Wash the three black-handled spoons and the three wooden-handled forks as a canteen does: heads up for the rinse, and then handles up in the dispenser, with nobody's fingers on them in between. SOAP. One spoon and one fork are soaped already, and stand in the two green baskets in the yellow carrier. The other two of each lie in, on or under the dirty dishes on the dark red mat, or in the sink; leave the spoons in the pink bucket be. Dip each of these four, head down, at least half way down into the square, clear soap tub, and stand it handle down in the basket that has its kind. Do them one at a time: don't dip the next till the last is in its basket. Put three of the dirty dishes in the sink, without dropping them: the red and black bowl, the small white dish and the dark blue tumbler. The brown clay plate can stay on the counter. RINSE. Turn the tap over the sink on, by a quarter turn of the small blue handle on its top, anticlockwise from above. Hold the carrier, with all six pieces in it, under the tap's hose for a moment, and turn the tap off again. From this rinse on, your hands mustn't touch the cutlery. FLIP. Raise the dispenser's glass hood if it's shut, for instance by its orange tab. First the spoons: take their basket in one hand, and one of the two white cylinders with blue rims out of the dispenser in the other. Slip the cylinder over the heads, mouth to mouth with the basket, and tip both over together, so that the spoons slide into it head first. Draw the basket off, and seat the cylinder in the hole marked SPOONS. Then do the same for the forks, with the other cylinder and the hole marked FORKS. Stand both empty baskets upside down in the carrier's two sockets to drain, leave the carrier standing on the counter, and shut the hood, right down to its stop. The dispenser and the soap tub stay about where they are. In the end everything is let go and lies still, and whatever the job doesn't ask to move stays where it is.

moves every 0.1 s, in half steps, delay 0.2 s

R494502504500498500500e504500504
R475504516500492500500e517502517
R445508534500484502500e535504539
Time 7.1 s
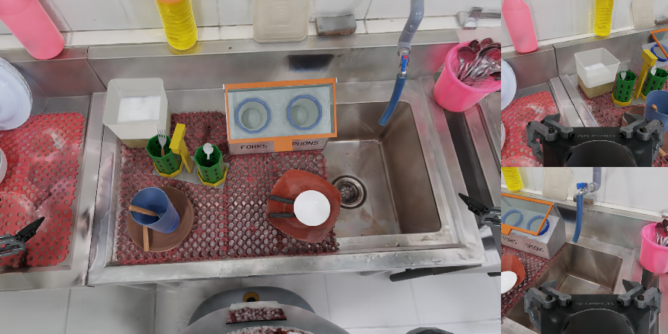C569 R612671310465558574590498543102e617636169 L386671297531557576593499463102e392640156

R416510548498476502500e550502560
R390512552496468502500e562500581
R368516553496462500500e567496599
R352520547494458496500e568488615
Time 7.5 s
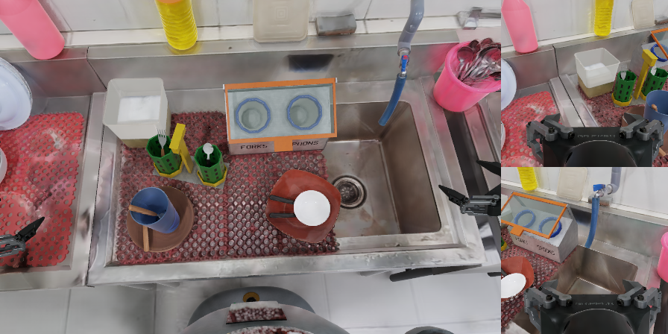C569 R600673317456558568584500554102e624636178 L386671297531557576593499463102e392640156

R341522535492454493500e565476631
R338526518493452489500e556464642
R346534501491452485500e543452650
R355542483489450479500e531440657
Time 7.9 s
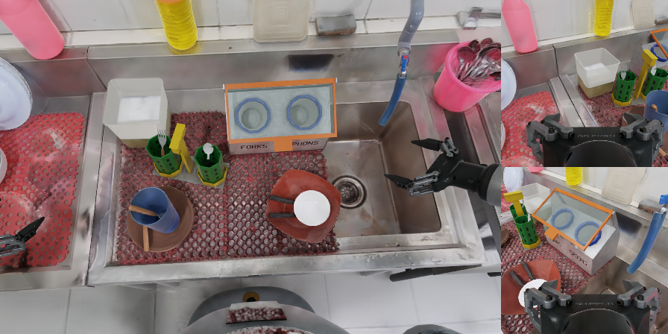C569 R570677326440563550564500577102e637633202 L386671297531557576593499463102e392640156

R374548471490452473500e515428657
R397552460490456469500e497418650
R421558452490458467500e480410641
R453558452493462463500e467402626
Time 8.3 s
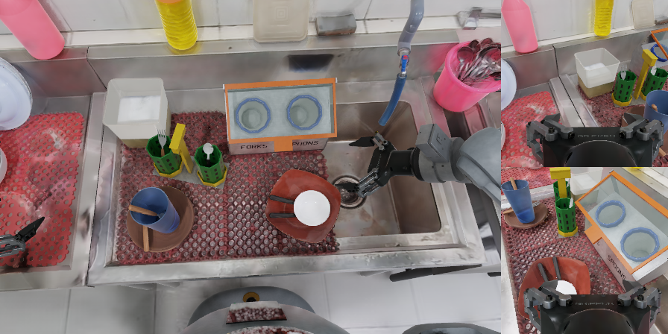C569 R543686323439575524535498594102e642620232 L386671297531557576593499463102e392640156

R475556456495466464500e454404611
R495550458495470464500e447408594
R513544465496476466500e444414578
R522536476498480468500e445426560
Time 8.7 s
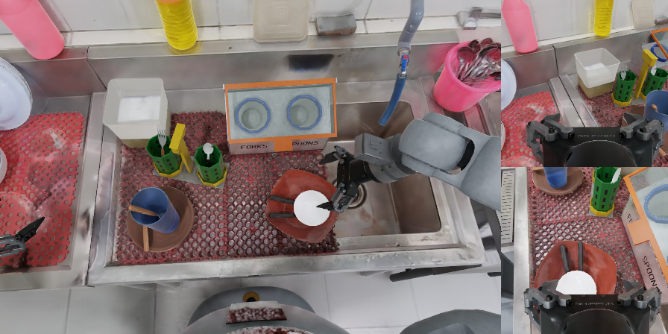C569 R534697314455589506510498599102e635602257 L386671297531557576593499463102e392640156

R525528482498484474500e451440547
R523518488499490480500e462456531
R515510493501494488500e477474516
R504504496e491490507
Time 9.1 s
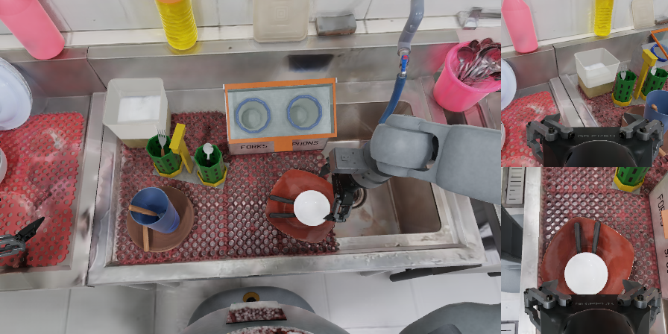C569 R538704309474597500497499600102e625588269 L386671297531557576593499463102e392640156

hold
hold
hold
hold
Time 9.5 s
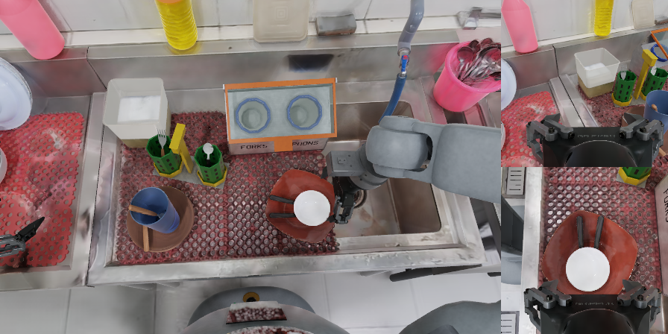C569 R540705309478597500495499600102e622586272 L386671297531557576593499463102e392640156

R494524500e491504517
R482574501e468514558
R474614494e448528586
R481600487e454530575
R493550487e477518534
R500512498
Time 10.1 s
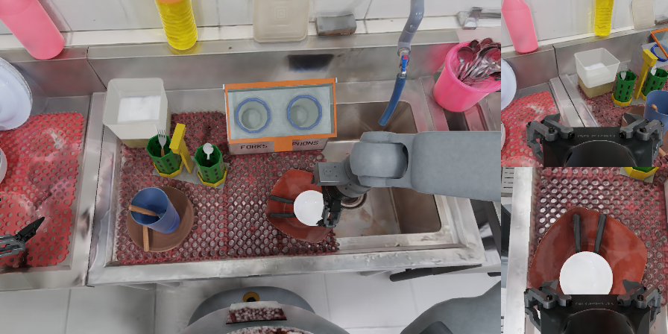C569 R535720309477597501494498600102e617588281 L386671297531557576593499463102e392640156

R502500504
hold
hold
R500500502500502500478
R500500502500500500478
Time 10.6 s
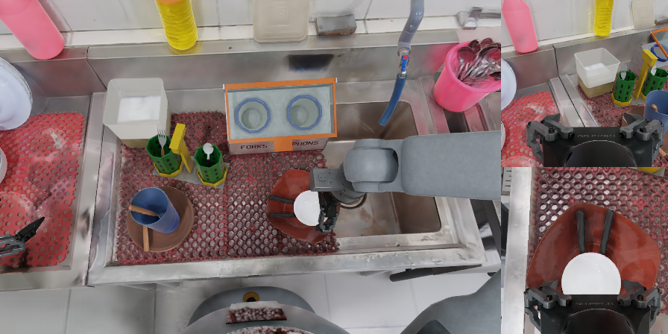C569 R535723308478598500494499600102e614590285 L386671297531557576593499463102e392640156

R500500502500500500484e484480505
R500500500500500500488e486482505
R504500502500500500488
R500500500500500500488
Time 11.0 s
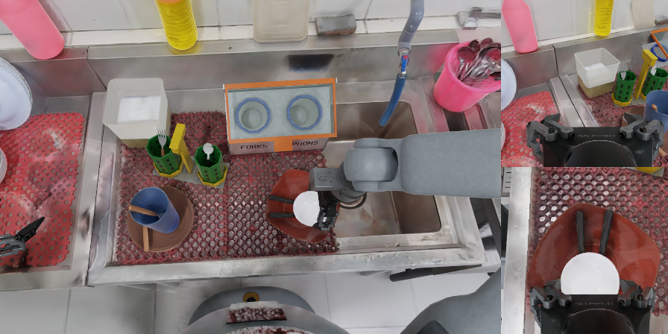C569 R535723308478597500495499600093e613589285 L386671297531557576593499463102e392640156

hold
R498492504500498502490e502496496
R499474514502494506490e520498479
R502448532505488510490e539502457
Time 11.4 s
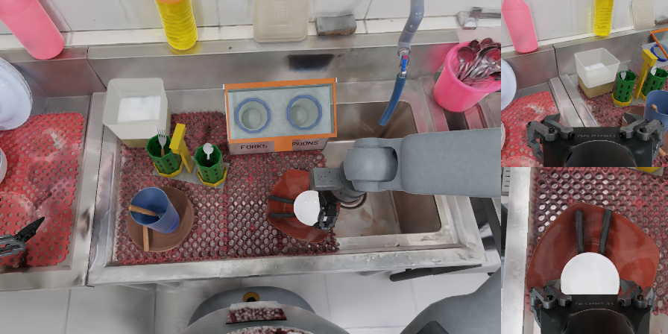C569 R535723308478597500494499600093e614588284 L386671297531557576593499463102e392640156

R511426547509484511490e553506440
R528414554513482509490e559512428
R546412553516482503490e560518420
R561416549514484499490e554524424
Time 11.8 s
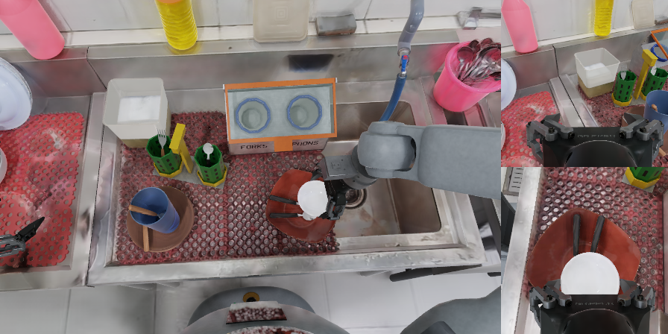C569 R537713313473596500483495598093e621590276 L386671297531557576593499463102e392640156

R565426541512488497490e545526431
R562442533510494495490e534524444
R539464519506496496490e521516465
R513484509e507506486
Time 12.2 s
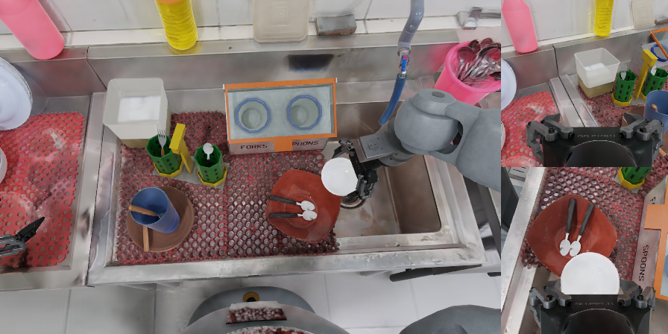C569 R550698321475597505472487595093e631594262 L386671297531557576593499463102e392640156

R502494502
hold
hold
hold
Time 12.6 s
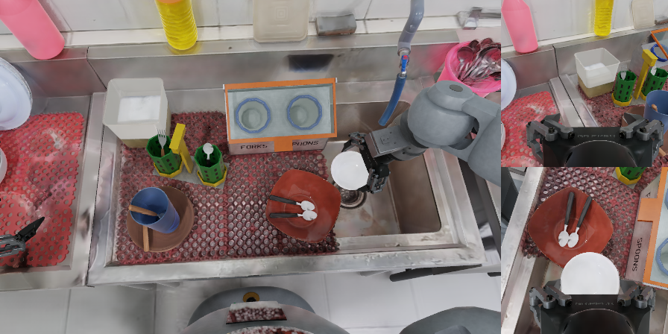C569 R554694323476597507471486595093e633596259 L386671297531557576593499463102e392640156

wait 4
R504510506e497498508
R513540519500498496490e488496525
R529582536499496490490e474494552
R543624541497490486490e460498579
R555660542497486484490e447508598
R564686531495482484490e434524611
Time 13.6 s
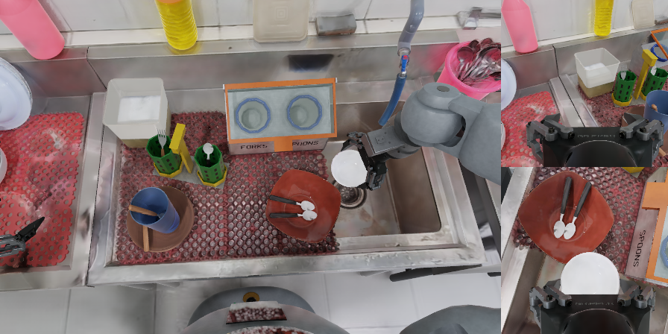C569 R557705328479598507467486593093e629595266 L386671297531557576593499463102e392640156

R565704513493474483490e423546619
R561712494491468485490e413570618
R548710471489464489490e406590609
R533696454488460493490e403602591
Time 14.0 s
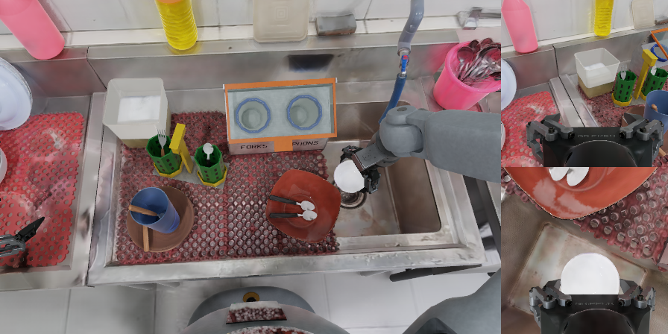C569 R567742334488599503451492587093e616601287 L386671297531557576593499463102e392640156

R514676439488458499490e405608571
R497652434488462503490e412606552
R489622435490468505490e423596535
R486588447492476505490e440574520
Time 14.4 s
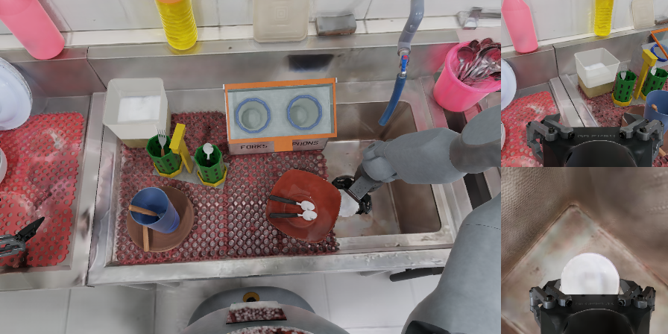C569 R571780325490599492428498569093e598620304 L386671297531557576593499463102e392640156

R492552465494484502490e465546510
R497522490498494500490e486520503
R498506502
hold
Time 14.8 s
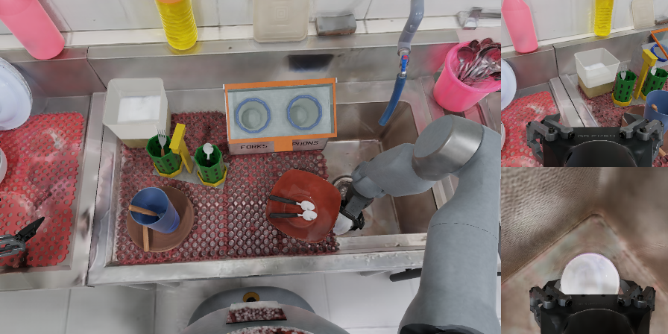C569 R569795315489598485418499558093e587633309 L386671297531557576593499463102e392640156

hold
hold
hold
R498500500500500500514
R498500500500500500510
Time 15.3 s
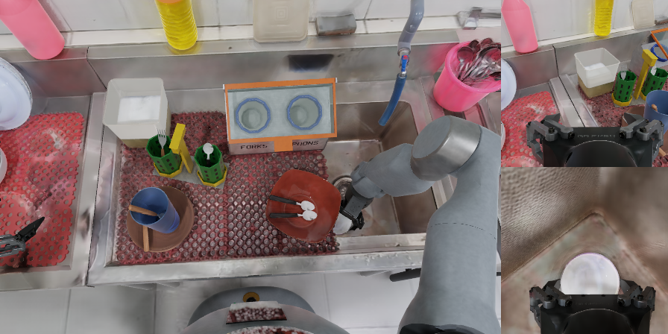C569 R569796316488598485418499558093e587634309 L386671297531557576593499463102e392640156

R500500500500500500508
hold
R498460498e491458509
R498420496e499418508
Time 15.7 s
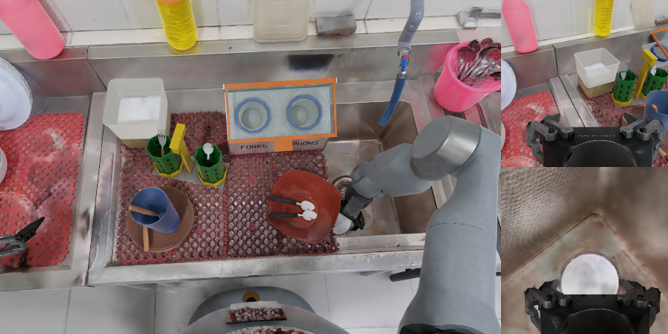C569 R569796316488598485418499558101e587633309 L386671297531557576593499463102e392640156

R498440500
R498480496
R503500492
R502500496
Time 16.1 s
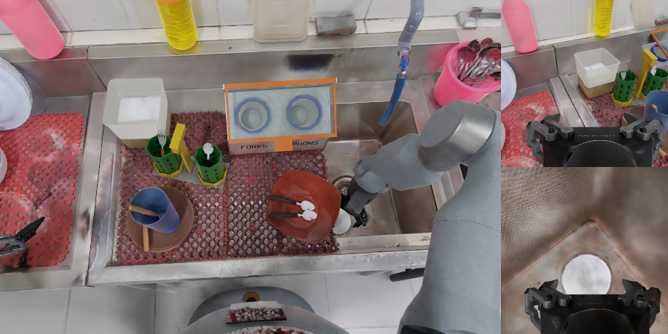C569 R568786316488598485418499558101e586624310 L386671297531557576593499463102e392640156

R502500496
hold
hold
hold
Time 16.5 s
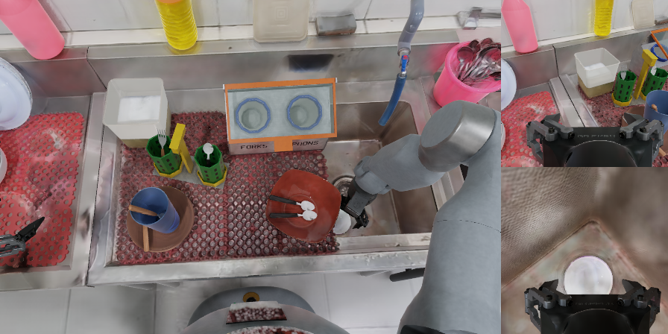C569 R568786315488598485418499558101e587624310 L386671297531557576593499463102e392640156

hold
R502498500500500500460 L500500500500500500460
R502498500500500500460 L500500500500500500460
R500500500500498500460 L500500500500500500460e496472496
R498500500500498500460 L500500500500500500460e496472496
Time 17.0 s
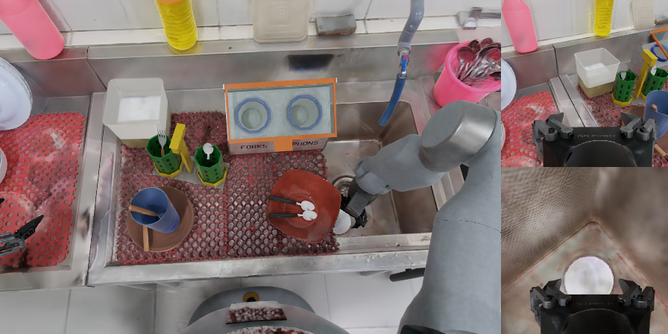C569 R568786315488598485418499558082e587624310 L386671297531557576593499463082e392639156

R498500500500500500466 L498502498500500500467
R498500500500500500479 L500498502500500500480
R500500500500500500492 L500500500500500500493
hold
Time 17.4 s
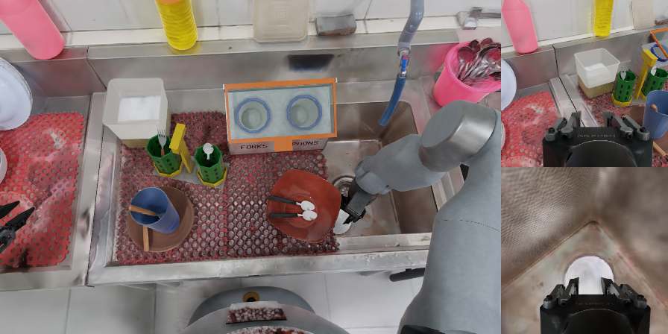C569 R568786315488598485418499558032e587624310 L386671297531557576593499463032e392637155

hold
hold
R503486510502500504500e512488495
R510448531507498513500e541456483
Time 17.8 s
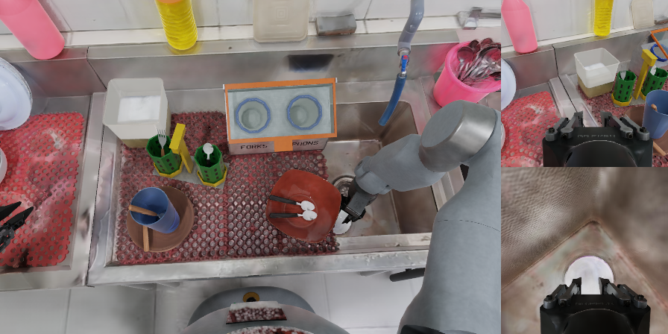C569 R568786315488598485418499558027e588623309 L386671297531557576593499463028e391637155

R512398557516498523500e581416460
R503352568523498536500e609390430
R482320561529498546500e624386397
R459304545530494550500e626402373
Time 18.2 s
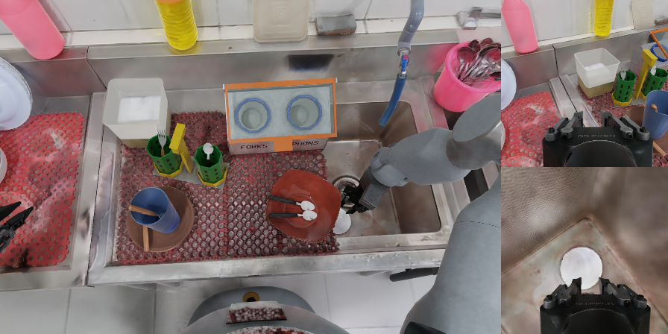C569 R570771323477597492417485554027e598613303 L386671297531557576593499463028e391636155

R434302523530490552500e614430360
R423318510530488550500e594458366
R432352501525488540500e568482391
R456408497514492525500e541496431
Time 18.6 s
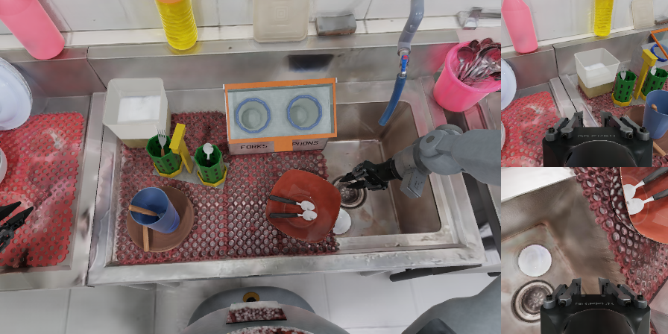C569 R561733330445583508426447541027e620596281 L386671297531557576593499463028e391636155

R478460498507498511500e516500471
R494490500
hold
hold
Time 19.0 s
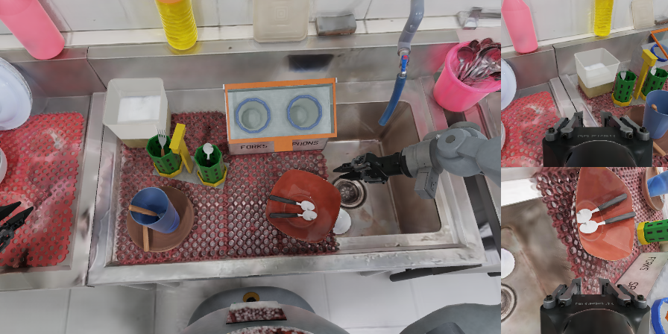C569 R553718330433573513433433532027e628594267 L386671297531557576593499463028e391636155

hold
R428422527511500521500e503494492
R287244559536494563500e504478474
R322280545532492552500e503480480
R318224499536484559500e504478474
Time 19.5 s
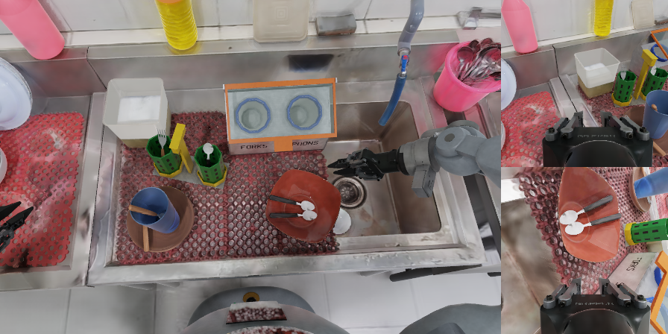C569 R542705334424563517443423528027e629593266 L386671297531557576593499463028e391636155

R386316490521492540500e503488482
R400322473522488534500e501486482
R455418483509494517500e503496492
R477460488506496506500
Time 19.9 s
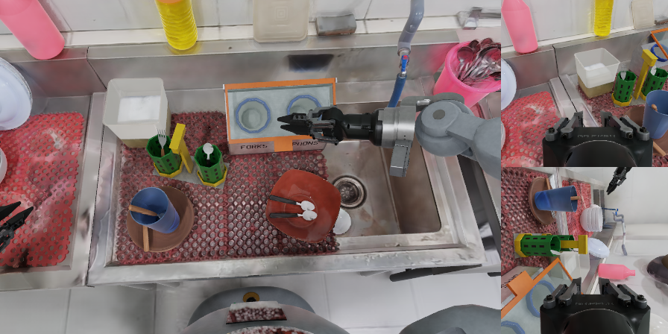C569 R510658336406528521472404507027e629589262 L386671297531557576593499463028e391636155

hold
hold
hold
hold
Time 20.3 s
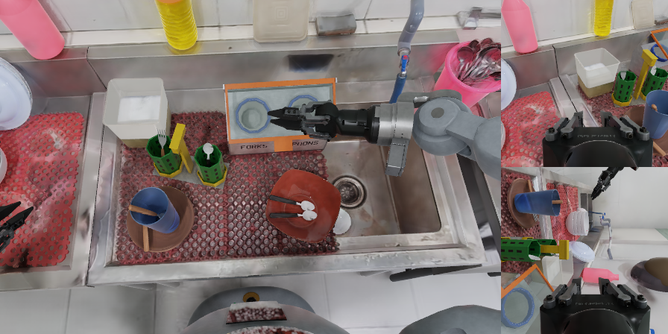C569 R506651334405523520477403503027e630588261 L386671297531557576593499463028e391636155

L504500504e496500504
L511498513500504500500e485498511
L526498526500510498500e470498524
L541498539500514498500e457498537
L550496552500518498500e448496550
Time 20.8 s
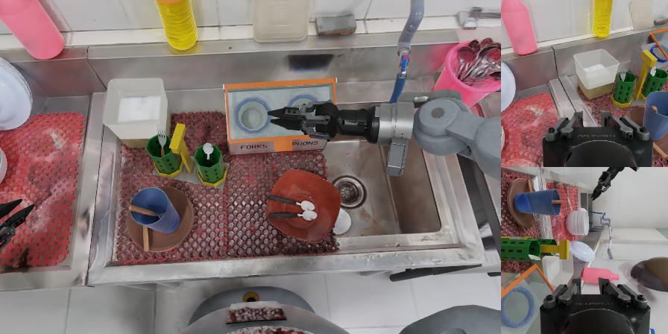C569 R506651335405523520477403503027e630588261 L388670299533557576592499461028e389636157

L564494559500522498500e439494566
L576494564500524498500e434490577
L589496567500528498500e431486589
L601498568498530500500e432482605
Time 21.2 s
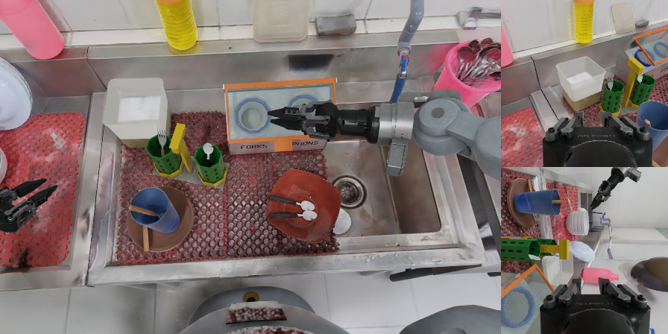C569 R506651335405523520477403503027e630588260 L399669310543556571586498449028e378635169

L612498564496532502500e435476618
L622498557496534504500e443470628
L629502549496534504500e452464637
L635508540494536506500e465458646
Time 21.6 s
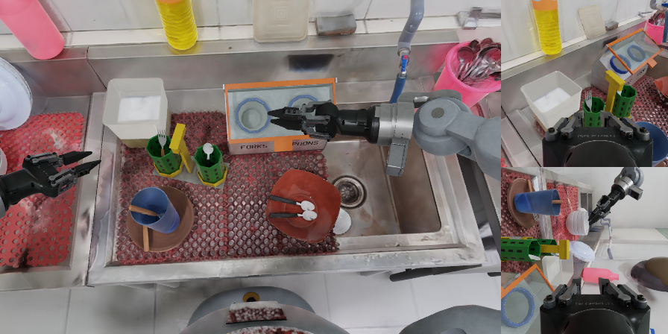C569 R506651335405523520477403503027e630588260 L421668324558557558572497431028e365630191

L640514530493536510500e479450653
L639518522493534512500e493444656
L640526508491536513500e511442655
L631528497493534518500e527434652
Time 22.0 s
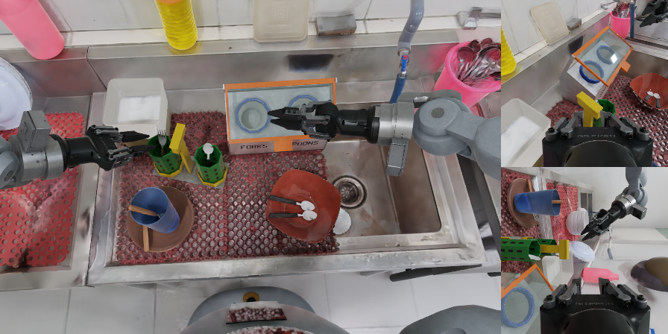C569 R506651335405523520477403503027e630588260 L450670332568562540553497415028e359620221

L623534489495532520500e542434643
L616540478494532522500e556434636
L606546474494530524500e571432629
L594548471494528524500e582434616
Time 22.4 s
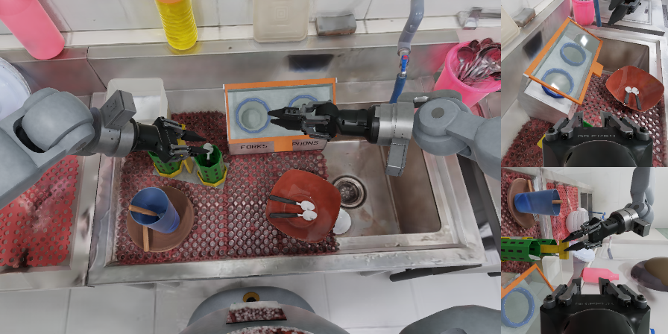C569 R506651335405523520477403503027e630588260 L478676330567572520531497405028e365608252

L581550468496526524500e587438603
L567550467498522524500e592442587
L557550466500522524500e593446573
L544548467502520524500e592454563
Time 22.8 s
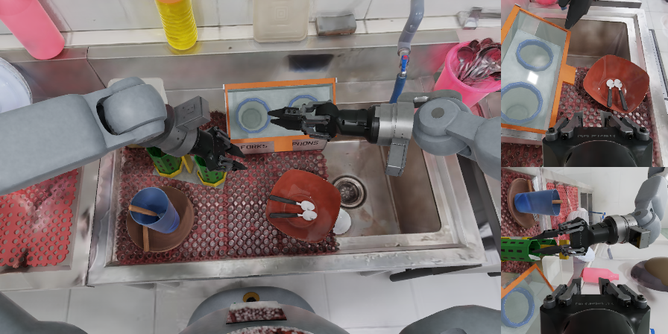C569 R506651335405523520477403503027e630588260 L497686324556582504511498401028e382595276

L536544473502516522500e587460550
L528538476501514518500e579466540
L519534481501512516500e568472529
L513526487503510514500e557478520
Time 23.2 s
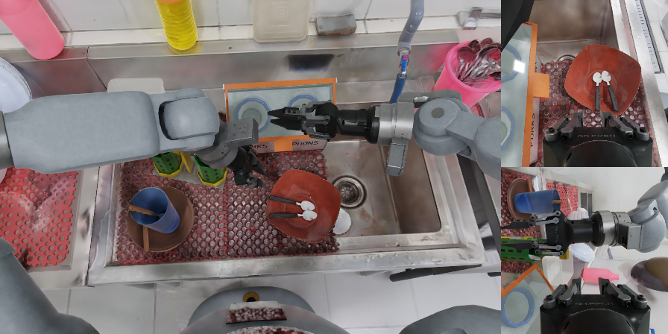C569 R506651335405523520477403503027e630588260 L507695317543590498498499400028e399586288

L507518490503506510500e541484513
L502510496502504506500e524490506
L498506498e510496503
hold
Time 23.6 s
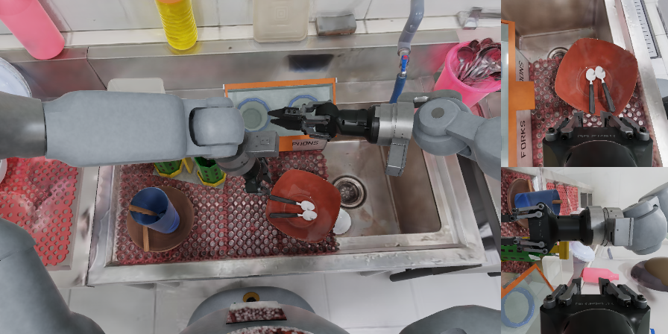C569 R506651335405523520477403503027e630588260 L510700314536593497492500400028e410582292

L496502502
hold
hold
hold
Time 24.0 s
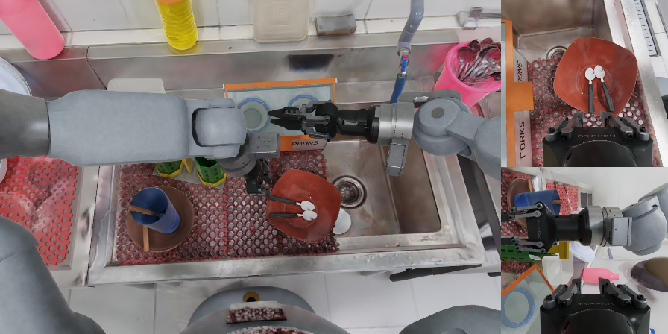C569 R506651335405523520477403503027e630588260 L510701314535594497491500400028e412582293

hold
L516534497e531502514
L543596493e593508541
L543614487e607514544
L514566495e557512522
L500514506
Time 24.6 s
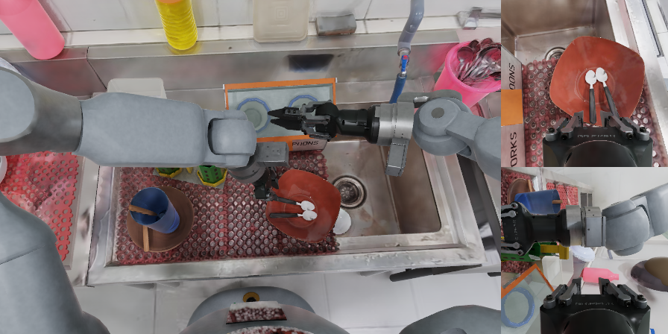C569 R506651335405523520477403503027e630588260 L516712313535594497491500400028e421582297

L500500506
hold
hold
L500500500500498500473
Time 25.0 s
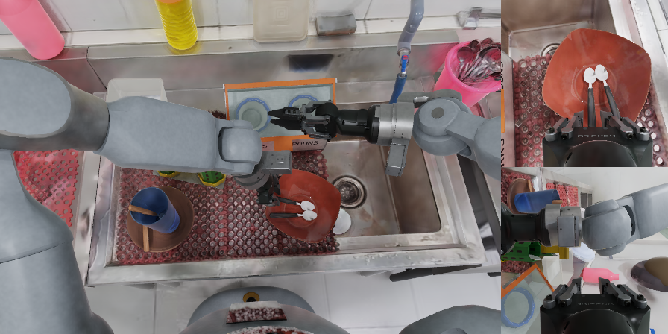C569 R506651335405523520477403503027e630588260 L517717313534594497491500400028e427583299

L500498500500498500473
L500500498500500500484
L500500498500500500490
L500500498500500500490
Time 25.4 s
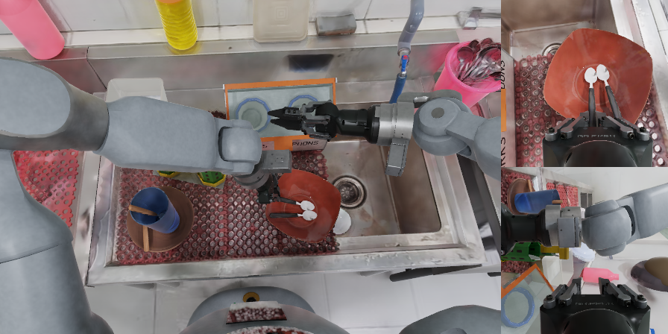C569 R506651335405523520477403503027e630588260 L517717313534594497492500400012e427583299

L500500498500500500490
hold
L495484508502502498490e492490493
L482444531508506499490e476460472
L462394555514514497490e458428445
L445352568520518499490e442406418
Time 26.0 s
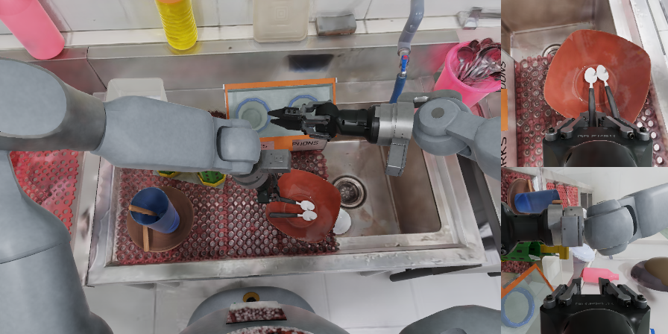C569 R506651335405523520477403503027e630588260 L516714314535594498490501400012e425580297

L427332563526520502490e435404397
L423328545526522506490e434412385
L420346522521520510490e442432390
L433378511520514507490e453454406
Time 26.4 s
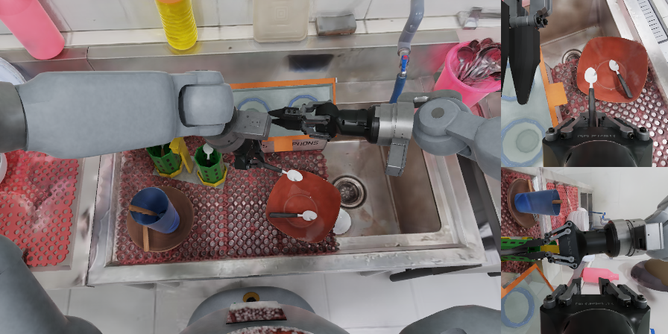C569 R506651335405523520477403503027e630588260 L503684326535594506476515404012e414564281

L454426503512508505490e470474440
L480474497504504504490e490490477
L494498500
hold
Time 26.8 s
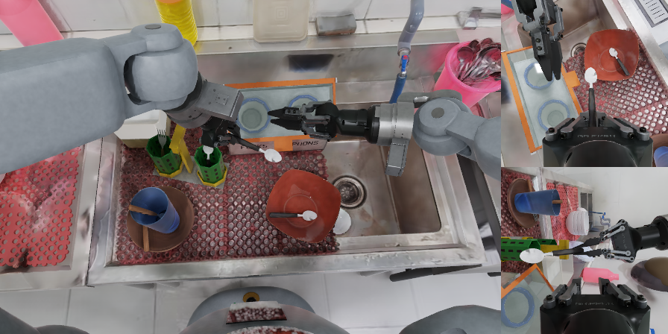C569 R506651335405523520477403503027e630588260 L492663328531594514467525409012e405555265

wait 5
L466502526502492506490e498500498
L375502587506470523490e497496492
L267490642513444539490e497492486
L204466649517430547490e495490480
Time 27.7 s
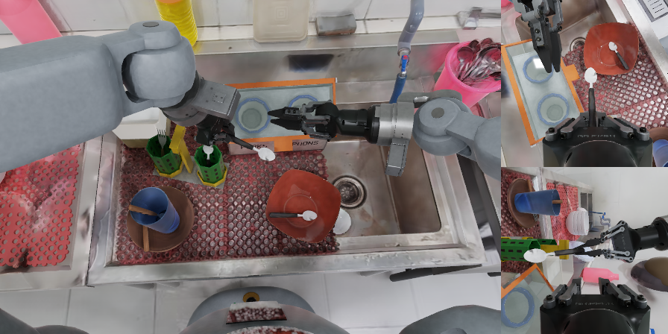C569 R506651335405523520477403503027e630588260 L485664332525595516469523408012e405555264

L213450612515432543490e497490482
L303456562512452527490e499494488
L416476524505480510490e499496492
L484492505
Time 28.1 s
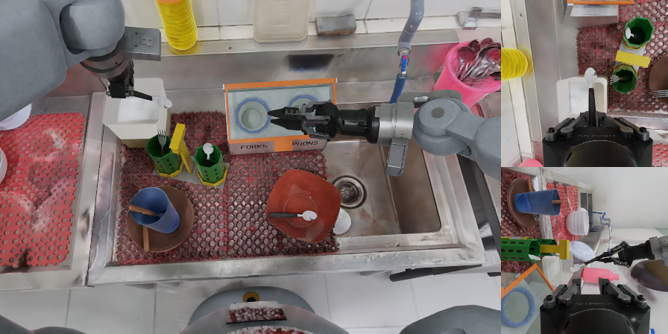C569 R506651335405523520477403503027e630588260 L431658356485595527503528404012e405553261

hold
hold
hold
L492526505498498502490e513502517
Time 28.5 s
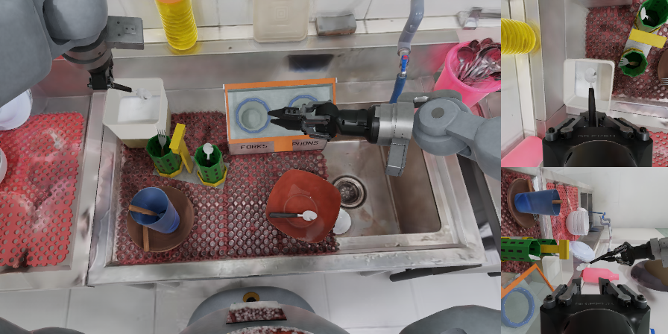C569 R506651335405523520477403503027e630588260 L425656358481594528508529405012e406553262

L475590516491496509490e550510560
L454658523485494519490e591528607
L440686522484494525490e613550627
L440664522488496523490e608560610
L457604517495500518490e573548571
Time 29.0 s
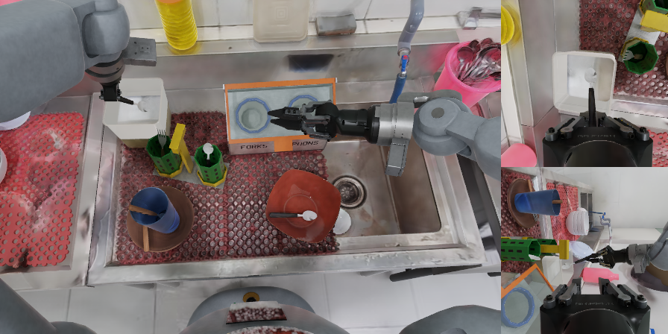C569 R506651335405523520477403503027e630588260 L420678361473594521508524403012e417556274

L479536513501500508490e530520526
L496502506
L498496504
hold
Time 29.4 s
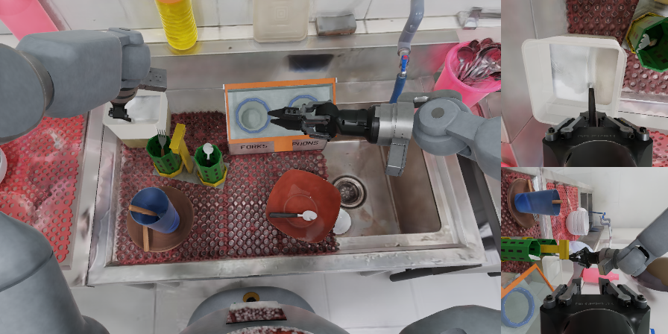C569 R506651335405523520477403503027e630588260 L413697363463592517506520402012e430564288

hold
L496490498503496492490e487490487
L491466489512484475490e451466454
L489436483525470454490e408446411
L505416482535462438490e383446377
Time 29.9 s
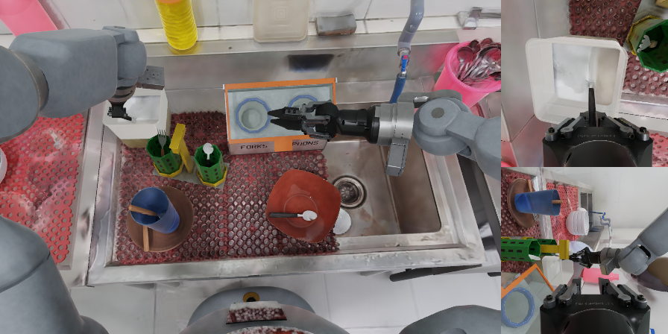C569 R506651335405523520477403503027e630588260 L413695363468593518510522403012e427562284

L525412484535462432490e381462367
L537420489533470438490e400482382
L529446492521482459490e436496421
L515482491507494484490e474500468
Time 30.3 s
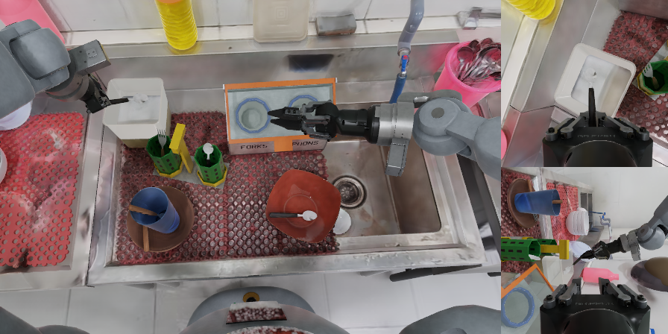C569 R506651335405523520477403503027e630588260 L416678362503593538547532418012e407553263

L506498496
L502502498
L502500498
hold
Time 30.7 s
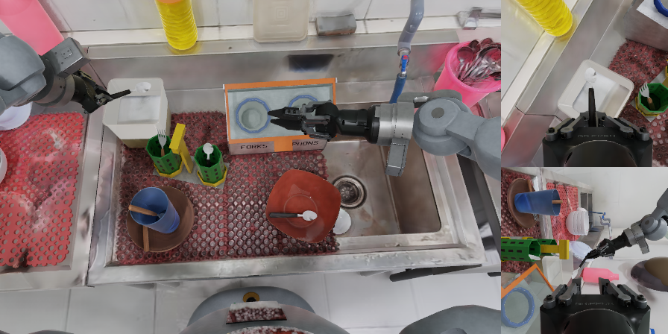C569 R506651335405523520477403503027e630588260 L419673361512589544555531422012e399553254

L534504478497502486490e487504489
L617502428490506451490e458514465
L708478371484512417490e426530437
L748432344485520401490e415544424
L727396350489522407490e425548432
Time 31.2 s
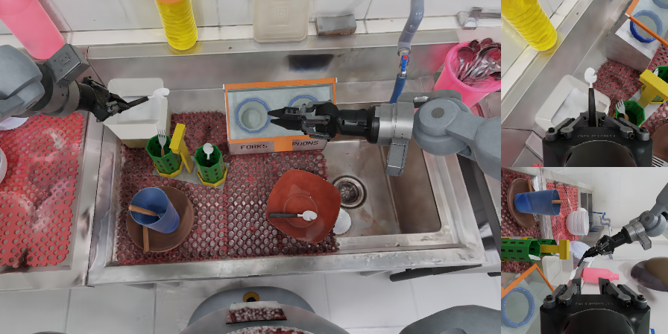C569 R506651335405523520477403503027e630588260 L435672352535585540558514420012e394555250

L646412394494516439490e451536454
L560462450498508476490e479516480
L513492487498504494490
hold
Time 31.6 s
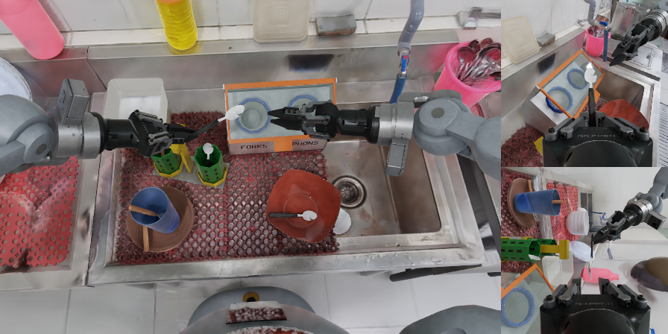C569 R506651335405523520477403503027e630588260 L473656328578556528546480414012e382563239

hold
hold
hold
R471504510504498498500e484494529
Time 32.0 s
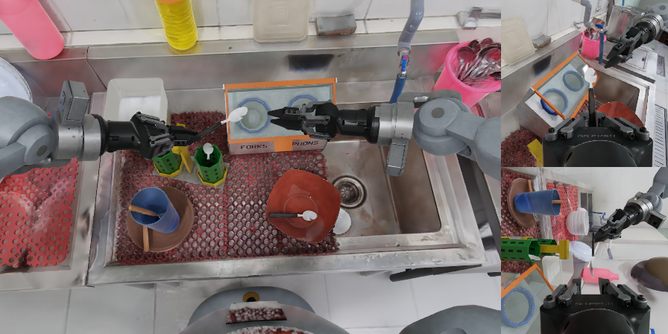C569 R506651335405523520477403503027e629588262 L473655327579555527545478413012e381563238

R412514520512498499500e454490581
R393514514514496499500e445494592
R436512495504494500500e468500552
R480504495
hold
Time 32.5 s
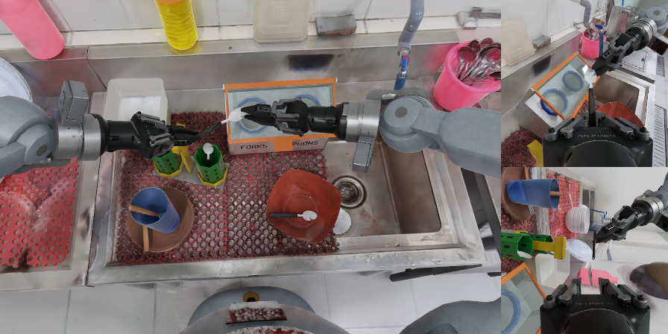C569 R492653337405522520477403496027e623587272 L473655327579555527545478413012e381563238

hold
hold
hold
R500498502500500500473
R500498502500500500473
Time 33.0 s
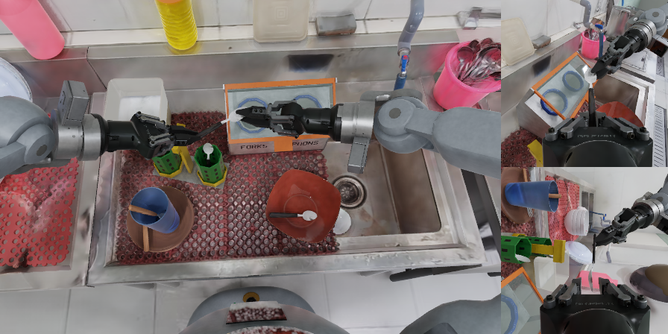C569 R491653337404522520477403496027e622587274 L473655327579555527545478413012e381563238

R500498500500500500483
R500500500500500500493
R500500500500500500493
R500500500500500500493
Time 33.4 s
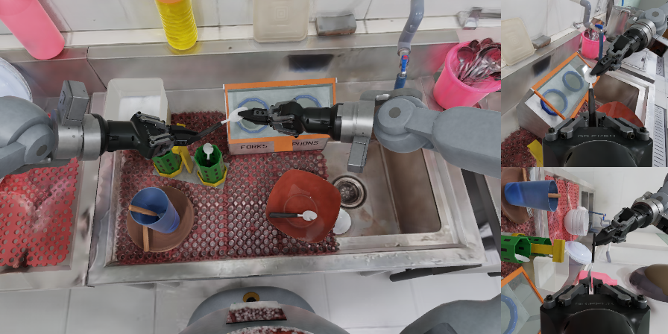C569 R490653337404522520477403496008e622587274 L473655327579555527545478413012e381563238

L500500500500500500517
L500500500500500500517
L500500500500500500514
hold
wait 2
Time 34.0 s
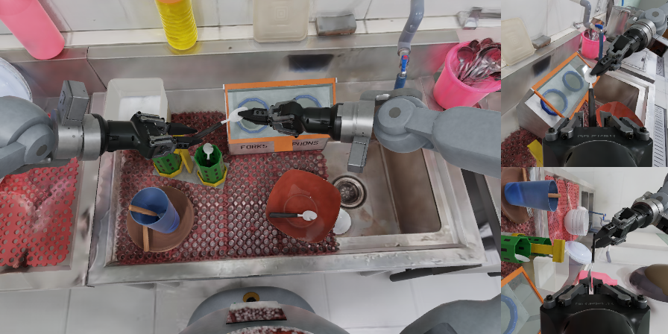C569 R490653337404522520477403496008e621587274 L473655327579555527545478413027e381563238

R492506495507496492493e492490503
R475526486520484471493e471470518
R457546481538470449493e442444532
R452552493555464432493e415424540
R459546515568462425493e397414535
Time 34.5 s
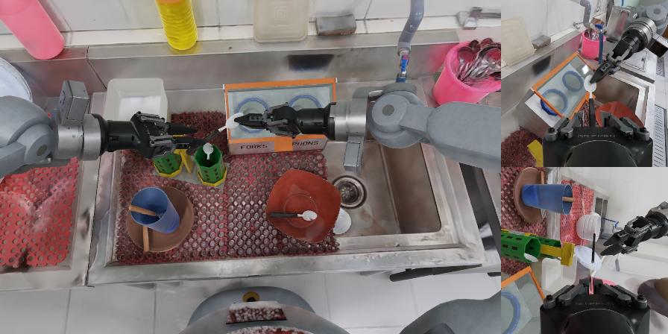C569 R488658335407534515464408485008e617583276 L473655327579555527545478413028e381563238

R461526535571462429493e388416526
R464504552571468439493e391426516
R466488550559476454493e409442505
R474484530538486473493e442464500
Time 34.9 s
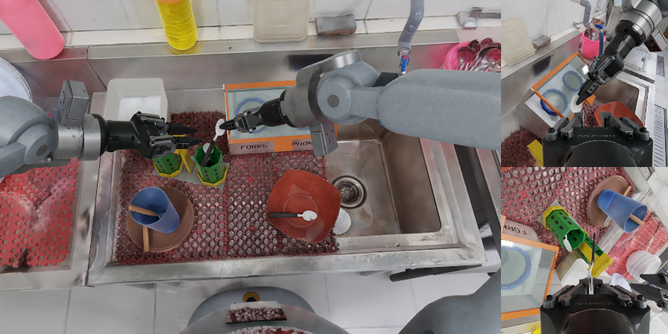C569 R480667340432571519436456437008e598568283 L473655327579555527545478413028e381563238

R487490513515494491493e476486500
R498498504
hold
hold
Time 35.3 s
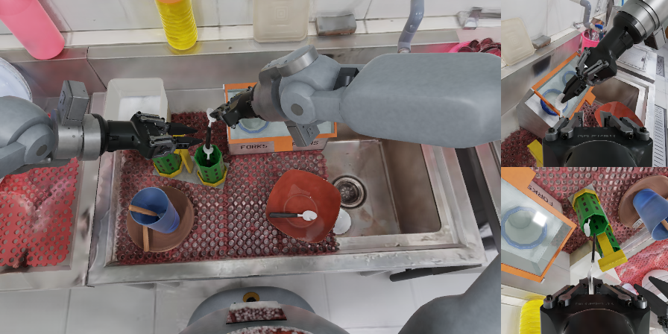C569 R476665345442576530438482424008e587561284 L473655327579555527545478413028e381563238

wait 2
R496542500502500494493e478508520
R487632487505496482493e433534563
R477702456506490474493e397562593
R478676438502488478493e410562578
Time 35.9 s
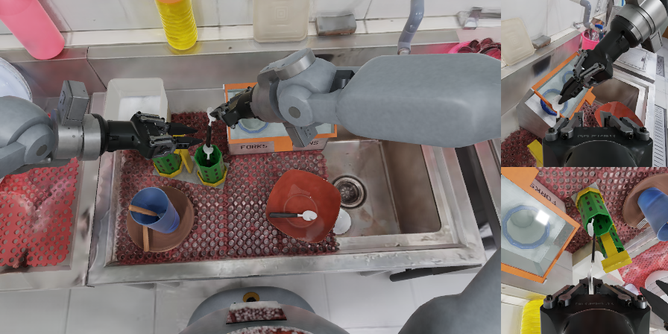C569 R475671346444576532437486424008e584562287 L473655327579555527545478413028e381563238

R489586457497492490493e457532535
R497518488
hold
hold
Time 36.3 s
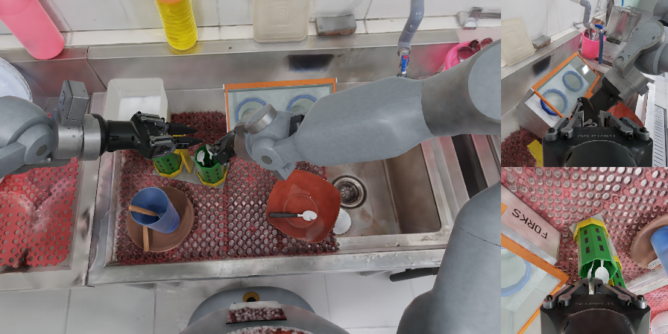C569 R472697339451582530440494420007e570571299 L473655327579555527545478413028e381563238

hold
hold
R500500500500500500520
R500500500500500500520
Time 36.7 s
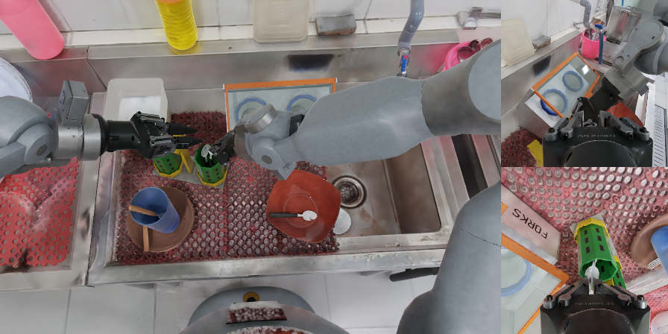C569 R472696339451582531440494420007e570571299 L473655327579555527545478413028e381563238

R500500500500500500516e523522510
R500500500500500500505e531530512
R496488498489508509500
R496472498481514515500
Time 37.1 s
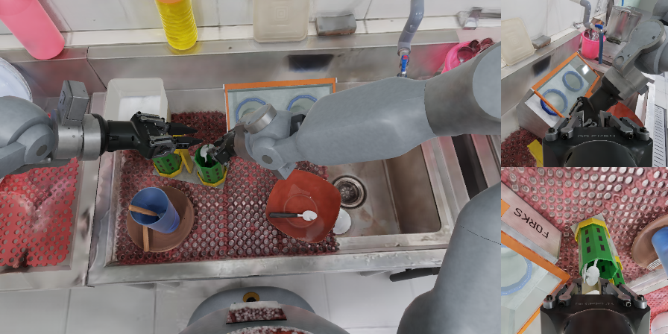C569 R472696339451582531441495420026e573572299 L473655327579555527545478413028e381563238

R500464504477516516500
R500462506477514518500e561526494
R499458508478514520500e561528494
R500458506478516520500
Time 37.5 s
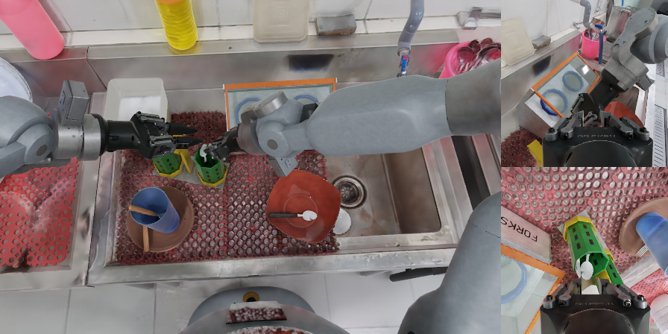C569 R472691338445580523435477428026e580575299 L473655327579555527545478413028e381563238

R502476504487508511500
R502494504
hold
hold
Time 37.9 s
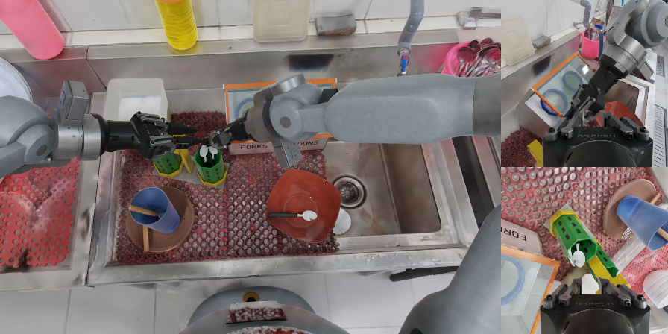C569 R471685339438576519433461436026e588578297 L473655327579555527545478413028e381563238

R504502498
R504502498
hold
hold
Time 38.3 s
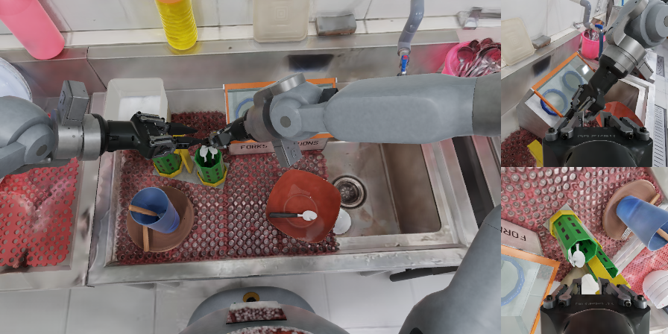C569 R471685339438576518433461436026e588578297 L473655327579555527545478413028e381563238

hold
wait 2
R506484498494504506500e515498491
R516434499476510522500e554496468
R528360504460516547500e599500437
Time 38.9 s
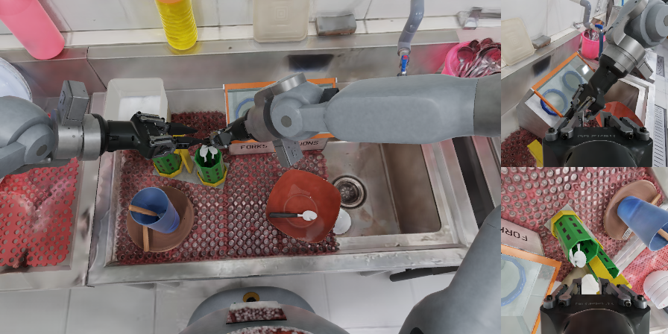C569 R472685339438576518433460437026e591579296 L473655327579555527545478413028e381563238

R541288519455522571500e627508411
R554248524458520583500e626520401
R564258525468516578500e601526409
R555332522482510553500e563522438
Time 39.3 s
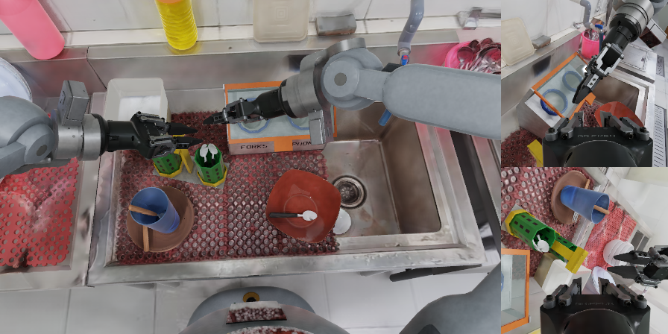C569 R476652337414550505452421461026e607580285 L473655327579555527545478413028e381563238

R529430512494504522500e526510474
R508486505
hold
R502498502
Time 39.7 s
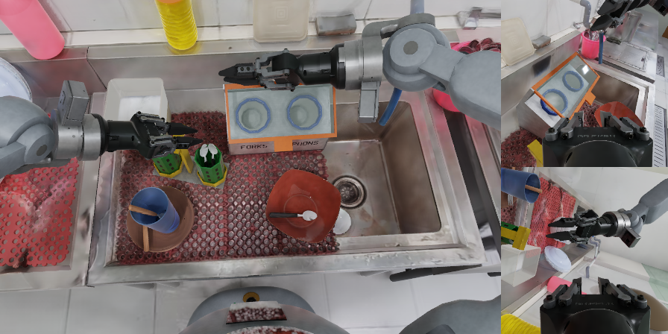C569 R485625339403522506477406473026e620583274 L473655327579555527545478413028e381563238

R502498502
R500496502
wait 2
L506512500500500506500e510492507
L522540502499504520500e532478534
L546580495497510536500e561464573
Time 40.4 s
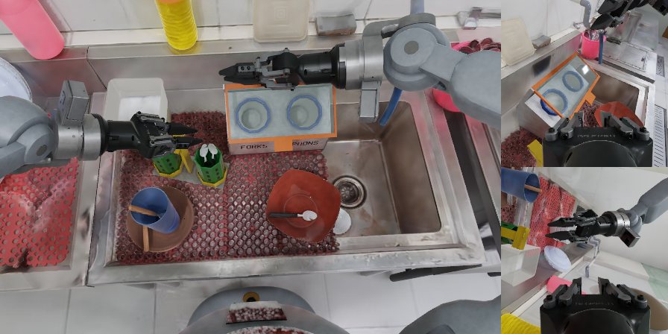C569 R485625339403522506478406473026e620583273 L473655327578556527545479413028e382562240

L572614481497518548500e589464607
L596636455496528552500e611476630
L614644428499536548500e624498639
L621638405499542540500e627520636
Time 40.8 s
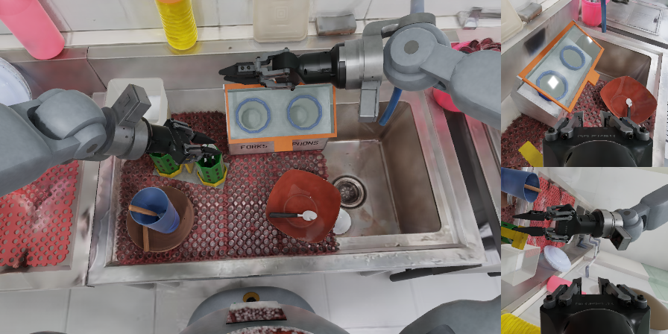C569 R485624340403522506478406473026e620583274 L484673327562576521542491410028e396557255

L618620388500542528500e618536617
L598588397501534518500e596540587
L560552426499522510500e558530552
L524520468498510504500e523514520
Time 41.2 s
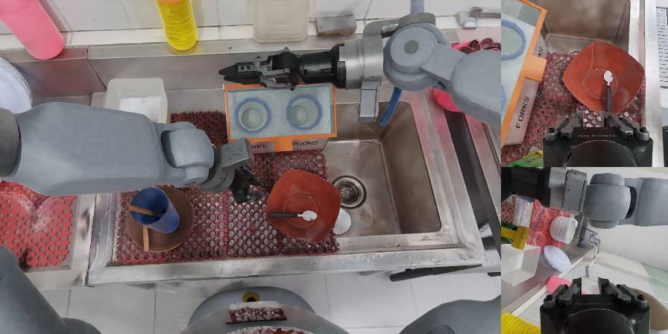C569 R485624340403522506477406473026e620583274 L507699309544590508518500402028e419560280

L504504494
hold
hold
hold
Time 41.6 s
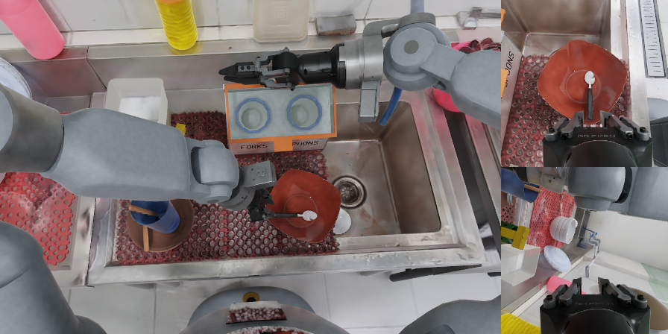C569 R485624340403522506477406473026e620583274 L512704303542591504511499401028e426564287

hold
L514534505e522522526
L542596507500502498500e565566567
L548612501e575582574
L522562500e539546537
L506512506
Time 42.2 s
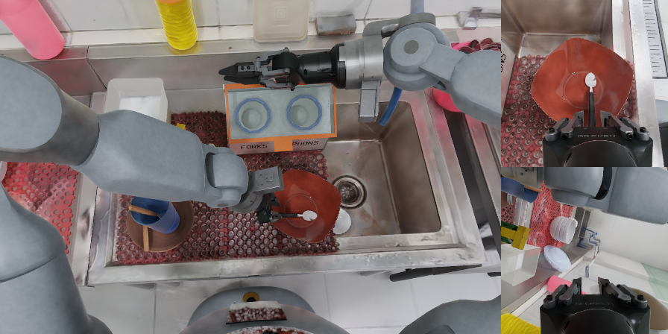C569 R485624340403522506477406473026e620583274 L518715303542591503510499400028e432570293

L499500508
L500500504
hold
hold
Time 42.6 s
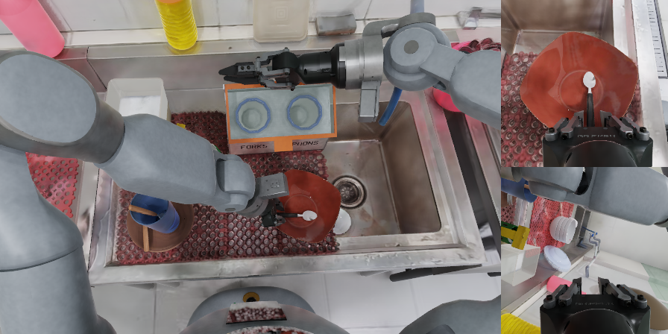C569 R485624340403522506477406473026e620583274 L520720303542591503509499400028e437575297

hold
L498500500502500500473
L500500500500500500473
L498500496500502500484e473518508
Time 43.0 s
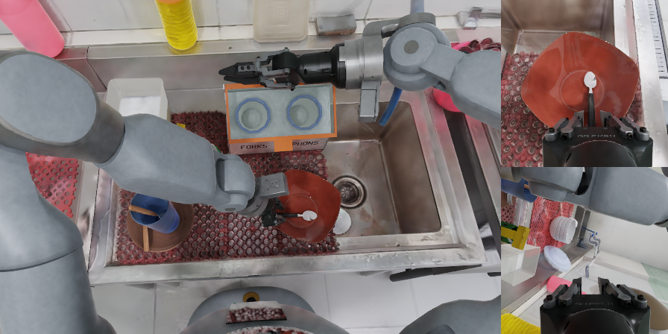C569 R485624340403522506478406473026e620583274 L520720303542591504510500400023e436575297

L500500500500500500491e473518508
L502500498500500500491
L500500498500500500491
hold
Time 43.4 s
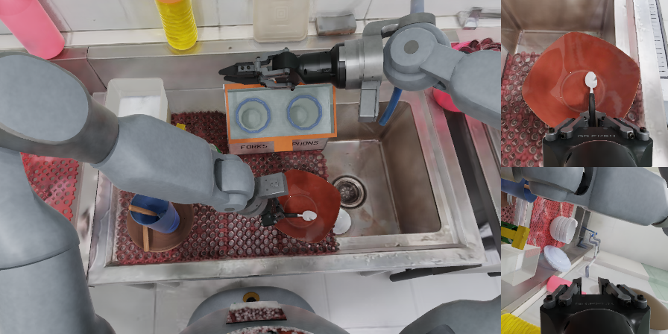C569 R485624340403522506478406473026e620583274 L519720303542591504510500400011e434577297

L493488510502502500491e486494495
L482454529508510503491e474466474
L462408553516518503491e454432445
L445372570522522506491e438412415
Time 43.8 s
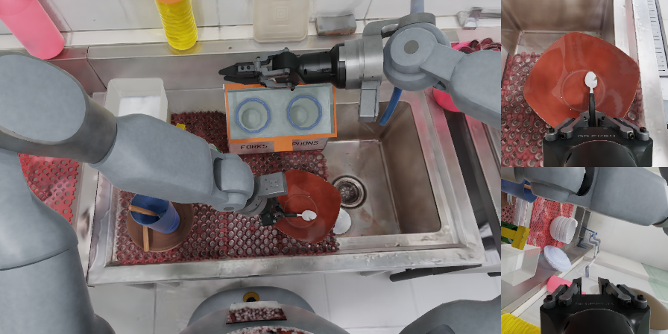C569 R485624340403522506478406473026e620583274 L518718304542591504508501400011e432574295

L427354569523522510491e429408397
L417350560525518514491e430418385
L418362546525514514491e436436387
L432390527519510513491e449458406
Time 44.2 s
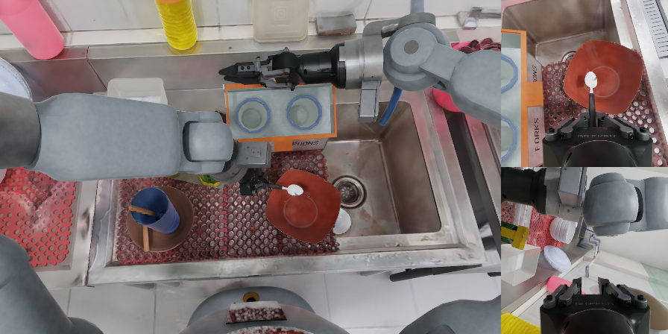C569 R485624340403522506478406473026e620583274 L506692317538592511491515402011e421559279

L455434513511506509491e468478442
L484472505506502502491e486494477
L496496500
hold
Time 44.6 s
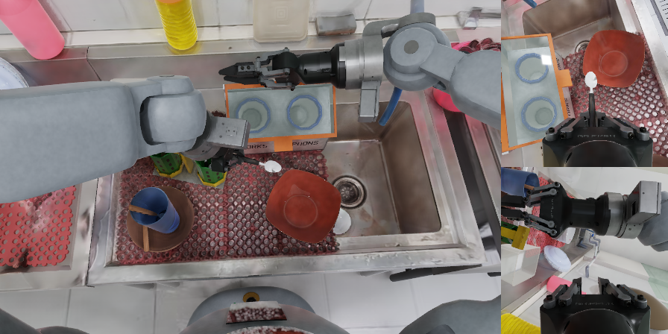C569 R485624340403522506478406473026e620583274 L494673322532593519483526405011e412550263

hold
hold
L430484559505484508491e483502489
L262448663514448527491e451506460
L301450640513456521491e460504467
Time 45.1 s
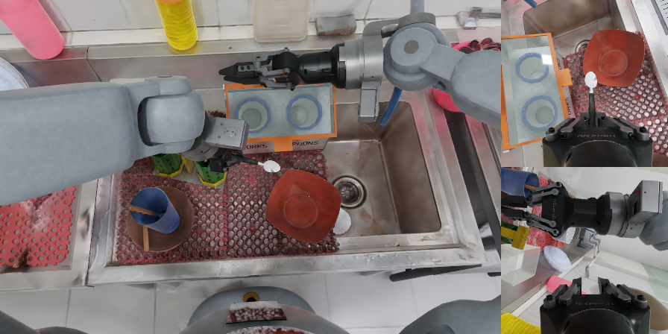C569 R485624340403522506478406473026e620583274 L491673323530593520484526405011e410550261

L244434626512442523491e453508460
L229442583506442525491e455510461
L327454560507462511491e470508474
L467486512502492502491
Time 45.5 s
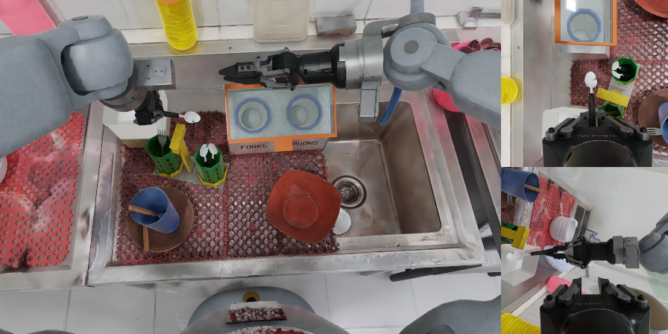C569 R485624340403522506478406473026e620583274 L443663349502595533513532406011e403551255

hold
hold
hold
L489516515500504506491e513500519
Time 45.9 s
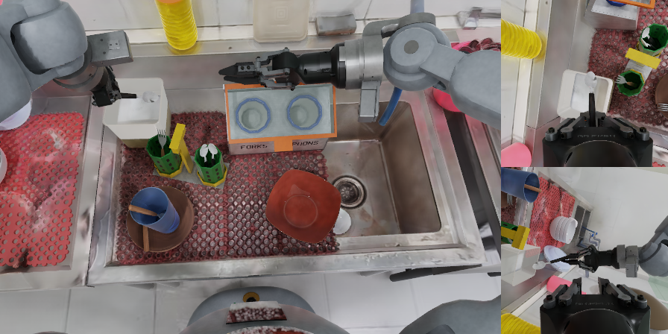C569 R485624340403522506478406473026e620583274 L429659353495594535521535409011e400552252

L462562549498514522491e550500564
L434614585495528540491e594512617
L433650599491544547491e624538649
L453656593489554545491e632562648
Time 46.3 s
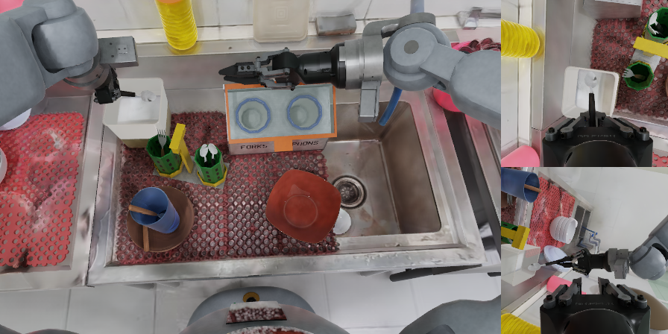C569 R485624340403522506478406473026e620583274 L425668360488593535509536407011e407553261

L481638571487550537491e616572619
L497590542490534523491e577556574
L498534522497514510491e532524528
L493500512
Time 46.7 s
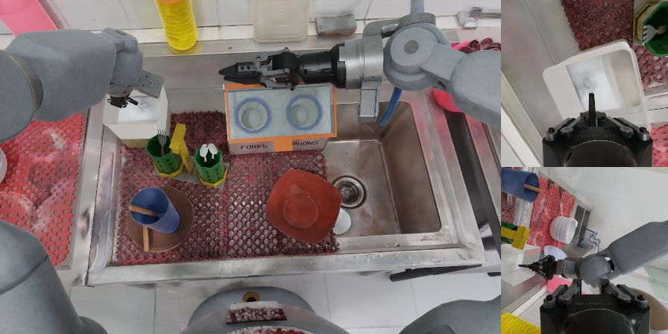C569 R485624340403522506478406473026e620583274 L419697375474591534467525409011e430562286

L496496506
L498498504
L498498504
hold
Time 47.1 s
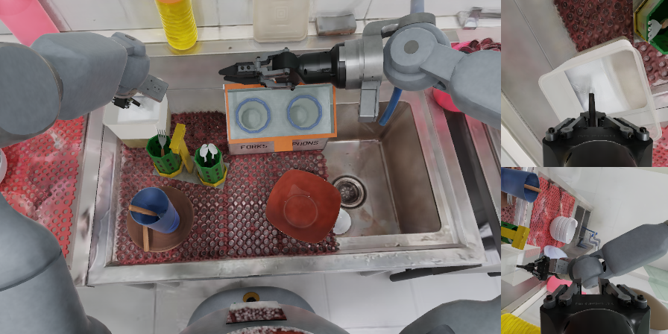C569 R485624340403522506478406473026e620583274 L419699377473590534463523410011e433565289

hold
L492492493498496496491e488494493
L476470474499482486491e464478471
L461440451500464472491e428456441
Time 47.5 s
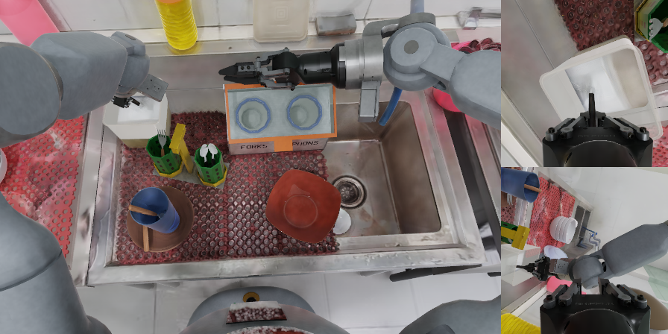C569 R485624340403522506478406473026e620583274 L418699377473590534464524410011e432564288

L465420425497452456491e400446411
L493410409496450440491e380450383
L535398404497454426491e368466360
L581386404498462414491e367488348
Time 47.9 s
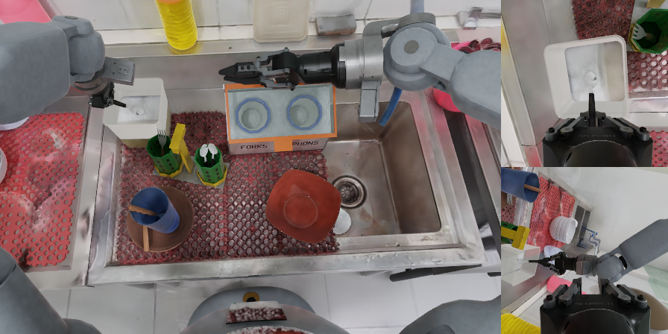C569 R485624340403522506478406473026e620583274 L413686366489595528496528404011e417557275

L617368410499474406491e373516346
L634350418501486406491e384540357
L632342423504498414491e401558376
L616348428507506426491e423562402
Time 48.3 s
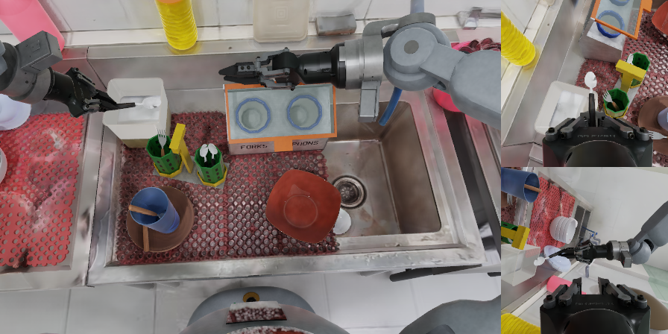C569 R485624340403522506478406473026e620583274 L430660348541586530536515408011e391556246

L587376440506510442491e445556432
L553424460504508466491e469538464
L521470481503504486491e487516485
L509492493
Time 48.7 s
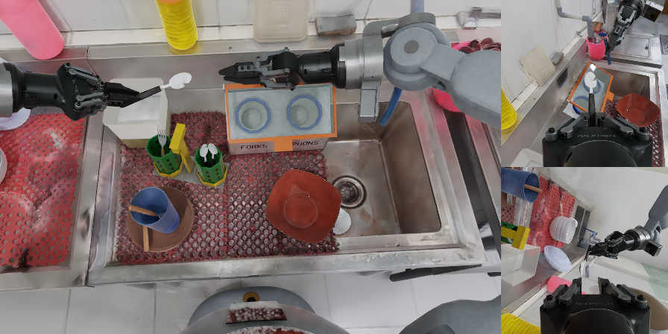C569 R485624340403522506478406473026e620583274 L450632336577556531537501407011e376567227

L504498496
L504498496
L504498496
L504498496
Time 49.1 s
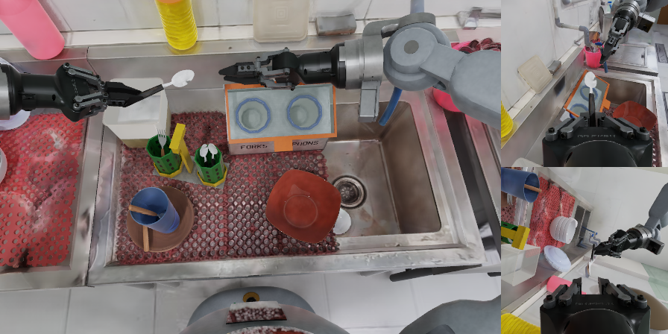C569 R485624340403522506478406473026e620583274 L452630334579553530536500407011e375569225

L504498496
L502500498
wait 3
R468508506502498500500e482502527
R403522507506490506500e444514578
R384526498505486508500e433524591
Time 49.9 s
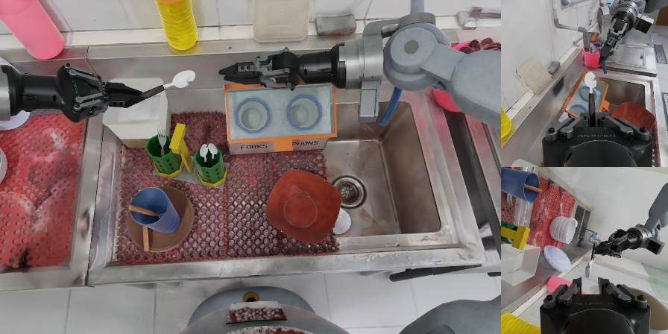C569 R484625340403522506478406473026e619583275 L452630334579553530535500407011e375569225

R434520493502492504500e462518551
R484502501
R500496504
hold
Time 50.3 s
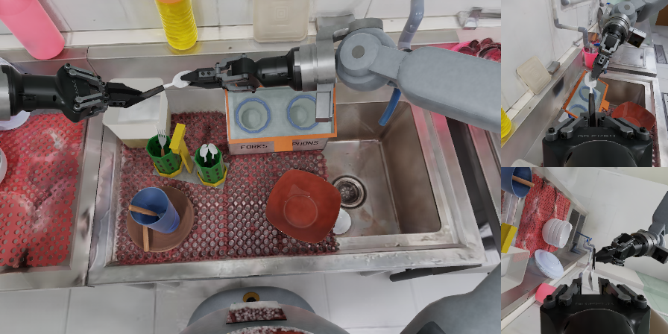C569 R468628340402518501483407469026e610586287 L452630334579553530535500407011e375569225

hold
R500498500500500500474
R500498500500500500474
R500500500500500500484
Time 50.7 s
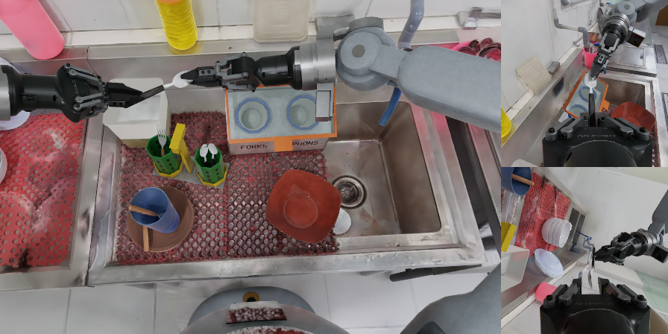C569 R468628340402518501483407469021e610586287 L452630334579553530535500407011e375569225

R500500500500500500493
R500500500500500500493
R500500500500500500493
L500500500500500500518
L500500500500500500518
L500500500500500500514
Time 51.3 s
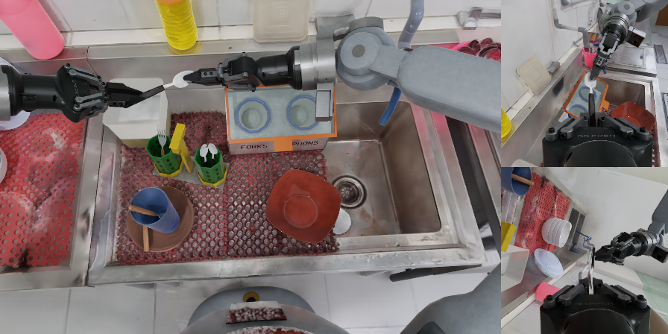C569 R468628340402518501483407469008e610586287 L452630334580553530535500406012e375569225

hold
hold
hold
R497514492505496492493e494494502
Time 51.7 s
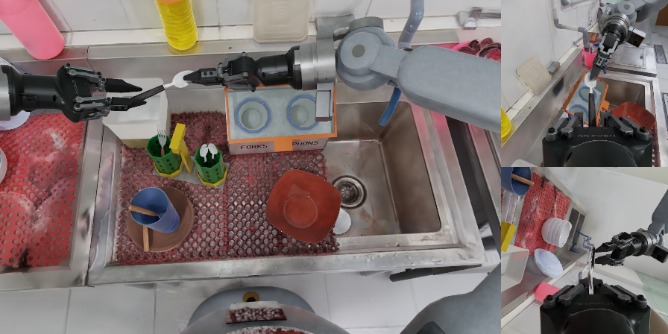C569 R468628340402518501483407469008e610586287 L452630334580553530535500406027e375569225

R488554469516488473493e480478505
R486600449532480448493e461458507
R498630444545474431493e447442506
R523632462556472422493e438434503
R545616493562474422493e434432497
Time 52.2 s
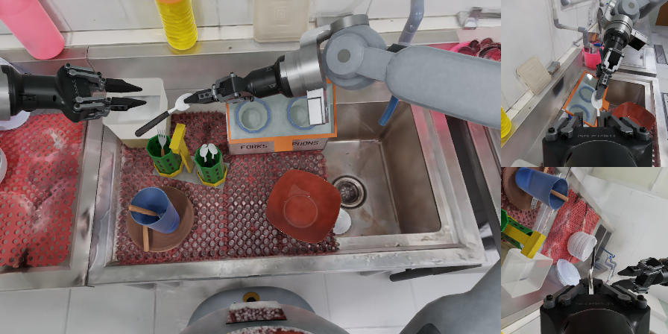C569 R467643335410544497463421451008e605580288 L452630334580553530535500406027e375569225

R553580520561476432493e436436491
R550548532550482447493e447450490
R532522524530490468493e467468492
R514510507511496487493e484486497
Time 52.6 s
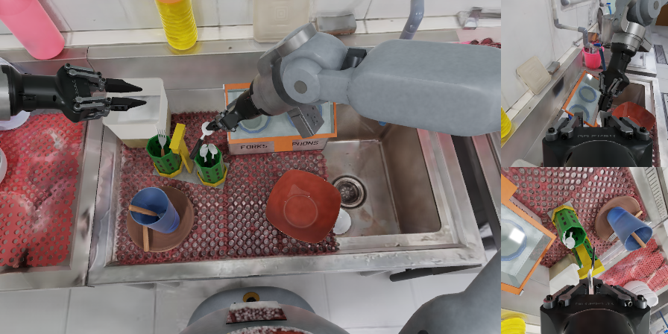C569 R476664336443581513446475420007e593568287 L452630334580553530535500406027e375569225

R504506498
R504504496
R502504496
hold
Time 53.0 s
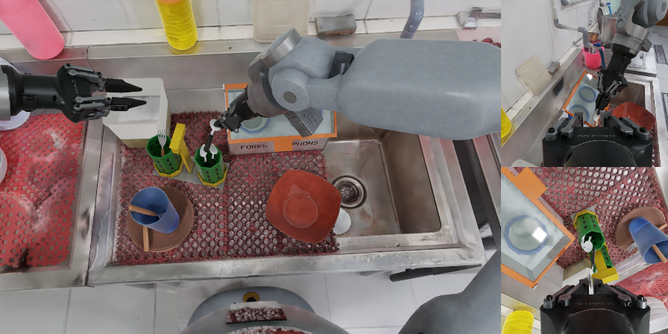C569 R479665339450585519446488416007e589565287 L452630334580553530535500406027e375569225

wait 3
R498540502502494494493e483510519
R488626499507482482493e444538560
R477690480510474477493e413566590
R476664466505476482493e424564575
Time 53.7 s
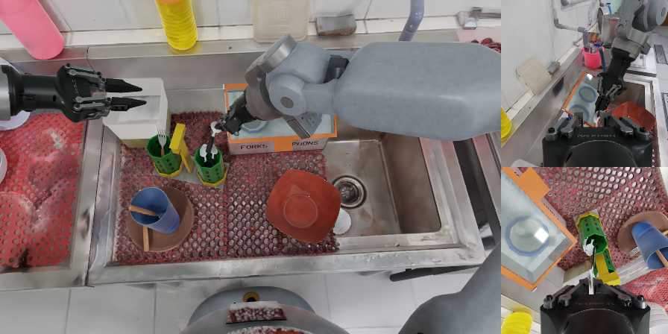C569 R478672339453586520450493414007e587567289 L452630334580553530535500406027e375569225

R486578475499488492493e463534533
R494516496
R498496506
R498498502
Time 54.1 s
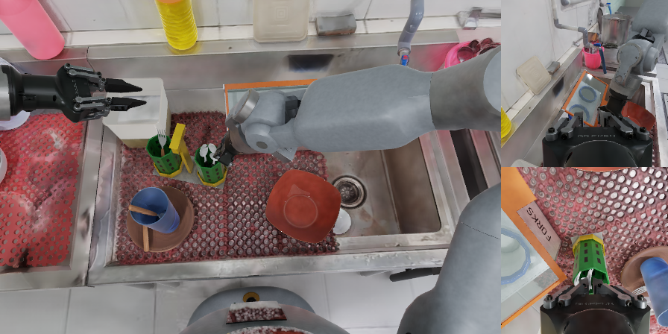C569 R475697335460590517461500408007e575576301 L452630334580553530535500406027e375569225

R498498502
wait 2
R498498502500500500520
R500498502500500500520
R500500500500500500516
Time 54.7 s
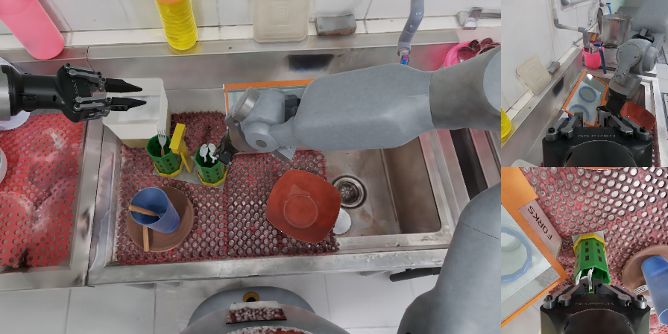C569 R475696335460590518460500408009e575576301 L452630334580553530535500406027e375569225

R500500498500500500505
hold
hold
R492488499502496504500e518512501
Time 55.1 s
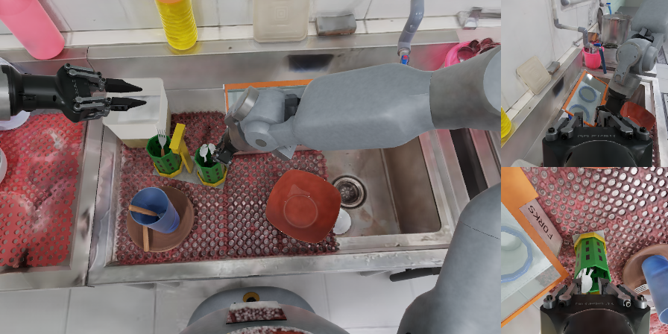C569 R475696335460590518460500408026e576576301 L452630334580553530535500406027e375569225

R482458505503490514500e558534502
R481432515507486521500e584552498
R491440519507492517500e573546495
R495472508501498508500e534524498
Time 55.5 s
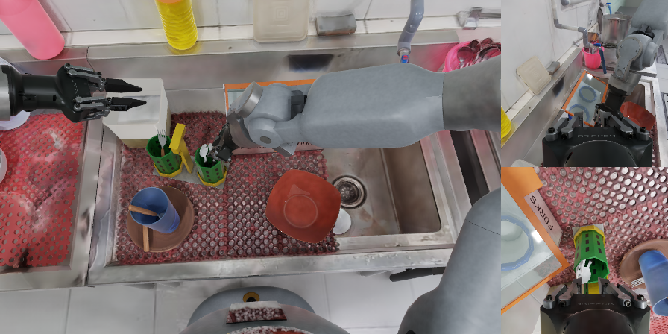C569 R473690337454587518465501406026e581579301 L452630334580553530535500406027e375569225

R496494498
hold
hold
hold
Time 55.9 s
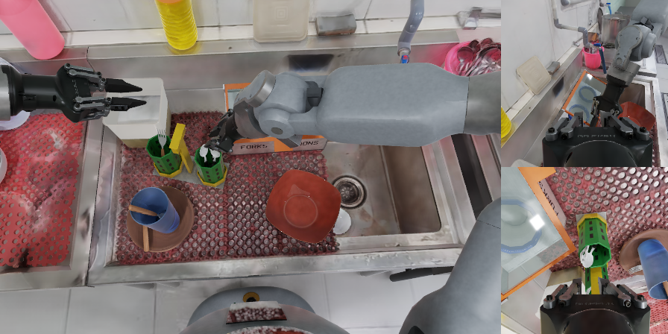C569 R472685338449584518467500405026e588584301 L452630334580553530535500406027e375569225

R471502462498484498500e477496508
R420506388494456494500e434488521
R412506365492452493500e420486522
R453504426496474496500e455492511
R491502483500494498500
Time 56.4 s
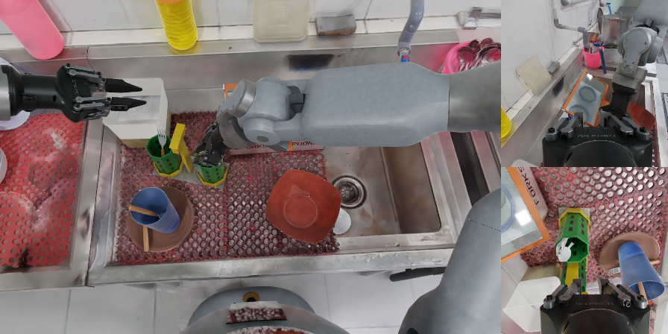C569 R462685325449586506485498401026e583583302 L452630334580553530535500406027e375569225

hold
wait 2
R462492471498486502500e475506510
R396476412493462508500e428516525
R379472395491458509500e416520526
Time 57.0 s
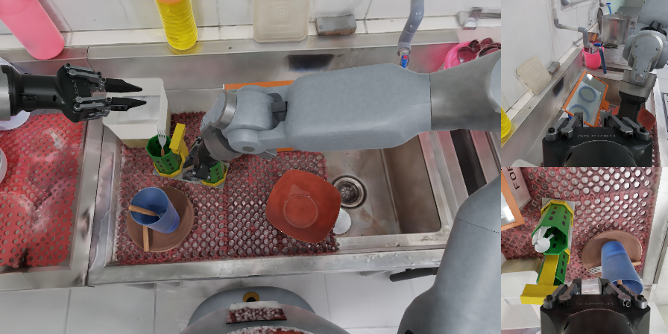C569 R458686318449586501494497400026e576583304 L452630334580553530535500406027e375569225

R434484443496478506500e451512514
R482496493
R498500504
hold
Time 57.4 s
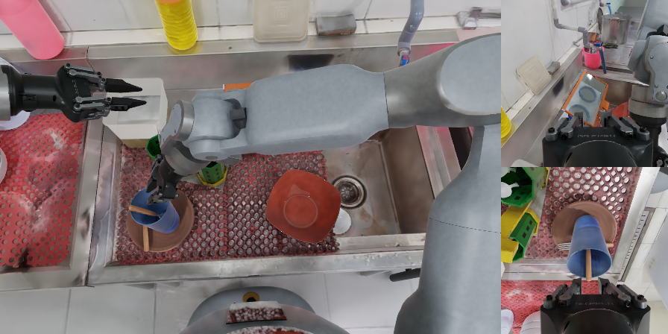C569 R442682303447584487515494401026e565585308 L452630334580553530535500406027e375569225

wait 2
R482534499e483530515
R449594486e449590536
R440608472500500502500e441608540
R466560473e468562520
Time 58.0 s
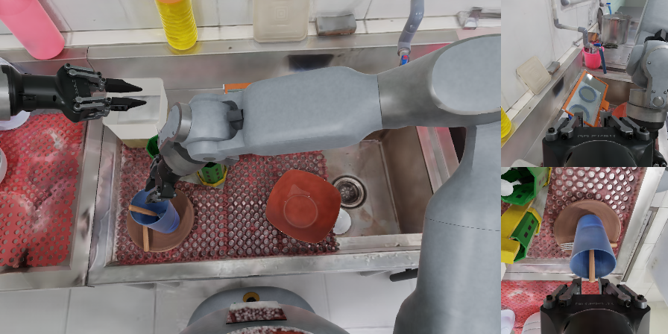C569 R439687304447584488514495401026e563589309 L452630334580553530535500406027e375569225

R488510493
R496496506
hold
hold
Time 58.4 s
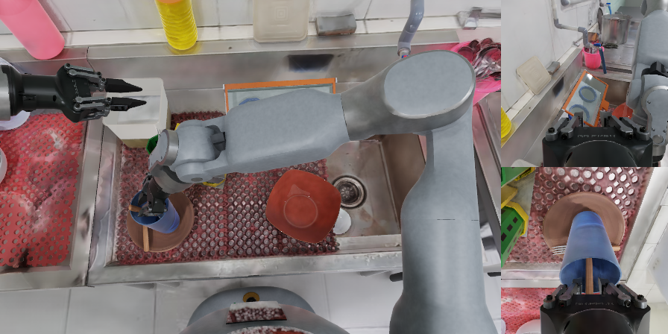C569 R433698301447584487514494401026e557600313 L452630334580553530535500406027e375569225

hold
R500498502500502500474
R500498500500502500474
R500500498500500500484
R502500498500500500489e494486496
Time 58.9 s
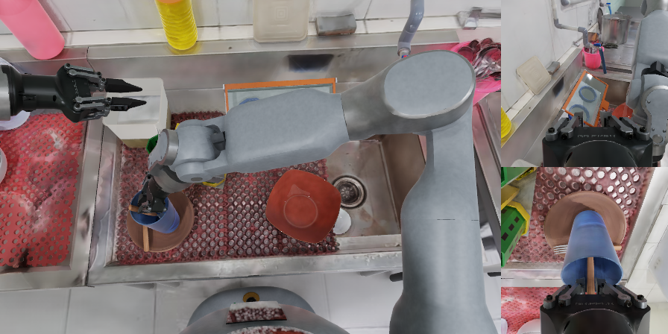C569 R433697301446583488514495401014e557600313 L452630334580553530535500406027e375569225

R508462505489502509489e531478494
R515422511483506517489
R516402527482510523490
R515400519482508525490
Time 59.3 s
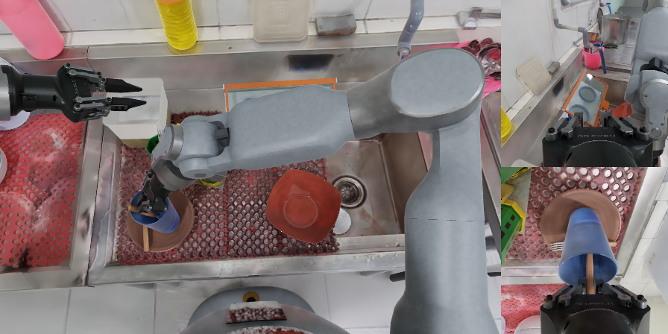C569 R434693301443581484513490401012e561598313 L452630334580553530535500406027e375569225

R515402517484508523490
R515402515486508523490
R513400513488506525490
R515402515488506525490e556484476
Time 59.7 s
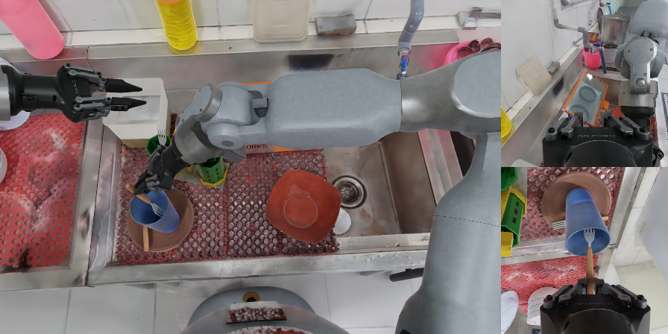C569 R437673305430568479510480403012e576597310 L452630334580553530535500406027e375569225

R509440511493504514490e529482484
R504482506
hold
hold
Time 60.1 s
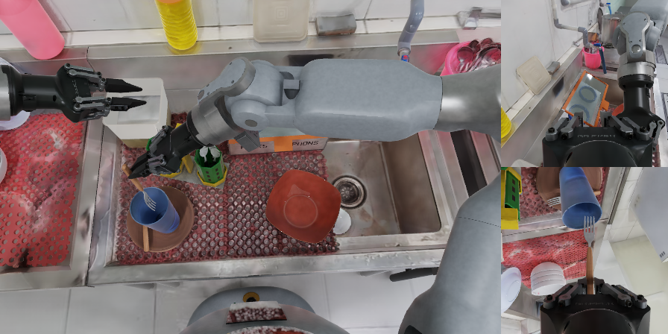C569 R439658307421557477510475404012e585595306 L452630334580553530535500406027e375569225

hold
R482494531499508508490e496508504
R447488617498532522490e483530515
R428492721496560534490e468558526
R446504781493574536490e460572529
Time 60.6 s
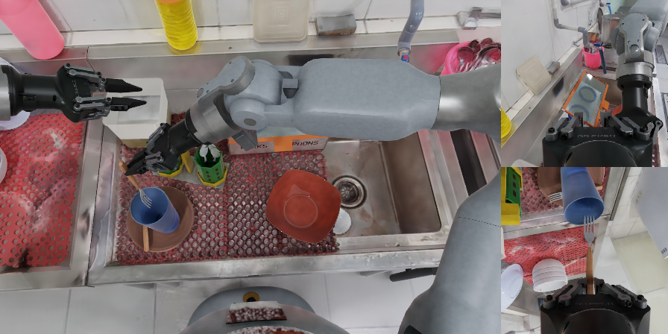C569 R436656313417553481506475403012e584597307 L452630334580553530535500406027e375569225

R482520769494572530490e462570523
R504522687497550518490e475550514
R506516579500522506490e488522505
R501502518
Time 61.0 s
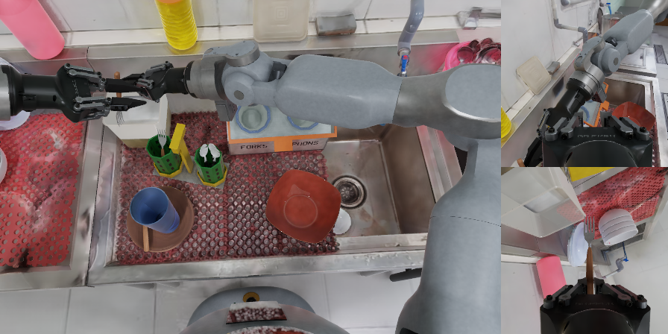C569 R427657362408533521468469410012e578609312 L452630334580553530535500406027e375569225

hold
hold
hold
R494544522496508496490e477506506
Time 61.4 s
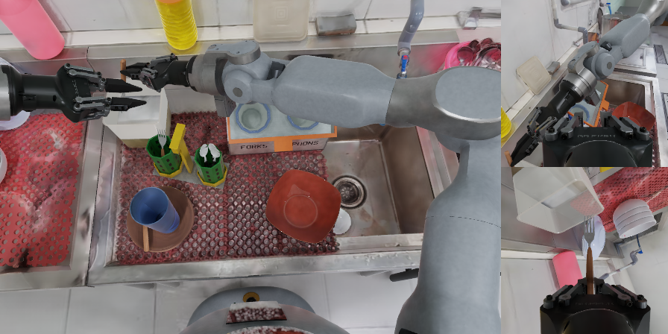C569 R428658368409531527463469412012e575611313 L452630334580553530535500406027e375569225

R490640561489526481490e429520517
R494712586488538467490e390534520
R501678564494530471490e405532513
R502578532499512488490e454514505
R503516516
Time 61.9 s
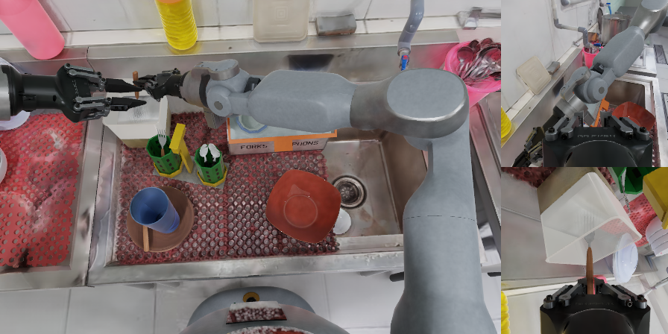C569 R426685379420545540444470423012e563615315 L452630334580553530535500406027e375569225

R503498508
hold
hold
L483490535499490486500e491514515
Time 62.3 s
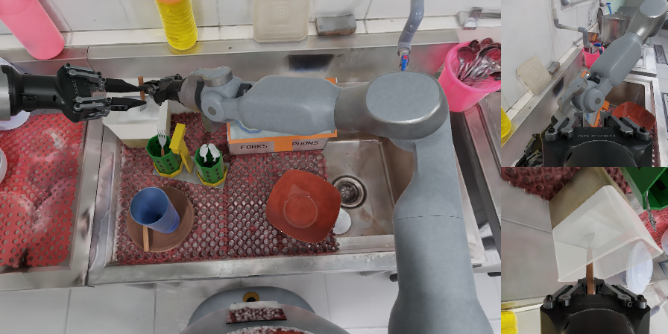C569 R426691381423548543441472425012e558616316 L452630334580553530535500406027e374570226

L439480600497472460500e473544538
L409488618497466456500e469554544
L435502569498478478500e484532523
L480498521500494496500
L500496502
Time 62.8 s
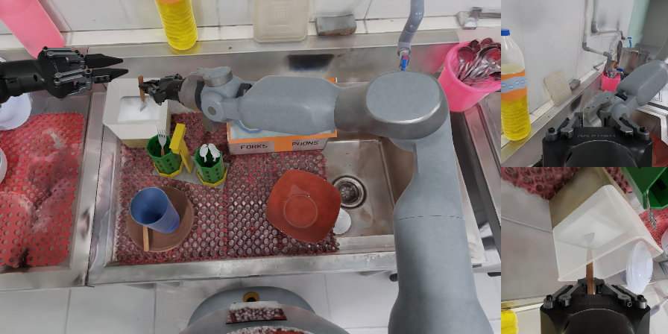C569 R426691382423548543441472425012e558616316 L442628349584535542548488413027e370576231

hold
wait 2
R504498500496502502490e506500500
R514488495487506509490e524504500
R527470490476512520490e550508496
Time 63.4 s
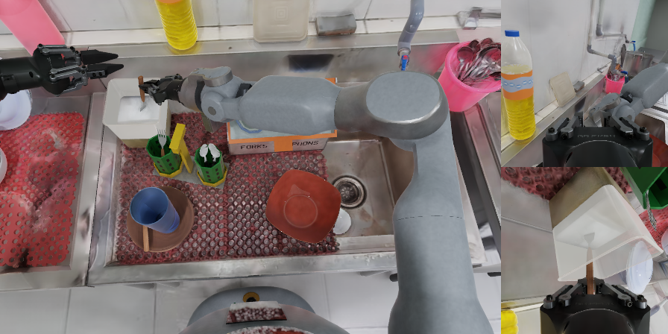C569 R427691381423548543440471425012e559616315 L441627351584534543549488414027e370577232

R541452485466518532490e575512491
R553434482457520541490e593514485
R564414481454522547490e608518476
R574396481454524549490e615520466
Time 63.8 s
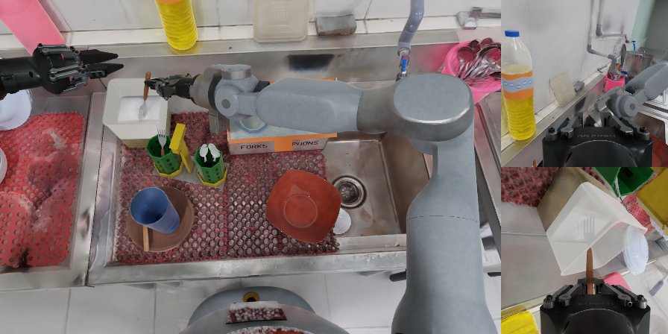C569 R433684380420543542440447440012e570618314 L441627351584534543549488414027e370577232

R580382478454522551490e617518456
R586374478456520551490e614518446
R590372476460518549490e609516440
R588378474467516546490e597514437
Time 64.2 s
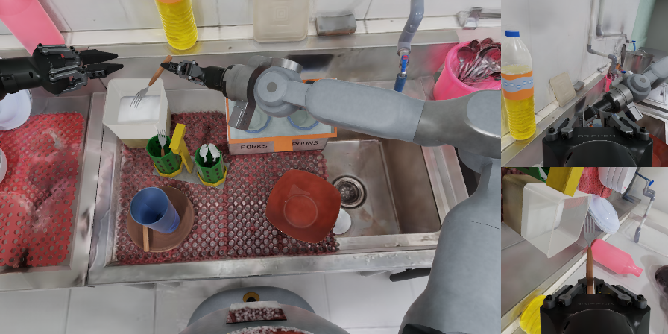C569 R449662376414527544459413474012e593621307 L441627351584534543549488414027e370577232

R582392472473514540490e583512438
R570412471480510533490e566508445
R552436476484506523490e547506455
R531462484491504513490e528504474
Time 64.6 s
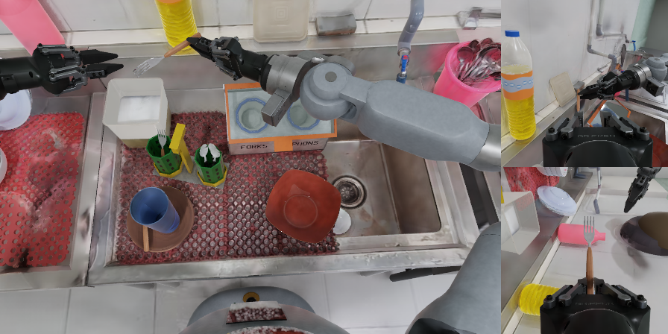C569 R467639372414511550487401500012e611623295 L441627351584534543549488414027e370577232

R511484493e511502489
R500498496
hold
hold
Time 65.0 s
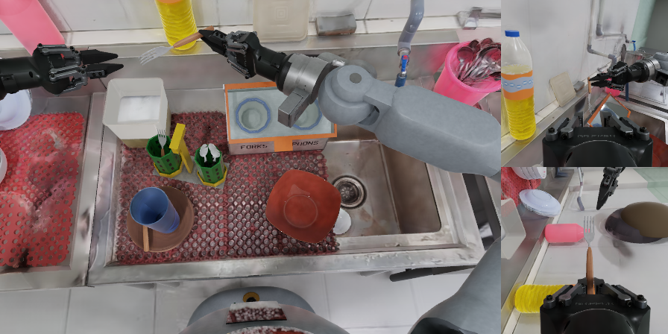C569 R472632370414507551495400506012e617624290 L441627351584534543549488414027e371576233

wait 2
L523508516e514482525
L573528543498502498500e547452576
L593540547e555450592
L555532520e530478550
L514510503
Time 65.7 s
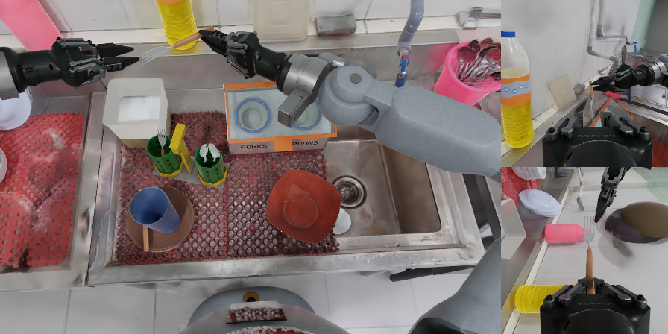C569 R472632370414507551496400506012e617624290 L449630356584533543549488414027e375571239

L502500502
hold
hold
L502500500498500500474
L500500500498500500474
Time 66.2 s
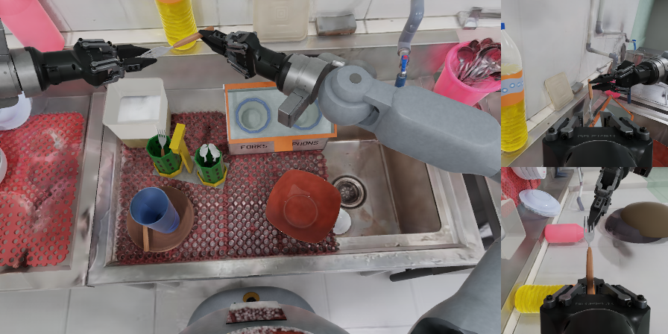C569 R472632370414507551496400506012e617624290 L454632358584534542548487413027e378569245

L500498500500500500484
L502500498500500498495
L502500498500500498495
L502500498500500500495
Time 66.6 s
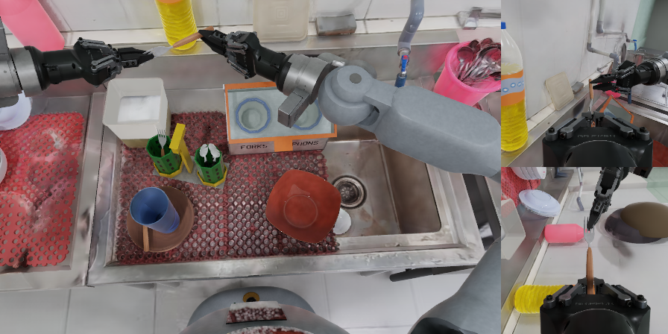C569 R472632369414507551496400506012e617624290 L453632358584534542549487414007e378569245

R500500500500500500516
R500500500500500500516
R500500500500500500513e500478502
Re500478502
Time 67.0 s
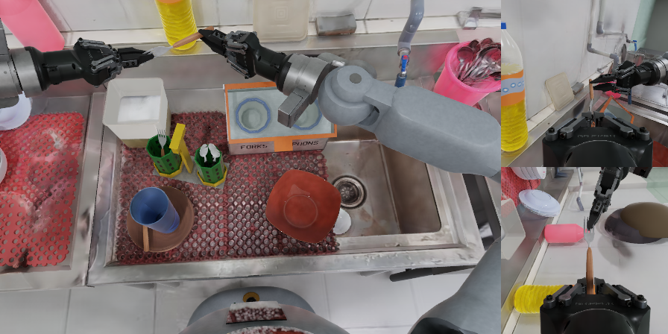C569 R472632369414507551496400506018e617624290 L454632358584533542549487414007e378569245

hold
hold
hold
hold
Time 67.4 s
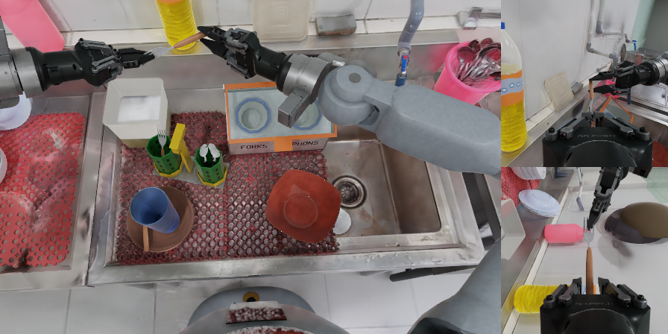C569 R472632369414507551496400506026e617622290 L454632358584533542548487414007e378569245

hold
hold
hold
hold
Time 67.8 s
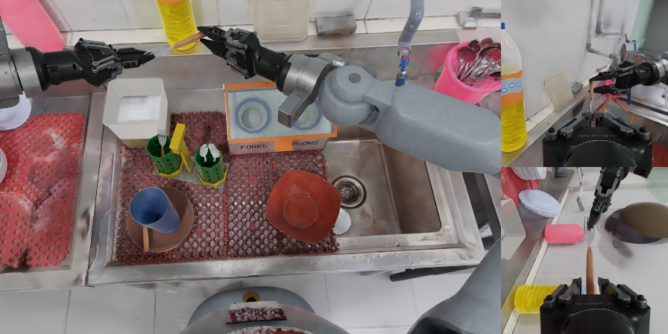C569 R472632369414507551496400506026e617621290 L454632358584533542548487414007e379568245

L487496509503500516495e516480497
L450480526512498555495e553434484
L408444545520494582495e583402466
L411432544519490568495e575420465
L454460525512492529495e533466482
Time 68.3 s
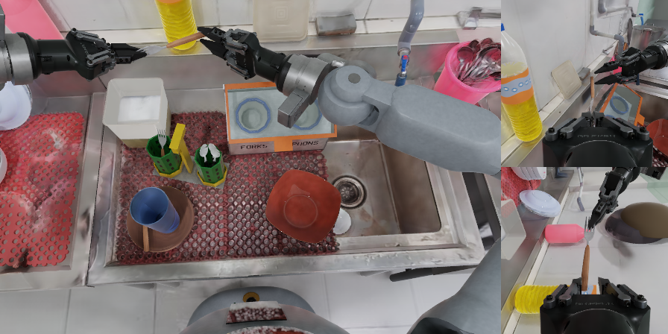C569 R472633369414507551495400506027e617621290 L447631360573552544550504413007e384561243

L486496505502498506495
L496508498
hold
hold
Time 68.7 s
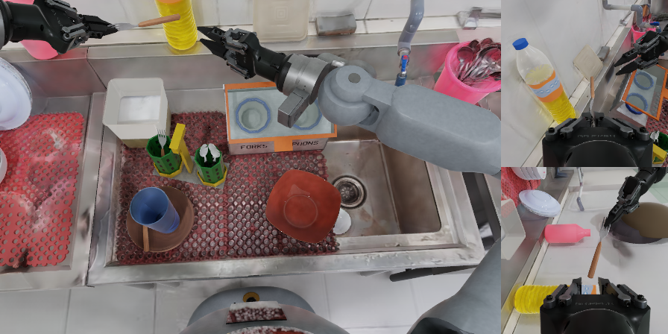C569 R472632369414507551496400506027e617621290 L439624365558563551551521416006e393552239

L507524488495504510495e514492507
L517580459481514537495e550470524
L518636421465524570495e597450545
L504656396457530589495e628446557
L478640394459532591495e638458558
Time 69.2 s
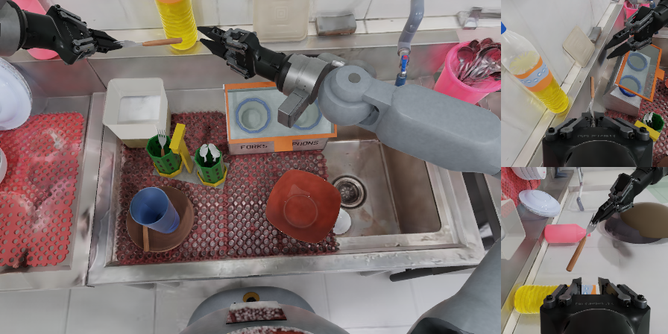C569 R472632369414507551496400506027e617621290 L439635359547578541541522412006e400549242

L462604409466528578495e625474551
L468558442478518551495e582488532
L488522475491506519495e533496512
L498506494
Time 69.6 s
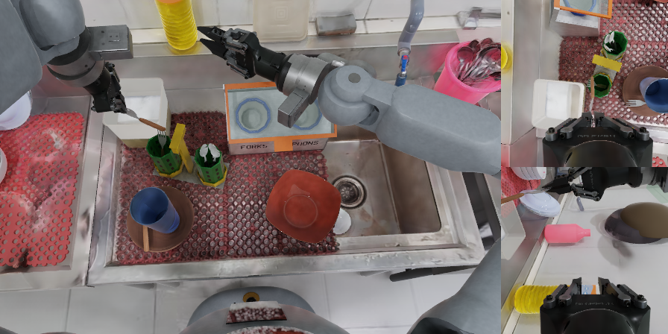C569 R472632369414507551496400506027e617621290 L434659341498599514510514402006e424541252

hold
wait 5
L495542510499514508495e510510529
L498636528497542518495e529540594
L523714518489564517495e544572640
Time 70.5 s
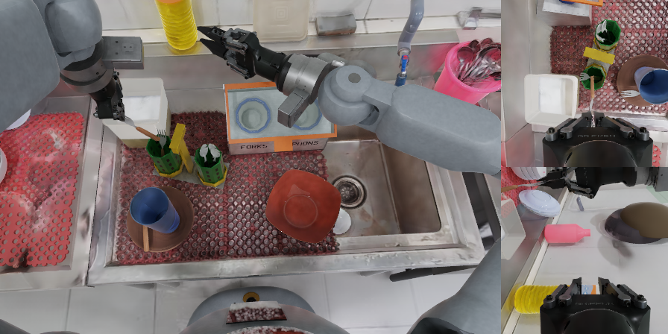C569 R472632369414507551496400506027e617621290 L432662340492599512507512401006e429542257

L541690489485556509495e538570617
L527588486492526501495e516534551
L508516501
L502496506
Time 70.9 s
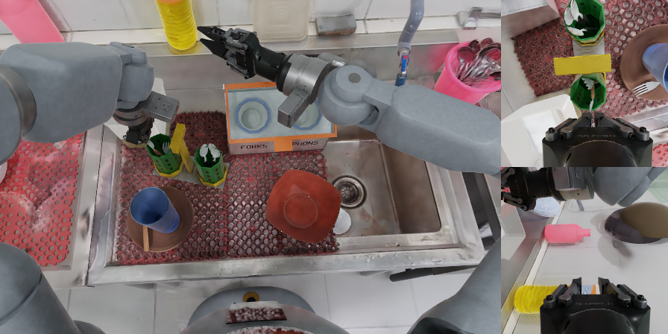C569 R472632369414507551496400506027e617621290 L436695342487599510471506404006e435552276

L502496506
L502498504
L502498504
L500498504
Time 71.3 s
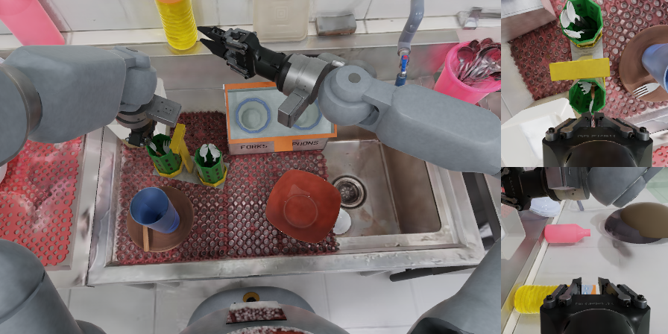C569 R472632369414507551496400506027e617621290 L436696342487599510470506405006e435552277

hold
L500498502502500500522
L500498502500500500522
L500500498500500500517e470506500
L500502498500500500505e470506502
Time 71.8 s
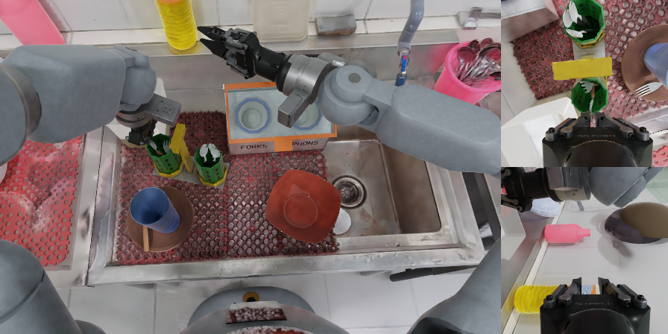C569 R472632369414507551496400506027e617621290 L436695343487599511470507405016e435552276

L502504494
L502502496
hold
hold
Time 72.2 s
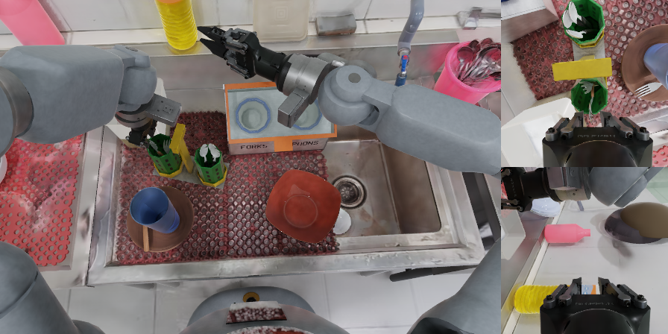C569 R472632369414507551496400506027e617621290 L437695343487599511470507405027e432553276

L494486504505496492500e483490483
L485458507516490473500e462468445
L479430513527482458500e444454414
L481438507523482464500e453466424
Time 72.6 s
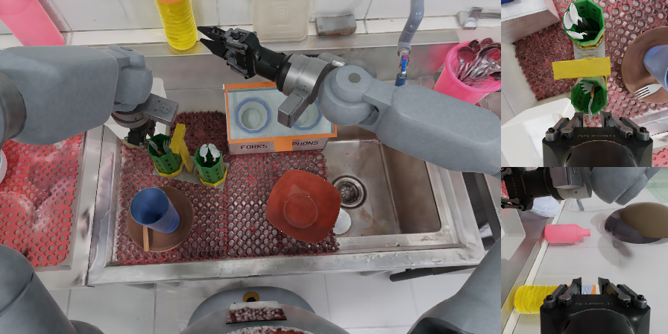C569 R472632369414507551496400506027e617621290 L437693343493599513472511405027e430552274

L494472498509492485500e479486464
L500496496
hold
hold
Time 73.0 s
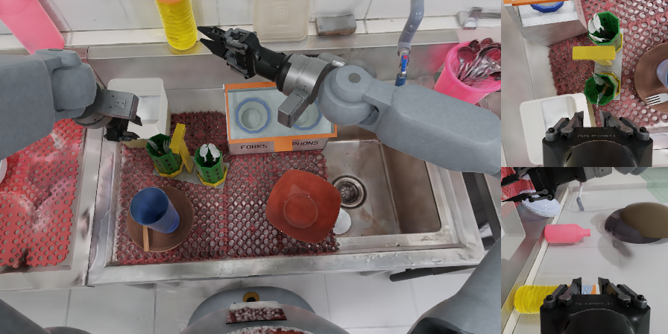C569 R472632369414507551496400506027e617621290 L434684345510596525484526405027e423546262

hold
R502508478496494502500e509504491
R507524424487482511500e531514466
R516534361476470520500e553524438
R525534327468466526500e562526420
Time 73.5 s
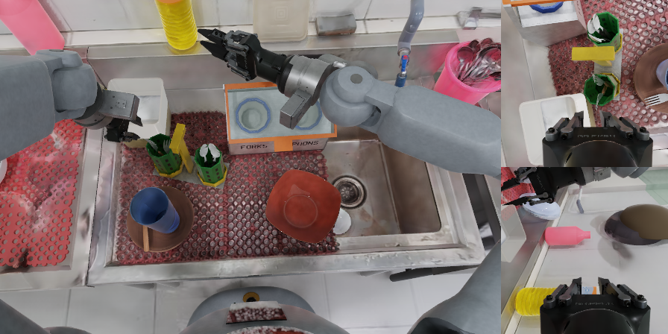C569 R473633366412506548498400508027e619622288 L434684344510596525484526405027e423546262

R526512335470468528500e554520422
R518502387481480519500e534512444
R507502452491492507500e514506475
R501502484
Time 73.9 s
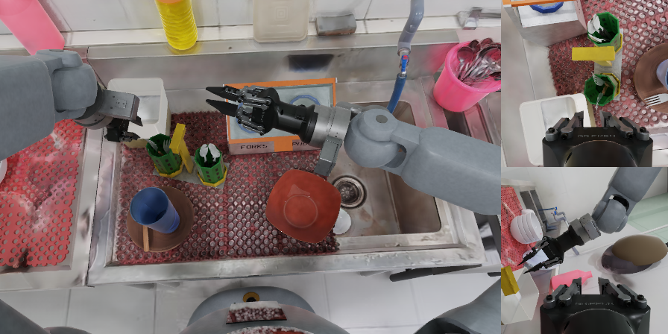C569 R477636336404496528511404527027e629626275 L434684345510596525484526405027e423546262

hold
hold
hold
hold
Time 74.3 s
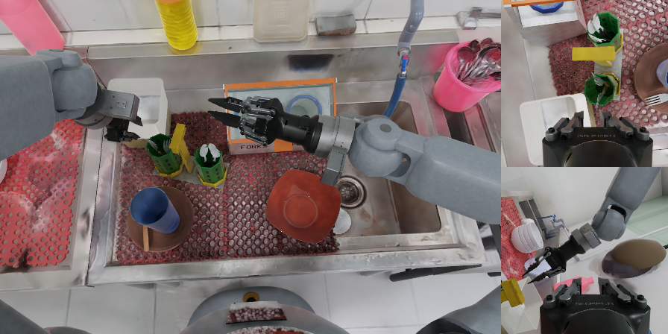C569 R478636332404495526513405529027e630627272 L434684345510596525484526405027e422546262

L488504495500500498500e490502497
L457520481502498494500e467506492
L423542454503496490500e441514484
L410568417499496484500e418522476
L422586382498496474500e402532467
L455596350494492466500e395542460
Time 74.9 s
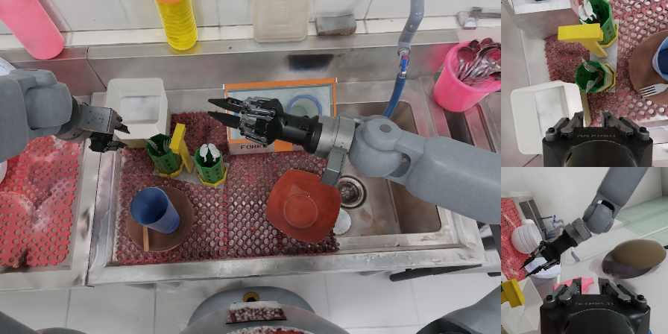C569 R478636332404495526513405530027e630627272 L424690339515595528485530406027e413548259

L500594328491492457500e395552456
L549578323492492449500e403558455
L580554333492488447500e415560458
L594528358493488451500e431556461
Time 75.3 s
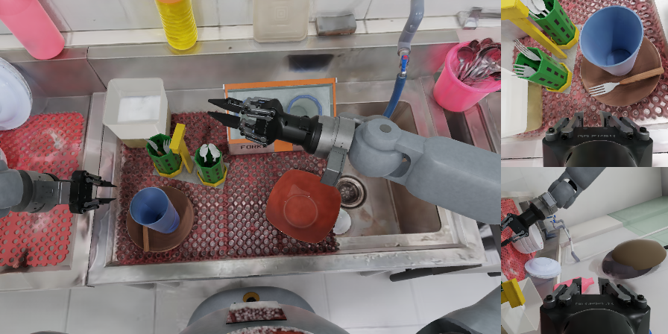C569 R478636332403495526513405530027e630627272 L418708310538588527496530405027e393557252

L586508394495490460500e450546470
L557498438496494474500e471528482
L522498476499498490500e488512493
L502500496
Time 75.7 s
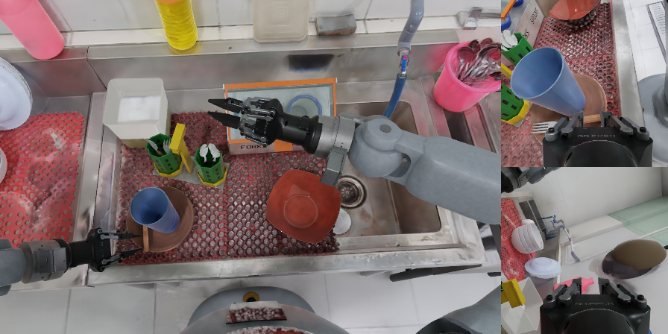C569 R478636332403495526513405530027e630627272 L435713284562573527512526404027e379567245

hold
hold
hold
L504502498498498498500e498504502
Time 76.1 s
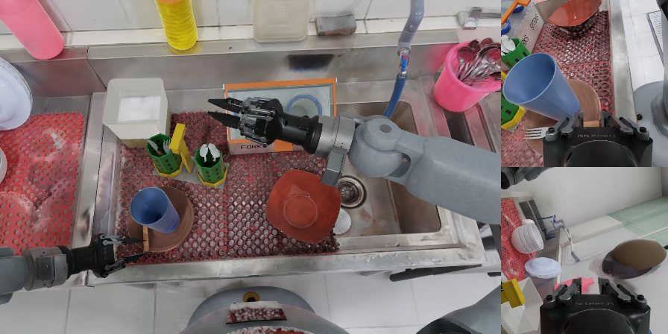C569 R478636332403495526513405530027e630627272 L436713283564572528513525404027e378569244

L520508499501494492500e484522503
L542514497503488484500e468548502
L563520493504482476500e454572497
L575518493504476470500e445594490
L577514496504468466500e443610478
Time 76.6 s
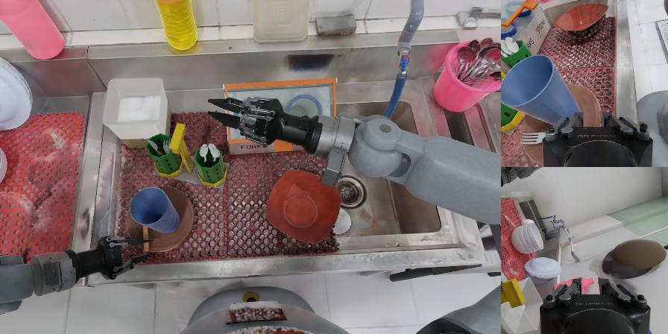C569 R478636332403495526513405530027e630627272 L442714283568566533521526406027e373576243

L572508497505460464500e447624462
L562502499503452464500e452632442
L544494503500446466500e463632423
L520490503500440468500e479626406
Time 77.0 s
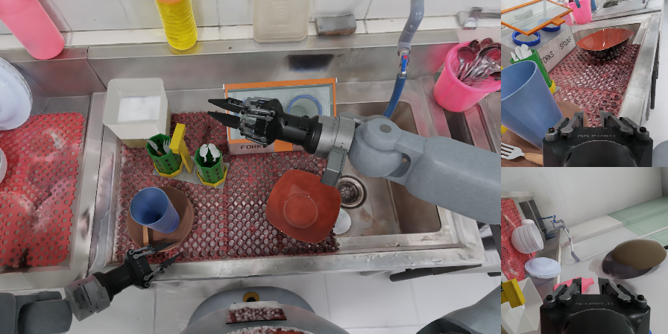C569 R478636332403495526513405530027e630627272 L457717284570547554551522417027e362599237

L494492500500434472500e494620391
L471496492498430478500e509606380
L447498482493430483500e521584371
L432500473493432487500e533560374
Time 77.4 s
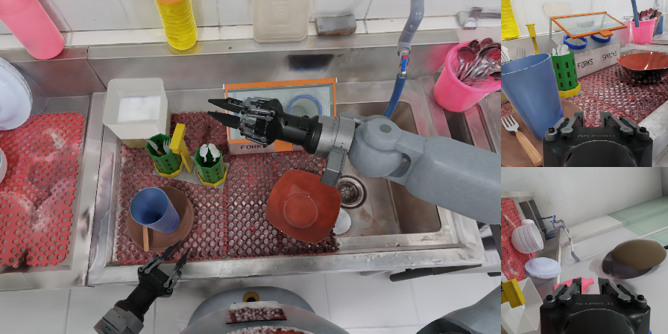C569 R478636332403495526513405530027e630627272 L458715285546532583586508449027e359624217

L426500465493438491500e540544385
L427504457492446495500e541528399
L435504457492454499500e538518417
L450504464494466502500e533510438
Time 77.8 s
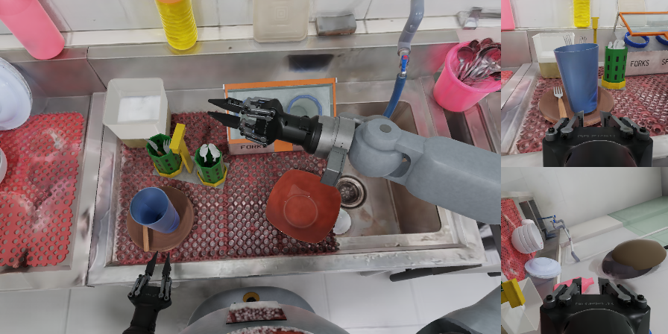C569 R478636332403495526513405530027e630627272 L444715279505534594600500494027e365637193

L474500478496480500500e521504463
L489502491498492500500e507500486
hold
hold
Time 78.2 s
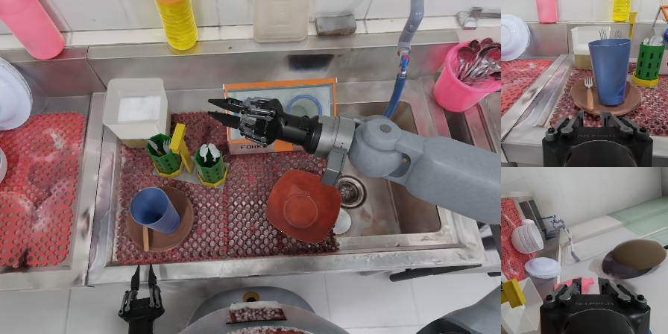C569 R478636332403495526513405530027e630627272 L435715274486537592599500516027e371640181

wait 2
L497510518e502510502
L490528559e506534506
L487534595500500500500e511554513
L488522585e509548513
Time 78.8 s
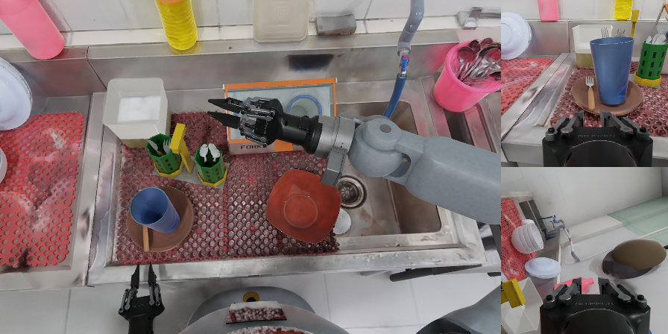C569 R478636332403495526513405530027e630627272 L434717276485538591599500516027e371641181

L495506542e506524506
L499504508
hold
hold
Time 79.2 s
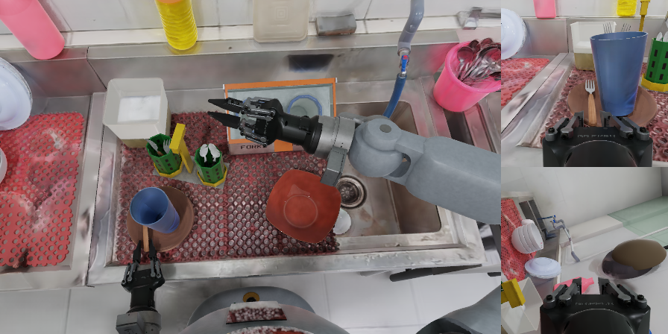C569 R478636332403495526513405530027e630627272 L433721289485538591599500517027e373648183

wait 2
L500500500498498500474
L500500500498498500474
L500498500500500500484
L500498500500500500490
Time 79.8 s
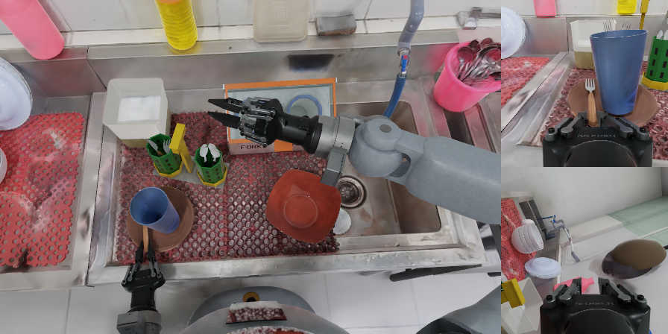C569 R478636332403495526513405530027e630627272 L433721289484539591599500517015e373648182

L500498500500500500490
L500500500500500500490
L478460520514492499490e497502508
L438388552540476497490e491504519
L434370557546474495490e490506523
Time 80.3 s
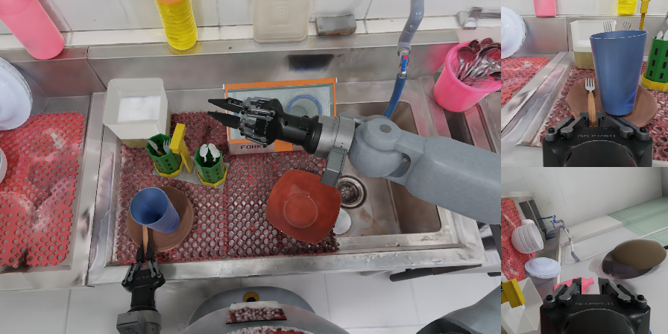C569 R478636332403495526513405530027e630627272 L432720289483537591598500518012e373648183

L470432530524488498490e495504514
L496484506
hold
hold
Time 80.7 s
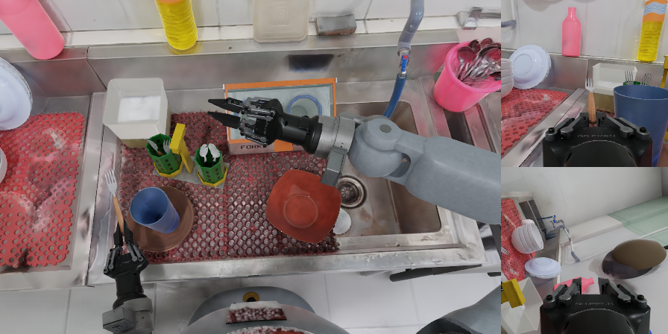C569 R478636332403495526513405530027e630627272 L423702297472517595595493529012e371649186

hold
L500498504502504504490e493494508
L495494516505512516490e484486523
L490490531510520533490e473474542
L485484547514530549490e463462562
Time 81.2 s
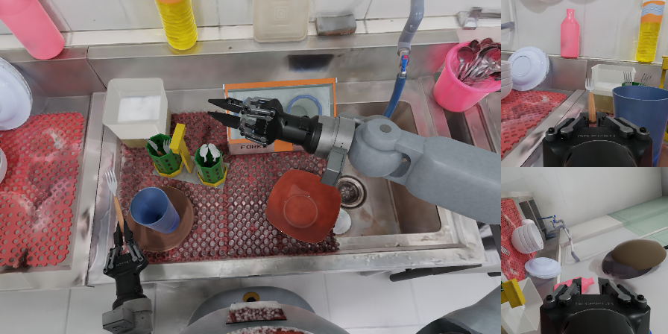C569 R478636332403495526513405530027e630627272 L423702298474515595596495527012e370648188

L482480559520538562490e458448579
L481476569523544574490e459434593
L480472577526548584490e465422602
L478468583530550590490e474410608
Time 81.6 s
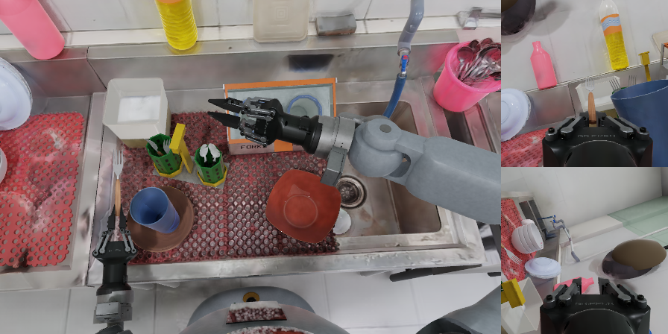C569 R478636332403495526513405530027e630627272 L421697308495497600596529505012e363638201

L474464586533550597490e486400611
L467460592533550599490e498390608
L461456593533548597490e513382601
L461450593533546595490e525386594
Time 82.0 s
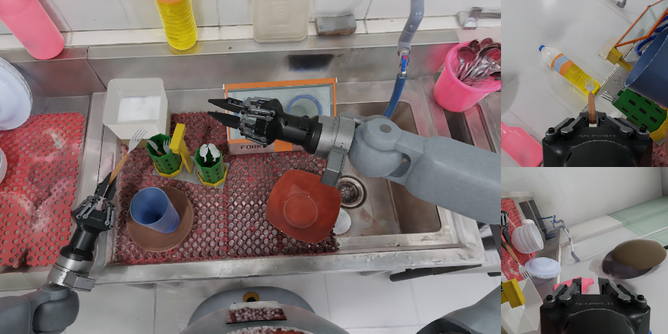C569 R478636332403495526513405530027e630627272 L418690324539487591555583488012e359619223

L457446593532540591490e536390581
L455436591530534582490e543400565
L460434583527528572490e544412551
L467440572524522558490e541430541
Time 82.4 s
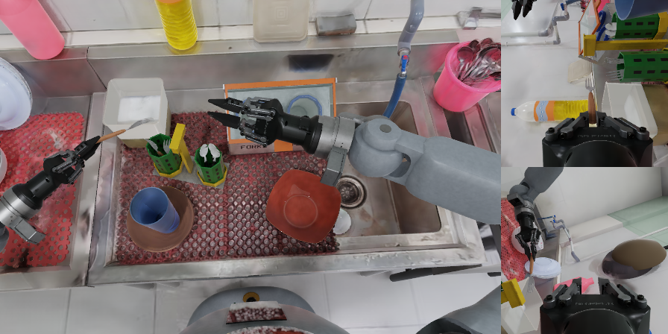C569 R478636332403495526513405530027e630627272 L412679341570506571490599502012e364596241

L476450554517516543490e532450528
L484468533510510525490e519470515
L491484515505504510490e508490507
L496498504
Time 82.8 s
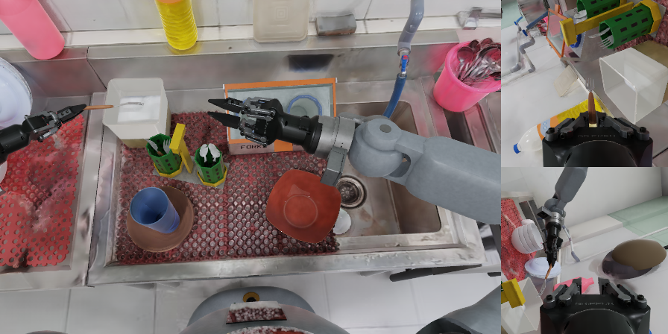C569 R478636332403495526513405530027e630627272 L407669354575524562456588520012e371583249

hold
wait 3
L502508504499502508490e506494506
L511532513496508528490e526474528
L522558522494514550490e552452554
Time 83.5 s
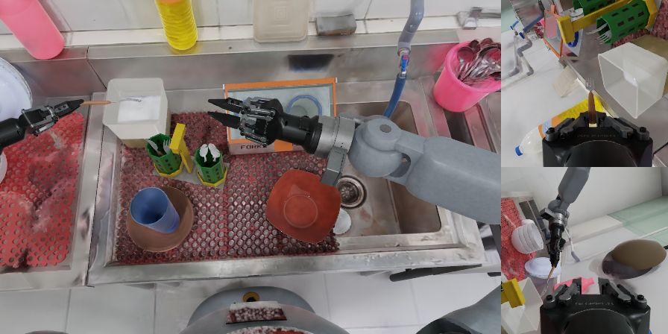C569 R478636332403495526513405530027e630627272 L406668355575526561453586522012e373580251

L530570530495522568490e579440574
L532578534496528576490e596440583
L529570540501530574490e606450582
L525558540503528566490e605462574
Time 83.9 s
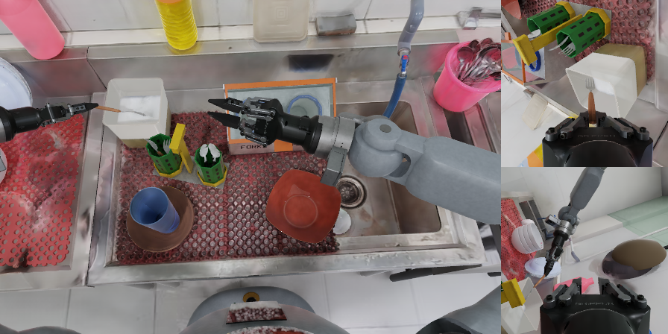C569 R478636332403495526513405530027e630627272 L409680360564557551425561527012e385572262

L524542534504524552490e588474557
L521524520502514530490e556488534
L512512505499506510490e521496514
L502506498
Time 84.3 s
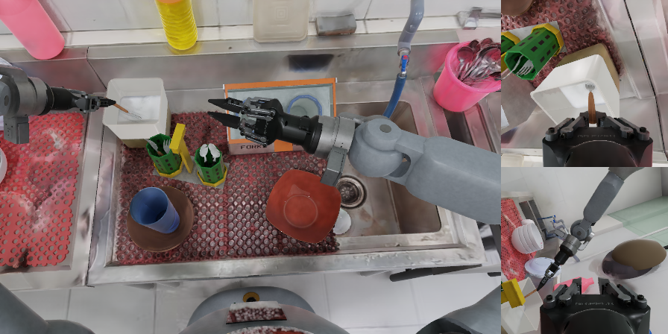C569 R478636332403495526513405530027e630627272 L414690369542579544413523543012e403564275

L500504498
hold
hold
hold
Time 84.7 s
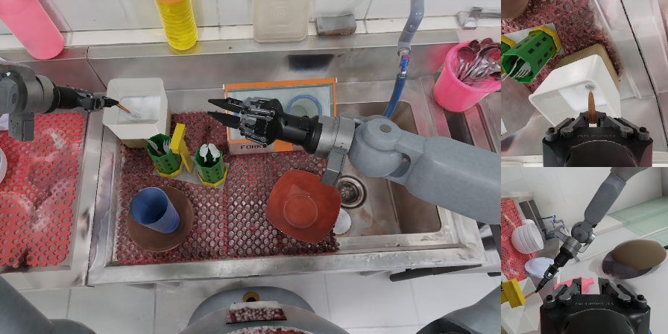C569 R478636332403495526513405530027e630627272 L414691369541581543413521544012e405564275

L500490496504500496490e493496489
L497462484511500491490e475484464
L497426464519502481490e453474428
L508396446530506470490e433474397
L527380426537510463490e423484374
L555370410541514455490e418500362
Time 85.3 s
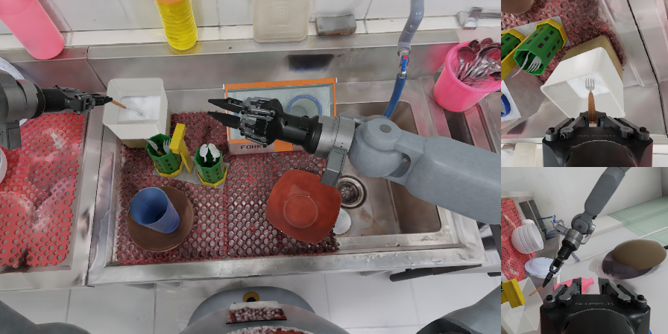C569 R478636332403495526513405530027e630627272 L414680365549570551416524549012e398561265

L584362398546520451490e420520360
L600364389549524453490e425540370
L608370390549526455490e434552387
L602386397543526461490e446556414
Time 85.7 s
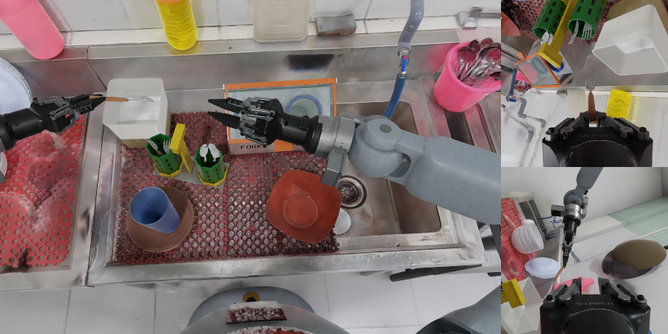C569 R478636332403495526513405530027e630627272 L426652347573532560432529567012e382562239

L580410414534522470490e462548439
L550444445521514481490e479532464
L522478478507506492490e491512485
L504494494
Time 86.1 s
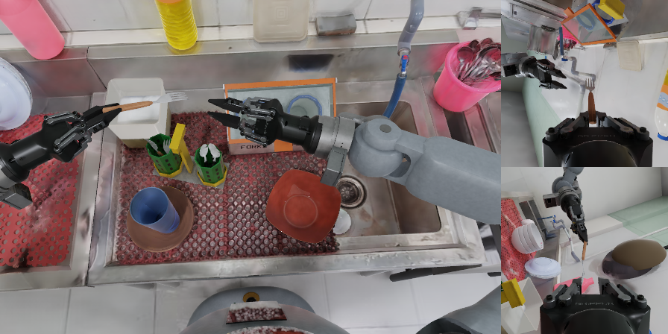C569 R478636332403495526513405530027e630627272 L443631328586497551450521584012e372572223

hold
hold
hold
R483500509502500502500e488502521
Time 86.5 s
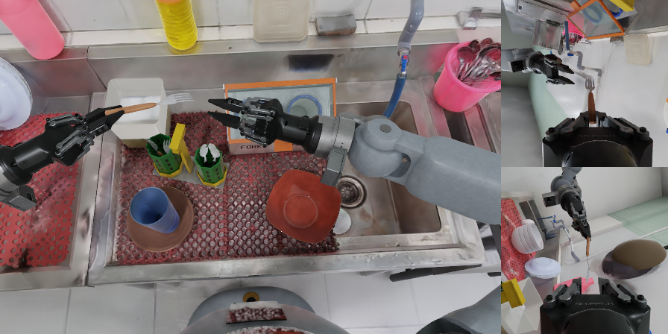C569 R478636332403495526513405530027e630627273 L445629327586494550452520585012e371573221

R446500522505500508500e459506561
R416504528509500513500e433508591
R426508519507498511500e440504576
R465510510e469502536
R493506508
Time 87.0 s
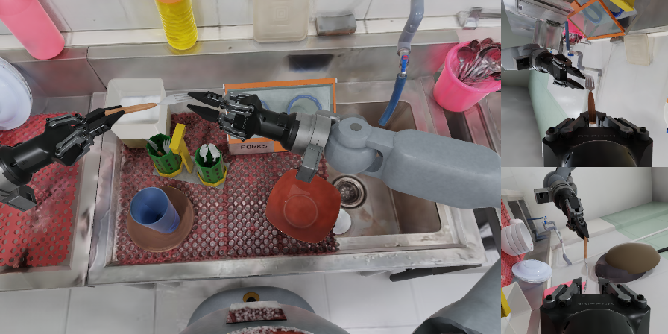C569 R467636335404487525520405525027e623628283 L445629327587494550452520585012e371573221

R500502506
hold
hold
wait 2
R500500502500502500473
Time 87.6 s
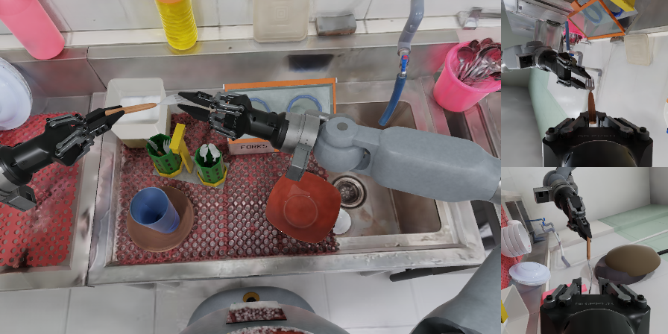C569 R464637336404486524520405525027e620628287 L445629327587494550452520585012e371573221

R500500500500500500473
R500498496500498500484e498478504
R498500496500500500494e498478504
R498502496500500498494
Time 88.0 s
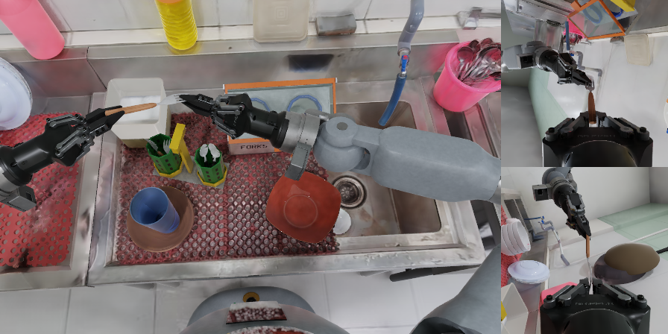C569 R464636336404486525521405524007e619628287 L445629326587494550452521585012e371573221

R498502496498500500494
hold
hold
hold
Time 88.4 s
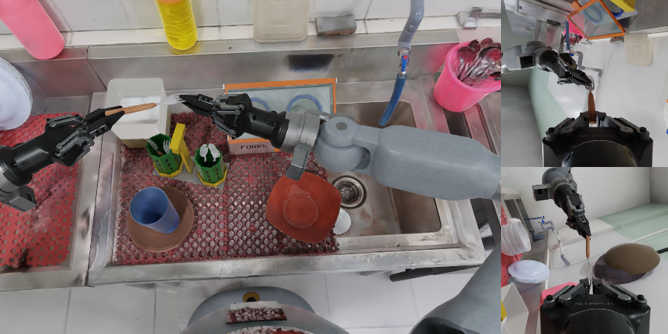C569 R464636336404486526521405525006e619626287 L445629326587494550452521585012e371573221

hold
L500498500502500500517
L500498500502500500517
L500500500500500500513e489518483
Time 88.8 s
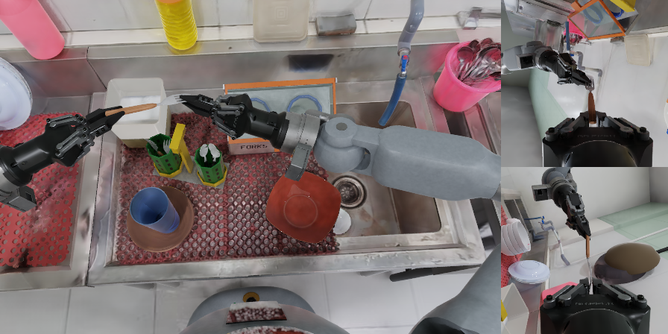C569 R464637336404486526521405525006e619625287 L445629326587494550452520585013e371574221

R503496508 Le489518483
R503496508
R503496508
R502496506
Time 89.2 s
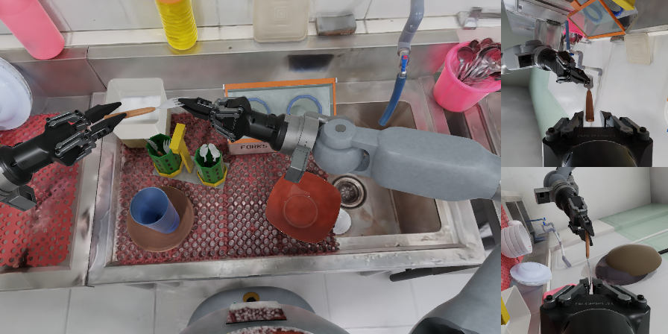C569 R464637335404486525520405526006e619625288 L445628327587494550452520586027e370575219

R502498504
hold
hold
hold
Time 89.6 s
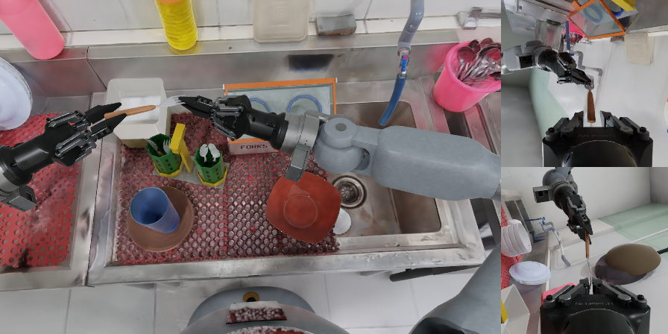C569 R464637336404486525520405525006e619625288 L445629326587494550452520586027e370575219

hold
R488502493506494494494e493492508
R456514473524482480494e472474530
R419536454545468457495e442446556
R407560455563458438495e415416570
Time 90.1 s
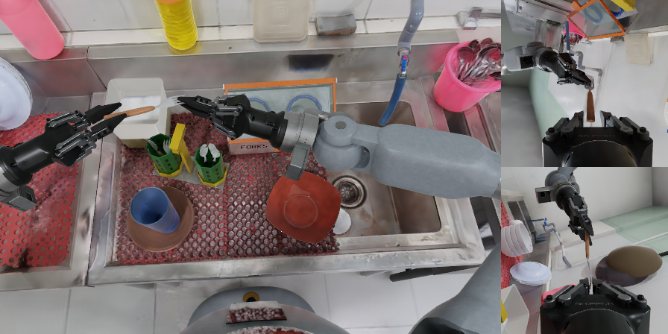C569 R462637335403489521516404521006e617623289 L445629326587494550452520586027e370576219

R421580486578458425495e395390567
R447588536588466416495e382372554
R478572585592476416495e379368531
R500536616588486426495e389378510
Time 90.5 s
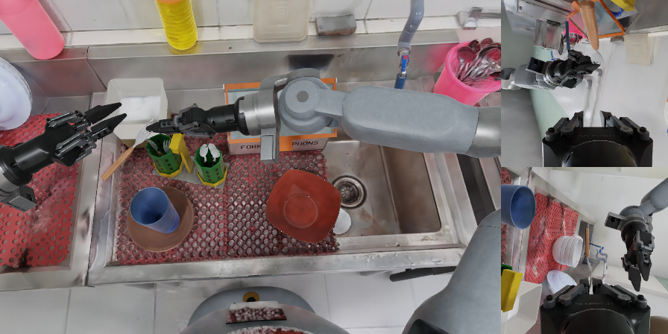C569 R446652328405532498470409472006e601606301 L445629326587494550452520586027e370576219

R512504615572494441495e410402497
R510490577545498463495e442440494
R504494532517500485495e474476496
R501504508
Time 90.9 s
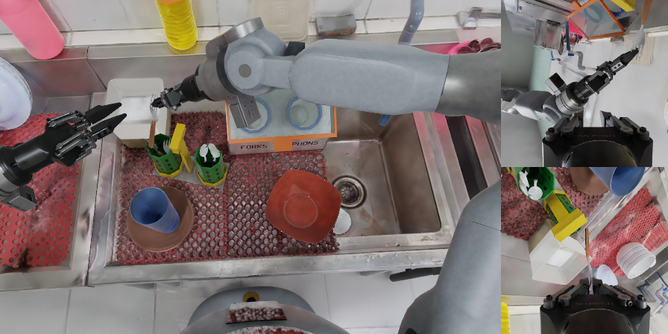C569 R446659349430569519441460430006e581585304 L445629326587494550452520586027e370576219

R502506502
R502504500
hold
hold
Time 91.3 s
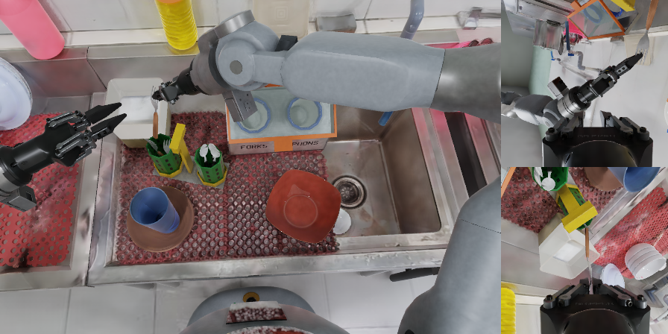C569 R447658351433571523440466428006e577584304 L445629326587494550452520586027e370576219

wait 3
R492544501500494494495e479516515
R474642498497482480495e429552541
R463722483492474469495e390586556
R472694476492478473495e403580543
R487590489495490488495e455540519
R502532500e486514505
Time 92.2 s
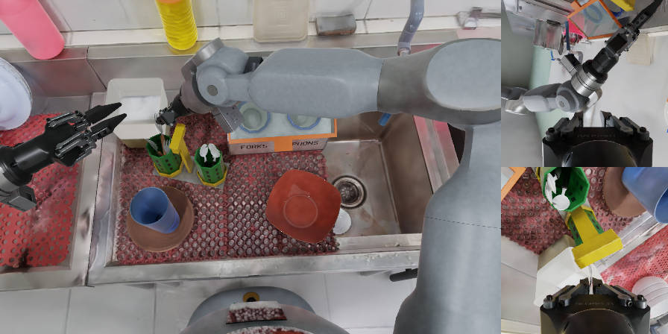C569 R441687349442580513446474420006e566592310 L445629326587494550452520586027e370576219

R502526500
R510520495
R510518495
R510518495
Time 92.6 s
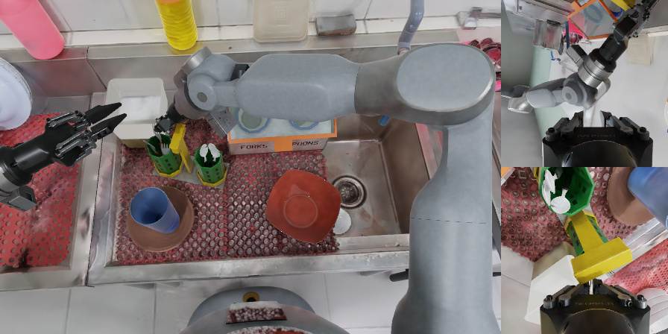C569 R439691349443582511447474419006e560596312 L445629326587494550452520586027e370576219

R510518495
R510518495
R510518495
R510518495
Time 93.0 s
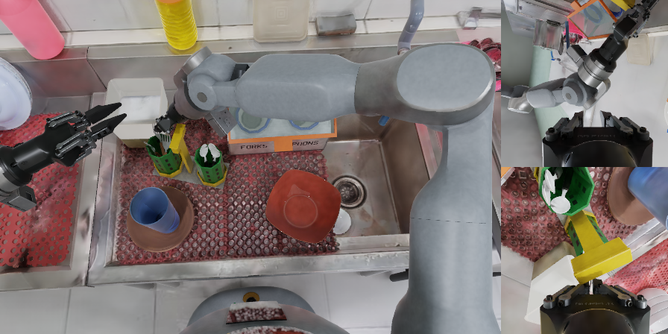C569 R439691349443582511447474419006e560596312 L445629326587494550452520586027e370576219

R510518495
R510518495
R510518495
R510518495
R510518495498500498522
R510518495498500498522
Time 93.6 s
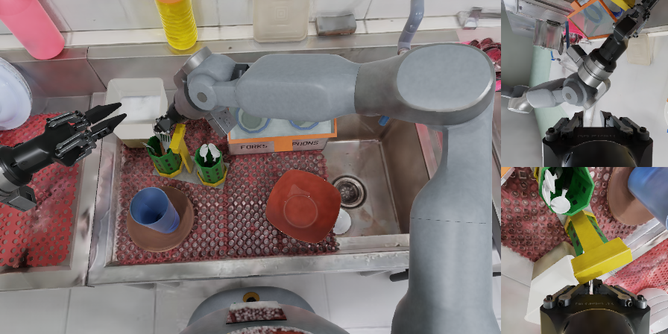C569 R439691349443582511447474419006e560596312 L445629326587494550452520586027e370576219

R510518495498500496517
R512518495498502496506
R520482503504506500500
R527446510512510505500
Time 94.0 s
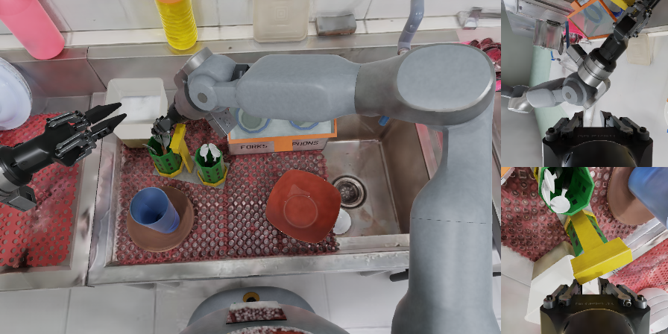C569 R439692350443581512447475419025e561595312 L445629326587494550452520586027e370576219

R531416518515516509500e563470483
R533410514515516511500e566474479
R520450501508508507500
R506484494
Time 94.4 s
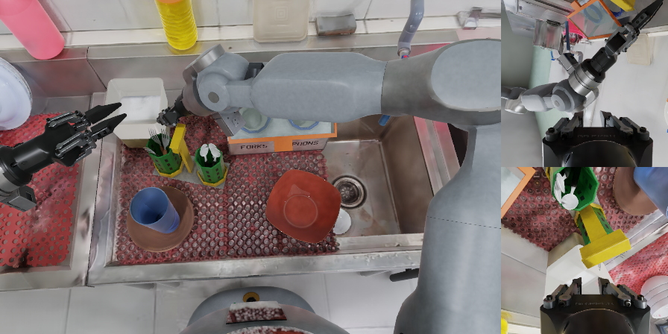C569 R445681353443578524440480422026e568591310 L445629326587494550452520586027e370576219

R498500494
hold
hold
hold
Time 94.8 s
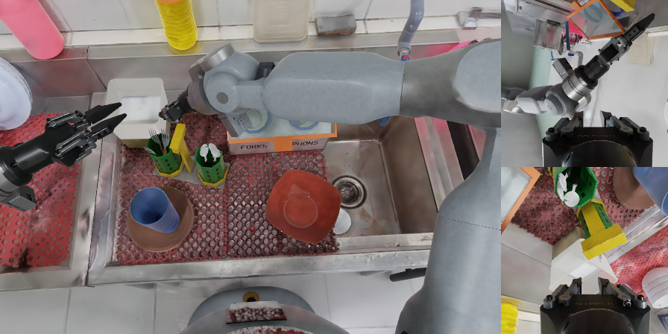C569 R447677353442577527439481423026e572588308 L445629326587494550452520586027e370576219

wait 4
R492496473504492498500e498492498
R475490402513466493500e489468489
R467492313519436483500e478438476
R488510252522420476500e468420466
R526532247522418472500e467418459
R558544286520428471500e473430460
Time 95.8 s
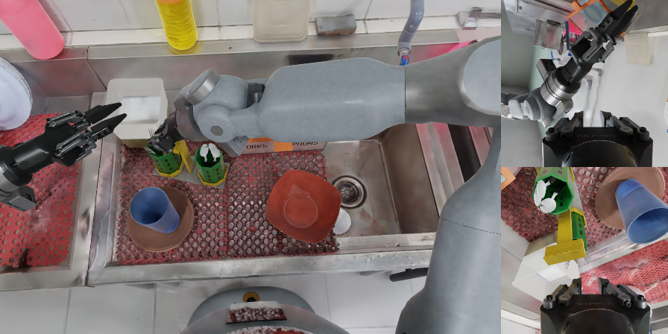C569 R442675328441579517464493407026e570581305 L445629326587494550452520586027e370576219

R556536364514454479500e482456473
R532518444505482488500e493482487
R511506489
hold
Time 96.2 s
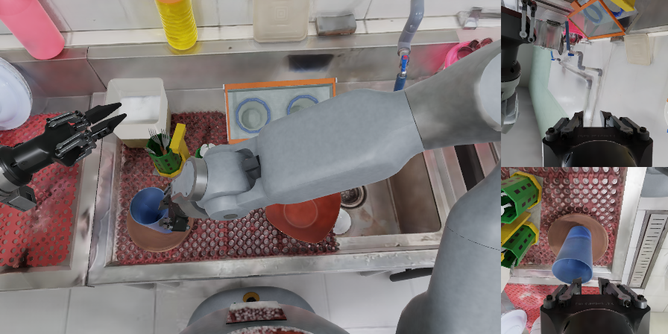C569 R450681292449586504505507400026e565570299 L445629326587494550452520586027e370576219

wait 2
R488520503e489526519
R463566507e464582556
R442602502e446632576
R449590490496500502500e454618559
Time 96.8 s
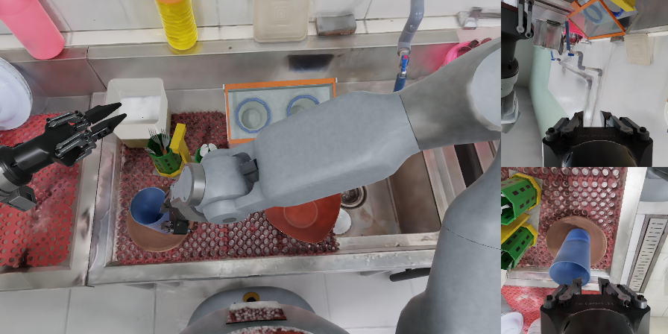C569 R449684292450587504506508401026e563573301 L445629326587494550452520586027e370576219

R473542490e478558524
R492510499
R498500504
hold
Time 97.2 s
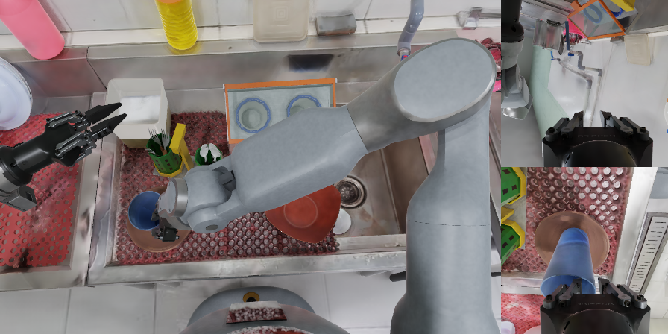C569 R442698291450587503506507400026e556590310 L445629326587494550452520586027e370576219

hold
hold
R500500502500500500474
R500500502500500500474
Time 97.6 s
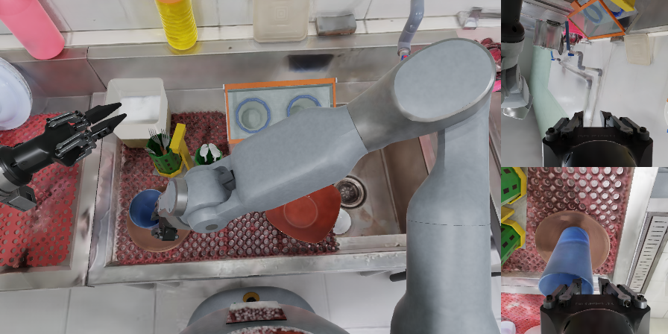C569 R441698292450586503506507400026e556591310 L445629326587494550452520586027e370576219

R500500500500500500484
R502502498500500500494
R502502498500500500494
R502502498500500500494
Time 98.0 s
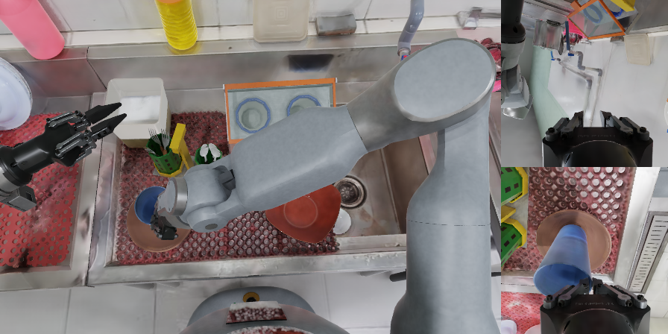C569 R441697292449586503506507400007e556590310 L445629326587494550452520586027e370576219

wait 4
R502498498500502500494e500496498
R504490502498508502494e504488496
R506476506498516506494e509474491
R511464515499526508494e513464485
R520456526501534508494e518454479
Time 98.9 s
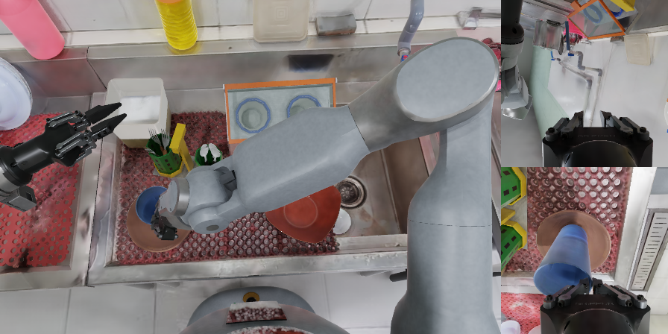C569 R442697292448586505501506400007e557589310 L445629326587494550452520586027e370576219

R534454533504540506495e520448473
R551458538504546504495e522444470
R571462539504552500495e523444466
R593468541506554494495e523444464
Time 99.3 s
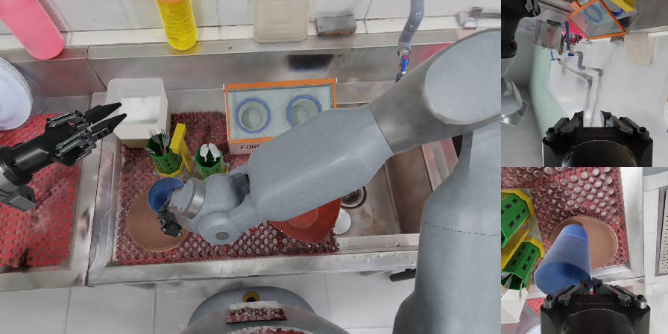C569 R448690297448583519473505404006e560580306 L445629326587494550452520586027e370576219

R606472536507552490495e523446462
R614476526507550488495e523452462
R615480520507546488495e521458465
R603482512507538488495e516466469
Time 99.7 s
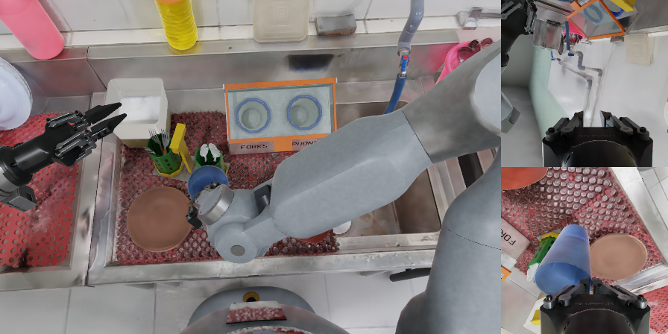C569 R469685305465585539438510422006e565570299 L445629326587494550452520586027e370576219

R582484508507530490495e512474477
R548488503504518494495e505484484
R516492503502506498495e503492492
R500492504
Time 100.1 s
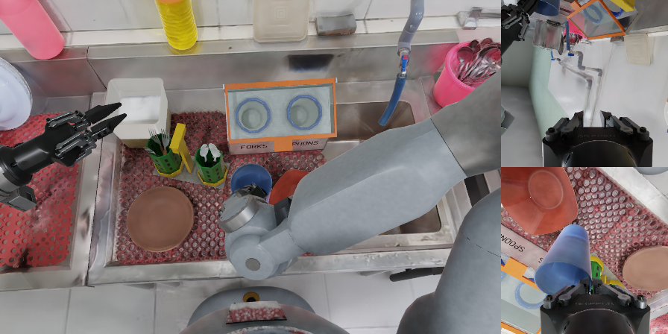C569 R489683306483586548421518441006e568564294 L445629326587494550452520586027e370576219

R496494504
R496494504
R496494504
R496494504
R496496504
R498496502
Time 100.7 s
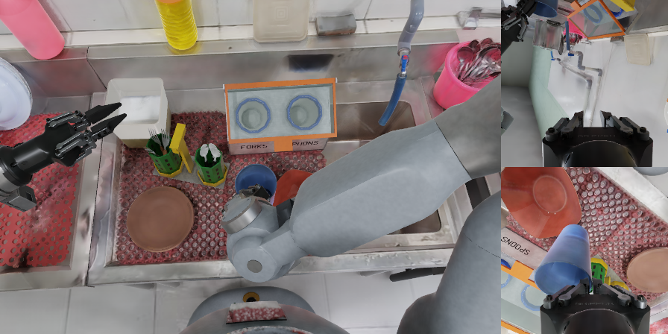C569 R490683306485586549420518443006e568563293 L445629326587494550452520586027e370576219

R498498502
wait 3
R517498519500512500495e510498497
R567494565500542502495e535496487
R636490612500582506495e570494473
R699488629497614510495e597496461
R739490608495628512495e610500452
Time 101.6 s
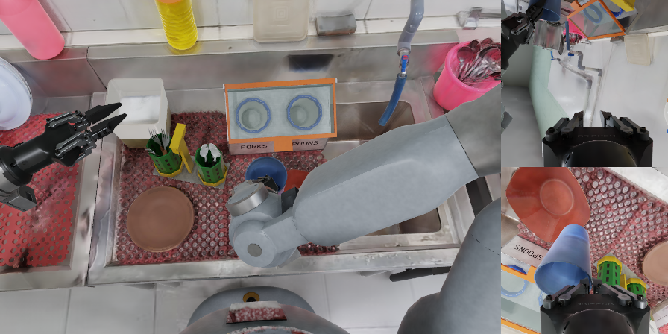C569 R500682315494586551410517461006e573563291 L445629326587494550452520586027e370576219

R750498566493630512495e608506446
R727508520491620511495e596512447
R675512491491598509495e575516455
R603508483494560506495e546512471
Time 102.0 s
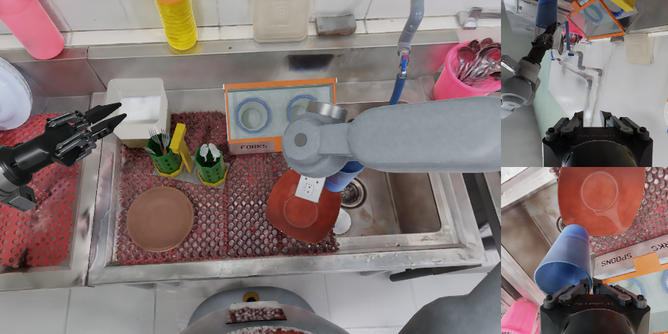C569 R547681331529589535412510546006e593563282 L445629326587494550452520586027e370576219

R541504493498524502495e519506487
R508500499
hold
hold
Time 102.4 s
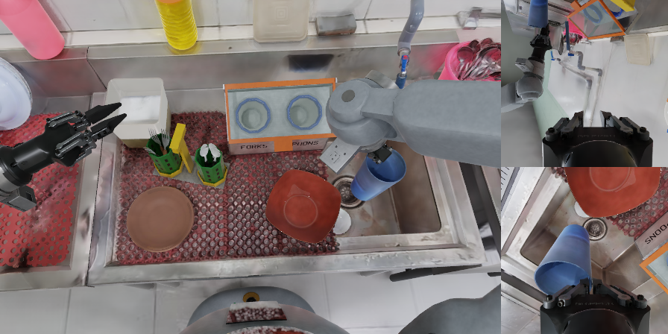C569 R565682329536591520434510575006e602565277 L445629326587494550452520586027e370576219

hold
R500512498498502502495e500504504
R502540496492510505495e493512520
R508580495485522509495e483524541
R517616493481532511495e472538560
R531642492481540509495e463552573
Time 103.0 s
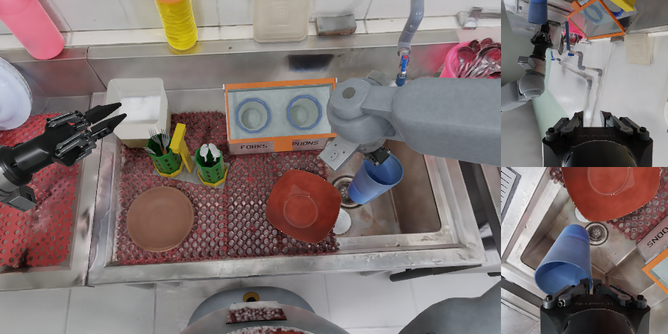C569 R565688329534593514438510578006e601567280 L445629326587494550452520586027e370576219

R547662493484546503495e456568583
R567674493488550497495e452584587
R589678494495550490495e450596581
R609670496501546482495e449606572
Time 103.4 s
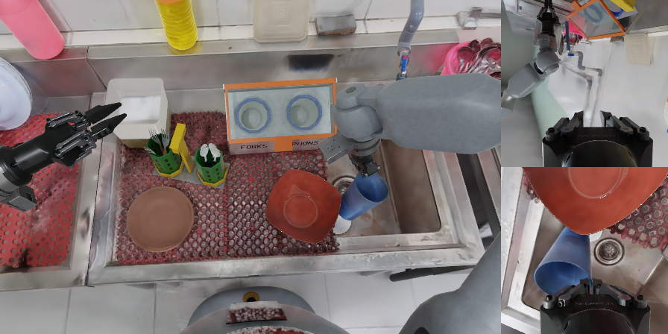C569 R570718327528596493463517592006e593578294 L445629326587494550452520586027e370576219

R621658495506540476495e449610562
R625638497510532475495e452610551
R618614501512524473495e457602537
R604588502512516475495e462588525
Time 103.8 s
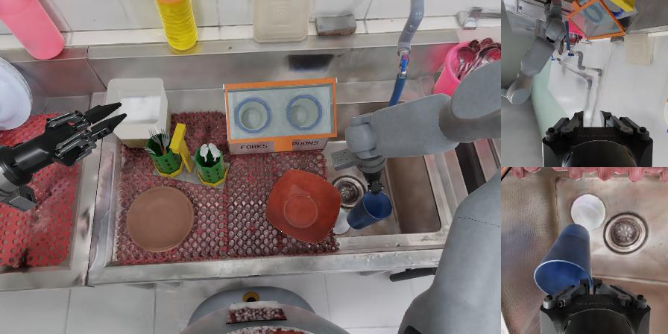C569 R591751326535592485497517599006e584598308 L445629326587494550452520586027e370576219

R578562504509508481495e471568516
R548534503505504488495e483540509
R518514503e492516503
R504504504
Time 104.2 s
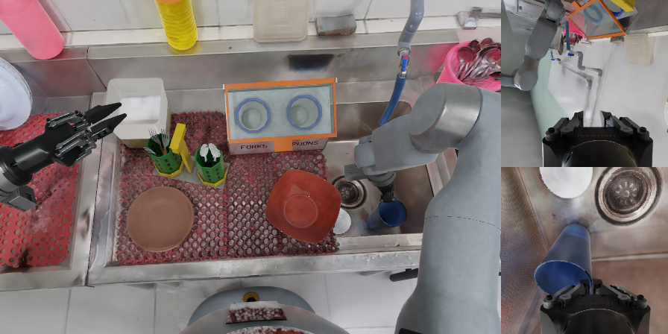C569 R609767326547587487510509599006e577614313 L445629326587494550452520586027e370576219

hold
hold
hold
R500500502500498500522
R500498500500500500522
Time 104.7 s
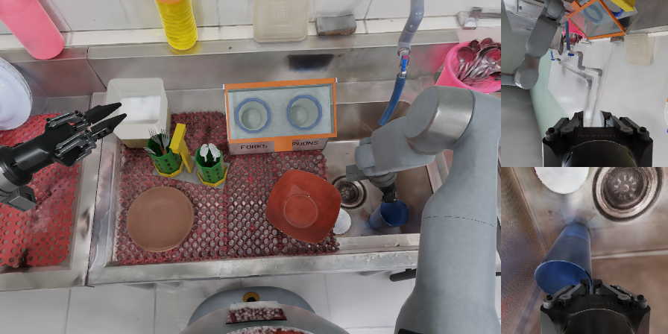C569 R610768326548587487511508599006e576616313 L445629326587494550452520586027e370576219

R500498500500500500517
R500500500500500500505
hold
hold
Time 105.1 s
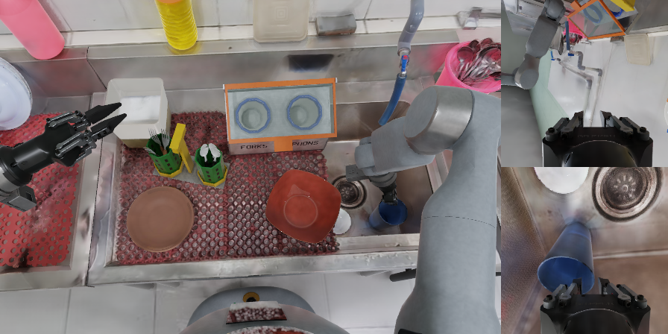C569 R610768326548587488511508599026e575615313 L445629326587494550452520586027e370576219

R488480501e472478504
R472442504e419440510
R471426512e403428507
R493452512e446458500
R506486500
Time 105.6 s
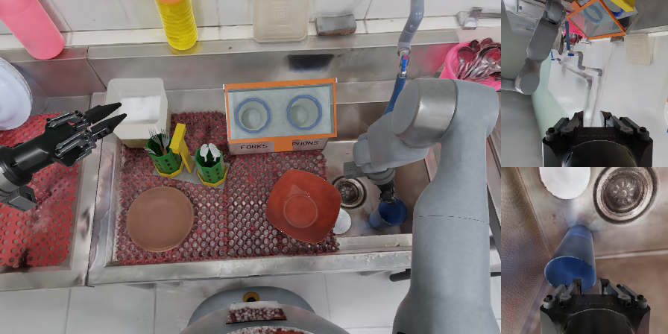C569 R606762327547587487512508599026e568610314 L445629326587494550452520586027e370576219

R502500494
R498500496
R498500496
R498500496
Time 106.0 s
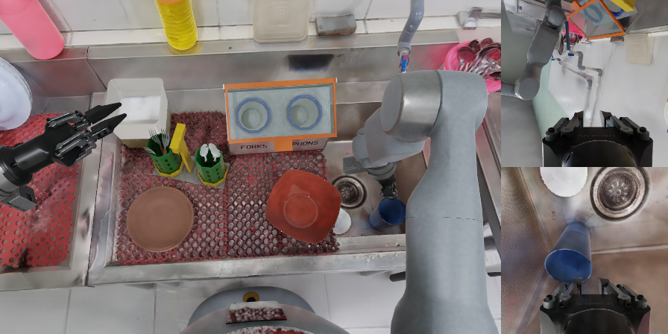C569 R606758328548587488510508599026e562606314 L445629326587494550452520586027e370576219

hold
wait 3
R502498504502498500500e502496498
R505490514504492504500e508486497
R510480529505484508500e519472493
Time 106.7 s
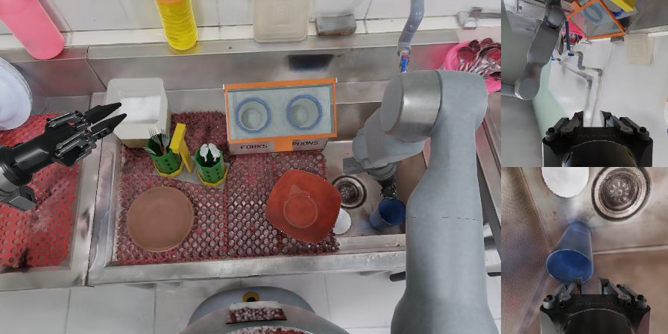C569 R606758328548587488510508599026e563605314 L445629326587494550452520586027e370576219

R515468539507480511500e531458488
R511460545507474515500e539448483
R505452544509470519500e544438475
R495446540508466523500e550430468
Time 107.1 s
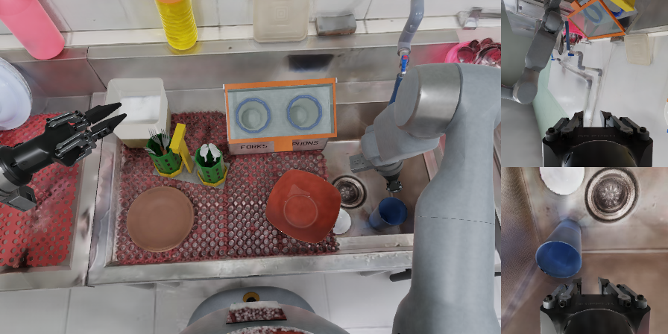C569 R607754334543590497496505600026e567599312 L445629326587494550452520586027e370576219

R480442527508462527500e555426458
R463438515508460531500e560424450
R446434496506460534500e560424442
R431432479503458536500e563428434
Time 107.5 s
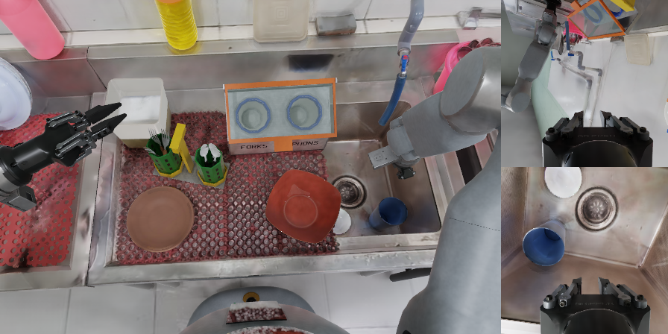C569 R604743342525596512468496595026e577585305 L445629326587494550452520586027e370576219

R421430460501456538500e563434428
R410430443499458540500e562442424
R407428431497458538500e560450422
R403428421497458536500e556458422
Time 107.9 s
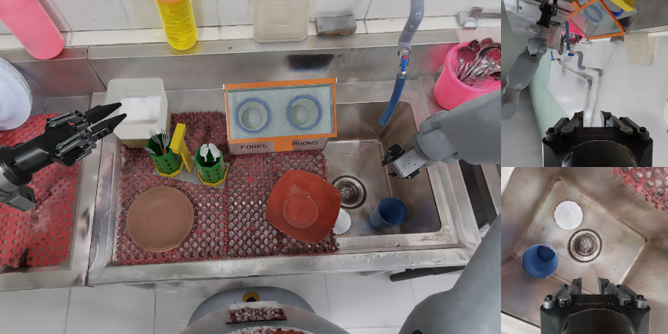C569 R589729337493598516441483579026e589571292 L445629326587494550452520586027e370576219

R408430413497462536500e552466424
R416434408496464534500e547476429
R428440413494466528500e543482435
R439448423496472524500e536488444
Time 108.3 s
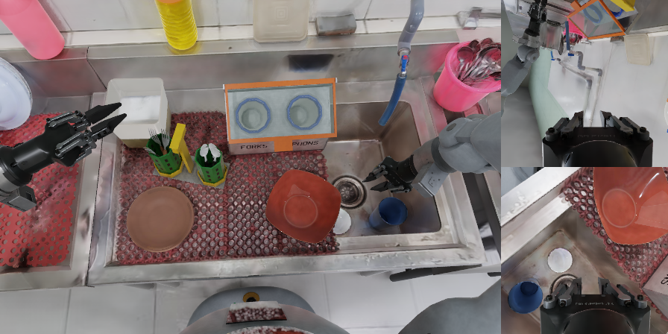C569 R570714319464593506426468559026e599563277 L445629326587494550452520586027e370576219

R452458436497478520500e529494454
R468470450497482514500e523496466
R480482472499490508500e514498479
R493492489e505500490
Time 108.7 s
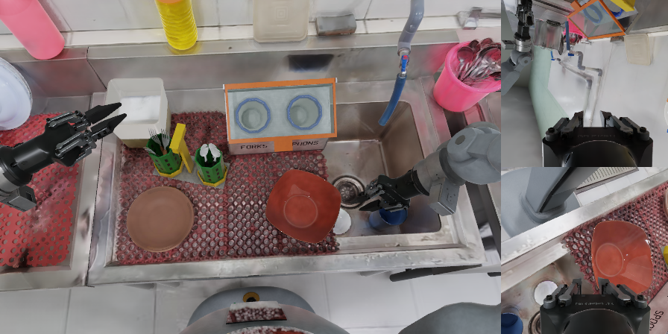C569 R559705304450587494421458545026e606560266 L445629326587494550452520586027e370576219

hold
hold
hold
hold
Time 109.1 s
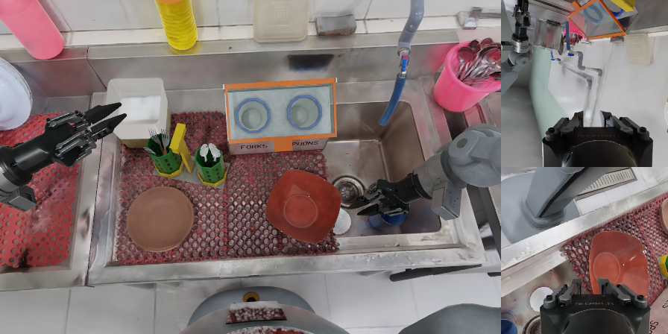C569 R557703301449585493421456543026e608561265 L445629326587494550452520586027e370576219

R484522499500498500500e513520515
R456568493500496502500e539566541
R435598485e558604552
R445580484e549592538
R469534492e523546516
R490508499
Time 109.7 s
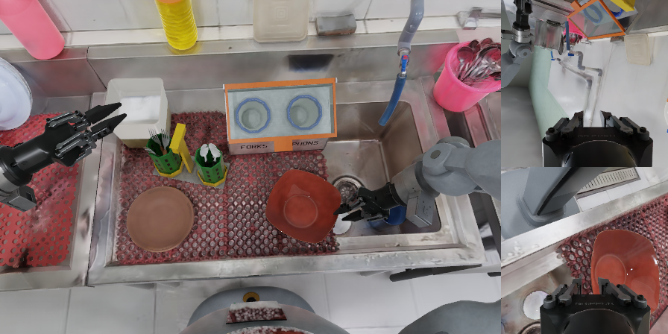C569 R549717300449585492420456541026e614572271 L445629326587494550452520586027e370576219

hold
hold
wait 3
R502500502500502500474
R502500502500502500474
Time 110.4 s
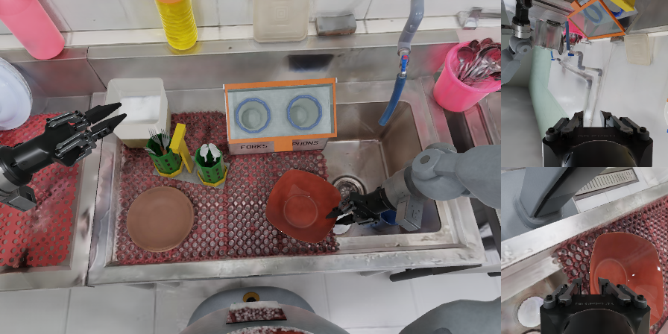C569 R547719300448585492421455541026e617577272 L445629326587494550452520586027e370576219

R502500500500502500484
hold
R502500500
hold
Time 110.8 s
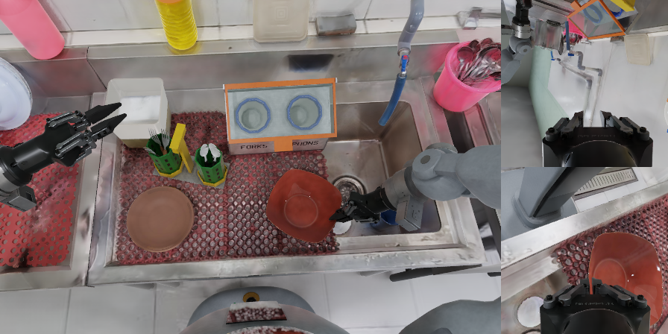C569 R547719300448585492421455542005e617577272 L445629326587494550452520586027e370576219

R511482489499506508496
R520464475501514518496
R510458469500516526496
R496456468500516528497
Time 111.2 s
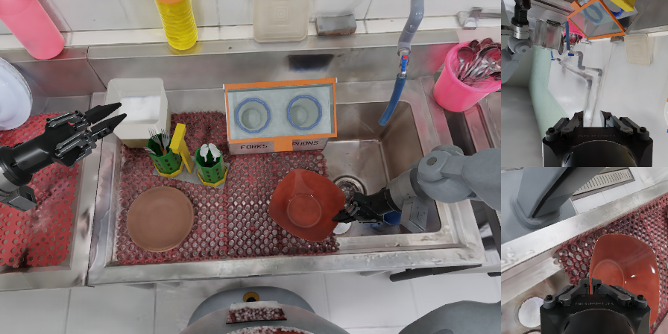C569 R549717298445583494424453544004e620577268 L445629326587494550452520586027e370576219

R493472483501510516497e513496463
R492488495500502506497e498494494
R494496500
R496496502
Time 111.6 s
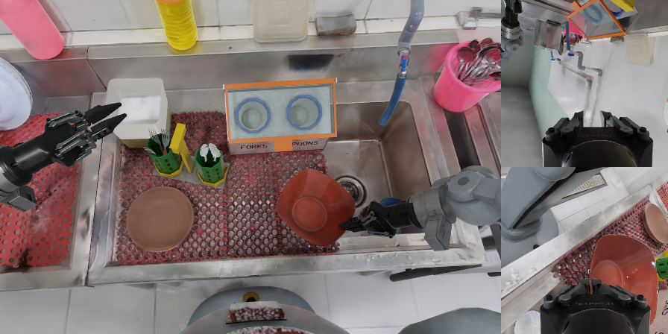C569 R550711293434575499435443550004e626578255 L445629326587494550452520586027e370576219

R498496504
R496496502
R496496502
R498496502
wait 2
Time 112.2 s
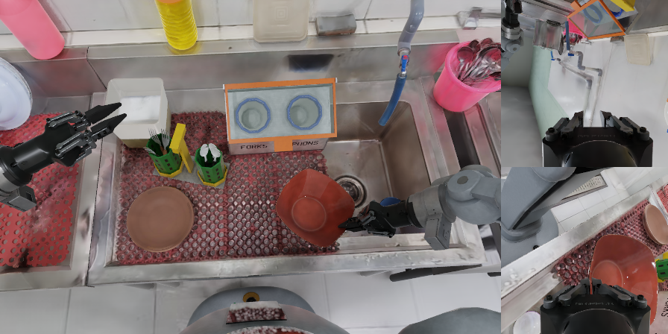C569 R549711293434575498435443550004e626578256 L445629326587494550452520586027e370576219

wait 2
R507502511502504500497e505504492
R527510536508514499497e518516477
R559522570514528495497e531532456
R591534595517540491497e543552439
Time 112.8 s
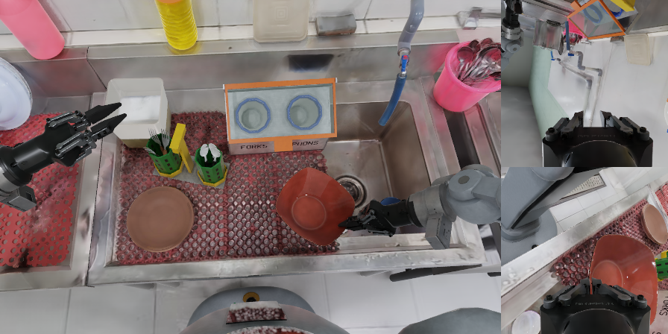C569 R550711295433575501436442551004e627579254 L445629326587494550452520586027e370576219

R615546607517550491497e549574429
R629560606517558493497e552596426
R633580596510562495497e547618429
R621600579504560498497e536640440
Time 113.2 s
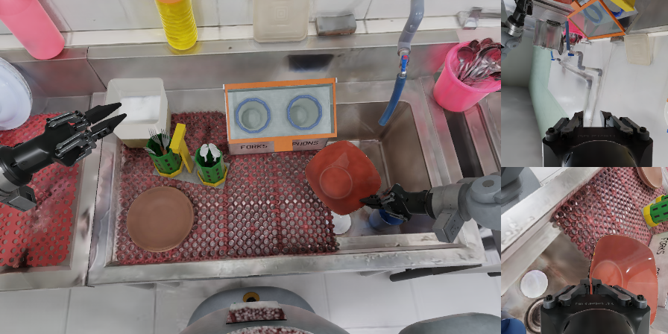C569 R569719314442576529450439561004e635591242 L445629326587494550452520586027e370576219

R596620563500558502497e523654456
R559638546492554503497e508662478
R515648535486546505497e492662503
R474644532483536507497e478654524
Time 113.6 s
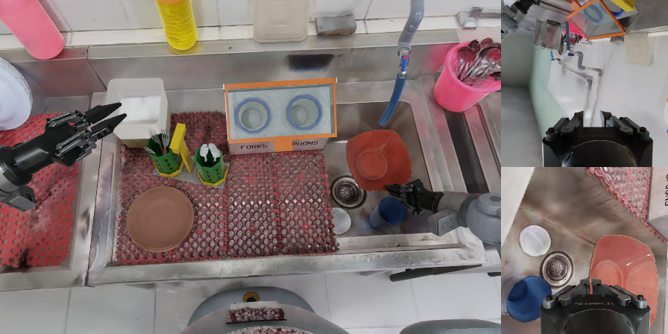C569 R592741329461577551478438576004e642618232 L445629326587494550452520586027e370576219

R442636528482526505497e465640542
R422618528482518505497e458622555
R414596528484512503497e454598559
R422572524486508501497e458574555
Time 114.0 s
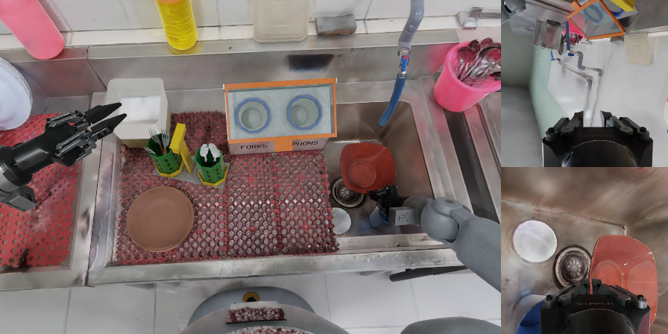C569 R586769335471582549500448586004e637648236 L445629326587494550452520586027e370576219

R437548517490504501497e465550544
R463528511e478528528
R488512503e491510511
R500504500
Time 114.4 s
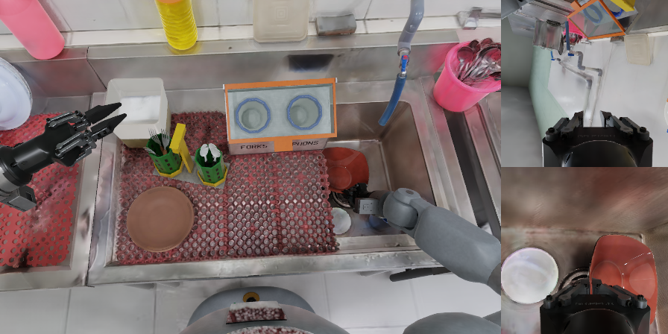C569 R571782339472586544505456590004e630662246 L445629326587494550452520586027e370576219

hold
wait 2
R500500500498500498531
R500500500498500500531
R498500498500500500524
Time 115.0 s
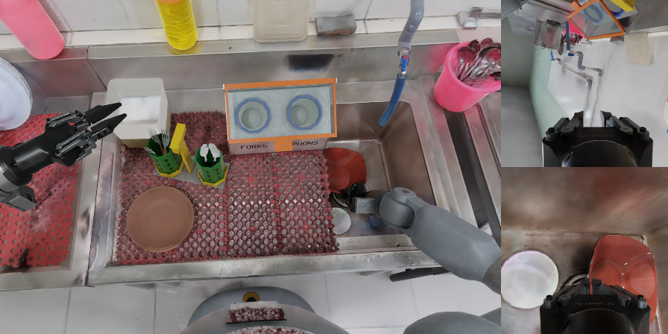C569 R571783339473586543505456590007e629663247 L445629326587494550452520586027e370576219

R500502496500500500507
R500502496
hold
hold
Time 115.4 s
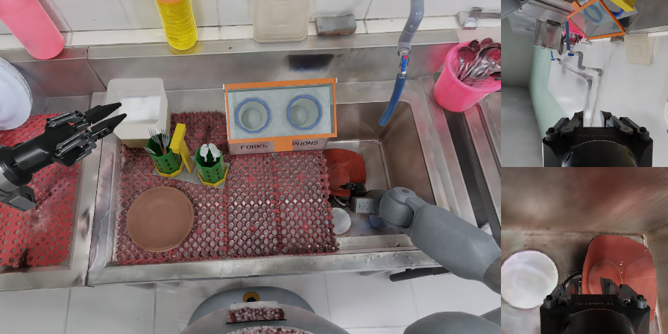C569 R571783339473586543505456590033e629662247 L445629326587494550452520586027e370576219

R502478494e514474503
R512438479e536428505
R520428475e540414501
R513460485e520452497
R501490492
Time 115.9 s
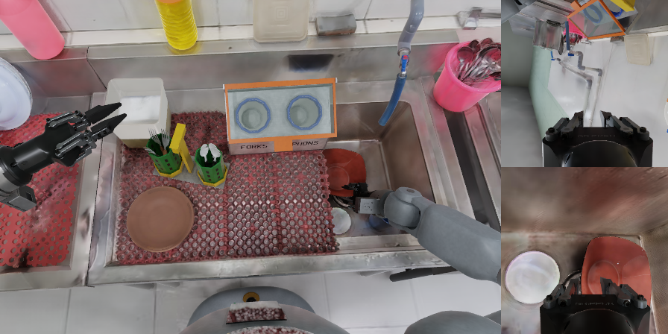C569 R572776337473586543505457590033e632656248 L445629326587494550452520586027e370576219

hold
hold
hold
hold
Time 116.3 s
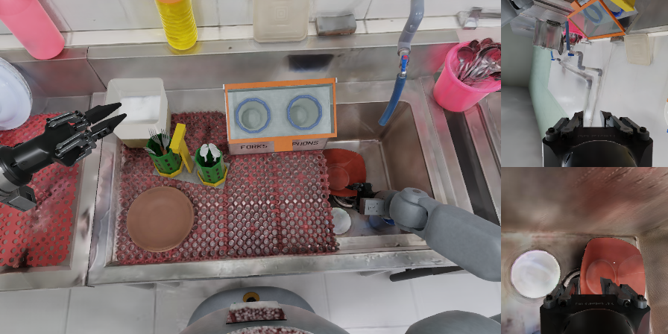C569 R573773335473586543505456590033e635651248 L445629326587494550452520586027e370576219

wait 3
R498500504e500500502
R493494512506500498500e499498508
R482486525516498499500e499494514
R470478530522494498500e499492520
R467470534526494498500e498488526
R459460539530492498500e496484530
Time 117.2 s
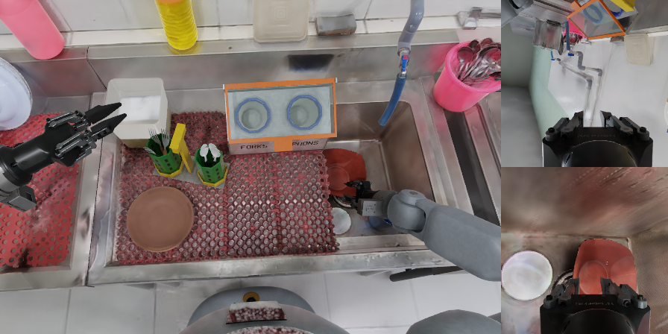C569 R571771339474583550504449586033e635650249 L445629326587494550452520586027e370576219

R459452537532490496500e496480534
R457440535536490497500e496476534
R460430529540490499500e498472534
R463424519540488499500e498468532
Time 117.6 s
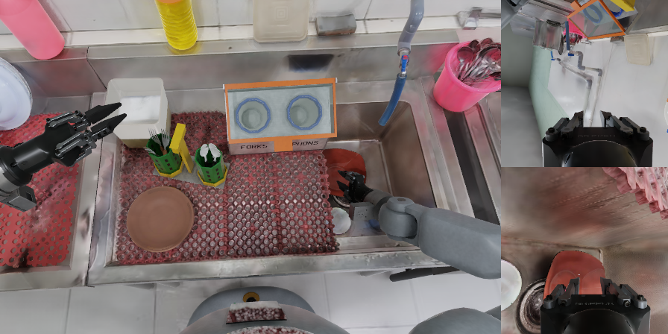C569 R565762348473569567499430572033e634646255 L445629326587494550452520586027e370576219

R469420510538488499500e498466530
R474416504536488499500e498464528
R476418496534488498500e498466526
R480422493530488500500e496468522
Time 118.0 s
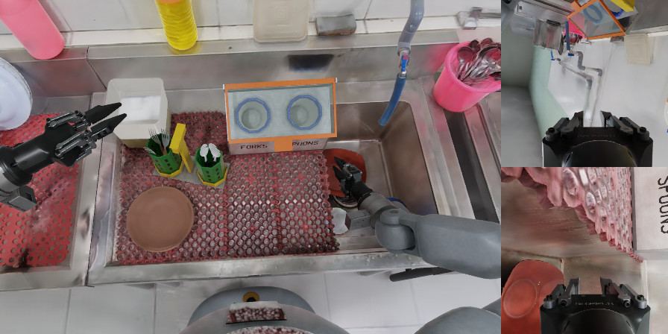C569 R559745352468547582494412548033e634640261 L445629326587494550452520586027e370576219

R485432487526490500500e497472518
R491440487522492500500e497476514
R491456487516494501500e497482510
R494474494510496501500e497490508
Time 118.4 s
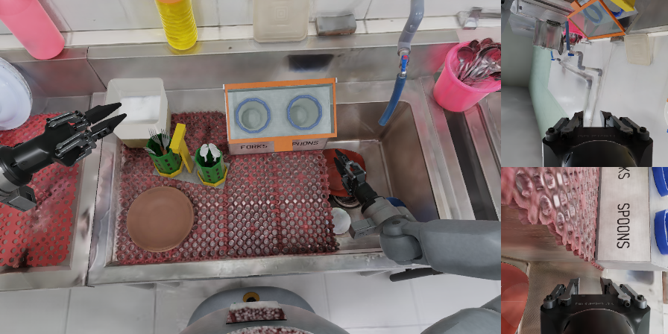C569 R556730350463528588491404527033e633634265 L445629326587494550452520586027e370576219

R494492498e498498504
R496498500
R496498502
hold
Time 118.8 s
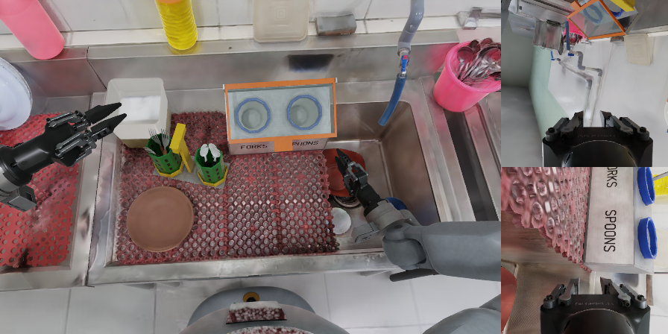C569 R556725349461523589491403521033e633632266 L445629326587494550452520586027e370576219

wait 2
R478482494506494500500e497498508
R433436477522476504500e490488521
R390388446537456511500e483474537
R380370417543448515500e479466545
R401384405537452515500e479464541
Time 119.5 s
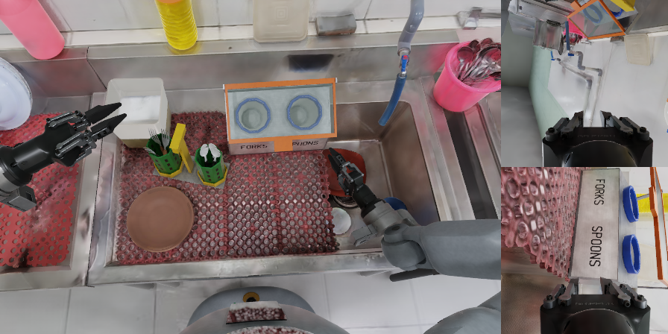C569 R546715346449511586491401508033e632630268 L445629326587494550452520586027e370576219

R441424430521468510500e486472527
R480472470508488503500e495486512
R496494494
hold
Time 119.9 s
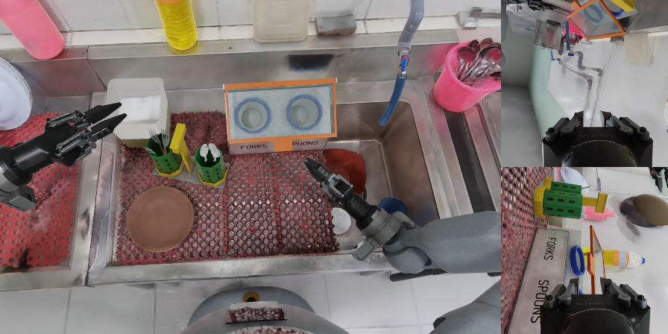C569 R530695331428489568501401485033e629625275 L445629326587494550452520586027e370576219

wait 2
R481498513500498500493
R462496525500498500493
R457492533500500502495
R461496533e491516511
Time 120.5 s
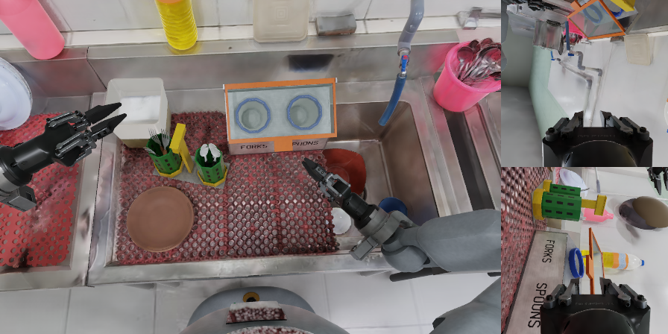C569 R527695332427489567501401485030e628625277 L445629326587494550452520586027e370576219

R465496534e493516508
R467494536
R481480515486500499500
R495464492474498496500
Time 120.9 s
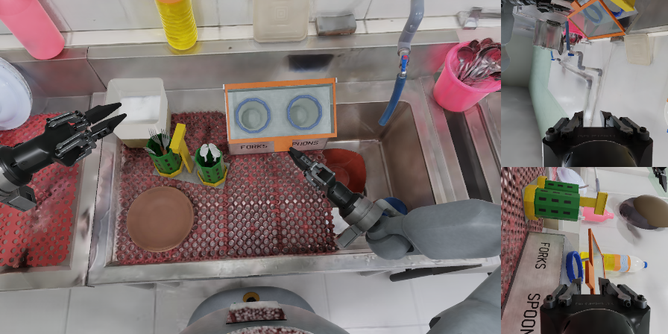C569 R519693338427488568502401485027e626626279 L445629326587494550452520586027e370576219

R503448482468500500500
R501444484468500500500
R499438488470500500500
R499434492472500502500
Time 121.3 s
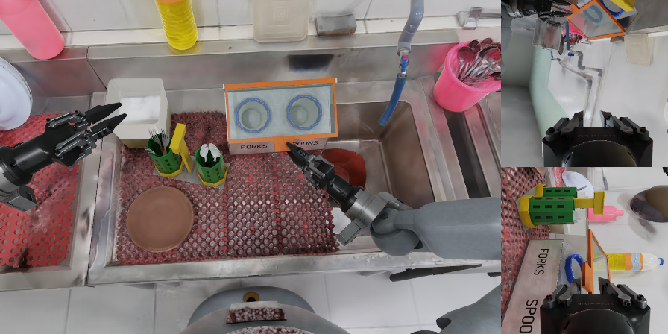C569 R518689337427504568499400505027e630616273 L445629326587494550452520586027e370576219

R498432498472502502500
R498432502472502500500
R498430506474500500500
R497428510474500502500e517506429
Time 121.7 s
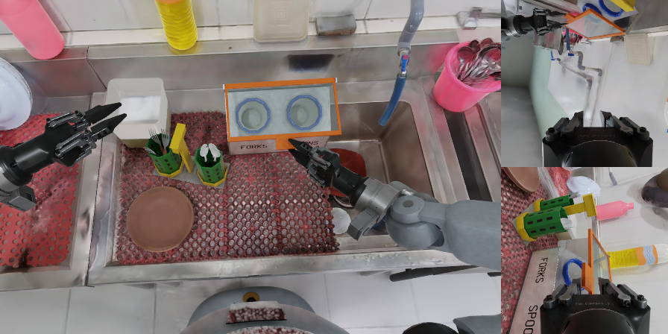C569 R518680335427523565497405530027e637607256 L445629326587494550452520586027e370576219

R497428514474500502500e509502453
R497428518476500500500
R496430524476500498500
R498436528476500498500
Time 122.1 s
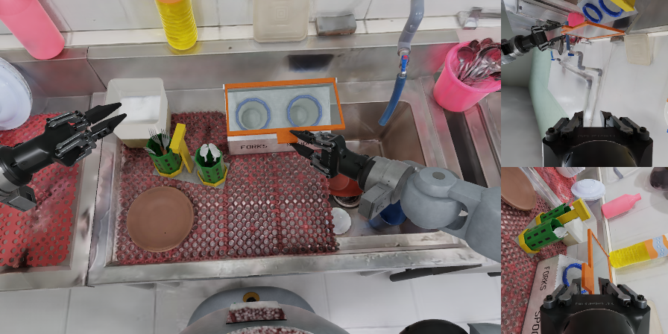C569 R518671335428539557496415553027e639605244 L445629326587494550452520586027e370576219

R500438532476500498500
R501442536474500498500
R501442540474500498500
R503444544474500498500
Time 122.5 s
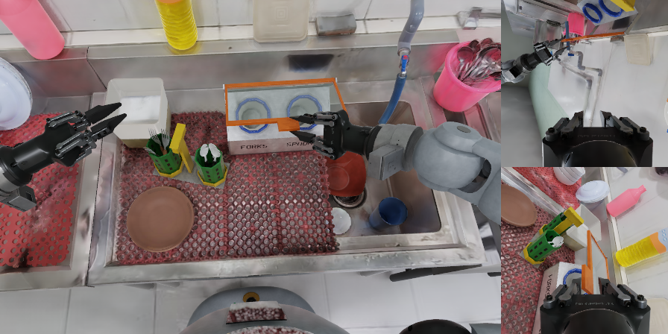C569 R517661338428552546495430571027e636595247 L445629326587494550452520586027e370576219

R503448548474502498500
R502452550472502498500
R504458554472502498500
R504458556472502498500
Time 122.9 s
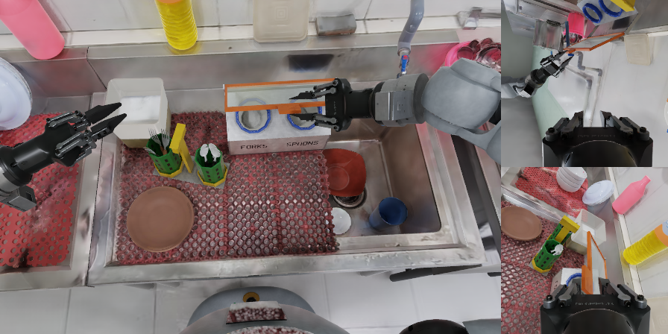C569 R516652343429562532494448585027e629583255 L445629326587494550452520586027e370576219

R505470548480504497500
R505480540490504497500
R506488529492502499500
R506490527490502499500
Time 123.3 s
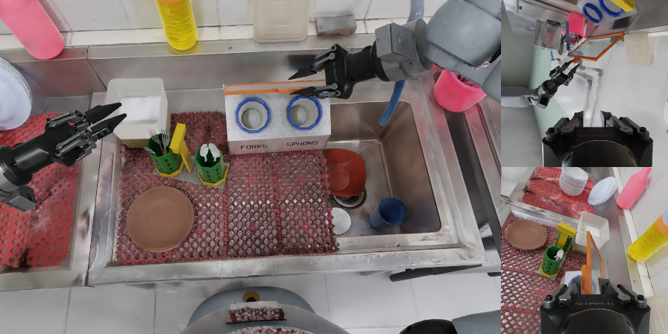C569 R516646350430568520493465593027e620575264 L445629326587494550452520586027e370576219

R504488526490502499500
R504488528490504499500
R504492522
R505496514
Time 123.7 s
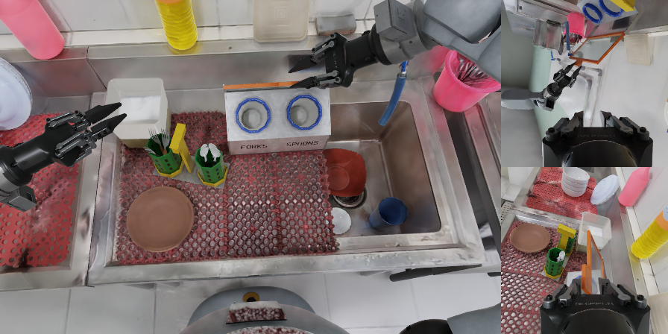C569 R516644352430570514492473596027e617573269 L445629326587494550452520586027e370576219

R508504507
R510510507
R524496504
R534476496
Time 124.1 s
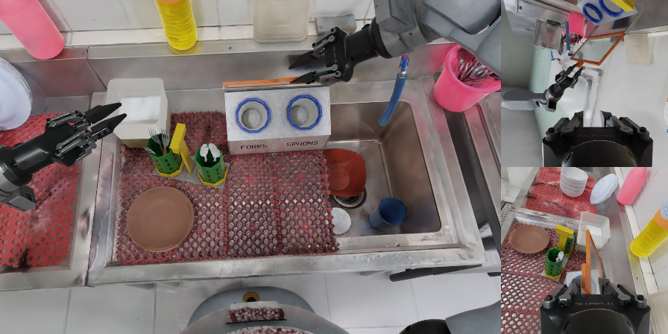C569 R516644354431571514493474596027e616573270 L445629326587494550452520586027e370576219

R540456497
R544452499
R528470502
R512488505
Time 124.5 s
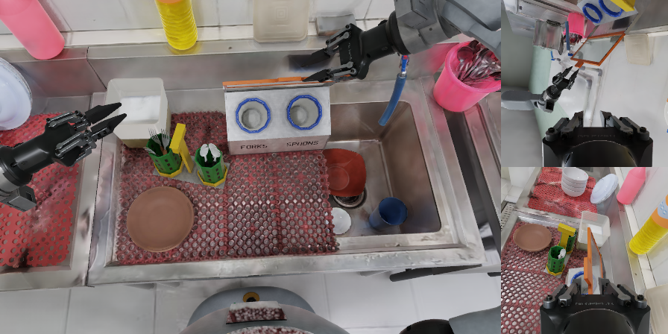C569 R522639353431571513493475597027e618573266 L445629326587494550452520586027e370576219

hold
hold
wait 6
R498502500502498502500e504504500
R492504497504496504500e512518503
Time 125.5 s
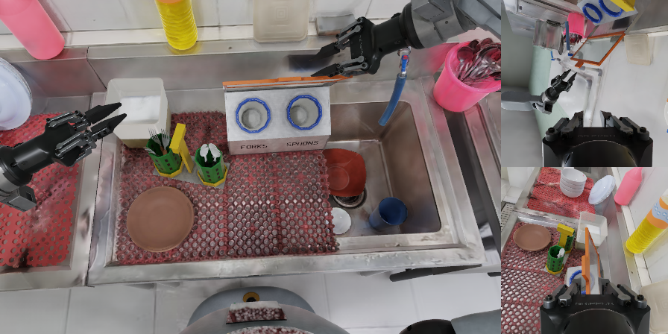C569 R525637353431571514494474596027e620574264 L445629326587494550452520586027e370576219

R482506495505494510500e522536506
R475506488509490515500e532554504
R475504486515488519500e542572499
R477496486518490525500e547586489
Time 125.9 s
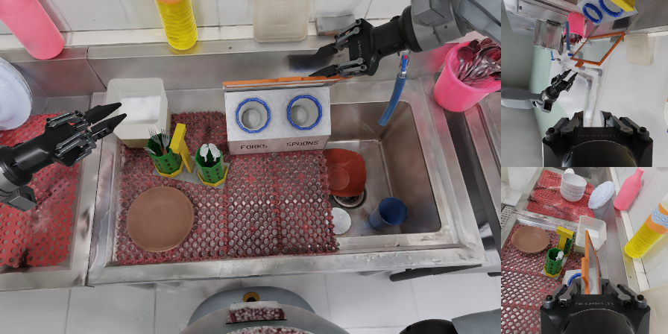C569 R523637353427567515492471595027e623579264 L445629326587494550452520586027e370576219

R489488487522492528500e550596478
R505480488528496526500e551602464
R523470494532500526500e548604445
R543464493536506525500e543600429
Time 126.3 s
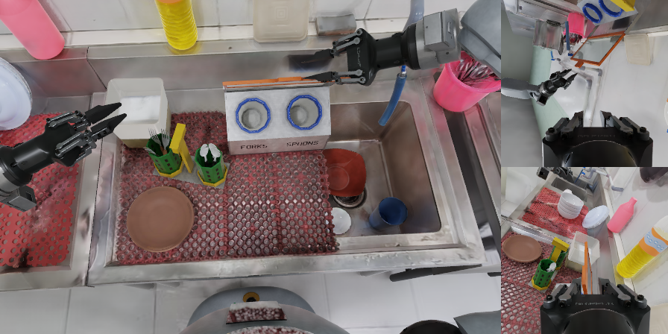C569 R521636352417552520493455589027e632596261 L445629326587494550452520586027e370576219

R567462493539512519500e539592409
R587460486541516513500e530578392
R602460481544520505500e521558379
R608464474542522495500e509536370
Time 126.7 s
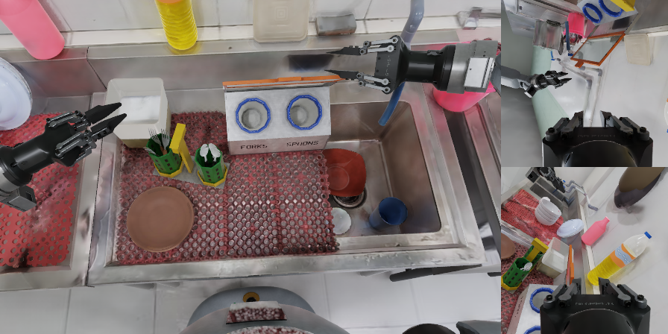C569 R533629352412532536506432573027e640615245 L445629326587494550452520586027e370576219

R605466463541520485500e499514370
R598468455540518475500e489490371
R584474448535516466500e481468376
R566478445529512462500e474454388
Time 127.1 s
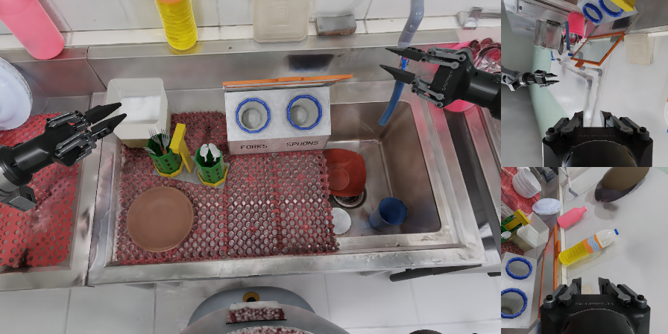C569 R556622347422522558509412547027e642621220 L445629326587494550452520586027e370576219

R546484445525508460500e467444401
R530490448521504457500e464438415
R514498451515500459500e463436431
R503502458509498463500e466438447
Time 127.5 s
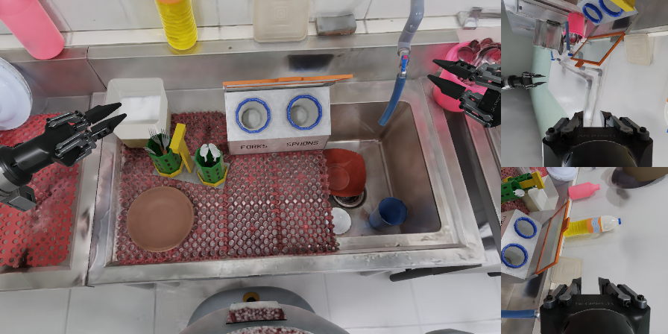C569 R570618337434529570487405527027e637612199 L445629326587494550452520586027e370576219

R496506468504496468500e471446464
R492506475504496476500e478460476
R493504485503496486500e487476485
R493504491500498494500e494490496
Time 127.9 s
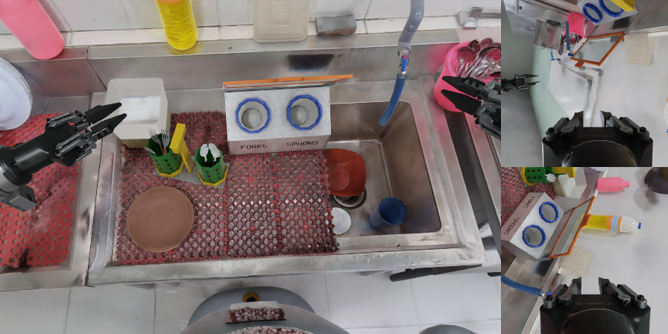C569 R572618330443540572464409521027e631601189 L445629326587494550452520586027e370576219

R494502496
R494502496
R494500498
R494500498
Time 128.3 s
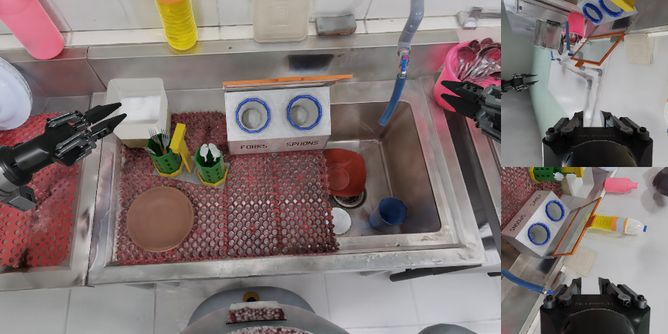C569 R572618329444542572460411520027e629599187 L445629326587494550452520586027e370576219

R496500498
hold
R500506500498500496500e500496502
R510522505497502488500e500486506
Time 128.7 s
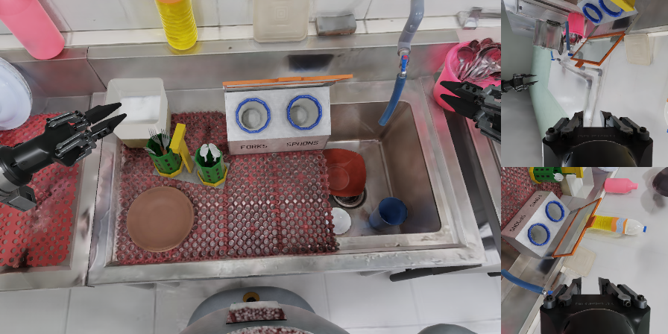C569 R572618328444542572460411520027e629599187 L445629326587494550452520586027e370576219

R523544512494506475500e497472512
R535562517491508463500e495458518
R545570519491508453500e492446525
R553572522492508445500e492436533
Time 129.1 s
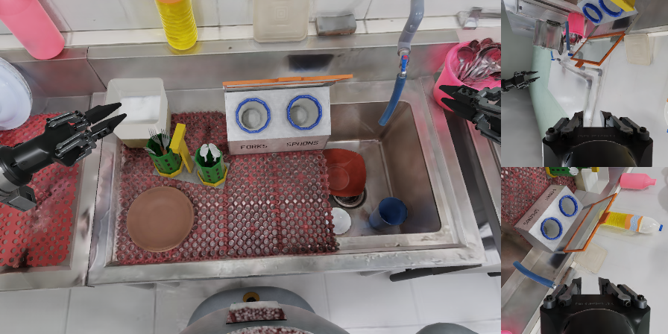C569 R575624330452551572449417524027e629595189 L445629326587494550452520586027e370576219

R556570524490506439500e489430545
R554560528493502437500e488428557
R548546534497498436500e487430567
R535536539499492434500e487434575
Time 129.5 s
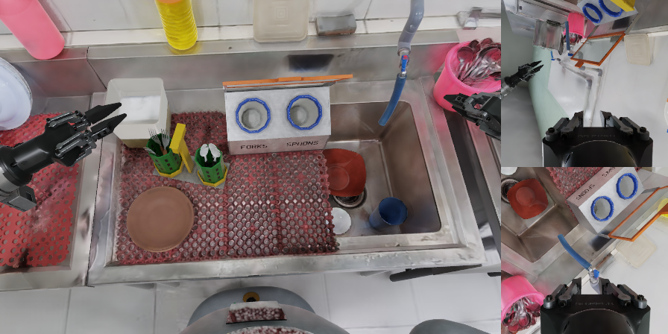C569 R587638335481568571422446531027e627582197 L445629326587494550452520586027e370576219

R515524545502486438500e486442585
R494516552506482444500e486450589
R474510554510480451500e485460591
R454508553509476457500e487470591
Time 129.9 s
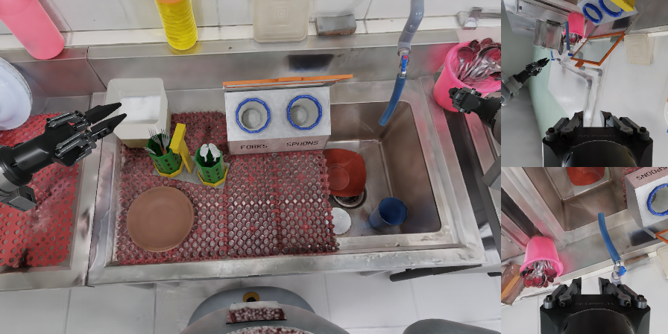C569 R595643345510568572404487525027e624570212 L445629326587494550452520586027e370576219

R439508546511474465500e488478585
R435508539510476473500e489486575
R440510530507480480500e491492564
R450506522507484488500e493496548
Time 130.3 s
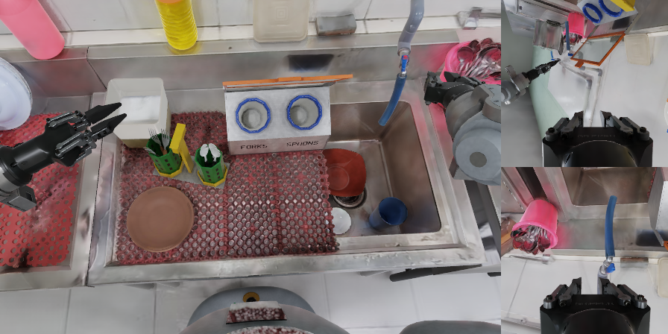C569 R586643356517557580402515509027e622564229 L445629326587494550452520586027e370576219

R469504512504490494500e496498528
R488504505e499500514
hold
hold
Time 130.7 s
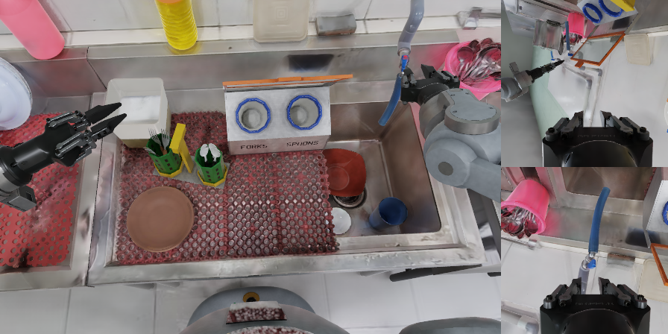C569 R577644359513553584403522501027e620563237 L445629326587494550452520586027e370576219

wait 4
R501522518500498500500
R503546536498494500500
R506540527
R510528529
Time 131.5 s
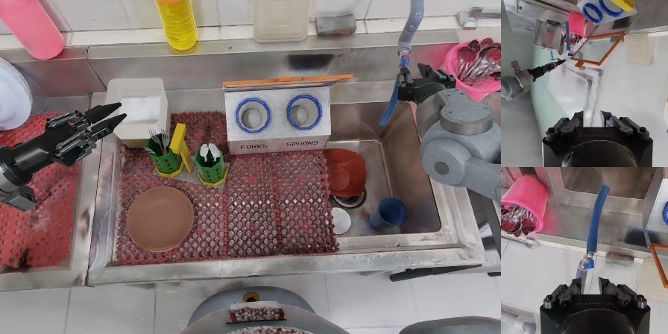C569 R577647362511552584403523499027e620564240 L445629326587494550452520586027e370576219

R505526538
R516516527498494502500
R523500510496488502500
R528494504496484504500
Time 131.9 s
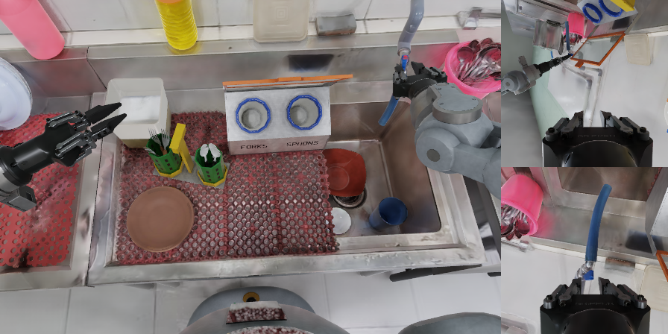C569 R578653368509554584403523496027e620565246 L445629326587494550452520586027e370576219

R522494504496478506500
R522496504496478506500
R524496506496480504500
R524496508494480504500
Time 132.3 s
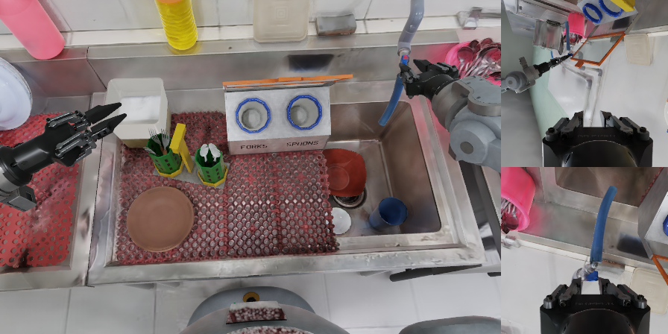C569 R580653369494557582404520480027e625569239 L445629326587494550452520586027e370576219

R524496508494480504500
R523494510496480504500
R523494512496480506500
R523496512494480506500
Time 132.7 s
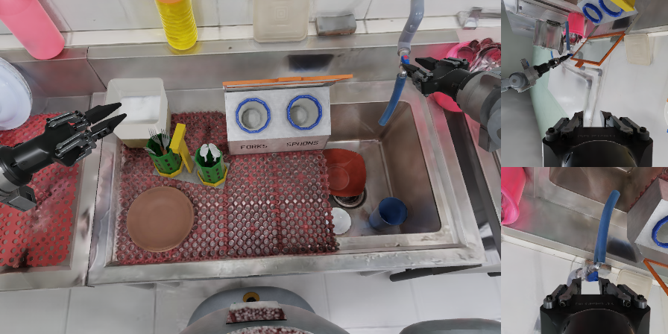C569 R581653369478560577409516462027e627572234 L445629326587494550452520586027e370576219

R523496512496478504500
R521496514496478504500
R521498514494480504500
R519498515496478504500
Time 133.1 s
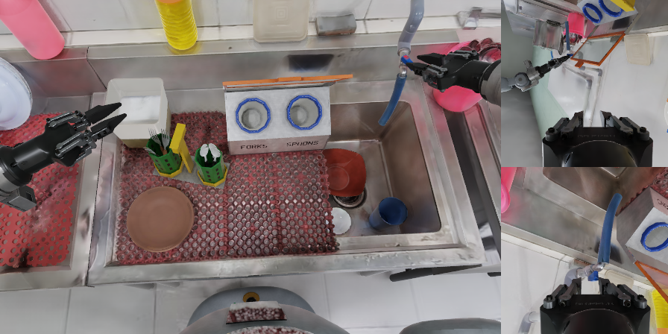C569 R582652370463562569417511445027e628574235 L445629326587494550452520586027e370576219

R519498515496478504500
R519498517496480504500
R521498518496480502500
R521498520496478502500
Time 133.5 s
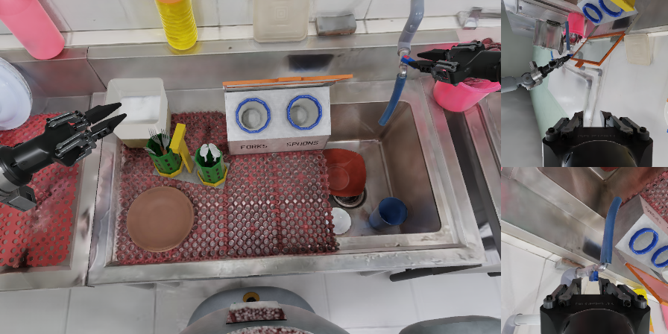C569 R583653371448564558428505430027e628575242 L445629326587494550452520586027e370576219

R521498520496478502500
R519498517498490500500
R517498515
R509498509
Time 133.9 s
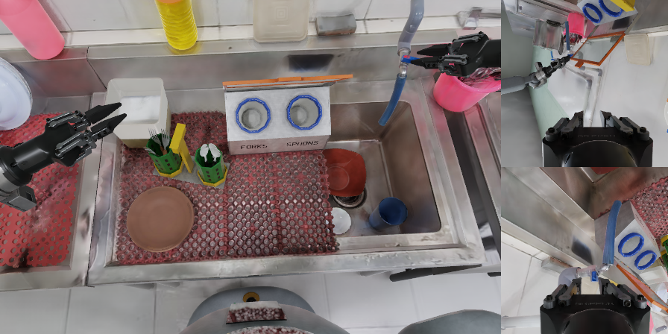C569 R584653372438564545441500419027e627576251 L445629326587494550452520586027e370576219

R509498509
R504496500504514498500
R499496492506526496500
R507480480506518498500
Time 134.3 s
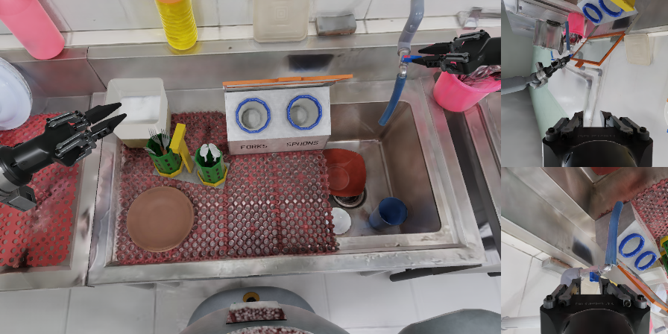C569 R585653373439565546440501420028e627576251 L445629326587494550452520586027e370576219

R518464471
R526452472
R528444474
R519464485
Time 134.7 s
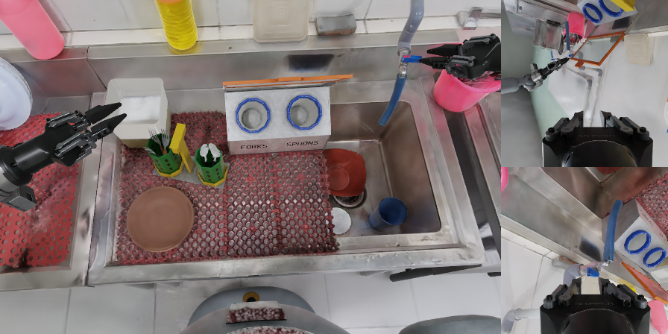C569 R587648369445564553433504426027e628575241 L445629326587494550452520586027e370576219

R510486497
R502502498
hold
hold
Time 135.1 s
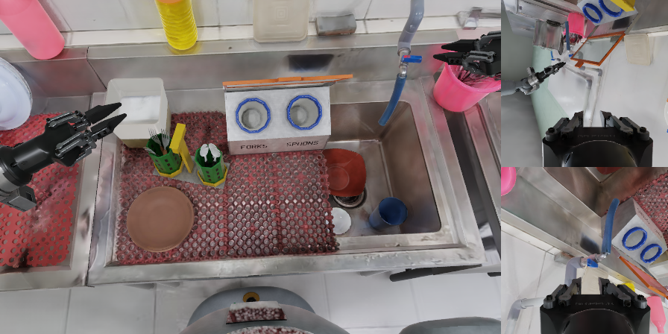C569 R590642367445563554433504426027e628574237 L445629326587494550452520586027e370576219

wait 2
L500498500500500500507
L500498500500500500507
L500498500500500500505e491518485
Le491518485
hold
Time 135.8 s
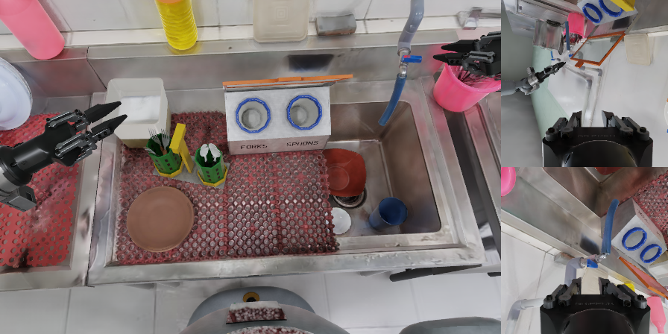C569 R590642367445564554433504426027e628574237 L445629326587494550452520586033e370576219

hold
L504502504496498496500e494510500
L509504513489496485500e485524507
L516508523480494470500e477546516
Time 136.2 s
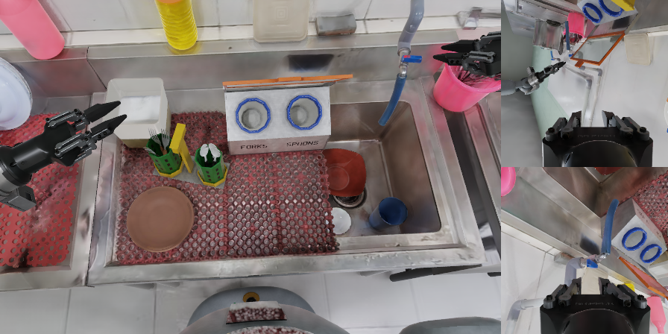C569 R590642367445564554433504426027e628574237 L445629327586494550452521585034e369578218

L522518532469492456500e468568522
L524530534458490443500e464588523
L526542534449490434500e464606519
L526552530441492428500e469620512
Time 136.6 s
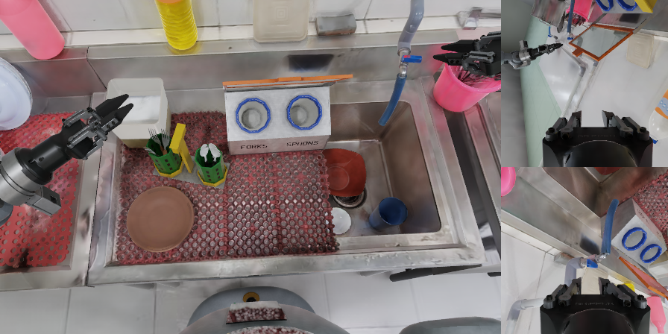C569 R590642367445564554433504426027e628574237 L447631333580482558456547576034e364589221

L526560522436496421500e476632500
L529568512434498415500e485642487
L532568500434500413500e498646472
L539562487438504411500e511638459
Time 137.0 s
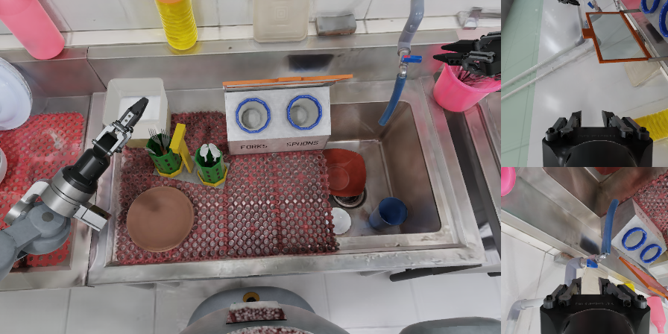C569 R590642367445564554433504426027e628574237 L450643340561472574491591541034e359613222

L528556478439504407500e523636437
L526540470448506410500e533620428
L520516471462504419500e541602427
L512506473469502426500e545586427
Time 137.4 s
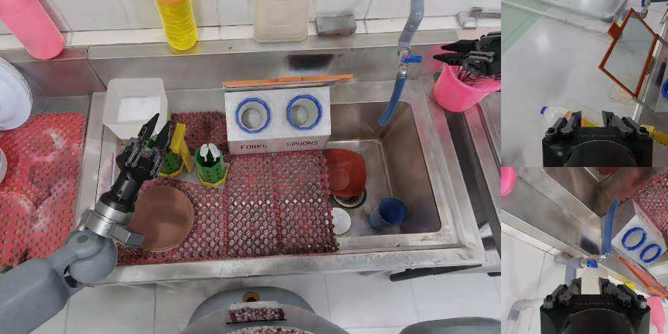C569 R590642367445564554433504426027e628574237 L455657338544475586552585498034e361640213

L502494474477502434500e545566431
L498488478486500447500e540548441
L495486484493500461500e533536456
L499486490496500478500e520520473
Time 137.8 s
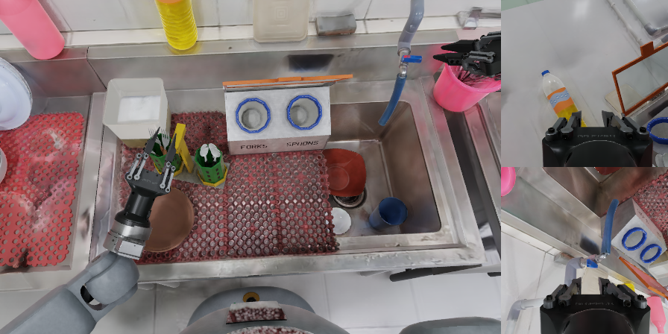C569 R590642367445564554433504426027e628574237 L456660333532476592587546482034e369656199

L500488496501500492500e509510491
L506488498
L506492498
L504492500
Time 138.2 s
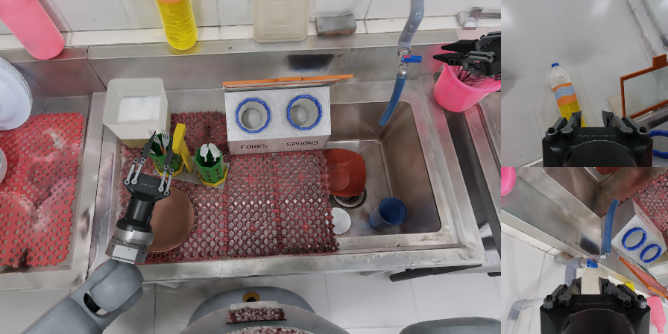C569 R590642367445564554433504426027e628574237 L455660331527476593593533481034e373660194

L504492500
L504494500
L502496500
hold
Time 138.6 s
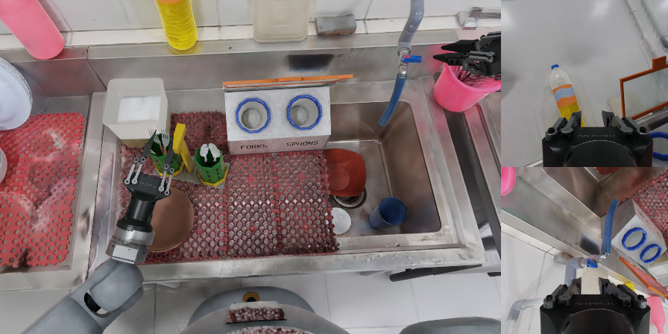C569 R590642367445564554433504426027e628574237 L455659331528475593593533481034e373660193

L496530498489498491500e514510479
L491594485460496471500e547526435
L492640465441494454500e572528399
L499604460455496461500e564516414
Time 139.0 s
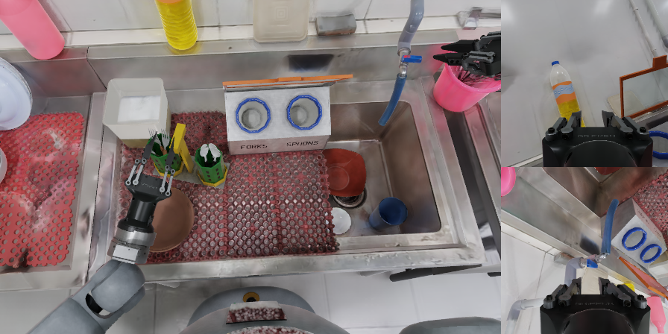C569 R590642367445564554433504426027e628574237 L455664331526481595594526479034e376662191

L499540480481498483500e529504460
L496502496
hold
hold
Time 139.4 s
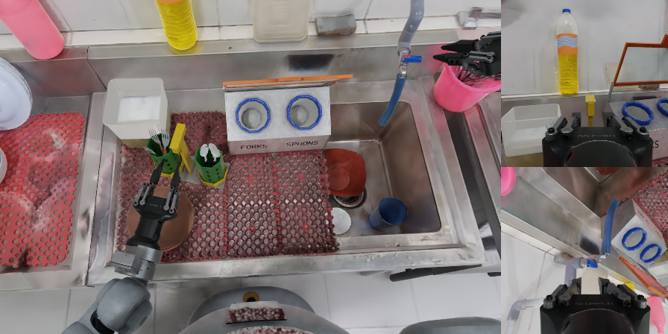C569 R590642367445564554433504426027e628574237 L454681325522500598598501478034e386666177

hold
L499498510e514518499
L501502536502498502500e548556499
L505504565504498504500e585598512
L510506581e606612528
L514504577500498498500e603600540
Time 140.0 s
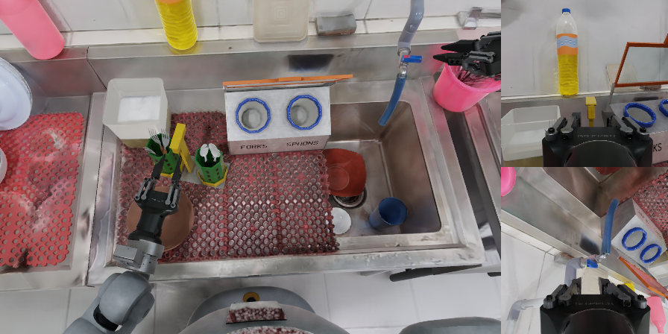C569 R590642367445564554433504426027e628574237 L455681330522500598598502478034e392672177

L512502555498500496500e574566533
L506502525e531526516
L498502506
hold
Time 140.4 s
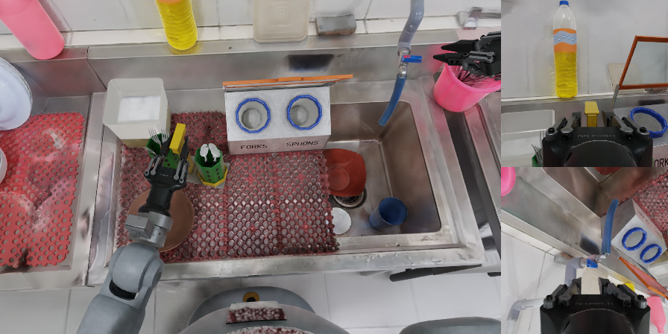C569 R590642367445564554433504426027e628574237 L458682343522500598598500478034e409689183

hold
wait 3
L500502500500500500467
L502500500500500500467
L502500500500500500478
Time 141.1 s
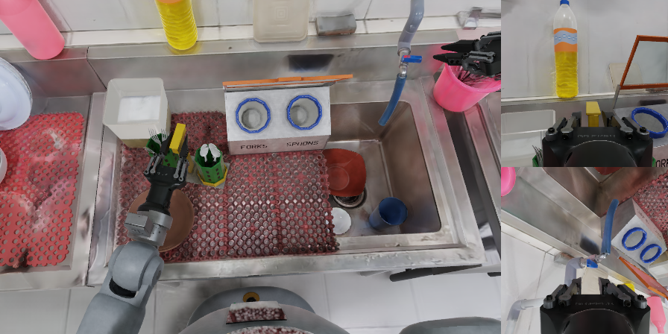C569 R590642367445564554433504426027e628574237 L458682343522500598598500478028e410690183

L502494500502500500488
L502494500502500500488
L500494500502500500488
L500496502
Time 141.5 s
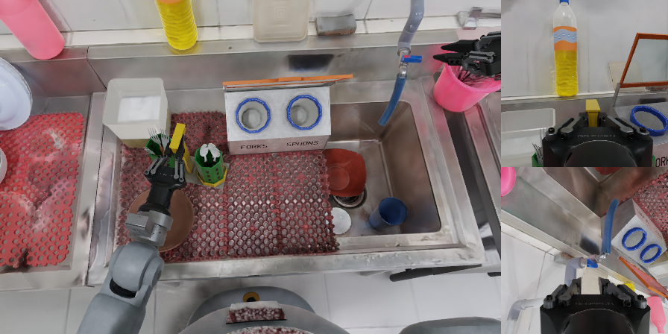C569 R590642367445564554433504426027e628574237 L458683343522500598598501478014e410690183

L500496502
L500496500
L500496500
L500496500
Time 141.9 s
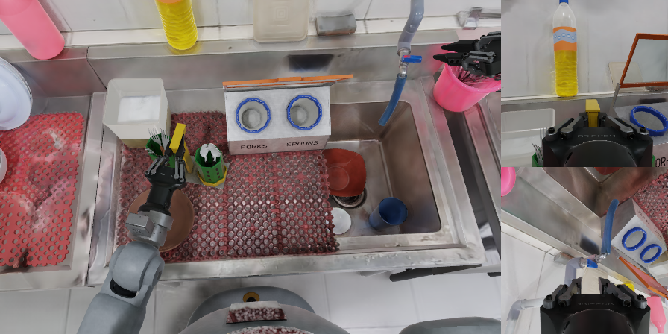C569 R590642367445564554433504426027e628574237 L458683343522500598598501478014e409689183

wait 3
L507478490496510500490e482490499
L531440464492530503490e444468500
L544422451494536506490e434460501
L528446470500520504490e466478502
L509484491
L500504498
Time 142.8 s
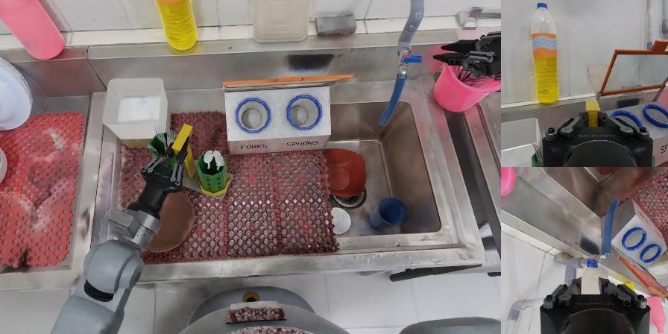C569 R590642367445564554433504426027e628574237 L463673337538505592592501462014e401685183

hold
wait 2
L530504496498508500490e505510510
L605504486496528500490e523536538
L695498466494550498490e543562573
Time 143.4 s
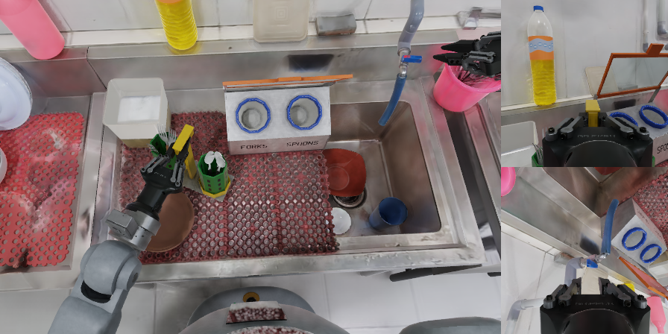C569 R590642367445564554433504426027e628574237 L465673336540506592592502460014e401685185

L745486438494566498490e557574602
L749474412496570502490e560566615
L705468409500562504490e554550606
L629476431502540502490e537528573
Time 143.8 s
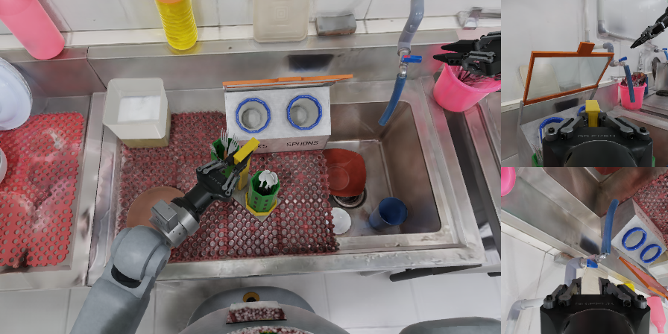C569 R590642367445564554433504426027e628574237 L505672326571510570570500429014e409695198

L550492474500516502490e514510529
L510504497
hold
hold
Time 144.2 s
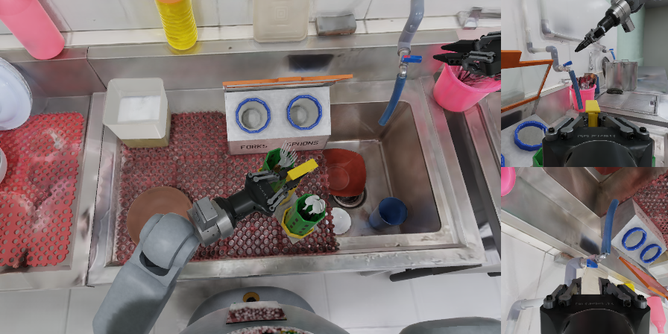C569 R590642367445564554433504426027e628574237 L527668315585511551551502414014e415701211

hold
L508500503500500498490e504502502
L525500510500502494490e509504517
L551502520501504488490e513508537
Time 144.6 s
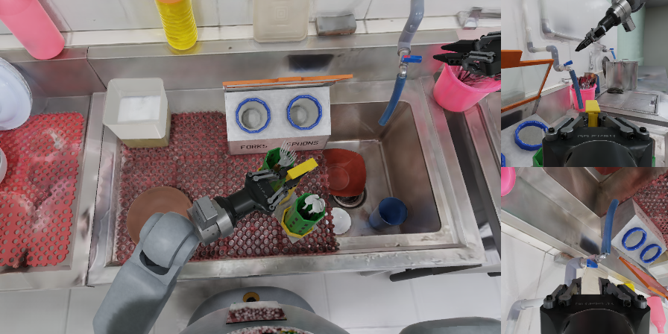C569 R590642367445564554433504426027e628574237 L527668315585511551551502414014e416702212

L576506530499506484490e520510558
L598514533497508482490e527510574
L616522532495508482490e530508588
L628534531495508484490e533502599
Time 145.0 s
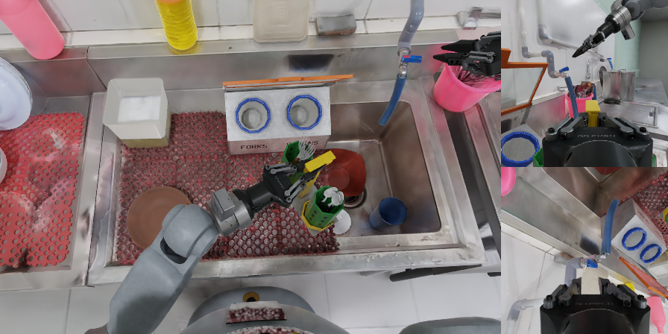C569 R590642367445564554433504426027e628574237 L539668320587502548549498413014e419703221

L636548528495508488490e538494609
L636566528494506494490e540486613
L626584529494502500490e540476615
L610596534496498504490e538468611
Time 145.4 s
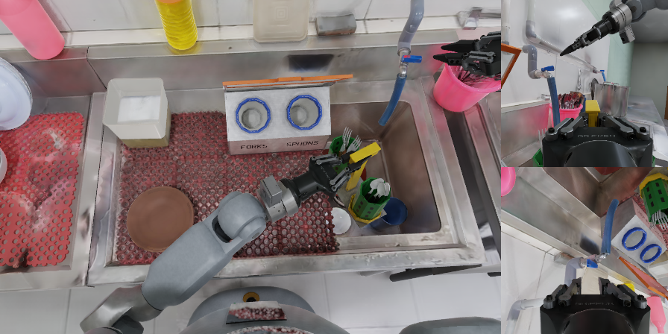C569 R590642367445564554433504426027e628574237 L565673326589492544543490410014e426703241

L587604542499496508490e538460605
L562606553503492512490e537456597
L537600565507488515490e532454587
L517584569509486515490e529454574
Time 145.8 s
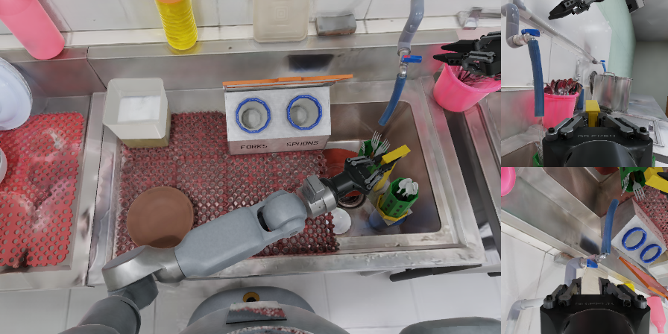C569 R590642367445564554433504426027e628574237 L586690333589494546545488411014e434696263

L501564568509488513490e524460558
L494544556507490509490e517468541
L493524538506494504490e510480525
L499508514e505492510
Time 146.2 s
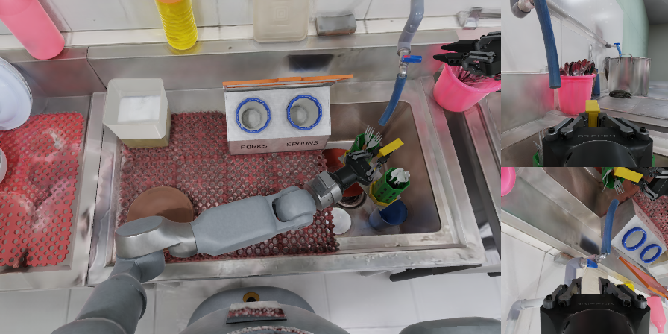C569 R590642367445564554433504426027e628574237 L589705345585499553553497415014e439688276

L502498506
L502494502
L502494502
L500496502
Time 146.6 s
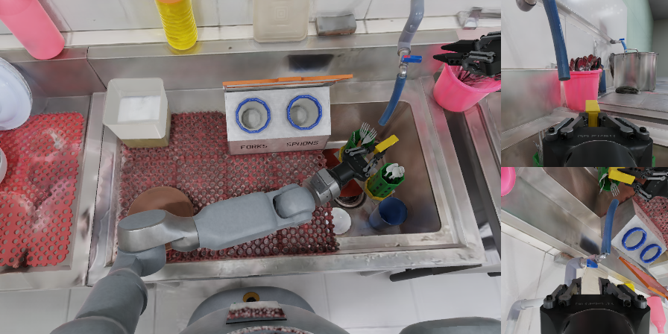C569 R590642367445564554433504426027e628574237 L589708348584500554554499416014e440686279

L500496502
L500496502
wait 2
L493498510
L486498521
L482500529
L480502531
L482502527
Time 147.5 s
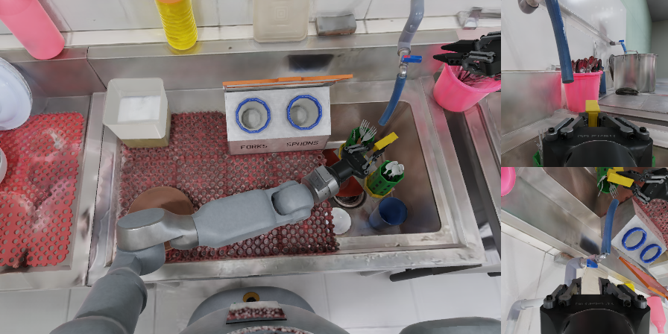C569 R590642367445564554433504426027e628574237 L588707350584499554554499416014e439686280

L482502527
L480502527
L480502529
L482500529
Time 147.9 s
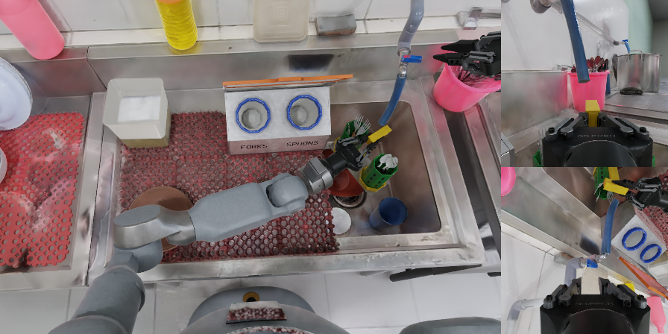C569 R590642367445564554433504426027e628574237 L585707355584499554554499416014e438684281

L482500527
L482500525e493486514
L484502523e493486514
L482504527
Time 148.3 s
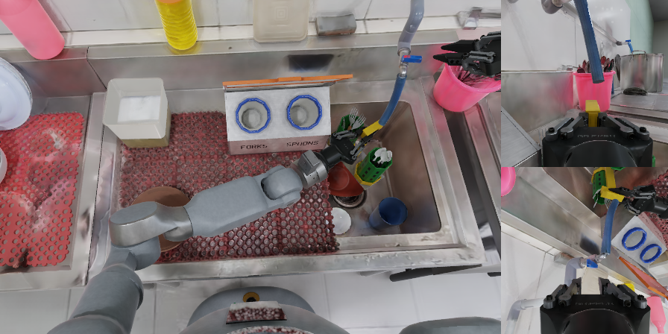C569 R590642367445564554433504426027e628574237 L582707359584499554554499416014e437683282

L484504521
L487506513500494502490
L489506509500494502490
L494506504
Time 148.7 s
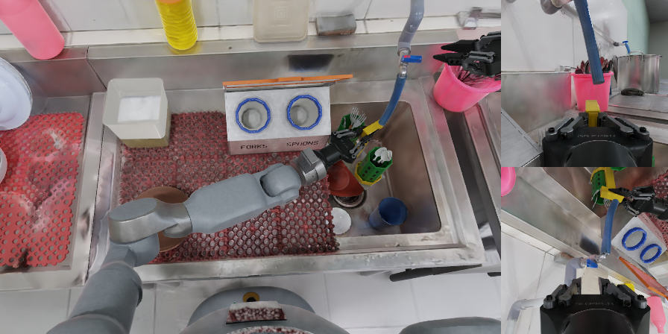C569 R590642367445564554433504426027e628574237 L582707360585499552552499415014e437682284

L496506500
L498506498
L498508496
L501506492
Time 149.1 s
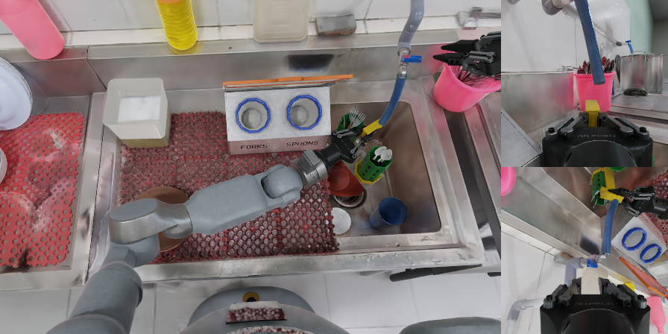C569 R590642367445564554433504426027e628574237 L582706360584499554554500416014e437682283

L503506490
L507504488
L507504486
L507504486e502496504
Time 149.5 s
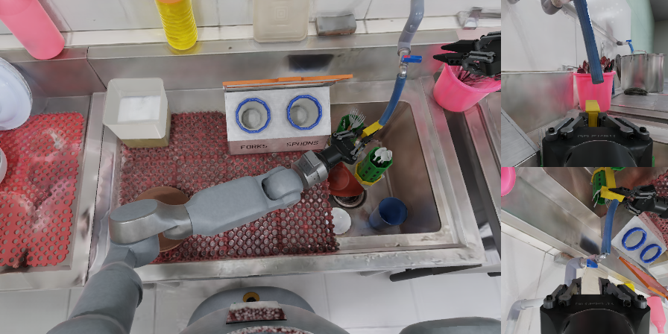C569 R590642367445564554433504426027e628574237 L582707359584499555555500416014e437682283

L507504486e502494506
L507500488
L507496490
L507498488
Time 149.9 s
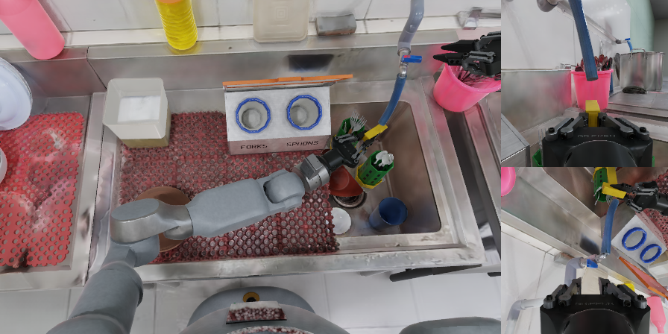C569 R590642367445564554433504426027e628574237 L583708357584500555555500416014e437682284

L505500492
L502502494
L502502496
L500502496
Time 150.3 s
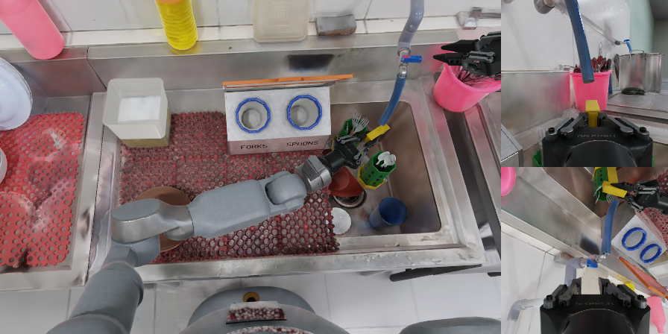C569 R590642367445564554433504426027e628574237 L584707356584499554554500416014e438682284

L500502496
L500502496
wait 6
L499494490498502500490e492504495
L493476463496512496490e469510484
L481444428497524490490e442518470
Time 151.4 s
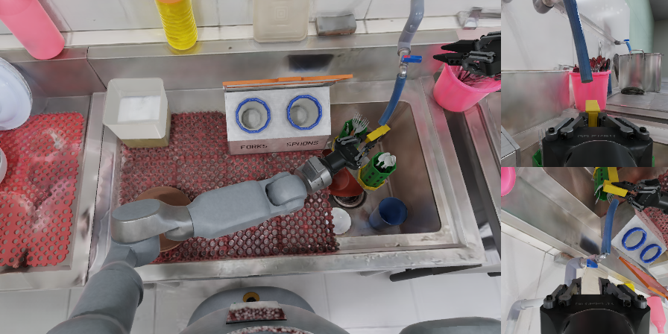C569 R590642367445564554433504426027e628574237 L584707355584500554554499416014e436682283

L467410401499532486490e421520456
L450386384501536484490e412518447
L441372377507536484490e412512441
L436380383511532487490e420506444
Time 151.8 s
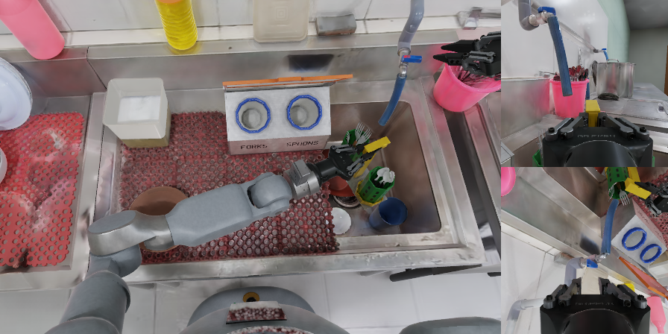C569 R590642367445564554433504426027e628574237 L578697340592496538538496408014e425685276

L443402402511526491490e435502453
L463436435506518494490e460500469
L484468473502508496490e485500487
L496490494
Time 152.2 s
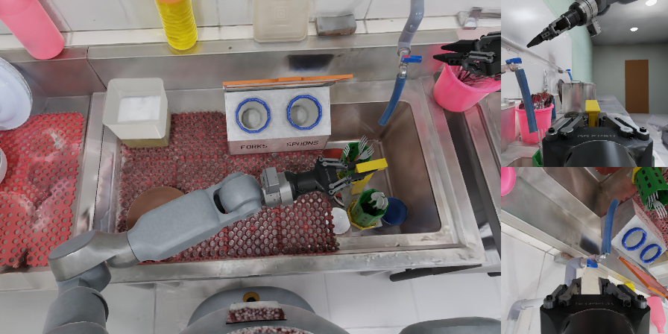C569 R590642367445564554433504426027e628574237 L566678319598489518518500402014e410687267

hold
hold
hold
L484500501e488496495
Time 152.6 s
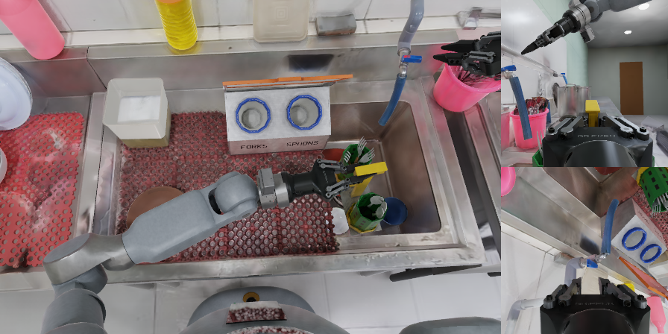C569 R590642367445564554433504426027e628574237 L565675317598488516516501401014e408686265

L446508502498502504490e457482485
L400516503497506508490e420464474
L362514498497510510490e396444462
L344504489499510510490e387428452
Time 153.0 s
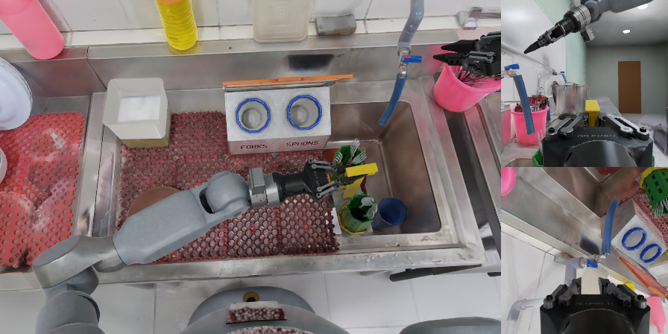C569 R590642367445564554433504426027e628574237 L557677316599490514514500401014e402683263

L345490479499510508490e392420444
L362482468499512508490e410420445
L394480468499510508490e433430453
L435484479500506504490e460454471
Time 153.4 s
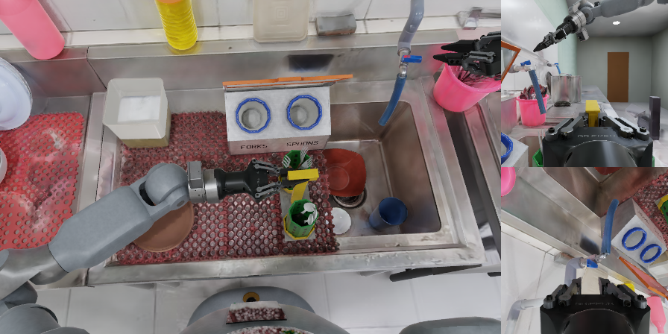C569 R590642367445564554433504426027e628574237 L526678313600497506506499400014e381670253

L477490488e485482489
L496496498
hold
hold
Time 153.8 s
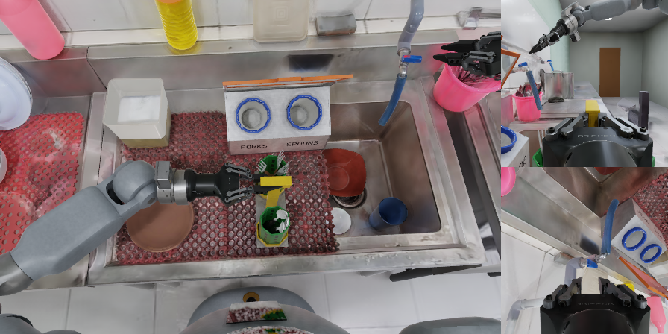C569 R590642367445564554433504426027e628574237 L515676309600500502502499400014e373661248

hold
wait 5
L500514500e500494506
L500542500e499486516
L498552504e499484518
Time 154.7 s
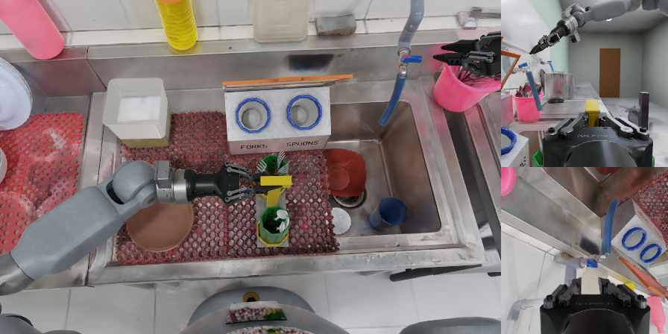C569 R590642367445564554433504426027e628574237 L515675309600499502502499400014e373661248

L498534504e499492510
L498510506
hold
hold
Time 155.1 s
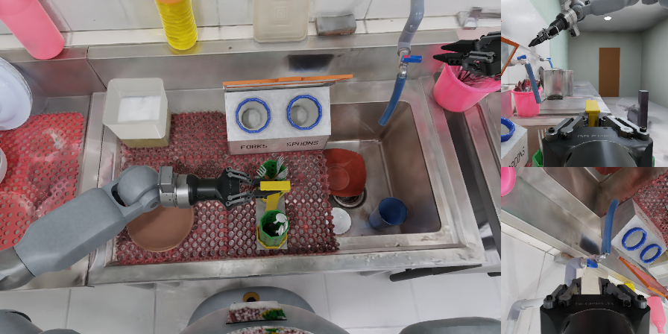C569 R590642367445564554433504426027e628574237 L515682309600499501501499400014e372659251

hold
L500500500500500500522
L500500500500500500522
L500502500500500502517
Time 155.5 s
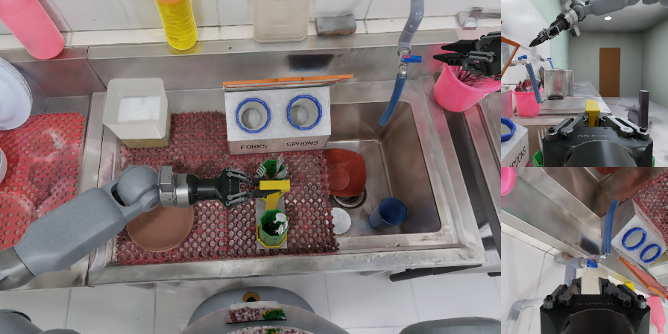C569 R590642367445564554433504426027e628574237 L515682309600499502502499400015e372659251

L500506498500500502505
L500506498
L500506500
L500506500
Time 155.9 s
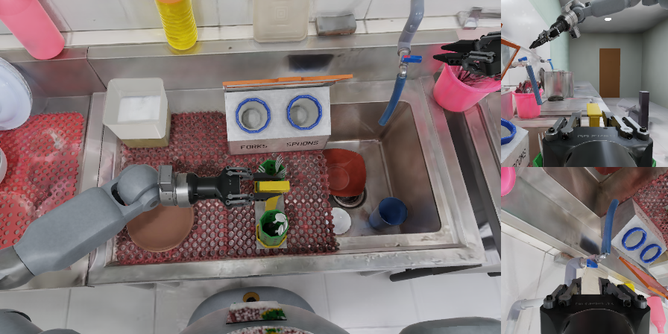C569 R590642367445564554433504426027e628574237 L515681310600499502502500400034e372659251

L500504500
L500504500
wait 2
L494480500e490478503
L482442499e475442506
L480426499e472432504
L490456495e486464501
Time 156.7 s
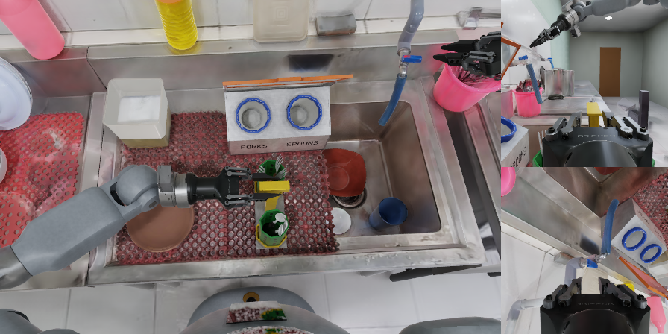C569 R590642367445564554433504426027e628574237 L513679310600500502502499400034e371657251

L500490494
hold
hold
hold
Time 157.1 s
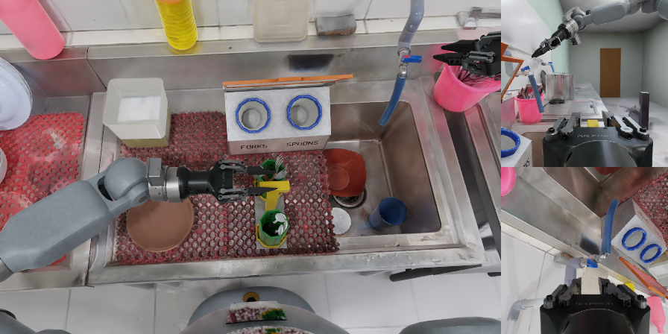C569 R590642367445564554433504426027e627573238 L512672310600499502502500400034e368649252

hold
R502502498e481474511
R506502498498498500500e448432528
R514504499e437428536
R518506501e464462521
R510506499
hold
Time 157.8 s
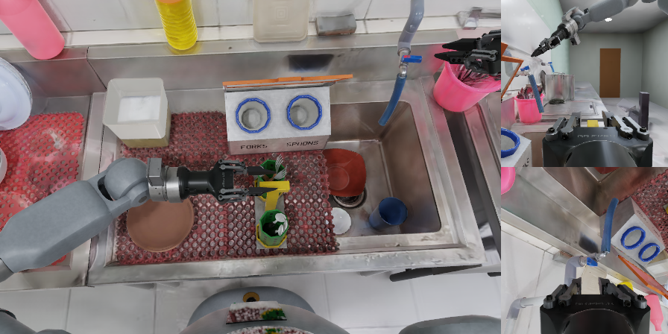C569 R591641367444564553434503425027e620564242 L512672310600499502502499400034e369649252

hold
hold
R483524509
R469550518
R471544510
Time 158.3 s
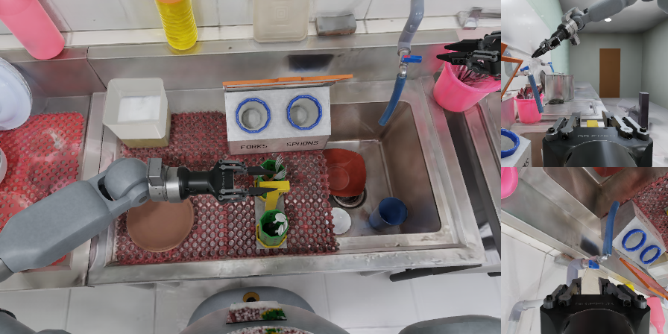C569 R591642367445564553433504426027e619563243 L512672310600499502502499400034e369649252

R475534512
R472530524
R473522508502506500500
R479508490502512498500
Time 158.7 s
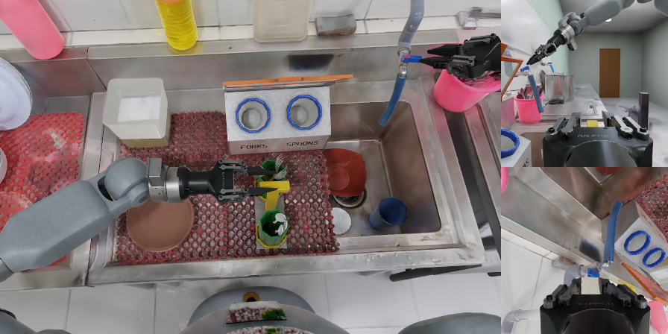C569 R586650371444564553433504426027e619564247 L512672310600499502502499400034e369649252

R481502483504518496500
R485504485504522496500
R483506485504524496500
R483504487504524496500
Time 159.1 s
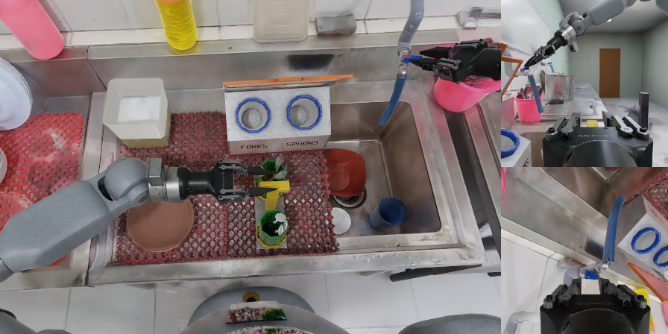C569 R584652371452563561425507434027e618562244 L512672310600499502502499400034e369649252

R479506484504524496500
R477506484504522496500
R475508484504522498500
R473508488504522498500
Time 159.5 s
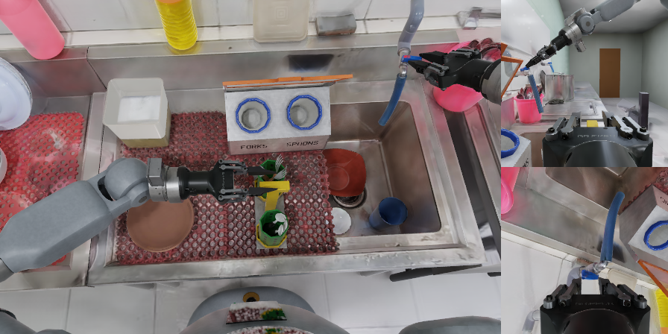C569 R583652370468561572414513451027e616559239 L512672310600499502502499400034e369649252

R471508488504520496500
R469508490504520496500
R467510490504520498500
R467510492504520498500
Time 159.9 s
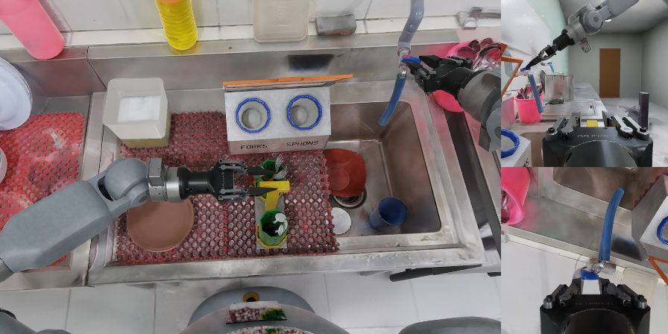C569 R582652370485558580406518469027e613556239 L512672310600499502502499400034e369649252

R470510494504520496500
R474508496504520496500
R476508496504522496500
R476508498504522496500
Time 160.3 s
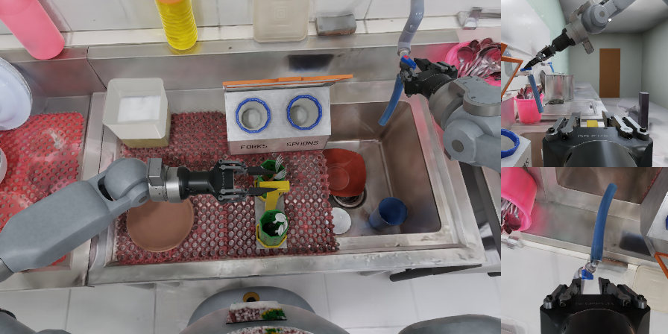C569 R579653369501555584403521488027e609554245 L512672310600499502502499400034e369649252

R476508500504520496500
R478508502504520494500
R482506501502512496500
R484506499
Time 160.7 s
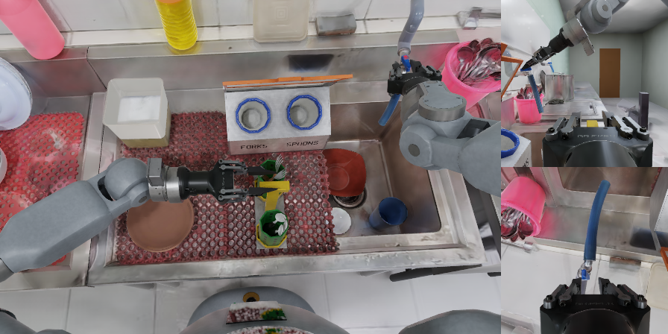C569 R577653370518551584403523507027e603552254 L512672310600499502502499400034e369649252

R500500498498488504500
R510496497494478504500
R507482480496486504500
R505468464
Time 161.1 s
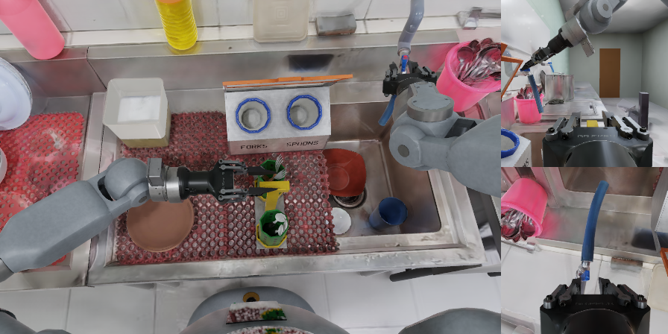C569 R577654369517552584403524504028e601552255 L512672310600499502502499400034e369649252

R491458457
R491452455
R494466475
R497488492
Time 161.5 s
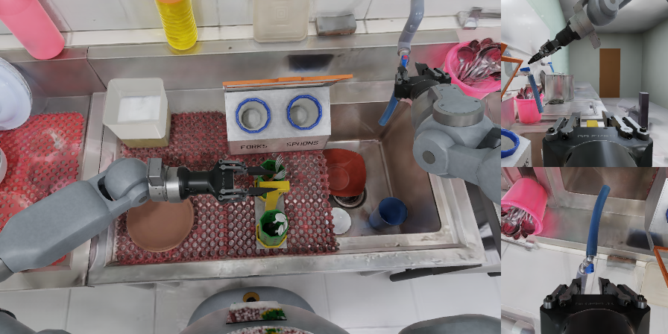C569 R577647363514553584403523501027e605550243 L512672310600499502502499400034e369649252

R498502496
R498504496
R498504498
hold
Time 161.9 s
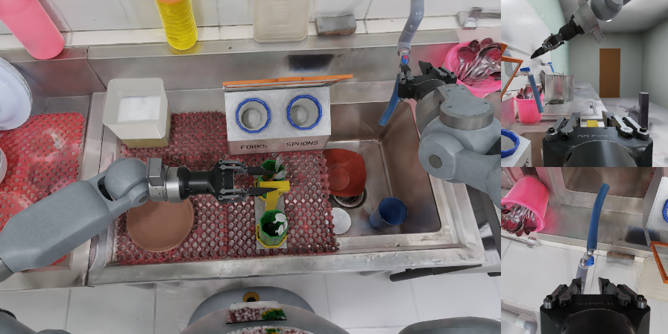C569 R576644361513553584403523501027e605550238 L512672310600499502502499400034e369649252

hold
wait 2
R500500500500500500540 L500500500500500500540
R500498500500500500540 L500498500500500500540
R500498500500500500540 L500498500500500500540
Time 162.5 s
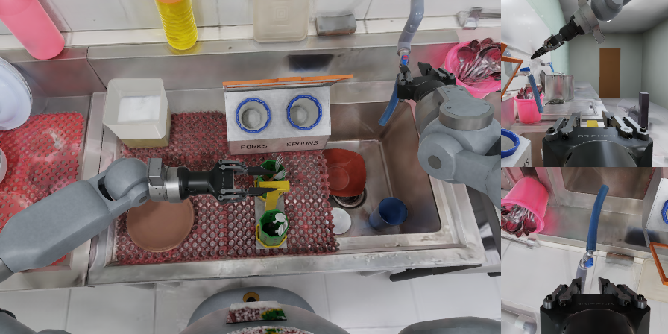C569 R576644361513553584403523501032e605550238 L512672310600499502502499400040e369649252

R500498500502500500527 L500500500500500500538
R500498500502500500516 L498500500500500500526
R500500500500500500507 L498500500500500500514
hold
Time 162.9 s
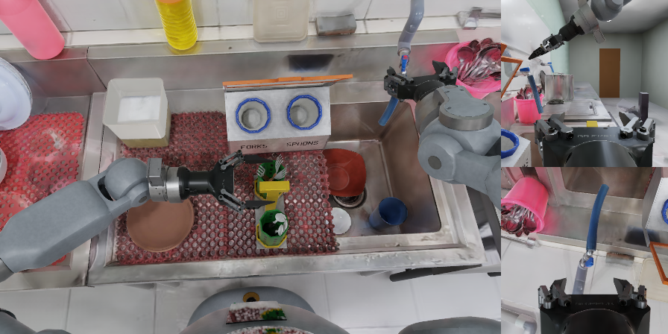C569 R576644361513553584403523501079e605550238 L512672309600499502502499400094e369649252

hold
hold
L504498504500498500500e502500502
L517494515498494500500e505500514
L534490531496492500500e512498531
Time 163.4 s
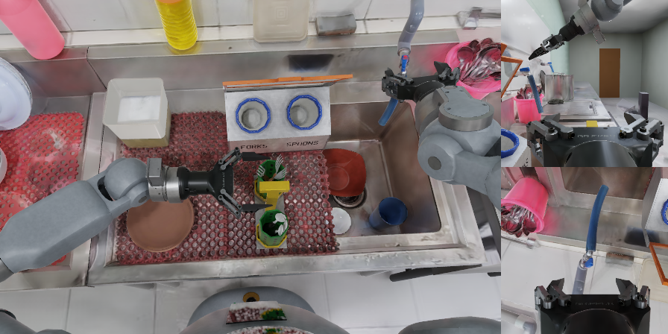C569 R576644361513553584403523501084e605550238 L512672310600499502502499400102e369649252

L551488540496490502500e521498548
L562492551496486506500e526492560
L568496553495484510500e531482568
L572502551495484514500e537472577
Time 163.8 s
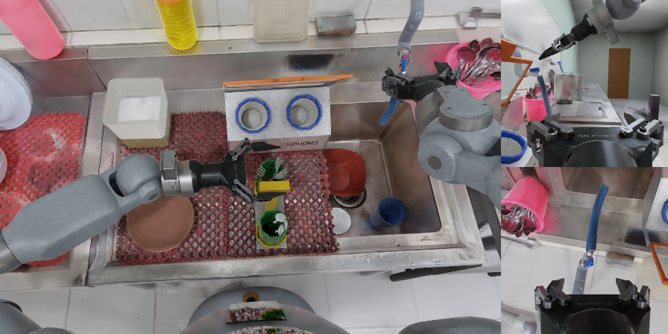C569 R576644361513553584403523501084e605550238 L519670317600500509509497401102e372648259

L572512553497482518500e542462583
L566522553500482522500e548450584
L555532550504480528500e550436580
L538538553510478535500e553424574
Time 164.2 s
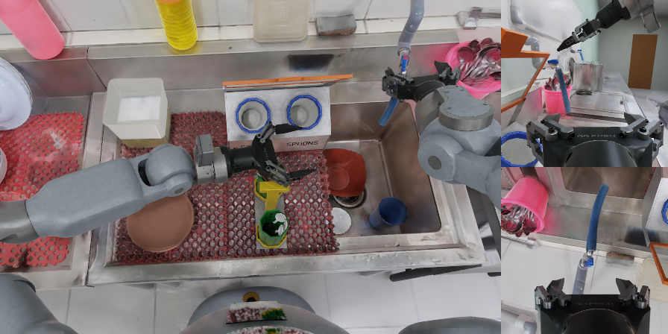C569 R576644361513553584403523501084e605550238 L534672329597512523524495403102e380642275

L520540552513480537500e555418566
L500538556517478537500e554412556
L482534561521478538500e553412544
L470524558523480538500e550416534
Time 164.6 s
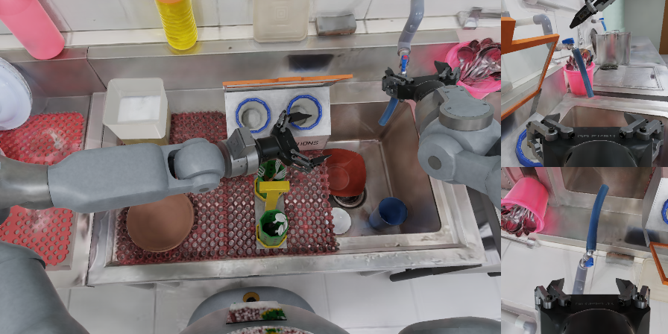C569 R576644361513553584403523501084e605550238 L540679342586532540539510409102e390627289

L462514557522482534500e544424523
L464504548520486526500e537436515
L467498538517488519500e527452510
L478500522509492513500e516472505
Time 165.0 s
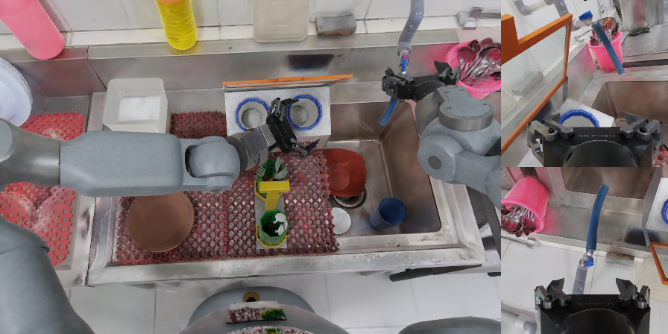C569 R576644361513553584403523501084e605550238 L534684354569543558547534418102e400611296

L493500508504498506500e508488503
hold
hold
hold
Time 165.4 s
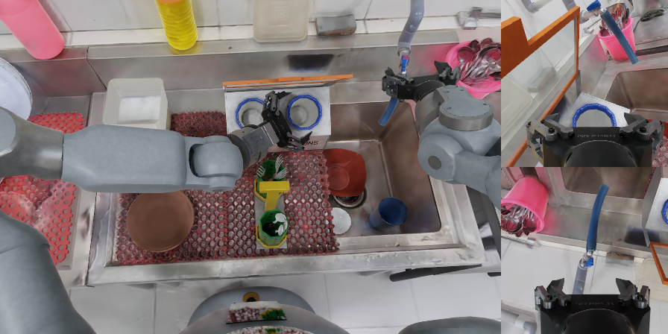C569 R576644361513553584403523501084e605550238 L530683358563545563547542423102e403605297

hold
R498500502e502502500
R493496510502496504500e510508499
R485492519505490510500e524518496
R480486529509486515500e536528495
R473480534511482519500e544536495
R471476536513478521500e553546494
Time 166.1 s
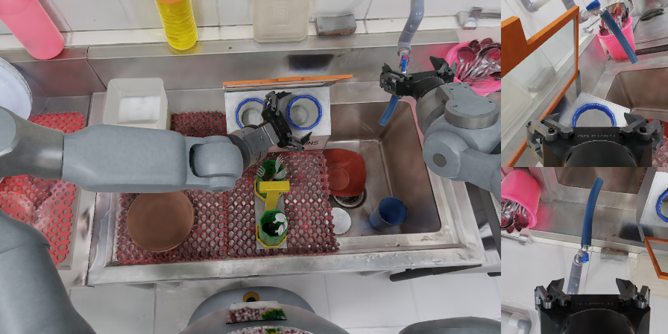C569 R573643364506551586402518496084e609552238 L530684358563545563547542423102e403605297

R473472536516476523500e561556492
R473472534516472523500e565568493
R474474526516470523500e565578493
R479478519518468523500e565586491
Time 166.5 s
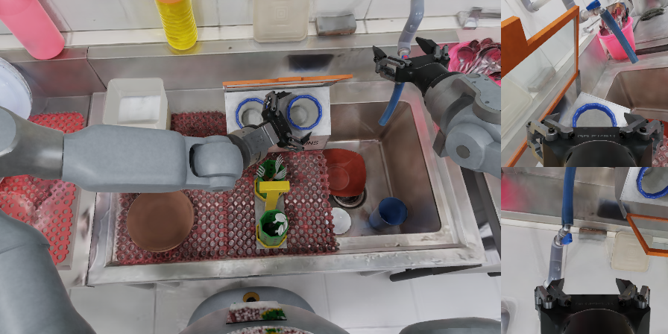C569 R566638371483541589402505479084e619562236 L530684358563545563547542423102e403605297

R479486507519466521500e563596491
R484500495519464519500e559606488
R485512481517462517500e553614488
R488532467515462515500e547620487
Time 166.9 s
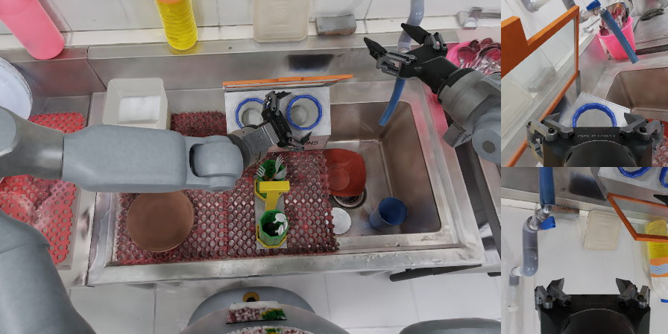C569 R559633372454525585412496453084e632580234 L530684358563545563547542423102e403605297

R483546455515462511500e537626487
R480568442511462509500e529630488
R473584430510460507500e519630489
R468600417508458505500e509630491
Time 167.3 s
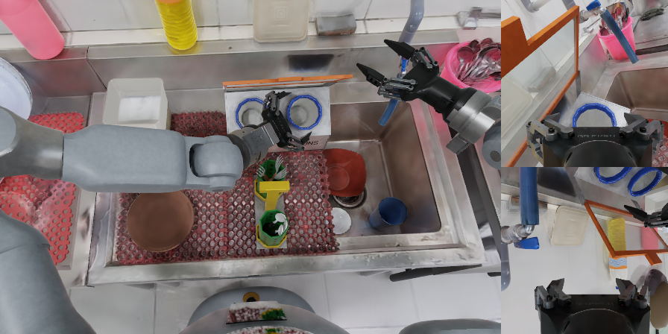C569 R554641363428511569431496428084e640604232 L530684358563545563547542423102e403605297

R465612407506458504500e499628492
R459618401504458502500e489626491
R455622396502460502500e480620493
R454620392500460502500e474610494
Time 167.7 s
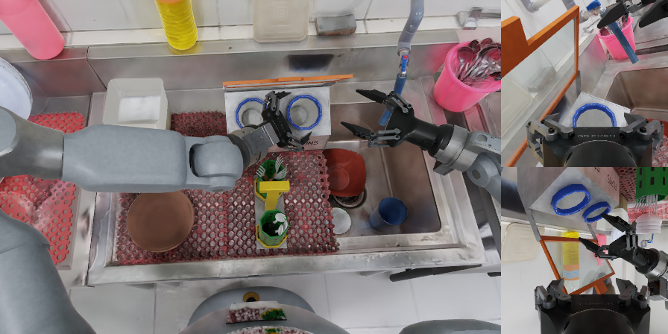C569 R545662344409506542458500409084e642630230 L530684358563545563547542423102e403605297

R454616390500460500500e470602494
R455606396500462498500e466592496
R457596403498466500500e466580496
R462582411498470500500e466568496
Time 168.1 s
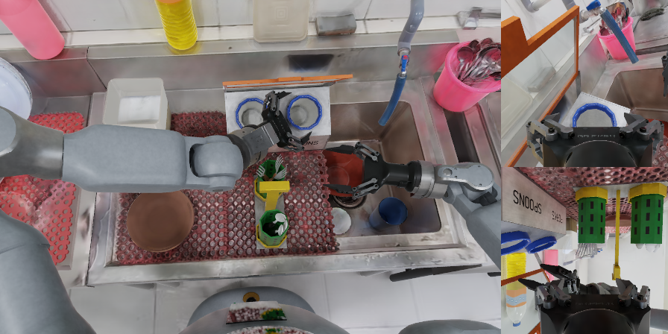C569 R536687320401507512488502401084e637651229 L530684358563545563547542423102e403605297

R468572421498474500500e470558496
R475554436498478500500e474546498
R481540455498484500500e480532499
R490520477500492500500e488518499
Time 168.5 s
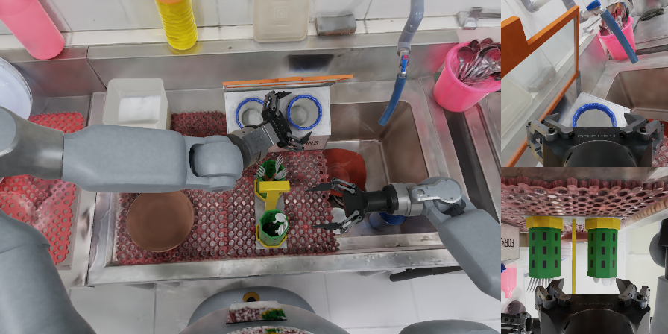C569 R529703301401508489511500401084e631664228 L530684358563545563547542423102e403605297

R495508492e496508498
hold
hold
hold
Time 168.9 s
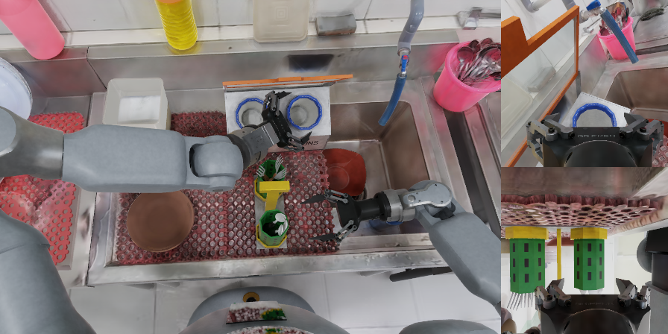C569 R527707297402509484516500401084e629668228 L530684358563545563547542423102e403607298

hold
L507514511e504520506
L519552536500500498500e517562517
L528588550496500496500e526596524
L517582543496496498500e523584516
L504536524e510540507
L502506506
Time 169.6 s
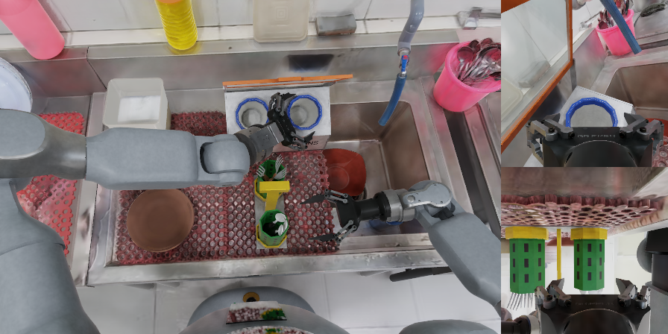C569 R527707297402509484516500401084e628668228 L534695364564545563547542422102e406617300

L502498502
hold
hold
R460512493500502500500e488518495
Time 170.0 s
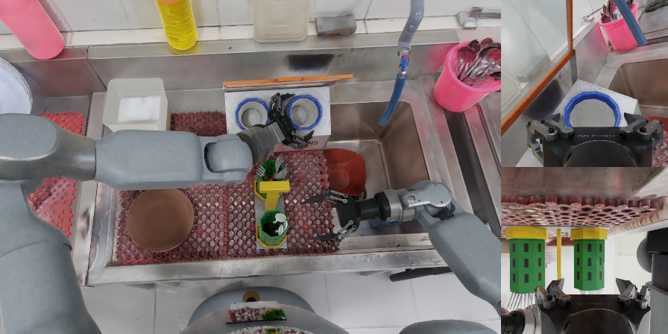C569 R527707297402509484516500401084e628669228 L535698366563545564548541423102e407621301

R389530482500506498500e463552485
R370526472498506500500e455560481
R424502476e475532490
R482496493
hold
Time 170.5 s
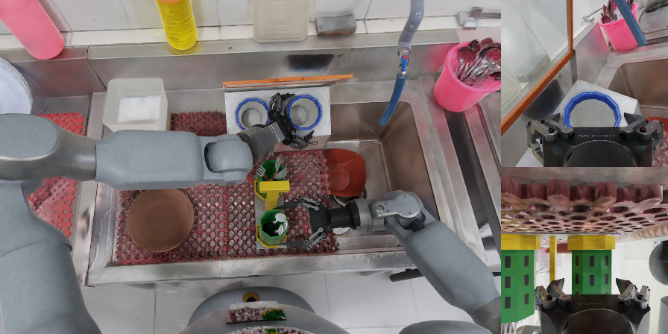C569 R509712294401510488512500401084e623676226 L535698366563545564548541423102e407621301

hold
hold
R502500500500500500460 L500498500500502500460
R500500500500500500460 L500498500500502500460
R500500500500500500460 L498498502500500500460
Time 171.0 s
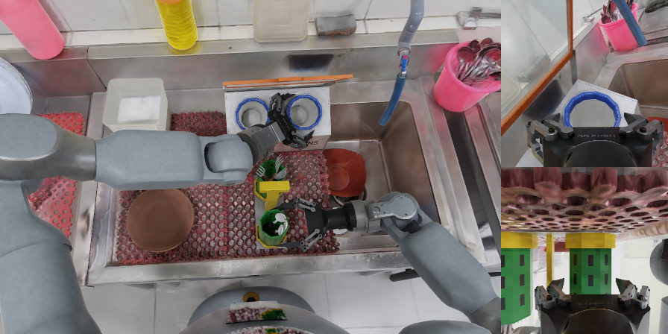C569 R508712294401510488512500401079e622677225 L535698366563545563548541423097e407621301

R500500500500500500460 L498500500500498500460
R500500500500500500460 L498500500500498500460
R500500500500500500460 L498500500500500500460
hold
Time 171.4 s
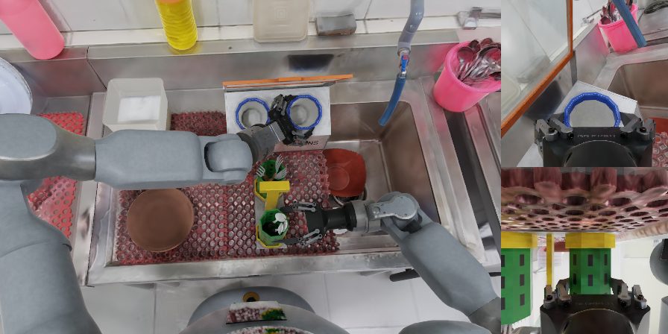C569 R508712294401510488512500401064e622677225 L535697366563544563548541423089e407621301

hold
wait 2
R500484500e504496500
R500452500e512484497
R500440502e514482497
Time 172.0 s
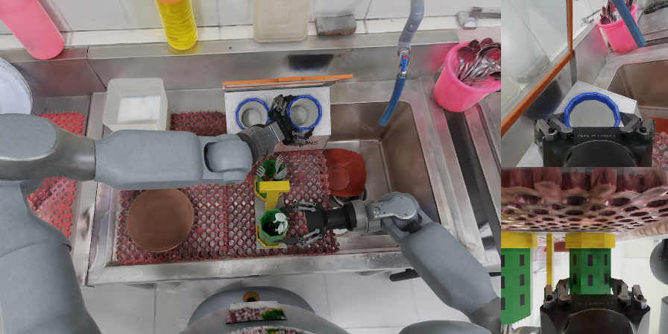C569 R508712294401510488512500401064e622676225 L535697366564544563548541423089e407621301

R498462500e508490499
R498488498
R498496500
R500496500
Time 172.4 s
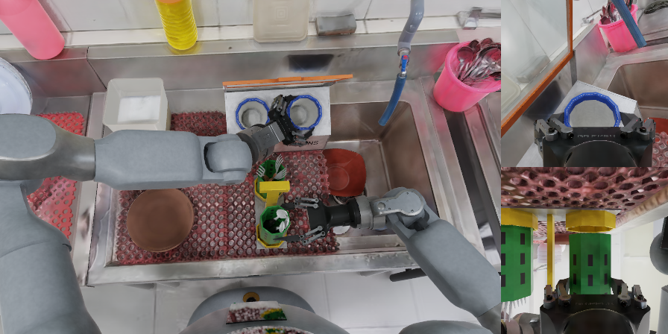C569 R508704294401510488512500401064e624674225 L535697366564544563548541423089e407621301

R498496500
hold
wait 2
L505468486498498500490e490494495
L510392447496498498490e467480484
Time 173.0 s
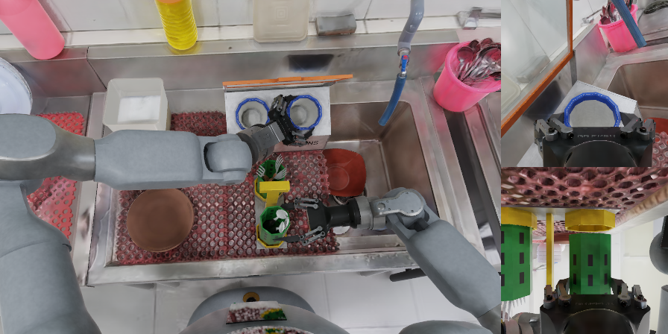C569 R508704293401510488512500401064e624674225 L535697366564544563548541423089e406621300

L515328405500502498490e450470472
L517342405504506498490e460474475
L518424439502508496490e483490489
L510484479
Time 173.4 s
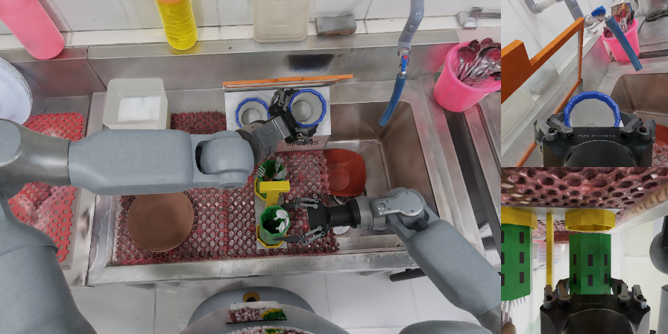C569 R508704293401510488512500401064e624674225 L534676356561546564549541423089e401617297

L504498494
L506498494
L506496494
L506496496
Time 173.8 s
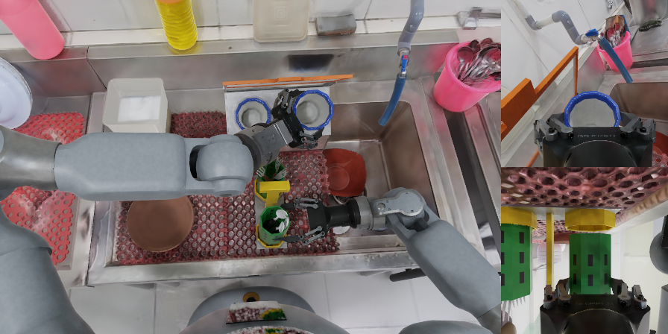C569 R508704293401510488512500401064e624674225 L535671352563545563548541423089e398616296

L504496496
hold
hold
hold
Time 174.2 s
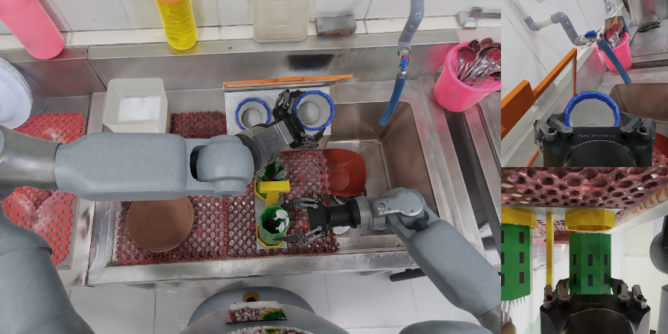C569 R508704293401510488512500401064e624674225 L536670351564545563548541422089e399616296

hold
L500502500504500502490e504498502
L500504500512502507490e508496505
L500506496521506512490e512492507
L503506492531508514490e514486507
L505504482537512517490e519482509
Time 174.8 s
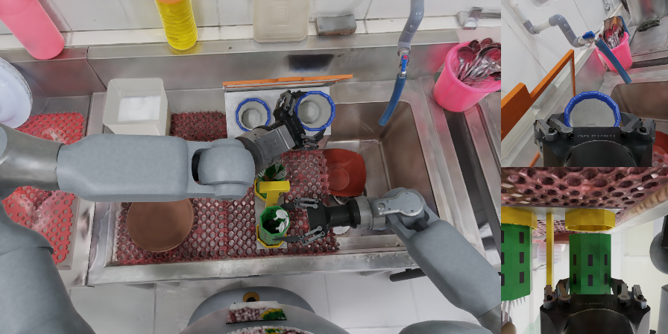C569 R508704293401510488512500401064e624674225 L536671351563543565546547424089e400616297

L510500471541516517490e521480510
L515492461547520515490e523478510
L522490447547524513490e525478510
L523488433545526511490e525476510
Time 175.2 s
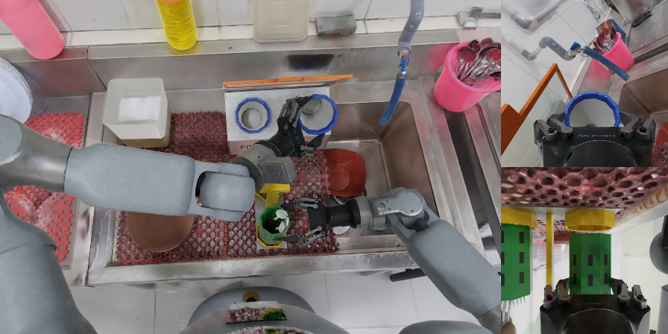C569 R508704293401510488512500401064e624674225 L538670347566530569532571438089e403612298

L523484426543526509490e523476510
L522484417538528507490e522478508
L516486419532526502490e520480505
L511488429526522500490e518482505
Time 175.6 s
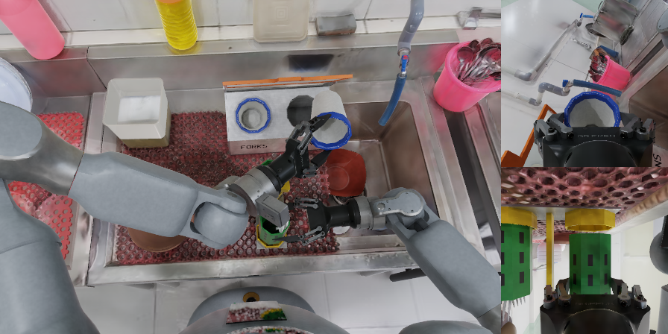C569 R508704293401510488512500401064e624674225 L543666334577513562517590461089e408608300

L508494442518518501490e514488503
L502496466512510501490e508492501
L499498488506504500490e504496500
hold
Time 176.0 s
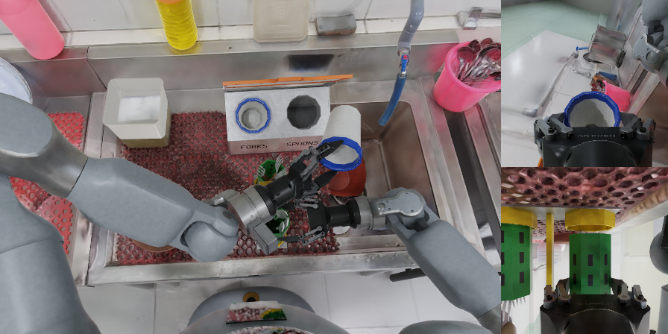C569 R508704293401510488512500401064e624674225 L546664320586504551511596474089e411605301

hold
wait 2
L500494504506500500490e502500500
L501482512518502499490e510494503
L503468520536506497490e520488505
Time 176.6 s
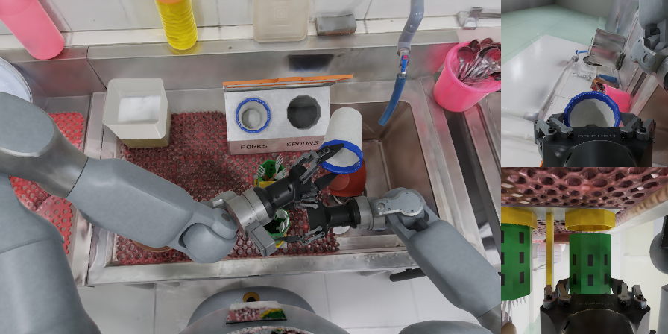C569 R508704293401510488512500401064e624674225 L546664319587503550511596476089e412604301

L505460518552510498490e527484508
L505460508562514499490e533480508
L505460490568522497490e538474507
L500472470568528499490e538472505
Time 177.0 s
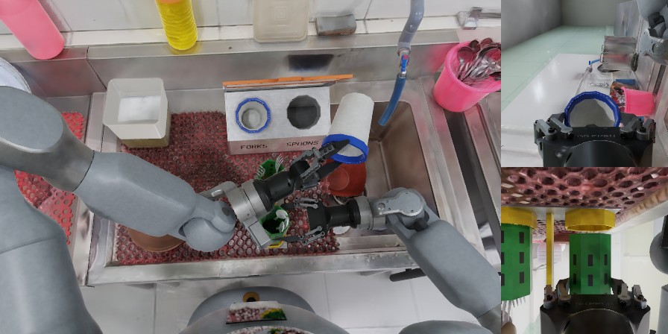C569 R508704293401510488512500401064e624674225 L547656320590487542512599504089e416602302

L493486455566532501490e536472503
L486502445560534502490e534476502
L482514447550532504490e530480502
L481518457538526503490e524484502
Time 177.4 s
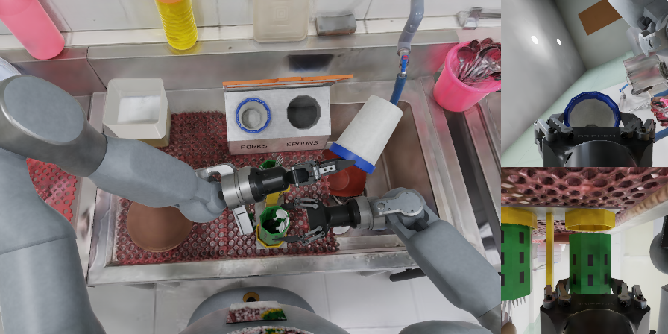C569 R508704293401510488512500401064e624674225 L547650310595472510521586546089e423597303

L486514477522516502490e514492501
L494508496508504501490e506496500
hold
hold
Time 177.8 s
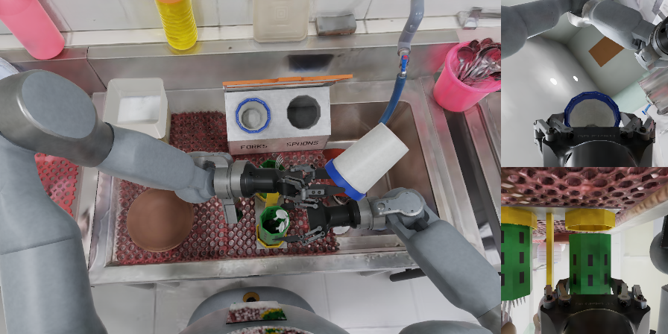C569 R508704293401510488512500401064e624674225 L543653302596474488528574561089e427594304

hold
hold
R498492496496502504490e498500494
R495468482485506515490e500498474
R492442465470512530490e500494446
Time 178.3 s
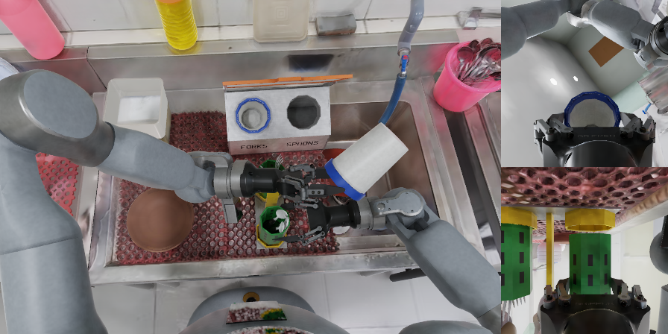C569 R508703293401509488512500401064e624674224 L543653302596473488528574561089e427594304

R497422458457518539490e500486424
R509414461449522542490e501474410
R524412472447524544490e501464408
R535422483447522540490e500456414
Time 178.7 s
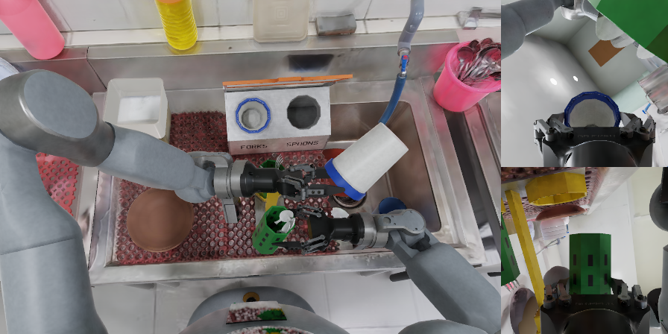C569 R508689288401484500503477403064e624671213 L544653302596473488528574561089e427594304

R539440493451520535490e501454426
R534458498462518527490e500460444
R520478497477510516490e501474464
R508492497492502505490e499488486
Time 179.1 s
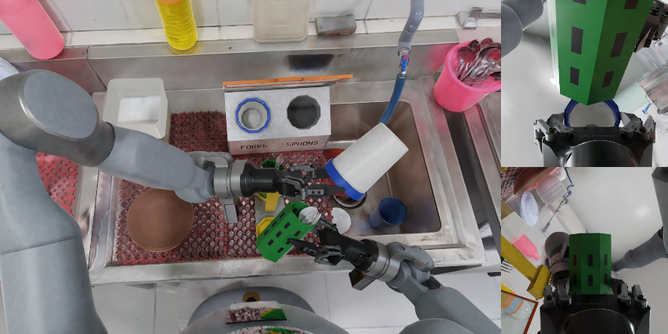C569 R515674287412462526499444417064e624664198 L544653302596473488528574561089e427594304

hold
hold
hold
hold
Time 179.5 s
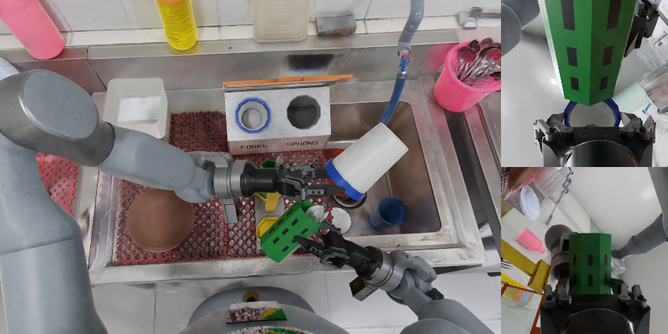C569 R517673287414460532500439421064e624661194 L544653302596473488528574561089e427594304

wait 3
R522472526504506500490
R546446553508510499490
R545450549506506496490
R534466531
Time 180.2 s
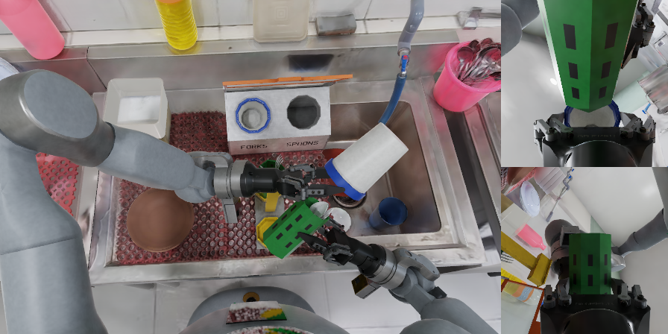C569 R520669290415459533498440420064e625660194 L544653302596473488528574561089e427594304

R521484516
R513492509
R510498507
R509500509
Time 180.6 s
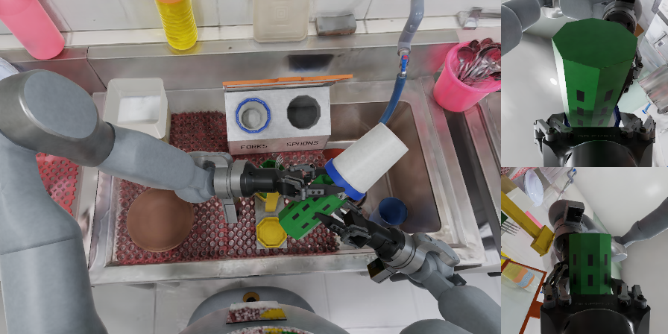C569 R526662296415459534496441419064e628656196 L544653302596473488528574561089e427594304

R509502509
R511502509
R509502509
R506502506
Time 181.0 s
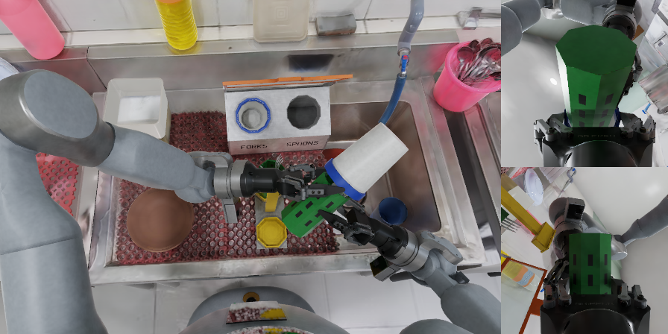C569 R528662297415459534497441419064e629656197 L544653302596473488528574561089e427594304

R504502504
R504502502
R502502502
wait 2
R502500494493496514490 L502506498489500511490
R503498486486492525490 L504510494476498520490
R501500484482490529490 L507510490472498522490e463474481
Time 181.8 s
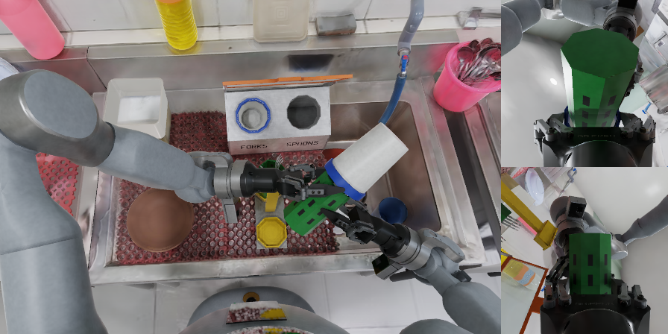C569 R529661297416458533498441420064e629656197 L544654302596475489527575560089e427593303

R501498484482490529490 L507512486470498520490e453486483
R503496484482490531490 L507506488471496518490
R505496484480490531490 L509506487471496518490
R505498486480490529490 L507508486471496518490
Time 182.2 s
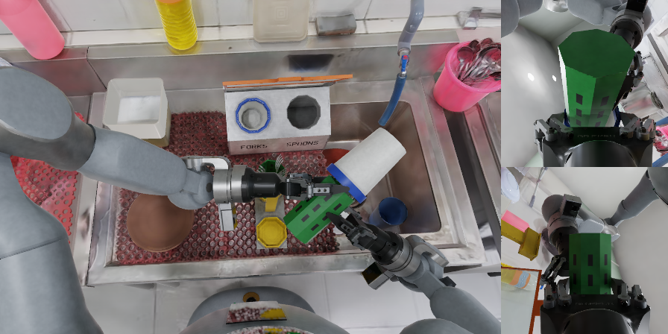C569 R529661294423445534517433428064e626661197 L545657301599488495513589543089e422588300

R505496484480490529490 L507510488471496518490e473480482
R505496486480490529490 L507508488471494518490e469484482
R507496486480490529490 L507506488471492516490
R509496487480490527490 L507506484469494516490
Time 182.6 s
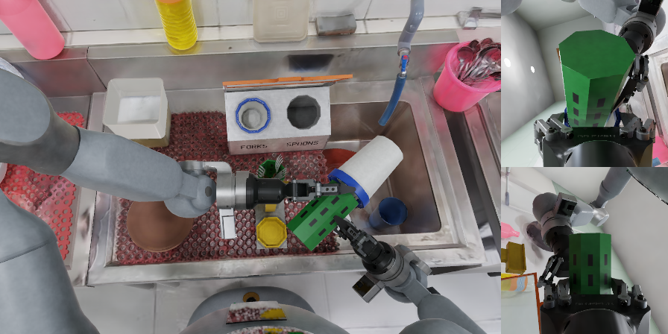C569 R531660291434435537536428440064e623664195 L546660300600502500498597522089e419582297

R509494487478492526490e478508470 L507508486469494516490
R509494487478492528490e476506466 L507506488469492514490
R511490487478492528490 L507508486469492514490e483490487
R511490489478492526490 L507508486469492514490e483492489
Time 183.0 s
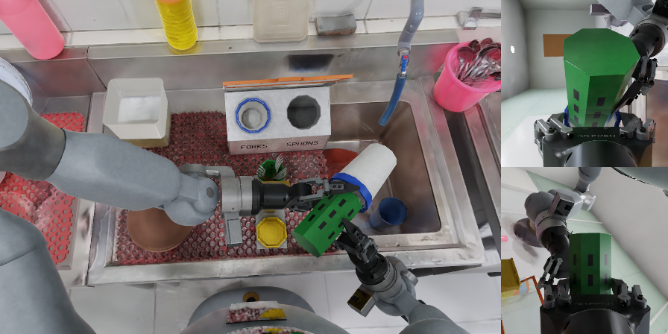C569 R533659289444429544554429455064e620666191 L547662298599514505486599498089e417578294

R509492489478492526490e484494467 L509504489469490512490
R511492489476492526490e481492463 L509506487469490512490
R513492491476494526490 L507508484469490514490
R513490493476494524490 L507508484469490514490
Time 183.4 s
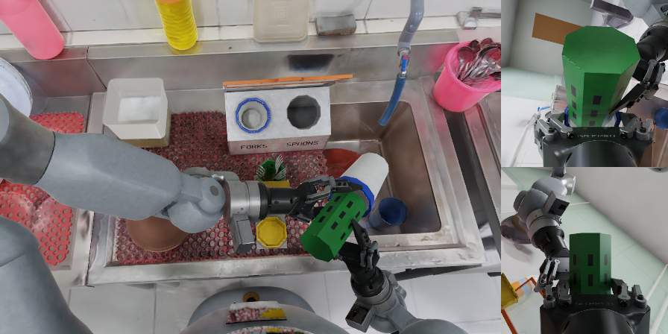C569 R536658287455428553570435470064e618665186 L549665297596526508477594473089e416576291

R511492493476492524490 L509506487471490512490e494496494
R505494492485494515490e494486477 L507502490483494507490e492504499
R502496494487496511490e492486477 L507500492484494505490
R510496499485498515490 L505506492477490506490
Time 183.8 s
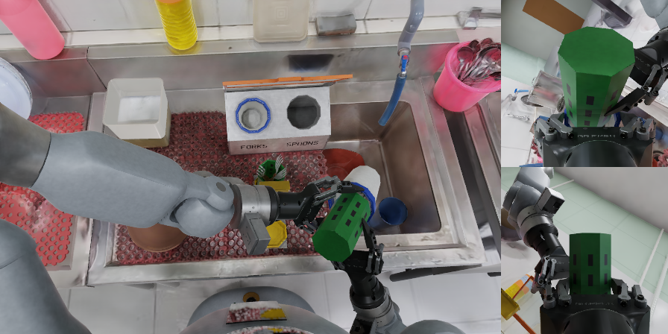C569 R539657286465431563581444483064e617661182 L550668294593537509472583452089e416573290

R508494497485496515490 L507502490481492507490
R504496496485494513490 L505502490483494507490
R504496498483496513490 L507502492481492507490
R504496496483496513490 L506502494481492507490
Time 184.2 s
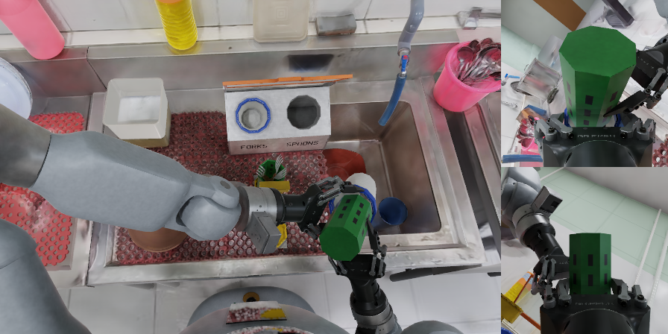C569 R541657286470435570586450491064e617657179 L550669293590543510472573438089e416573290

R502494496489496511490 L506498496488496503490e494508504
R502496498489496509490 L504500500488494503490e492512503
R506498498485496511490 L504504498484490505490
R506496496483496513490 L506502496483490507490
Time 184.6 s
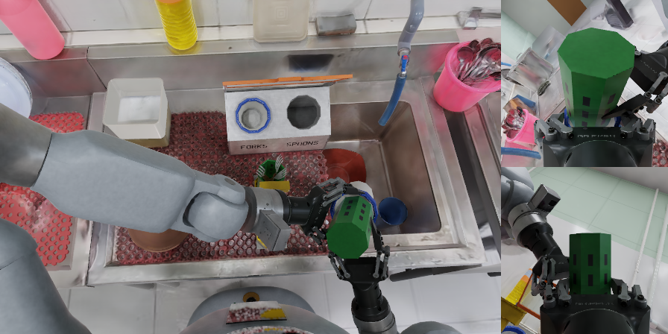C569 R542657286474440576590457497064e619652178 L551670292587548509472564428089e416573290

R502496498487496509490 L506500496488494505490
R502496498489496509490 L506498498488494503490
R504498500485496511490 L506500498484492505490e496512506
R504498500483496513490 L508502497481490507490e497514508
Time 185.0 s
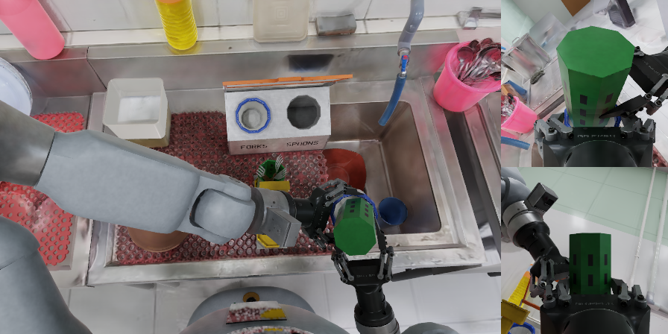C569 R544657287476446581593464503064e622647179 L551672291584553509475554419089e416574291

R502496498487496509490 L508498499486492503490
R498496498496498504490e513486513 L506494500
R496496498 L504494500
R496496498 L504494502
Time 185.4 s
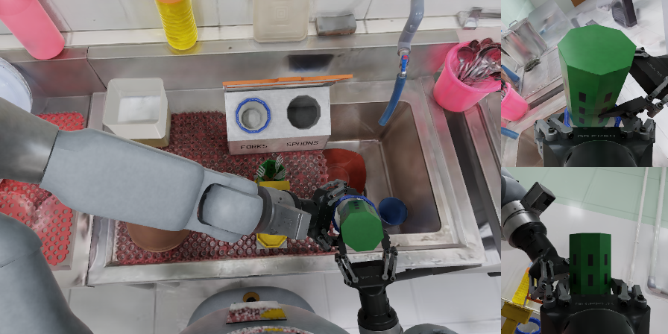C569 R546657287479453586595471508064e625642181 L552673290582557508478543413089e416576292

L504494502
L504494502
L502496500
hold
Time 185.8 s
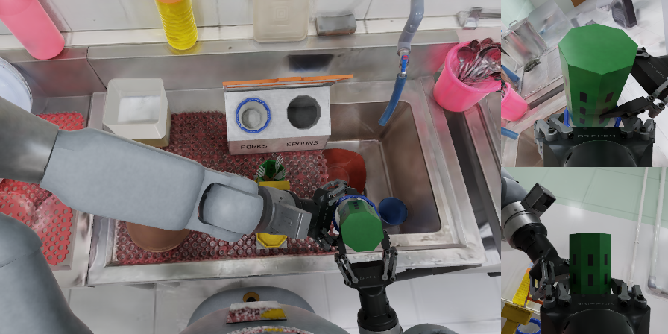C569 R545657287479453585595471508064e626642182 L552673290582557508478543413089e416576292

hold
hold
R493476485e504478498
R483430461e509444491
R483414461e509436491
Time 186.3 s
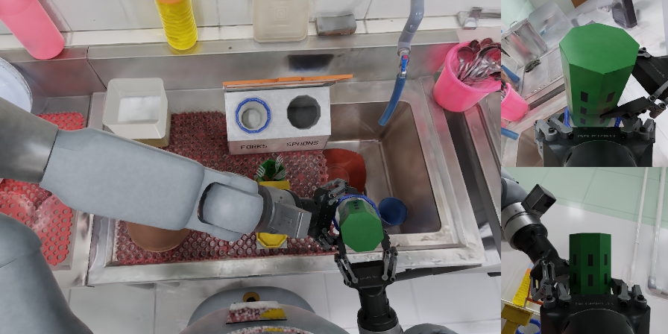C569 R545656286478453585595471508064e626641182 L552672290582557508478543413089e416576292

R495448484e504466496
R502484498
hold
hold
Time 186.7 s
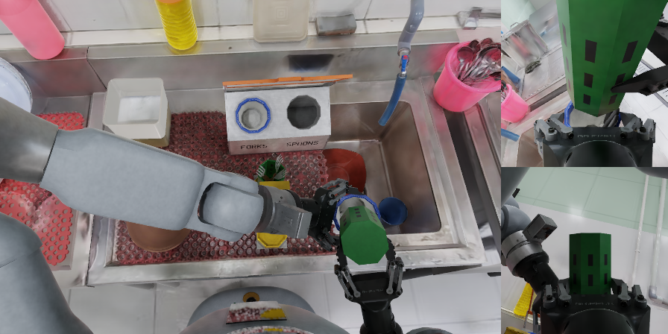C569 R542645280478453585595471509064e628632181 L553672290582556508478544413089e416576292

hold
L502498526500492498490e500500500
L501490596499468492490e500504502
L489484682497442484490e502508504
L459486738497424482490e502510506
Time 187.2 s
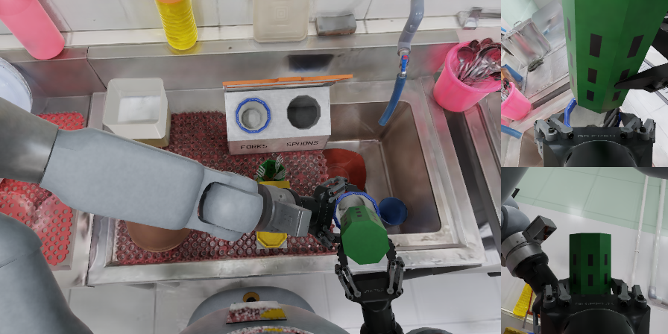C569 R542645280478453585595471508064e628632181 L553672295582555512484544411089e416576292

L424492747499418484490e502510506
L409496710503428488490e502508506
L430500633502454494490e502506504
L472502552500482498490e502502502
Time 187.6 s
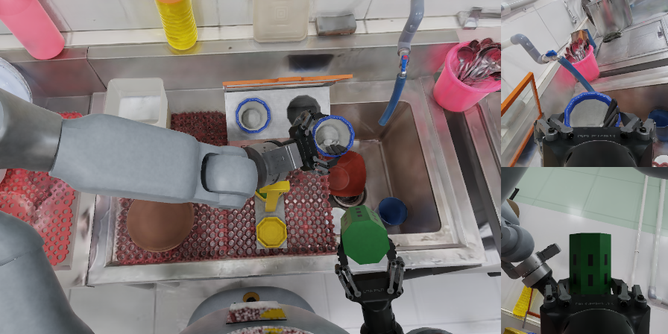C569 R542645280478453585595471508064e628632181 L542669340571546553536541416089e416578293

L497498510
hold
hold
hold
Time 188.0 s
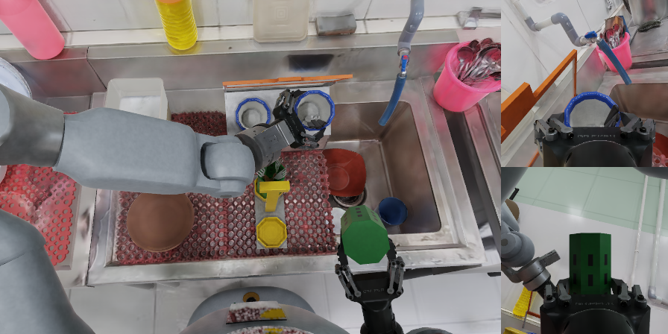C569 R542645280478453585595471508064e628632181 L536670351563545563548541423089e416578293

R498506504e496508498
R491522511496498498490e496516500
R478548520488494493490e498520504
R470570530483490491490e499526508
R463586535479486490490e499534512
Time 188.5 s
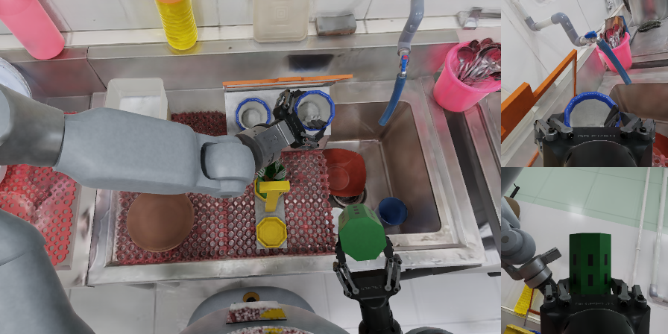C569 R541647282477455586595470510064e627634181 L536670351563545563548541423089e416578293

R457600539475482492490e499540514
R451612539473480492490e501544518
R449616536470478494490e500546524
R448616532468476496490e500546526
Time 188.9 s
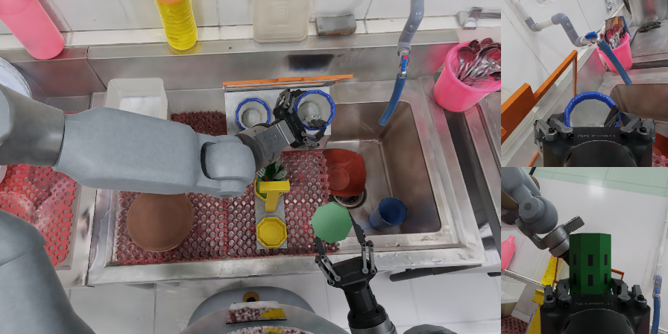C569 R533666290466472590591469525064e627641183 L536670351563545563548541423089e416578293

R444608526470474498490e500544528
R444600520470472502490e500544532
R447588514472472504490e500540532
R449572508475474506490e500536532
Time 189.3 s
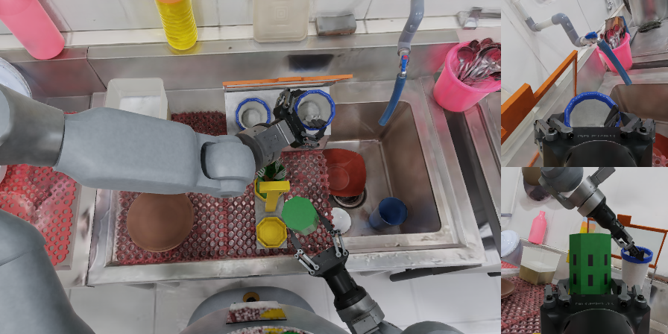C569 R522690296449494586584477548064e627650188 L536670351563545563548541423089e416578293

R454558505477476508490e500532532
R462544503481478509490e500526528
R470530502485482507490e500520524
R478520500490486505490e501514518
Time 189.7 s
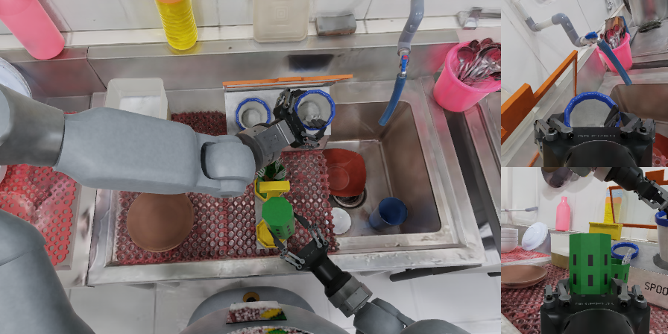C569 R511703298434506575575493566064e627657194 L536670351563545563548541423089e416578293

R486512497494490502490e501508512
R496508498e502502506
R500504500
hold
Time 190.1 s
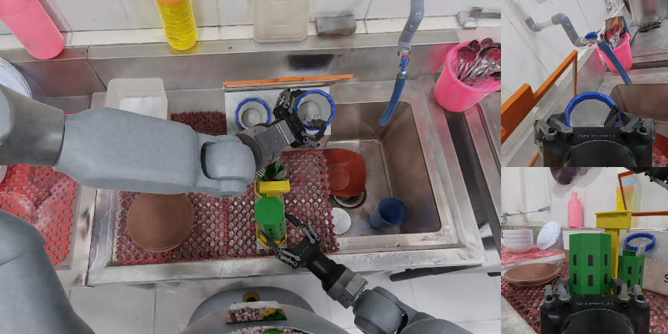C569 R507706298428509569569500572064e627660197 L536670351563545563548541423089e417578293

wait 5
L498532524498498502490e511520515
L499606568493494508490e537562545
L491672596489492511490e556600564
L484658577491492511490e549592550
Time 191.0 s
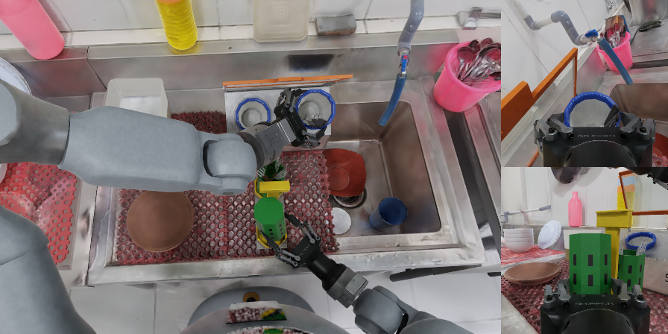C569 R507707298428509568569500573064e627660198 L537674355563546563548541422089e418581295

L487576539495496508490e520544522
L497518508
L498506502
L498506500
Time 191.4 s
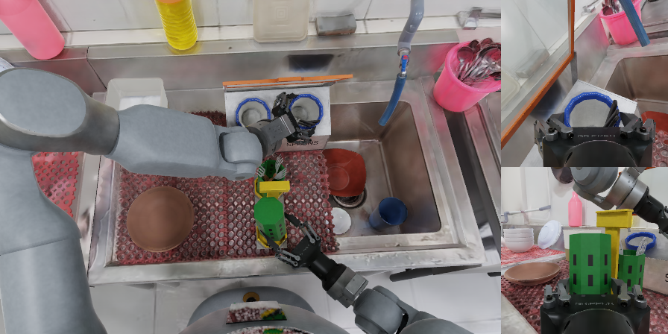C569 R507707298428509568569500573064e627660198 L535696366558552563549540422089e426594303

L498506500
L498506500
L498506500
L498506500
L498506500
L498506500
L498506500
L498506500
L498506500
L498506500
R498506496502500502490 L498506500
R497514492502500504490 L498506500
R496516494 L498506500
R498514498 L498506500
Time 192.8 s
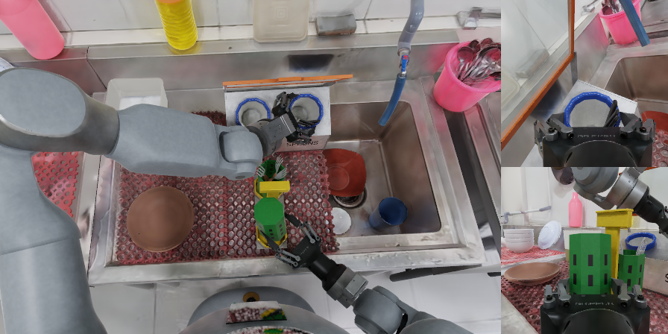C569 R507707297427508568569499573064e627660197 L536696366558552563549540422089e426594303

R498510500 L498506500
R498510498 L498506500
R498510498 L498506500
R498512498 L498506500
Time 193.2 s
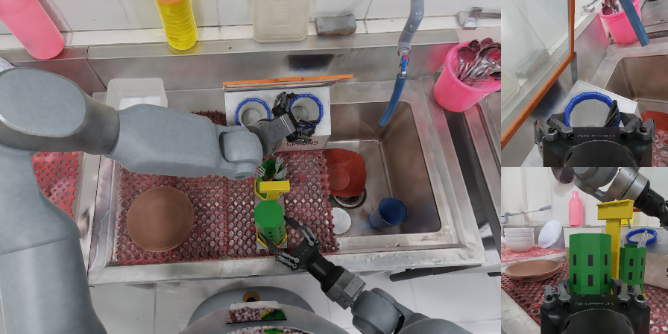C569 R507710297427508568569500573064e625662197 L536696366558552563549540422089e426594303

R498512498 L498506500
R498512498 L498506500
R498506500 L498506500
R498504500 L498506500
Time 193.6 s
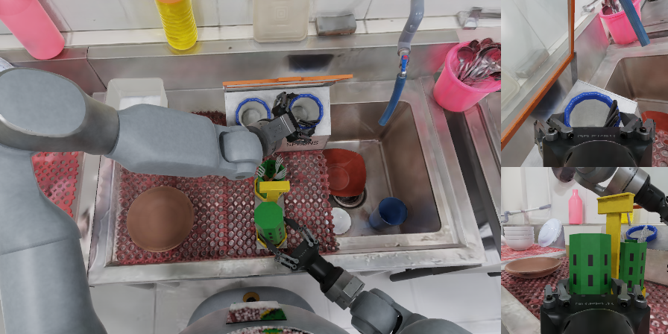C569 R507713297427507568569500573064e624663196 L536696366558552563549540422089e426594303

R498506498 L498506500
R498508498 L498506500
R498508498 L498506500
L498506500
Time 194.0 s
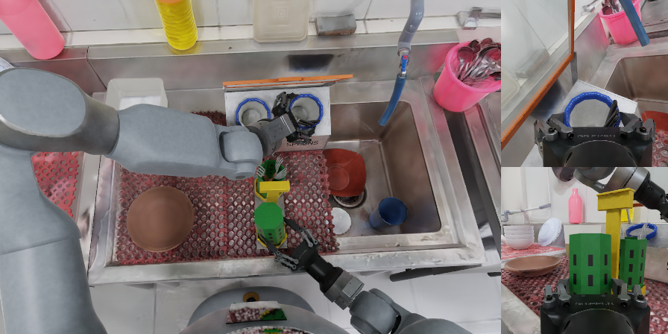C569 R507715297427508568569500573064e624664196 L536696366558552563549540422089e426594303

L498506500
R496498500 L498506500
R496498500 L498506500
L498506500
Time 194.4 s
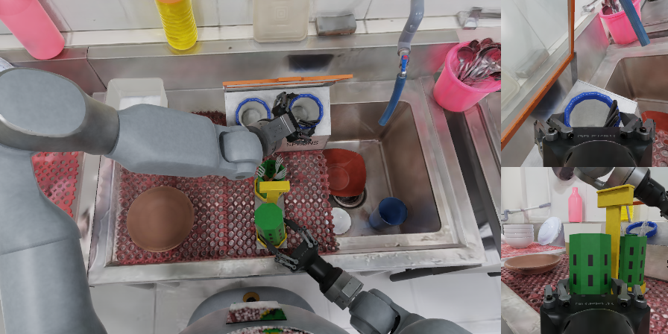C569 R507716297427508568569500573064e623665196 L536696366558552563549540422089e426594303

L498506500
L498506500
L498506500
L498506500
L498506500
L498506500
L498506500
L498506500
R500498500500500500521 L498504500500500500515
R500498500500500500521 L498504500500500500515
R500498500500500500518 L498504500500500500512
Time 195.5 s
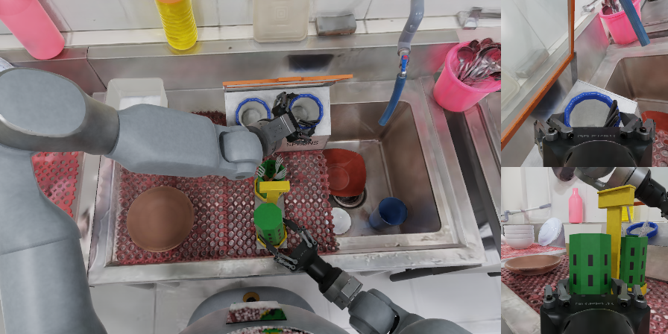C569 R507715297427507568569500573065e623665196 L536696366558552563549540422089e426594303

R500500500500500500506 L498504498500500500505e488514501
L498502498e488514501
hold
hold
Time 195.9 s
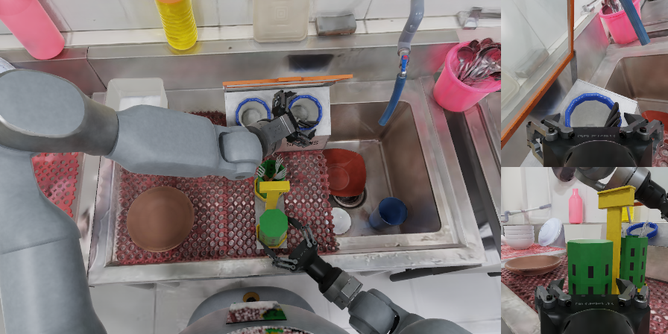C569 R507715297427507568569500573084e623665196 L535697366558552563549540422102e425596304

hold
L493490491e486496495
L474468472500498500500e459482483
L458440447e432466467
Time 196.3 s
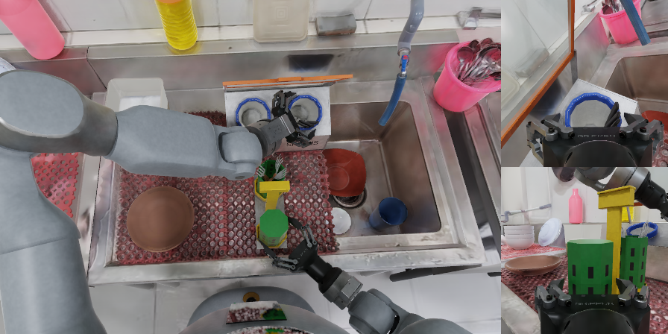C569 R507715297427507568569500573084e623665196 L535696366558552563549539422102e423595303

L457424425e419460454
L466428421e425466452
L480450438e448478466
L492480469e477492484
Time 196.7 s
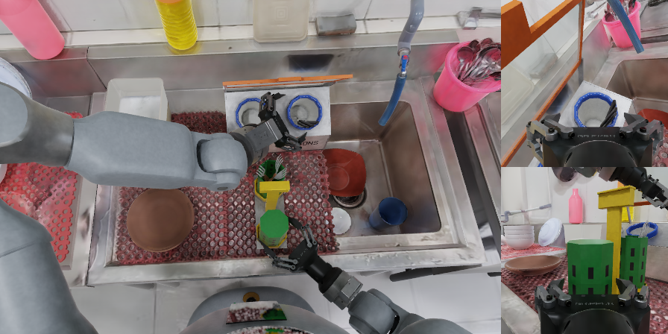C569 R507715297427507568569500573084e623665196 L526684357557552564550540423102e412590297

L499496490
hold
hold
hold
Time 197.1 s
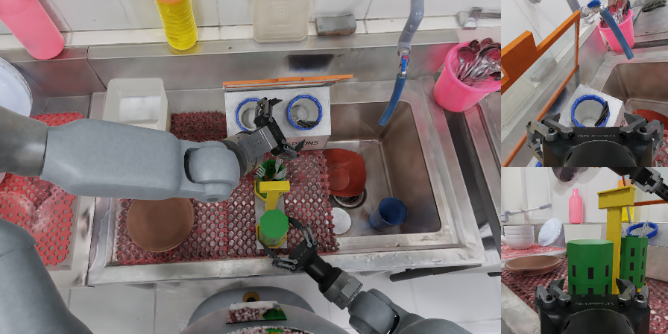C569 R507715297427507568569500573084e624664196 L525680351557552563549539423102e407588294

R519498485e510478495
R553492454e533434488
R573484431e549400492
R555486440e540414501
R522492470e518460503
R505496492
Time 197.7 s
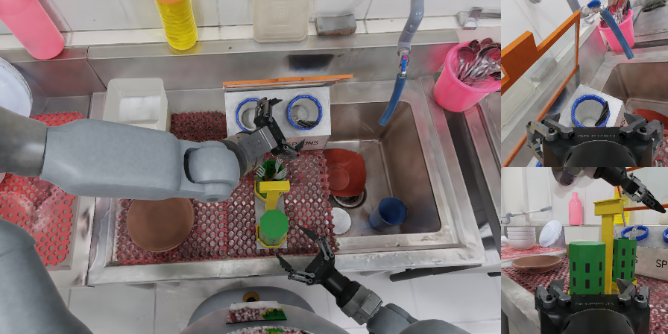C569 R517713288428507569569500573084e629653195 L525680351557552563549540423102e406588294

hold
hold
hold
hold
hold
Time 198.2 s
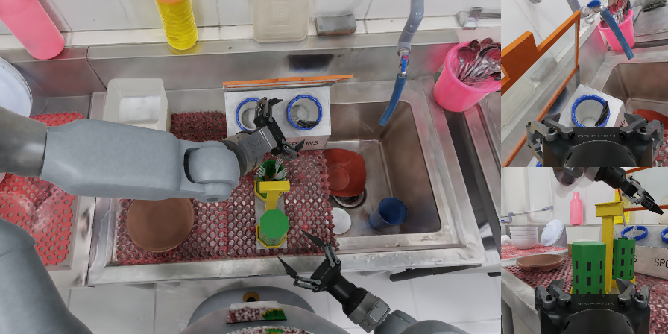C569 R519712286427507568569500573084e631649195 L525680351557552563549540423102e406588293

hold
L502500500500502498500e492508499
L504496502501504490500e474530498
L504492504501506480500e450558492
L495490512502506474500e429584483
L479492517504504472500e416602470
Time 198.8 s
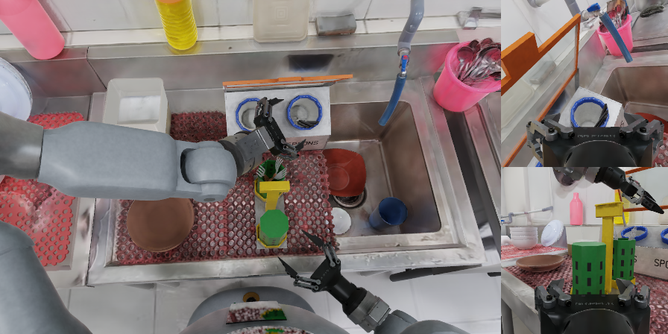C569 R519712286427507568569500573084e631649195 L525679351561549562550538422102e402593292

L454498521508502473500e409610451
L431510517512502477500e409608433
L411524514513500485500e416596418
L399538507513498493500e426580408
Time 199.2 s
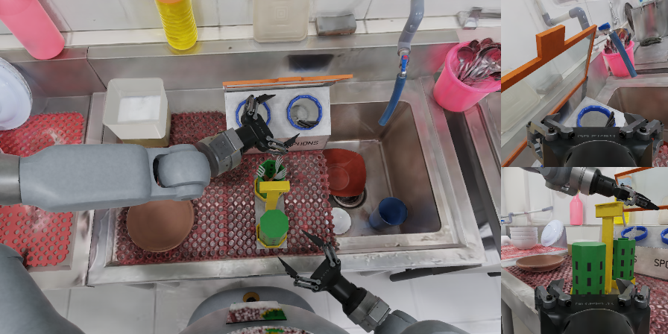C569 R519712286427507568569500573084e631649195 L520677353572532562553532422102e386612285

L398546497512498499500e439562407
L407548489510498503500e452544416
L425542489506498506500e465526433
L454526493504500504500e481514459
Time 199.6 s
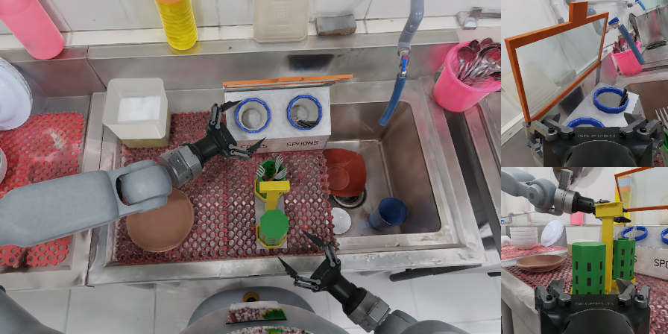C569 R519712286427507568569500573084e631649195 L500684353573523565555537425102e371627268

L482510497e493504483
L496504500
hold
hold
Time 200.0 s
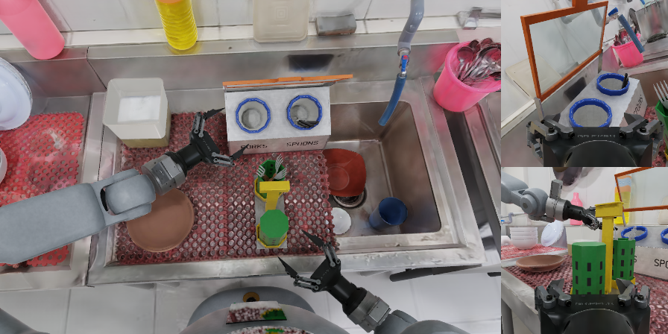C569 R519712286427507568569500573084e631649195 L492689352572523565554540426102e367630260

hold
R500500500502498496500e504498506
R498504500507492488500e513492521
R498510498516484477500e523482544
R502510500525476466500e533468567
R508512503531470458500e540452585
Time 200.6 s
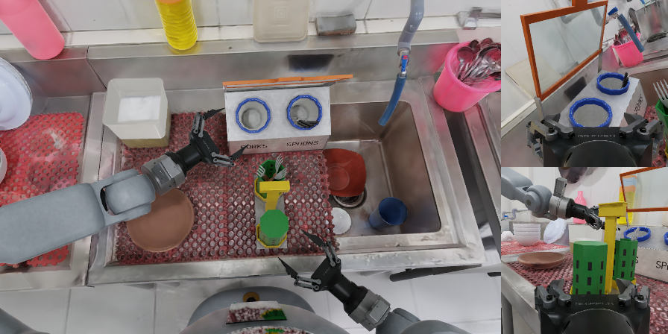C569 R519713285425509566566493575084e633647198 L492689352572523565554540426102e367630260

R517508509540466451500e539436599
R527504514548462445500e534418607
R535492521556460446500e524402608
R540482525562458446500e512390605
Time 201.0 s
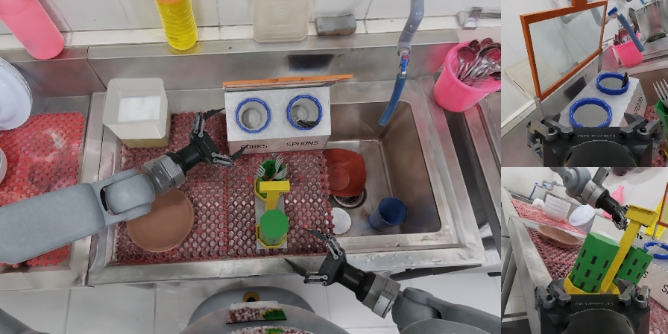C569 R521715286417520552540456580084e640636215 L492689352572523565554540426102e367630260

R542474525564456448500e499378598
R544462523566454453500e486370585
R539454515563452458500e473370574
R538452507557454464500e464374558
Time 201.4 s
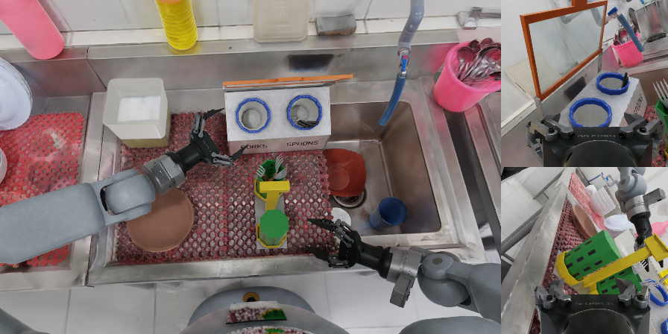C569 R530711291413532537493417555084e641614235 L492689352572523565554540426102e367630260

R532454498550456468500e457384543
R529458492544458473500e456398531
R525464488534464478500e459416519
R521476489523474484500e467438512
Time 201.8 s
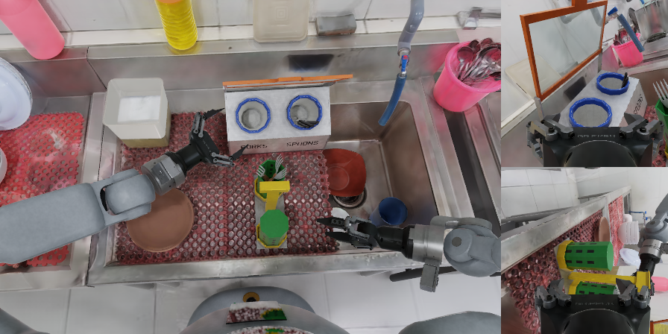C569 R537701292412542522460409510084e635590247 L492689352572523565554540426102e367630260

R511486493513484491500e479464507
R504494496504494496500e492486503
hold
hold
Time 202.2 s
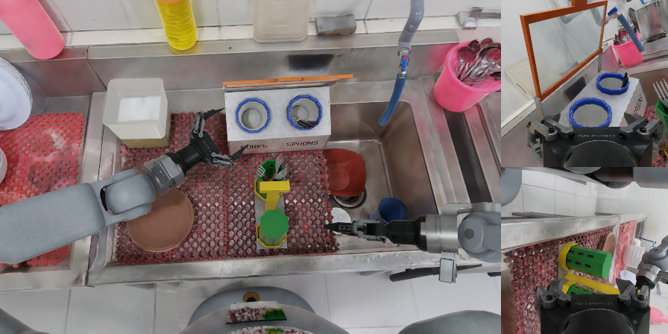C569 R540697290413547514451413491084e629578249 L492689352572523565554540426102e367630260

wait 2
R502500506504500500500e504506496
R505498518514498503500e515520485
R511494537526496506500e528540472
R518492555535496509500e537558461
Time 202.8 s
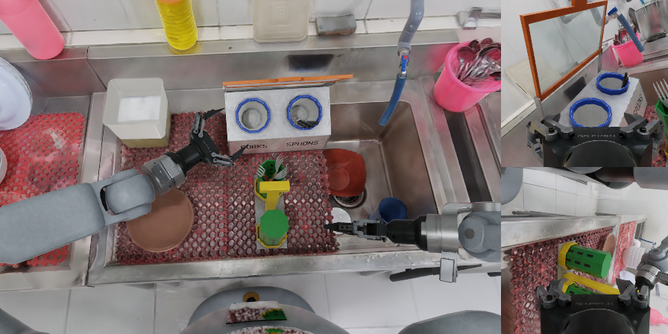C569 R540696290413547515452413488084e629579248 L492689352572523565554540426102e367630260

R521490568545496511500e544578453
R521490574553496512500e544598447
R521494576559496510500e540616447
R517498571561494510500e532632450
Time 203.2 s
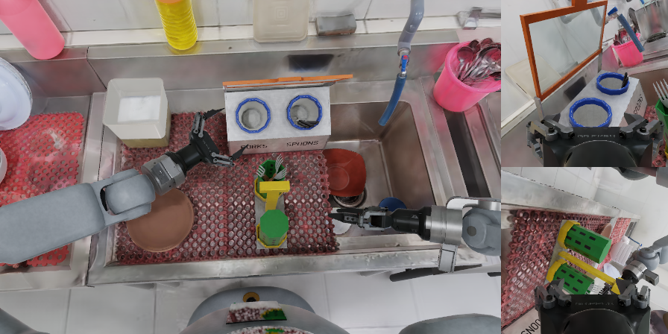C569 R542694300409536522459418461084e636592241 L492689352572523565554540426102e367630260

R511504567561494510500e521646457
R502512560561494510500e508654469
R488520551560492508500e493656481
R479530545558490506500e479656490
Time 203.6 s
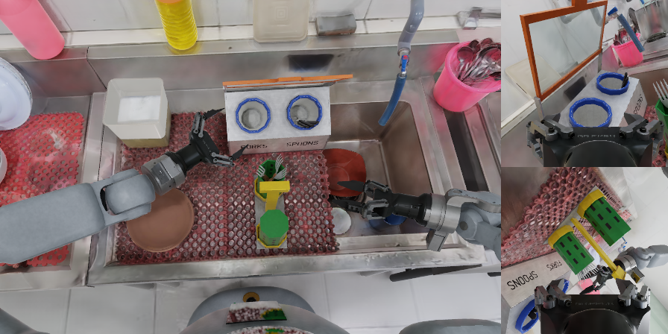C569 R544694312405517527468441426084e642619231 L492689352572523565554540426102e367630260

R469534542554490504500e466648502
R457540537546490503500e457634513
R452538531540490503500e452618521
R450536524534490502500e452598523
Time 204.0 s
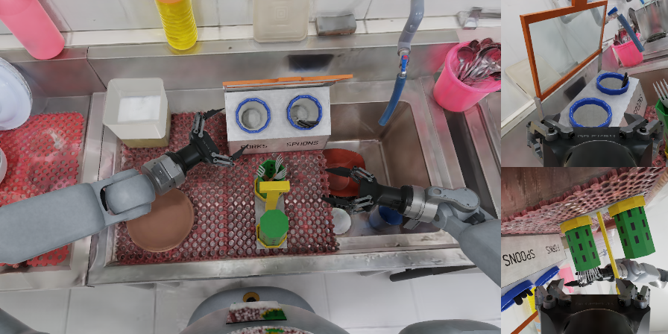C569 R537701319403504522478475406084e638648230 L492689352572523565554540426102e367630260

R455532519526492502500e456578523
R463526515518494501500e465556517
R477516510510496501500e477532512
R491506507e492512505
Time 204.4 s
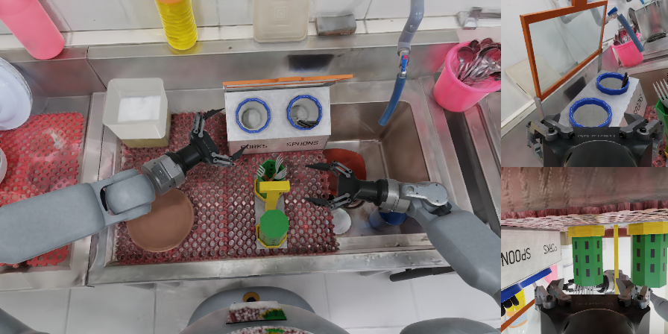C569 R527708322401499514486497401084e629667234 L492689352572523565554540426102e367630260

R500502504
R502504500
hold
hold
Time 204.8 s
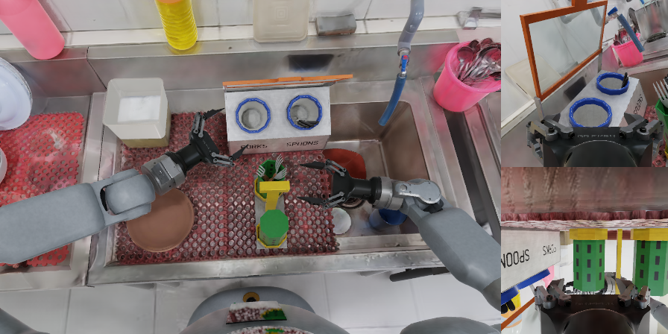C569 R525709323401498513487500401084e627670236 L492689352572523565554540426102e367630260

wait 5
L511510517e511508517
L538534551498500500500e534532555
L561550577496498498500e556554578
L549544568e552548564
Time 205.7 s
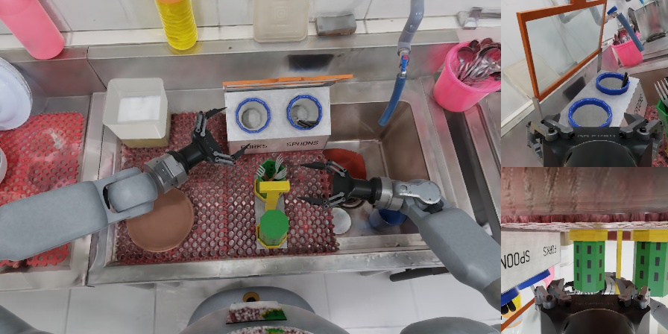C569 R526709323401498513487500401084e627670236 L495690354573523565553540426102e369632263

L515524537e524522526
L497508514
L496502504
hold
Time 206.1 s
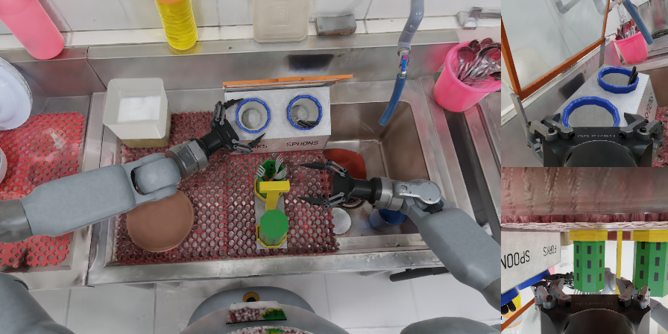C569 R526709323401498513487500401084e626670236 L503697364573523565554539425102e377639273

hold
R476504502e488516499
R423514508e460552501
R385512514e434578501
R399498513e440566500
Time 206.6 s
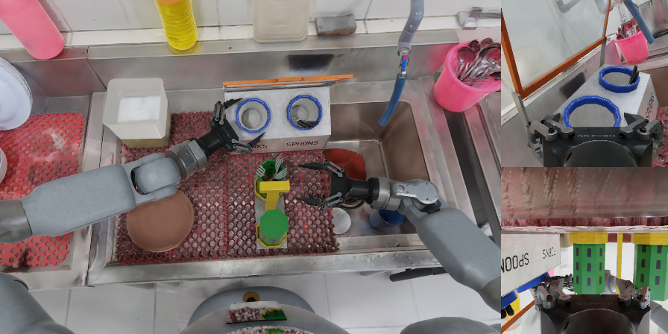C569 R522711324401500513487500401084e624673236 L503697364572523565554539426102e377639273

R453490511e472530500
R491492507
R502496506
R502496504
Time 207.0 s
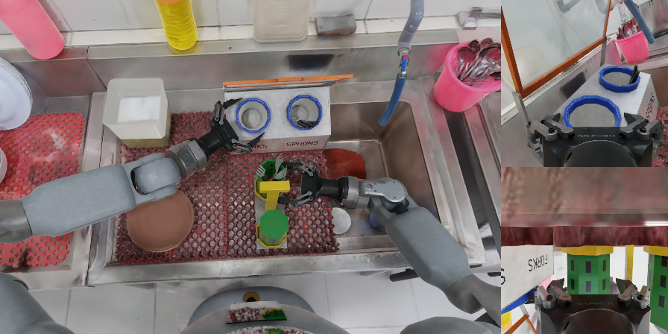C569 R507713325401498513487500401084e615683236 L502697364572523565555539426102e377639273

R502496504
R502496504
R500498502
hold
R500498500500502498460 L500500500500500500460
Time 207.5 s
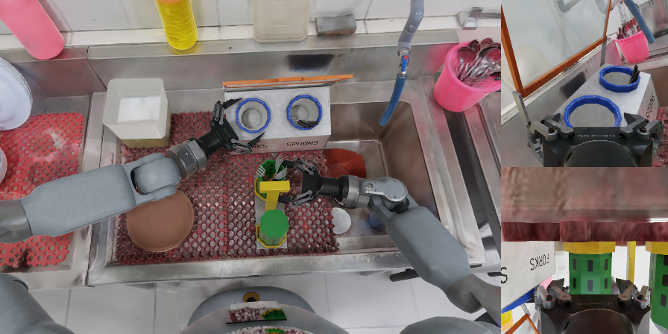C569 R507712325401498513487500401084e615683236 L502697364572523565555539426102e377639273

R500498500500502498460 L500500500500500500460
R500500496500500500460 L500500500500500500460
R500502498500500500460 L500498500500500500460
R500502500500500500460 L500498500500500500460
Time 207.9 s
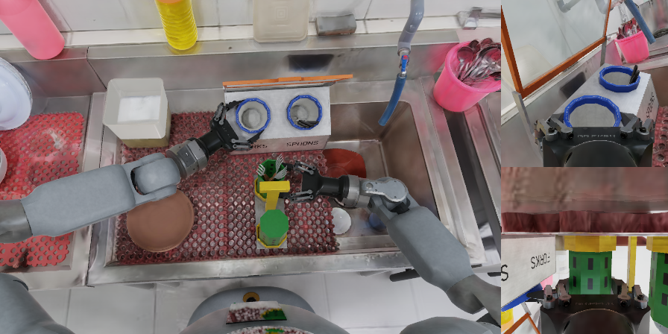C569 R507712326401499514486500401065e616683236 L502697364572523565555539426088e377639273

R500502500500500500460 L500498500500500500460
hold
R498484500e495508490
R498452500e482520473
R500438500e478522468
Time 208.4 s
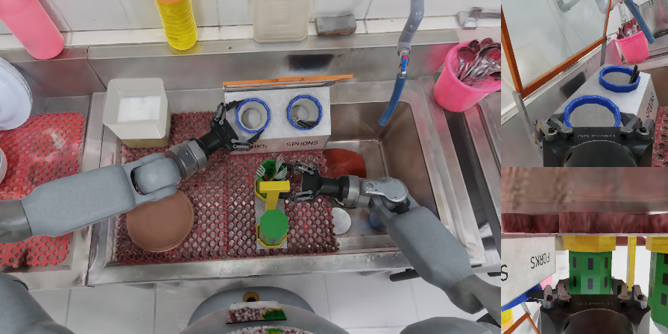C569 R507712325401499514486500401065e615683235 L502697364572524565555539426088e377639273

R500454502e487512483
R500482500
R498494500
R498492500
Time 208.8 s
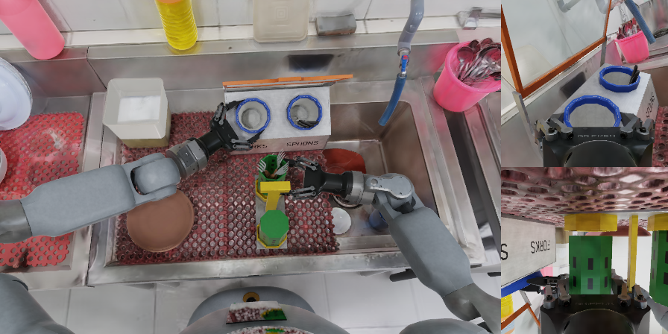C569 R507705326401499514486500401065e613686231 L502697364572524565555539426088e377639273

R498492500
R498492500
R498494500
hold
R512490503496502502490e506494494
R542468503488506503490e522480476
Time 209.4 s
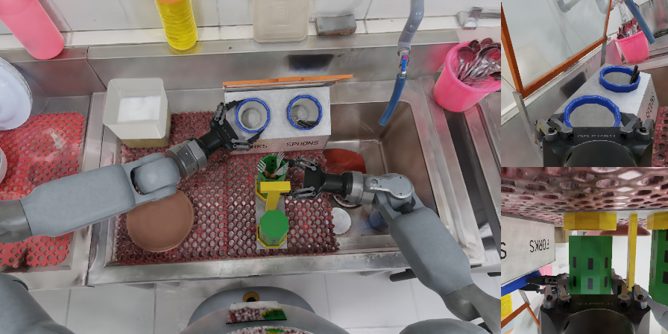C569 R507704325401499514486500401065e613686231 L502697364572524565555539426088e377639273

R577438496478510502490e543458455
R595410483470510504490e558436440
R589386464468504504490e564418441
R566376443468496502490e564408448
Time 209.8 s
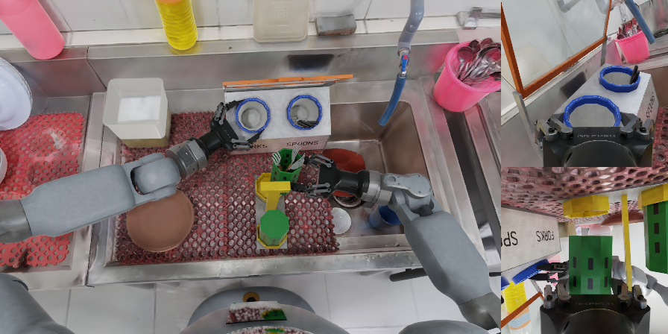C569 R518695325402498519481487403065e618680225 L502697364572524565555539426088e377639273

R535376426470486500490e559404460
R508390418472480498490e548412475
R491416427476482498490e535428487
R488450449486488499490e521454493
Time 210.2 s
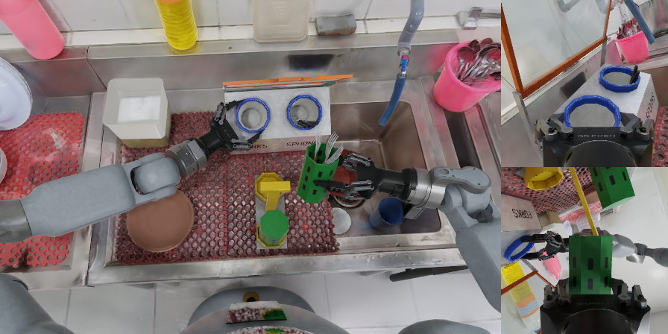C569 R529670314401500515486463408065e630664216 L502697364572524565555539426088e377639273

R494484477494494498490e508480499
R500500496
hold
hold
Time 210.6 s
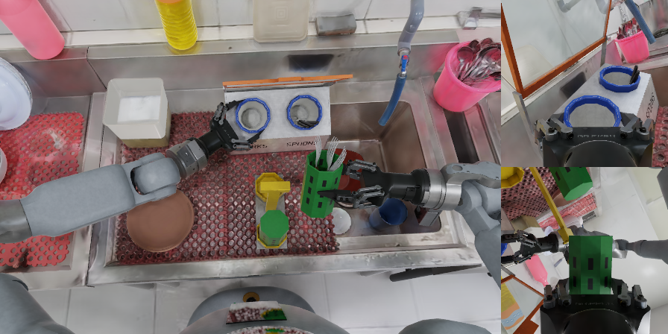C569 R528661306400502508492455411065e634655214 L502697364572524565555539426088e377639273

hold
R481518489494500502490e497506492
R431552453477504508490e482524471
R372570407459506519490e466542443
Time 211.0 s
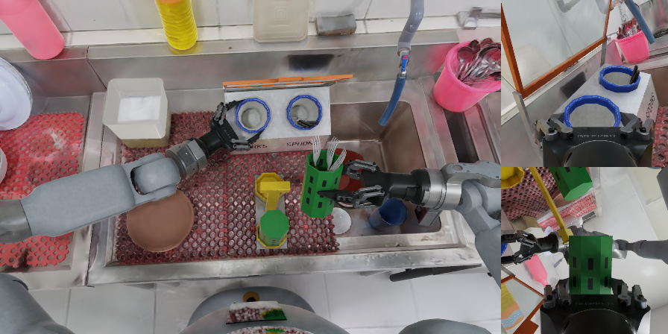C569 R528661306400502508492454412065e634656213 L502697364572524565555539426088e377639273

R343554368448504524490e457546429
R355516371452502525490e457538431
R401488407468500520490e469524452
R457486457487498511490e485510479
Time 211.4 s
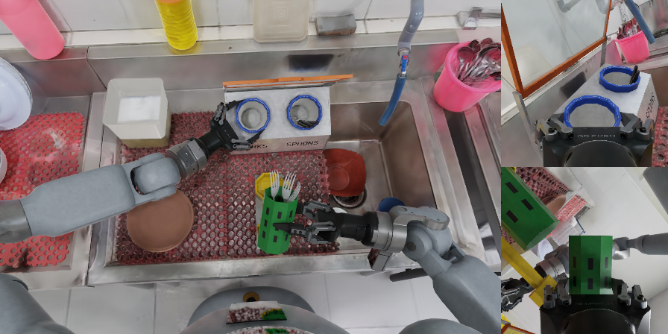C569 R504674289401495514494430428065e628662204 L502697364572524565555539426088e377639273

R491492489
hold
hold
hold
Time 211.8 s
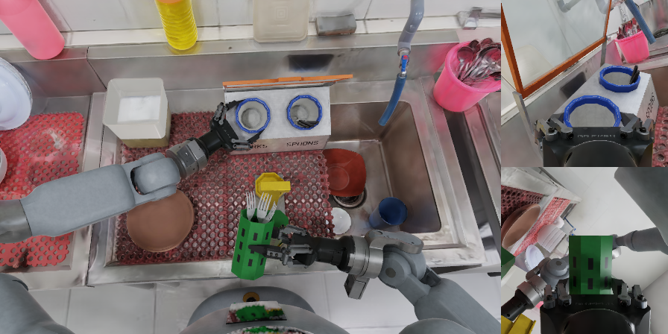C569 R495672281401490514499424435065e625665199 L502697364572524565555539426088e377639273

hold
L500484494e494500494
L504444476498498498490e480496472
L506398450e465490451
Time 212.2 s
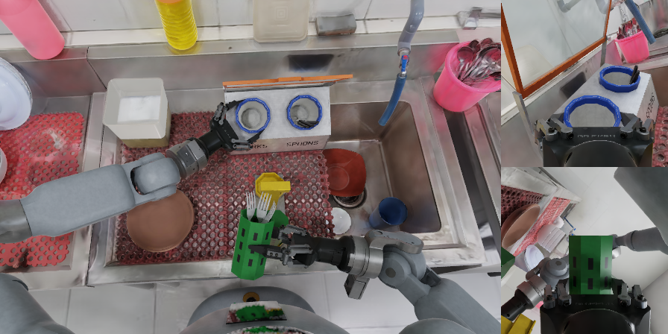C569 R495672280402490514499424435065e625665199 L502697364572524565555539426088e376639272

L509372428e460486439
L510378422e464486441
L508418438502504500490e477492458
L506466466e491496481
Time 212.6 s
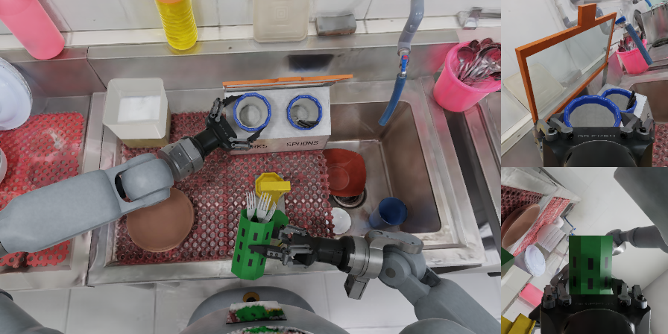C569 R495672280402490514499424435065e625665199 L502677355571524566556538426088e370637264

L503496490
L498504500
L498504502
hold
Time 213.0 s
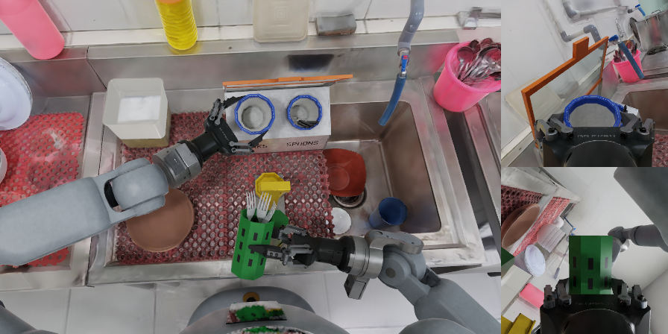C569 R495672280402490514499424435065e625665199 L503670349572524565555539426088e368636259

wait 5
L500502498502500502490e500498500
L498504496510500507490e500494502
L496504494519502513490e498486504
L497506488525504518490e498478504
L495504482533504520490e498472504
L498498472538506523490e498468504
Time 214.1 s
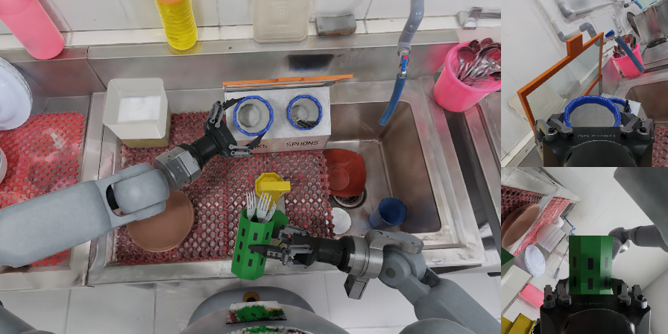C569 R495672280402490514499424435065e625665199 L502671349571523567551549430088e368634260

L501492462540510523490e498464502
L503482452543512521490e496462502
L506476442545514517490e498462500
L513474431543516515490e498464500
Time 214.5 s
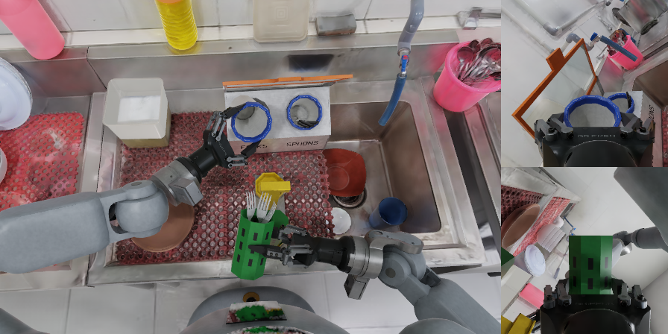C569 R495672280402490514499424435065e625665199 L501670344571514569537576446088e367627261

L513474425539518513490e498466498
L514470423535518509490e496468494
L511472427530518504490e498472494
L509476432524516502490e498476494
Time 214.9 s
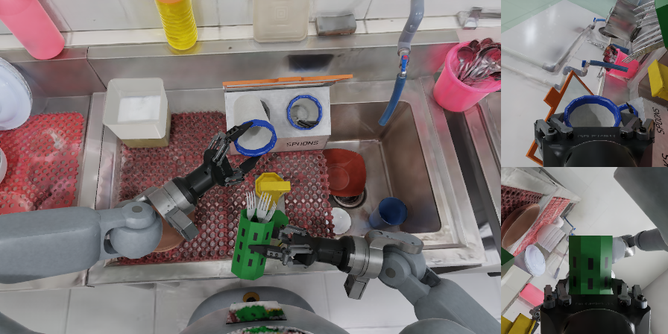C569 R495672280402490514499424435065e625665199 L504665330578501562523592470088e367620260

L506482448518512501490e498482496
L504488468510506501490e498490496
L501494486e500496498
L500496494
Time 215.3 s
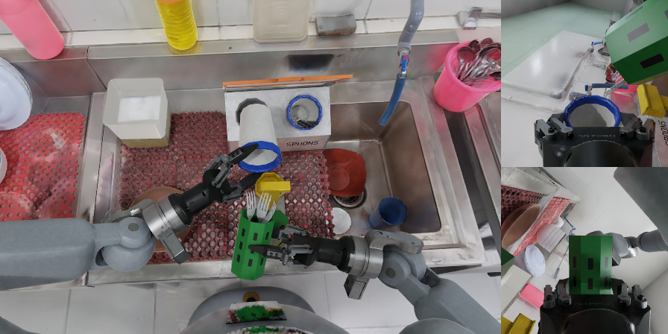C569 R495672280402490514499424435065e625665199 L505661318584493554518597483088e366616260

L500496498
L500494498
L500496498
L500496498
hold
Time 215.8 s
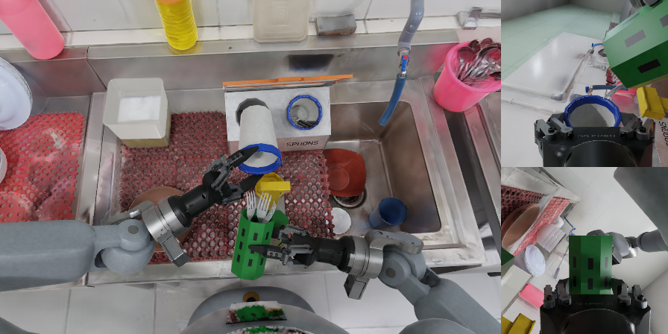C569 R495672280402490514499424435065e625665199 L505660317584493553518597484088e367615260

L500496502506500500490e502498504
L497492512524500506490e511494519
L494488522545500511490e519486537
L493480520563502513490e528482550
L498476498573510513490e534478555
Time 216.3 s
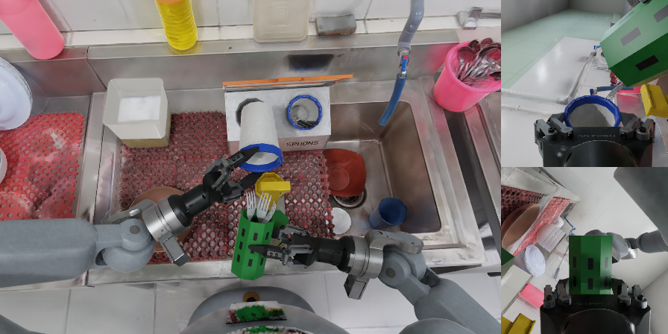C569 R495672280402490514499424435065e625665199 L505658318585488551516599496088e368614262

L504480474575516511490e538476555
L505488456570520509490e539478549
L503498452556520506490e531482538
L500502470534514504490e520488524
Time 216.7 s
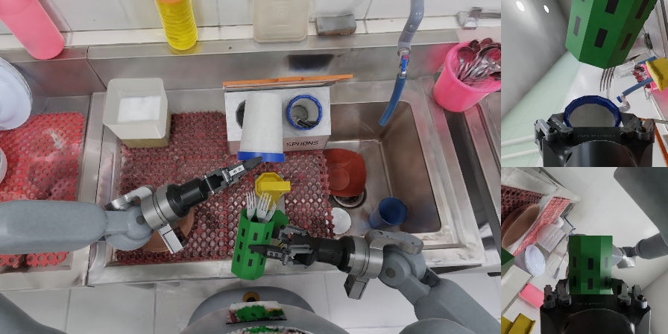C569 R495672280402490514499424435065e625665199 L506652313590471532512588546088e375610272

L498506494514504503490e507494509
L498504504
hold
hold
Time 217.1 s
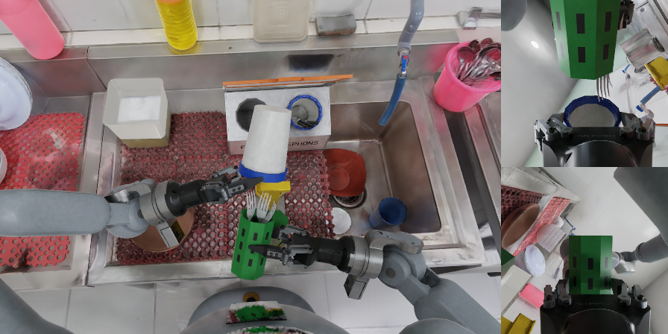C569 R495672280402490514499424435065e625665199 L507652307593468518515577562088e378608277

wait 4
R498478528498504496490
R496456556497506492490
R500452552502504494490
R503464538
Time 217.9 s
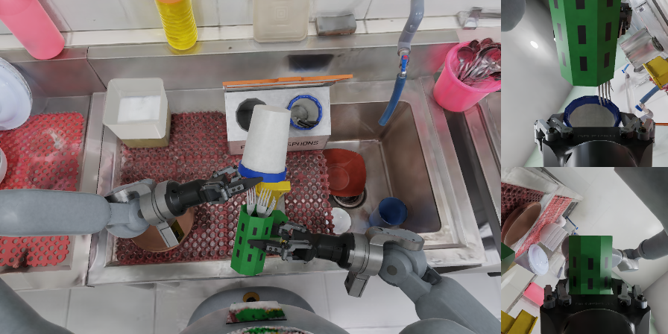C569 R495670284402492516496422438065e625665201 L507652308593468518515577562088e378608277

R506480531e515496537
R506488527e519488536
R507500521
R505502514
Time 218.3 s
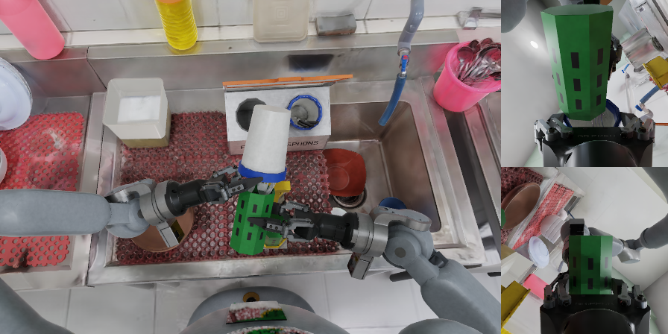C569 R495662292402492517495423437065e626668207 L507652308593468518515577562088e378608277

R505502512
R503502514e515486521
R505502514e516482523
R505504512
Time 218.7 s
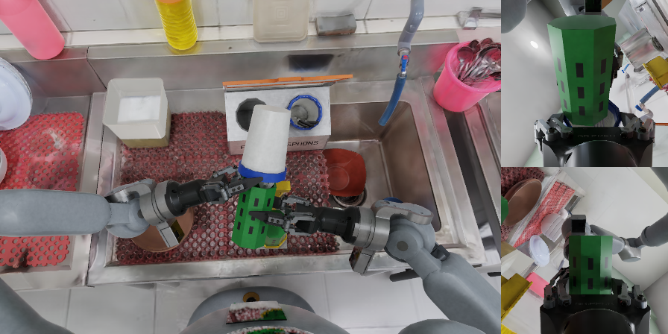C569 R496661294402492517495423436065e627667210 L507652308593468518515577562088e378608277

R505502514
R503502514
R503504510
R504504506e509488511
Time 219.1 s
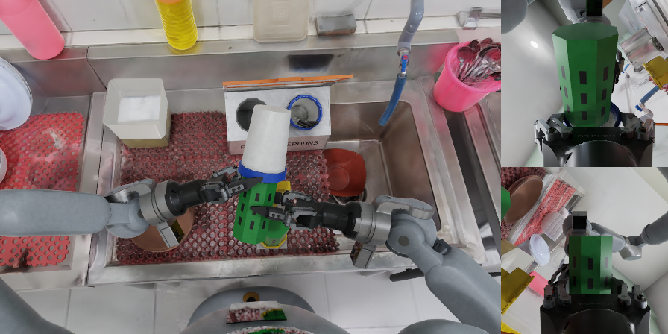C569 R496661296402493517495423436065e629665214 L507652308593468518515577562088e378608277

R502504504e509488509
R502506504
R502506504
R502506504
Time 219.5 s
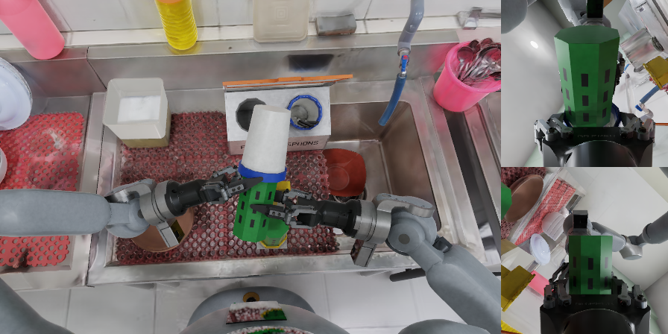C569 R496660297402493517495423436065e630664215 L507652308593468518515577562088e378608277

R502504502
hold
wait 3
R498498502484500501490 L498504506484502501490
R496496502468502502490 L497508512468502502490
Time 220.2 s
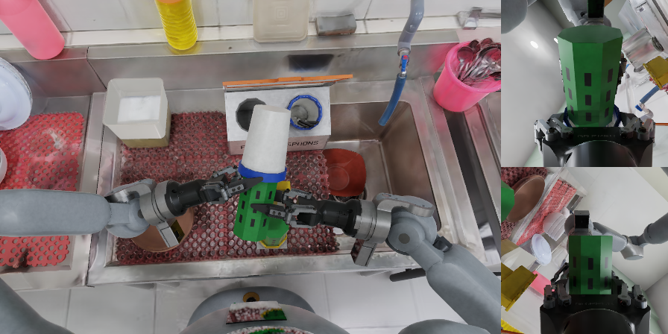C569 R497661297402493517494423436065e630664215 L507652308593468518515577562088e378608277

R494490500464502501490 L497508512462500501490
R494490496464500499490e524460524 L497508508462502499490
R494490498466498500490e531450536 L497510508462502499490
R494492498466498498490 L497510512462500501490e486492477
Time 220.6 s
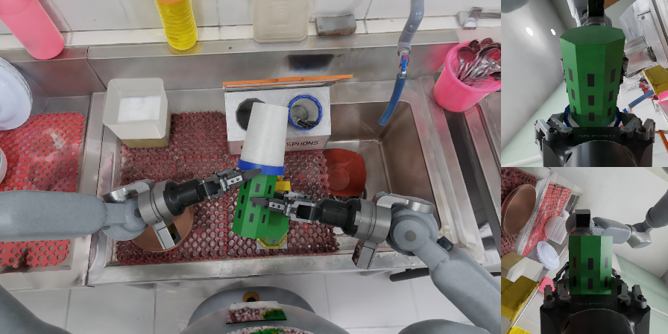C569 R496661298402496521494410456065e631662216 L506654310593473523515589544088e377606275

R494490502464498497490 L497508510462500499490e484492477
R492488499464496497490 L497506508464498497490
R494488502466496498490e515466541 L497510508462498499490
R496490502466496498490e515466541 L497510508462500499490
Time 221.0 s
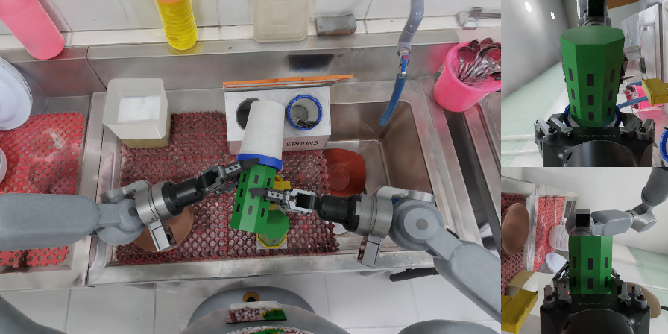C569 R496659300402503521493402483065e635654222 L505656313593480530515597517088e375604271

R496492506464496497490 L497508508464498497490
R495490510464496497490 L497508508462496497490
R499490514466494498490 L498508506462498497490
R499488516466494498490 L498506506464498497490
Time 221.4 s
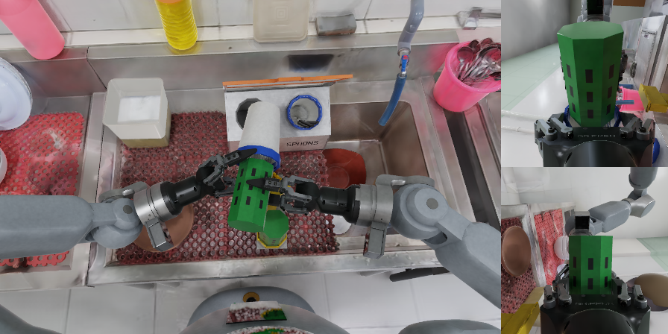C569 R495658301402510516491401511065e637650230 L504659316592488537516598490088e373602268

R499488518466494498490 L497510508462496497490
R499488520466494500490 L500508504462496497490
R498490522464494499490 L500508504464496497490
R498490524464494497490 L498506506464494497490
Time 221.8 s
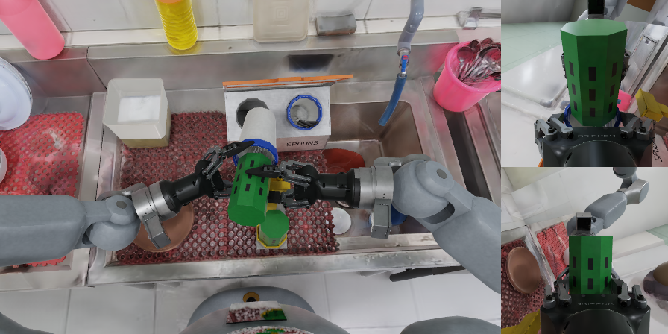C569 R495656303402516508488408537065e636652238 L503661318591498542519591464088e372599264

R498490524468494498490 L498508504464494497490
R498490522472494498490 L500504502468496498490
R499494518478496500490 L502502500478498498490
R499494516482496501490 L502500498482498499490
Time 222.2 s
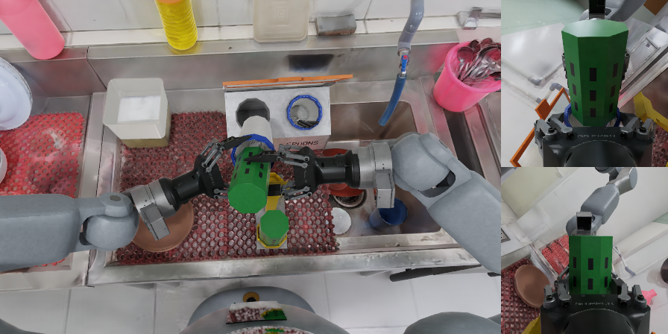C569 R495655307402519499484421559065e633656247 L503663321589508546523578442088e372595262

R499496514480494499490 L502504498478496498490
R499494516480496501490 L502502500480498499490
R499494514484498501490 L502502498484500499490
R499498510486496499490 L500502500486498499490
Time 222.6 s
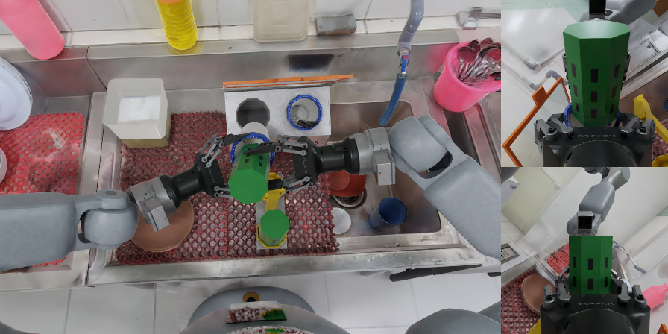C569 R495654309402519493481431570065e630659253 L502664322587514547526568431088e372592261

R497496510488496501490 L500502500486496499490
R497496514486496501490 L502502498486498499490
R499498512486496499490 L502502498486498499490
R499496512486496501490 L500500500486498499490
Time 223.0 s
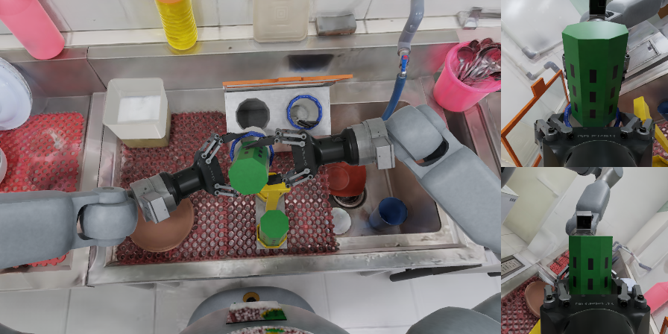C569 R494654311402519488479439576065e627660257 L502665323586519547528560425088e372590260

R499498508492498501490 L502498498492500499490
R499500508492498499490 L502498498492500499490
R499498508488496499490 L502502498488498499490
R497496510486496501490 L502500500488498499490
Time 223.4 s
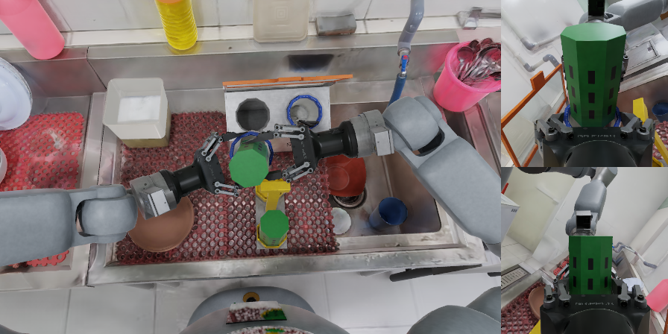C569 R494654313403518485477446581065e625662260 L502666323585523547529554421088e373588260

R497498512486496501490 L502500498486498499490
R499498510486496501490 L502498500486498499490
R499498510490498501490 L502498500490498499490
R500498506 L502496498
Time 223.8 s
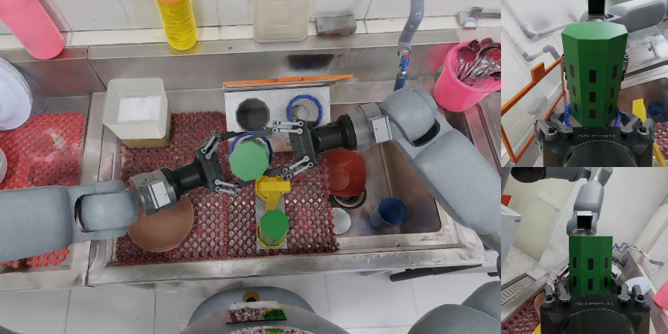C569 R494654315403516480475454585065e623663263 L501667324584528547532545417088e373587259

L502496496
L504496496
L502498496
L502498496
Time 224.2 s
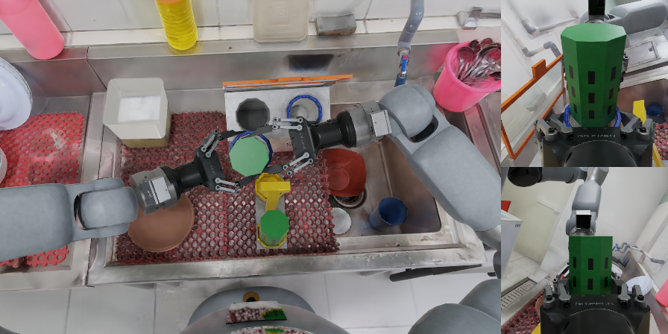C569 R494654316403516479475457586065e622663265 L501667324583529547532543416088e374586259

L502498496
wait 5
R497466486e504492502
R495408456e514478501
R494392443e518472497
R497442462e510482499
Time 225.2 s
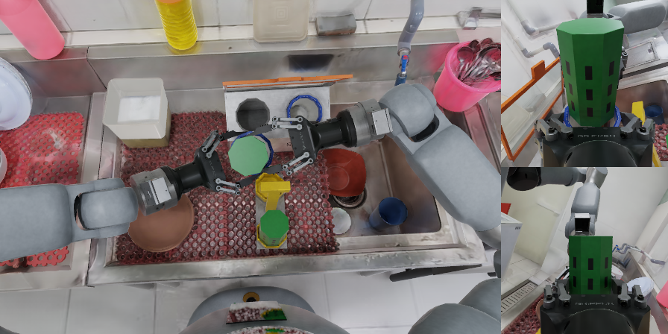C569 R494649314403515479475458587065e622663265 L502667324584529547532543415088e374586259

R499490488
hold
hold
hold
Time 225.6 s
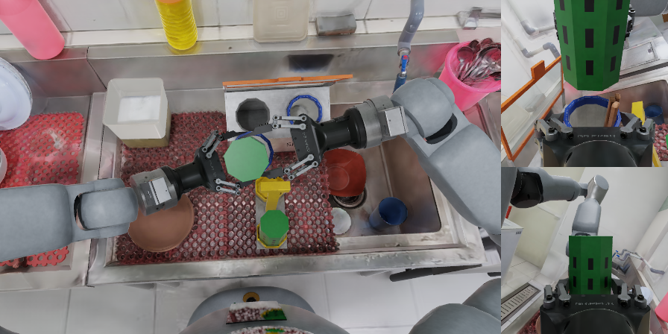C569 R493638308403515479474456586065e624659265 L502667324584529547532542415088e374587260

L499502536500492498490e507508521
L502508608501472492490e523528564
L504518663499456488490e539552597
L505518631499464490490e534552579
L504508560500486496490e515528535
L501502516
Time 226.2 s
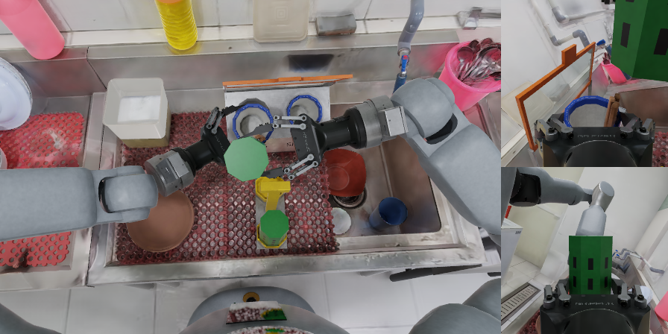C569 R493638308403515479474457586065e624659265 L502669345574524563551539424088e378592271

L500502504
hold
hold
hold
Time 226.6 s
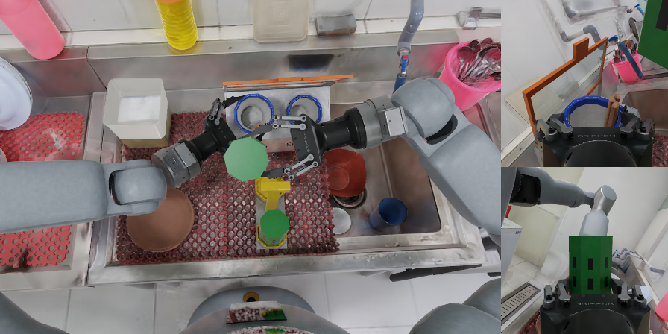C569 R493638308403515479474457586065e624659265 L503669349572524565554539426088e380595274

R530530524494502500490e507502484
R603604570480508495490e522506449
R670672595471516490490e532504422
R657658574475516490490e527498434
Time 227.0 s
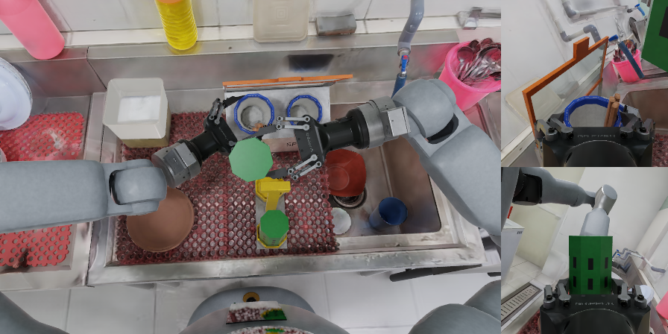C569 R498643310404515478474459587065e625660262 L503669349572524565554539426088e380595274

R580578532486510495490e512498469
R519514509
hold
hold
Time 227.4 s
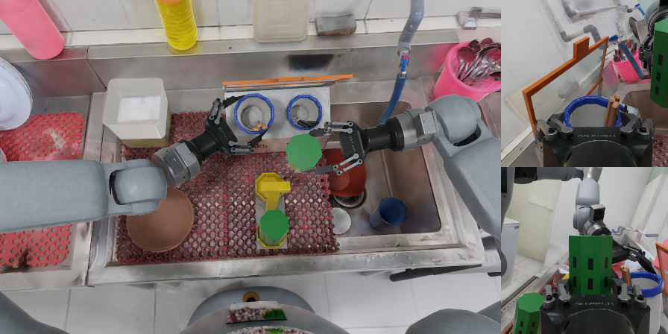C569 R521667321403518484479472594065e629660252 L503669349572524565554539426088e380595274

hold
R485544515489506507490e486524503
R447652536464518521490e452578501
R412756526442526526490e420620492
R418742492447520516490e425602483
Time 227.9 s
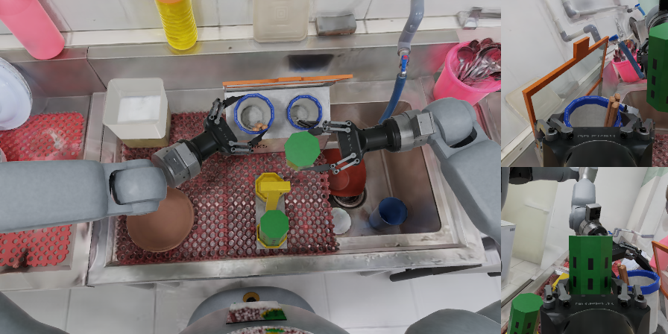C569 R519672324402512487484475596065e627663252 L503669349572524565554539426088e380595274

R461620483473508506490e463548487
R494526500
R502498506
hold
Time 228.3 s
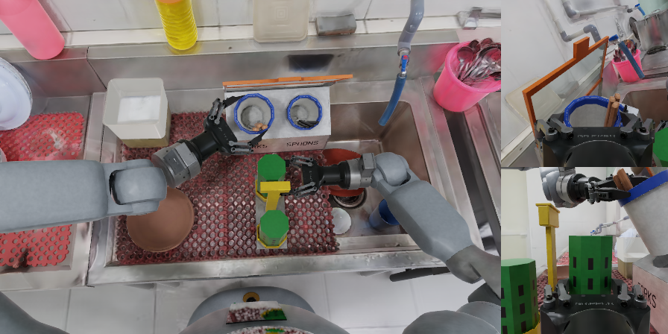C569 R506707324400500496496502600065e616679250 L503669350572524565554539426088e380595275

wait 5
L497516512498498500490e511502513
L493560540e539508547
L489608563498496500490e570520581
L487634573e590532593
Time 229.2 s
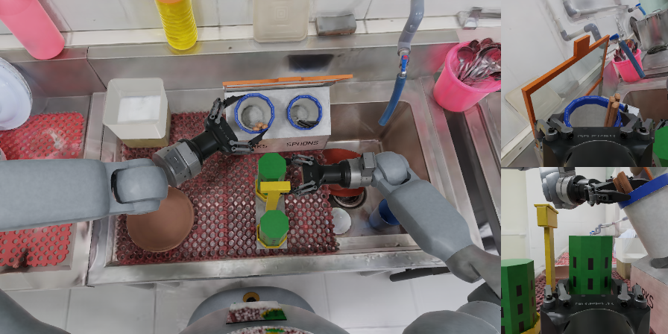C569 R507707325400500496496501600065e616679250 L503672351572523565555538426088e383595278

L494620560502500502490e586538580
L495578542e561530551
L495536518e525512520
L498508504
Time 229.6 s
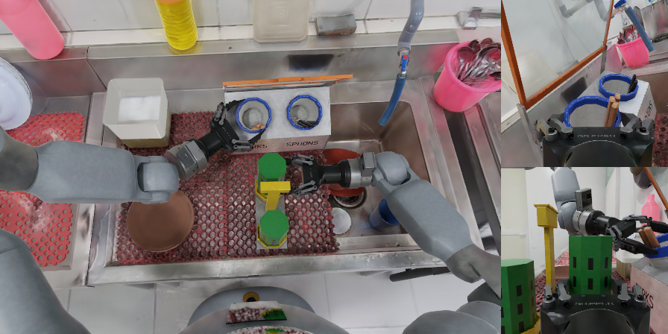C569 R507707325400500496496501600065e616679250 L503694363572523566556538426088e398601293

hold
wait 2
R500510498502502502490
R502520498504504502490
R500524496
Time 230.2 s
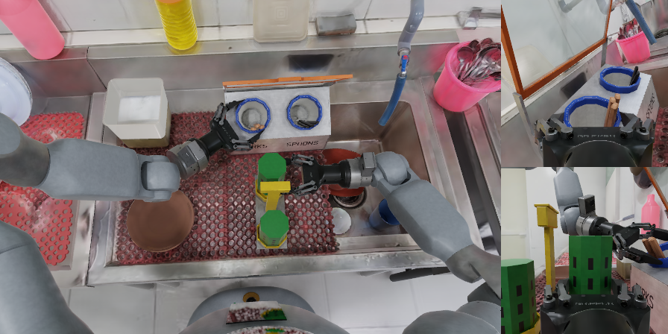C569 R507707325400500497497500600065e616679250 L502696364572523566555538426088e400602295

R500518498
R500514500
R500516498
R500518496
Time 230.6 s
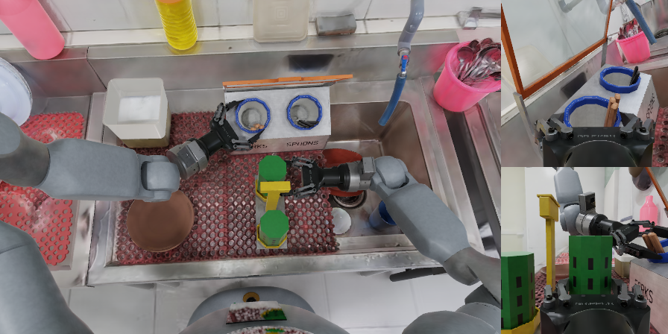C569 R507710325400499498498499600065e615680249 L502696364572523566555538426088e400602295

R498520496
R498520496
R498516496e503494508
R500510498e505490508
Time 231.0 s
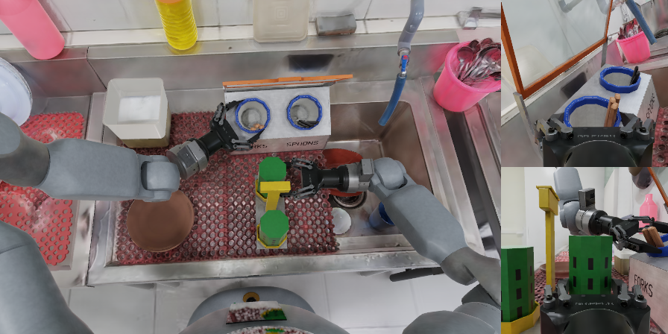C569 R507713325400499498498499600065e614681250 L502696364571523566555538426088e400602295

R502510500
R502512500
R502514498
R500512498
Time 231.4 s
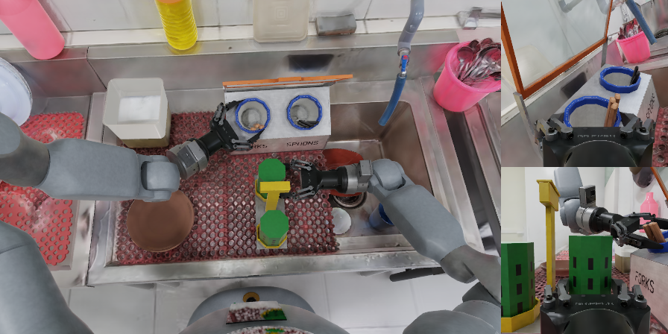C569 R507714325400499498498499600065e615681251 L502696364571523566555538426088e400602295

R498510498
R498506496
R500502496
R500502498
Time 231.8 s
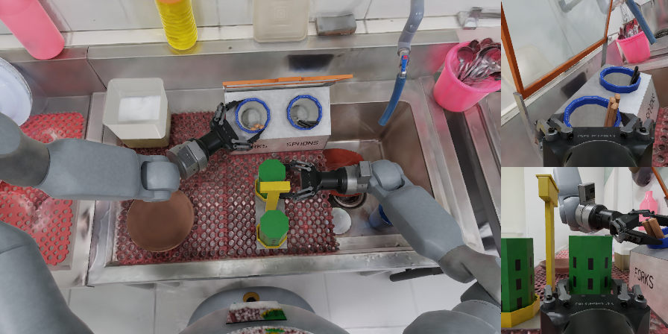C569 R507716325400499498498499600065e614681251 L502696364571523566555538426088e400602295

hold
R500502498
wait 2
R500502498500500500520 L500500500500502500515
R500500498500500500520 L500500500500502500515
R500500498500500500517 L500500500500500500513e482512493
R500500500500500500506 L498502502500500500505e482512493
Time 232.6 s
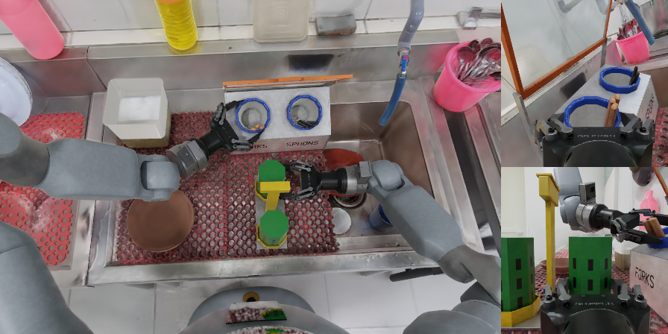C569 R507716325400499498498499600072e614681251 L503696364572523565555538426093e400602295

hold
hold
hold
L479488482500500502500e483480485
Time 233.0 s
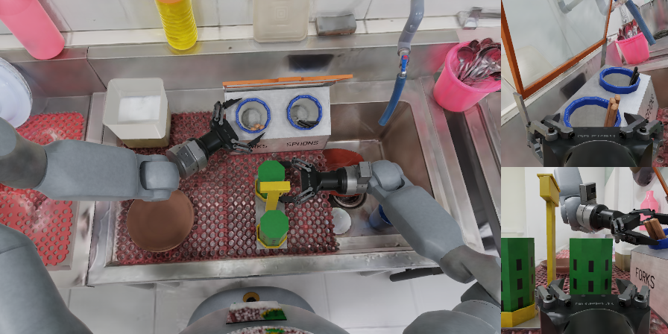C569 R507716324400499498498499600083e614681251 L502696364572523565555538426102e398603294

L440456440502500504500e457438451
L419430402e440410421
L443440406496500496500e449430428
L482472447496500496500e477470464
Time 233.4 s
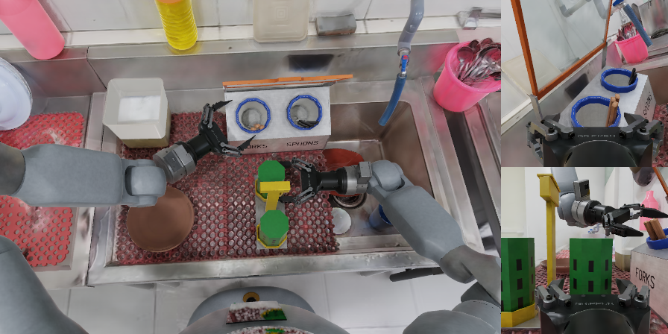C569 R507716324400499498498499600083e614681251 L494690358571524566554541426102e394597289

L499494484
hold
hold
hold
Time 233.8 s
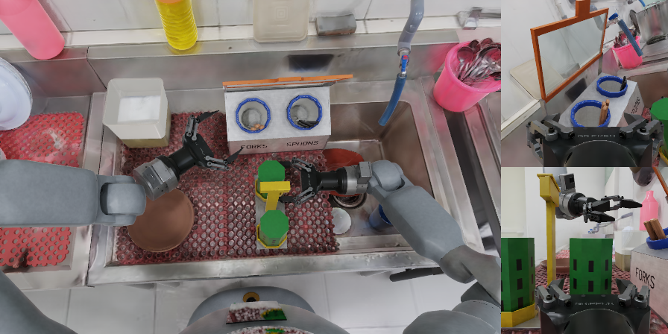C569 R507716324400499498498499600083e614681250 L489685348572524566555539426102e389589281

R534498502e505498488
R596492503e514496471
R616490506e518492467
R570496509e511494481
R518500503
hold
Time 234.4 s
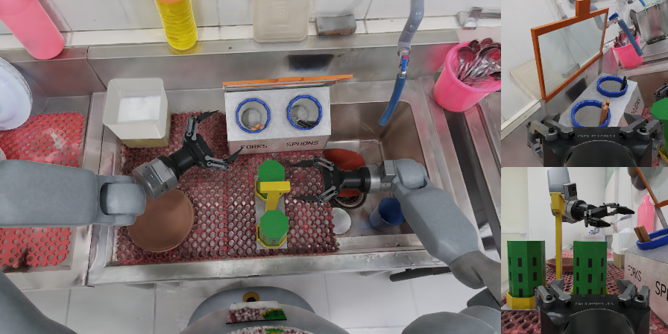C569 R522714325400499498498499600083e616680247 L489685348572524566555539426102e389589281

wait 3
L498502506500500502500e500498500
L490508521499498510500e504490498
L479514547497496518500e510480499
L467514570496494526500e514470497
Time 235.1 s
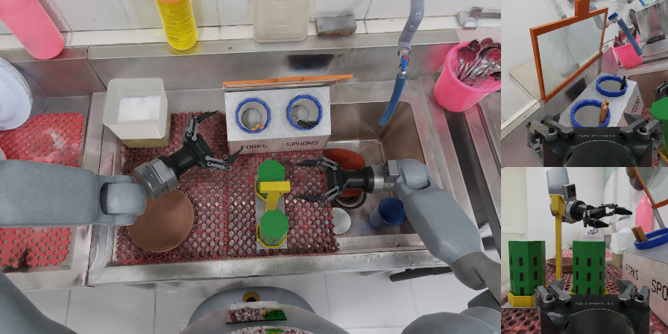C569 R523714325400499498498499600083e616680246 L489686349571525566554539426102e389588281

L454510587494490532500e518462495
L445500596490488533500e523456492
L439488596484484531500e525450490
L435470592478480526500e527448486
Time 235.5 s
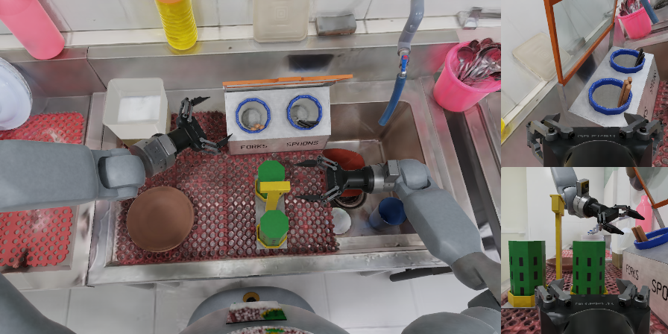C569 R523714325400499498498499600083e616680246 L481690362561543567550545426102e392582280

L444452576474480520500e529446482
L458432559471478512500e532444478
L477420536468478502500e532446476
L501404516466482494500e530448474
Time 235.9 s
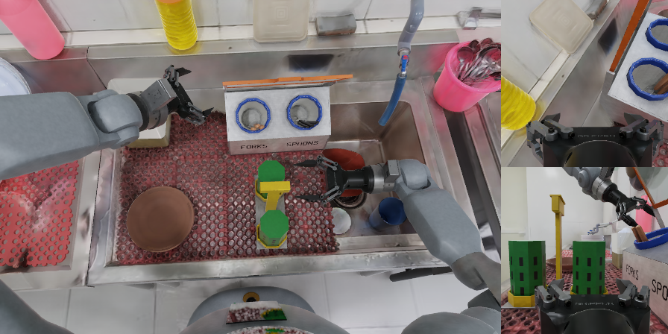C569 R523714325400499498498499600083e616680246 L469685377542565563553539425102e398572277

L520396499467484488500e528452472
L539390489471486482500e526458474
L550396478473490480500e524464476
L550406476477494482500e520470479
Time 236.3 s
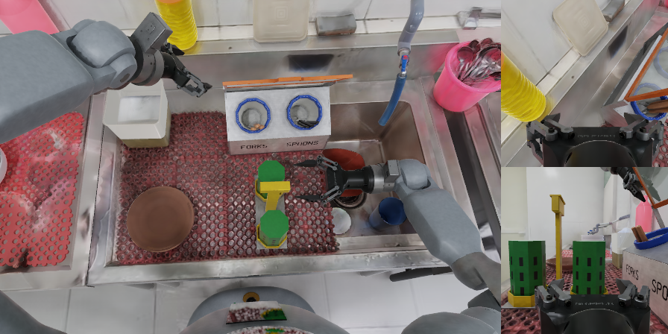C569 R523714325400499498498499600083e616680246 L470668377539578549564515425102e403562272

L541424481485498485500e515478483
L525452490493498489500e509488491
L508480499e504496496
L502494500
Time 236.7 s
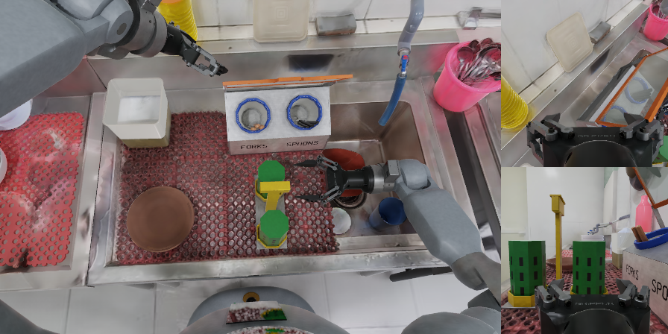C569 R523714325400499498498499600083e616680246 L480651372546580538568496427102e407556268

L502496502
L502496500
L502496500
hold
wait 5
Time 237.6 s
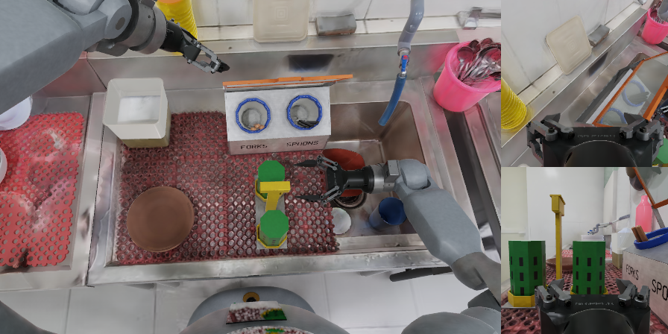C569 R523714325400499498498499600083e616680246 L480650371547580538568495427102e407556268

L506510494500514502500
L513518489502528504500
L508516497502520502500e523498516
L510516495502522502500e529496516
L511520491502530504500
L504518496500518502500
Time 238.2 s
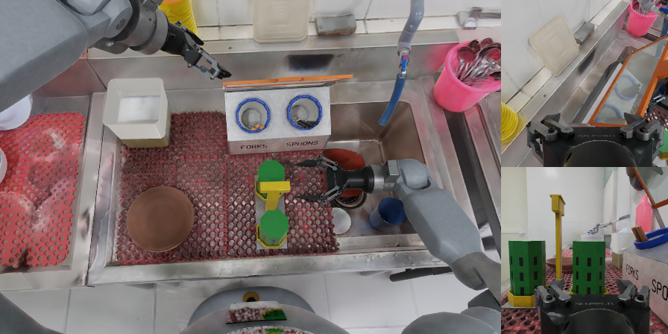C569 R523714325400499498498499600083e616680246 L483652369551580531556496417102e410556270

L504518496500518502500
L511520489502530504500
L509518493502522502500
L509518493504516500500
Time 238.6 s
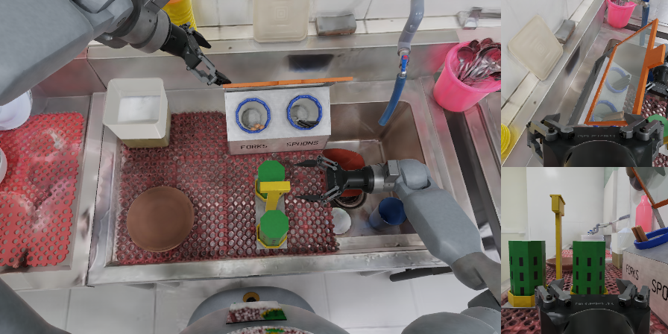C569 R523714325400499498498499600083e616680246 L485655368555581522540498408102e412558274

L511522487506520500500
L513528481504522502500
L507520486502514502500
L507518488504510500500
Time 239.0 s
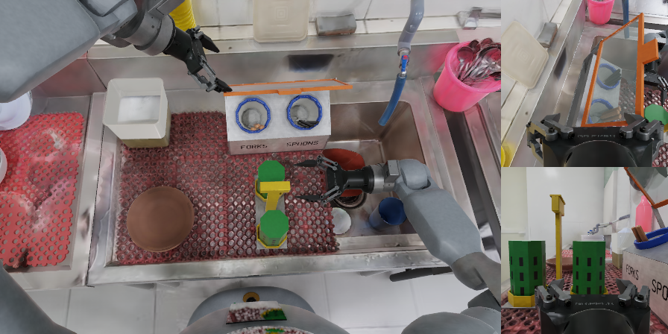C569 R523714325400499498498499600083e616680246 L487658366557581517526502404102e413560277

L509522487508510497500
L512530479510512497500
L510532475510512499500
L510532477512510497500
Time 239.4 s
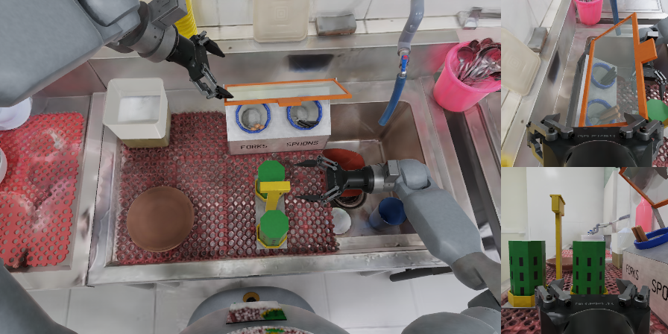C569 R523714325400499498498499600083e616680246 L489661364559579517518507402102e412561277

L510530479514510497500
L508532476516510497500
L505524480512508497500
L503526480514510497500
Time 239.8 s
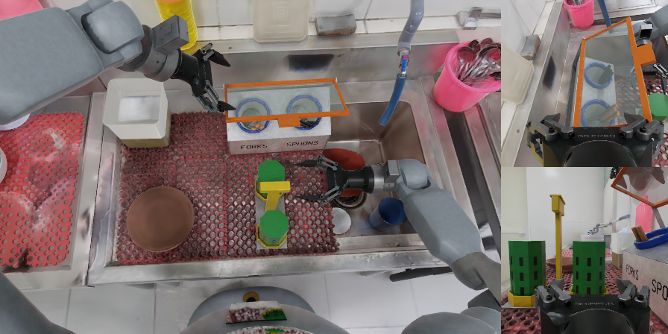C569 R523714325400499498498499600083e616680246 L491666361562576521511518402102e409562276

L505528484524512498500
L503526482516510499500
L503528482518510499500
L505526492530512498500
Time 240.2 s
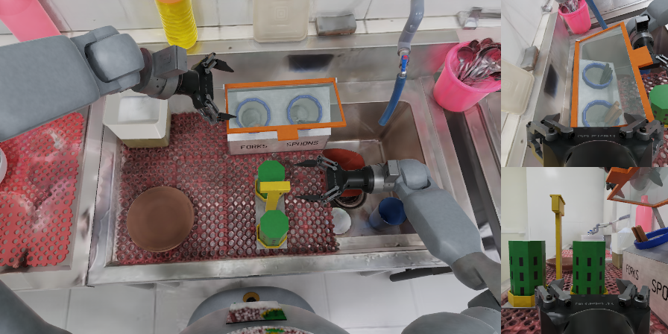C569 R523714325400499498498499600083e616680246 L492670359565571527505531405102e405563275

L503538484528514498500
L505540486528516500500
L503528490516510501500
L503524492512508501500
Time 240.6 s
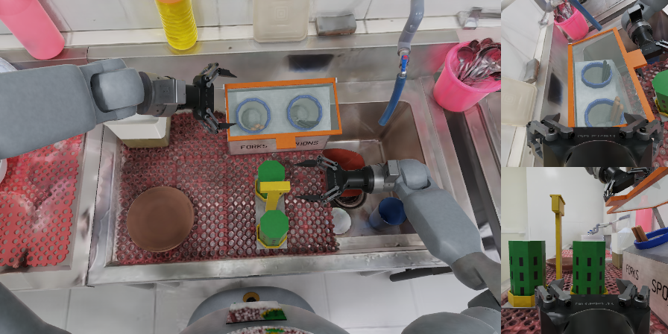C569 R523714325400499498498499600083e616680246 L492675359568564535497551414102e403565275

L504520500522510500500
L502528496520510499500
L502528494516508501500
L502516496510504501500
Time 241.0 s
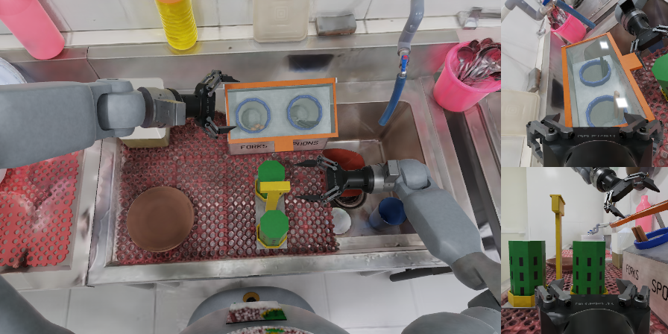C569 R523714325400499498498499600083e616680246 L493679359571559539490563423102e403567278

L496518496
L492508493
L491496491
L493492491
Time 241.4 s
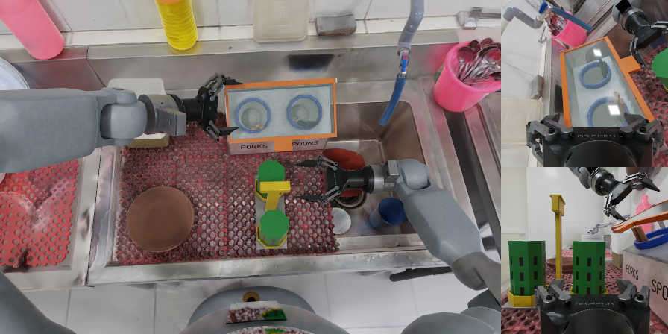C569 R523714325400499498498499600083e616680246 L495679359573555541489569428102e403568278

L500480494
L501476492
L501470492
L501472492
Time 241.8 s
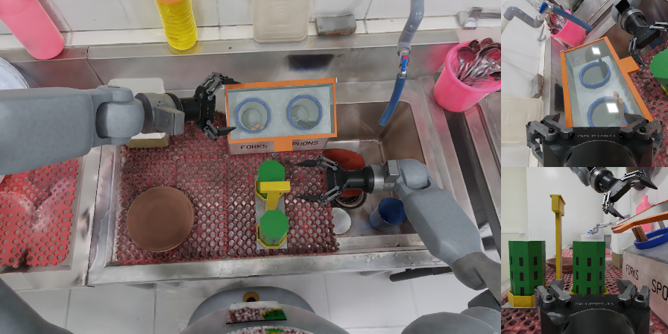C569 R523714325400499498498499600083e616680246 L493677358571557541488568427102e402566276

L503474492
L503474492
L503472492
L503472492
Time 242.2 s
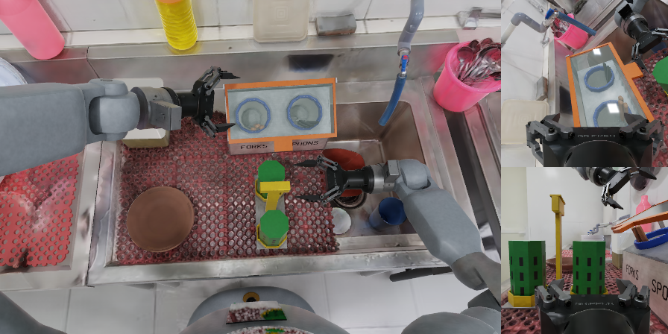C569 R523714325400499498498499600083e616680246 L493671357571557541488568427102e401563272

L503472492
L503472490
L502484494
L502496496
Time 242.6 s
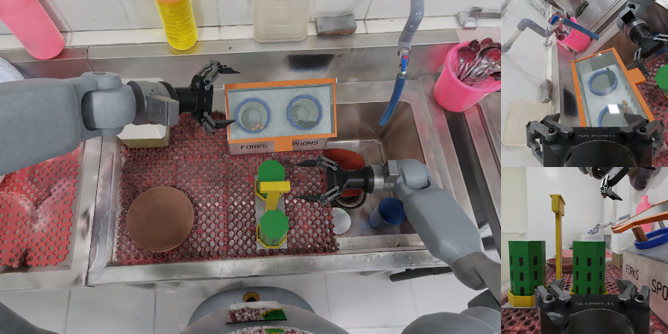C569 R523714325400499498498499600083e616680246 L493665356571557541488568427102e401561269

L500502496
L500502496
L502502496
hold
hold
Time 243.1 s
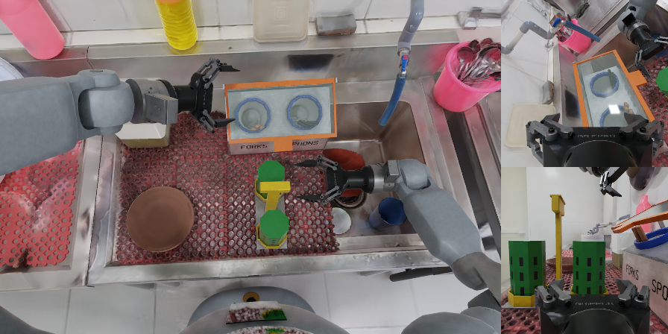C569 R523714325400499498498499600083e616680246 L493664356572556541488568428102e400560267

hold
hold
hold
hold
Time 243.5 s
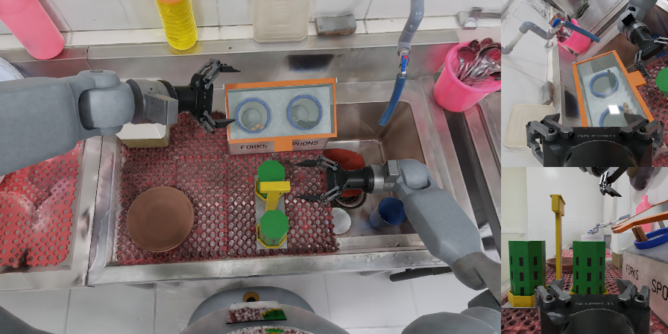C569 R523714325400499498498499600083e616680246 L494664355572556541488568427102e400560267

hold
hold
hold
hold
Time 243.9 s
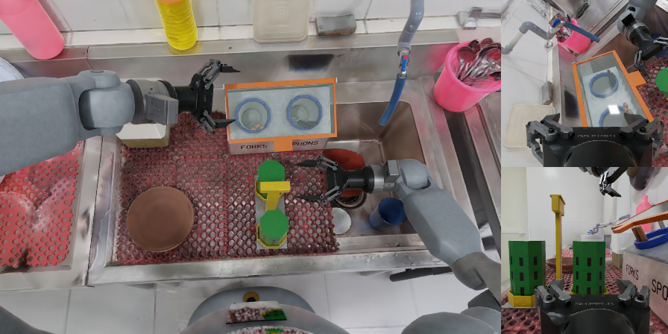C569 R523714325400499498498499600083e616680246 L494664355572556541488568427102e400560267

hold
hold
hold
hold
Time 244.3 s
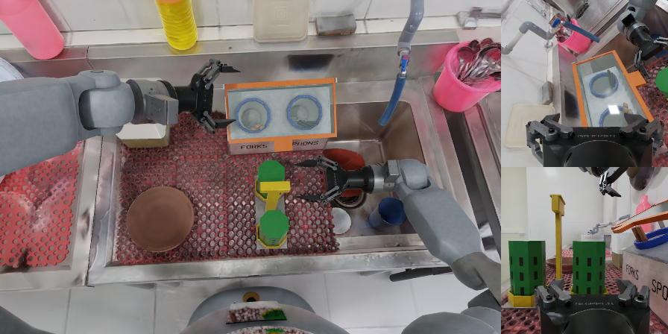C569 R523714325400499498498499600083e616680246 L494664355572556541488568427102e400560267

done
